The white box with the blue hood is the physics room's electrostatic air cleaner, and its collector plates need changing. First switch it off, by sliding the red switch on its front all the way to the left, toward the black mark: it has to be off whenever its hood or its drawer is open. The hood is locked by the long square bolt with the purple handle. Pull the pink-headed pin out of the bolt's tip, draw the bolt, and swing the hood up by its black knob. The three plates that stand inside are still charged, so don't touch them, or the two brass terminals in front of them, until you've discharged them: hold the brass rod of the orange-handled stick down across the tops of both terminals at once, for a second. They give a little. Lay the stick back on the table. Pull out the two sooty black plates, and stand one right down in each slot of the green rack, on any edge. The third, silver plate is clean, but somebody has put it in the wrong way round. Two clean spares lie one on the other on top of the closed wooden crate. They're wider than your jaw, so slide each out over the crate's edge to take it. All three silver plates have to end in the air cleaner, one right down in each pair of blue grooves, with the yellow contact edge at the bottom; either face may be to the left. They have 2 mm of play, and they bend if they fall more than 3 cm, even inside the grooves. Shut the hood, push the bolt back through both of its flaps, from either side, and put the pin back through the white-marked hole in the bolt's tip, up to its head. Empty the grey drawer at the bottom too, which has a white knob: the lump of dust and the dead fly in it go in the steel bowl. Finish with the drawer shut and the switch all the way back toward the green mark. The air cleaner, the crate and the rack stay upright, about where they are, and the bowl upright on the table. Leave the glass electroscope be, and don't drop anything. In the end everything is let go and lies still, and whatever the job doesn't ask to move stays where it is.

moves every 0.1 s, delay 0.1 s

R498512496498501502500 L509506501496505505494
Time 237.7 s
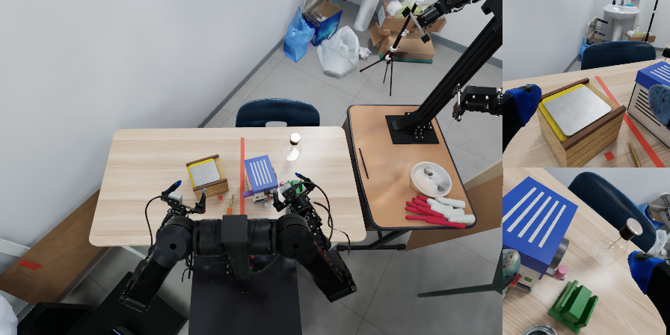C562 R534744367465531588577455546093e564716269 L448738360533503594594497467092e421716262

R497524494497503503500 L518512501492510509494
R494539490494506506500 L526513502490515512488
R492545489493507508500 L528511503490516513491
R491541491493507508500 L528511504490516514488
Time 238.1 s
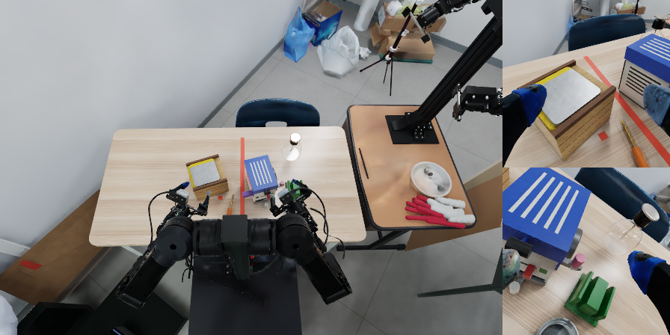C562 R531756363466534588582464545093e561719268 L455745360545523586588503453079e417716267

R493535494493507507500 L529511504491517514492
R495522497495505506500 L529510504491517514488
R497516499496504504500 L528509505491516513492
R499507501499503502477 L528508506492516513488
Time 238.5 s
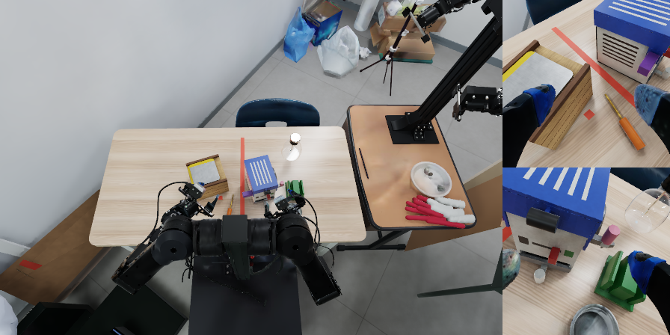C562 R528766360469539587587474542089e556722267 L468754360557550565572509431063e413720279

R501503502500502501477 L527507507492516513492
R502501502500501500467 L527507508492516513488
R503501502500501500478 L526508510492515512491
R502501502500501500468 L529507510492515511488
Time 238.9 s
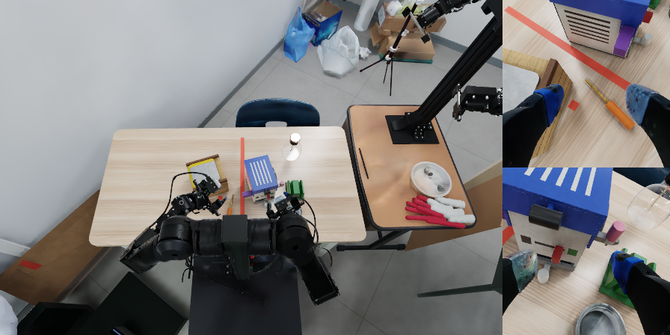C562 R527767360470539587587475542053e555723267 L476759360558568545554508416050e415725293

R502501502500501500478 L529507510492515511492
R500505501498502502482 L530507509491515511490
R498510500497503503491 L531509509491515512493
R496513499496503504495 L530511509493512509500
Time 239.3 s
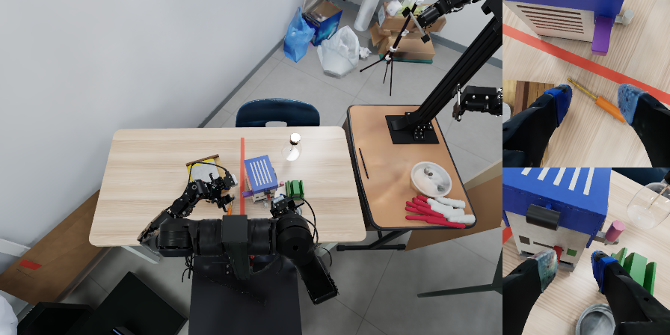C562 R527768360471539587588477540026e554724268 L485766361551584521535502406037e423731309

R495513499496504505500 L529513509495510506500e523499535
R492522501493506508500 L520513506497505503500e512496523
R489531502490508511500 L512510506
R490532503491508510500 L505505504
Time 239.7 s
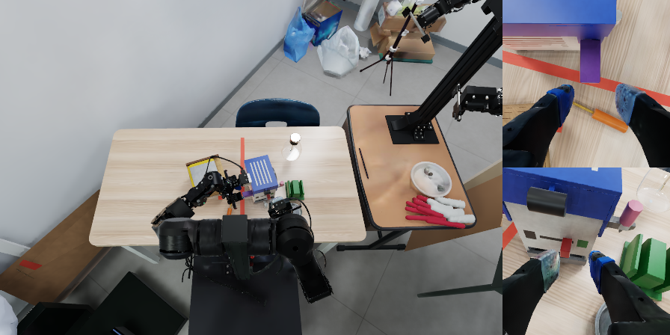C562 R524778360474546585594491534025e549728270 L493771363548587512526499404036e429731319

R492528503494506508500 L503501501
R495520502496504505500 L502498501
R497514502497503503500 L501498501e496495505
R498506502 Le496495505
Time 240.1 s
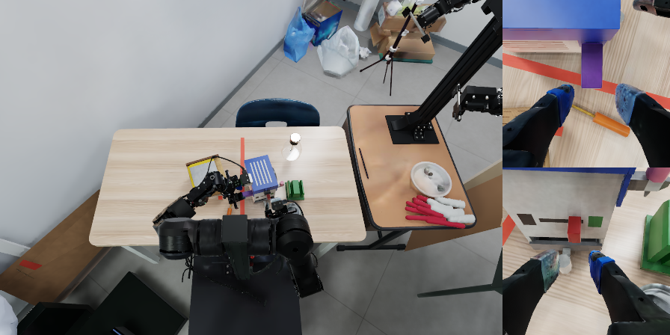C562 R523786361476549584596498529025e545731272 L494772363548587512526498404036e430731319

R499502501 L499499502
L498500502
hold
hold
hold
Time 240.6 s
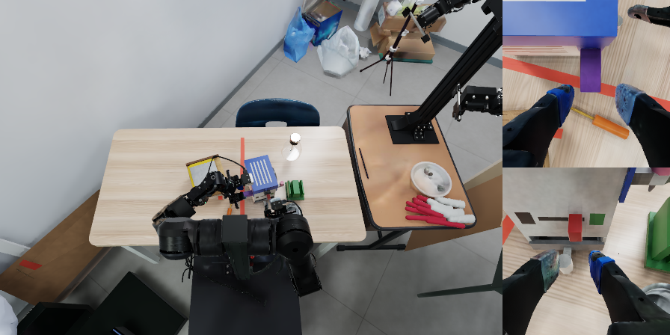C562 R522786361476550583596499528025e545731273 L494771363548587512526499404036e429731320

hold
hold
hold
R497500509
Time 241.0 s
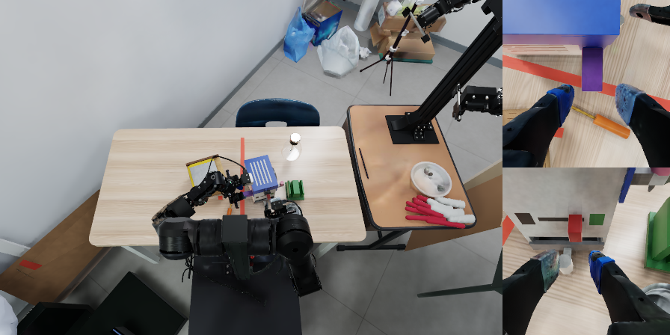C562 R522786361476549583596499528025e544732273 L494771363548587512526499404036e429730320

R495500518
R493498518501499501500
R494498512
R492500503
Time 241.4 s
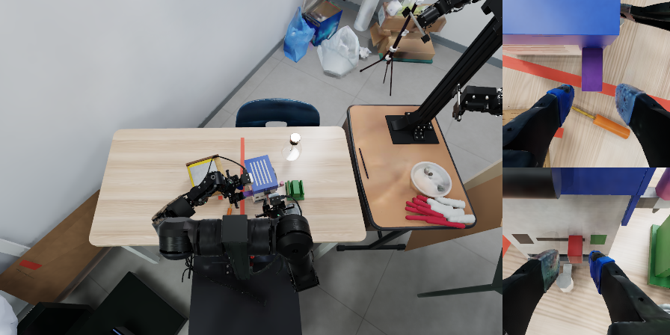C562 R520785367475548584596500529025e543734276 L494771363548587512526499404036e429730320

R489501499
R487501497
R486501496
R487500496
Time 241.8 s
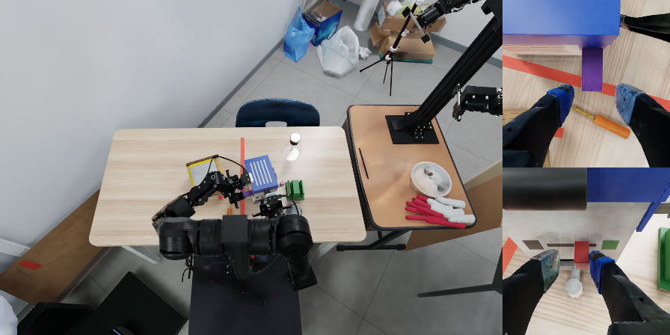C562 R517786366476548584596500528025e541734277 L494771363548587512526499404036e429730320

R490500496
R491499497
R490500496
R489500496
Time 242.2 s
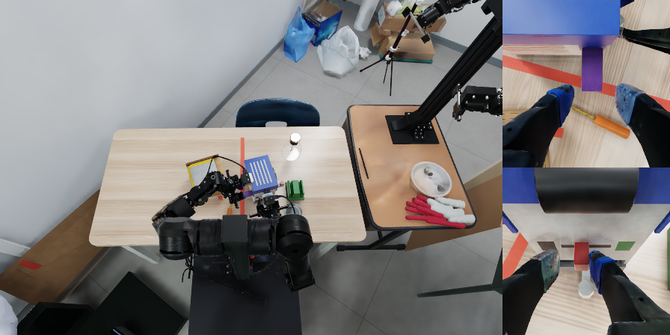C562 R514786366476548584596500528025e540735276 L494771363548587512526499404036e429730320

R491500496
R494500497e504499500
R497500497e505499500
R497500498
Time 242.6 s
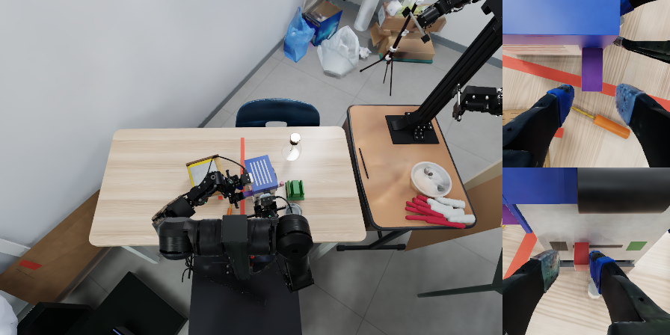C562 R512786365476548584596499527025e540735276 L494771363548587512526499404036e429730320

R497500498
R497500498
R497499499
R497499499
R498499499
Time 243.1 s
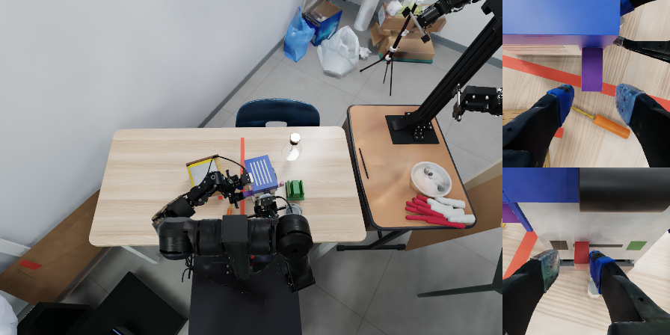C562 R512786365476549584596499528025e540734276 L494771363548587512526499404036e429730320

R498500499
R498500499
R498500499
R498500499
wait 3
R502500500
R505500501
R507498496
R509495492
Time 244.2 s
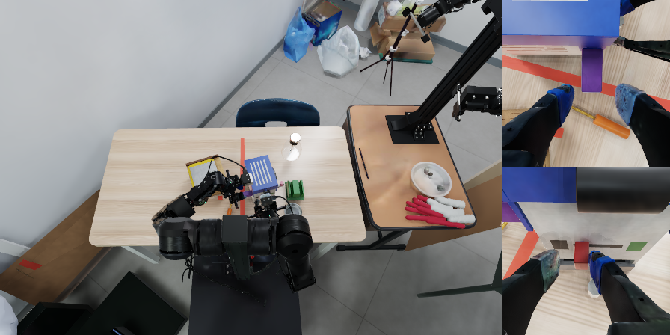C562 R512785364474549583595500530025e542733275 L494771363548587512526499404036e429730320

R510493489
R512493488
R515493492501501499500
R519494496502500500500
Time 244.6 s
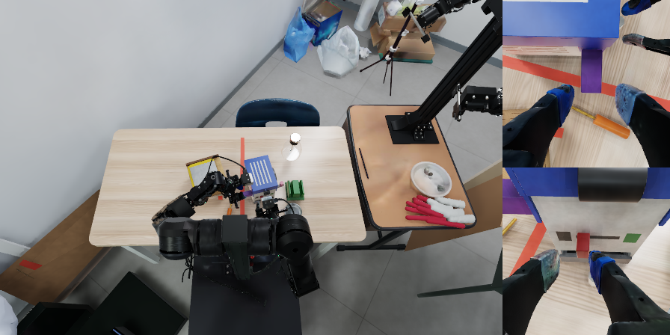C562 R512782359471548583595502532025e544731272 L494771363548587512526499404036e429730320

R531491505504498500500
R539489510506496500500
R544487513510493501500
R544489512512490502500
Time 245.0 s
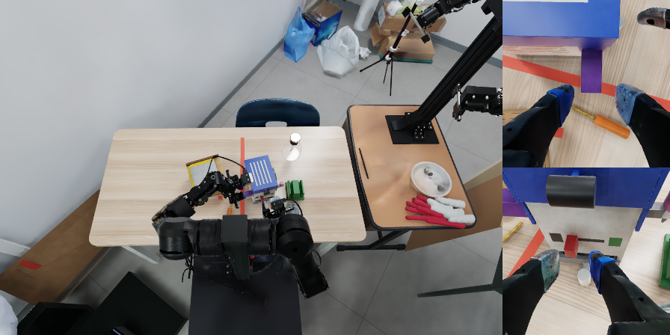C562 R521777360456536582589507545025e553729274 L494771363548587512526499404036e429730320

R539493512512491501500
R531495512511492501500
R522497510509494501500
R519498509508495500500
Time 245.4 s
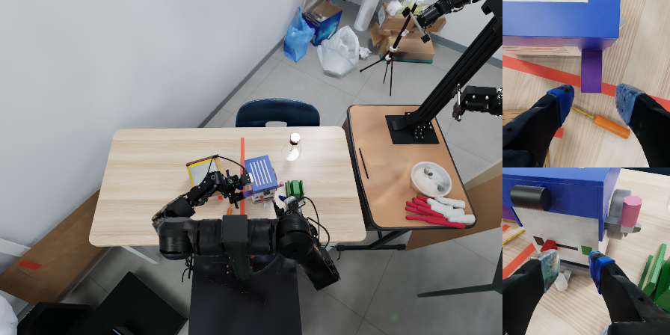C562 R528775362444523579582507557025e559728280 L494771363548587512526499404036e429730320

R523494510511492502500
R530491512513489503500
R534492515511492501500e517496538
R531492516509496499500e514495534
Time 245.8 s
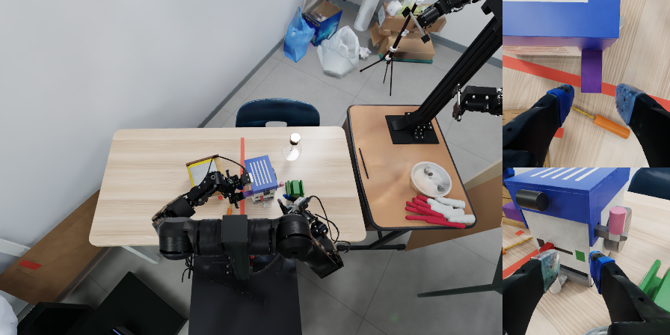C562 R534772363430508571572505570025e563728290 L494771363548587512526499404036e429730320

R523493515506497498500
R518493515505498498500
R509494517505500498500
R503496518504502497500
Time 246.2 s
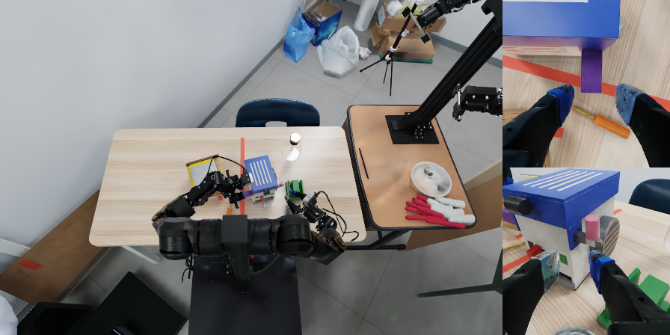C562 R539771366426504568568503574025e565727298 L494771363548587512526499404036e429730320

R498497516504502498500
R497497514503502499500
R500497511503502498500e502498508
R504497508503502498500e504496506
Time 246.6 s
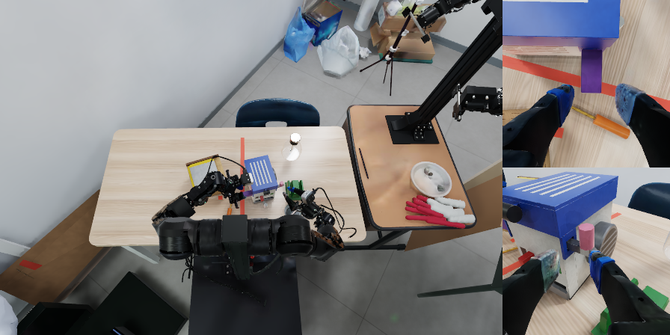C562 R536771369426503568568504573025e564728301 L494771363548587512526499404036e429730320

R506498506503501497500
R508497507503503497500
R508497507503503497500
R507496506503502497500
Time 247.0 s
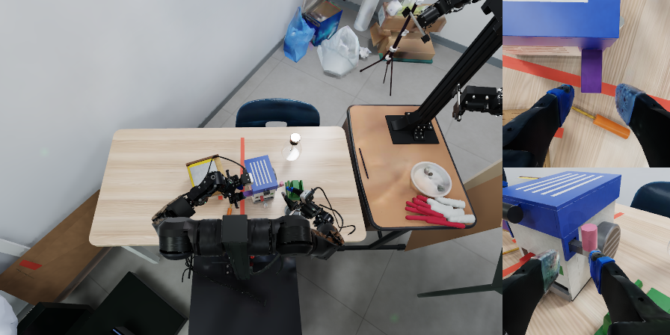C562 R536771370426503567567503574025e564727302 L494771363548587512526499404036e429730320

R505498504
R504498503
R502499502
hold
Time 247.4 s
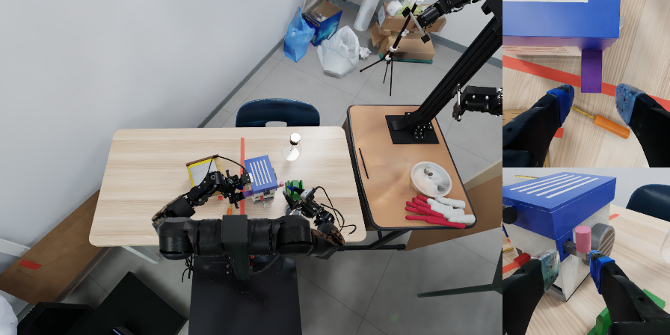C562 R537770370427503568568501573025e564727302 L494771363548587512526499404036e429730320

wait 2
R497500506500501500500 L502505500
R494500509 L504509501
R493498510501501500500 L504512500
R492498508 L506510498
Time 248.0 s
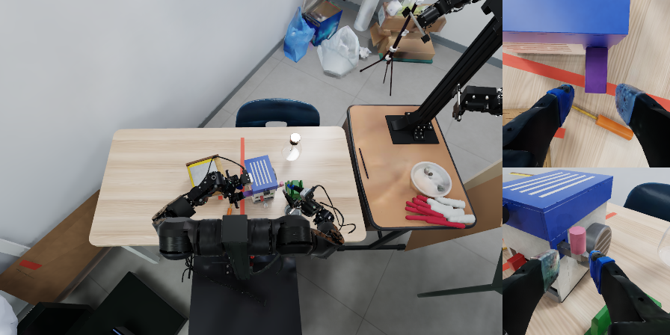C562 R536771373428505569569500573025e564728303 L494774365547587514528500404036e430731321

R493498506 L505507497
R493498506500501501500 L505506497e500498504
R493499507e502498504 L505507497e500497505
R493498506e503497505 L502507500
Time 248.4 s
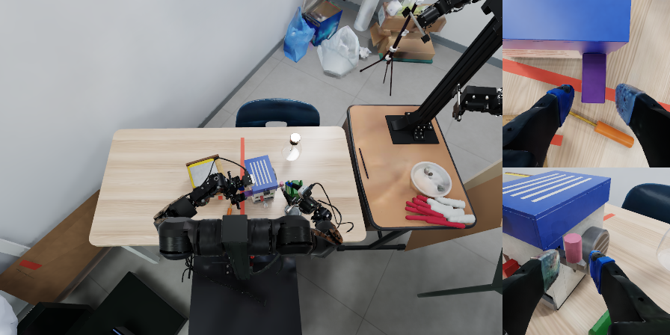C562 R535770376430503571571500570025e564728303 L496776364548587512526499404036e430731321

R493501502 L501504502
R497500502500500499500 L502503500
R498500501500500499476 L502502500500501500464
R497499500500500500476 L502501500500501500464
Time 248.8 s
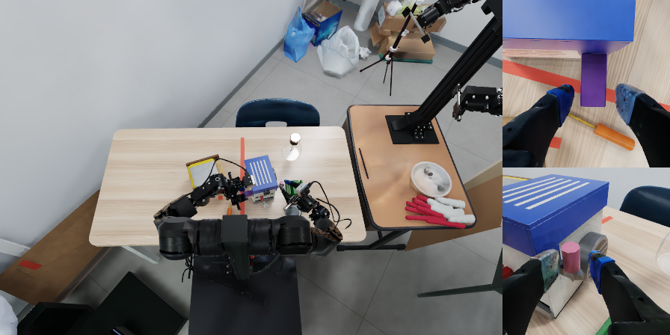C562 R533770377429504570570499571016e564727305 L496778364548587512527499404021e430730322

R499500499500500500485 L502500500500501500478
R498500499500500501485 L502500500500501500481
R498500499500500501486 L502500499500501500481
L502500499500501500481
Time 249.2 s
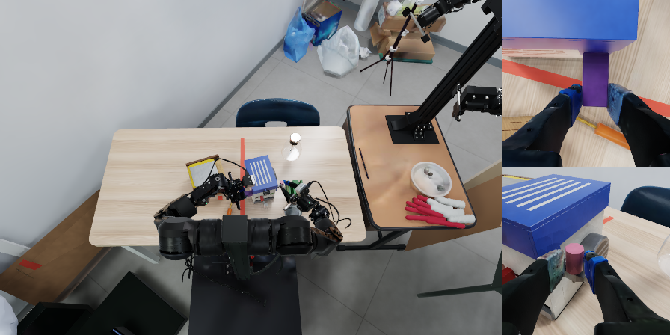C562 R533770377429505570570499571016e564727304 L496778364548587512527499404020e431730322

L502500499
L502500499
L502500499
L502500499
L502500499
L502500499
L502500499
L502500499
L502500499
R500489500
R500477500 L502500499
R501475499500499499490 L502500499
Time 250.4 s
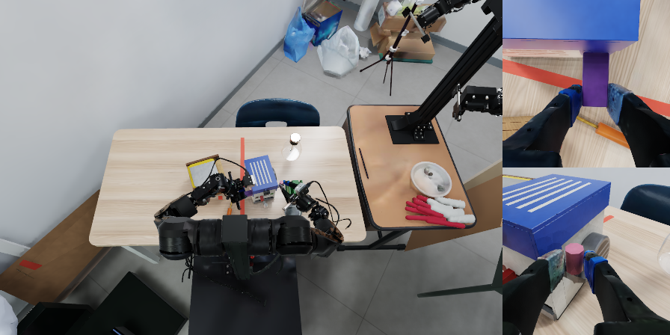C562 R533767377429506570571500571015e566726302 L496778365547587512526499404020e431730322

R502481498500499498490 L502500499
R504492494495498493490 L502500498
R506496492493498490490e520476495 L502500499
R507499490491497487490e522471496 L502500499
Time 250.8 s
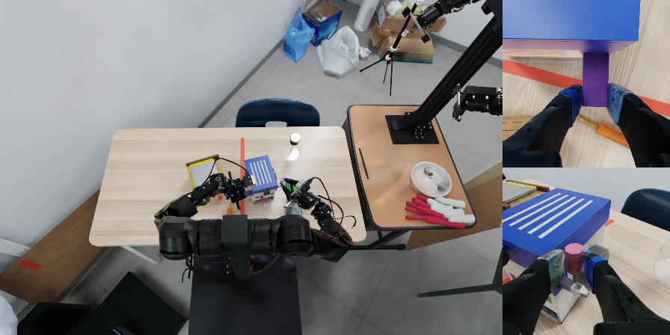C562 R534762376430513570570498571015e572720299 L496778365547587512526499403020e430730322

R505503487488496484490 L502500499e496496504
R503504487488496485490 L489500495e486493498
R501503487489496486490 L476500492
R500505487489497486490 L464499489
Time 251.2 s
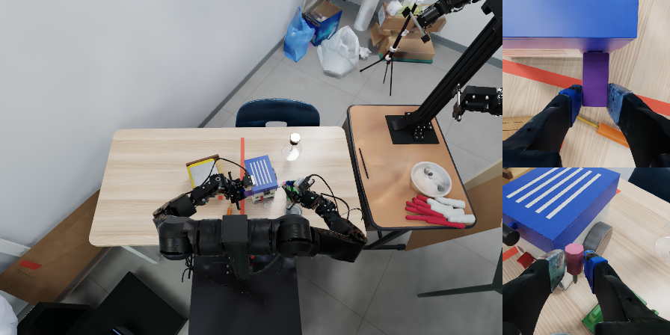C562 R535764371432538562566496575015e578710298 L493778364547587513525500403020e427728322

R499506486488497485490 L460500488
R499504490493497490490 L472501491
R498505490493497490490 L472501491
R498510487490497487490 L466501490
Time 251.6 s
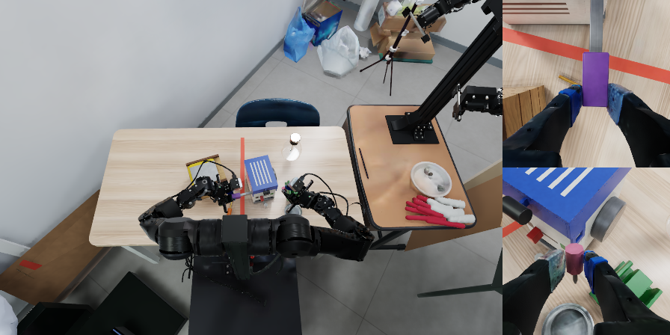C562 R535767367438557554563494577015e581705298 L482778361548587512525500403020e418725317

R497505491493497491490 L472501491
R496506490493498491490 L471501490e478481490
R497510488491498487490 L465501489e476476488
R495506491493497491490 L469500491
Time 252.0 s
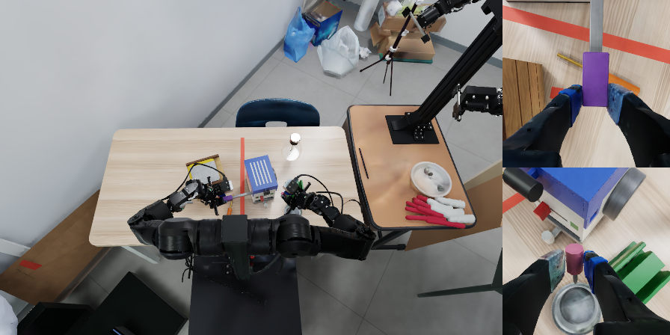C562 R534772361448573544560495580015e581704298 L471778358549586512526499403020e412720312

R494507491493497491490 L471499492
R493513486491497487490 L469501491
R488517481489497486490 L469506489502497498490
R487518480489497486490 L473510488505495496490
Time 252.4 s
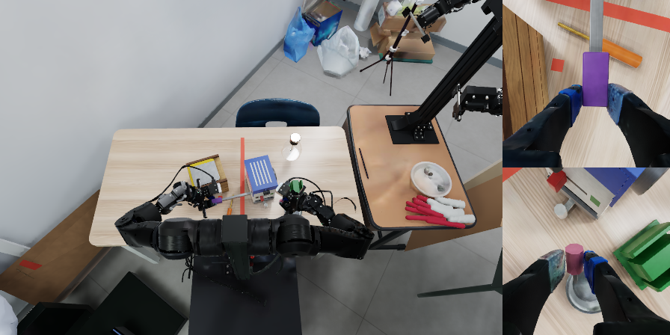C562 R532778353463588529556496583015e579708300 L461778355551585516526502403020e406713306

R488519479489496485490 L475519485508493493490
R488520478489496485490 L474524484511492491490
R488521477489496486490 L472527479510491490490e494491483
R488522477489497487490 L472526477509491490490
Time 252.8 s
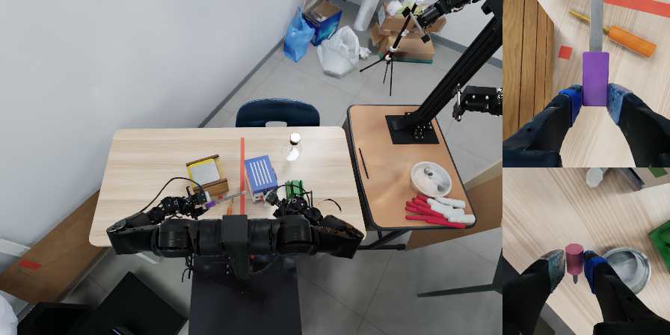C562 R529786344481597514551498586015e575715301 L455784352560573534536514408020e403711301

R492514486493498492490 L479518482504494495490
R494517487494498492490 L479515484504493494490
R497523483493498489490 L479511486509492489490
R496519486494499492490 L480513486505493494490
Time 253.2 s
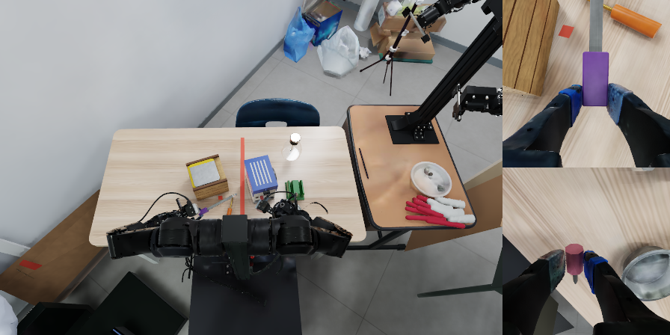C562 R526794337494600504549500587015e570722303 L447789348564560548547520414020e404711297

R497518494497499496490 L480513482502492493490
R502520501499499497490 L477507484506489487490
R503515501 L467508481503486487490
R502507501 L466506480501485488490
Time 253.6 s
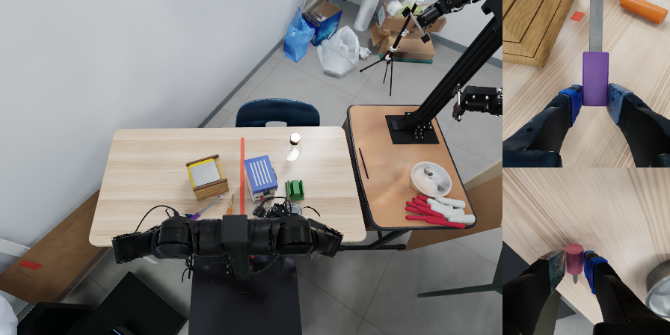C562 R525800334498600499549501587015e566726304 L438793342565548560560517422020e406716294

R502502503501500499514 L468500484498484489490
R502502503501500499512 L468498486494483490490
R502501502501500499510 L472494490491483492490
R502501502 L475493493489483495490
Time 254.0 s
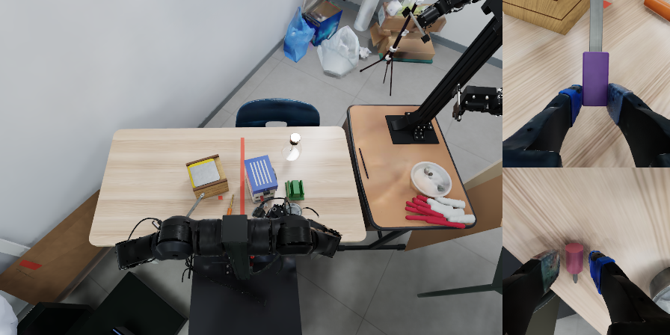C562 R525801334498600500549501587025e565727304 L428792337556542571578502438020e407717291

R502500502 L481492495488486498490
R502500502 L483492497488488500490
R503500502 L488493500487488501490
R502500502 L490494502486487503490
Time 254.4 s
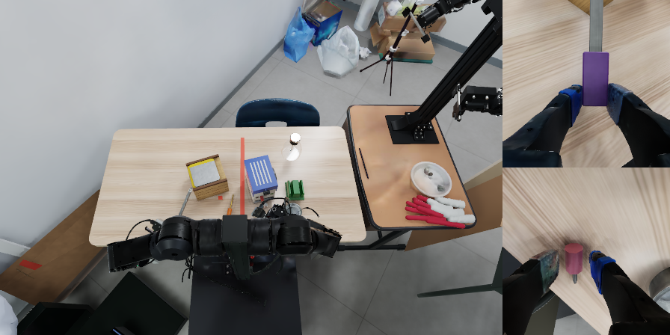C562 R525801334498600500548501588026e565727304 L423791336542554572589490456020e403710289

R502500501 L493495505486487504490
L495497507486488505490
L498498509487489505490
L500499511487489506490
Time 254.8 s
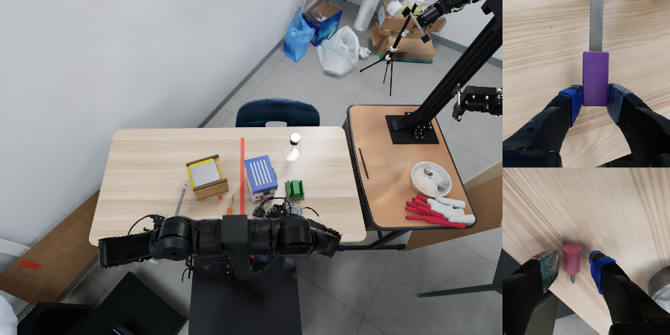C562 R525801335499600500548500588026e565727304 L421793337523574563597488478020e401704291

L502500514487489507490
L504499520489489507490
L504502521492490506490e505514498
L505504520494492505490e507519497
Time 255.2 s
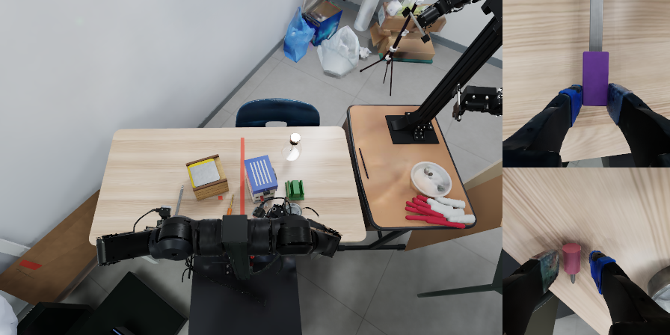C562 R525801335499600500548500588026e565727304 L420795341507586551600496492020e401704291

L506506515495493503490
L505504507497496501490
L502500511
L497503507501499502490
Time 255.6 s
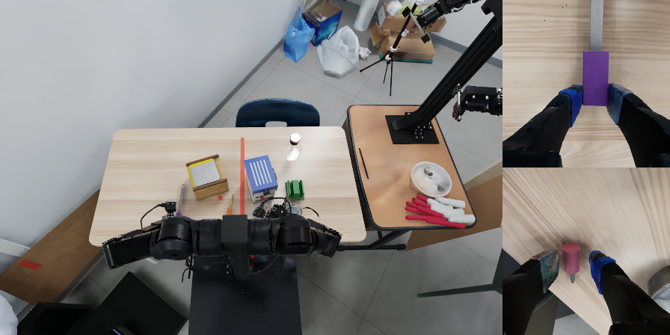C562 R525801335499600500548500588026e565727304 L423798343503589546600497498020e403710291

L497505505
L498505505
L498504504
L497502504
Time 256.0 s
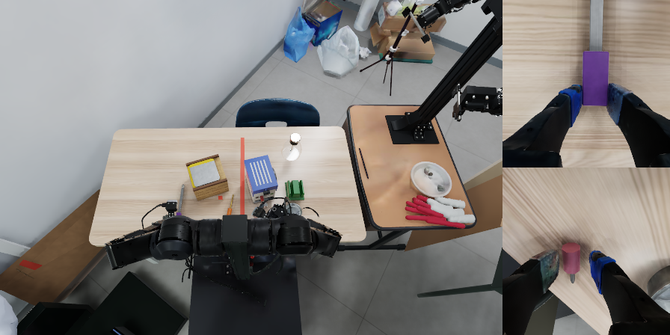C562 R525801335499600500548500588026e565727304 L422801344501589546600499499020e404712291

L498501504
L498500504501500501517e502503496
L498499503500500500517
L498499500500499500514
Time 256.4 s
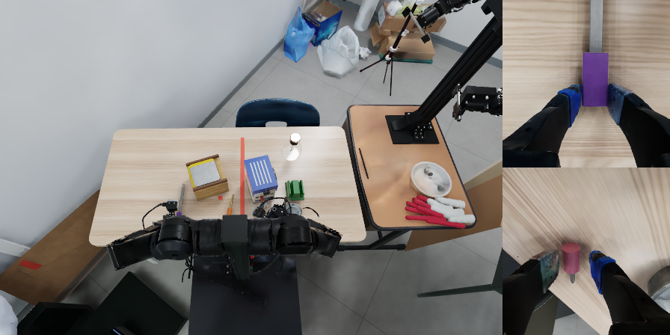C562 R525801335499600500548500588026e565727304 L422801346502588548600499499035e405713291

L497501495
L497501496
L498500498
L498500499
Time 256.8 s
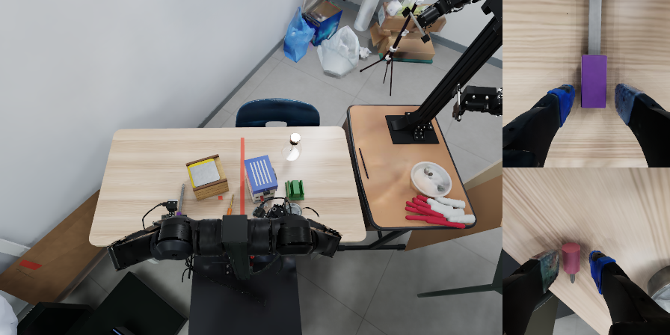C562 R525801335499600500548500588026e565727304 L422801345502588547600499499035e405713290

hold
hold
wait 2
R500488501500500501500 L500491500
R499477501501501502500 L500482500
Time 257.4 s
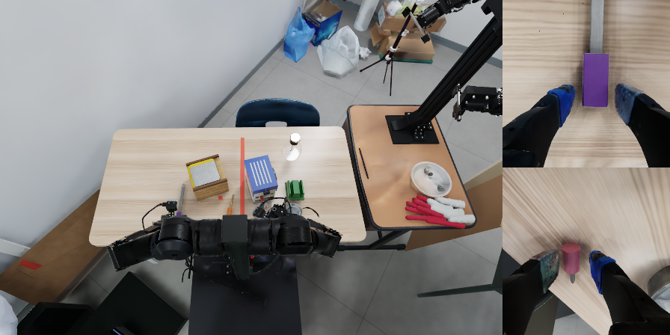C562 R526800335499600500548500588026e566726303 L422801345501588547600499500035e404712290

R497472506508506506500 L501480501
R496472511514510510500 L502484500
R497475509516512512505 L508490498
R497478507516512513505 L514493498500502500500
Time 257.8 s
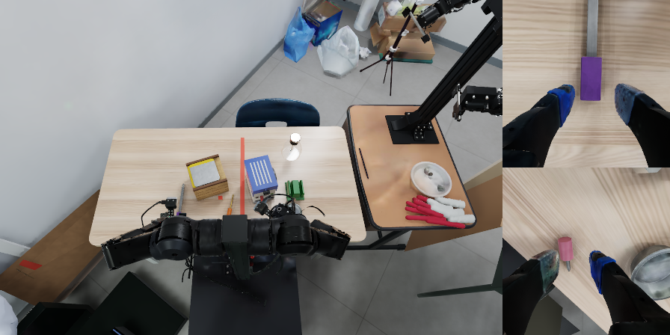C562 R524789339487598518559493581027e571720300 L424794345501588547600499500035e403709290

R498479506515512512506 L529495497501503499500
R499479507515512512500 L542496497501504499500
R498479508515512512505 L558496495501505497500
R498480506515512512500 L565494499502505497500e520533494
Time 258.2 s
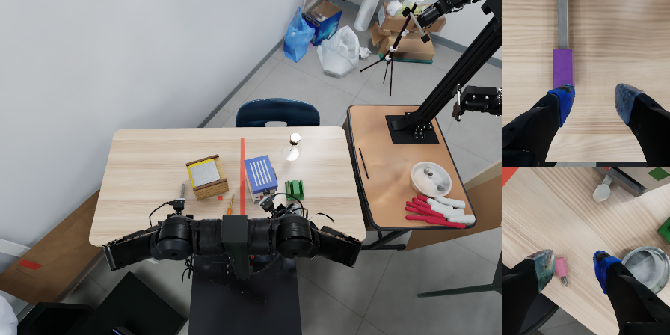C562 R523780345475586544573487567034e576714293 L435793342500589546600502496035e406714289

R497480505515513513505 L568493501502506496500e526537494
R497480505514513513500 L569493500502504495500
R498480506514513512505 L562493499502504496500
R498480508515512512500 L559493500502504496500
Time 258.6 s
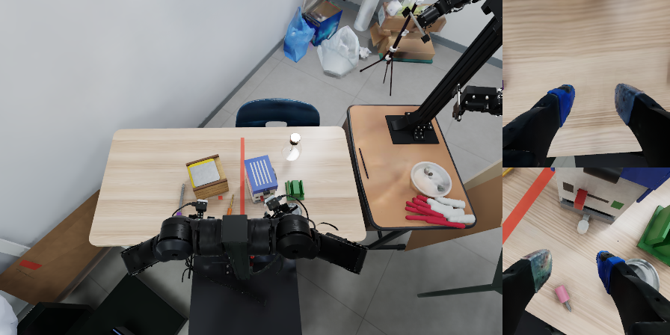C562 R522771349470568567586489550039e576711287 L458791342504588548599502487035e415725287

R497480508515513513505e487508474 L547494500502502496500
R497481508514513513500e482512471 L540497497500501496500
R498487511512513512500 L529504500
R497493516510511510500 L525510503500501498500
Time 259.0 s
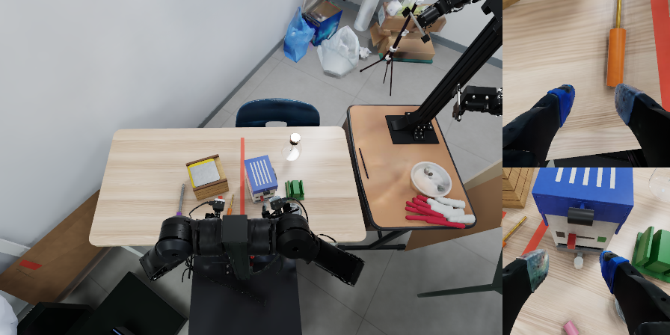C562 R520762354472547584594497533044e572714280 L472790342507587549599500485035e426733285

R497500517506506506500 L516512507e524510493
R496503516503503502500 L509510512e523508491
R498502510e489510498 L504507505
R499500505e492506495 L503504499
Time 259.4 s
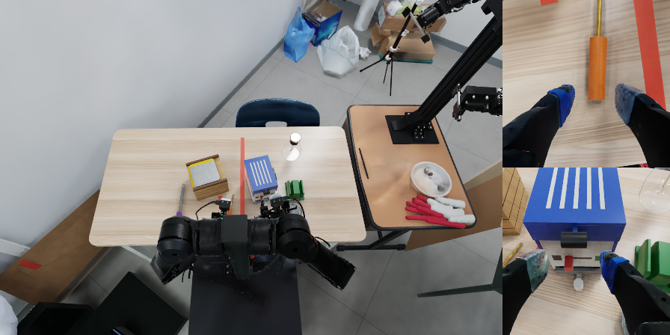C562 R519762359475541588596499528044e568719279 L476794345508587549599500485035e433736284

L503500500
R501502499
R500502498
R500502499
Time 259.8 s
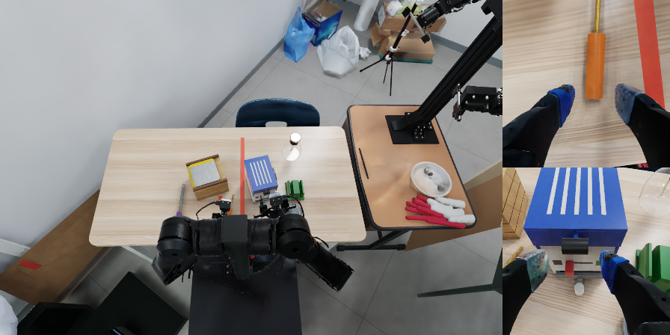C562 R519762359475540588596499527044e567720278 L476794345508587549599499485035e434736283

hold
hold
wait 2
R498504505 L501506503500501500500
R497506509 L501510505
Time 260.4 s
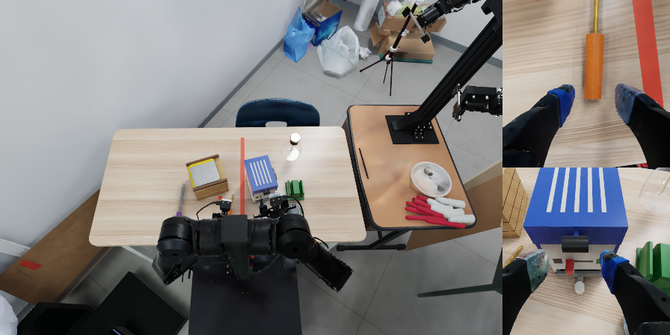C562 R519763359476541588596500527044e566721278 L477795345509587549599499483035e434737283

R497505512 L500511507
R497502510 L500505510501500500500e514503495
R498501508 L500504509e516503493
R498501506 L501505504
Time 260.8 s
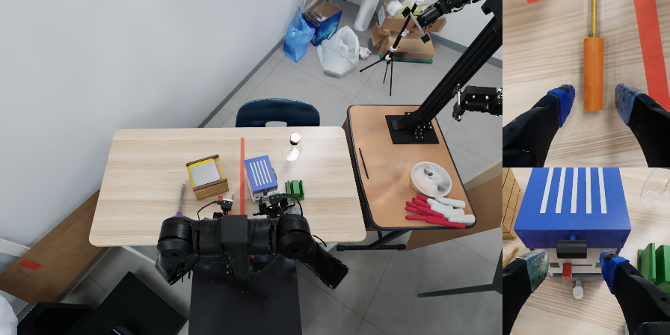C562 R518765363476541588596499526044e564723279 L476798348509586551598500482035e437738283

R498501505 L501509500
R497501505e494505499 L501507504
R498500504e494504498 L499504504
R500500504 L500500506e509501497
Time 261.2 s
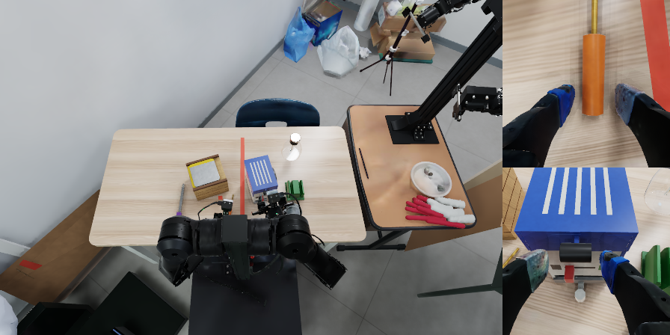C562 R517766364475541588596500527044e563725280 L477802347509587548598500482035e440738282

R500501503 L500500506e510501497
R499501502500500500460 L500501502500499500465
R499499503500499500460 L500502498498500500465
R500498502500499500470 L499501499499500500479
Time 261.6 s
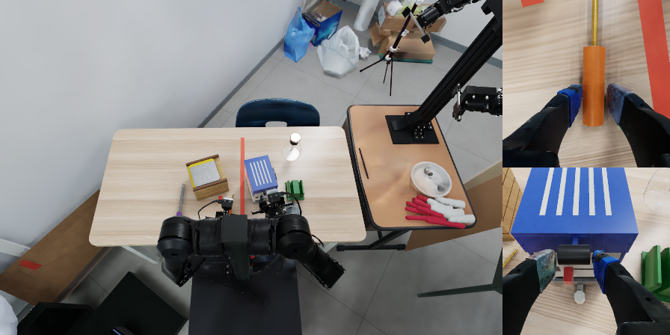C562 R517766364476542588596500527026e562725280 L477801349509586550598500482018e442739282

R499498502500499500475 L499501500499500500483
R499498502500499500475 L499500500499500500483
R499499502500499500475 L499500500499499500483
R499498502
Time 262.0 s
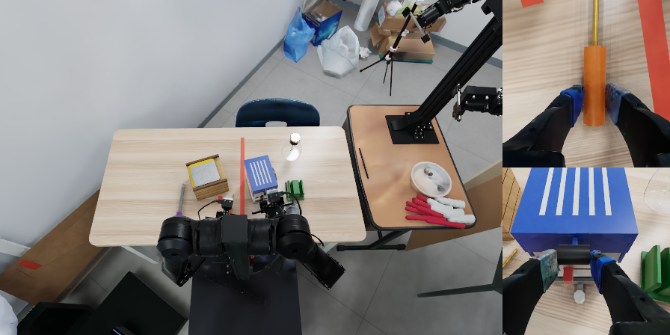C562 R517766364476542587596499527026e562725280 L477801349509586549598500482018e442739282

R499498502
R499498502
R499498502
R499498502
R499498502
R499498502
R499498502
R499498502
R498487504
R498475507
R498469509
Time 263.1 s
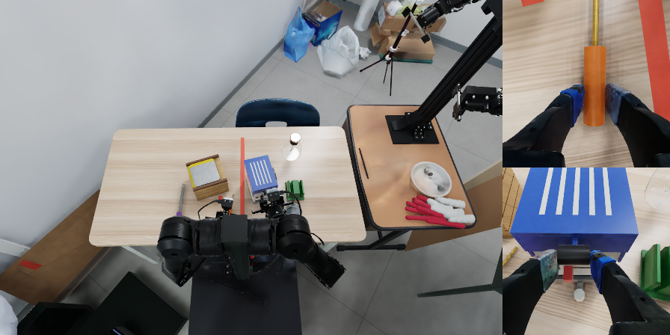C562 R517764365476545586596499528026e563725281 L477801349509587549598500482018e442739282

R497469510504500501490
R496465515504500501490e499504506
R495459520503500501490e496508511
R493452529505500502490
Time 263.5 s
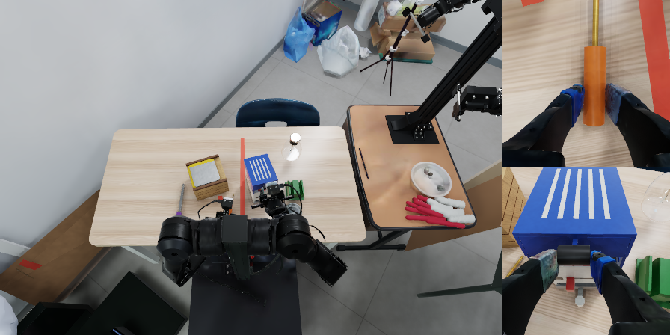C562 R516752370476546586596499528026e563726286 L477801349509587549598500482018e442739282

R491451534505500502490
R491458537504500501490
R492465539
R492473539e481514543
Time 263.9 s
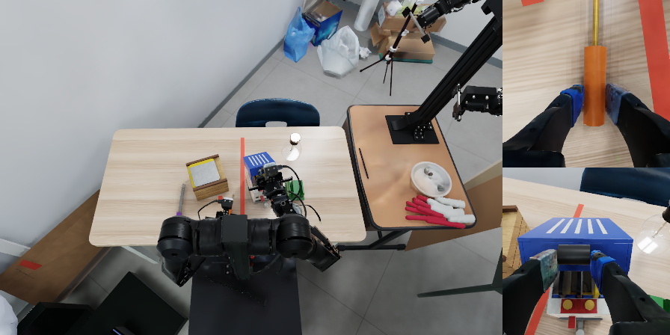C562 R513738381475542587596499528026e560730296 L477801349509587549598500482018e442739282

R492478538e479510540
R493485530
R494489530
R493490534
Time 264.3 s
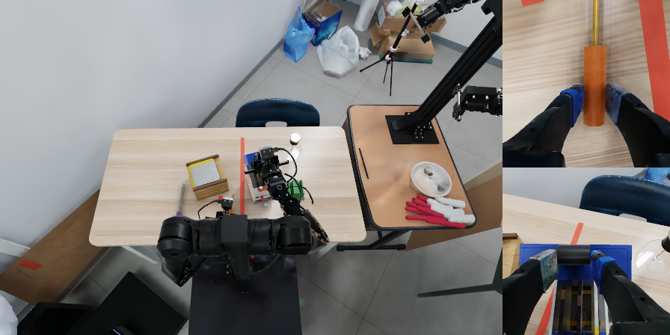C562 R509732393475542587596499528026e554733310 L477801349509587549598500482018e442739282

R493492531
R494495528
R494497526
R496498519
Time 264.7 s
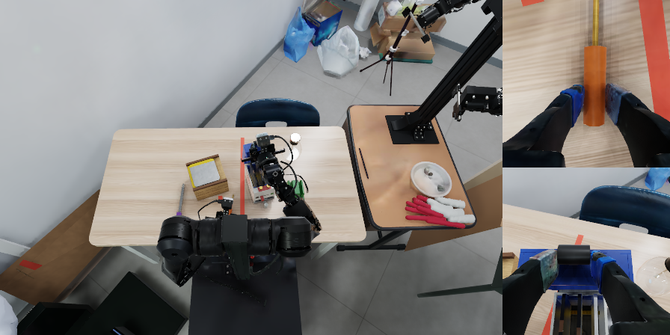C562 R506731405475542587596499528026e548732319 L477801349509587549598500482018e442739282

R497499516
R497500515
R497500514
R498500512
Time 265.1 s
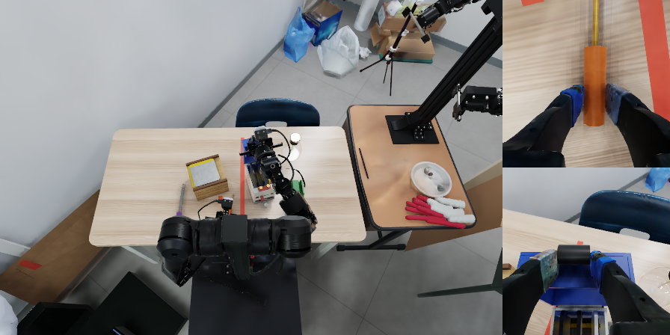C562 R505732410475542587596499528026e546731324 L477801349509587549598500482018e442739282

R498500510
R498500509
R498500508
R498500508
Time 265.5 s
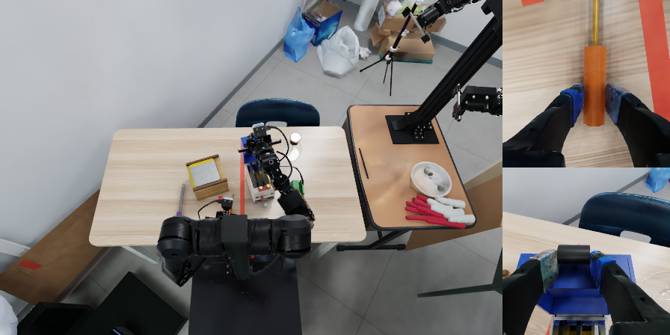C562 R504732413475542587596499528026e544731325 L477801349509587549598500482018e442739282

R499499506
R499499505
R500499503501501501519
R500498502501501501519
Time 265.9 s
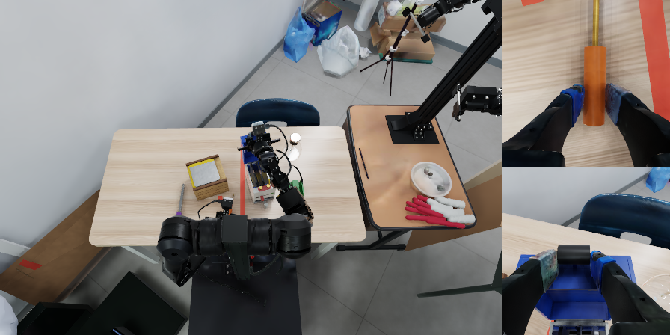C562 R503732415475542587596499528034e543730327 L477801349509587549598500482018e442739282

R500498501501501501516
hold
hold
hold
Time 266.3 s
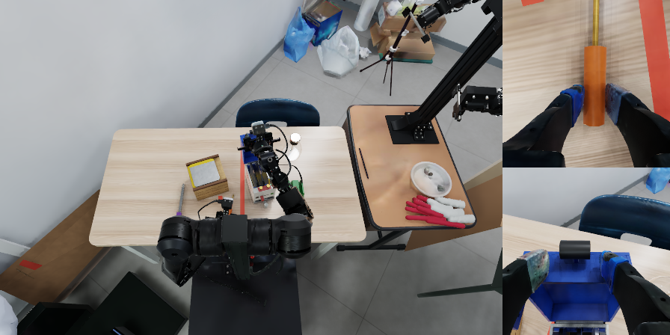C562 R503732415475542587596499528043e543730327 L477801349509587549598500482018e442739282

hold
hold
hold
R502497492 L500490500
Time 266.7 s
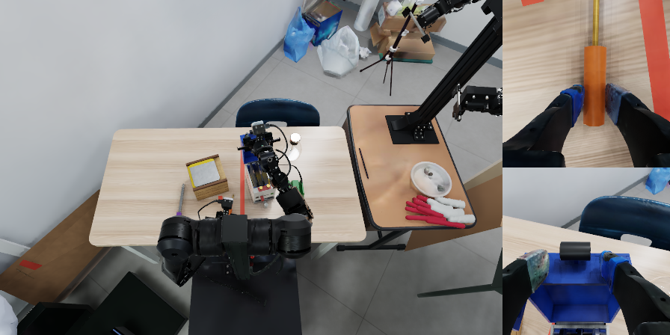C562 R503731415475541588596500528043e544731326 L477801348509587548598499483018e442738282

R504493484 L500480500500501500490
R506496478499499499500 L503475503503505499490
R509502477 L505476505505509499490
R512513474496500499500 L507478500504515500490e490496496
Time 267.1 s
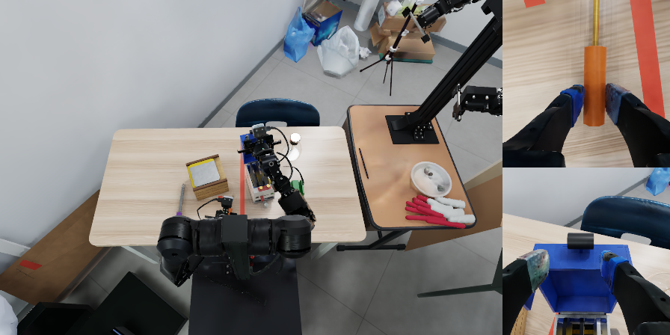C562 R505730407474541587596499529043e547732321 L478795347513589544597498475018e439738282

R513521472494500499500 L509476499505519500490e487495498
R517532464491500498489 L509472496504521499490
R520538458490500497489 L507470493504524499490
R521541455489500497486 L506472496505521499490
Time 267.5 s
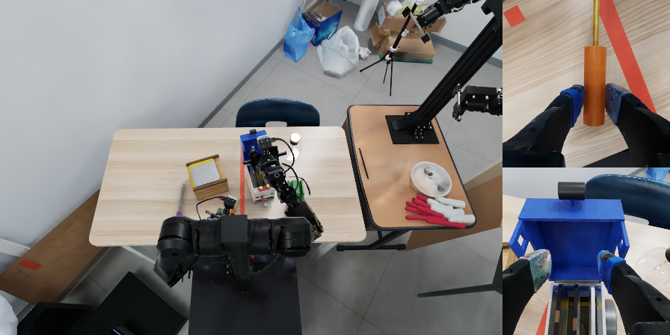C562 R511739396476549584596499528034e553732312 L481788343525589539587497452018e434736282

R520541454489500498491 L505475499505517499490
R518535459491500498489 L507476503505517499490
R517532463491500498493 L508474506505517498490
R513525471493499498493 L512471512506520498490
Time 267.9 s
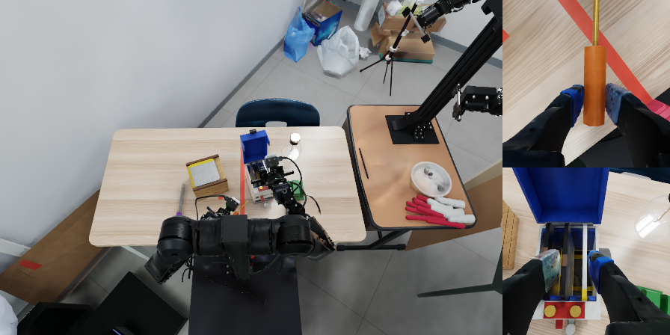C562 R519753381478560577596500528019e560730297 L483781340534589530571496430018e428735287

R510520476495499498500 L516468516506523498490
R506513484496499499500 L522465529507525498490
R503509488497499500500 L527465539507525497490
R501503495 L530469548507520497490
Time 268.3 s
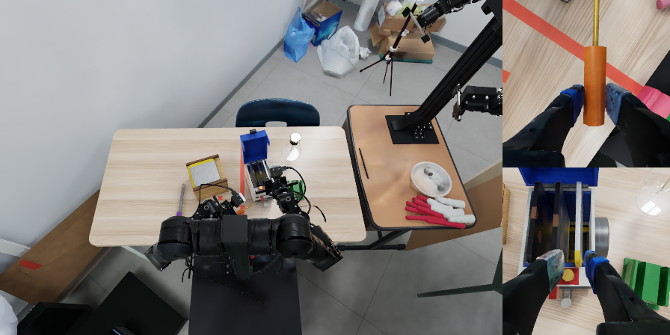C562 R522757376479563575596499528017e563729292 L488773345542589517547495412018e429735298

R500502496 L531472550507516497490
R500501498 L528478543506513497490
L524481536506510496490e509487544
L517485525504506497490e500486534
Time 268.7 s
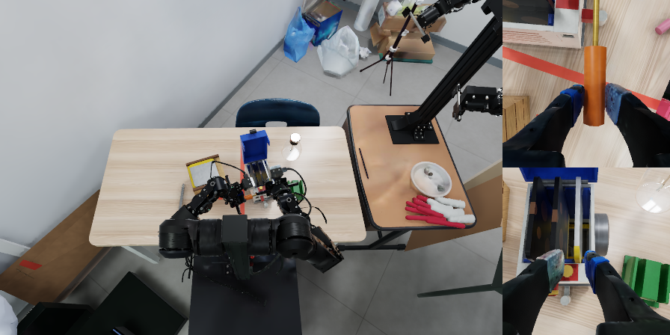C562 R522758375478563575596500528017e563728291 L497767358546588511530496405018e435735315

L510488520505504498490
L506491513505502499490
L506493507504502498490
L505494504503501498490
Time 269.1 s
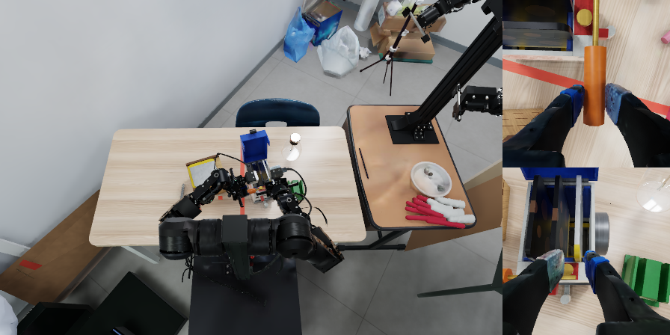C562 R522758375478563574596500528017e563728291 L498766362546588511527498404018e435733321

L505494504503501498490
L506493503503501497490
L506493503503501497490
L504495502
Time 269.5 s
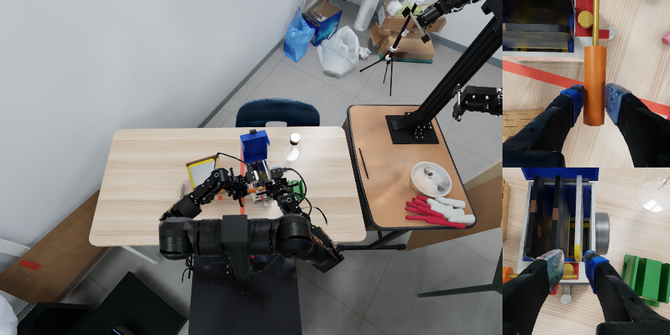C562 R522758375478563574596500528017e563728291 L498766363546588511527498404018e435732322

L503496502
L502497501
L501498500
hold
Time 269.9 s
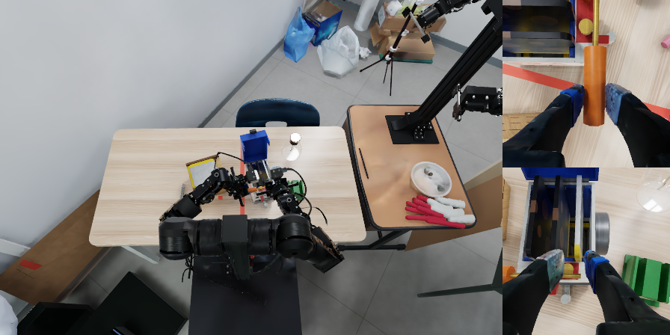C562 R522758375478563574596500528017e563728291 L499764363548587512526499404018e435732322

hold
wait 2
L499504503500500499490
L498507505500500498490
L496510505499499498490
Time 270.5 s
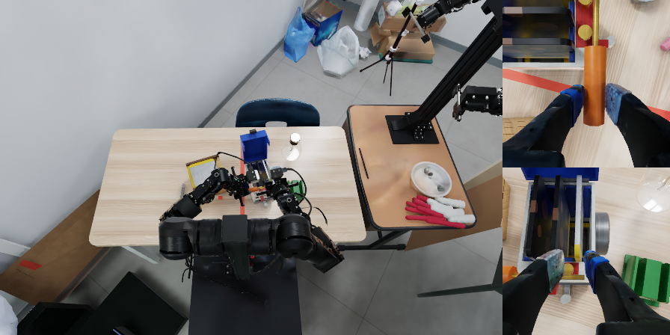C562 R522758375478563574596500528017e563728291 L500765364550586513525500403018e435732322

L496508502e491495503
L496509501e491494503
L495511501
L496510503
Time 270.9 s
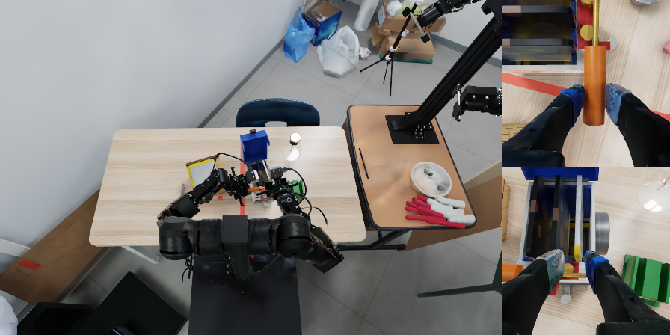C562 R522758375478563574596500528017e563728291 L500767364552585512525499403018e433731322

L496508502
L497505500
L497504499
L497504499
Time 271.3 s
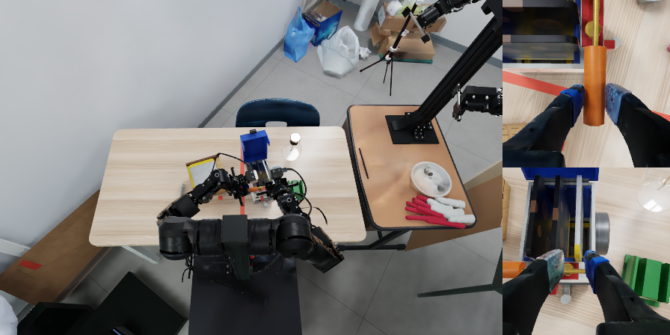C562 R522758375478563574596500528017e563728291 L500768365552585513526499403018e433731322

L497504499
L498503499
L498503499
L499502499
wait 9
L499501499500499501490
L497502499
L498502499
L499501499
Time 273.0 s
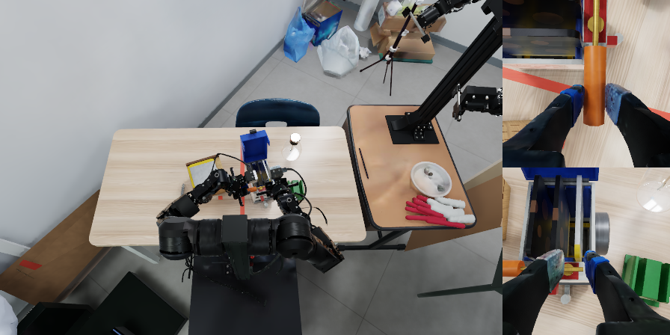C562 R522758375478563574596500528017e563728291 L499769365550585513527499404018e433731322

L500501498
L500501498
L500501498
L500501498
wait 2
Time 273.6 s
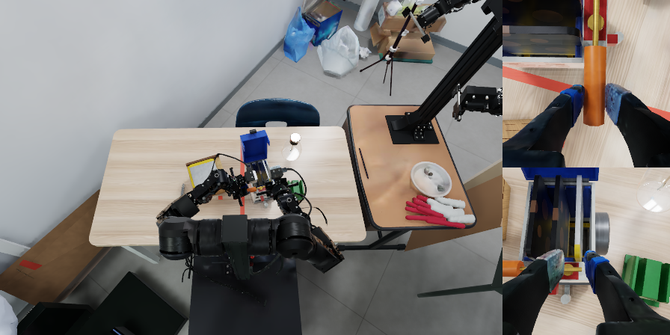C562 R522758375478563574596500528017e563728291 L499769365550586513527499404018e432731322

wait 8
L500492499
L500485498
L496482501501498500490
L493483506501496500490
L485484513502493500490
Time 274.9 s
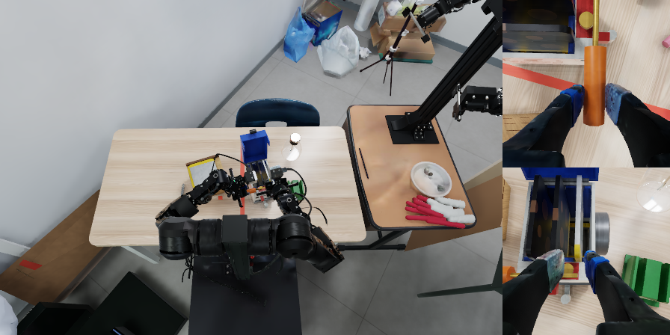C562 R522758375478563574596500528017e563728291 L496765363548586513530497405018e430730322

L479485517502490499490e482489503
R493496502 L472488516502485500490e478489498
R487493503 L468491514503483501490
R482492506 L473498504502483500490
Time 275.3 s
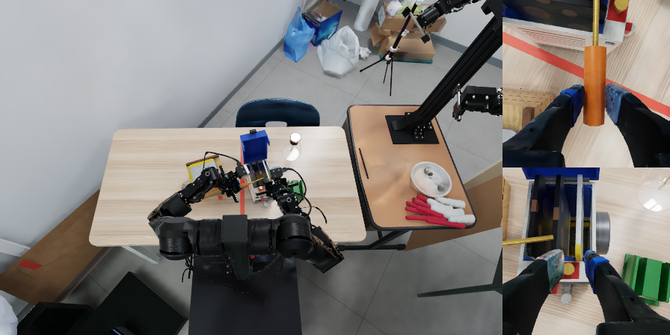C562 R519757375478564574596500529017e562729293 L486761368545586524549499413018e425728319

R482493508 L478506497501484500490
R486501508 L483514487499484500490
R490508509 L486517483500483499490
R495514507 L490523478499483499490
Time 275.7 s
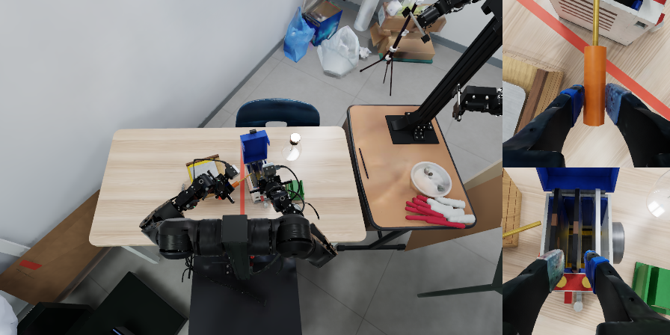C562 R515757377477563574596500529017e559731295 L480765365539586534566500425018e421729312

R497513506 L492528474499482500490
R499509504 L497520479499489500490
R499504503 L501522477498490499490
R499500502 L500525479499485499490
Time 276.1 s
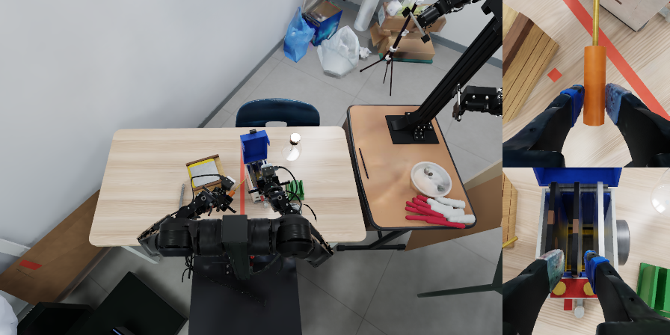C562 R514761378478564574596500528017e557733296 L477774359530585543581501441018e420731302

R499500502 L501523479498489499490
L504526479498488498490
L502529482500483499490
L504524483497489499490
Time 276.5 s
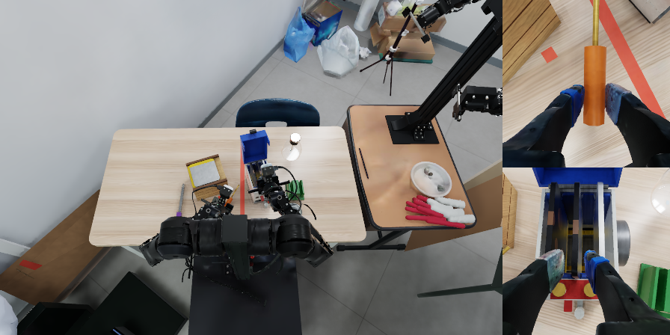C562 R514761379478563574596500528017e557733296 L476785351520586548592501460018e424733294

L505523486497489499490
L502522495500485499490e527511476
L502519494499489499490e527509476
L504516495498491498490
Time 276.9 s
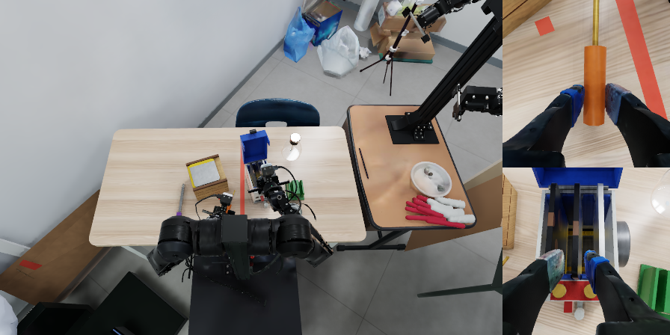C562 R514761379478563574596500528017e557733296 L476792349513586550596501473018e430736288

L502515499499492499490
L501515501500493499490
L501511502500495499490e520504488
L501509501500497499490e519503488
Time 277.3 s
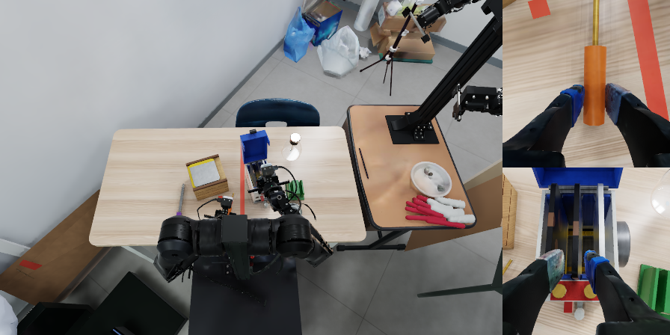C562 R514761379478563574596500528017e557733296 L476797349509585551598501480018e436738285

L503508499499497499490
L503509498
L502507501
L501506502
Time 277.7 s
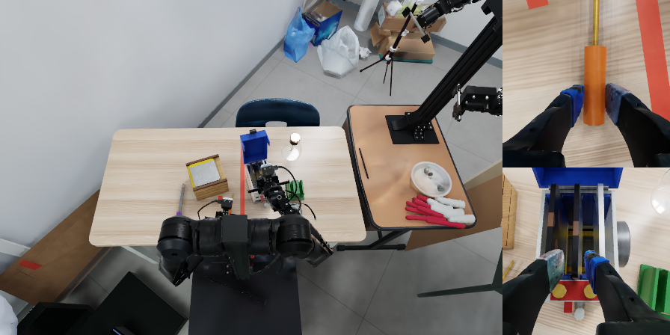C562 R514761379478563574596500528017e557733296 L477800348508586550598501483018e440738282

L501504503e510501495
L502503503e511501495
L502502501500499498517
L502502499500500499517
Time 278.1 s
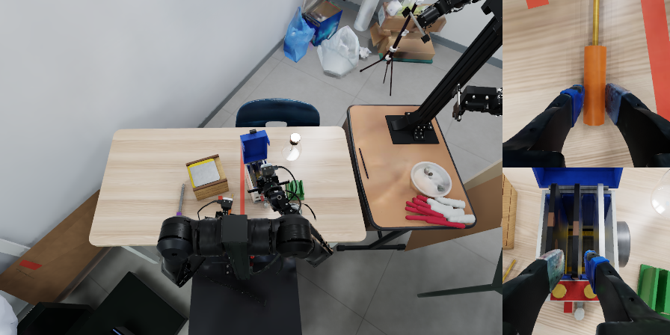C562 R514761379478563574596500528017e557733296 L477801349509586551598500482019e442738281

L501501501500500500514
hold
hold
hold
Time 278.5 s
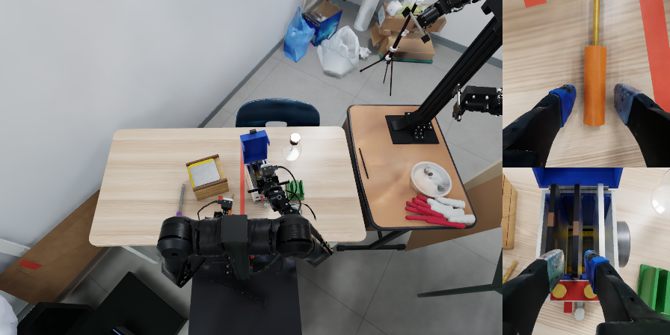C562 R514761379478563574596500528017e557733296 L477801349509586551598500482033e442738281

hold
hold
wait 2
R499508502 L500489500
R498517504 L500478501
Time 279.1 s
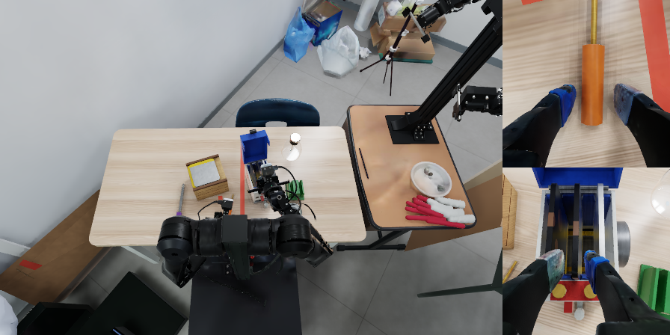C562 R514762379478563575596500528017e556733296 L477801348509587549598500482033e442738281

R498520504 L499474506503499500500
R499517504 L496480504503498501500
R499509504 L493479508503497503500e505499495
R500504502 L491475514505496504500e508501497
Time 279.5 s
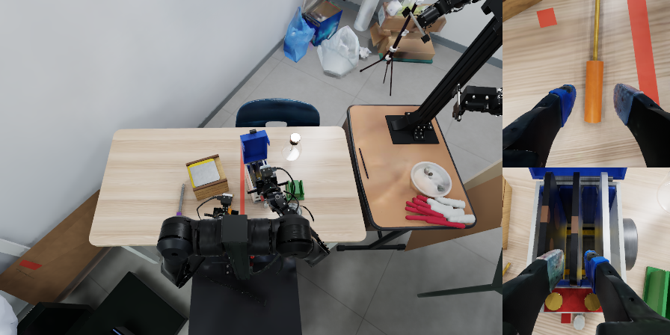C562 R513768381478563574596500528017e555734297 L475792352505585553599503484033e442738281

R499501501500500500484 L491472520506495503500
R500501500500500500484 L492471521505496502500
R500500500500500500494 L491472523506496502500
R500500500500501500495 L493477521506497501511
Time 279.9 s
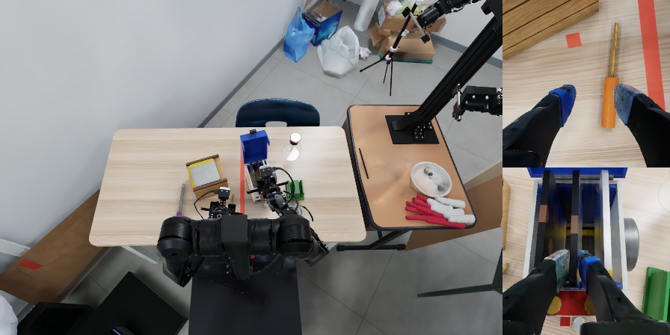C562 R513768381478563574596500528006e554734297 L472782358499582557599509490033e444739282

R500501500500501500495 L495484515504498501511e507502505
R500500500500500500495 L493480520504497502506e508503509
L491475527505496501500
L490472535507496502500
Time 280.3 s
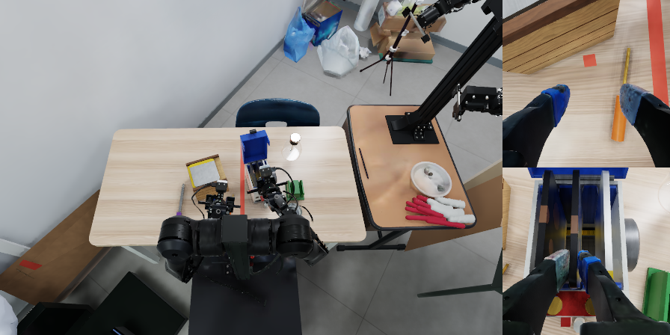C562 R513768381478563574596500528006e554734297 L468777364494581559599511494044e445740286

L489473537507496503500
L494481527506498502500
L494486525505498502500
L493488526504498502500
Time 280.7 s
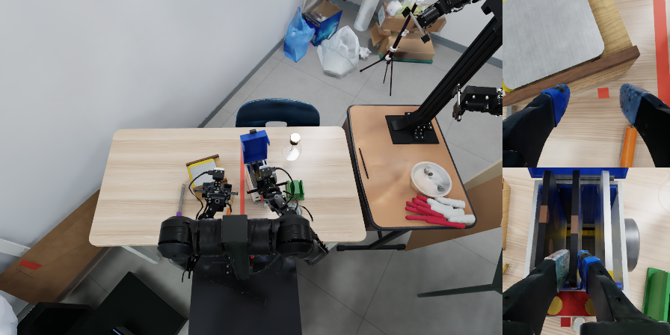C562 R513768381478563574596500528006e554734297 L465770374489577563599515499044e447741294

L492489534505497502500
L494492534505497502500
L496495530504498502500
L497495524504498501500
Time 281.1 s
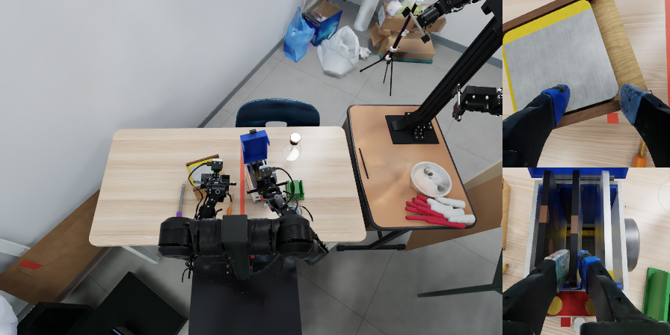C562 R513768381478563574596500528006e554734297 L462768385484573566598519503044e448741302

L498495520503499501500
L499496514e496498513
L499496512503499501500e496498511
L499497512503499501500
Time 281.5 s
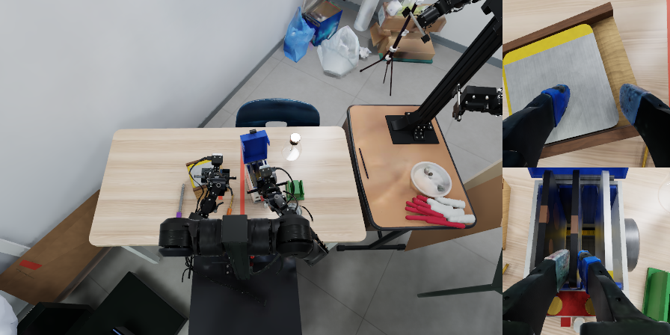C562 R513768381478563574596500528006e554734297 L462768390483572567598519504044e449741306

L497499511
L498498511502499501500
L498497510
L498498510
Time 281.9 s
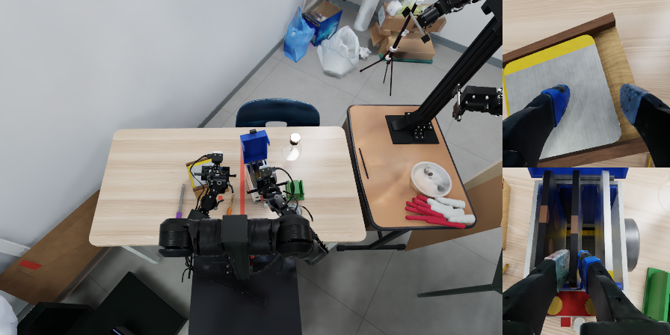C562 R513768381478563574596500528006e554734297 L461769393481571568598521505044e448740309

L500497508
L500497505
L500496504
L500497503
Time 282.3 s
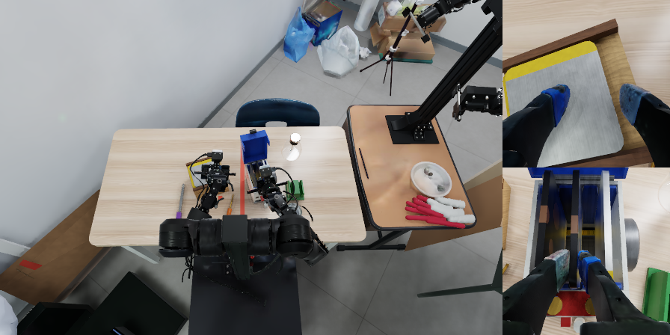C562 R513768381478563574596500528006e554734297 L460769394481571568598521506044e448740310

L500497503
L500497503
L500497502
L500498501
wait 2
R500490500 L499504500501499500500
R499480500 L499509500502498500500
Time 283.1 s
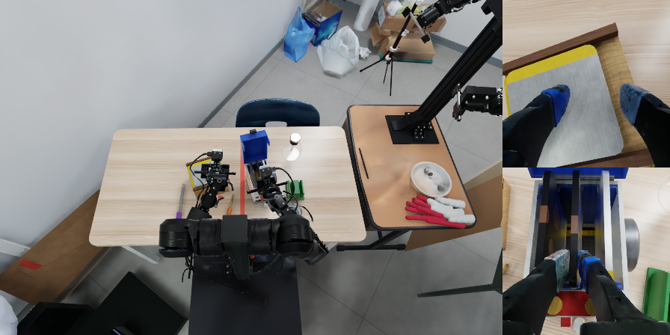C562 R513768381478564574596500528006e555734298 L460768395481569570598521506044e449740310

R498467502 L499513498
R498462502 L500515496
R498458502 L500512495
R498457503 L500509494
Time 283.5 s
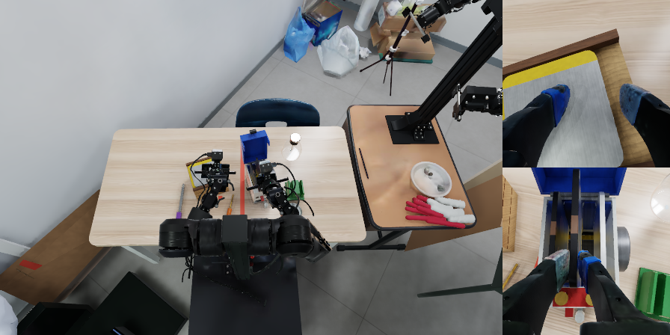C562 R513754380479565573596499528006e556733301 L460770396480568571598521508044e449740310

R498458502 L500506495
R499458502 L499506495
R500465499 L499505495
R502471497503500501495e499499507 L499505495
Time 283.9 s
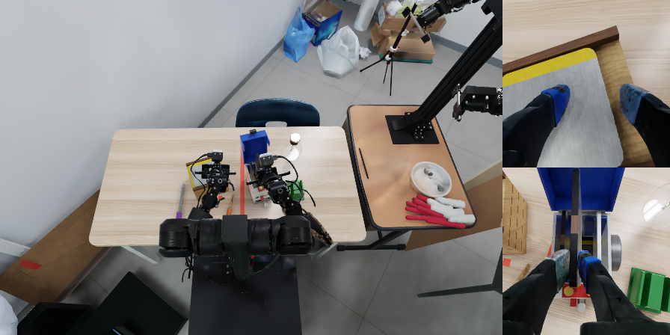C562 R513743380479565573596499529006e557732305 L460771396480568570598521508044e449740310

R505481495e500500501 L500504497
R506485496 L500502498
R511492498501501500495
R517497499501502500495
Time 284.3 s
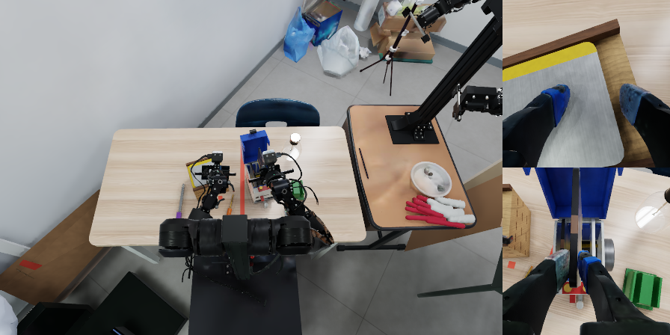C562 R517737379479564574596500527006e560731304 L460772395480569570598521508044e449740309

R527502500501504500495
R535506500501505500495
R535508499500505499495
R534514497499505499495
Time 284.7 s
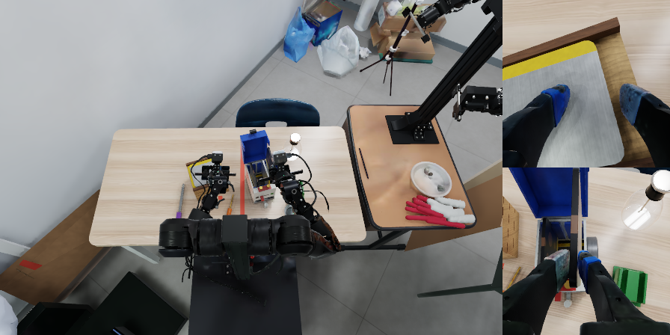C562 R527738379482563576597500523006e563729299 L460772395480569570598521508044e449740309

R531517496499505500495
R529520494499506499495
R524520493499505499495
R525522491499505500495
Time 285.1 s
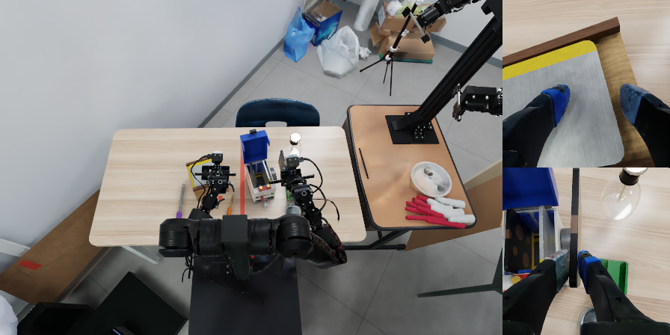C562 R537744378487563577599499517006e565726290 L460772395480569570598521508044e449740309

R529524490499506500495
R531525490499506500495
R529522491499505501495
R527517493499505501495
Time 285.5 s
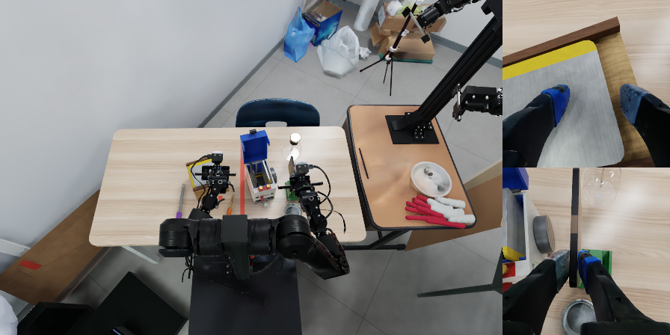C562 R548752376492563577599499511006e565724283 L460772395480569570598521508044e449740309

R523512494499504500495
R514507496
R510507498
R509507499500502501495
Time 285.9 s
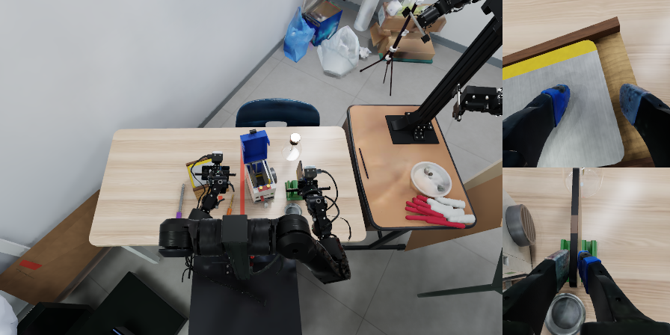C562 R554756374494563577600499508006e565723280 L460772395480569570598521508044e449740309

R510508498
R506505498
R503506499
R501507500
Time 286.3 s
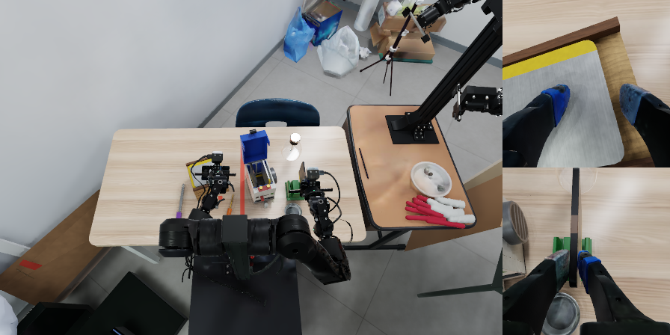C562 R558759374496564577600500506006e565723280 L460772395480569570598521508044e449740309

R500508499
R500508499
R500507500
R500505500
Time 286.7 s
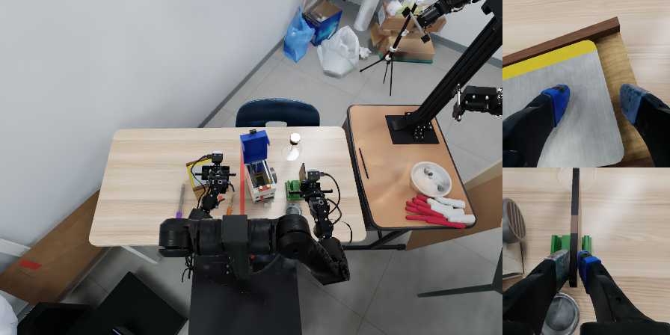C562 R558762373496564576600500505006e564723280 L460772395480569570598521508044e449740309

hold
R500498502
R500498502
R500498502
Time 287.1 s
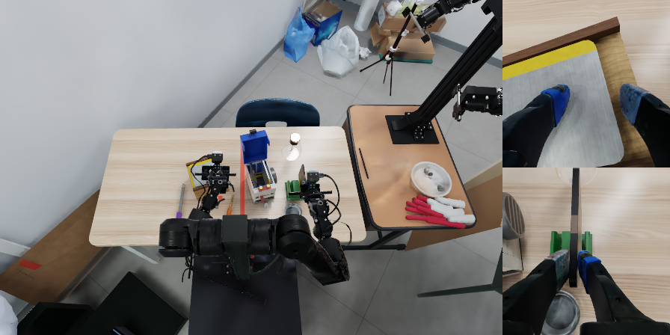C562 R557762373495564576600501506006e564724280 L460772395480569570598521508044e449740309

hold
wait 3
R501506500500500499495 L497501499
R502512500 L494503497499500499500
R501523499 L490502496
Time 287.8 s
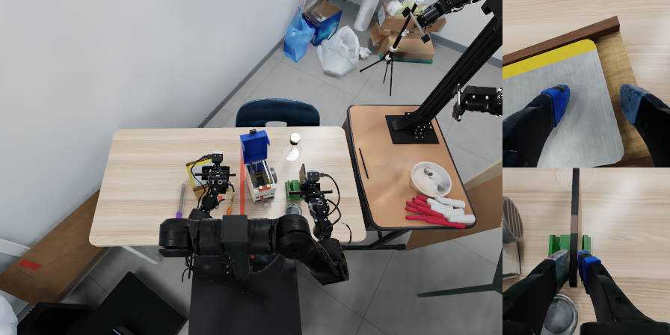C562 R559763374496563577600499505006e563724280 L460772394481570569598519508044e449740309

R500529499 L487501497
R500522498 L490500498
R500517498 L489500497
R499514501 L486500497
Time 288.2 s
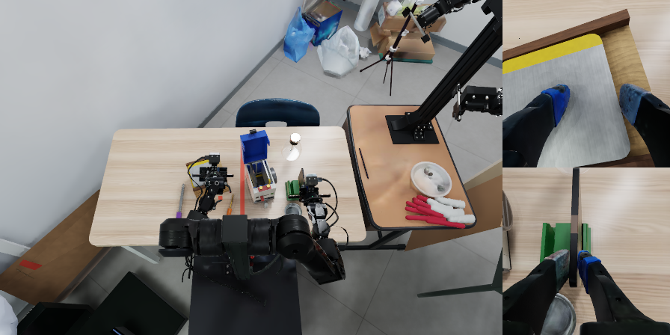C562 R558771374496564577600499506006e562726281 L458772393482570569598518508044e447740307

R499512500 L483500496
R499507499 L482500496
R499502500 L487501497
R500501500499500499515 L487502497
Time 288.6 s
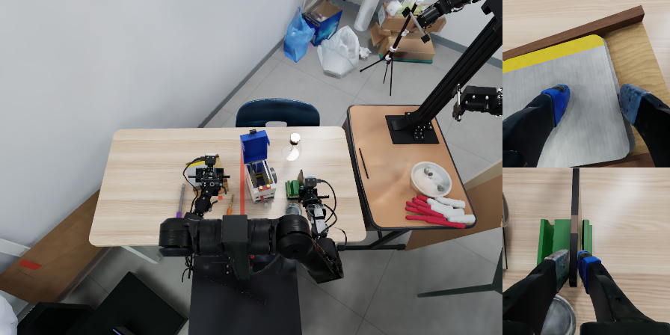C562 R558775374496564577600500506007e561727281 L453772392482569570598518508044e444740305

R500501499499500499515 L489502496
R499501499499500500512 L487502496
R500502499 L490502496
L490502497
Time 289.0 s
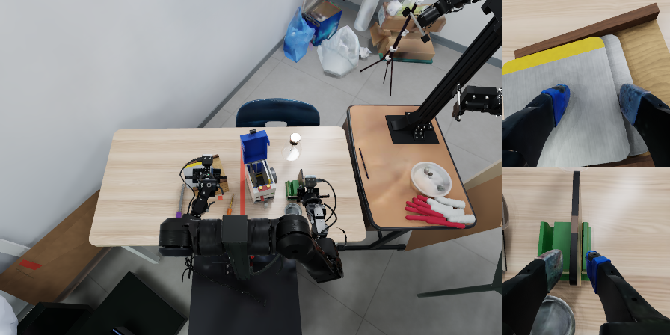C562 R558774374496564577600499506019e561727282 L451772391481569570598518508044e443740304

L490503496
L488502496
L491502497
L493502498
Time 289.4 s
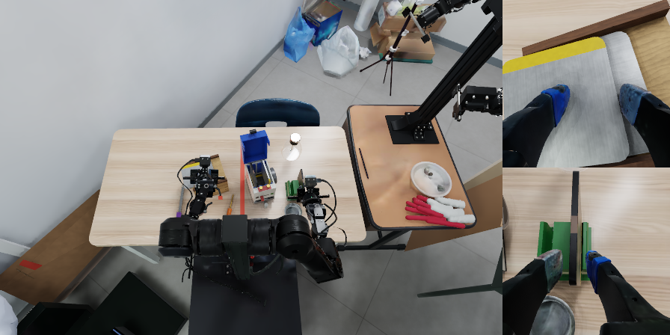C562 R558774374496564577600499506019e561727282 L449772390481569570598518508044e442740303

L496502498
L496502498
L496502498
L496502499
L497502499
L498502499
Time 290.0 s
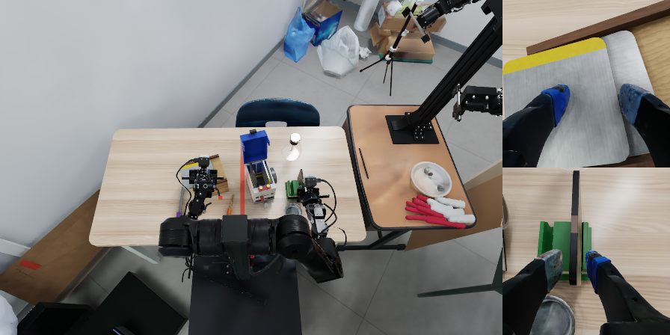C562 R558774374496564577600499506019e561727281 L448772390481569570598519508044e441740303

L499502499
L499502499
L499502499
L499502499
L499502499
L499502499
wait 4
R500490496
R500481493
R498477493
R498481493
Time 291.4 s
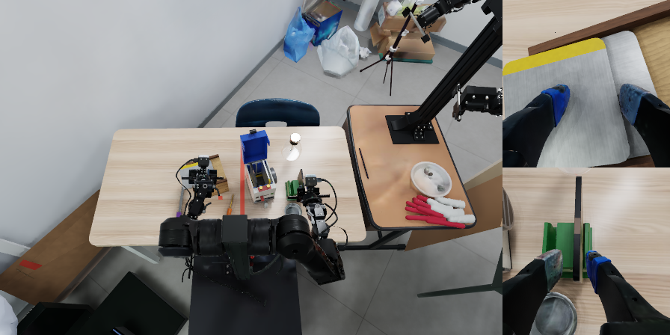C562 R558768372496564577600499506019e562725280 L448772390481569570598519508044e441740303

R492487495500498500500
R487490498
R471490501500496500500
R458488503501494500500
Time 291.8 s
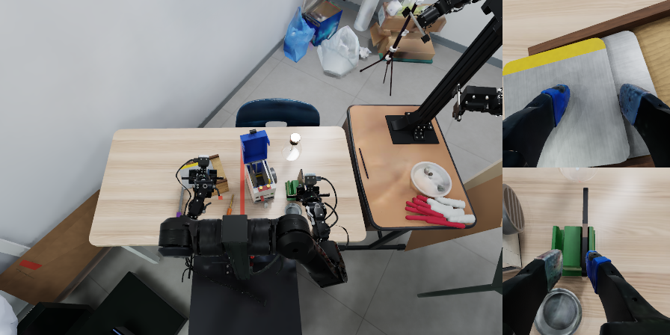C562 R554765371496565576600498507019e562725279 L448772390481569570598519508044e441740303

R444485506502492501500
R439483508502491502500
R436482508502491503500
R438481509502492502500
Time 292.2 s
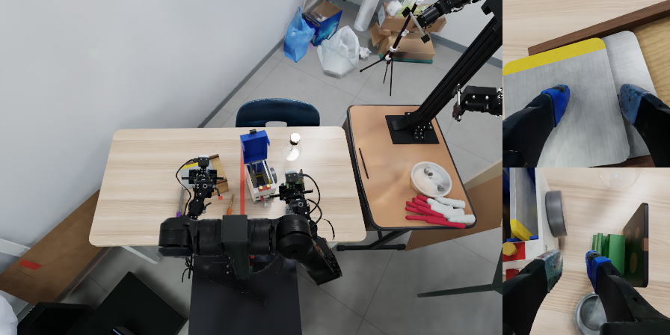C562 R529760373487565575598498519019e558730284 L448772390481569570598519508044e441740303

R445482508502492502496
R451483508503493502500
R463488506502495501500
R468492505502496502500
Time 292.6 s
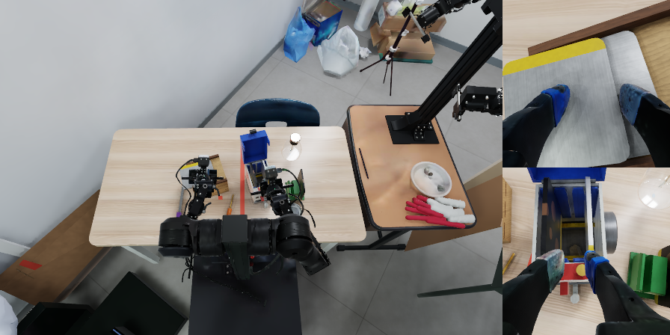C562 R514756374481564574597499526016e553734290 L448772390481569570598519508044e441740303

R478502506502497501500
R484512507
R492516506
R496513505
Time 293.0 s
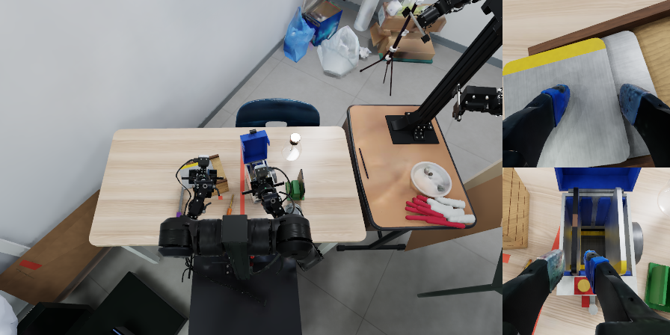C562 R508760376479563575596500528016e549736293 L448772390481569570598519508044e441740303

R499507503
R499502501
R498499501
R498499500
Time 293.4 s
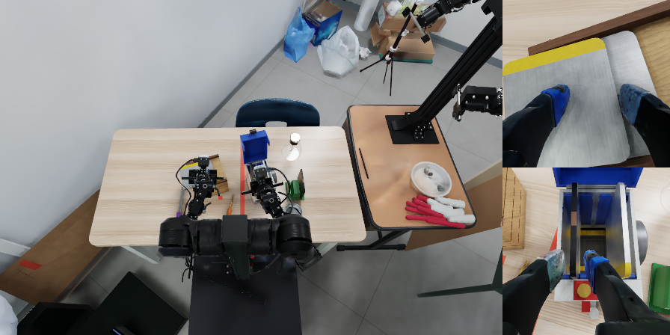C562 R508761377479563574596499527016e548737294 L448772390481569570598519508044e441740303

hold
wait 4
R499506501
R499511503
R499514502
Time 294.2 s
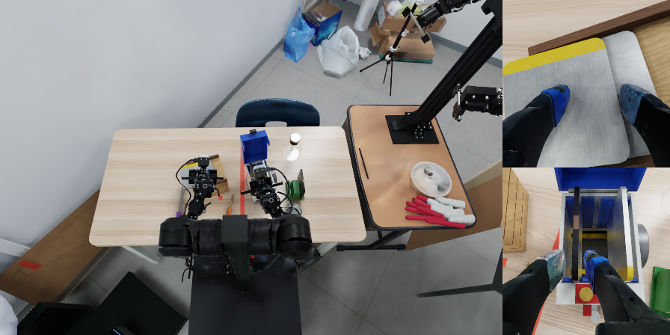C562 R507763378479562575596499528016e548737294 L448772390481569570598519508044e441740303

R499511501
R499508502
R500508503
R500508503
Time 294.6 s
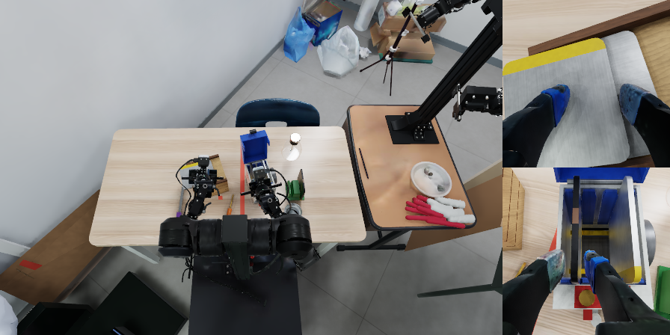C562 R507766378479563575596499528016e547737294 L448772390481569570598519508044e441740303

R500507503
R499505502
R500503502
R500501501499499500484
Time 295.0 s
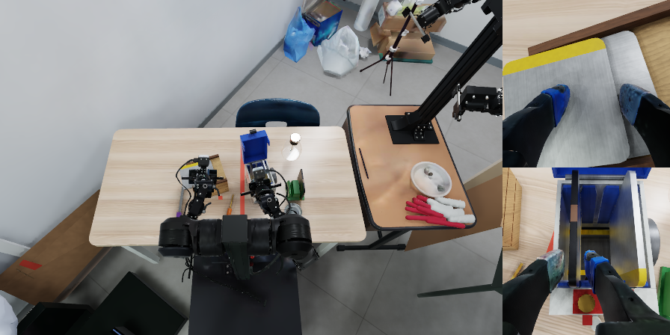C562 R507768379479563575596499528016e546737294 L448772390481569570598519508044e441740303

R500501501499499500484
R501500502500500500494
R501500501500500500495
R501501500500500500495
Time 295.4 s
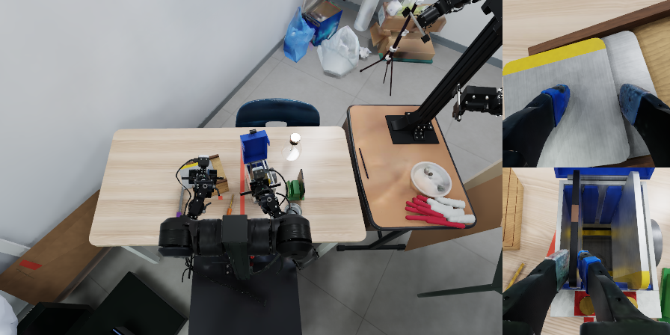C562 R506768379478563574596500529006e546737295 L448772390481569570598519508044e441740303

hold
R500490500 L504500500
R500480501 L508499502
R500466502 L509493502
R499460502 L510487502
R499456503 L510482503
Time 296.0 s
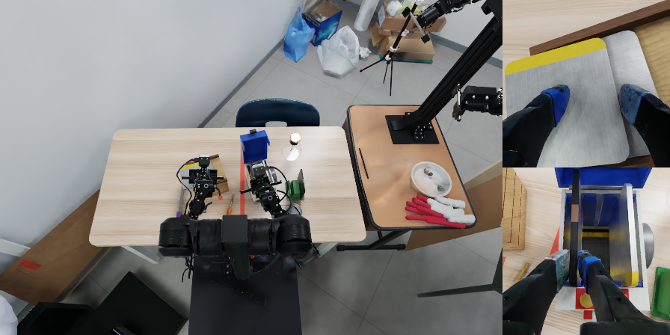C562 R506760379478565573596500529006e547737297 L448772389479571567597521509044e442740303

R499455503 L510476506503501499500
R498456502503500501495 L508475507507504502500
R499458502503500501495 L505474508511507505500
R499466500503500501495 L502479505511510508500
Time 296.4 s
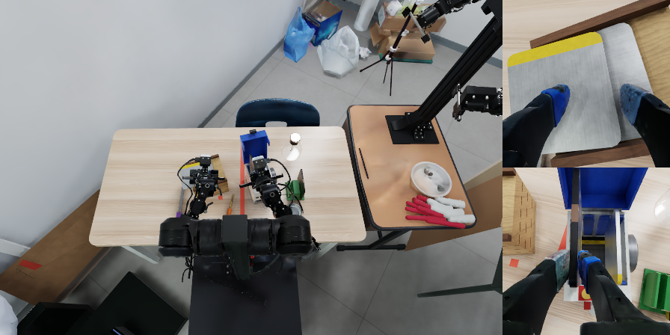C562 R506746378478566572595499530006e548737302 L449768389479570568597523506044e440740302

R501472499504501501495 L500486500510511510500
R503480497503500501495 L495488496512513513500
R506483497503501500495 L491487493513516515500
R511487499503502500495 L487488490513517517500
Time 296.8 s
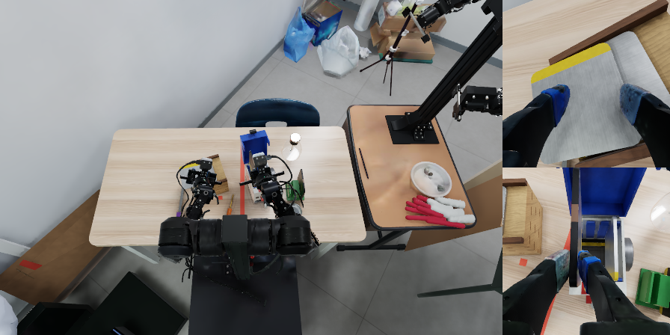C562 R507739376478565572596500530006e548736305 L445766386479558579591540495044e433738296

R513491501 L485488489513517518500
R527494506502503500495 L485490488512517517500
R537496508501504500495e525489493 L485490488512516516500
R551500509501506499495e530485484 L488490492510513512495
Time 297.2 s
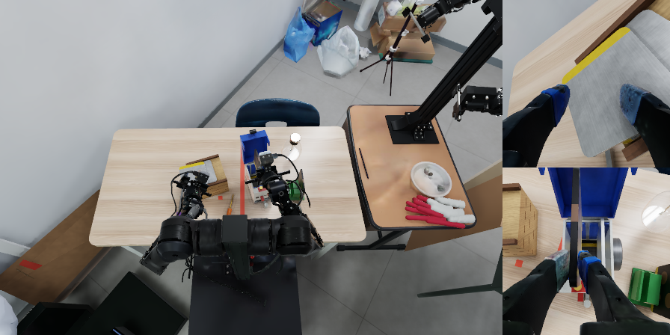C562 R515737378478564574596502528006e553734303 L438764381485541590577562484044e423732288

R560506508501507498495 L492492495507509509495
R562515503501508498495 L493492496508509508492
R560522497500509498495 L492491495509511509494
R549530490498509499495 L487493492510513513500
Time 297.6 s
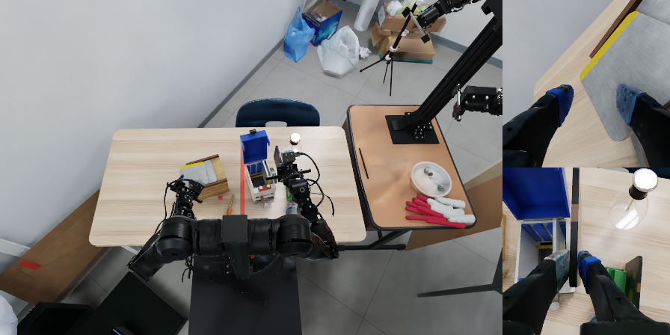C562 R539742381486562577598500518006e561730293 L431763378492531595563575480034e416725283

R539533486498509499495 L485494491512515516500
R523531484499507500495 L486498489512516517500
R514527484499506500495 L487500489511517517500e498495493
R506520487499504500495 L492502491510516516500e504502494
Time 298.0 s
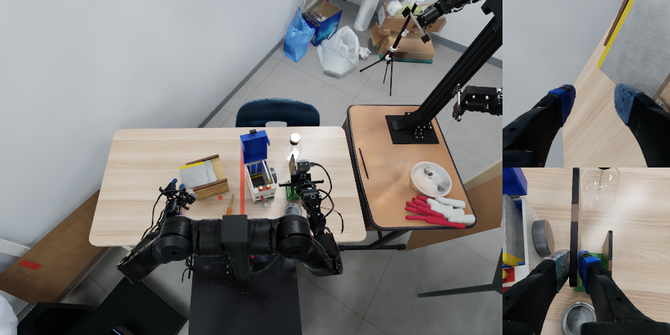C562 R547752376492563577599500510006e561728284 L425764373505519598541589480034e413721281

R503515490499503500495 L493504492510513514500
R501515494500502500495 L501504494509512510500
R500519496501502500495 L504503498508510508500
R500518497 L509503501511512510500e516519505
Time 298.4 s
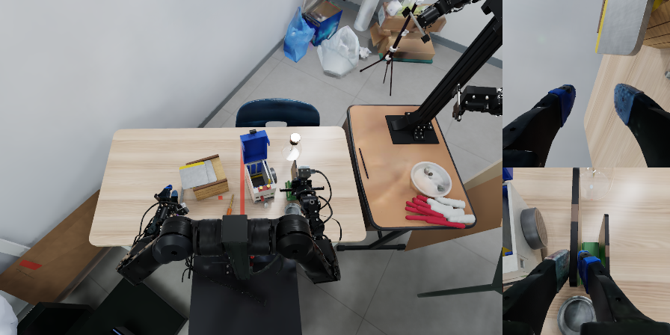C562 R548759374495563578600500506006e558728280 L421768368519513597517597484034e415723281

R499514497 L512507501512515512500e521524510
R500506499 L511508504511511509500
L513505509510509508500
L516499516509507505500
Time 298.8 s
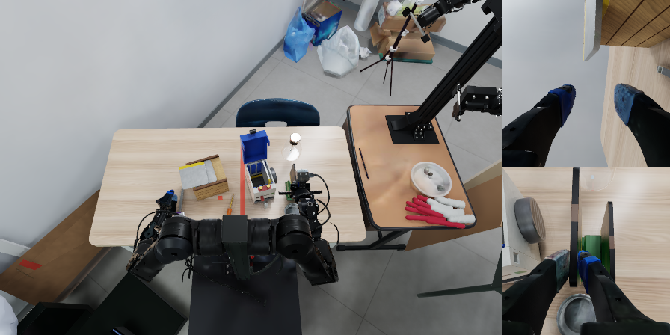C562 R548762374495564577600501506006e557729279 L422775367532510594499600490034e420729285

L515495521507504501500
L516491522506503499500
L515490520505503498500e513510512
L514491515504503498500e512509508
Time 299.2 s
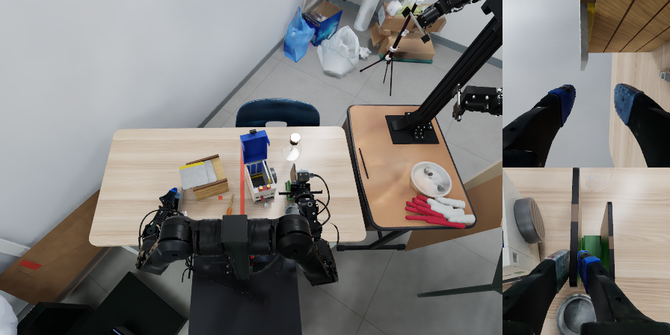C562 R548762373495563577600501506006e557729279 L424775371533508594497600492034e423732288

L510490511505502497500
L510490508504503498500
L510491508504502499500
L510490508504502499500
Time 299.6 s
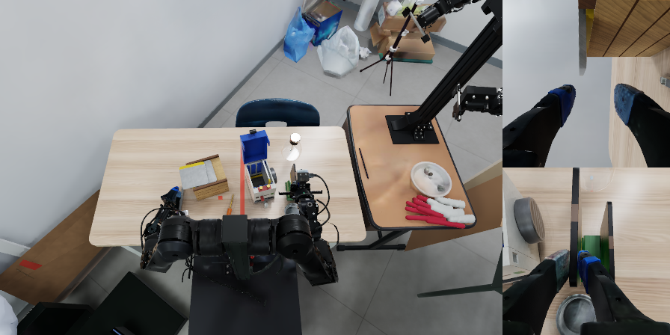C562 R548762374495563577600500506006e557729279 L424775372532507594498600493034e425734289

L510490508504503499500
L508492506503503499500
L504495504
L503498502
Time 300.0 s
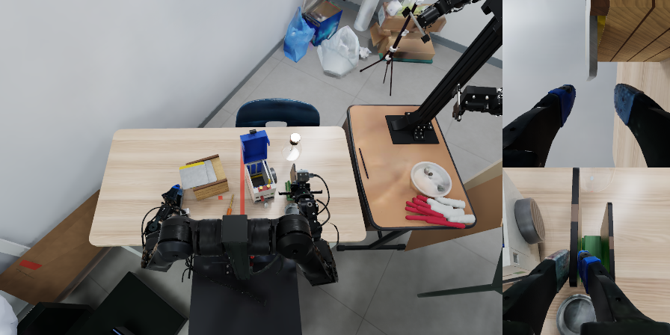C562 R548761374495563577600500506006e557729279 L426773374534505594499600496034e426734289

L502499501
hold
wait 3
R500505499499500499495 L502499507
R500510497 L505498514500499500500
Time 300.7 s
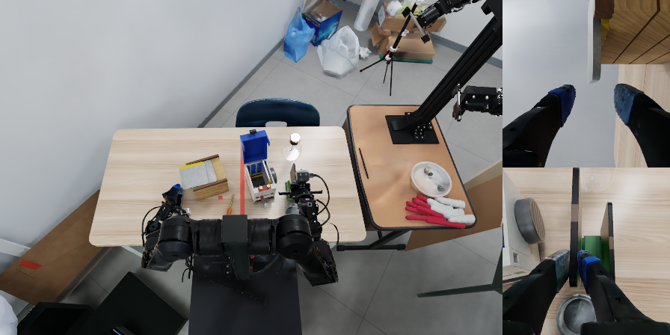C562 R548761374495563578600500506006e557729279 L427773374535504594499600496034e426734291

R500515498 L507498520
R501519498 L509499521
R501514498 L505500515e511506510
R501513499 L502501508e511506506
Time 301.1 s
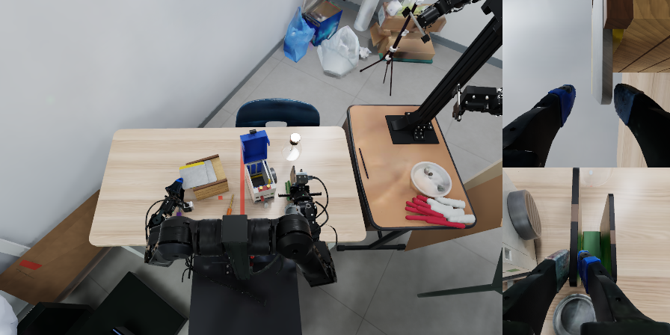C562 R548767373496564577600500506006e556729279 L430772381536504593498600497034e427735294

R500513500 L499500505
R501515499 L501501505
R500511501 L500502504
R500508502 L500502503
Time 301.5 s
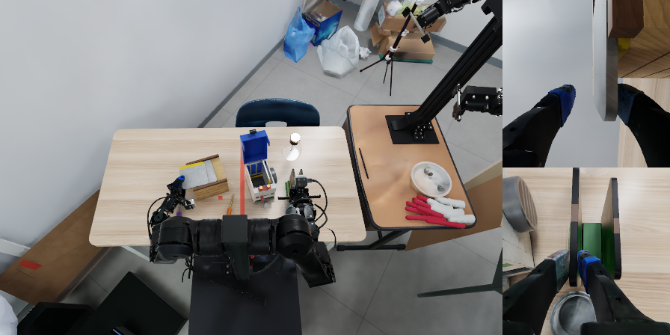C562 R548772372496564577600499506006e555730279 L430772383535503594499600497034e430737296

R500507502 L500502502
R501507502 L500502502
R501506502 L500502502e507503502
R501504502 L500503501499499500466e508503501
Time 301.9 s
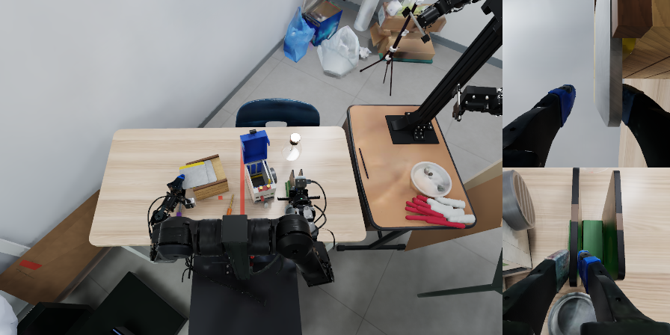C562 R548774372496564577600499506006e555730279 L431772384535504593498600497034e430737297

R500503501 L498501501500498499466
R500502502500500499515 L499502500500499499480
R500501502500500499515 L498501500500499500495
R501501501500500500512 L498501500500499500495
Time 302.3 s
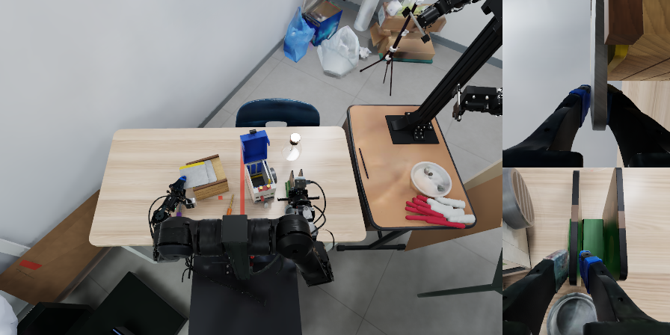C562 R548774373496563578600499507018e554730279 L431772384535504594499600496006e432738297

R501502500 L498501500500499500495
R501503499 L499501499
R501502500
hold
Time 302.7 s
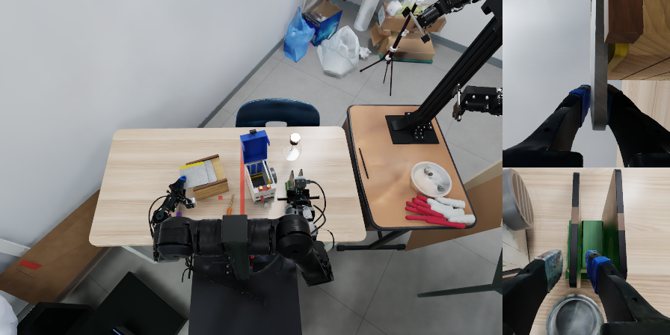C562 R548775373496563577600499506019e554730280 L430772385534504594499600497006e432738297

hold
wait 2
R500490496 L500489500499501500495
R500480493 L501478501
R500478493 L506471503493506499495
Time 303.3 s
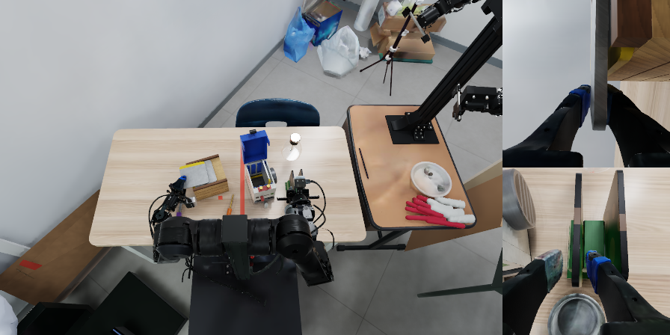C562 R547771372495563577600499507019e555730279 L431769385534505594500600495006e431737295

R501483493 L508472504486511498495
R498489494500496497500 L511475504484514498495
R496491496502492495500 L513479506484515498495
R493494498503488492500 L514482507483516497495
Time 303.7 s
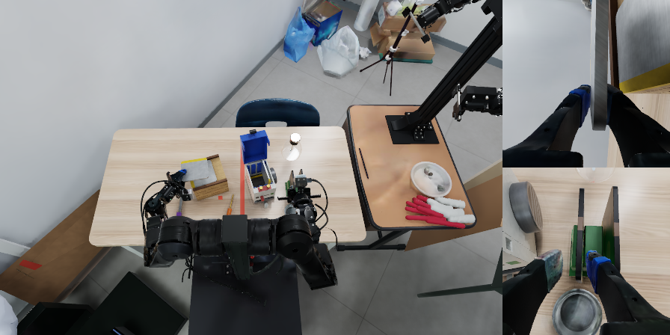C562 R547766371493562578599496511019e557727277 L435763386548525584504595469006e425734294

R490496499504485491500 L514477510484516496495
R481493500505482489500 L512474512485515497495
R475492500505480488500 L512475512485515497495
R467488501506479488500 L511476513485515496495
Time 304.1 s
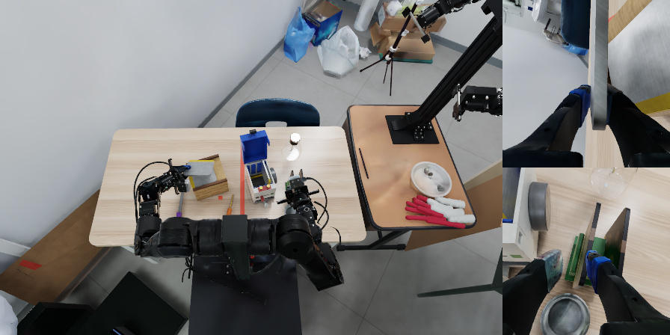C562 R541763371485558580593480532019e561725277 L440757388566541564501584445006e418729303

R465486502506479488500 L510476513485514496495
R467485503505483491500 L508477513488511497495
R473486503505487493500 L506479511491509498495
R476488502504489494511 L504485508494506498495
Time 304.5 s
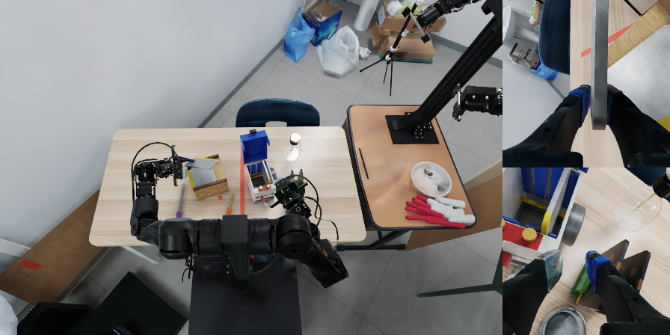C562 R530759372474555579579465550019e563724281 L444752391577548543495571430006e416723315

R476489502503490495511 L502489506497504499495
R464483504505486492506 L502493503e494489507
R452478505506481490500 L501495501e493491503
R442472506507479490500 L498497500
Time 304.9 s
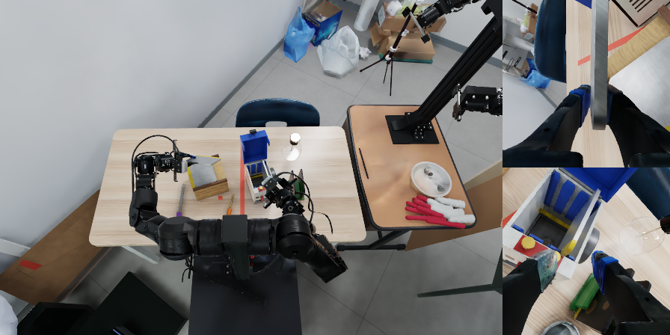C562 R517754372465555576564454562029e562727287 L446750392579549538493568427006e415720319

R441470507508480490500 L497496501
R439468507508481491500 L499495501
R439469507508482492500 L500497500
R438468507508482492500
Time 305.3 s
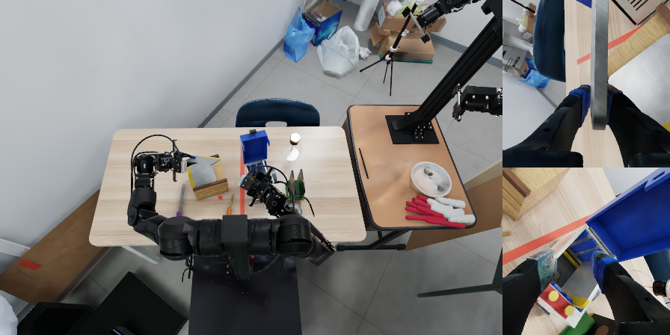C562 R494745373455555570539441571029e555733301 L445750393578549539493569428006e414719319

R439469506507482492500 Le495494500
R445472506507485493500 Le494493500
R449474505506486494500 L498501500
R459480503504489495500e479488541
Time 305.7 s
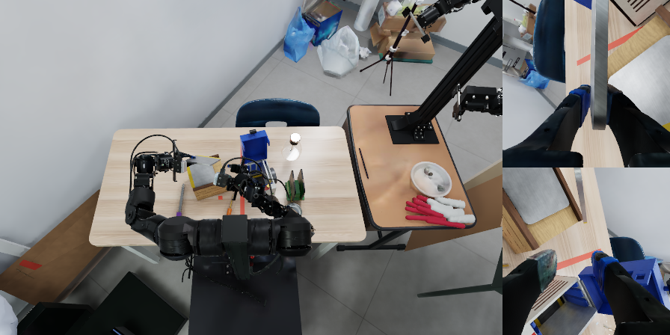C562 R473735374447556564516432572029e542735318 L445750393578549538493568427006e413718319

R466482503504491496500e486484538
R479488504504494496500
R485491502502496498500
R493496501
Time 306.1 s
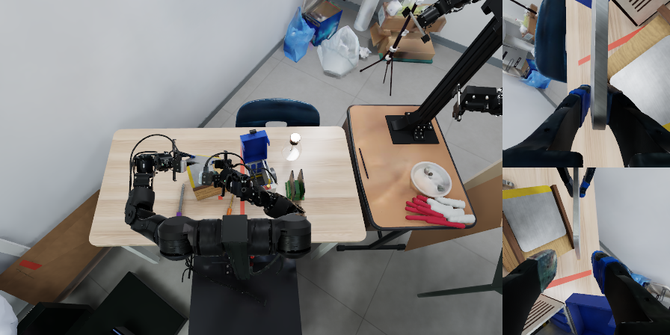C562 R463730375444556561507429570029e537731328 L445749393579548539493569428006e413717319

R496499500e503494509
Re505495507
hold
hold
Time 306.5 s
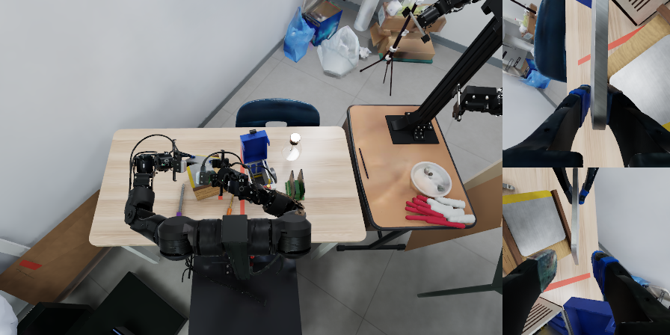C562 R462730375443556561505429570029e536730330 L445749393578548539493569428006e413717319

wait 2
R497507505499500499500
R492513510498500499500
R494510508
R493507507e502491511
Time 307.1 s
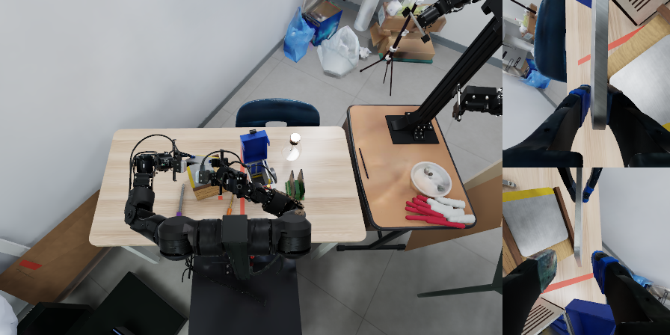C562 R461734377445559559504431572029e536729331 L445749393578548539493569428006e413717319

R491506508e502490513
R494508510500500499500
R495506508
R496503504
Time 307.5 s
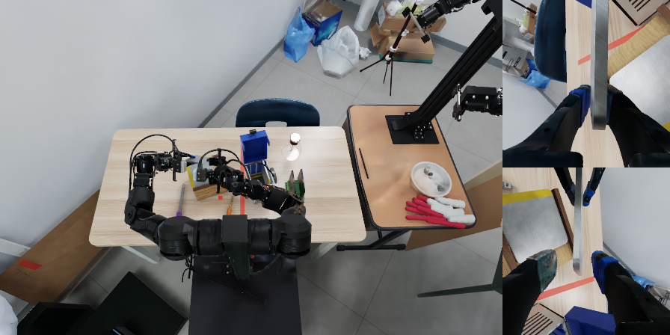C562 R459737380444559559505431573029e536727334 L445749393578548539493569428006e413717319

R495502502
R494502503e499495506
R494502504e499494507
R495502505
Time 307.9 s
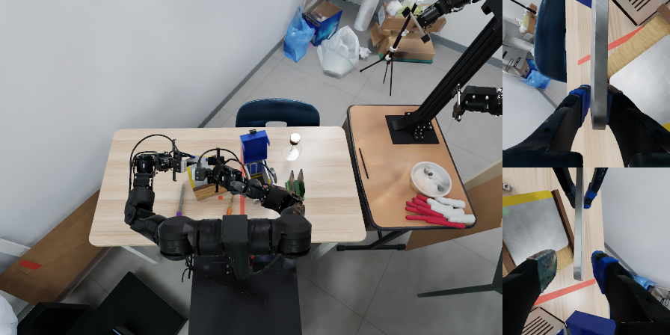C562 R457738381444558559505431572029e535726335 L445749393578548539493569428006e413717319

R497502504
R497500502
R497499500500500500471
R497499500500500500471
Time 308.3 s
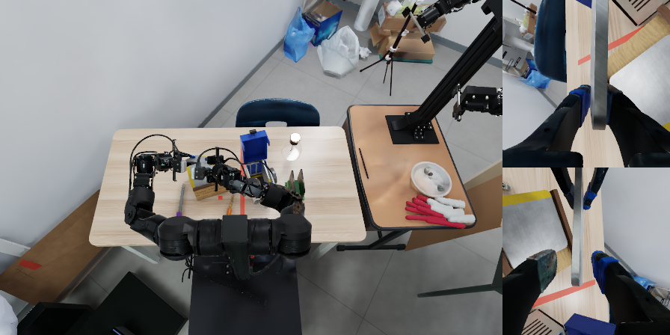C562 R456739382444559559505432573017e535725336 L445749393578548539493569428006e413717319

R497498499500500501483
R498499499500499501495e501496504
R498499499500499500495e502496504
R498499499500499500495
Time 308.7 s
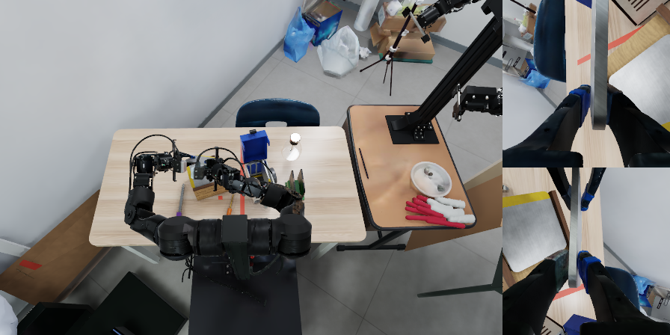C562 R456739383445558559505431572006e535725336 L445749393578549539493569428006e413717319

hold
hold
L500500500500500500525
L500500500500500500525
L500500500500500500519
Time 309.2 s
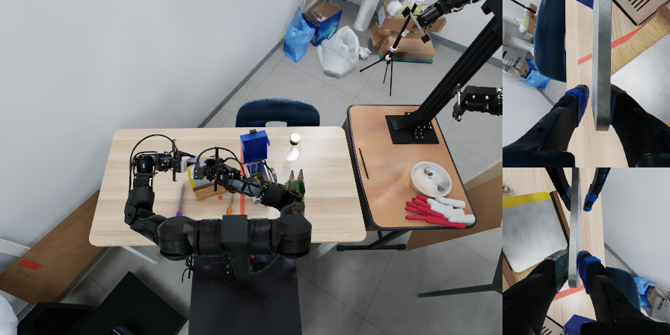C562 R456740382444559558505432573006e535724337 L445749393578549539493569428027e413717319

hold
hold
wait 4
L490495495
L481489491
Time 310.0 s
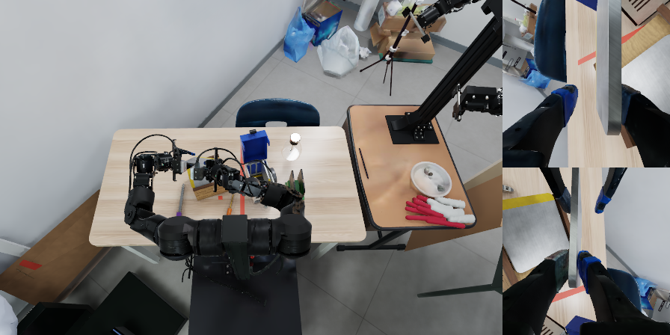C562 R456740382444559558504432573006e536724337 L445748392579548538493569428030e412716319

R512500498500502501495 L475488489
R524500495499504502495 L476490489
R543501492497507504495 L483495491497493499500
R554503488495509505495 L488501492494487498500e487494477
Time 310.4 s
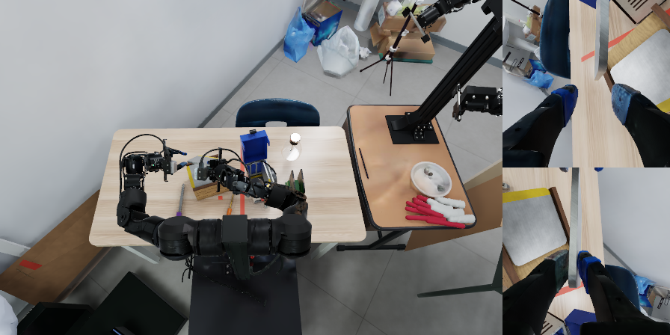C562 R463738381444557560509432573006e543725333 L436742390578546542497570429030e408714315

R560503487495510506495 L498512493492482497500e490499472
R560503486494511506495 L505521493490479497500
R558503485494512507495 L512524493489479495500
R556503485494513508495 L515524492489479494500
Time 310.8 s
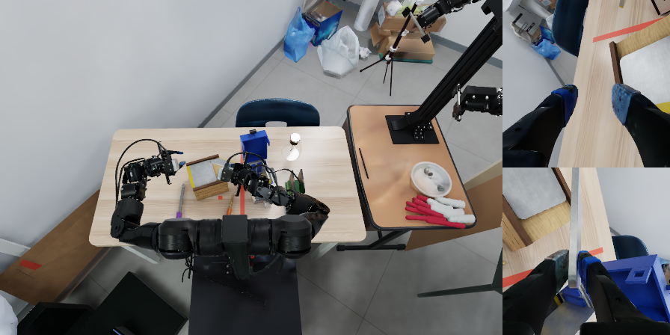C562 R486738378449556565527439574006e560723322 L436744391565546561523564427030e407715306

R549504486493514509495 L518524494490479493500e505512479
R543505487492515509495 L519523494490479493500e504509483
R530504489493514508495 L517525493489479495505
R521505491493513507495 L518522495490479494505
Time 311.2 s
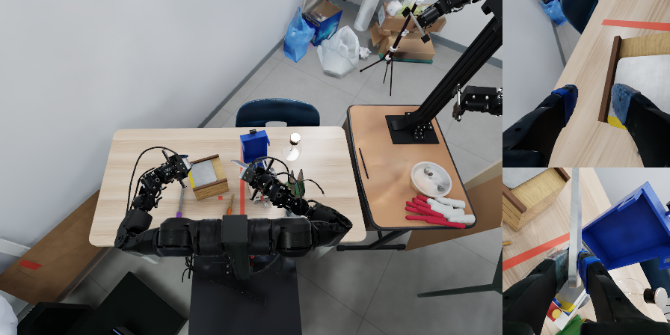C562 R503739374455556570548450572006e571719311 L440751392546549574551554433032e410721300

R511504493494511508495e501503486 L520520496491479492505
R508503494494511507495 L520518497492479492500e521521495
R505503495494510507495 L520518497492478492500e524521498
R500502496495509507495 L521519496491479493500
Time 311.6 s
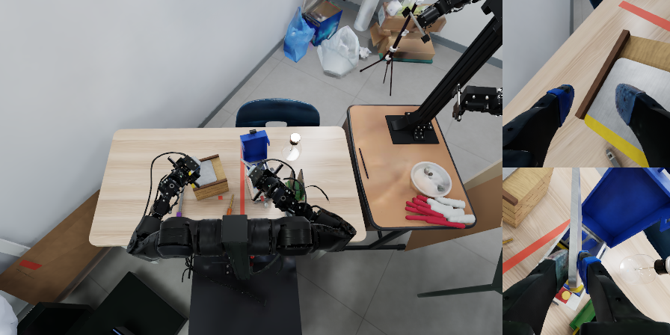C562 R507739373461557572564460566006e572719307 L444756393524553581575543450036e418729298

R498502497494511508495 L523519497491479492500
R495501497493512509495 L523517499492479492500
R494499498495510509495 L523514501493479492505
R494498499496508507495 L522512502494478492505
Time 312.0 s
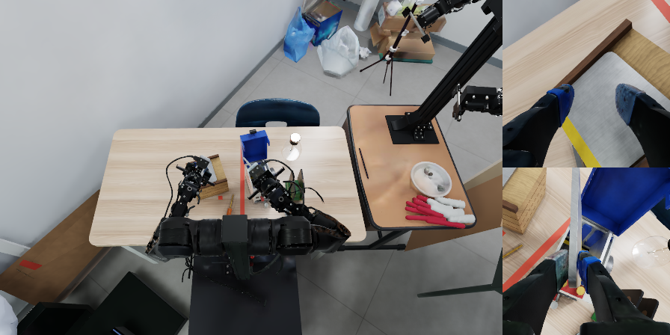C562 R506740373467560573578474557006e567724307 L450764392500561579592531477040e432737301

R495498499496510507495 L521514502493478492505
R495497501495512509495 L522514502493479492500
R495496501495511509495 L520511502494484494500
R497495502496510508495 L517508502495488495500
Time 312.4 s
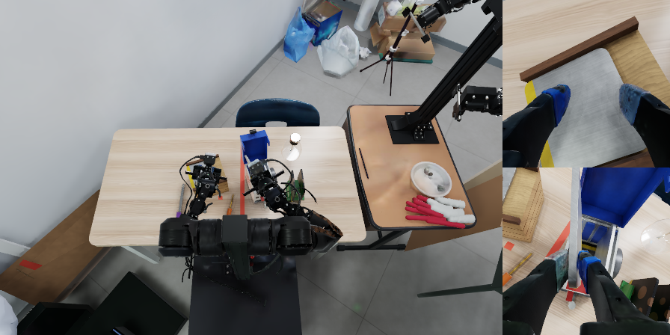C562 R506740373472562573587485546006e563727308 L455768393485567573597523500043e442740305

R501494503496511508495 L511505502497492497500
R503493504496512509495e482513500 L509503502498495498500
R504495505497510507495e481513498 L506502500
R503499505497508507495 L504501500
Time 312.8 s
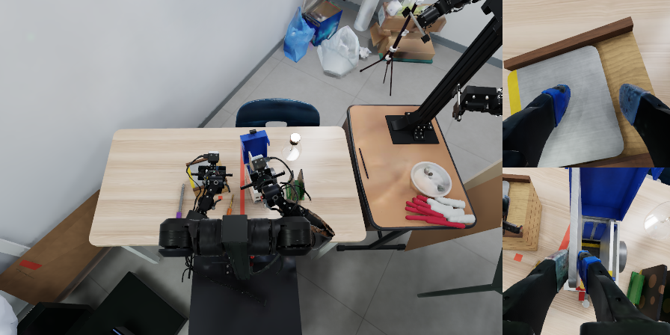C562 R507736375477562575595497531006e557731310 L457770394480569569598520508043e448740308

R501508505496504504495 L503501499
R499513507498501501495 L502501499
R498518505e489508490 L502501499e495499503
R498522501e489509485 Le495499503
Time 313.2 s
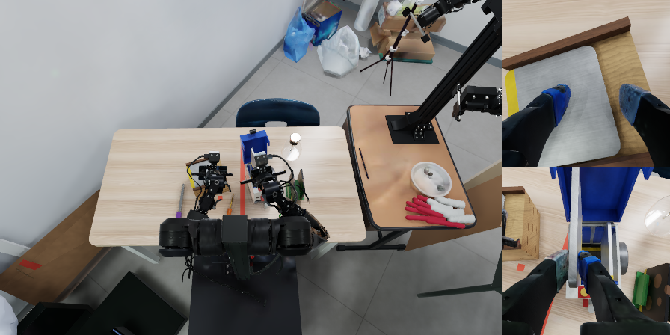C562 R507739378478562575596498529006e554733308 L459770393481570569598519508043e448740308

R499521498497501501495
R500517497 L498500500
R500509498 L499501500
R499505498
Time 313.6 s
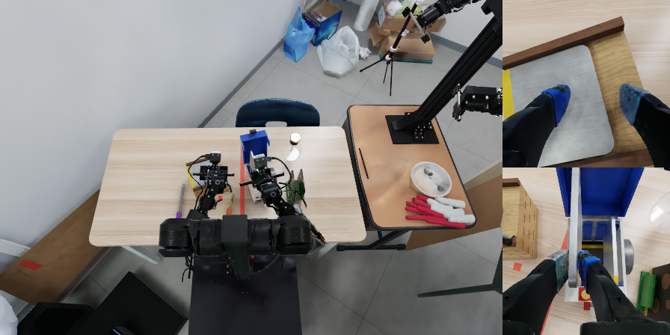C562 R507745378479564574596500528006e552735305 L459770393481570569598519507043e447740308

R499503498
R499502498
R499502498
R499503498
R499502499
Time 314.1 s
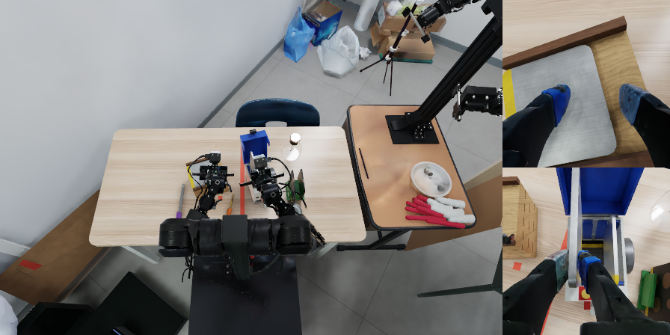C562 R507745378478564574596500528006e552735305 L459770394481570569598520507043e447740308

hold
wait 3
R500503500 L497504500
R500506500 L494507499
R500508500 L494511498
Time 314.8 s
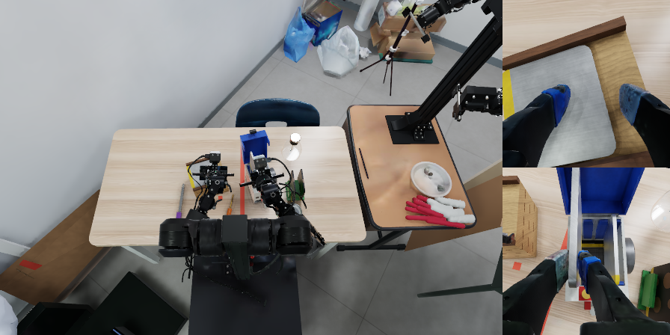C562 R507746378479564574596500528006e552735304 L458770394481569570598519507043e447740308

R500508500499499499495 L496512498
R500506500 L498512496
R500506500e494503493 L499508495
R500507499e493504492 L500505495
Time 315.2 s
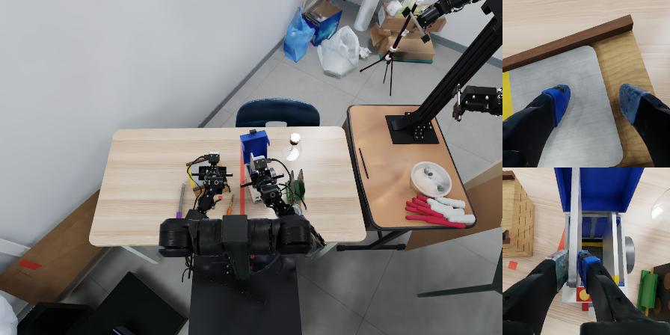C562 R506749378478564573595498530006e552735303 L457772395481569570598520507043e447740308

R500506499 L500505496
R501505500 L500504496
R501506500 L500504496
R501505500 L500503497
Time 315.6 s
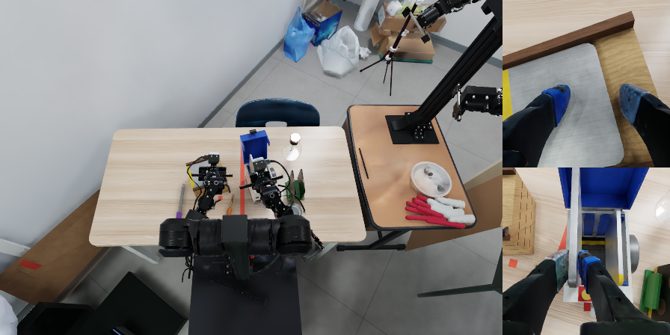C562 R506751378478564574596499529006e550736301 L457773394480569569598520508043e447740308

R500503500 L500502498
L500502499
hold
hold
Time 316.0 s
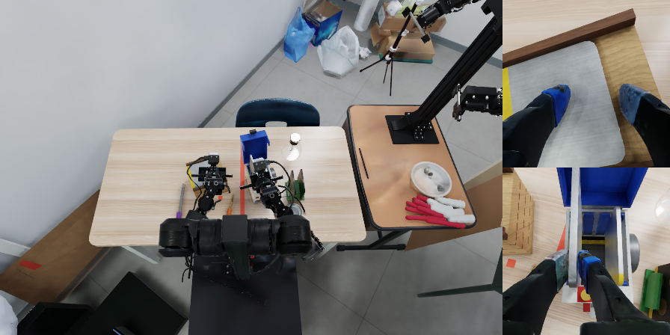C562 R507751378478564573596499529006e550736300 L457773394480569570598520508043e446740307

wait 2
R500510500 L498502497
R500519500 L496504496
R500527499 L493504495
R500527499 L490504494
R501518499 L491503495
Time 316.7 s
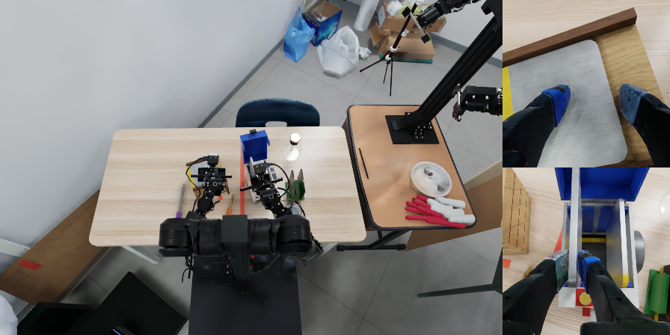C562 R507760379478564574596499529006e550736298 L456773393482568571598519507043e446740306

R501515499 L490503495
R500515499 L490503495
R500517499 L489503495
R500512499 L491504496
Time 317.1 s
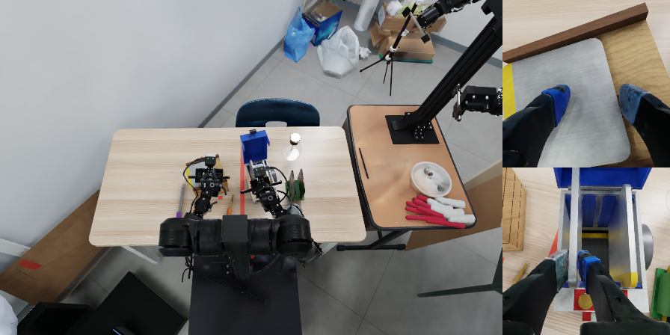C562 R507765379478564574596499529006e549736297 L453773392482568571598519507043e444740305

R500509499500501500495 L490503495
R501508499 L489504495
R500508499 L488504494
R500505500 L491503495
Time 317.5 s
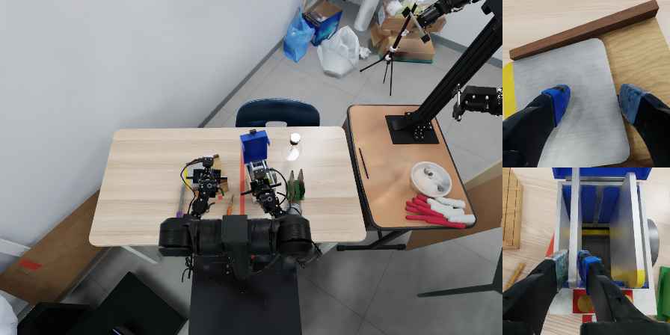C562 R507768379479564574596499528006e549737296 L451773392482568571598519507043e443740304

R500503500 L490503495
R500502500 L490504495
L489504495
R501502500500500500514 L492504496
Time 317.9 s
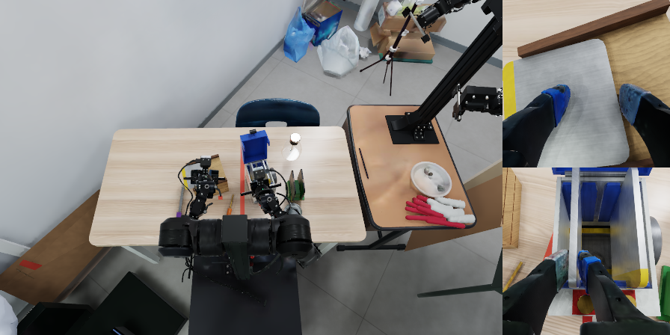C562 R507769379479564574596499528006e548737296 L449773391482568571598519507043e442740303

R501501500500500500511 L494504496
R501501499499500500508 L496504497
R501502498 L496504497
L496503497
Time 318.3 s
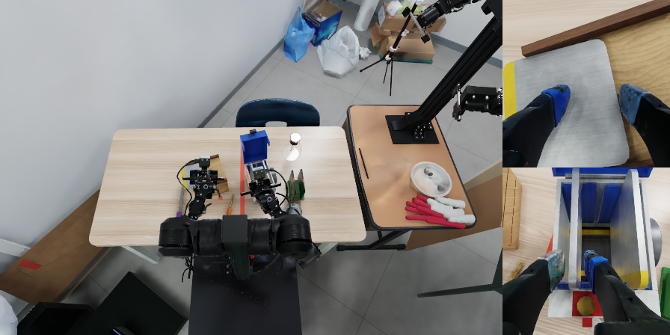C562 R507769379479564574596499528015e548737296 L448773391481568571598519507043e441740303

L496504497
L496503497
L497503497
L497503497
L498503497
L499503498
L499503498
L499503498
L499503498
L499503498
L499503498
L499503498
L499503498
L499503498
L499503498
R500491497 L499503498
R501481494 L499502498
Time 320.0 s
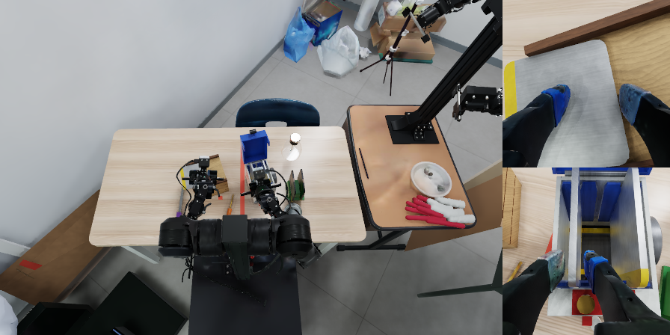C562 R506768378478565573596500529015e549736295 L448773390481568571598519507043e441740302

R502477495 L499503498
R504479496 L499503498
R509484499 L499503498
R512486501 L499503498
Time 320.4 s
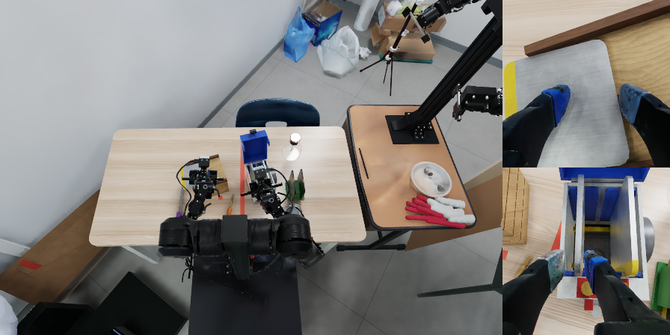C562 R509761376478564573596500529015e552735295 L448773390481568571598519507043e441740302

R520486504 L500503498
R525484505502500500500 L499503498
R526487507 L499503498
R522491506 L499503498
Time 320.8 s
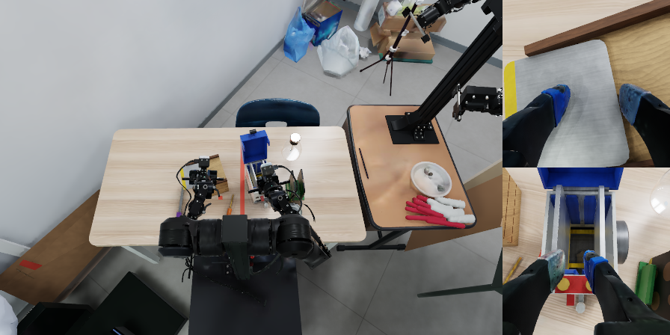C562 R516757378478564573596500529015e556733295 L448773390481568571598519507043e441740302

R514502507 L499503498
R509510508 L499503498
R504515506 L499503498
R501512505 L499503498
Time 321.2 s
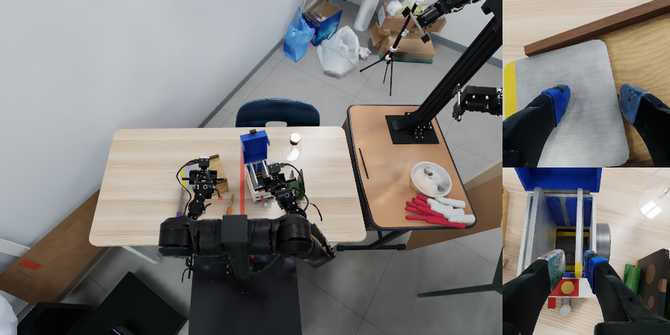C562 R521760380479564574596499529015e558732294 L448773390481568571598519507043e441740302

R499506504 L499503498
R499502502 L499503498
R499498502 L499503498
R499498502 L499503498
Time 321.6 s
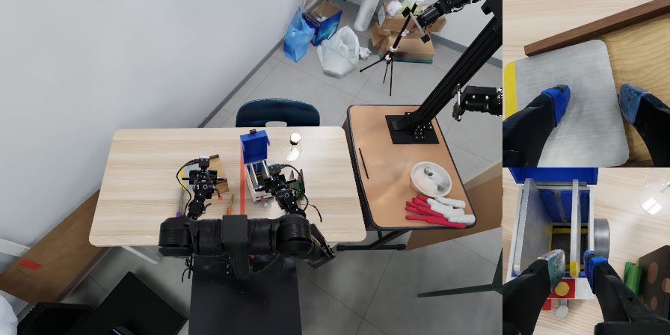C562 R521762380479564574596499528015e558732294 L448773390481568571598519507043e441740302

R499498502 L499503498
R499498502 L499503498
R499498502 L499503498
R499499502 L499503498
L499503498
L499503498
L499503498
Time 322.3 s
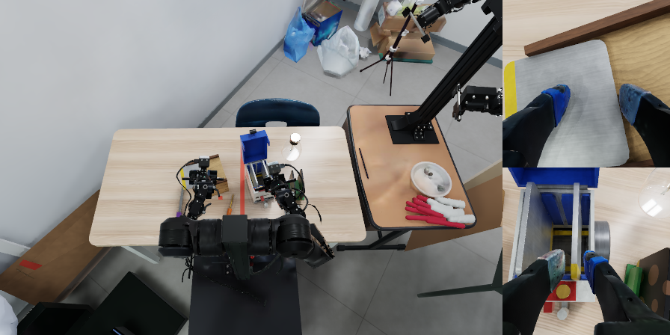C562 R520761381479564574596499528015e557733295 L448773390481568571598519507043e441740302

L499503498
L499503498
R499506501 L499503498
R498510502501500501500 L499503498
R499512502 L499503498
R500511501 L499503498
R500509501 L500503498
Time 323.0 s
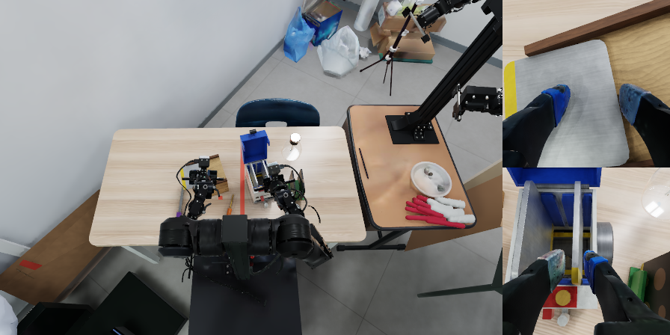C562 R520765382478563575596500528015e556733295 L448773390481568571598519507043e441740302

R499508501 L499503498
R499507502 L500503498
R500507502 L499503498
R500505502 L500503498
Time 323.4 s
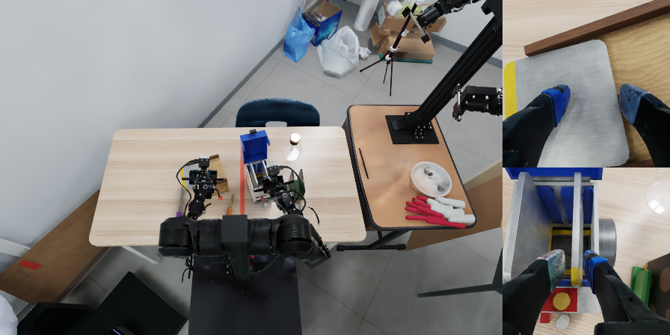C562 R519768382478563574596500528015e555734295 L448773390481568571598519507043e441740302

R501503501 L499503498
R500501501500500500485 L499503498
R500501500500501499485 L499503498
R500500500500501499494 L499503498
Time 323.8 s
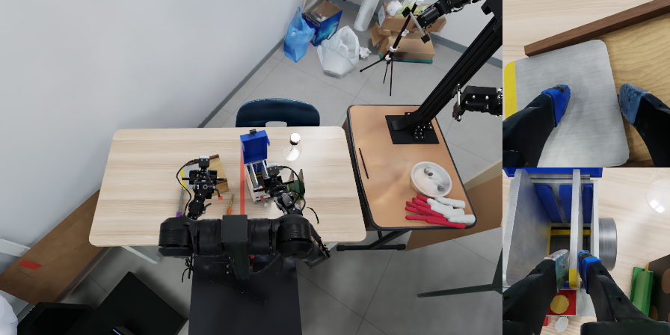C562 R519768383478563575596500528006e555734295 L448773390481568571598519507043e441740302

R499500500500500500495 L499503498
R500500500500500501495 L499503498
L499503498
L499503498
L499503498
L499503498
L499503498
L499503498
L499503498
L499503498
L499503498
L499503498
R500489500 L503502499
R500479501 L507501501
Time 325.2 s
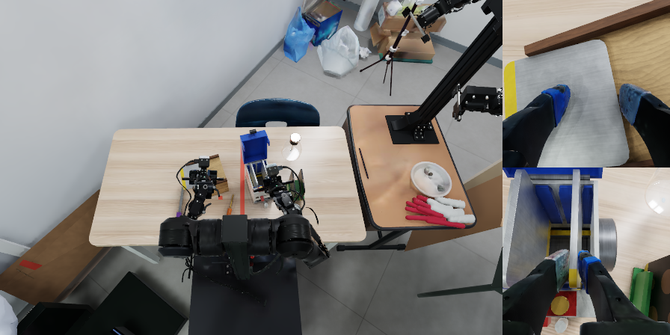C562 R519768382479564574596500528006e555734296 L448773390481568571598519507043e441740303

R498465502 L509495501
R498458502 L509490502
R498454502 L508480503
R498453503 L508470505504503498500
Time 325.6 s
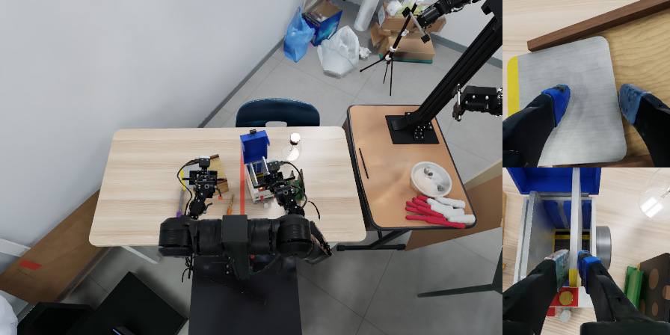C562 R519756382479565573596500528006e557733298 L448773388479573565597521509043e440740303

R498456502503499500495 L499463508509507499500
R498458502503499500495 L490460508512510499500
R499467499503499500495 L474457502514513500500
R502473499504500499495 L466451498517517500500
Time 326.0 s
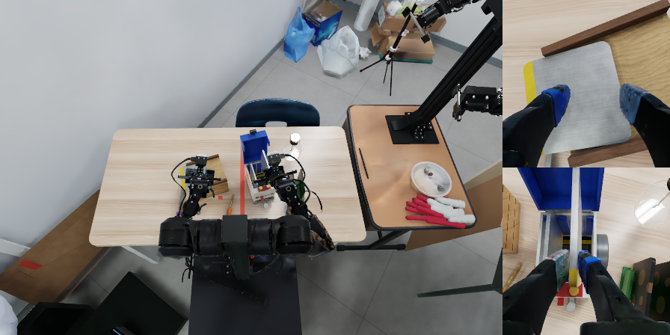C562 R519743381478565573596500529006e559731302 L444763387489569572598518497043e433737299

R500480494506496500495 L465448494518519502500
R497481492508491500495 L469449492518520502500
R494487490511485499495 L480454491518521502500
R491492490513481499495 L487457489518521502500
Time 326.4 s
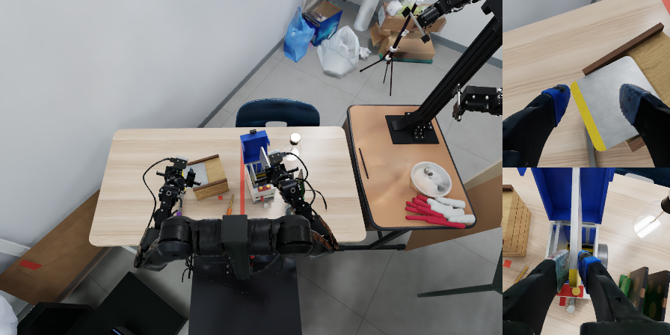C562 R517736379468557576592498540006e562729299 L432747383510553584595522476043e419729287

R491495489513480499495 L499463488516521501500
R491496488513480499495 L504465488516521500500
R492497489512480499495 L508472490514518499500
R491499489512480499495 L508479492511513499500
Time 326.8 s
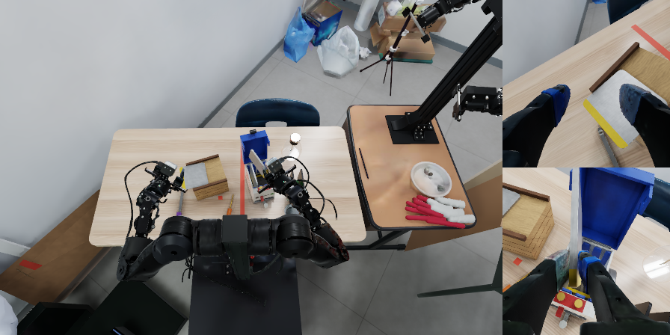C562 R512733375445542572576489564006e567725292 L431737378532539586585529455043e413721279

R491498490512481499495 L509484496508509499487
R491497490512480499495 L508486499507506498487e492489499
R491496491513480499495 L515482495511512498492e489484498
R491496491513480500495 L522479489514519499500
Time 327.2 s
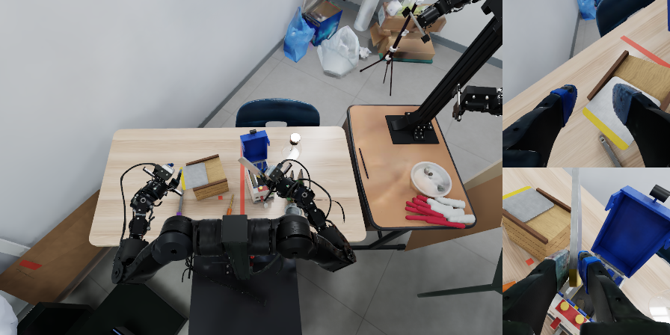C562 R507731369423529557552474582006e571720292 L434733375545530584577534446031e411717277

R490496491513480500495e512488513 L526481484515522499500
R489494492514480500495e513486518 L527481484515522498500
R489495491514479499495 L530484483515522498500e488484506
R489494491514479499495 L532486482516522498500e485480510
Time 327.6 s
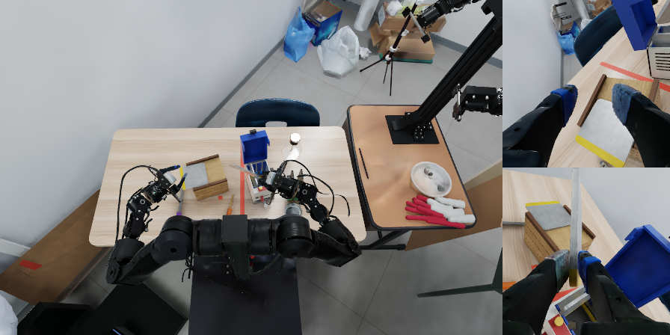C562 R503730365411520540530461587006e573718296 L442728370564518575562545436031e409714277

R489492492514479500495 L534494478514524499500
R488491493514479501495e504494527 L533495477514524498500
R488491493514479501495e503492529 L531495477515523497500e492494518
R490492493515479500495 L529493478517523497500e493496520
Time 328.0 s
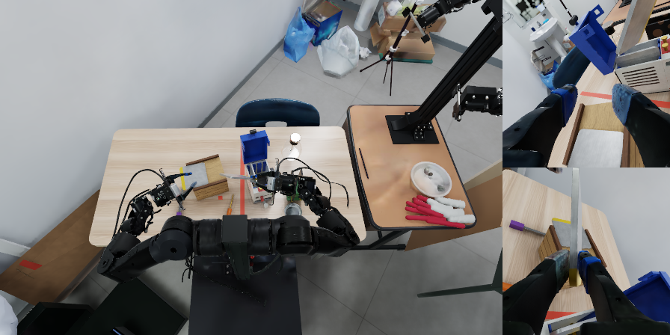C562 R498729360402515513503446584006e573718304 L453730361583508555542556429031e405709281

R490492494514480500495 L526497477515523498500
R488491493513480501495 L522496478515521497500
R490492495511485501495e499491525 L516493485512516497500
R492493497509489501495e501488520 L512491490510511496500
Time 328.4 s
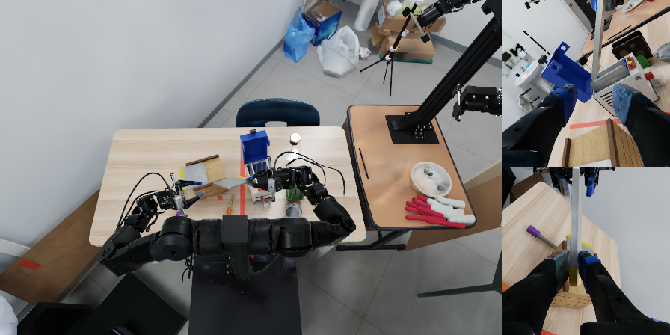C562 R494727357401513489483432572006e572716314 L460734352595505532520567429031e404709286

R496496498506492500495 L509489495507507496500
R498497499504495500495 L507489498505504496500
R498496500503498500495 L506488499504503496500
R498497500e502495504 L505489498504503496500
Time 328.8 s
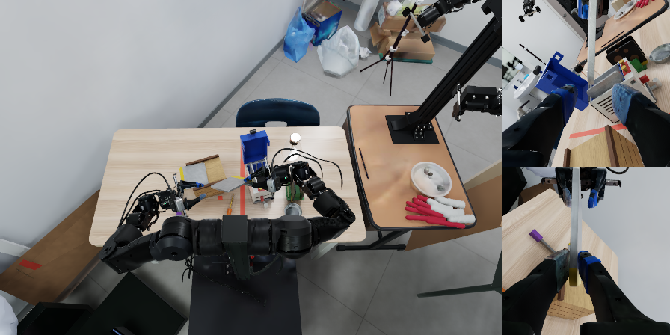C562 R494726356402514485479430568006e572714318 L461734352595504530519569430031e404710287

R498498500e502495503 L505488498504503496500
R500498499 L505488498503503496500
R500497500 L504491499502502497500
R500498500 L503494498502502498500
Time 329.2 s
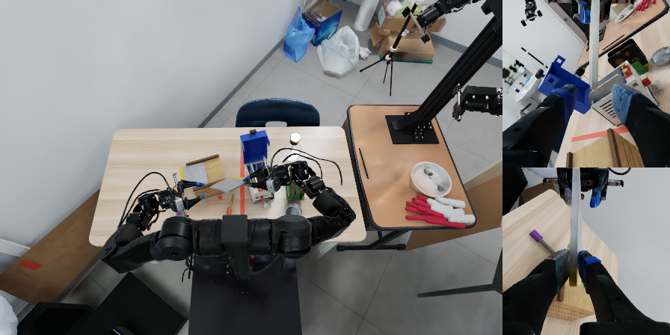C562 R494726356402514484479429567006e572713318 L462732352596502528519570431031e404711287

L502497499
L501498499
L501499500
hold
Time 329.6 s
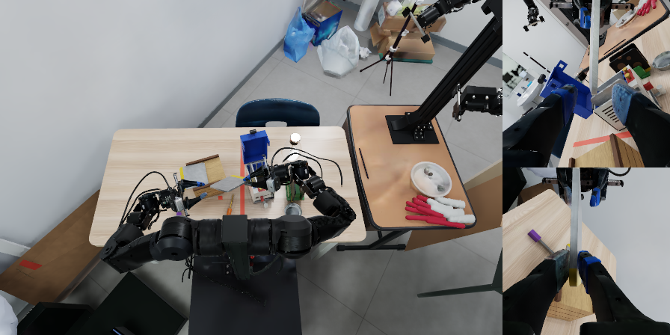C562 R494726356402514484479429567006e572713318 L462731352596500527519570432031e404711288

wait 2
L508500502500499500500
L516501504500498501500
L513500502
L512499502
L512501503499499501500
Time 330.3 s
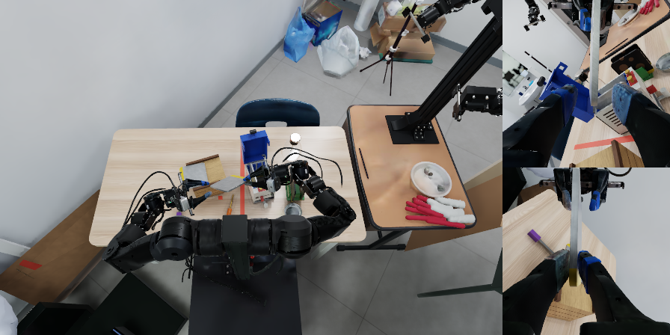C562 R494726356402514484479429567006e572713318 L467731353596501529520571432031e405713288

L513500503
L511499502
L507500502
L506500502
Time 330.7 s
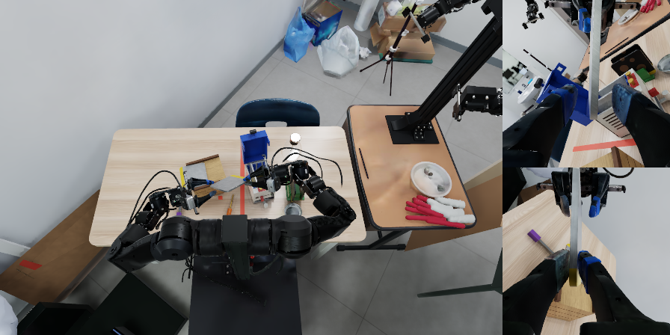C562 R494726356402514484479429567006e572713318 L471731354595501530520570432031e407716288

L507501502
L508500502
L506500502
L504500501
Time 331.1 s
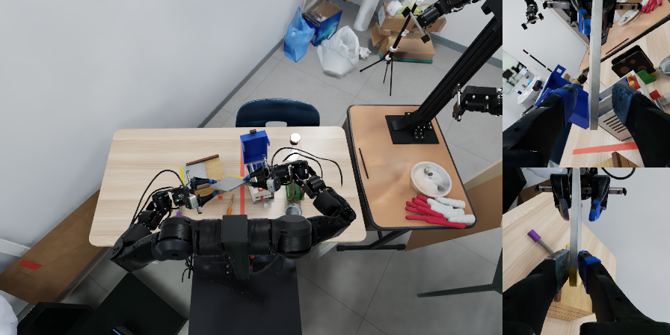C562 R494726356402514484479429567006e572713318 L473731355595501530520570432031e407717289

L503500501
L503501500500500501470
L502501500500500501470
L501501500500500500483
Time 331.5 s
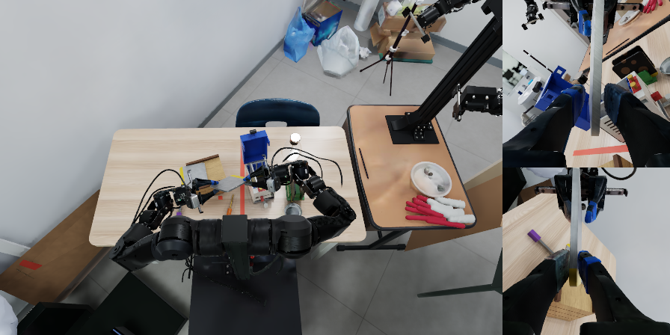C562 R494726356402514484479429567006e572713318 L474731355595502530520571432006e408718289

L500501500500500500495
L500501500500500500495
L500501500499500500495
R500500499500500500525
R500500500500500500525
R499501500500500500519
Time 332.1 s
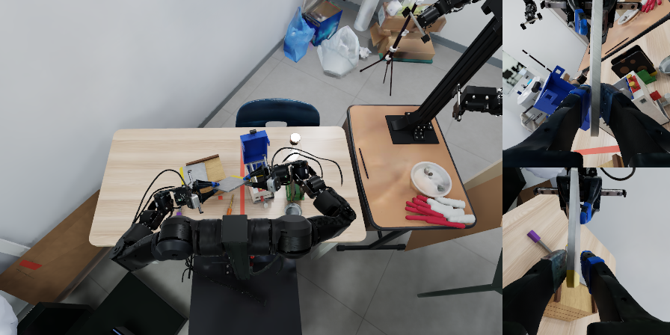C562 R494725356402513484479429567026e572713318 L474732355596503529519570432006e408718289

L499498501
hold
hold
hold
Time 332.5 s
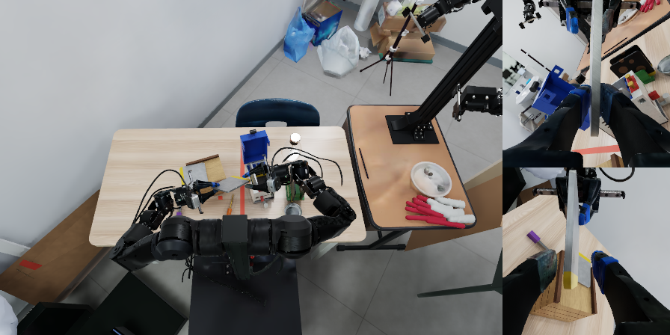C562 R494725356402513484479429567029e573713318 L474732355596502530519570431006e408718289

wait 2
R510499501
R520497502
R534497506
R542496508
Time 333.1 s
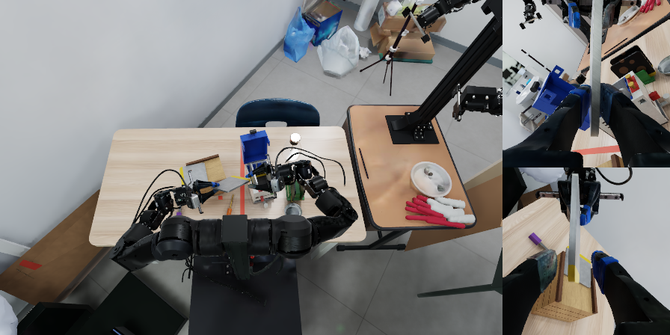C562 R502724357402511482479429567029e575710317 L474731355596502529520570431006e408718289

R523501508502506496500e511482495 L493504504501497504495
R501506507503510495500e508487493 L486508509502495507495
R480511501504513493500 L475515515502491513495
R471514500505517492500 L468521518501488518495
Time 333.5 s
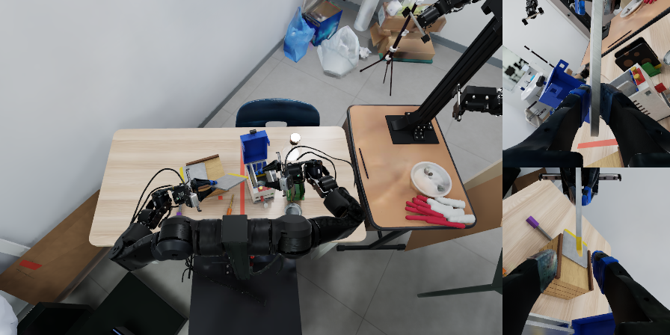C562 R502726361402519497484426566029e577707315 L470733359593508536518574435006e407716289

R463517496504517492500 L465523519502487520495
R459517496504517493500 L465523518502487520495
R452517497505517494500 L466524517501487519495
R447518497505517494500 L467524517501487519495
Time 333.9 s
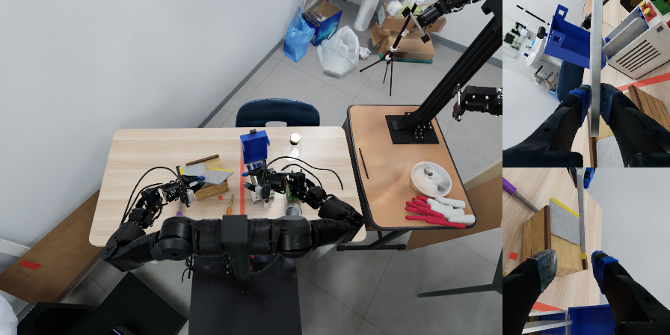C562 R485734363410531531493421561029e572715313 L454742368578532554509580440006e404711288

R444519498504516495500 L468523517502487518495
R443518500503515496500 L470521517502488517495
R450516503503513497500 L475518514501490514495
R458515503502510497500 L480515512501492512495
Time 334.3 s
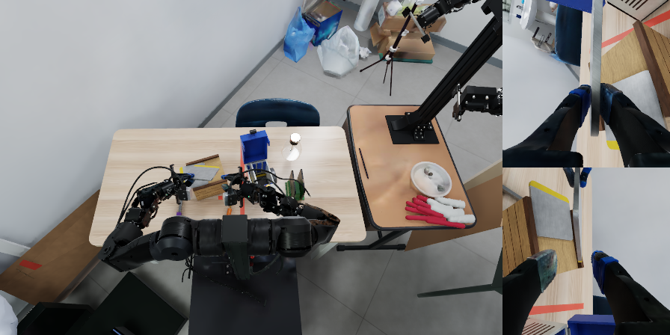C562 R468740364420534550500417556029e560726316 L444749373561545565501582442006e404710288

R472514503501507497500 L487509509502495508495
R480511502500505498500 L491506507502496506495
R490506501500503499500 L495503504501498503495
R496504500 L498501502
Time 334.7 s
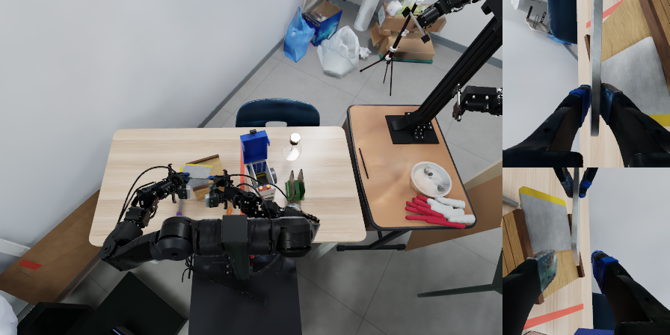C562 R459744365425535556502416555029e549733318 L439751376554550568497582443006e404710289

R500502500
R501503500
R501502499
R501502499
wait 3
R494504505499502498500
R487507510499503497500
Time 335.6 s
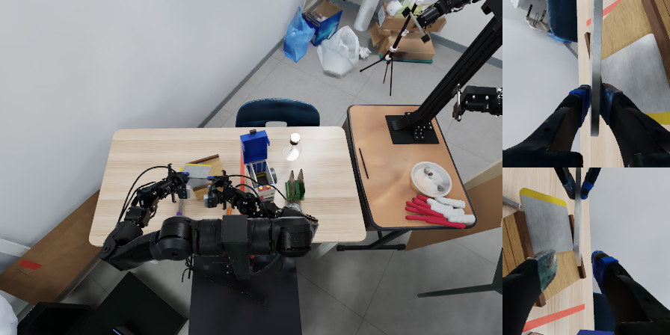C562 R458746366427537558502417556029e547733318 L440751376554550568497582443006e404711289

R488503508
R490501508
R491503510500501500500
R490504510
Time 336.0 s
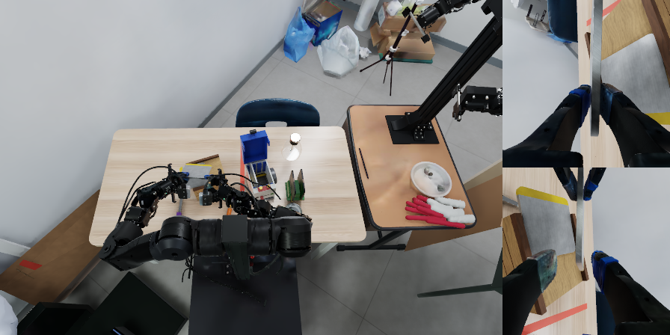C562 R455748369429539559502418557029e543734319 L440751376554550568497582443006e404711289

R490502508
R494499506
R495499505
R495500506
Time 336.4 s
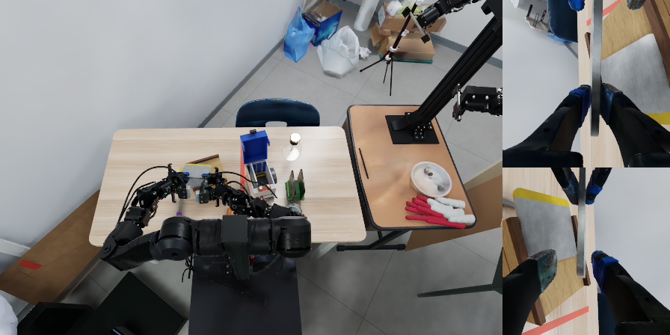C562 R452749371429539559502418557029e540735321 L440751376554550568497582443006e404711289

R494500506
R494499506
R495498504
R497499504
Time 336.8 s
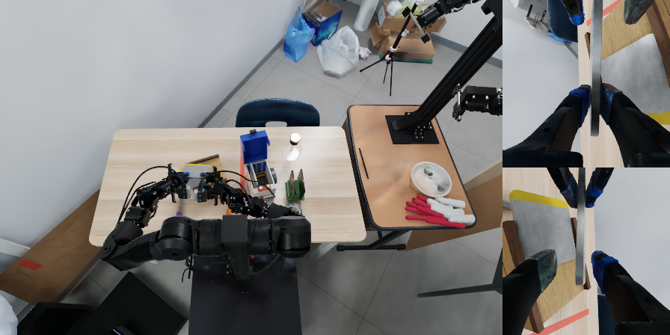C562 R451750372429540559502418557029e538734321 L440751376554550568497582443006e404711289

R498499503501500500471
R498498502501500500471
R498497501500500500484
R498498500500499500495
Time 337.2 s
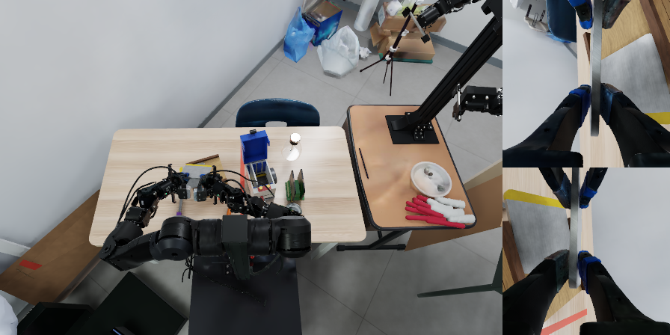C562 R451750373430539560502417556006e537734322 L440752376554550568496582443006e404711289

R498498500500499500495
R498498500500499500495
R499499500
R499499500
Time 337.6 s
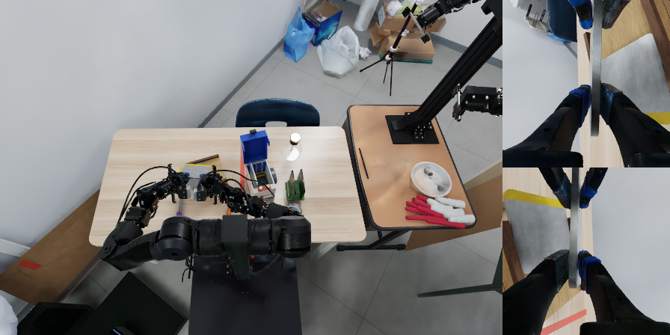C562 R450750373430539560502417556006e537734322 L439752376554550568497582443006e404711289

hold
L500500500500500500525
L500500500500500500525
L500500500500500500519
R500498501
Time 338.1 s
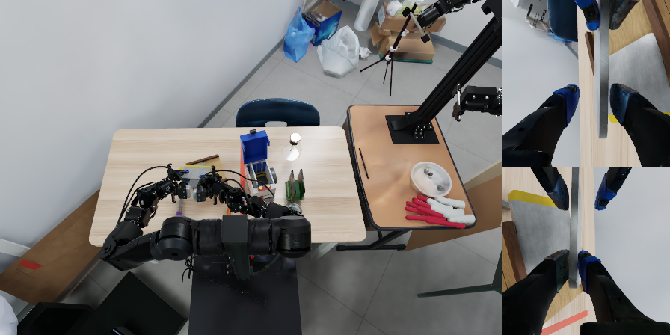C562 R450750372429540558500418557006e537734322 L439751376553549569497582443030e404710289

R500498501
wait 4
L494495492
L488490485
R505493510497502503495 L485493477
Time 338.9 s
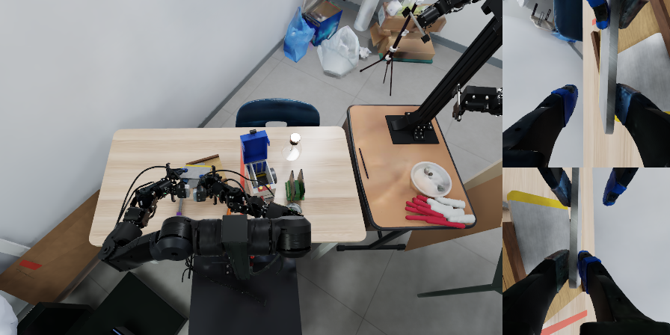C562 R450749373429539559501417556006e537734322 L437748375553547570499584445030e403708286

R510487519494504505495 L485495475497501502500
R518474534492507509495 L487501477499500502500
R522466541489509512495 L488507479501499501500
R526466540488511513495 L491518483504497500500
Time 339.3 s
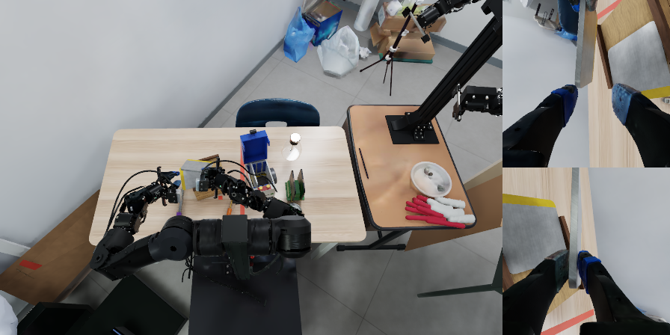C562 R454742382429540558514427567006e537733325 L432745368553546571496585448030e403705280

R527469535487511513495 L492523489508495500500
R525477524487511512495 L492536491511493500500
R524480517487511511495 L492542493516491500500
R519486507489509509495e506498502 L492542496518490500506
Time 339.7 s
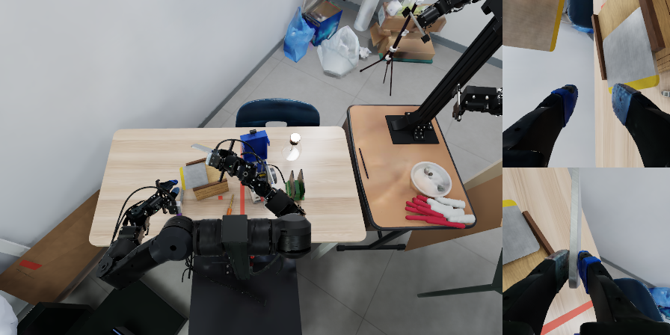C562 R465732394432541561538448576006e538731327 L429757365545530584497595468031e410713276

R515490501491507508495e508498500 L493541498518491499506
R520495496490509507495 L495534500515492499500
R525497491487511508495 L497530501512493499500
R531501483485514509495 L500521507510495499500
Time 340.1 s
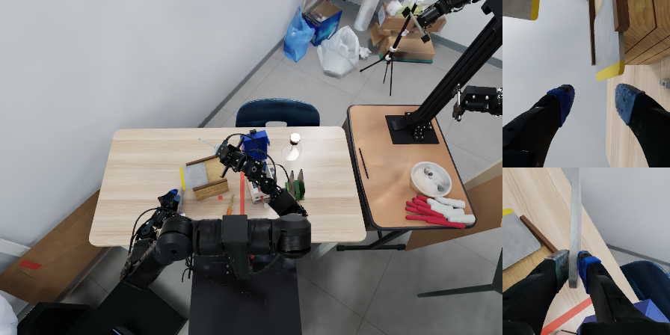C562 R471729393435543563551463578006e540732324 L426768364537512592498599487036e419725278

R533506476484516509495 L503519512508496500500e528527519
R536511469484517508495 L505510516505498500500e523521516
R539514466484517507495 L504503517503497498500
R544515467485519505495 L503499510
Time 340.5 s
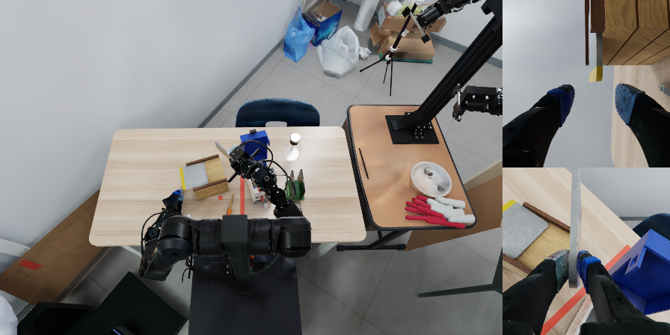C562 R486732383446551567572486568006e543736314 L428773368535505594498600495036e426733283

R548515470487520503495 L500500504
R551512479489520502495 L500502500
R554510488491521501495 L500502500e510505499
R548505498494518500495 L500502500e512506499
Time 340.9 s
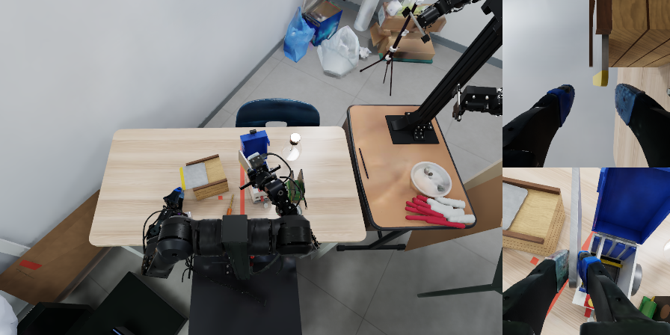C562 R506736376464560572589498546006e548737303 L429773369535506593498600495036e427734284

R540501504496514499495
R529500506498510499495e515493502
R522500506499507499495e515493504
R516502507499504498495
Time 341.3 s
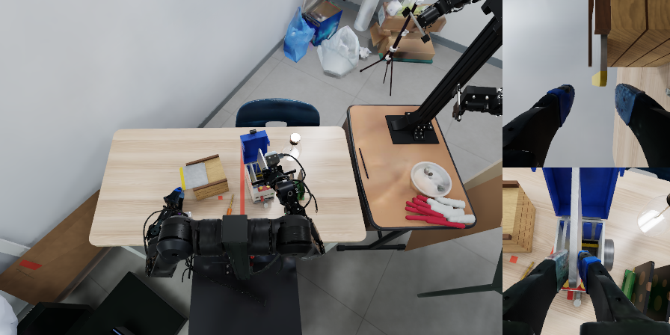C562 R517737377475563573595500532006e552735301 L428773370534505594499600495036e430735284

R511503508499504499495 Le510505500
R506507509 Le512505500
R502510509e504498503
R500515507e504498498
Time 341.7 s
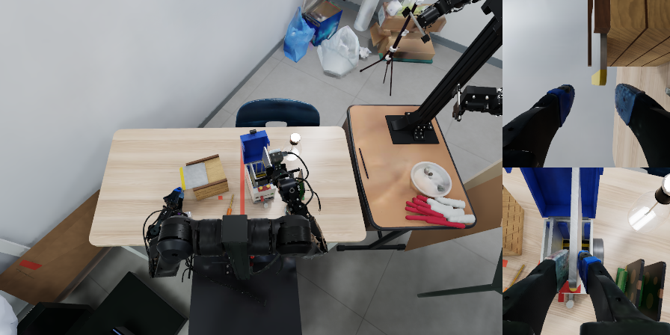C562 R520738381478563574596500528006e554734302 L428773370534505594499600495036e432736285

R500520504
R500519501
R501518498
R500510499 Le508503501
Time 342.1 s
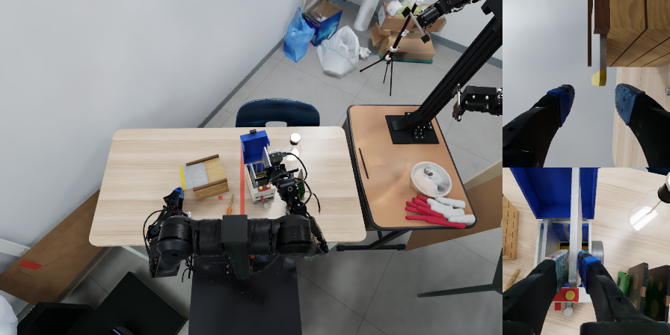C562 R520744383478563574596500528006e554734301 L428773370534505594499600495036e432736285

R500505498 Le508503501
R500503499
R500502499
R500502499
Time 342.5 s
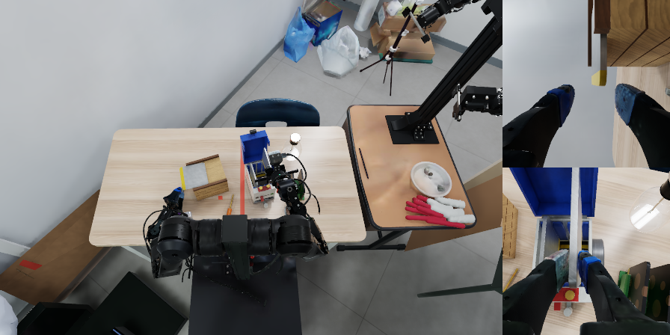C562 R520745382479564574596500528006e554734300 L428773370534505594499600495036e434737285

R500502499
R500502499
hold
hold
hold
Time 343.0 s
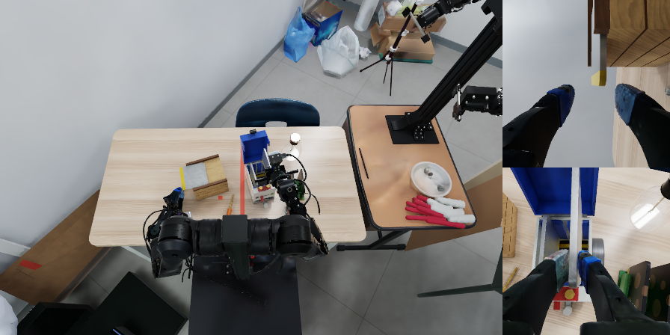C562 R520745382478564574596500528006e554734300 L428773370534505594499600495036e434737286

hold
R499504499498500499495 L502501506
R498508499495500498495 L504502513499500500500
R498506499496500499495 L503500511
R500501502 L504499511
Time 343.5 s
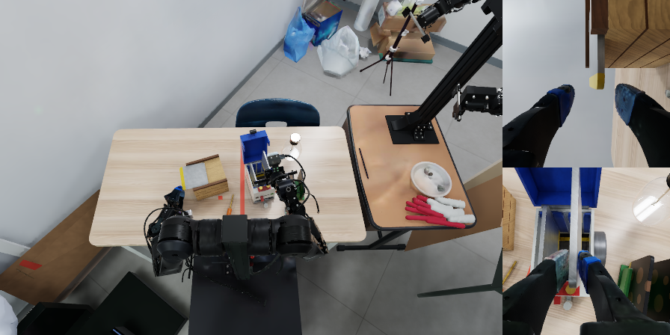C562 R519748381479568570596499529006e554735300 L429773373534506594499600494036e434738287

R500502502 L504501510
R500504501 L505500511
R501505500 L504500510e507503508
R501503500 L503500507e507503506
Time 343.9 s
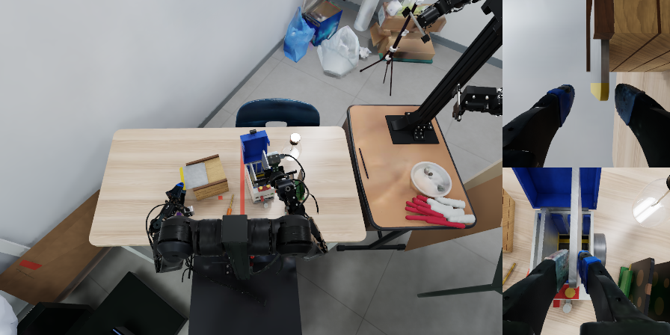C562 R520748382479567572596499528006e553735300 L430774376535507593498600494036e435738290

R500505499 L502499507
R500506500 L503500506
R500507499 L502500506
R500505499 L502500505
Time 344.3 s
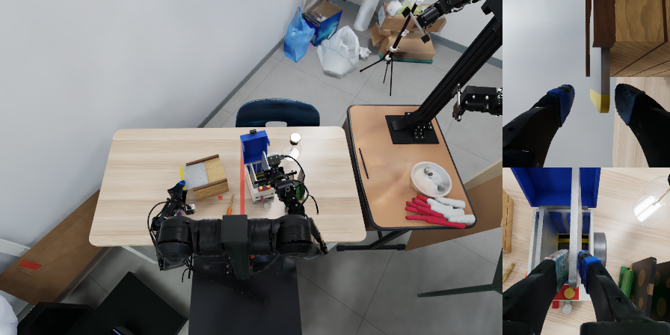C562 R520750382480567572596499528006e553735300 L431773378534506594499600494036e436739292

R500502499 L502500504
L502500502500500500464
L501501501500500500464
L501501500500500500478
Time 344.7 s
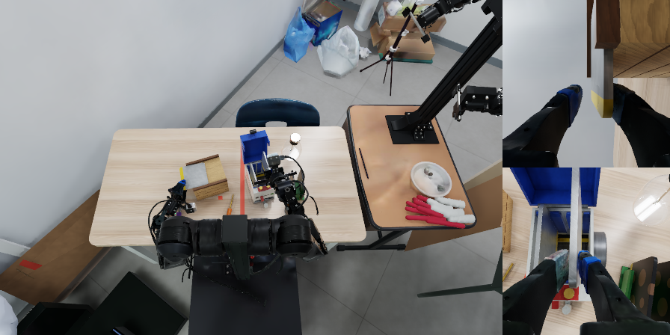C562 R520751382480566572596499528006e553735299 L431773379534506594499600494006e436739293

L501500501500500500495
L501500501500500500495
L501500501500500500495
R500511500
R500520500
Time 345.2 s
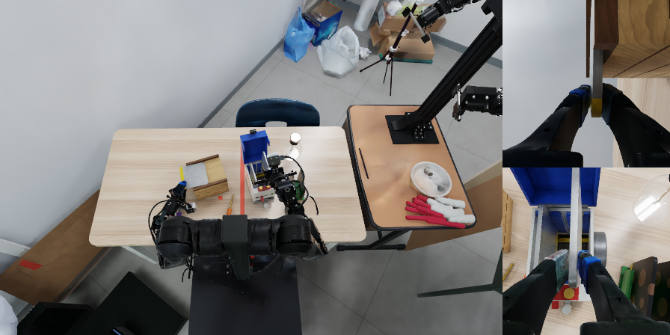C562 R520751382479566572596499528006e553735299 L431773379534506594499600494006e436739293

R500528500
R500526500499501500495
R500517499
R499513500
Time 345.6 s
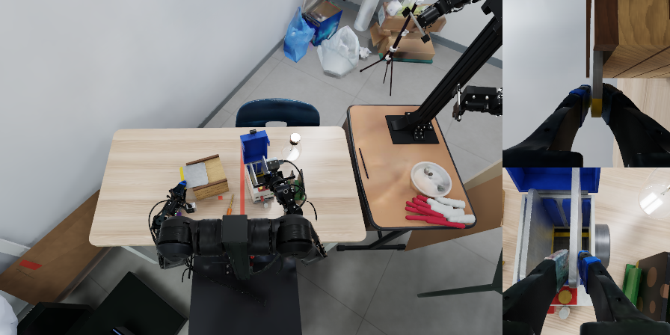C562 R520761382480567571596500527006e552735296 L431773379534506594499600494006e436739293

R500514500
R500514500
R500510500
R500507500
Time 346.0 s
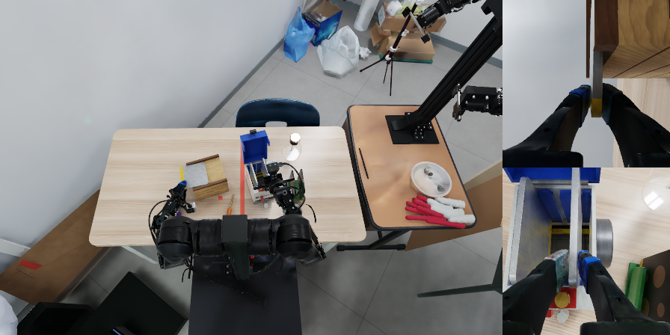C562 R520765382480567571596500527006e551736295 L431773379534506594499600495006e436739293

R500507500
R500507500
R499508500
R499505501
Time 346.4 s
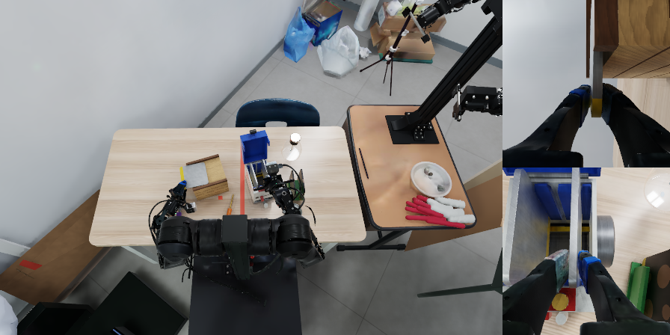C562 R520768382480567571596500527006e551736295 L431773379534506594499600495006e436739293

R500503501
R500502501
R500502500499500500514
R500501500500500500511
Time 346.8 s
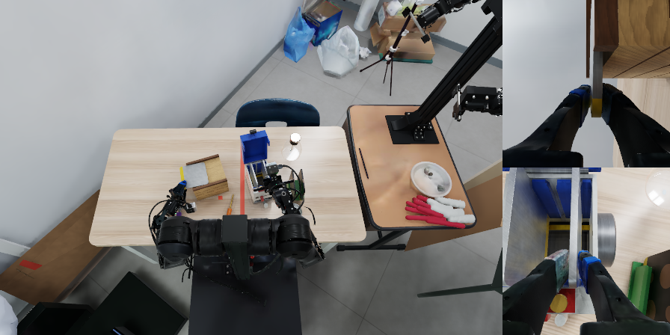C562 R520769382480567571596500527007e551736295 L431773379534506594499600495006e436739293

R499500501500500500508
hold
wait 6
R501490497 L500488499
R502480493 L500477499
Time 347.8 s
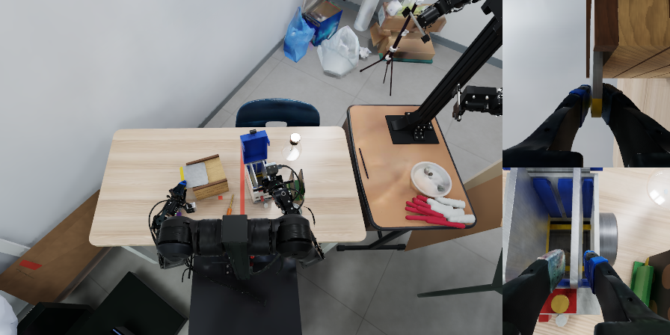C562 R519769381480569570596500528015e551736295 L432773380535508593499600492006e437739292

R501475493 L503466498505500496495
R501480493501500502500 L506463496508500492495
R493484494501500507500 L511460496511502486495
R488485495501500510500 L514455496513504482495
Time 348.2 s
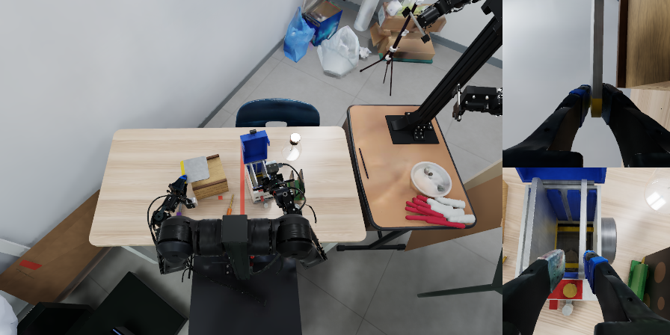C562 R517760379475566571596504529015e551736294 L437756381538492592513599503006e439739289

R476481495500500517500 L512458499514504482495
R466476495501500523500 L510461500514503482495
R465476496501501522500 L508470502511502485495
R469479497501501519500 L507473504511501487495
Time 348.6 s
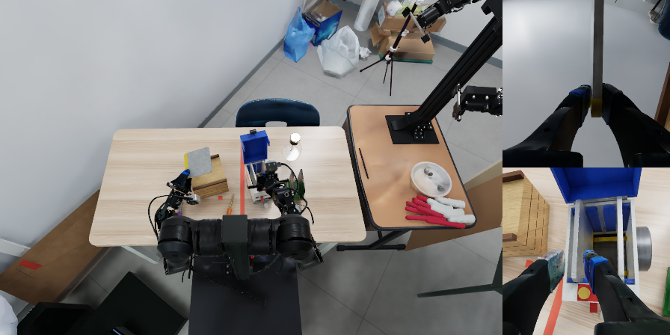C562 R507753378460558571592527529015e548737293 L441745381538472588533593515006e442740290

R476484498501500514500 L506479505509501489495
R483488499501500510500 L506484505508502490495
R489492499500500507515 L505488504507501492495
R490492499500500506515 L505490504507500492495
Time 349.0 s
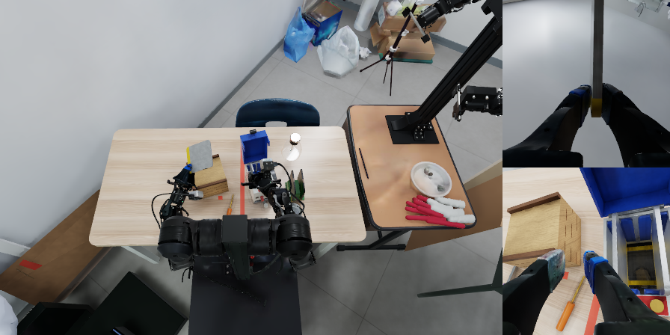C562 R500748377452552571587541528025e542738292 L445739384536458583546586523006e445741293

R479485499501500512509 L502493502505500495495
R466477498501500518500 L499496501503499498495e495499501
R461473497501500521500 L496497499e493499498
R463472497502500520500 L496499498
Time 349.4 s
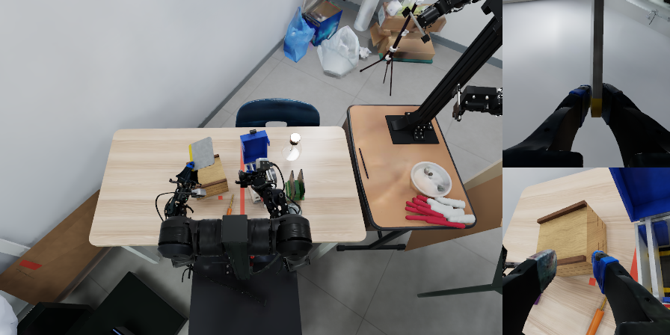C562 R489741376443541571577557528030e537739292 L447738385535454582549583525006e445741295

R471476498502500516500e494501504 L494499498
R476482497501500513500e501500505 L495499498
R481485497501499510500 L496500498
R481485497500499510500 L498500499
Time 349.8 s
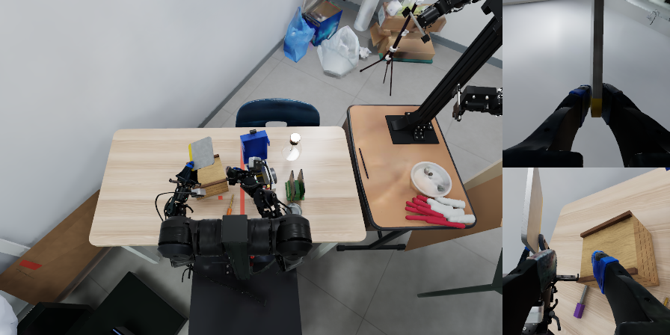C562 R479734375436529572565571529030e533740293 L446737384535454582549583526006e444741295

R479483497501500512500
R477481496501500514500e498500504
R482486495500500511500e506500506
R488493496500499506500
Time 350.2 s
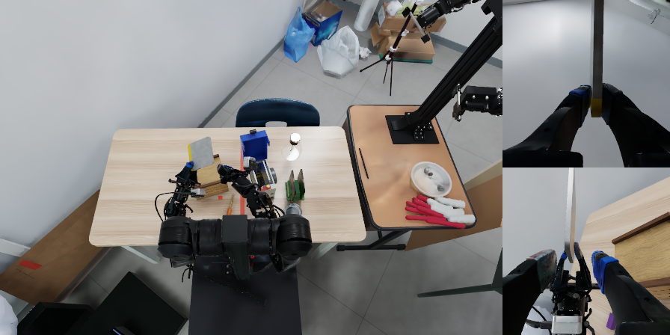C562 R471727374432517572551581530030e530740293 L445737384534454582549583526006e444741295

R495497499
hold
hold
hold
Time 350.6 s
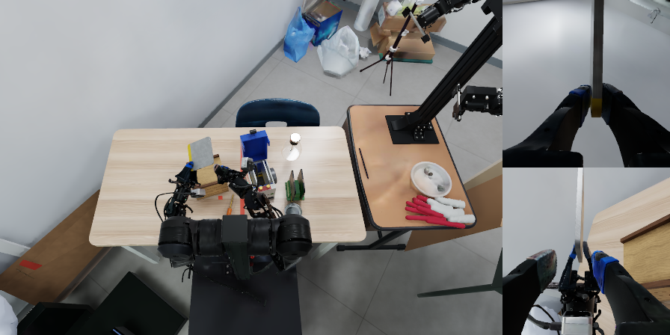C562 R470726374432516572550582529030e531740295 L445737384534454582549583526006e444741295

hold
R495501507499499500500
R490502514498499499500
R492500512
R492500511e507499521
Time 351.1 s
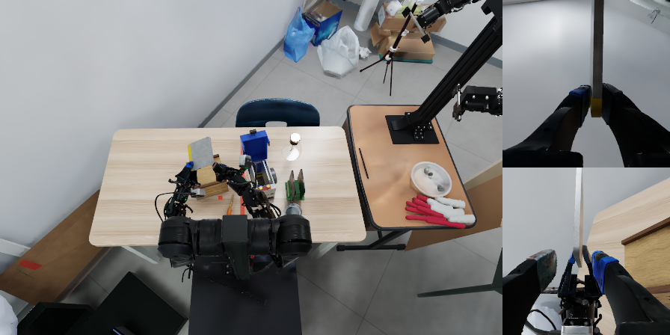C562 R467726377431516571549582529030e530740298 L445737384534454582549583527006e444741295

R491502510499499500500e509499522
R492504511
R494502509
R496501505
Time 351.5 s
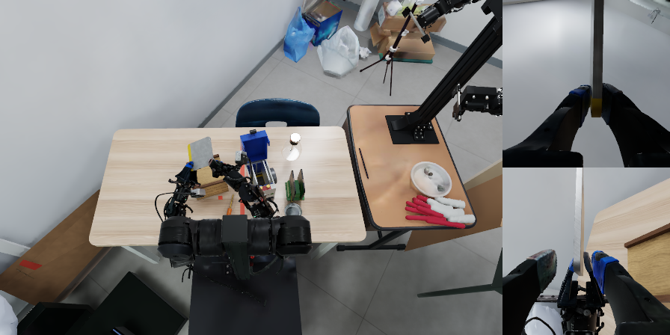C562 R464728380431518570549582528030e531740305 L445737384534454582549583527006e444741295

R496500504e506498512
R496500505e508498514
R496502506
R497502506
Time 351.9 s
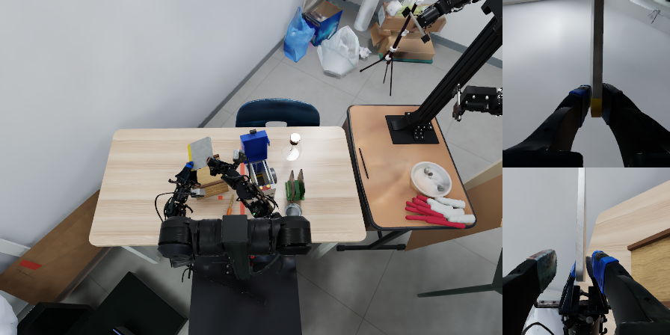C562 R462728382430517570549582529030e531739308 L445737384534454582549583527006e444741295

R498502504
R498500503
R498500502500500500470e506498509
R499500501500500500470e508498509
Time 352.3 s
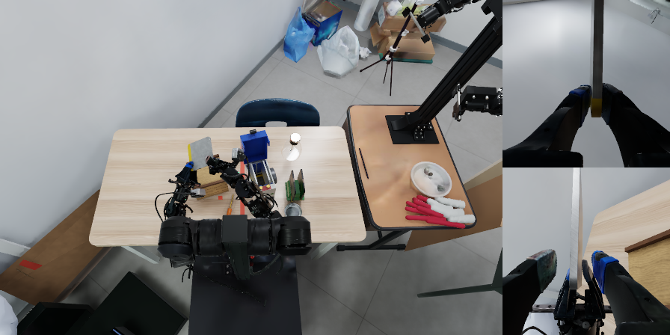C562 R461728383431517570548583528012e531739310 L445737384534454582549583527006e444741295

R501501501500500498483
R500499500500499499495
R500499500500499500495
R501499500501500500495
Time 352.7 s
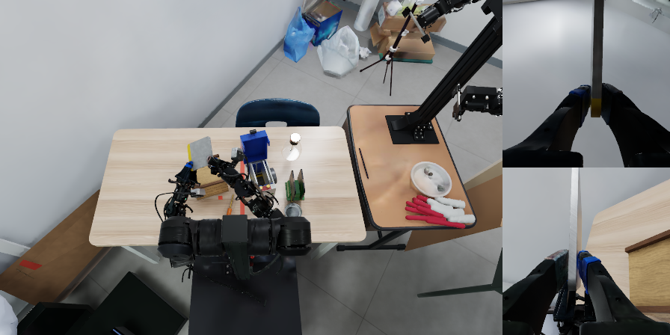C562 R461728383431518570550582527006e532739311 L445737384534453582549583527006e444741295

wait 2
L500501500500500500525
L500501500500501500525
L500501500500501500519
hold
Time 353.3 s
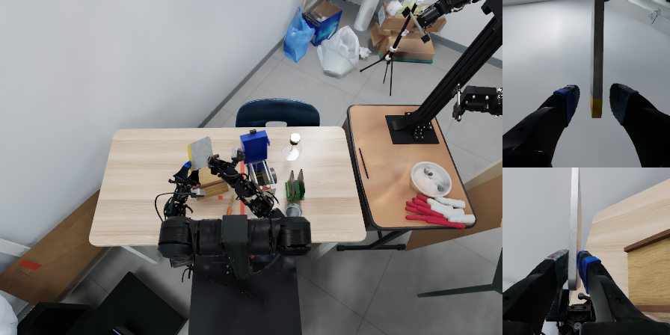C562 R461729383431519570550582528006e533739311 L445737384535454582549583527030e444741295

hold
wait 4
L496505490
L491510481
R513502500500500497495 L486521471496498499500
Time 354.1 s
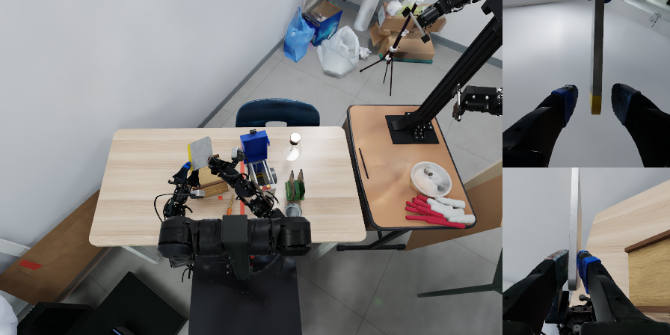C562 R461728383431518570550582528006e535738311 L444738381535452580550582528030e444741292

R526504500500500494495 L483528465493497498500
R545509500500501490495 L485529469487495494500
R557512500500502487495 L487528476481493490500
R556513497500502484495 L491524480479492488500
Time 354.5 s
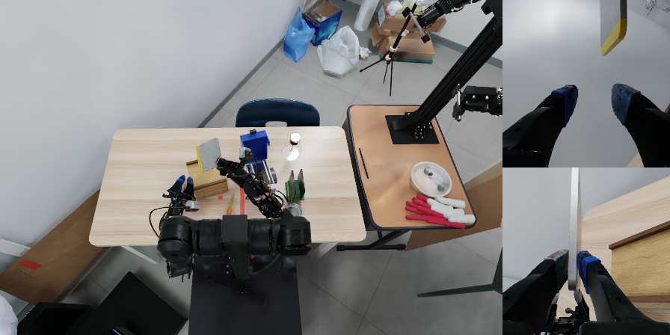C562 R475731383433526570559575529006e544737310 L438747371527462589554582519030e444739283

R549512493500501483495 L494523481479492488500
R537511489500501482495 L494521481480492488500e503487467
R530512488500502481495e519491489 L493521482480492489500e500485469
R519510484501501480495e512494494 L497522482479494489500
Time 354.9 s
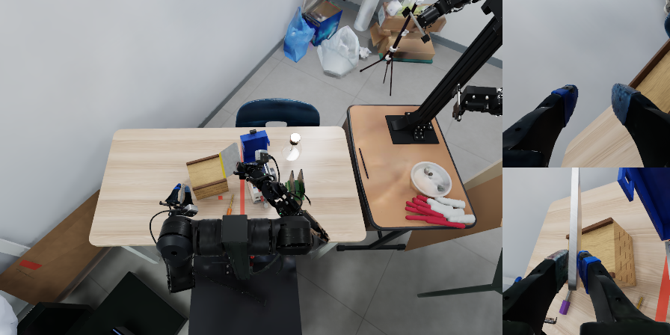C562 R491735380442540571576558529006e556732307 L434755366510484598567574505030e447735272

R513510481500501479495 L495520482480493489500
R509506484501501480495 L494519482480493488500
R505503488501500483495 L494520482480492488500e497485480
R506499495502500486495e496502506 L492519482480492489500e494485482
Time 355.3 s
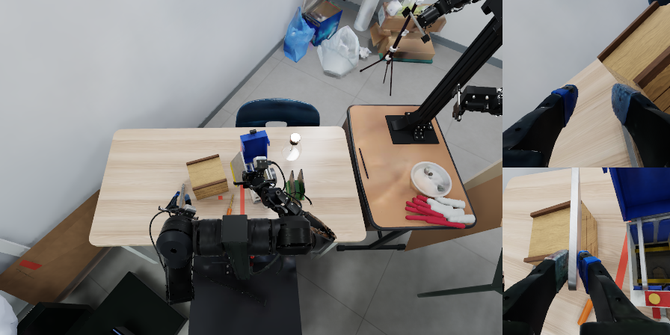C562 R495739373455554571589535529006e560730307 L431763360498510599579561495030e448731264

R507498497501501488495e491505502 L497520482480494489500
R511497500500502490495 L495519483480494489500
R514497500500501489495 L493518483480493489500
R527495507502501486495 L492517483481492489505e492491492
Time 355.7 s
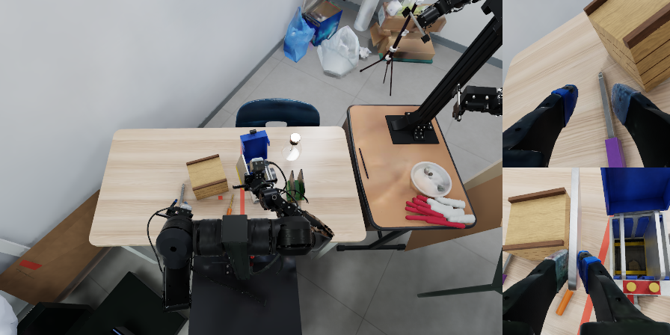C562 R499739371465561571594519530006e559730309 L429771354494538592589545487030e447727260

R535493510502502486495e509494500 L493517484481492489505e490493494
R533493511502502488495e504498495 L495519484480494490500
R526494510502503493495 L494517485481494490500
R517501507500502496495 L491516485481493490500
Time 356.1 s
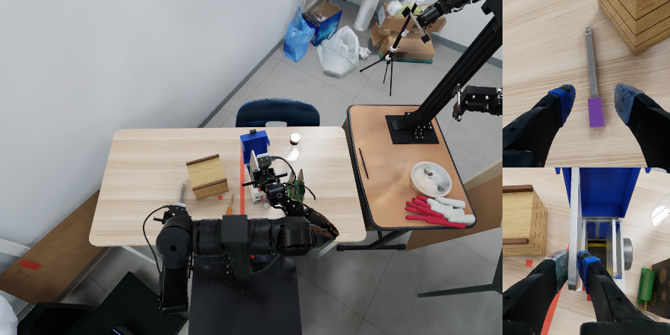C562 R509736375475563574595503530006e562728310 L427780347493563577596525489034e445726259

R514503508500502496495 L491515487482492490500
R508508509e491508495 L491513491483492490500
R504510510e486511494 L492513492483493489500e487507512
R501517507 L492517497485494491500e485509516
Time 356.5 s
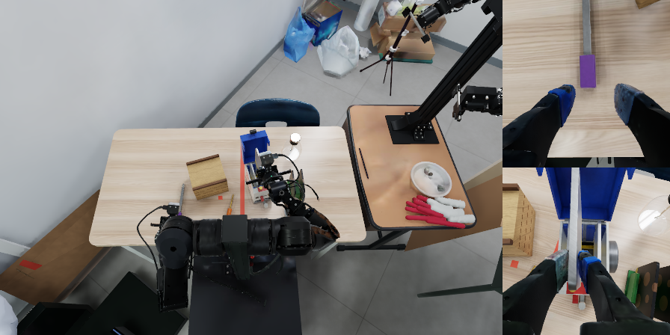C562 R512739379478563574596499530006e561729308 L424788340499584554600504496034e443729263

R501522505 L491522499487495493500
R502520502 L494519505493496496500
R502517500e492507489 L498514509
R502509500e492506492 L501507507
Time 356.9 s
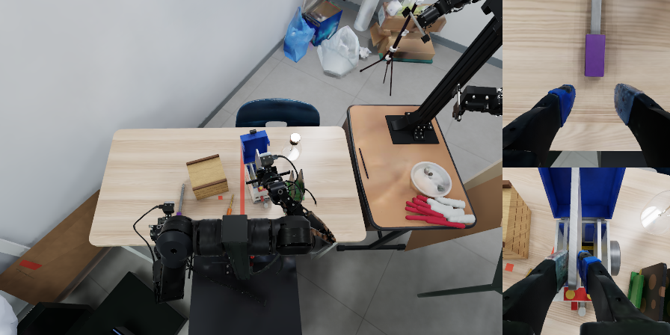C562 R512745379478563574596499530006e559731305 L422794341502589546600498500034e440731267

R502505500 L500502504
R503502501 L500499502
R503501501
R503501501
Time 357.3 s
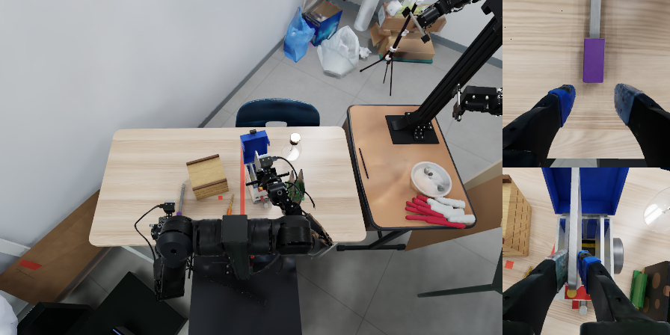C562 R512745379478564574596500529006e557732304 L422795341502589546600498500034e440732268

R502501501
R502501501
hold
hold
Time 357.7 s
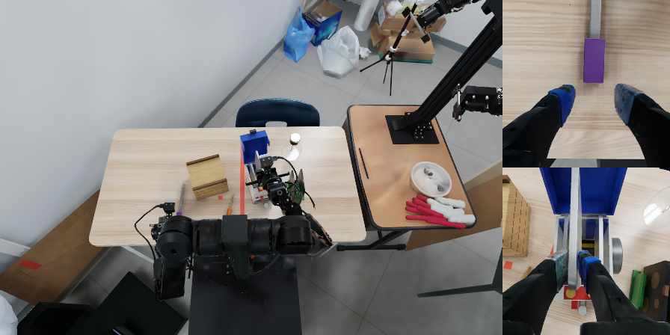C562 R512745380478564574596499528006e557732304 L422795341502589546600498500034e440732269

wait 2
R501503501 L500507506500501500500
R501506501 L500514510
R501506500 L500513509
R501506500 L500511507
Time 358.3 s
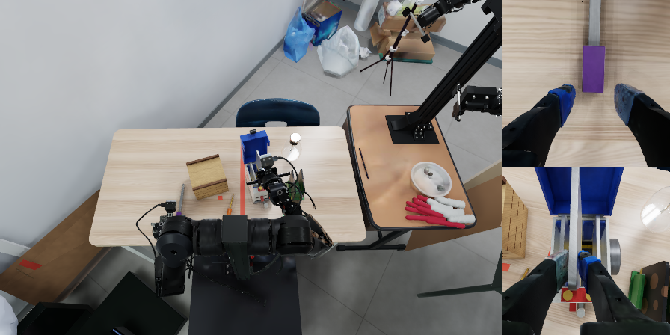C562 R513747380479563575596499527006e557732303 L423798344502589546600498500034e439734271

R500506501 L499510506
R501507500e494504497 L499510505499501500500
R500504499e494504497 L499506503
R499505499 L499503502
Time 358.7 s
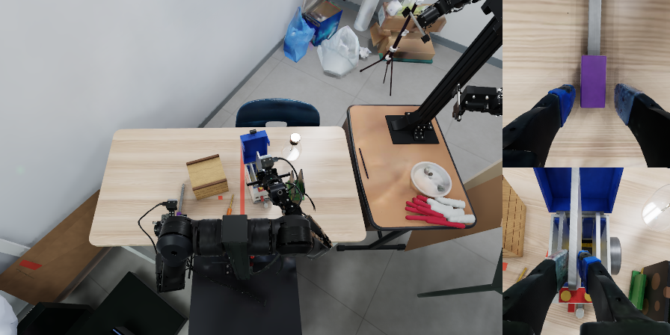C562 R513749380479564574596500528006e557733302 L423801346502589546600498499034e439735274

R500506500 L499503501
R500506500 L499503500
R499507499 L500502500500500500466
R499507500 L500501499500500500466
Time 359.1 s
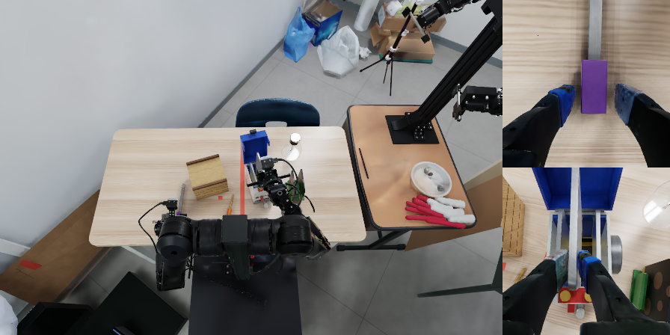C562 R513750381479563575596500527006e556733301 L422802346502589546600498499021e439735275

R499507499 L500502498499500500479
R499504499 L500502498499500499481
R499502499 L500502499499500499481
L499501499500500500481
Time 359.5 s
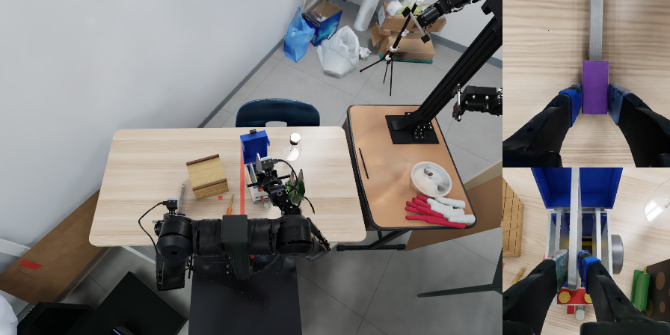C562 R513752381479563574596500527006e556733300 L422802347502588547600498499020e439735275

L499501498
L500501498
L500501498
L500501498
hold
R500510500499501500495
R500519501
R500526500
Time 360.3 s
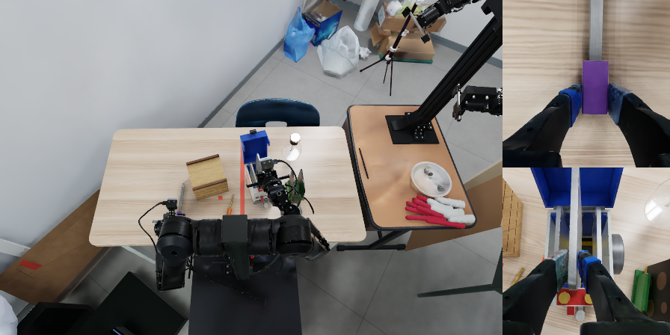C562 R513756381479564574596500527006e555734299 L422802347502588547600498499020e439735275

R500525500
R500517499
R500514500
R499513500
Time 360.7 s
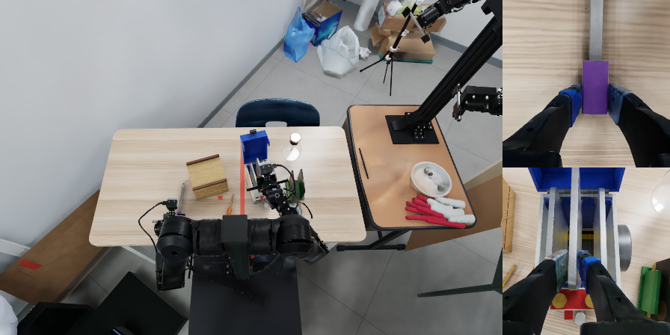C562 R513762381479564574596500527006e554734298 L422802347502588547600498499020e439735275

R500514500499499500495
R500510500
R500507500
R499507500
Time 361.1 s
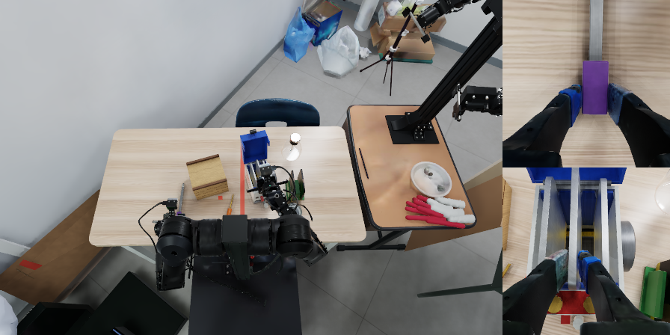C562 R513767381479564574596499528006e553735297 L422802347502588547600498499020e439735275

R499508500
R499508500
R500504500
R500502500
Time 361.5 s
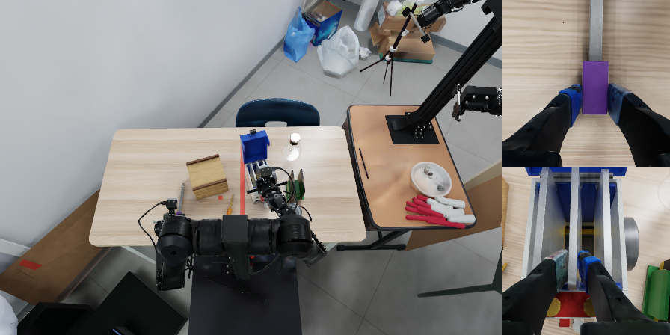C562 R513769381479564574596500527006e553735297 L422802347502588547600498499020e439735275

R500502500
R499502500500500500514
R499501500500500500511
R500500500500500500508
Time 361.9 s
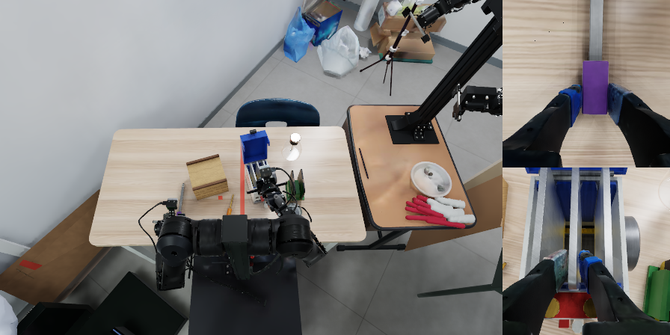C562 R513770381479564574596499528014e553735297 L422802347502588547600498499020e439735275

R500501499
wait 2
R501492496 L499488500
R501482493 L499476499499501500490
R501477494 L492458499501508500490
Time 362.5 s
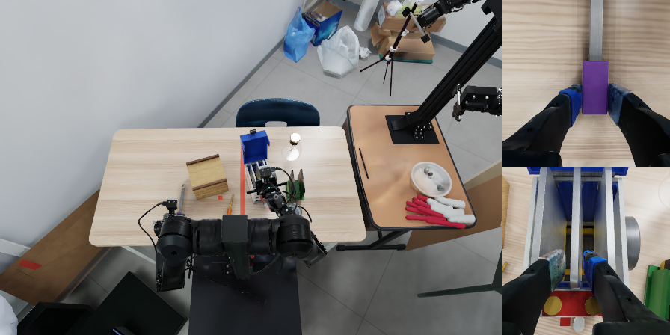C562 R512767380479564573596500528015e553735297 L423800344503590543600497499020e437734273

R501479496 L485443502505515500490
R501482502501500500500 L482443502505518503490
R500482507503500501500 L487448501504520503490
R498473519506501501509 L498459503503519502490e461470495
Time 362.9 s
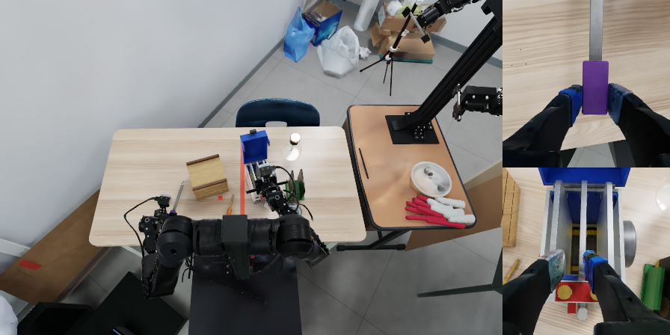C562 R512761379478564574596500529015e554734298 L419781342515589543597495476020e429727269

R495463528508501502509 L501467506503517502490e461469498
R491453536511500503514 L508476505502517502490
R490449540512500503510 L513480506502516501490
R491451538511500503513 L523482510503519500490e475479511
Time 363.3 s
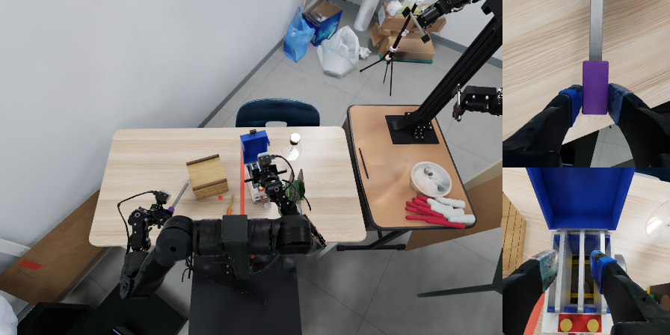C562 R509746391477554581596500528031e552734307 L421772342523589539590496456020e417719270

R493455536510500502509 L531482514504524500490e470476519
R494462530509500502509 L541490514503528500490
R495468526507500502505 L544496515503527499490
R495479524505500501500 L547500520504527498490e480493543
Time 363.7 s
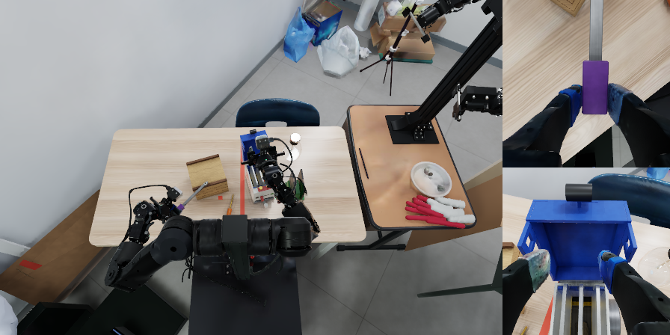C562 R506732402475544586596499528043e548733318 L434771344535589529571495429020e409714277

R495486525504500501500 L546501524506526498490e486499547
R495495521 L538507521505526500490
R496500517 L537508523506526499490
R497501509 L538506523506520497490
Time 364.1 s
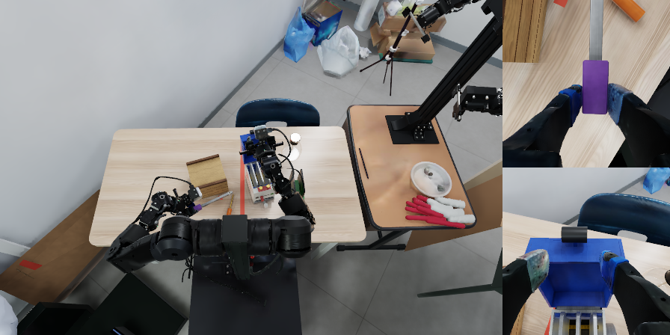C562 R505730410476541588596499527043e545732323 L448777347543589514540495408020e406715291

R498500503 L536502522506516496490
R499498501 L527497519505509497490e501499529
R499498501 L519493517504503498490
R499498501 L512490515504500498490
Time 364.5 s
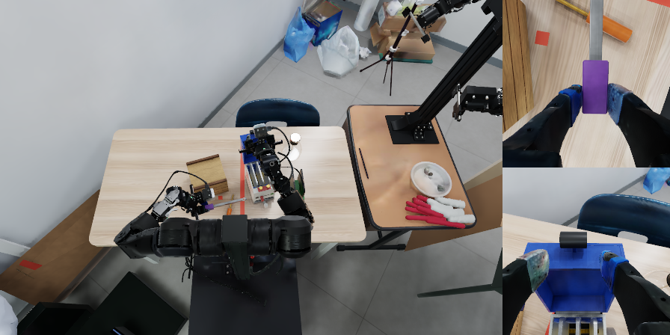C562 R505730411476541588596499527043e544732324 L458780351546588509526496403020e408719300

L508492511503500497490
L506493507503500497490
L505493507503499498490
L505493507502500498490
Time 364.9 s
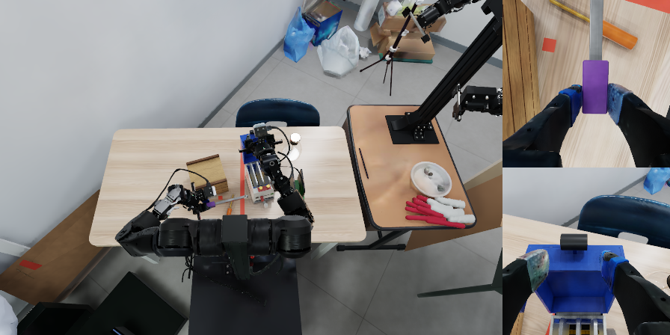C562 R505730411475541588596499527043e544732324 L459779352547588510527497404020e408719302

L505494506
L504495506
L503497503
L501498502
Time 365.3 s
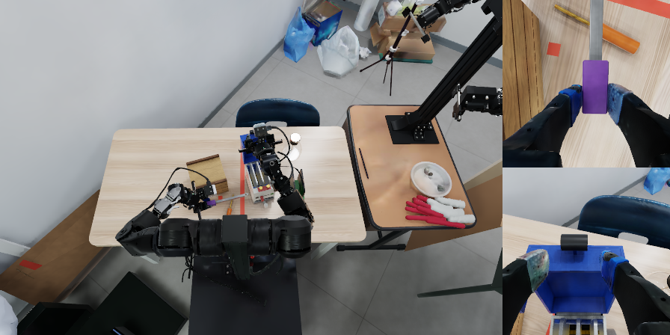C562 R505729411475541588596499527043e544732324 L459778354547587511527498404020e408719302

L501498501
hold
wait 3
R498503504
R497505508
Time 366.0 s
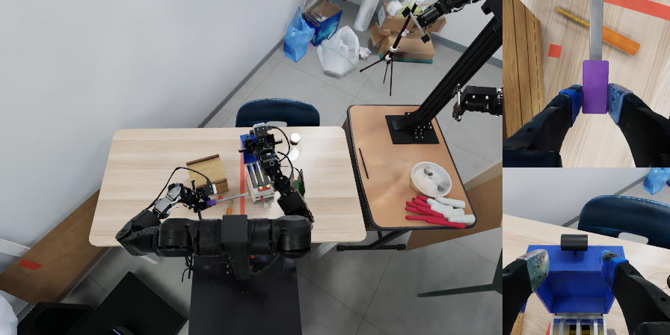C562 R505730412475541588596499527043e543731325 L460777354548587512527498404020e408719302

R497505509
R498503508
R498502506
R498503506
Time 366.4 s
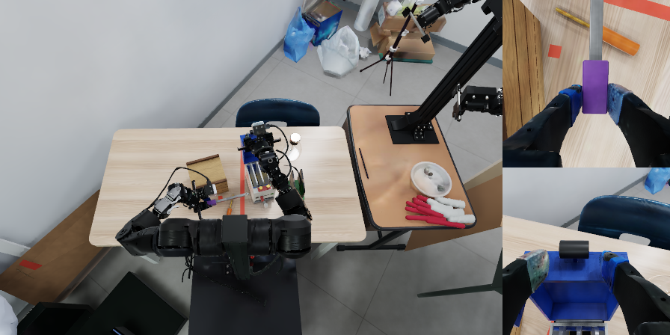C562 R503732415475541588596499527043e542731326 L460777354548587512527498404020e408719302

R498503506
R498502505
R499501504
R499501503
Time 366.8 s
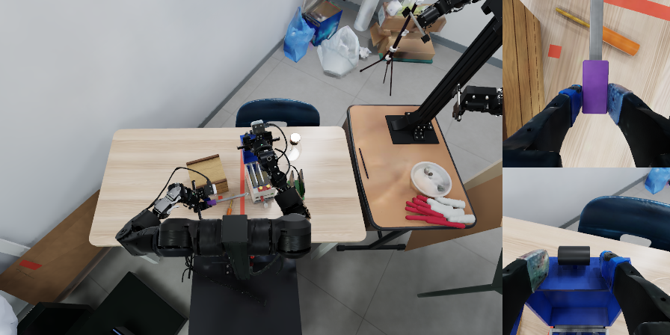C562 R503733416475541588596499528043e541731327 L460777354548587512527498404020e408719302

R499501502500500500460
R499500501500500500460
R500499500500500500470
R500499500500500500475
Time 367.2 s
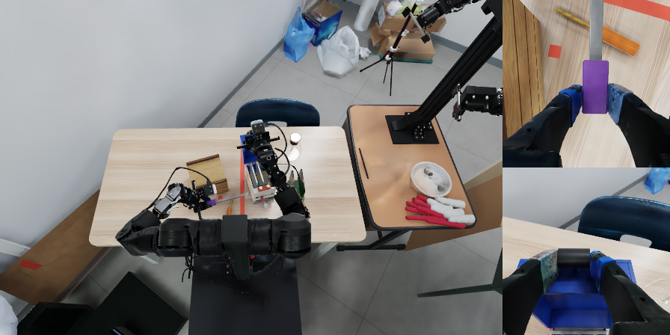C562 R503733417475542588596499527026e541731327 L460777354548587512527498404020e408719302

R500499500500500500475
R500499500501500500475
R503496489
R505493478
R506492475
R505495477
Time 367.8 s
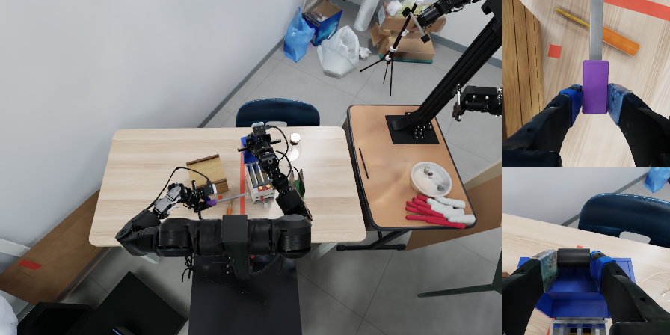C562 R504731411476542587596499527026e544732323 L460777354548587512527498404020e408719302

R506497471
R508498465
R506499474
R506502474
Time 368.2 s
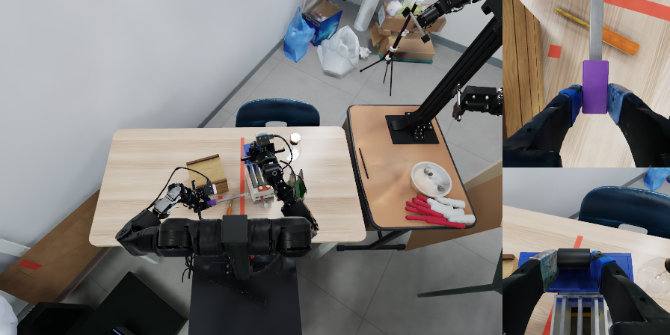C562 R507731400475542588596499527026e549734315 L460777354548587512527498404020e408719302

R508505469
R506504475
R504505481
R505506481
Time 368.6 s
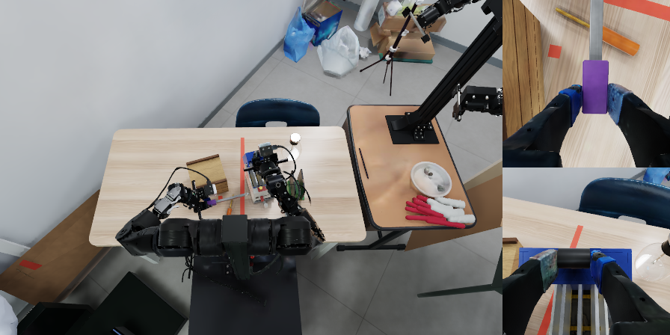C562 R510733392475541588596499527026e553734306 L460777354548587512527498404020e408719302

R506511473
R507516468
R506515473
R506519474
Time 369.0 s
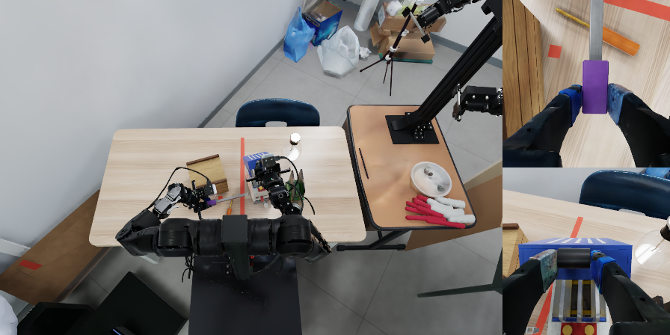C562 R512738382475541588596499527026e556733296 L460777354548587512527498404020e408719302

R507523472
R506522475
R505526477
R505530477
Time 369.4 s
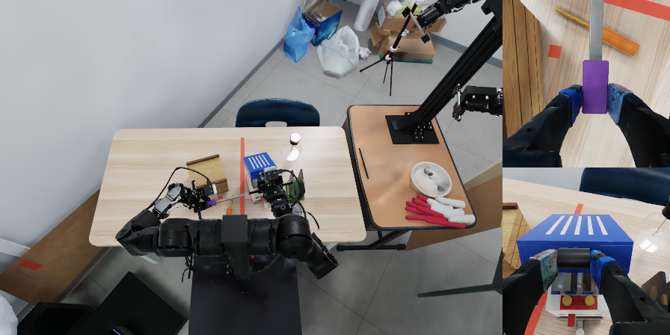C562 R515744375475539589596499527026e559729285 L460777354548587512527498404020e408719302

R505529479
R505530482497500499490
R504527486e495497486
R504522490497501499490e495499490
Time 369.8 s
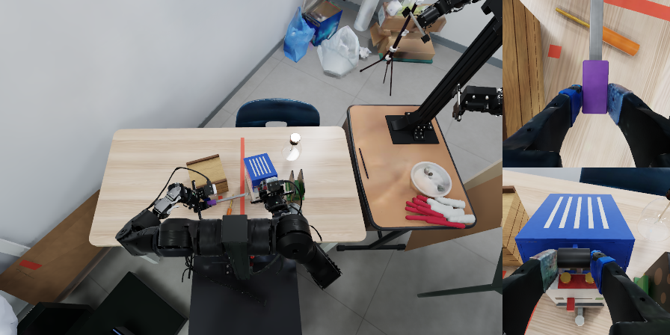C562 R516753369475538589596499528026e559727279 L460777354548587512527498404020e408719302

R502520492497500500490
R501515495
R502516495
R501512497
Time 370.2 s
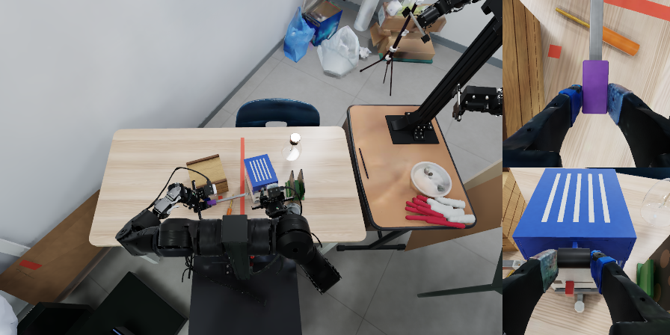C562 R517760366475541588596499528026e558726276 L460777354548587512527498404020e408719302

R500508498
R500506498
R500506498
R500507498
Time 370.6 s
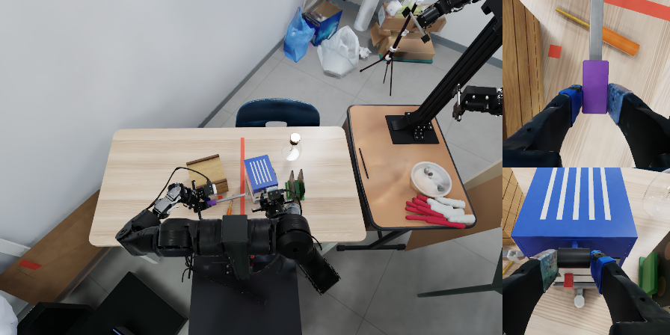C562 R517764365475541588596499528026e558727276 L460777354548587512527498404020e408719302

R500505499
R500503499
R500502500500500500514
R500501500500500500508
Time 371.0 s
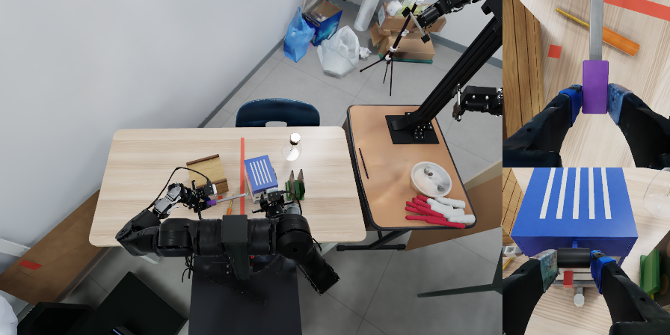C562 R517765365475541588596499528026e557727276 L460777354548587512527498404020e408719302

R501500500500501500506
hold
hold
hold
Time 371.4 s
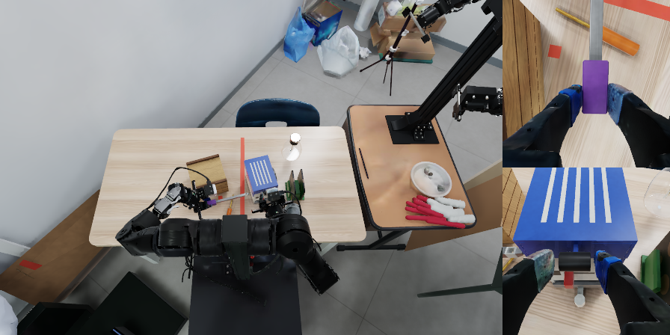C562 R517765365475541588596500528034e557727276 L460777354548587512526498404020e409719303

hold
L502502501
L504503503
L507503504
L508502504e499496510
L508501503e497493512
L503499503
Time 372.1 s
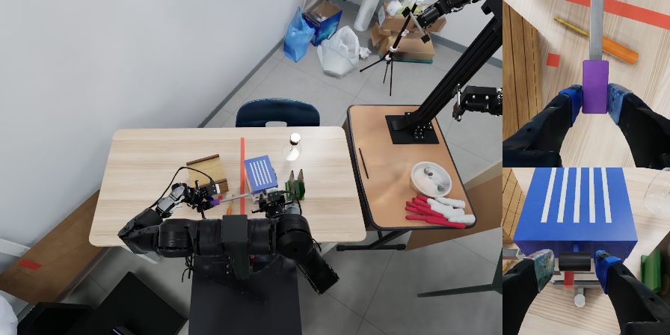C562 R517765365475541588596500528034e557727275 L464778355549586511526498404020e409719305

L501499503
L503500502
L505501502
L506500503e499495509
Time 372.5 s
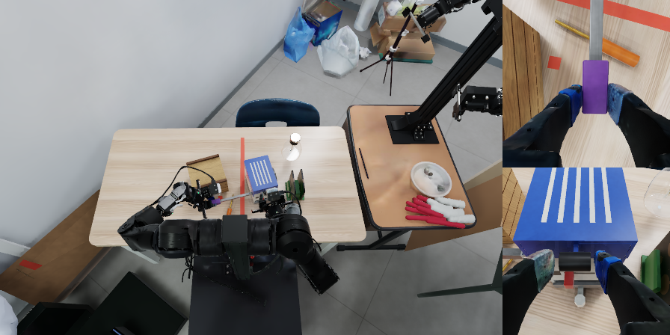C562 R517765365475541588596500528034e557727275 L464778355548587511526498403020e409718307

L505500502e498494508
hold
L498500501
L498501500
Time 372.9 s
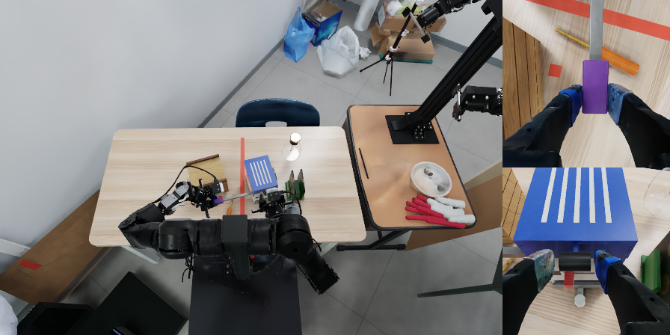C562 R517765365475541588596500528034e557727275 L467778356549586512526498404020e409718309

L498501500
L498501500
R502496491500500500511 L509500503
R504491481500500500511 L520500506
R505494479498498498507 L529500508
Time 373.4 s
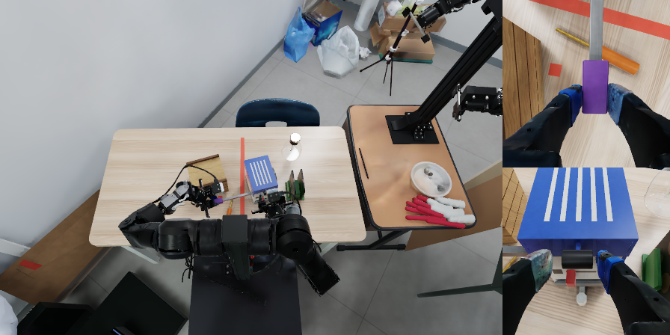C562 R517763362475541588596500527043e558725274 L469778357548587511526498403020e411719310

R505499482496497497500 L532500508500500500490
R505506485493494494500 L532499508
R504511486489492492500 L533499508500500501490e519509519
R505513487487490490500 L533499508e520508519
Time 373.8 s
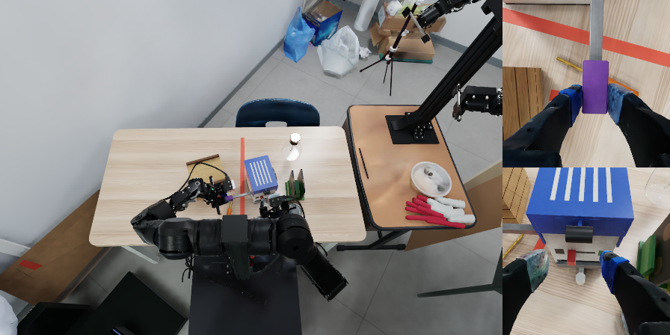C562 R520765356473551582594496534044e563720272 L480778360547587511527498404020e417724316

R504513487487489490500 L532499508
R504513488487489489500 L531499508
R504513489487489489500 L532499508
R503511491488489490500 L528499506
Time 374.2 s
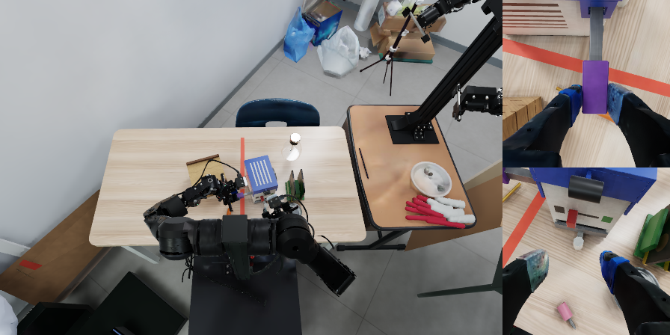C562 R522773350472572564586490550044e568717277 L492778363547588511526498404020e425727322

R503512491488489491500 L524499505501499500490
R501507495493493494484 L514499503
R501502500498496497484 L507499501
R502506495494494495490
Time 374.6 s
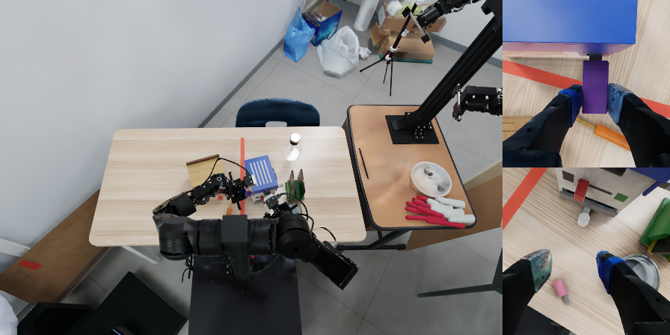C562 R522775348472579555581489557030e570718281 L496778364547588512527499404020e429728324

R504511491489491491500
R504513491487490490500
R504513492487489490500
R504513492487489489500
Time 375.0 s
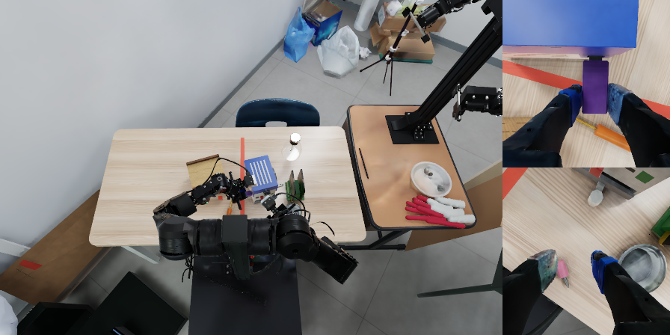C562 R524781342479592533569490571028e570720286 L496778365546588512527499404020e430728325

R504512492487489489500
R502511492487490490500
R502511492487490490500
R501511493488490491500
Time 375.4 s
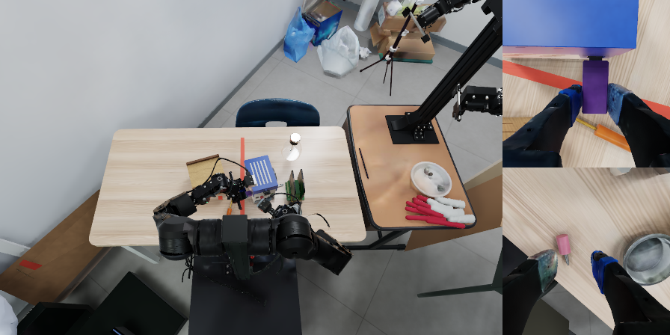C562 R526786337491599513557495582029e568724292 L496778365546588512527499404020e430728325

R501510494489491492500
R502510496492494494500
R501511498495496496500
R501510498497497497500
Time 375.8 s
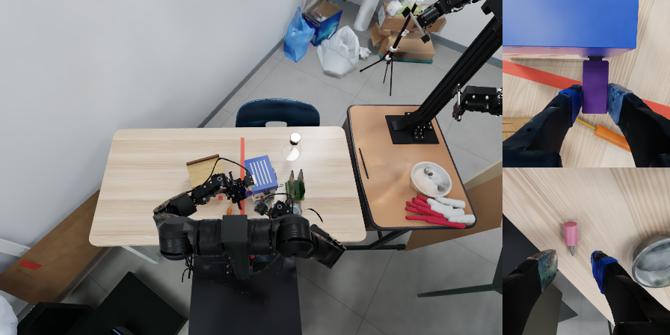C562 R526790335497600502551499586028e565727296 L496778365546588512527499404020e430728325

R500508499
R501507501
R501508501e502498506
R501508501e503498507
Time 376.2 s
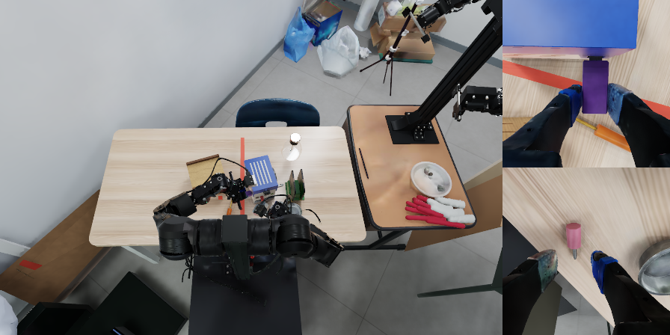C562 R525793334498600500549500587028e564728297 L496778365546588512527499404020e430728325

R503507502
R504505501
R502502501
hold
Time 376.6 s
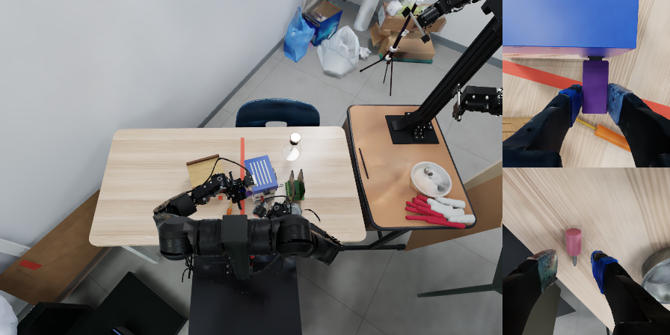C562 R526795334498600500549500587028e564728298 L496778365546588512527499404020e430728325

hold
R502500501
R502500501
R500507500 L500500500500500500517
R499514499500501500500 L500500500500500500517
R498516498 L500500500500500500514
R498514498
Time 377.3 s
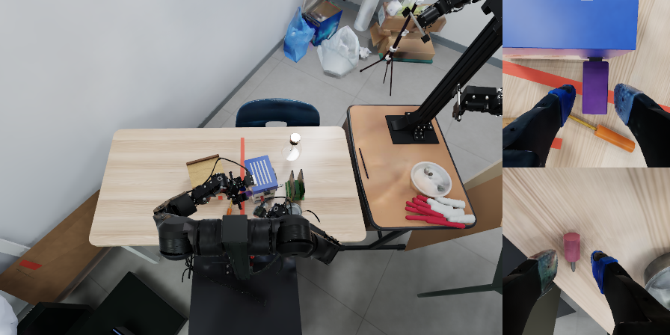C562 R526799334499600500549500587028e563729298 L497777365546588513527499404035e429728325

R499509499 L493490498
R500505500 L487480496
R499502501500500500472 L478476493
R499501501500500500472 L470479490
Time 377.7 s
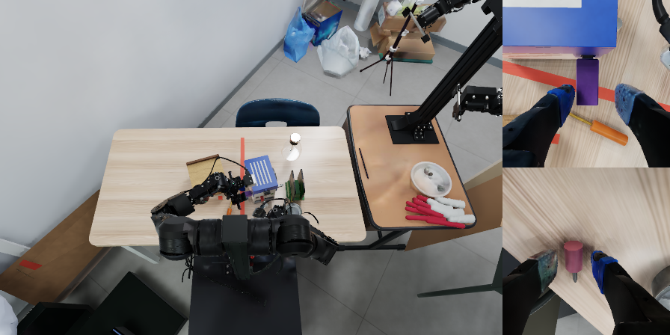C562 R525802334498600500549501587016e562729298 L494771362548587512526498404035e426727323

R500502500500500500484 L475487490
R500502500500500500486 L473492486499499502512
R500501500500500500486 L470494479498500501512
R500501500500500500487 L465493477498499502507
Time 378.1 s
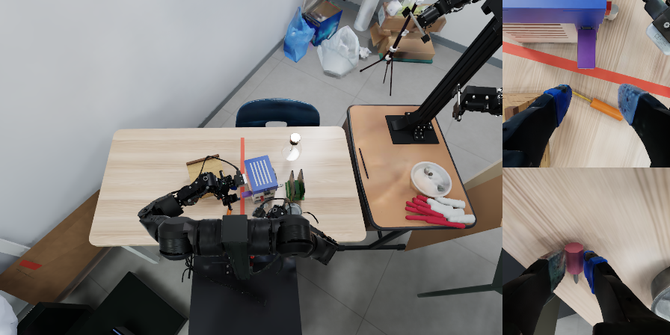C562 R525802334499600500549501587015e562729298 L485765358548587513527500404046e418722319

L475498484
L479498485499500501510
L480497484499500500510
L477497484498500501505
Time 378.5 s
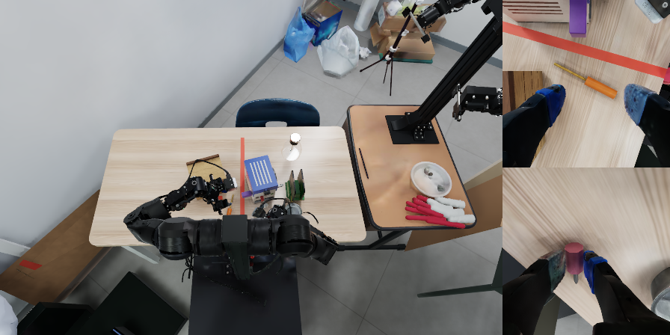C562 R525802334499600500549501587015e562729298 L478762353548587514528500404056e410717313

L480498486
L484499488
L488500489
L490500490
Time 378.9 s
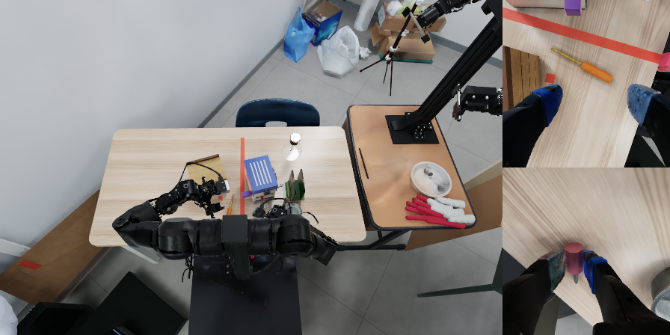C562 R525802334499600500549501587015e562729298 L472761350548587513528499404056e406713309

L491500491
L491500491
L492500491
L492500491
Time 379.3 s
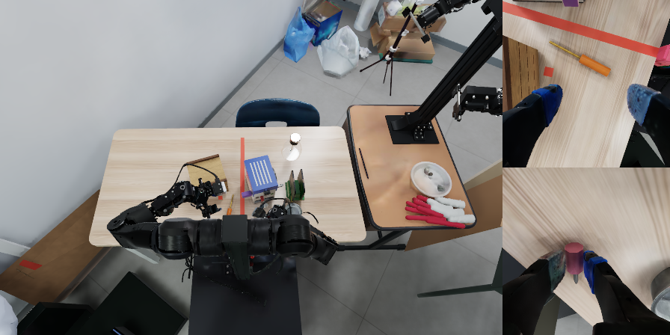C562 R525802334499600500549501587014e562729298 L469760348548587513528499404056e404710306

L494501492
L496502494
L498502495
L499502496
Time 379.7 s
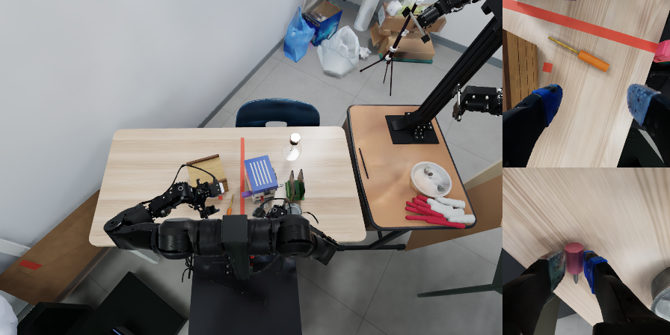C562 R525802334499600500549501587014e562729298 L468760347547587513528499404056e403708305

L499502495
L499502496
L499501497
hold
hold
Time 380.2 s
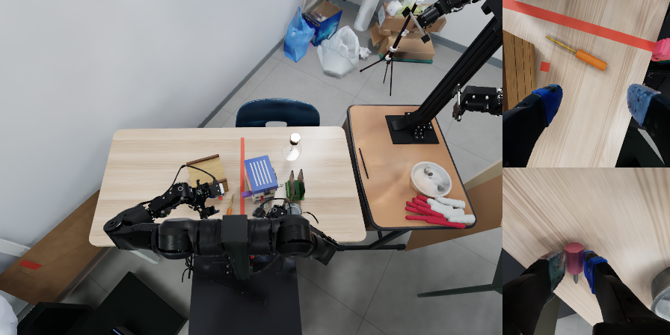C562 R525802334499600500549501587014e562729298 L468760347547587512528498404056e403708305

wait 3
R500493500
R500485500
R501481504504502503490
R503482507507503505490
R506487507508504506490
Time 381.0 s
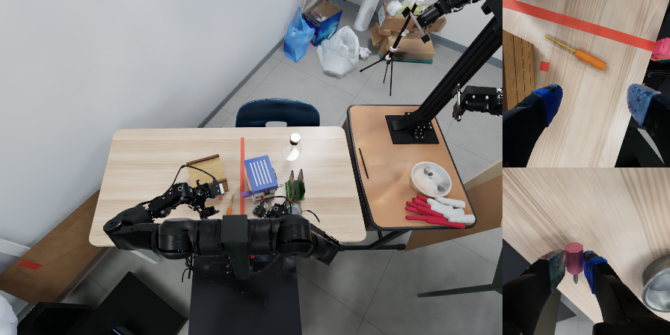C562 R526796336496600505551498586014e565727297 L468760346547587512528498404056e403708305

R505491507508504507490
R507488512512506509490
R508484516516508511490
R510479518517508512490
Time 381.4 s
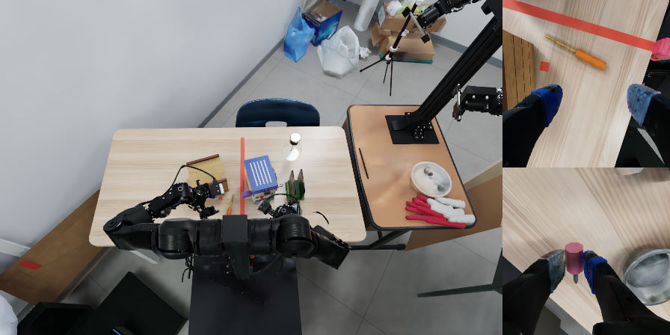C562 R527791343483595524559491580014e570721293 L468760346547587512528498404056e403708305

R510477517516508513490
R510473518517508513490
R509472519517508512490
R507472518516508512490
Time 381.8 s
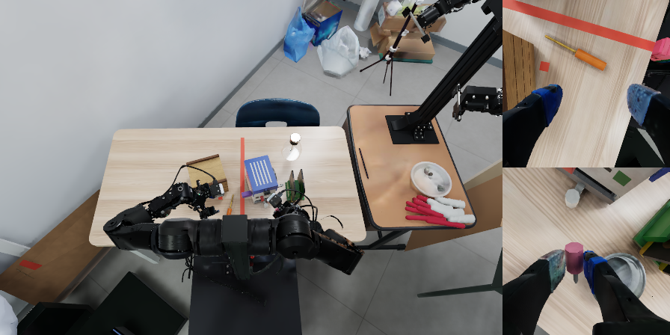C562 R530780352469581549571485569014e575714289 L468760346547587512528498404056e403708305

R506471519517508512490
R506471519517508512490
R505472519516508513490
R505474519517508513490
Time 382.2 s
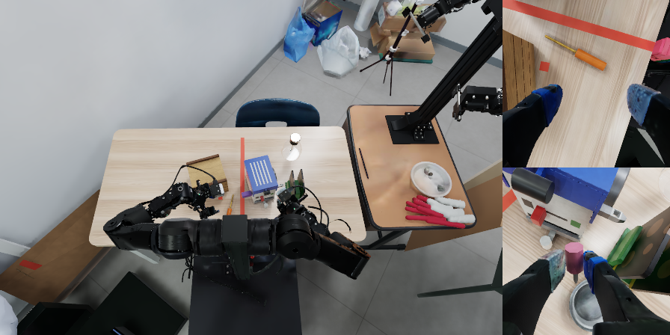C562 R531768361462560571581484557014e576711285 L468760346547587512528498404056e403708305

R505477519517509513490
R504482518516509514490
R504483518517509514490
R503488517517509513490
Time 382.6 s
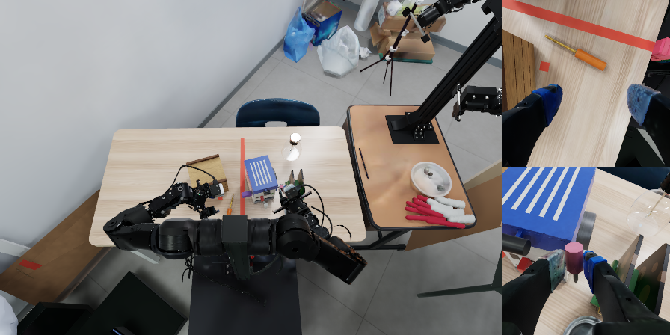C562 R533760369463533587590488543014e573715282 L468760346547587512528498404056e403708305

R502490517517508512490
R501496513513506510490
R500499510510505509490
R499502509510505508490
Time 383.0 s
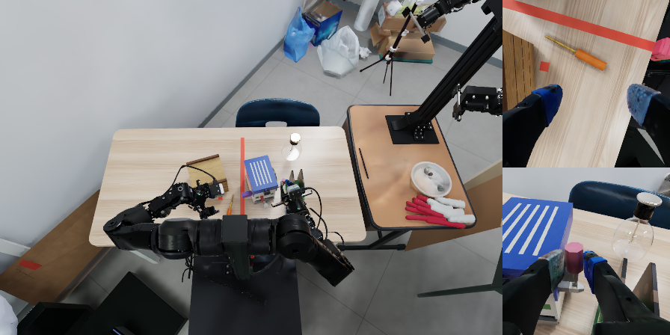C562 R534757374469510594595495532015e566723282 L468760346547587512528498404056e403708305

R498505508510505508490
R498511506506503505490
R499514504502501502490
R500512502
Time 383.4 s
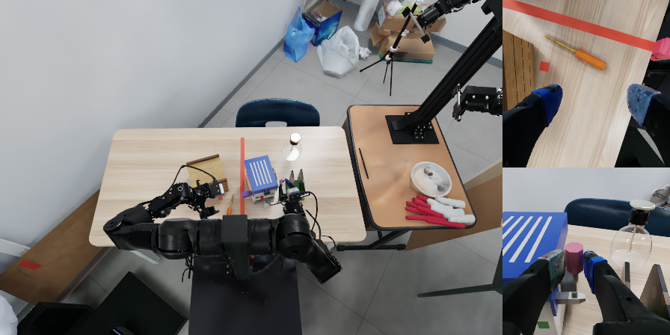C562 R534761376473500596596499527015e560728284 L468760346547587512528498404056e403708305

R499509501
R498504501
R498501501
hold
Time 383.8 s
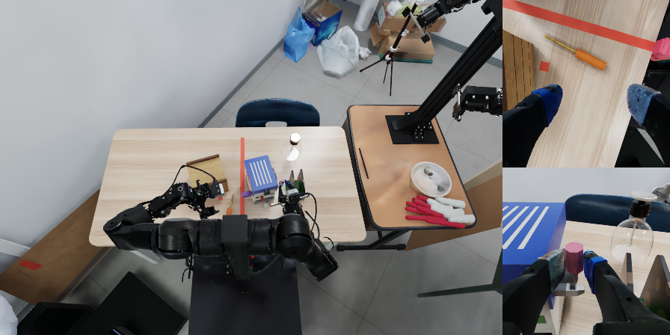C562 R534763377473500596596499527015e559730285 L468760346547587512528498404056e403708305

hold
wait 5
R499501500
R499502499
R499503499
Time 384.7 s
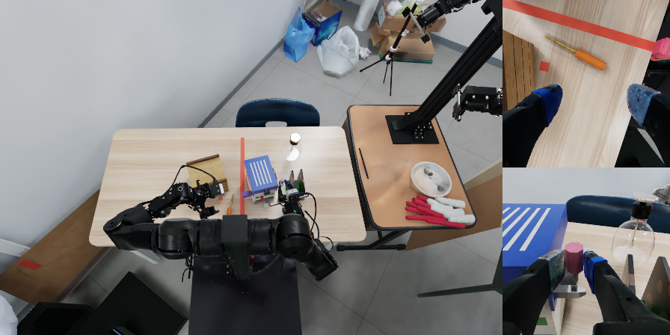C562 R534763377473499596596499527015e558730285 L468760346547587512528498404056e403708305

R499503500
R499502500
hold
hold
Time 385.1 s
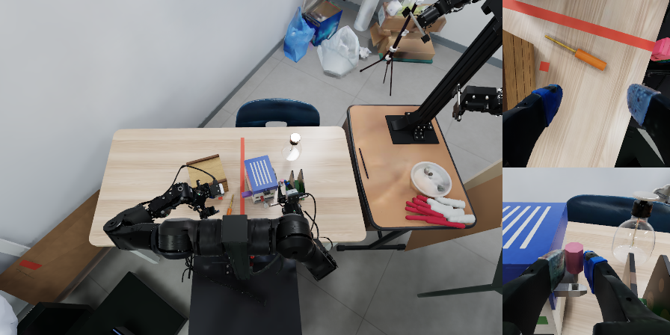C562 R534764377473499596596499527015e558730286 L468760346547587512528498404056e403708305

hold
R499504499
R499507499
R499510499
R499511499
R499510500
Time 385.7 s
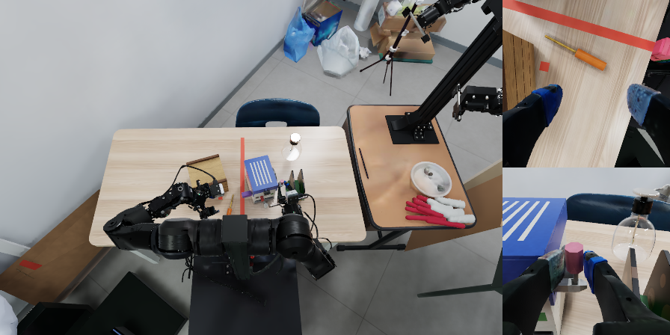C562 R534766376473499596596499527015e557731287 L468760346547587512528498404056e403708305

R498509500
R499509500
R499509499
R499507499
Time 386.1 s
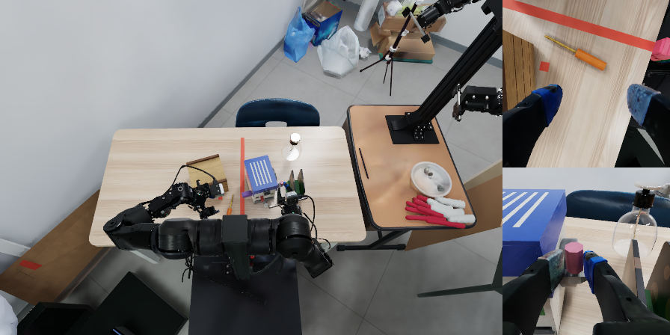C562 R534770376473499596596499527015e556732288 L468760346547587512528498404056e403708305

R499504500
R499502500
hold
hold
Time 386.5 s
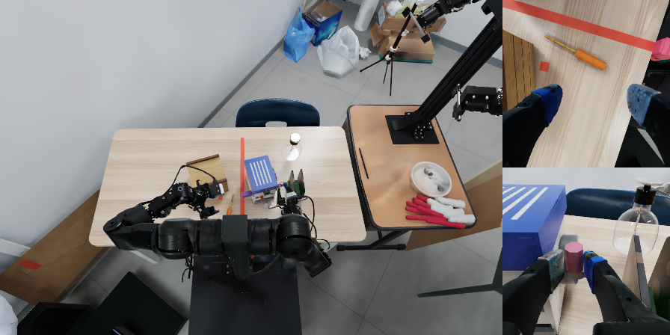C562 R534770376473499596596499527015e555733288 L468760346547587512528498404056e403708305

hold
R499501499500500501514
R499500499500500501508
R499501499500499500506
R496500499
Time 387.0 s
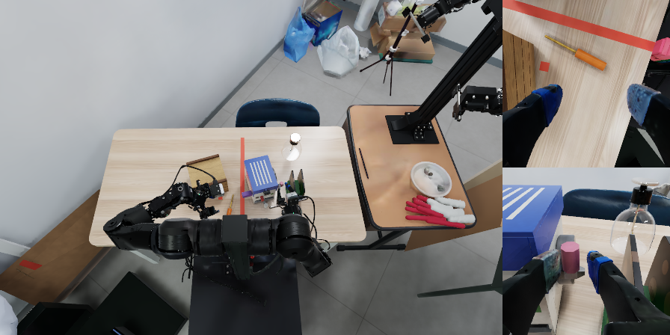C562 R534770377474499597597499526022e555733288 L468760346547587512528498404056e403708305

R496500499
R497500499
R497500499
R497500499
R500500491
R502499482
R503501476498500500500
R505504476496501499500
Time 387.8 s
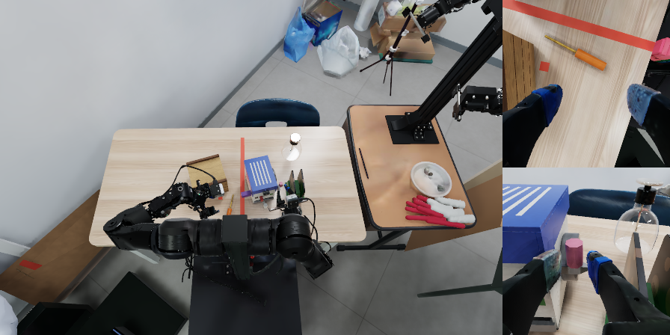C562 R534771372472500596596499528021e556731285 L468760346547587512528498404056e403708305

R501508479493502498500
R499513482489503497500
R497519482484503494506
R494522480480503493506
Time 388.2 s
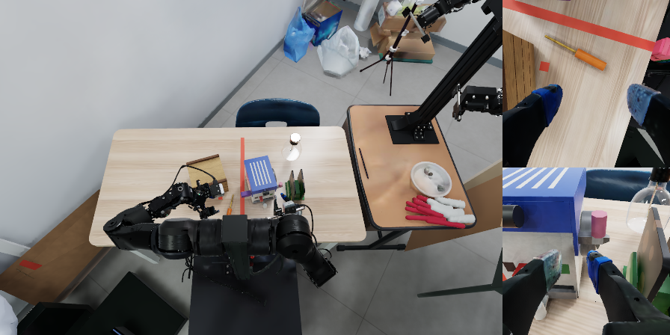C562 R528777362470519593595501531025e557728279 L468760346547587512528498404056e403708305

R491523479479503493507
R490523479479503494500
R494520483482504494500
R496517486485504495500
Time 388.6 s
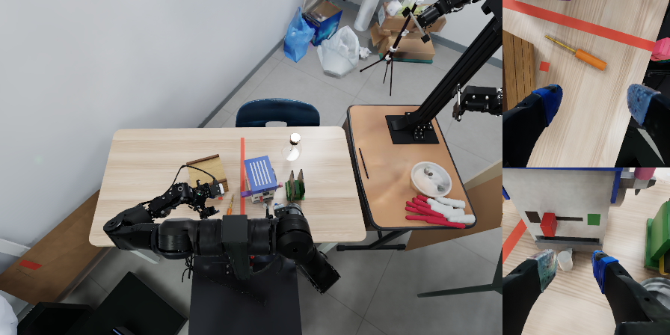C562 R521786354472547584595501531030e557727276 L468760346547587512528498404056e403708305

R497517496489504496500
R498518503491503497500
R502513511496504498500
R507509515499504498500
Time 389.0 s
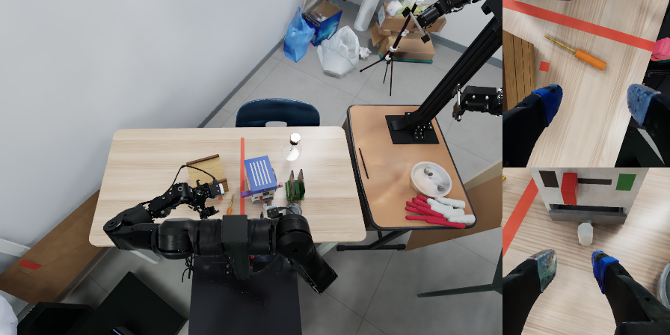C562 R517791353473556578595502532030e556728277 L468760346547587512528498404056e403708305

R509506511500504498500
R511503507500504498500
R511502504500504499500
R511501504500504499500
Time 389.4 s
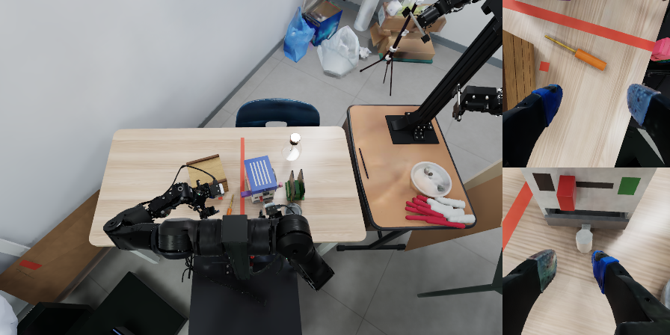C562 R517792355473556578595501531030e555730279 L468760346547587512528498404056e403708305

R511501504500504499500
R511501504500504499500
R508501503500503499500
R506501502
R504500501
R502500500
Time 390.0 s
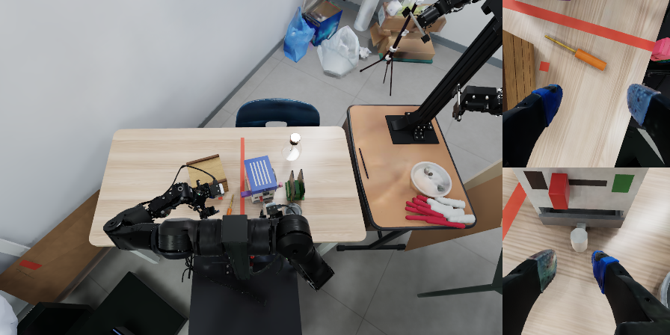C562 R518793355475556579596501530030e555730279 L468760346547587512528498404056e403708305

hold
hold
hold
R499504505
R498506509500501500500
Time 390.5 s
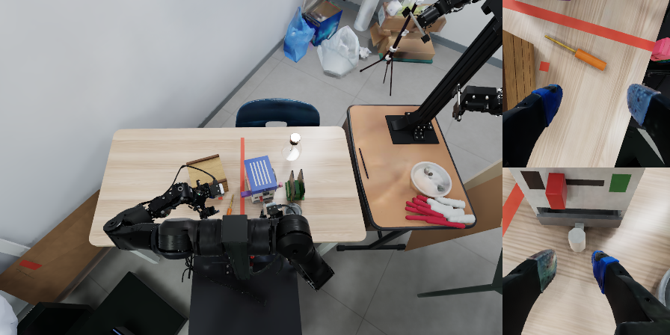C562 R519794356476557579596500529030e554730279 L468760346547587512528498404056e403708305

R497506511
R496505509501501500500
R497504506
R496503506500501500500
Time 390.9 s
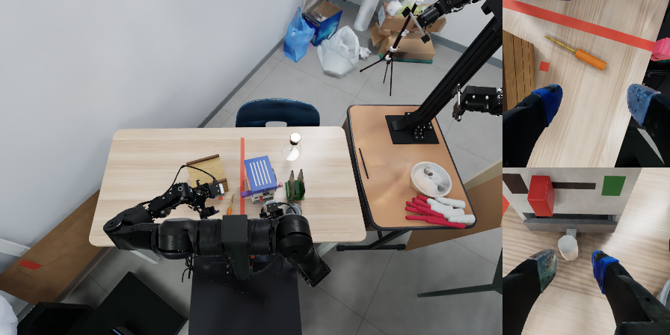C562 R519796359479557580596499526030e552732282 L468760346547587512528498404056e403708305

R496503507
R496503507
R497503504
R497502503
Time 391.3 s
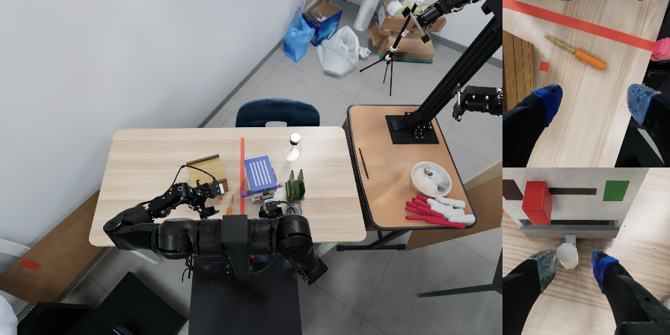C562 R519797361480556580597499525030e551734283 L468760346547587512528498404056e403708305

R497501502500500501470
R497501501500500501470
R500501501501501500483
R500501501500500499485
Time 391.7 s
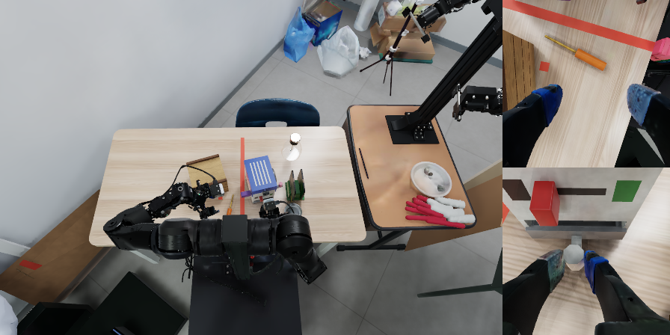C562 R517797361478556580596501526016e550734284 L468760346547587512528498404056e403708305

R500501501500500499485
R500500501500500500485
hold
R503500489
R505500477
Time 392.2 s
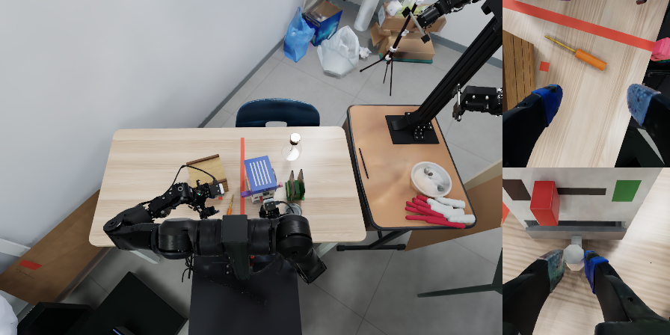C562 R518797360478556580597500526016e551733281 L468760346547587512528498404056e403708305

R508501465
R508501463
R506501473
R505501477
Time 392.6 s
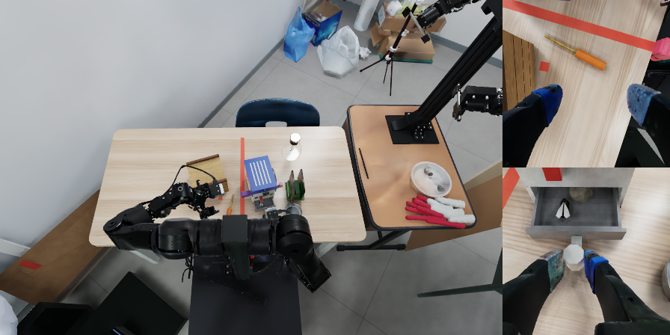C562 R520797350478555580597500526016e552730277 L468760346547587512528498404056e403708305

R504500479
R505501479
R504501482
R503501485
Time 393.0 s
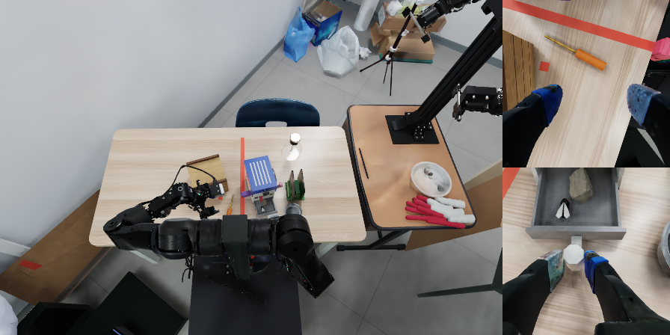C562 R521797345478555580597500526016e554728274 L468760346547587512528498404056e403708305

R503501487
R503501488
R502501488
R502500488
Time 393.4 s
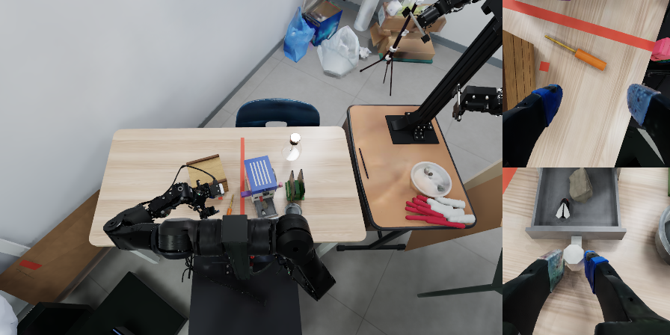C562 R522797341478555581597500526016e554727272 L468760346547587512528498404056e403708305

R502500490
R502501491
R501500494499500500514
R501500495499500500511
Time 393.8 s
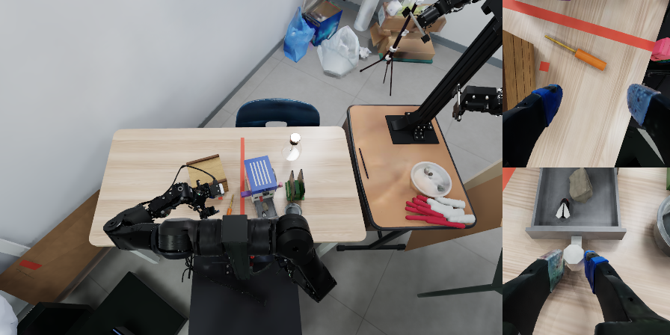C562 R523797340478555580597500526017e554726271 L468760346547587512528498404056e403708305

R501500496499500500509
R500499497
R500499497
R500499497
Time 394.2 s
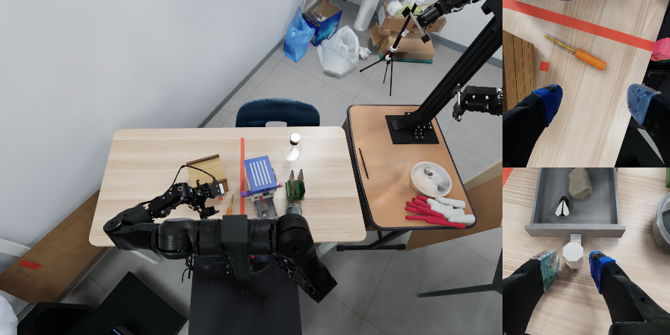C562 R523797339479556580597500526026e554726271 L468760346547587512528498404056e403708305

hold
hold
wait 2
R500492499
R500483498
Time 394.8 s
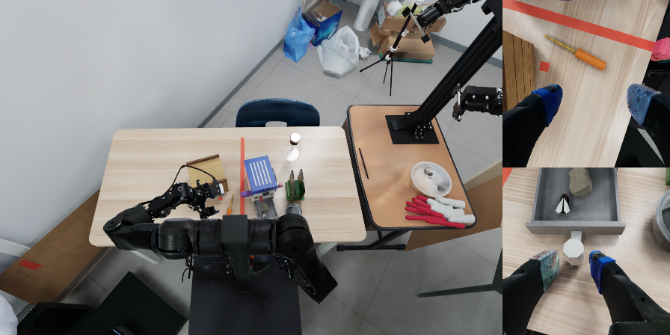C562 R523795338479556580597500526026e556724270 L468760346547587512528498404056e403708305

R500482498
R500486498
R499490502497501500500
R498490506495502499500
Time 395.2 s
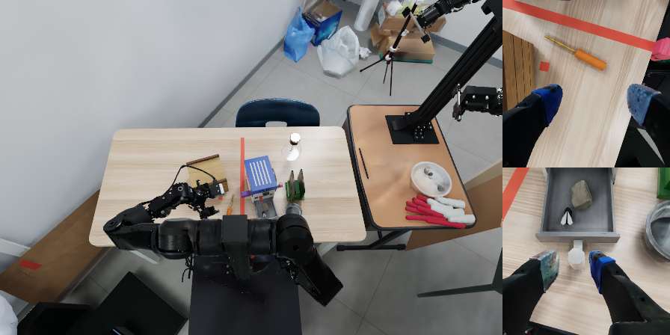C562 R523791338479558579597500525026e558722269 L468760346547587512528498404056e403708305

R494488512493503499500
R491488514490503499500
R490489515492502499500
R490489516496502499500
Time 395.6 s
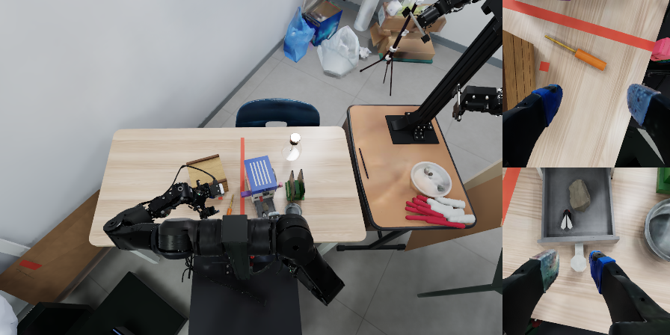C562 R521787342485569571598501520026e558722270 L468760346547587512528498404056e403708305

R490493513493503499500
R488493514490504499500
R490492515492503499500e484515507
R492491513495502500500e483512503
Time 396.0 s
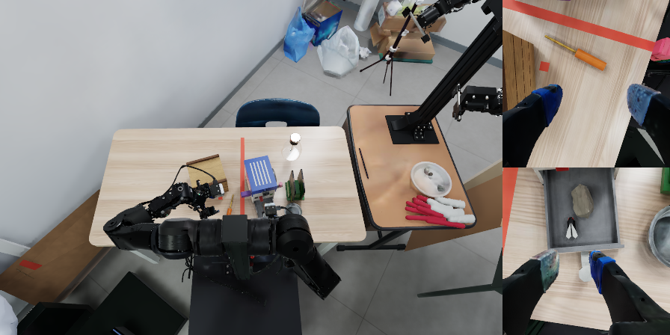C562 R518786344490579561599500517026e556726273 L468760346547587512528498404056e403708305

R497499509496503500500
R498505510498502500500
R499512511
R499517510
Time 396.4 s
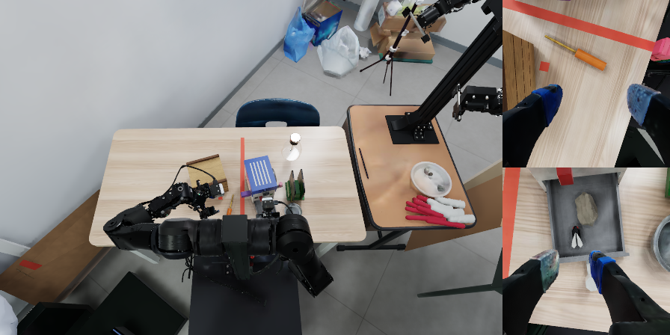C562 R518788347492581558599500514026e552729275 L468760346547587512528498404056e403708305

R499514508e487507503
R499510506e488506501
R499504504
R499502502
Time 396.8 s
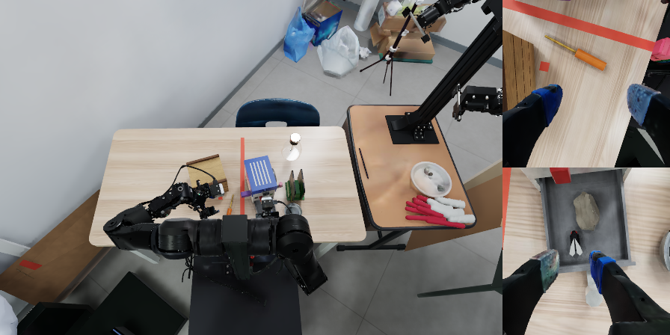C562 R517792348491582557599501514026e549731276 L468760346547587512528498404056e403708305

R499499503
R499500503
R499500503
R500500502
hold
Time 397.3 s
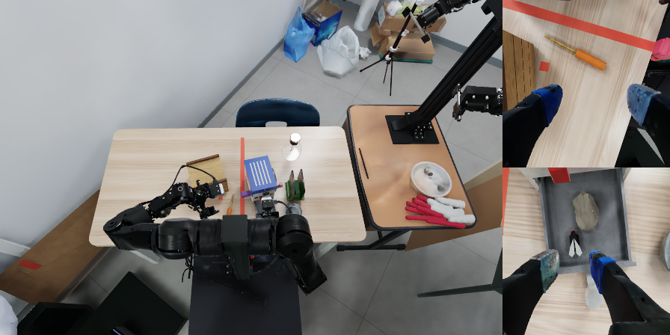C562 R517792349492582557599501514026e548732276 L468760346547587512528498404056e403708305

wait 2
R499505504503502500500
R499509507505504500500
R498511505505504501500
R498509504504503501500
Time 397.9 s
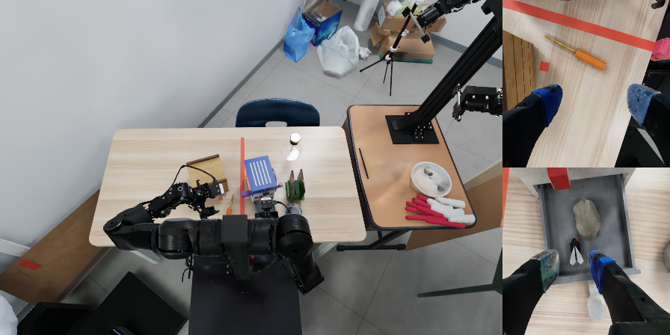C562 R516794351493578563599500511026e546733276 L468760346547587512528498404056e403708305

R500506502
R500505502
R501506503501501500500
R500507502
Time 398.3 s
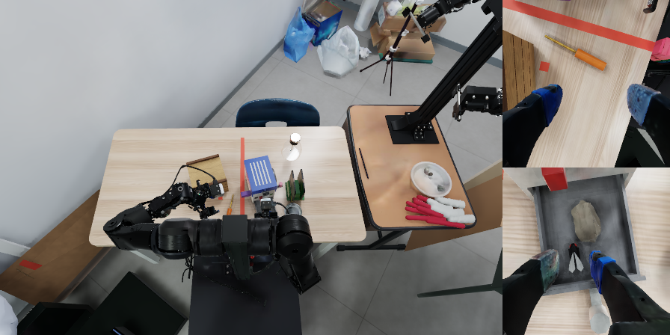C562 R517797352494576565600500509026e544733277 L468760346547587512528498404056e403708305

R500506501
R500504501
R500503501e494501499
R499502500500501500474e495501499
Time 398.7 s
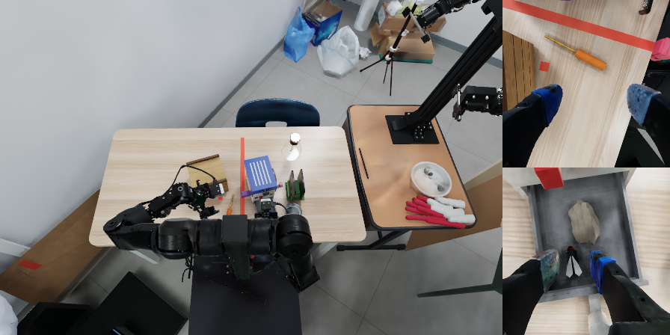C562 R517798353494576565600500509026e543734277 L468760346547587512528498404056e403708305

R499502499500501500474
R500502498499500500487
R500501498499500500492
R500501498500500500492
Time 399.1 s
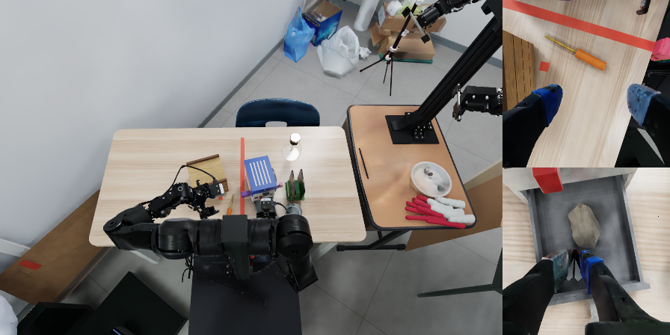C562 R517798353495575566600500508009e543734277 L468760346547587512528498404056e403708305

R500501498500500500492
R500501498
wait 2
R500492497
R500484494
R502482494
R504485494
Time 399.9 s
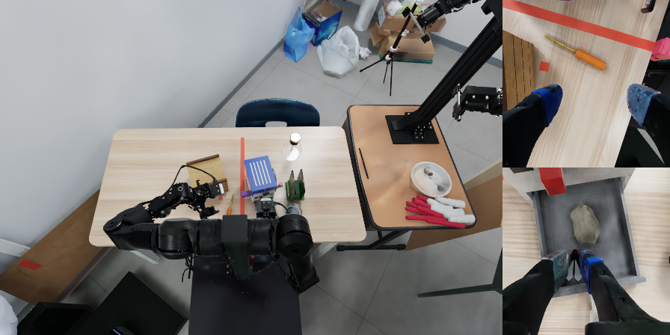C562 R516794352494575566600501508009e544733275 L468760346547587512528498404056e403708305

R510490496499499500492
R514494498498498500492
R526495502497497499492
R535494503496495499492
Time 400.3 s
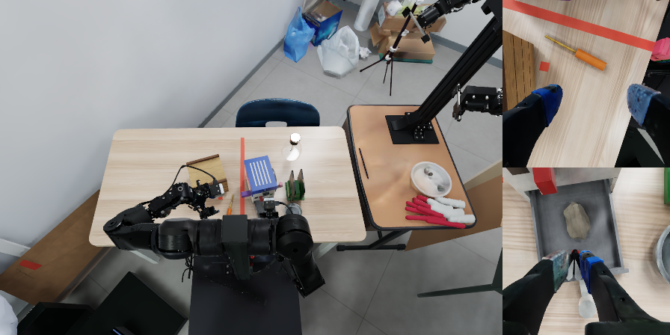C562 R521792351492578563599501511009e549730274 L468760346547587512528498404056e403708305

R538493506496495498492
R534492507496495498492
R523493507497496499492
R518494507499497498492e508497503
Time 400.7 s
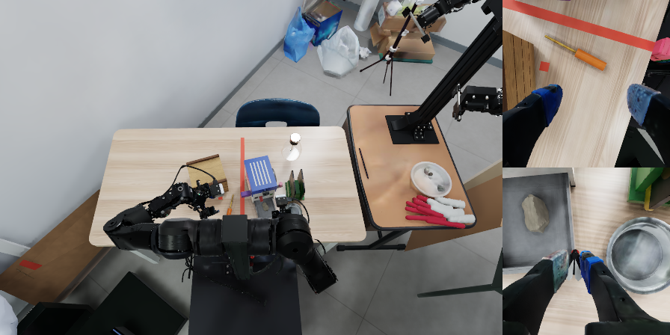C562 R534791352490582556599500517009e557727276 L468760346547587512528498404056e403708305

R522495508498496499492e510496506
R531497508496495499492
R537499508497496498492
R534501507498497498492
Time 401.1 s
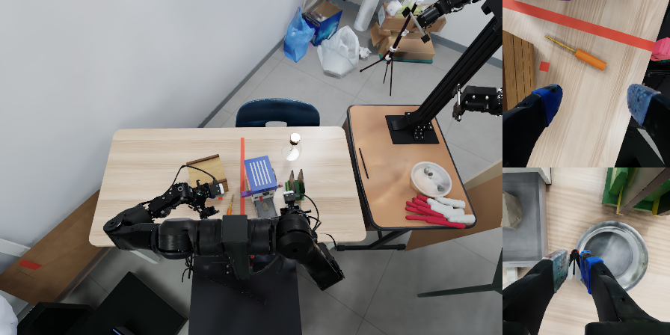C562 R544791354487585550597501524009e562725279 L468760346547587512528498404056e403708305

R524502504498498499492
R517500504
R507498504
R503498503
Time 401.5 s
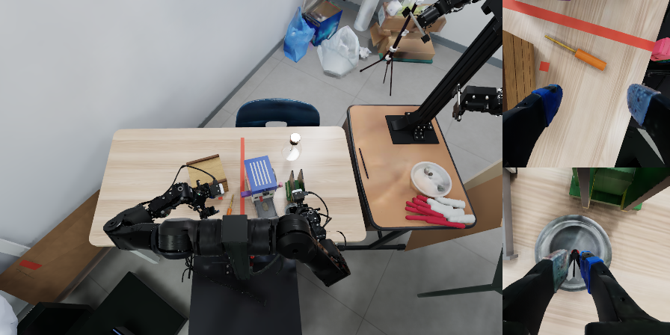C562 R550792354487586549597500525009e565723281 L468760346547587512528498404056e403708305

R501498503
R501498502
R501498502
R501498502
R500499502
hold
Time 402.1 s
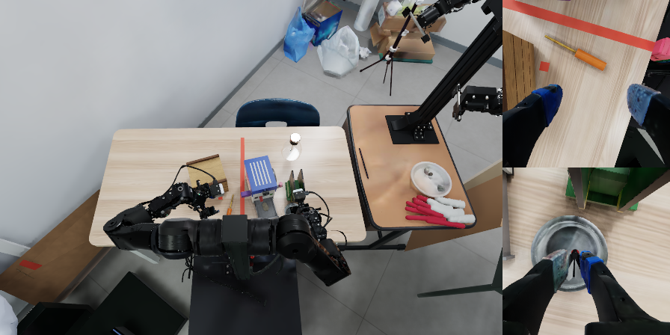C562 R550791355487586549597500525009e565723281 L468760346547587512528498404056e403708305

hold
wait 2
R499506500
R499511500
R499513500
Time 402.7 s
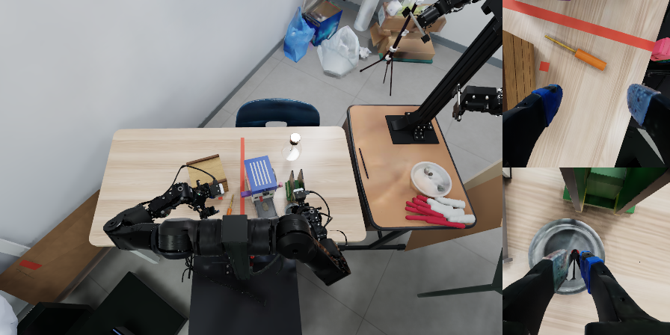C562 R551793356487586550597500525009e565724281 L468760346547587512528498404056e403708305

R498511500500499500492
R498507500
R498507500
R498508500
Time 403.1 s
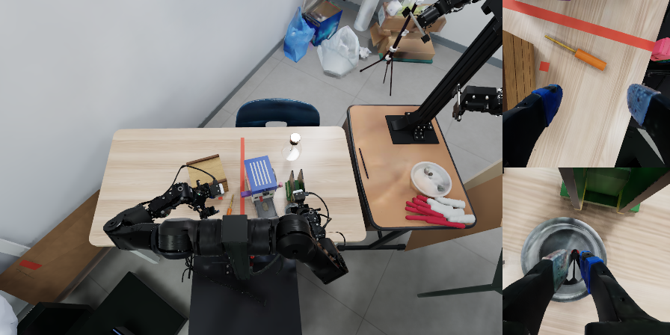C562 R550796356487586550597500525009e564725282 L468760346547587512528498404056e403708305

R498508500
R498506500
R498505500
R498503499500500500514
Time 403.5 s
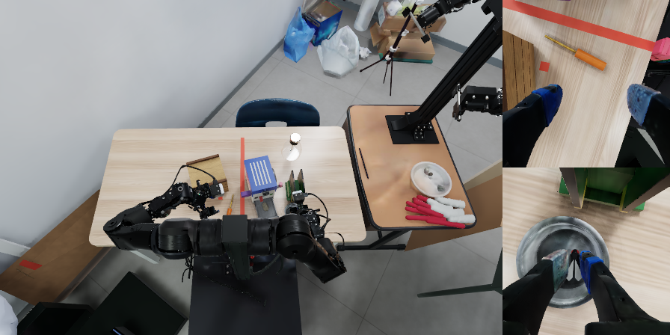C562 R550798356487586550597500525010e563726283 L468760346547587512528498404056e403708305

R498502499500500500509
R498501499500500500506
R499501499
R499501499
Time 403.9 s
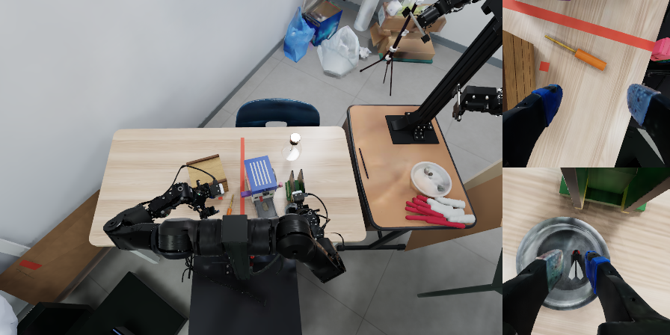C562 R550798356487585550597500525018e563726283 L468760346547587512528498404056e403708305

R499501499
R499501499
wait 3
R500493499
R500485499
R495481500501499500500
R493482501503500500500
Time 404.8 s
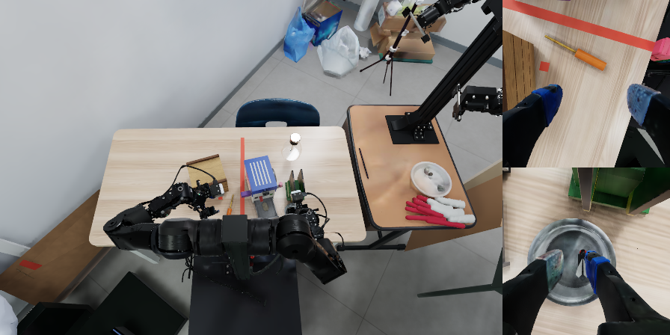C562 R548793356486585551596500527018e563725281 L468760346547587512528498404056e403708305

R482487499505500501500
R476492498507501502500
R462493498511501503512
R451493497514501504512
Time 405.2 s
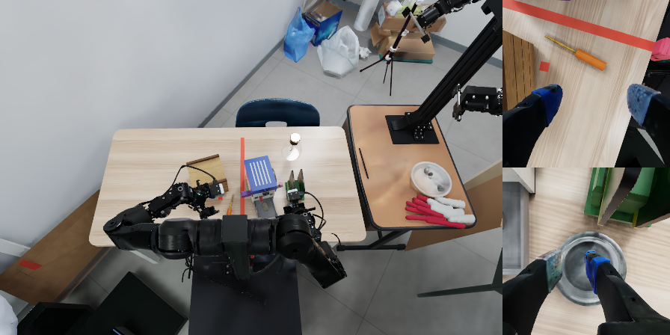C562 R541790357487579560597498525022e560726278 L468760346547587512528498404056e403708305

R450493496513501505513
R457494496510501505507
R467497499508501504505
R472499500507501503500
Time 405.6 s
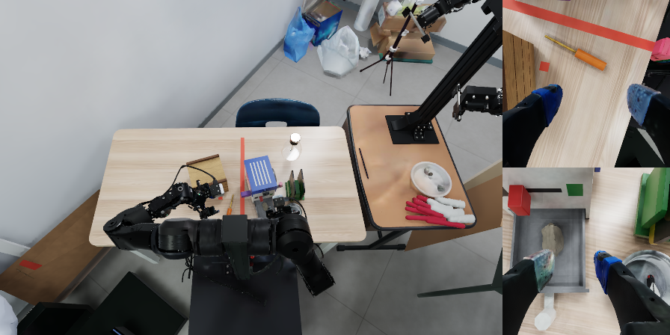C562 R523787356483566573597500523035e552729274 L468760346547587512528498404056e403708305

R482508504504501501500
R488515507502501501500
R495514510
R498511509
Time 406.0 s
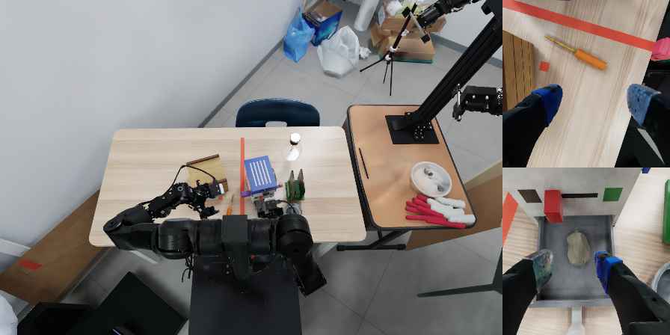C562 R518791357483564575598500522035e548731275 L468760346547587512528498404056e403708305

R499506506
R500502503
R499499502
hold
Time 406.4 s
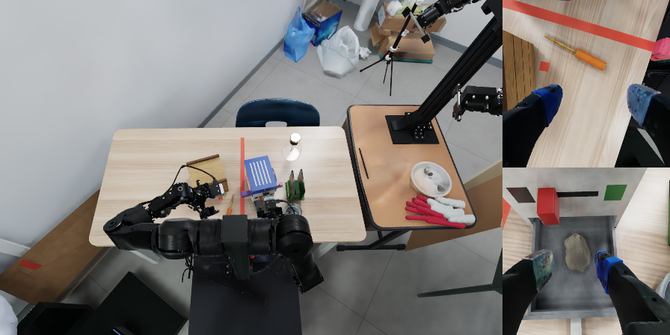C562 R518793359484563576598500522035e547733277 L468760346547587512528498404056e403708305

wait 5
R500504503503495501500
R499508506506491501500
R503512505506491500500
R503508503503494500500
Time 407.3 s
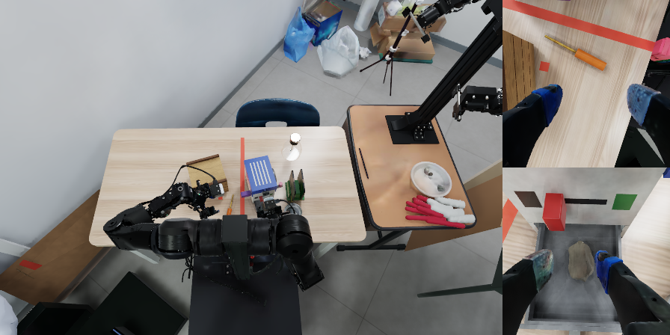C562 R517795361475557578595500531035e547733279 L468760346547587512528498404056e403708305

R503507502
R501506503501499500500
R501507503501499500500
R500507503
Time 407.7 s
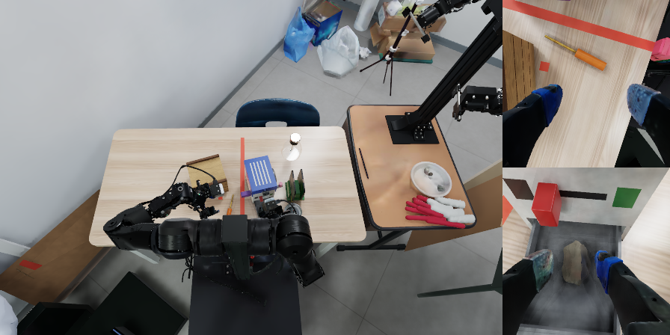C562 R518797361472556578594499534035e548734281 L468760346547587512528498404056e403708305

R500505502500499500500
R499504502
R500502501500499500476
R501502500500500500476
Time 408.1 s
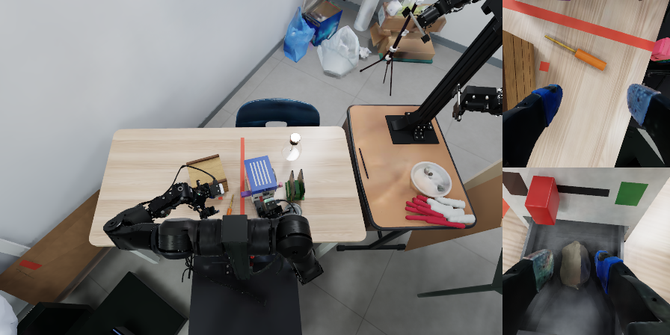C562 R517798362471556578594500535023e547735283 L468760346547587512528498404056e403708305

R501501500500500500485
R501501500500500500493
R501501500500500500493
R501501499500500500493
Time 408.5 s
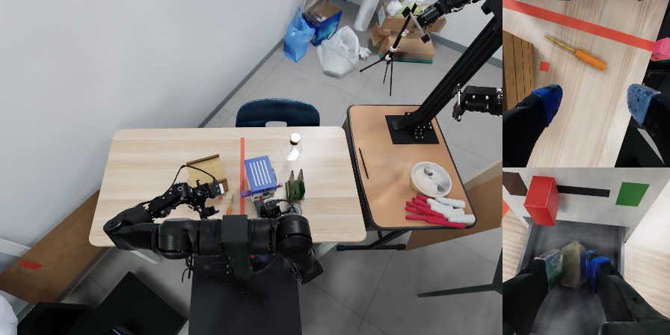C562 R517798362471556578594500535019e548735283 L468760346547587512528498404056e403708305

hold
hold
R502493496
R503485492
R507482490499500499490
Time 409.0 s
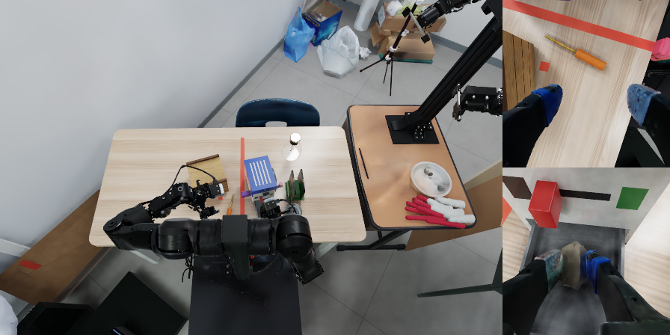C562 R517795361469556577593500537019e549733281 L468760346547587512528498404056e403708305

R511486489
R519489491496502499490
R525492490494502498490
R534491492491503496490
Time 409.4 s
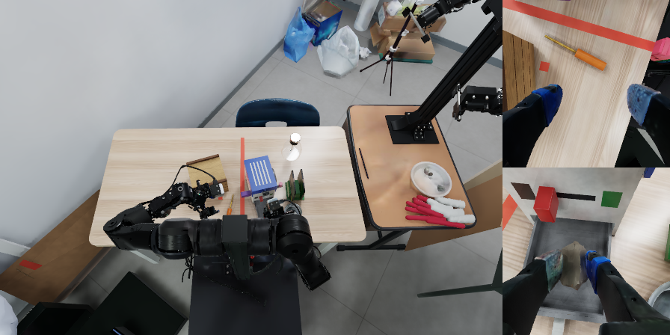C562 R523791358472560575594500535019e554730278 L468760346547587512528498404056e403708305

R539491491488503496490
R536490495488503496490
R530493498488502496490
R520495500491502497490
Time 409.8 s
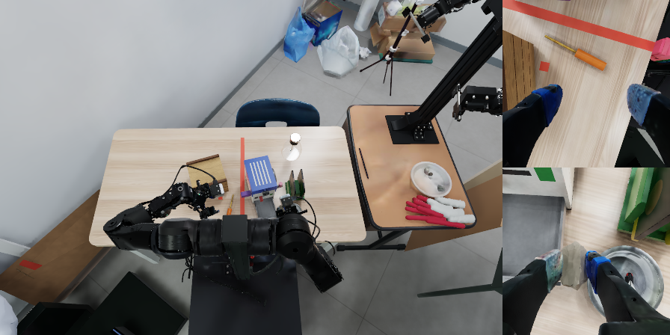C562 R537790356479574564595501530019e561725277 L468760346547587512528498404056e403708305

R515497502493501497490
R514499501492502498490
R519501501490503497490
R516501501493502497490
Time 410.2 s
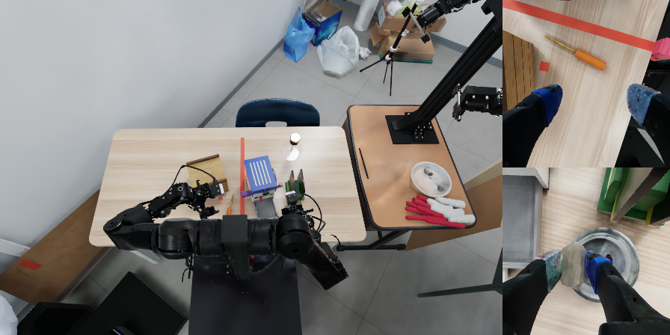C562 R543791354484583553596501527019e563724279 L468760346547587512528498404056e403708305

R512501501496501497490
R506502499497501499490
R503500501499501500504
R501499502
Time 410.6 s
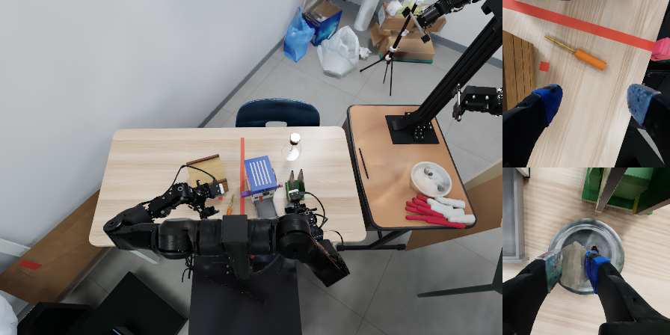C562 R546791354487586550597500526019e564724281 L468760346547587512528498404056e403708305

R501499501500500500490
hold
R501499501500500500504
hold
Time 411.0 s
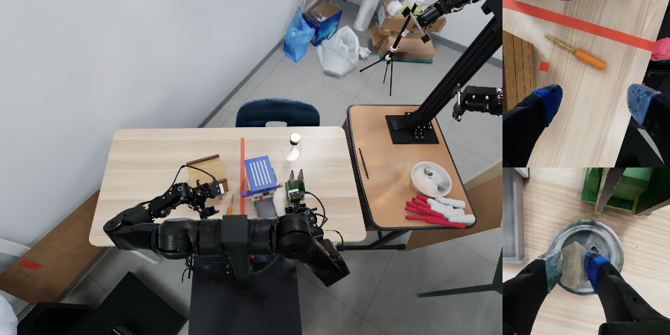C562 R546791355487586550597500526019e564724281 L468760346547587512528498404056e403708305

R500500500500500500490
hold
R500500500500500500504
R501506501
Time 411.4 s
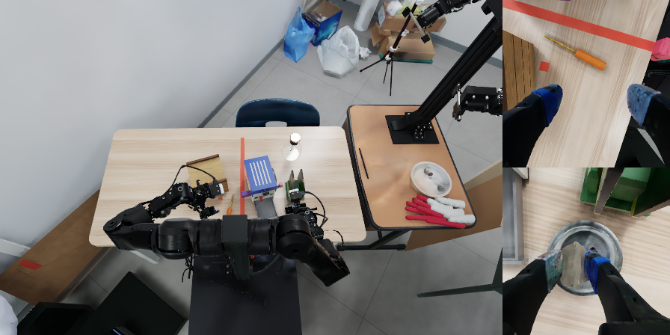C562 R546791355487586550597500526019e564724281 L468760346547587512528498404056e403708305

R501511501500500500490
R501512501
R498511501500500500504
R498507501
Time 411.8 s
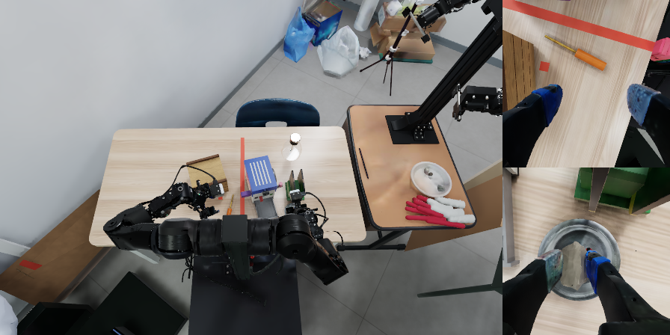C562 R547795355487586549597500525019e564725282 L468760346547587512528498404056e403708305

R498506501500500500490
R499507501
R499508501500499500504
R498506501
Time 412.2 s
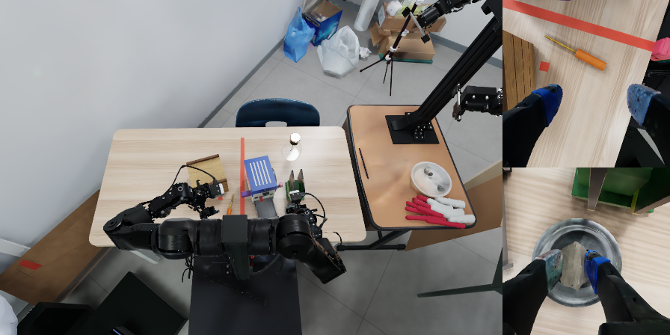C562 R547798355487586549597500525018e563726283 L468760346547587512528498404056e403708305

R498504501501500501490
R498502501501500501514
R498502500500500500507
R498501500
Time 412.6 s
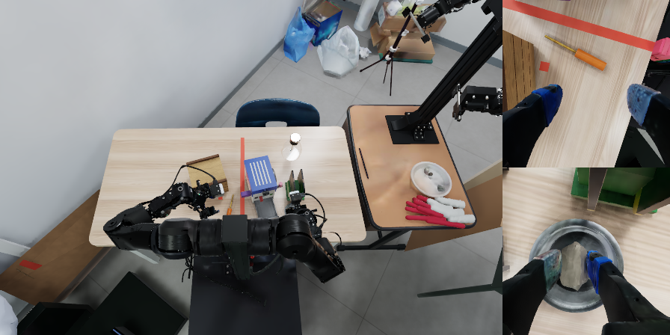C562 R547798356487586550597500525027e562727283 L468760346547587512528498404056e403708305

R498501500
hold
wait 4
R500490500
R500481500
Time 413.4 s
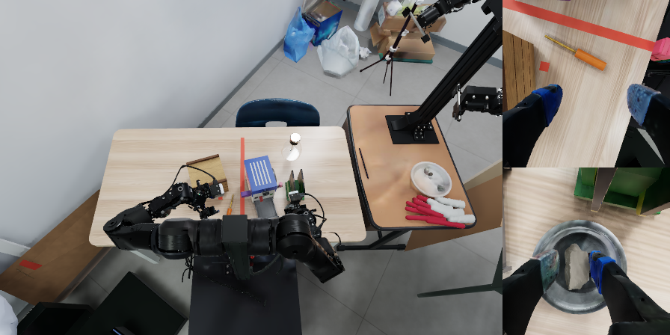C562 R546798356486586549596500526025e562726283 L468760346547587512528498404056e403708305

R498480499
R498486497502500500500
R491492493504500501500
R487494491505500502500
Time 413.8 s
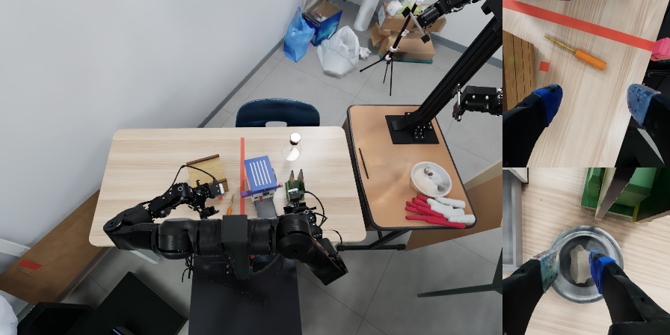C562 R545792356486584552596500526025e563725280 L468760346547587512528498404056e403708305

R482495492510500503500
R481495494514500504500
R486499493509500503509
R492501493504500502509
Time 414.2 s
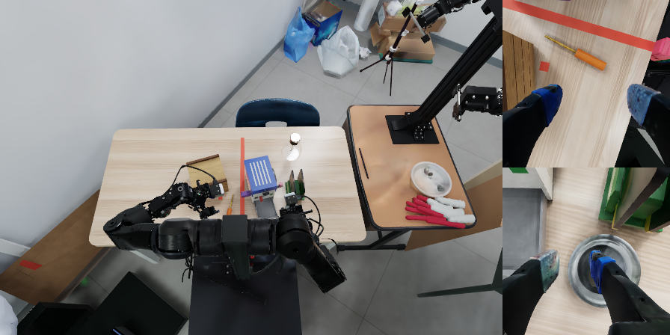C562 R539789355482574565596500526028e561724275 L468760346547587512528498404056e403708305

R490501493508501502506
R485502489511501503500
R475507478508500503500
R472508474507500502500
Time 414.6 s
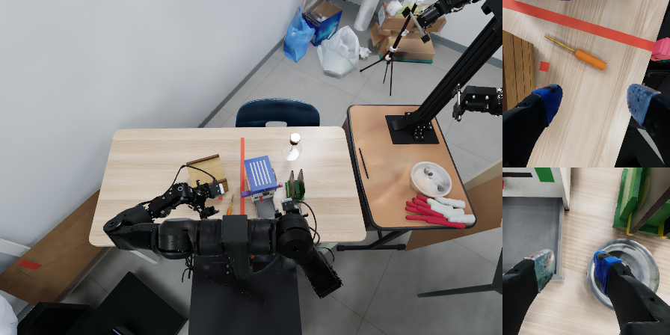C562 R532789351480562576597499526034e556724271 L468760346547587512528498404056e403708305

R473507475506500503500
R479507478503501502500
R483506482502501501500
R487509487
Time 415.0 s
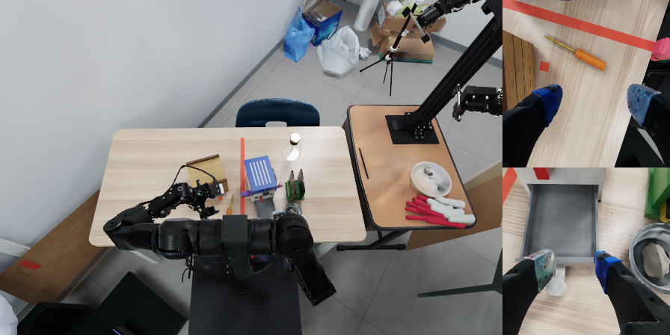C562 R524790345479556580597499526034e552725267 L468760346547587512528498404056e403708305

R492513490
R498518495
R500520499
R500516503
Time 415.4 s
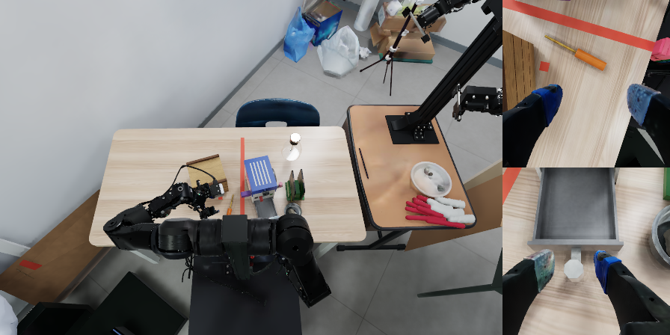C562 R523797342480557580597500525034e549727268 L468760346547587512528498404056e403708305

R499510505501500500500
R497503514503500501500
R495501521
R493498531504500501500
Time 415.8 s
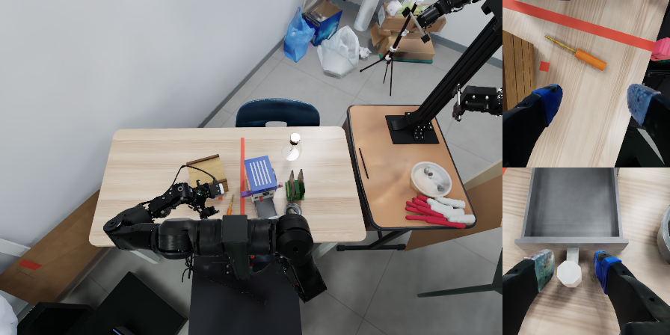C562 R522800346480556580597500525034e546730272 L468760346547587512528498404056e403708305

R492497536505500501500
R494498526503500501500
R494497522503500501500
R495498519
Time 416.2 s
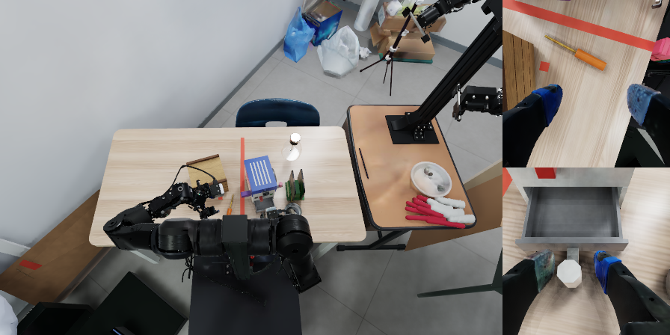C562 R519799356479553583597500525034e544734277 L468760346547587512528498404056e403708305

R495498519503499501500
R496498517
R497498513
R497498511
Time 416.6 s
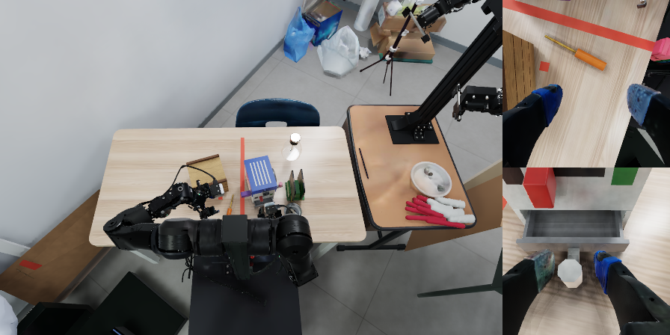C562 R517799362478551583597500525034e543736281 L468760346547587512528498404056e403708305

R497498510502500500500
R498498509
R498499509
R498499509
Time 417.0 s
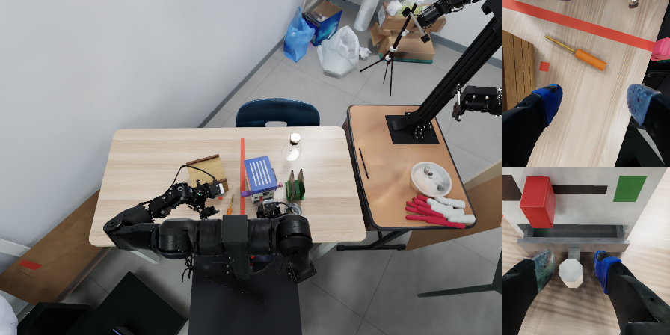C562 R517799364478550584597499525034e542737283 L468760346547587512528498404056e403708305

R498498507
R499498504
R499498503
R499498503
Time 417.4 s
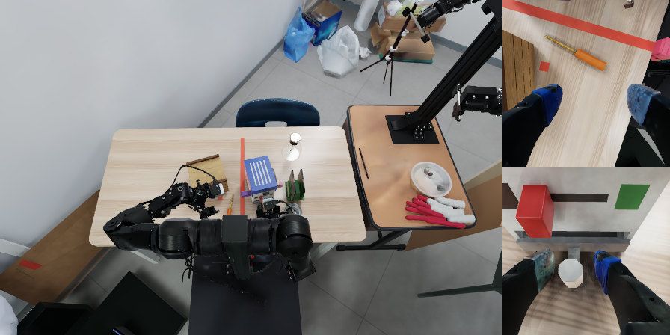C562 R516800365478550584597499525034e542736283 L468760346547587512528498404056e403708305

R499497503
R499497503
R500498503
R500498503
R500498502
R499498502
R499498502
R500498502
R500498502
R499498502
R499498502
R499498502
R501488496
R502478490
R502477486
R505488482
R507499476497501499500
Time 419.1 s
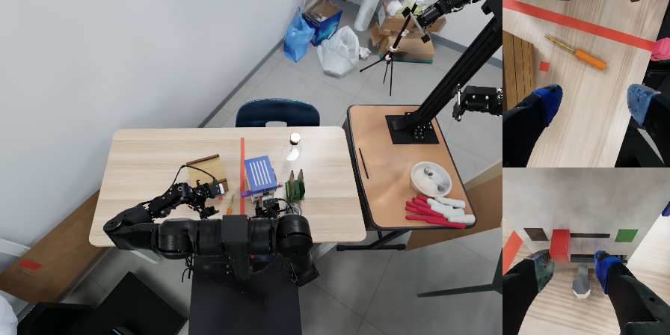C562 R515790364476546586596501527034e544734279 L468760346547587512528498404056e403708305

R507502474497501499500
R506504476496500499500
R504503480497500499500
R502501485497501499500
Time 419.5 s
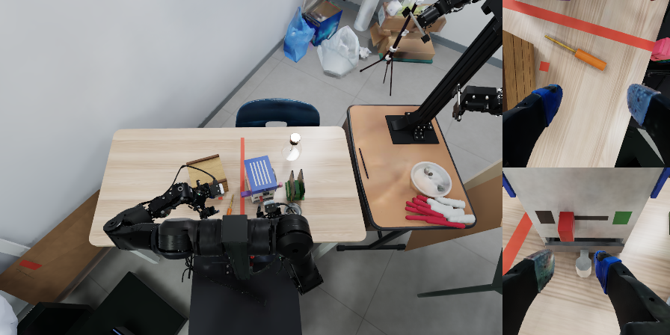C562 R516788359476546586596501527034e546732275 L468760346547587512528498404056e403708305

R500500486497501499500
R499501489497500499490
R499503490496500499490
R497502493496500498494
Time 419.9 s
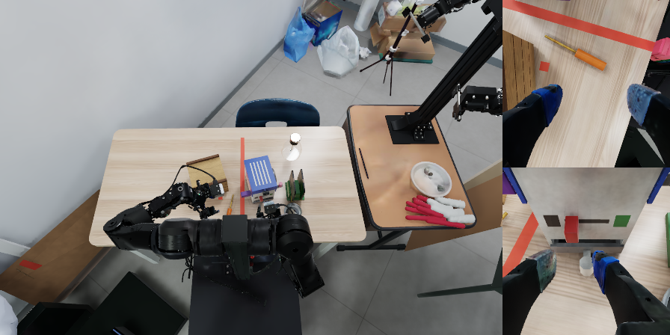C562 R515785358477546586597501526025e546731273 L468760346547587512528498404056e403708305

R495500496497500499500
R496502497
R499505498
R500506506
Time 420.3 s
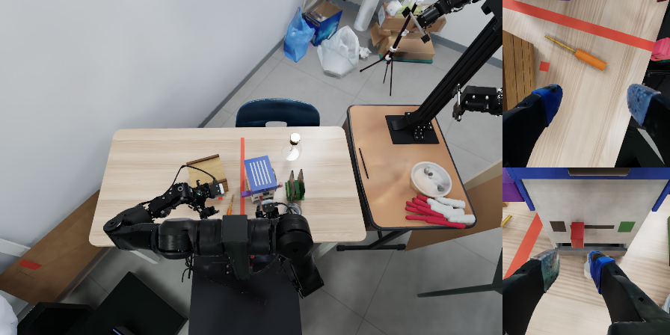C562 R514784359477546586597500526025e546732274 L468760346547587512528498404056e403708305

R499506513
R500506512
R501506507
R505507501
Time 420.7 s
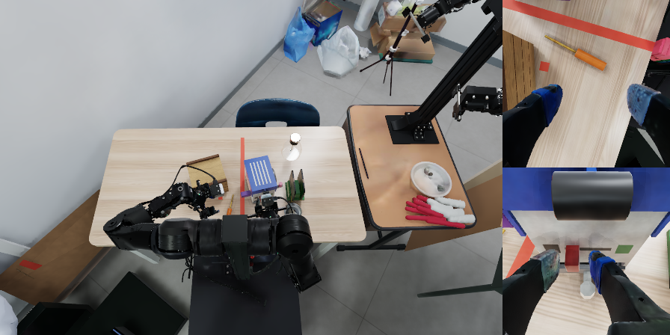C562 R513784366478546586597499525025e545734277 L468760346547587512528498404056e403708305

R510508499
R513506499
R516505499
R516504499
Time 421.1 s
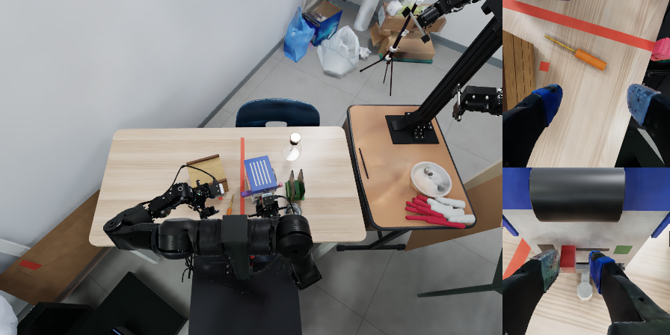C562 R514785366475548584596502528025e546734278 L468760346547587512528498404056e403708305

R515504499
R515504499
R514504499
R515504499
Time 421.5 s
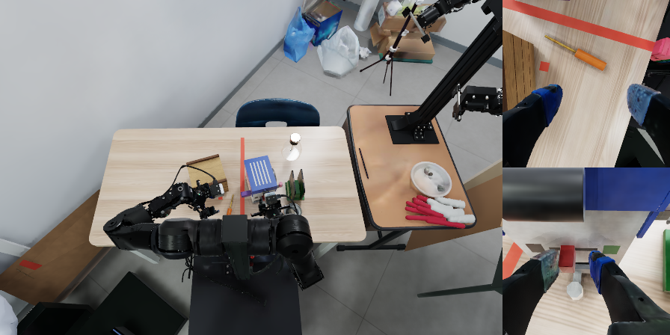C562 R517785367475548584596501528025e547733279 L468760346547587512528498404056e403708305

R514505499
R512504498
R510504498
R508504497
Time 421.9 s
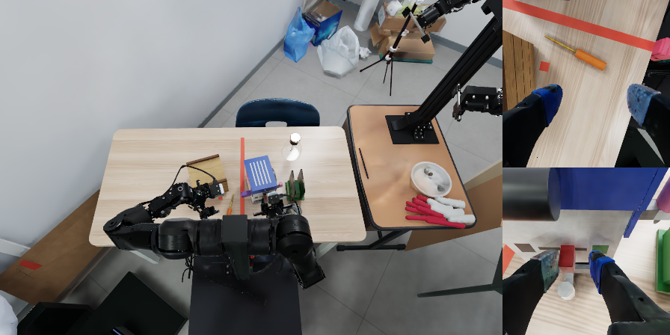C562 R519785367475548584596501528025e548733279 L468760346547587512528498404056e403708305

R507505497
R507505497
R507504497
R505504497
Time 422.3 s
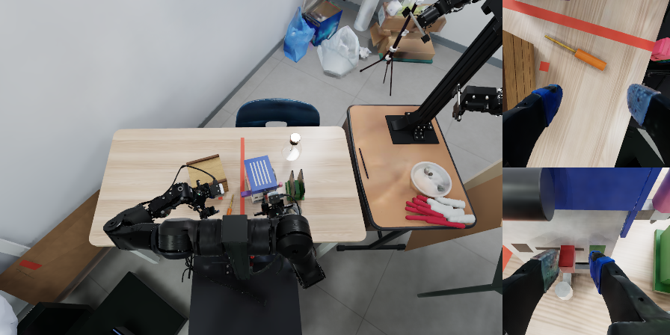C562 R520785367476548585596501527025e548733279 L468760346547587512528498404056e403708305

R503504497
R501504496
R501503497
R501502498
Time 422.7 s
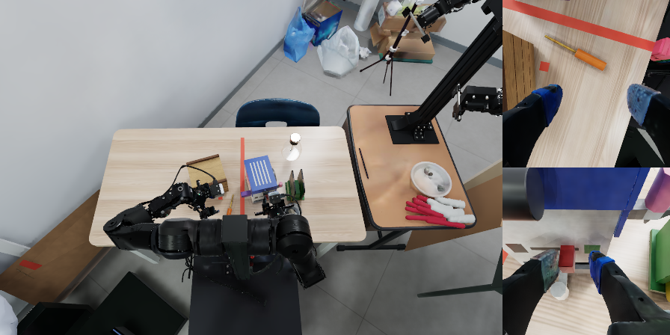C562 R521785367477548585596500526025e549733279 L468760346547587512528498404056e403708305

R500502498
R500502498
R500501498
hold
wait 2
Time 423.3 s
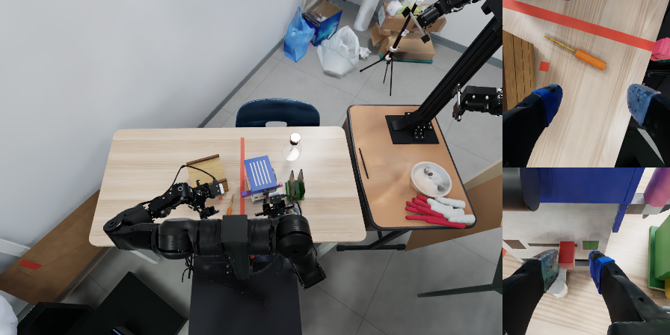C562 R521785367477548585596500526025e549733278 L468760346547587512528498404056e403708305

hold
R496499500
R492500499
R494496492
R498491486
R505486480
R511483478
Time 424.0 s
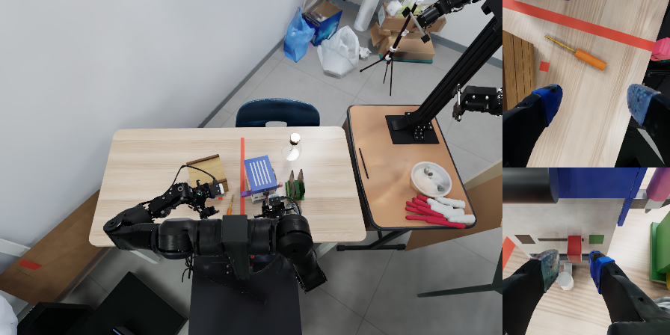C562 R521783362477548584597501526025e551730275 L468760346547587512528498404056e403708305

R520478478501500499520
R525474478501500500520
R523477482501500500524
R519481485500499500514
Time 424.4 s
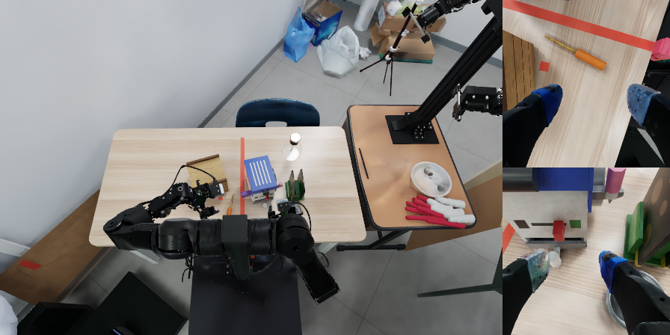C562 R531775355479548585597499524048e557722268 L468760346547587512528498404056e403708305

R511487490500499500511
R507491493501499500505
R501495497
R500498499
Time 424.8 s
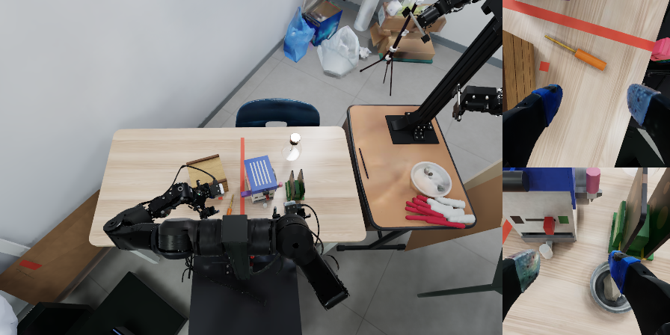C562 R535771352479549585597499525059e560717265 L468760346547587512528498404056e403708305

R498498501
R498498501
R498498501
R498498501
R498498501
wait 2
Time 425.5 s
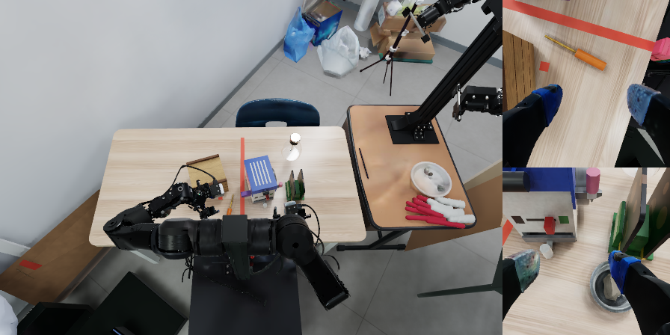C562 R534771352478548585597500525059e560716265 L468760346547587512528498404056e403708305

hold
hold
hold
hold
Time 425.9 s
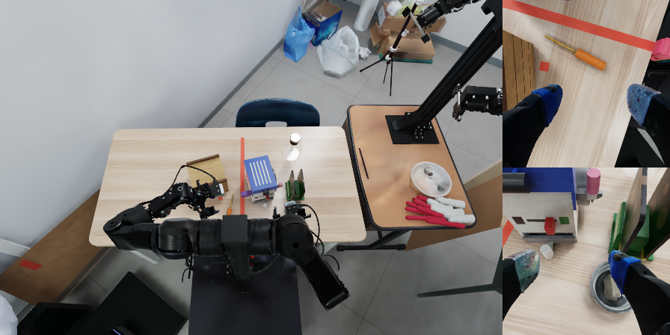C562 R534771352478548585597500525059e560716265 L468760346547587512528498404056e403708305

hold
hold
hold
hold
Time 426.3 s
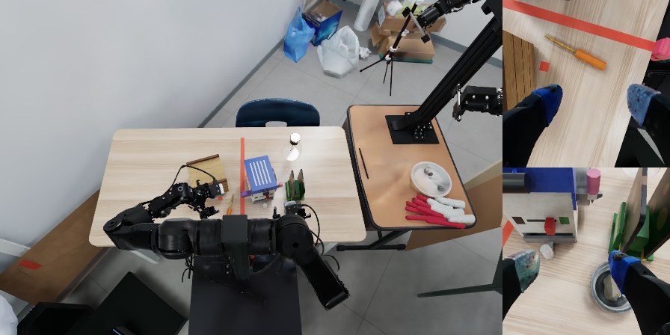C562 R534771352478548585597500525059e560716265 L468760346547587512528498404056e403708305

hold
hold
hold
hold
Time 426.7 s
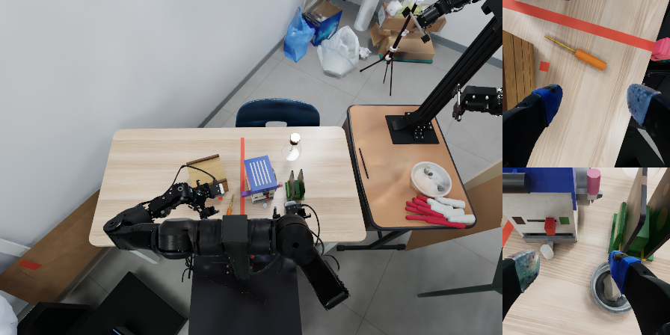C562 R534771352478548585597500525059e560716265 L468760346547587512528498404056e403708305

done
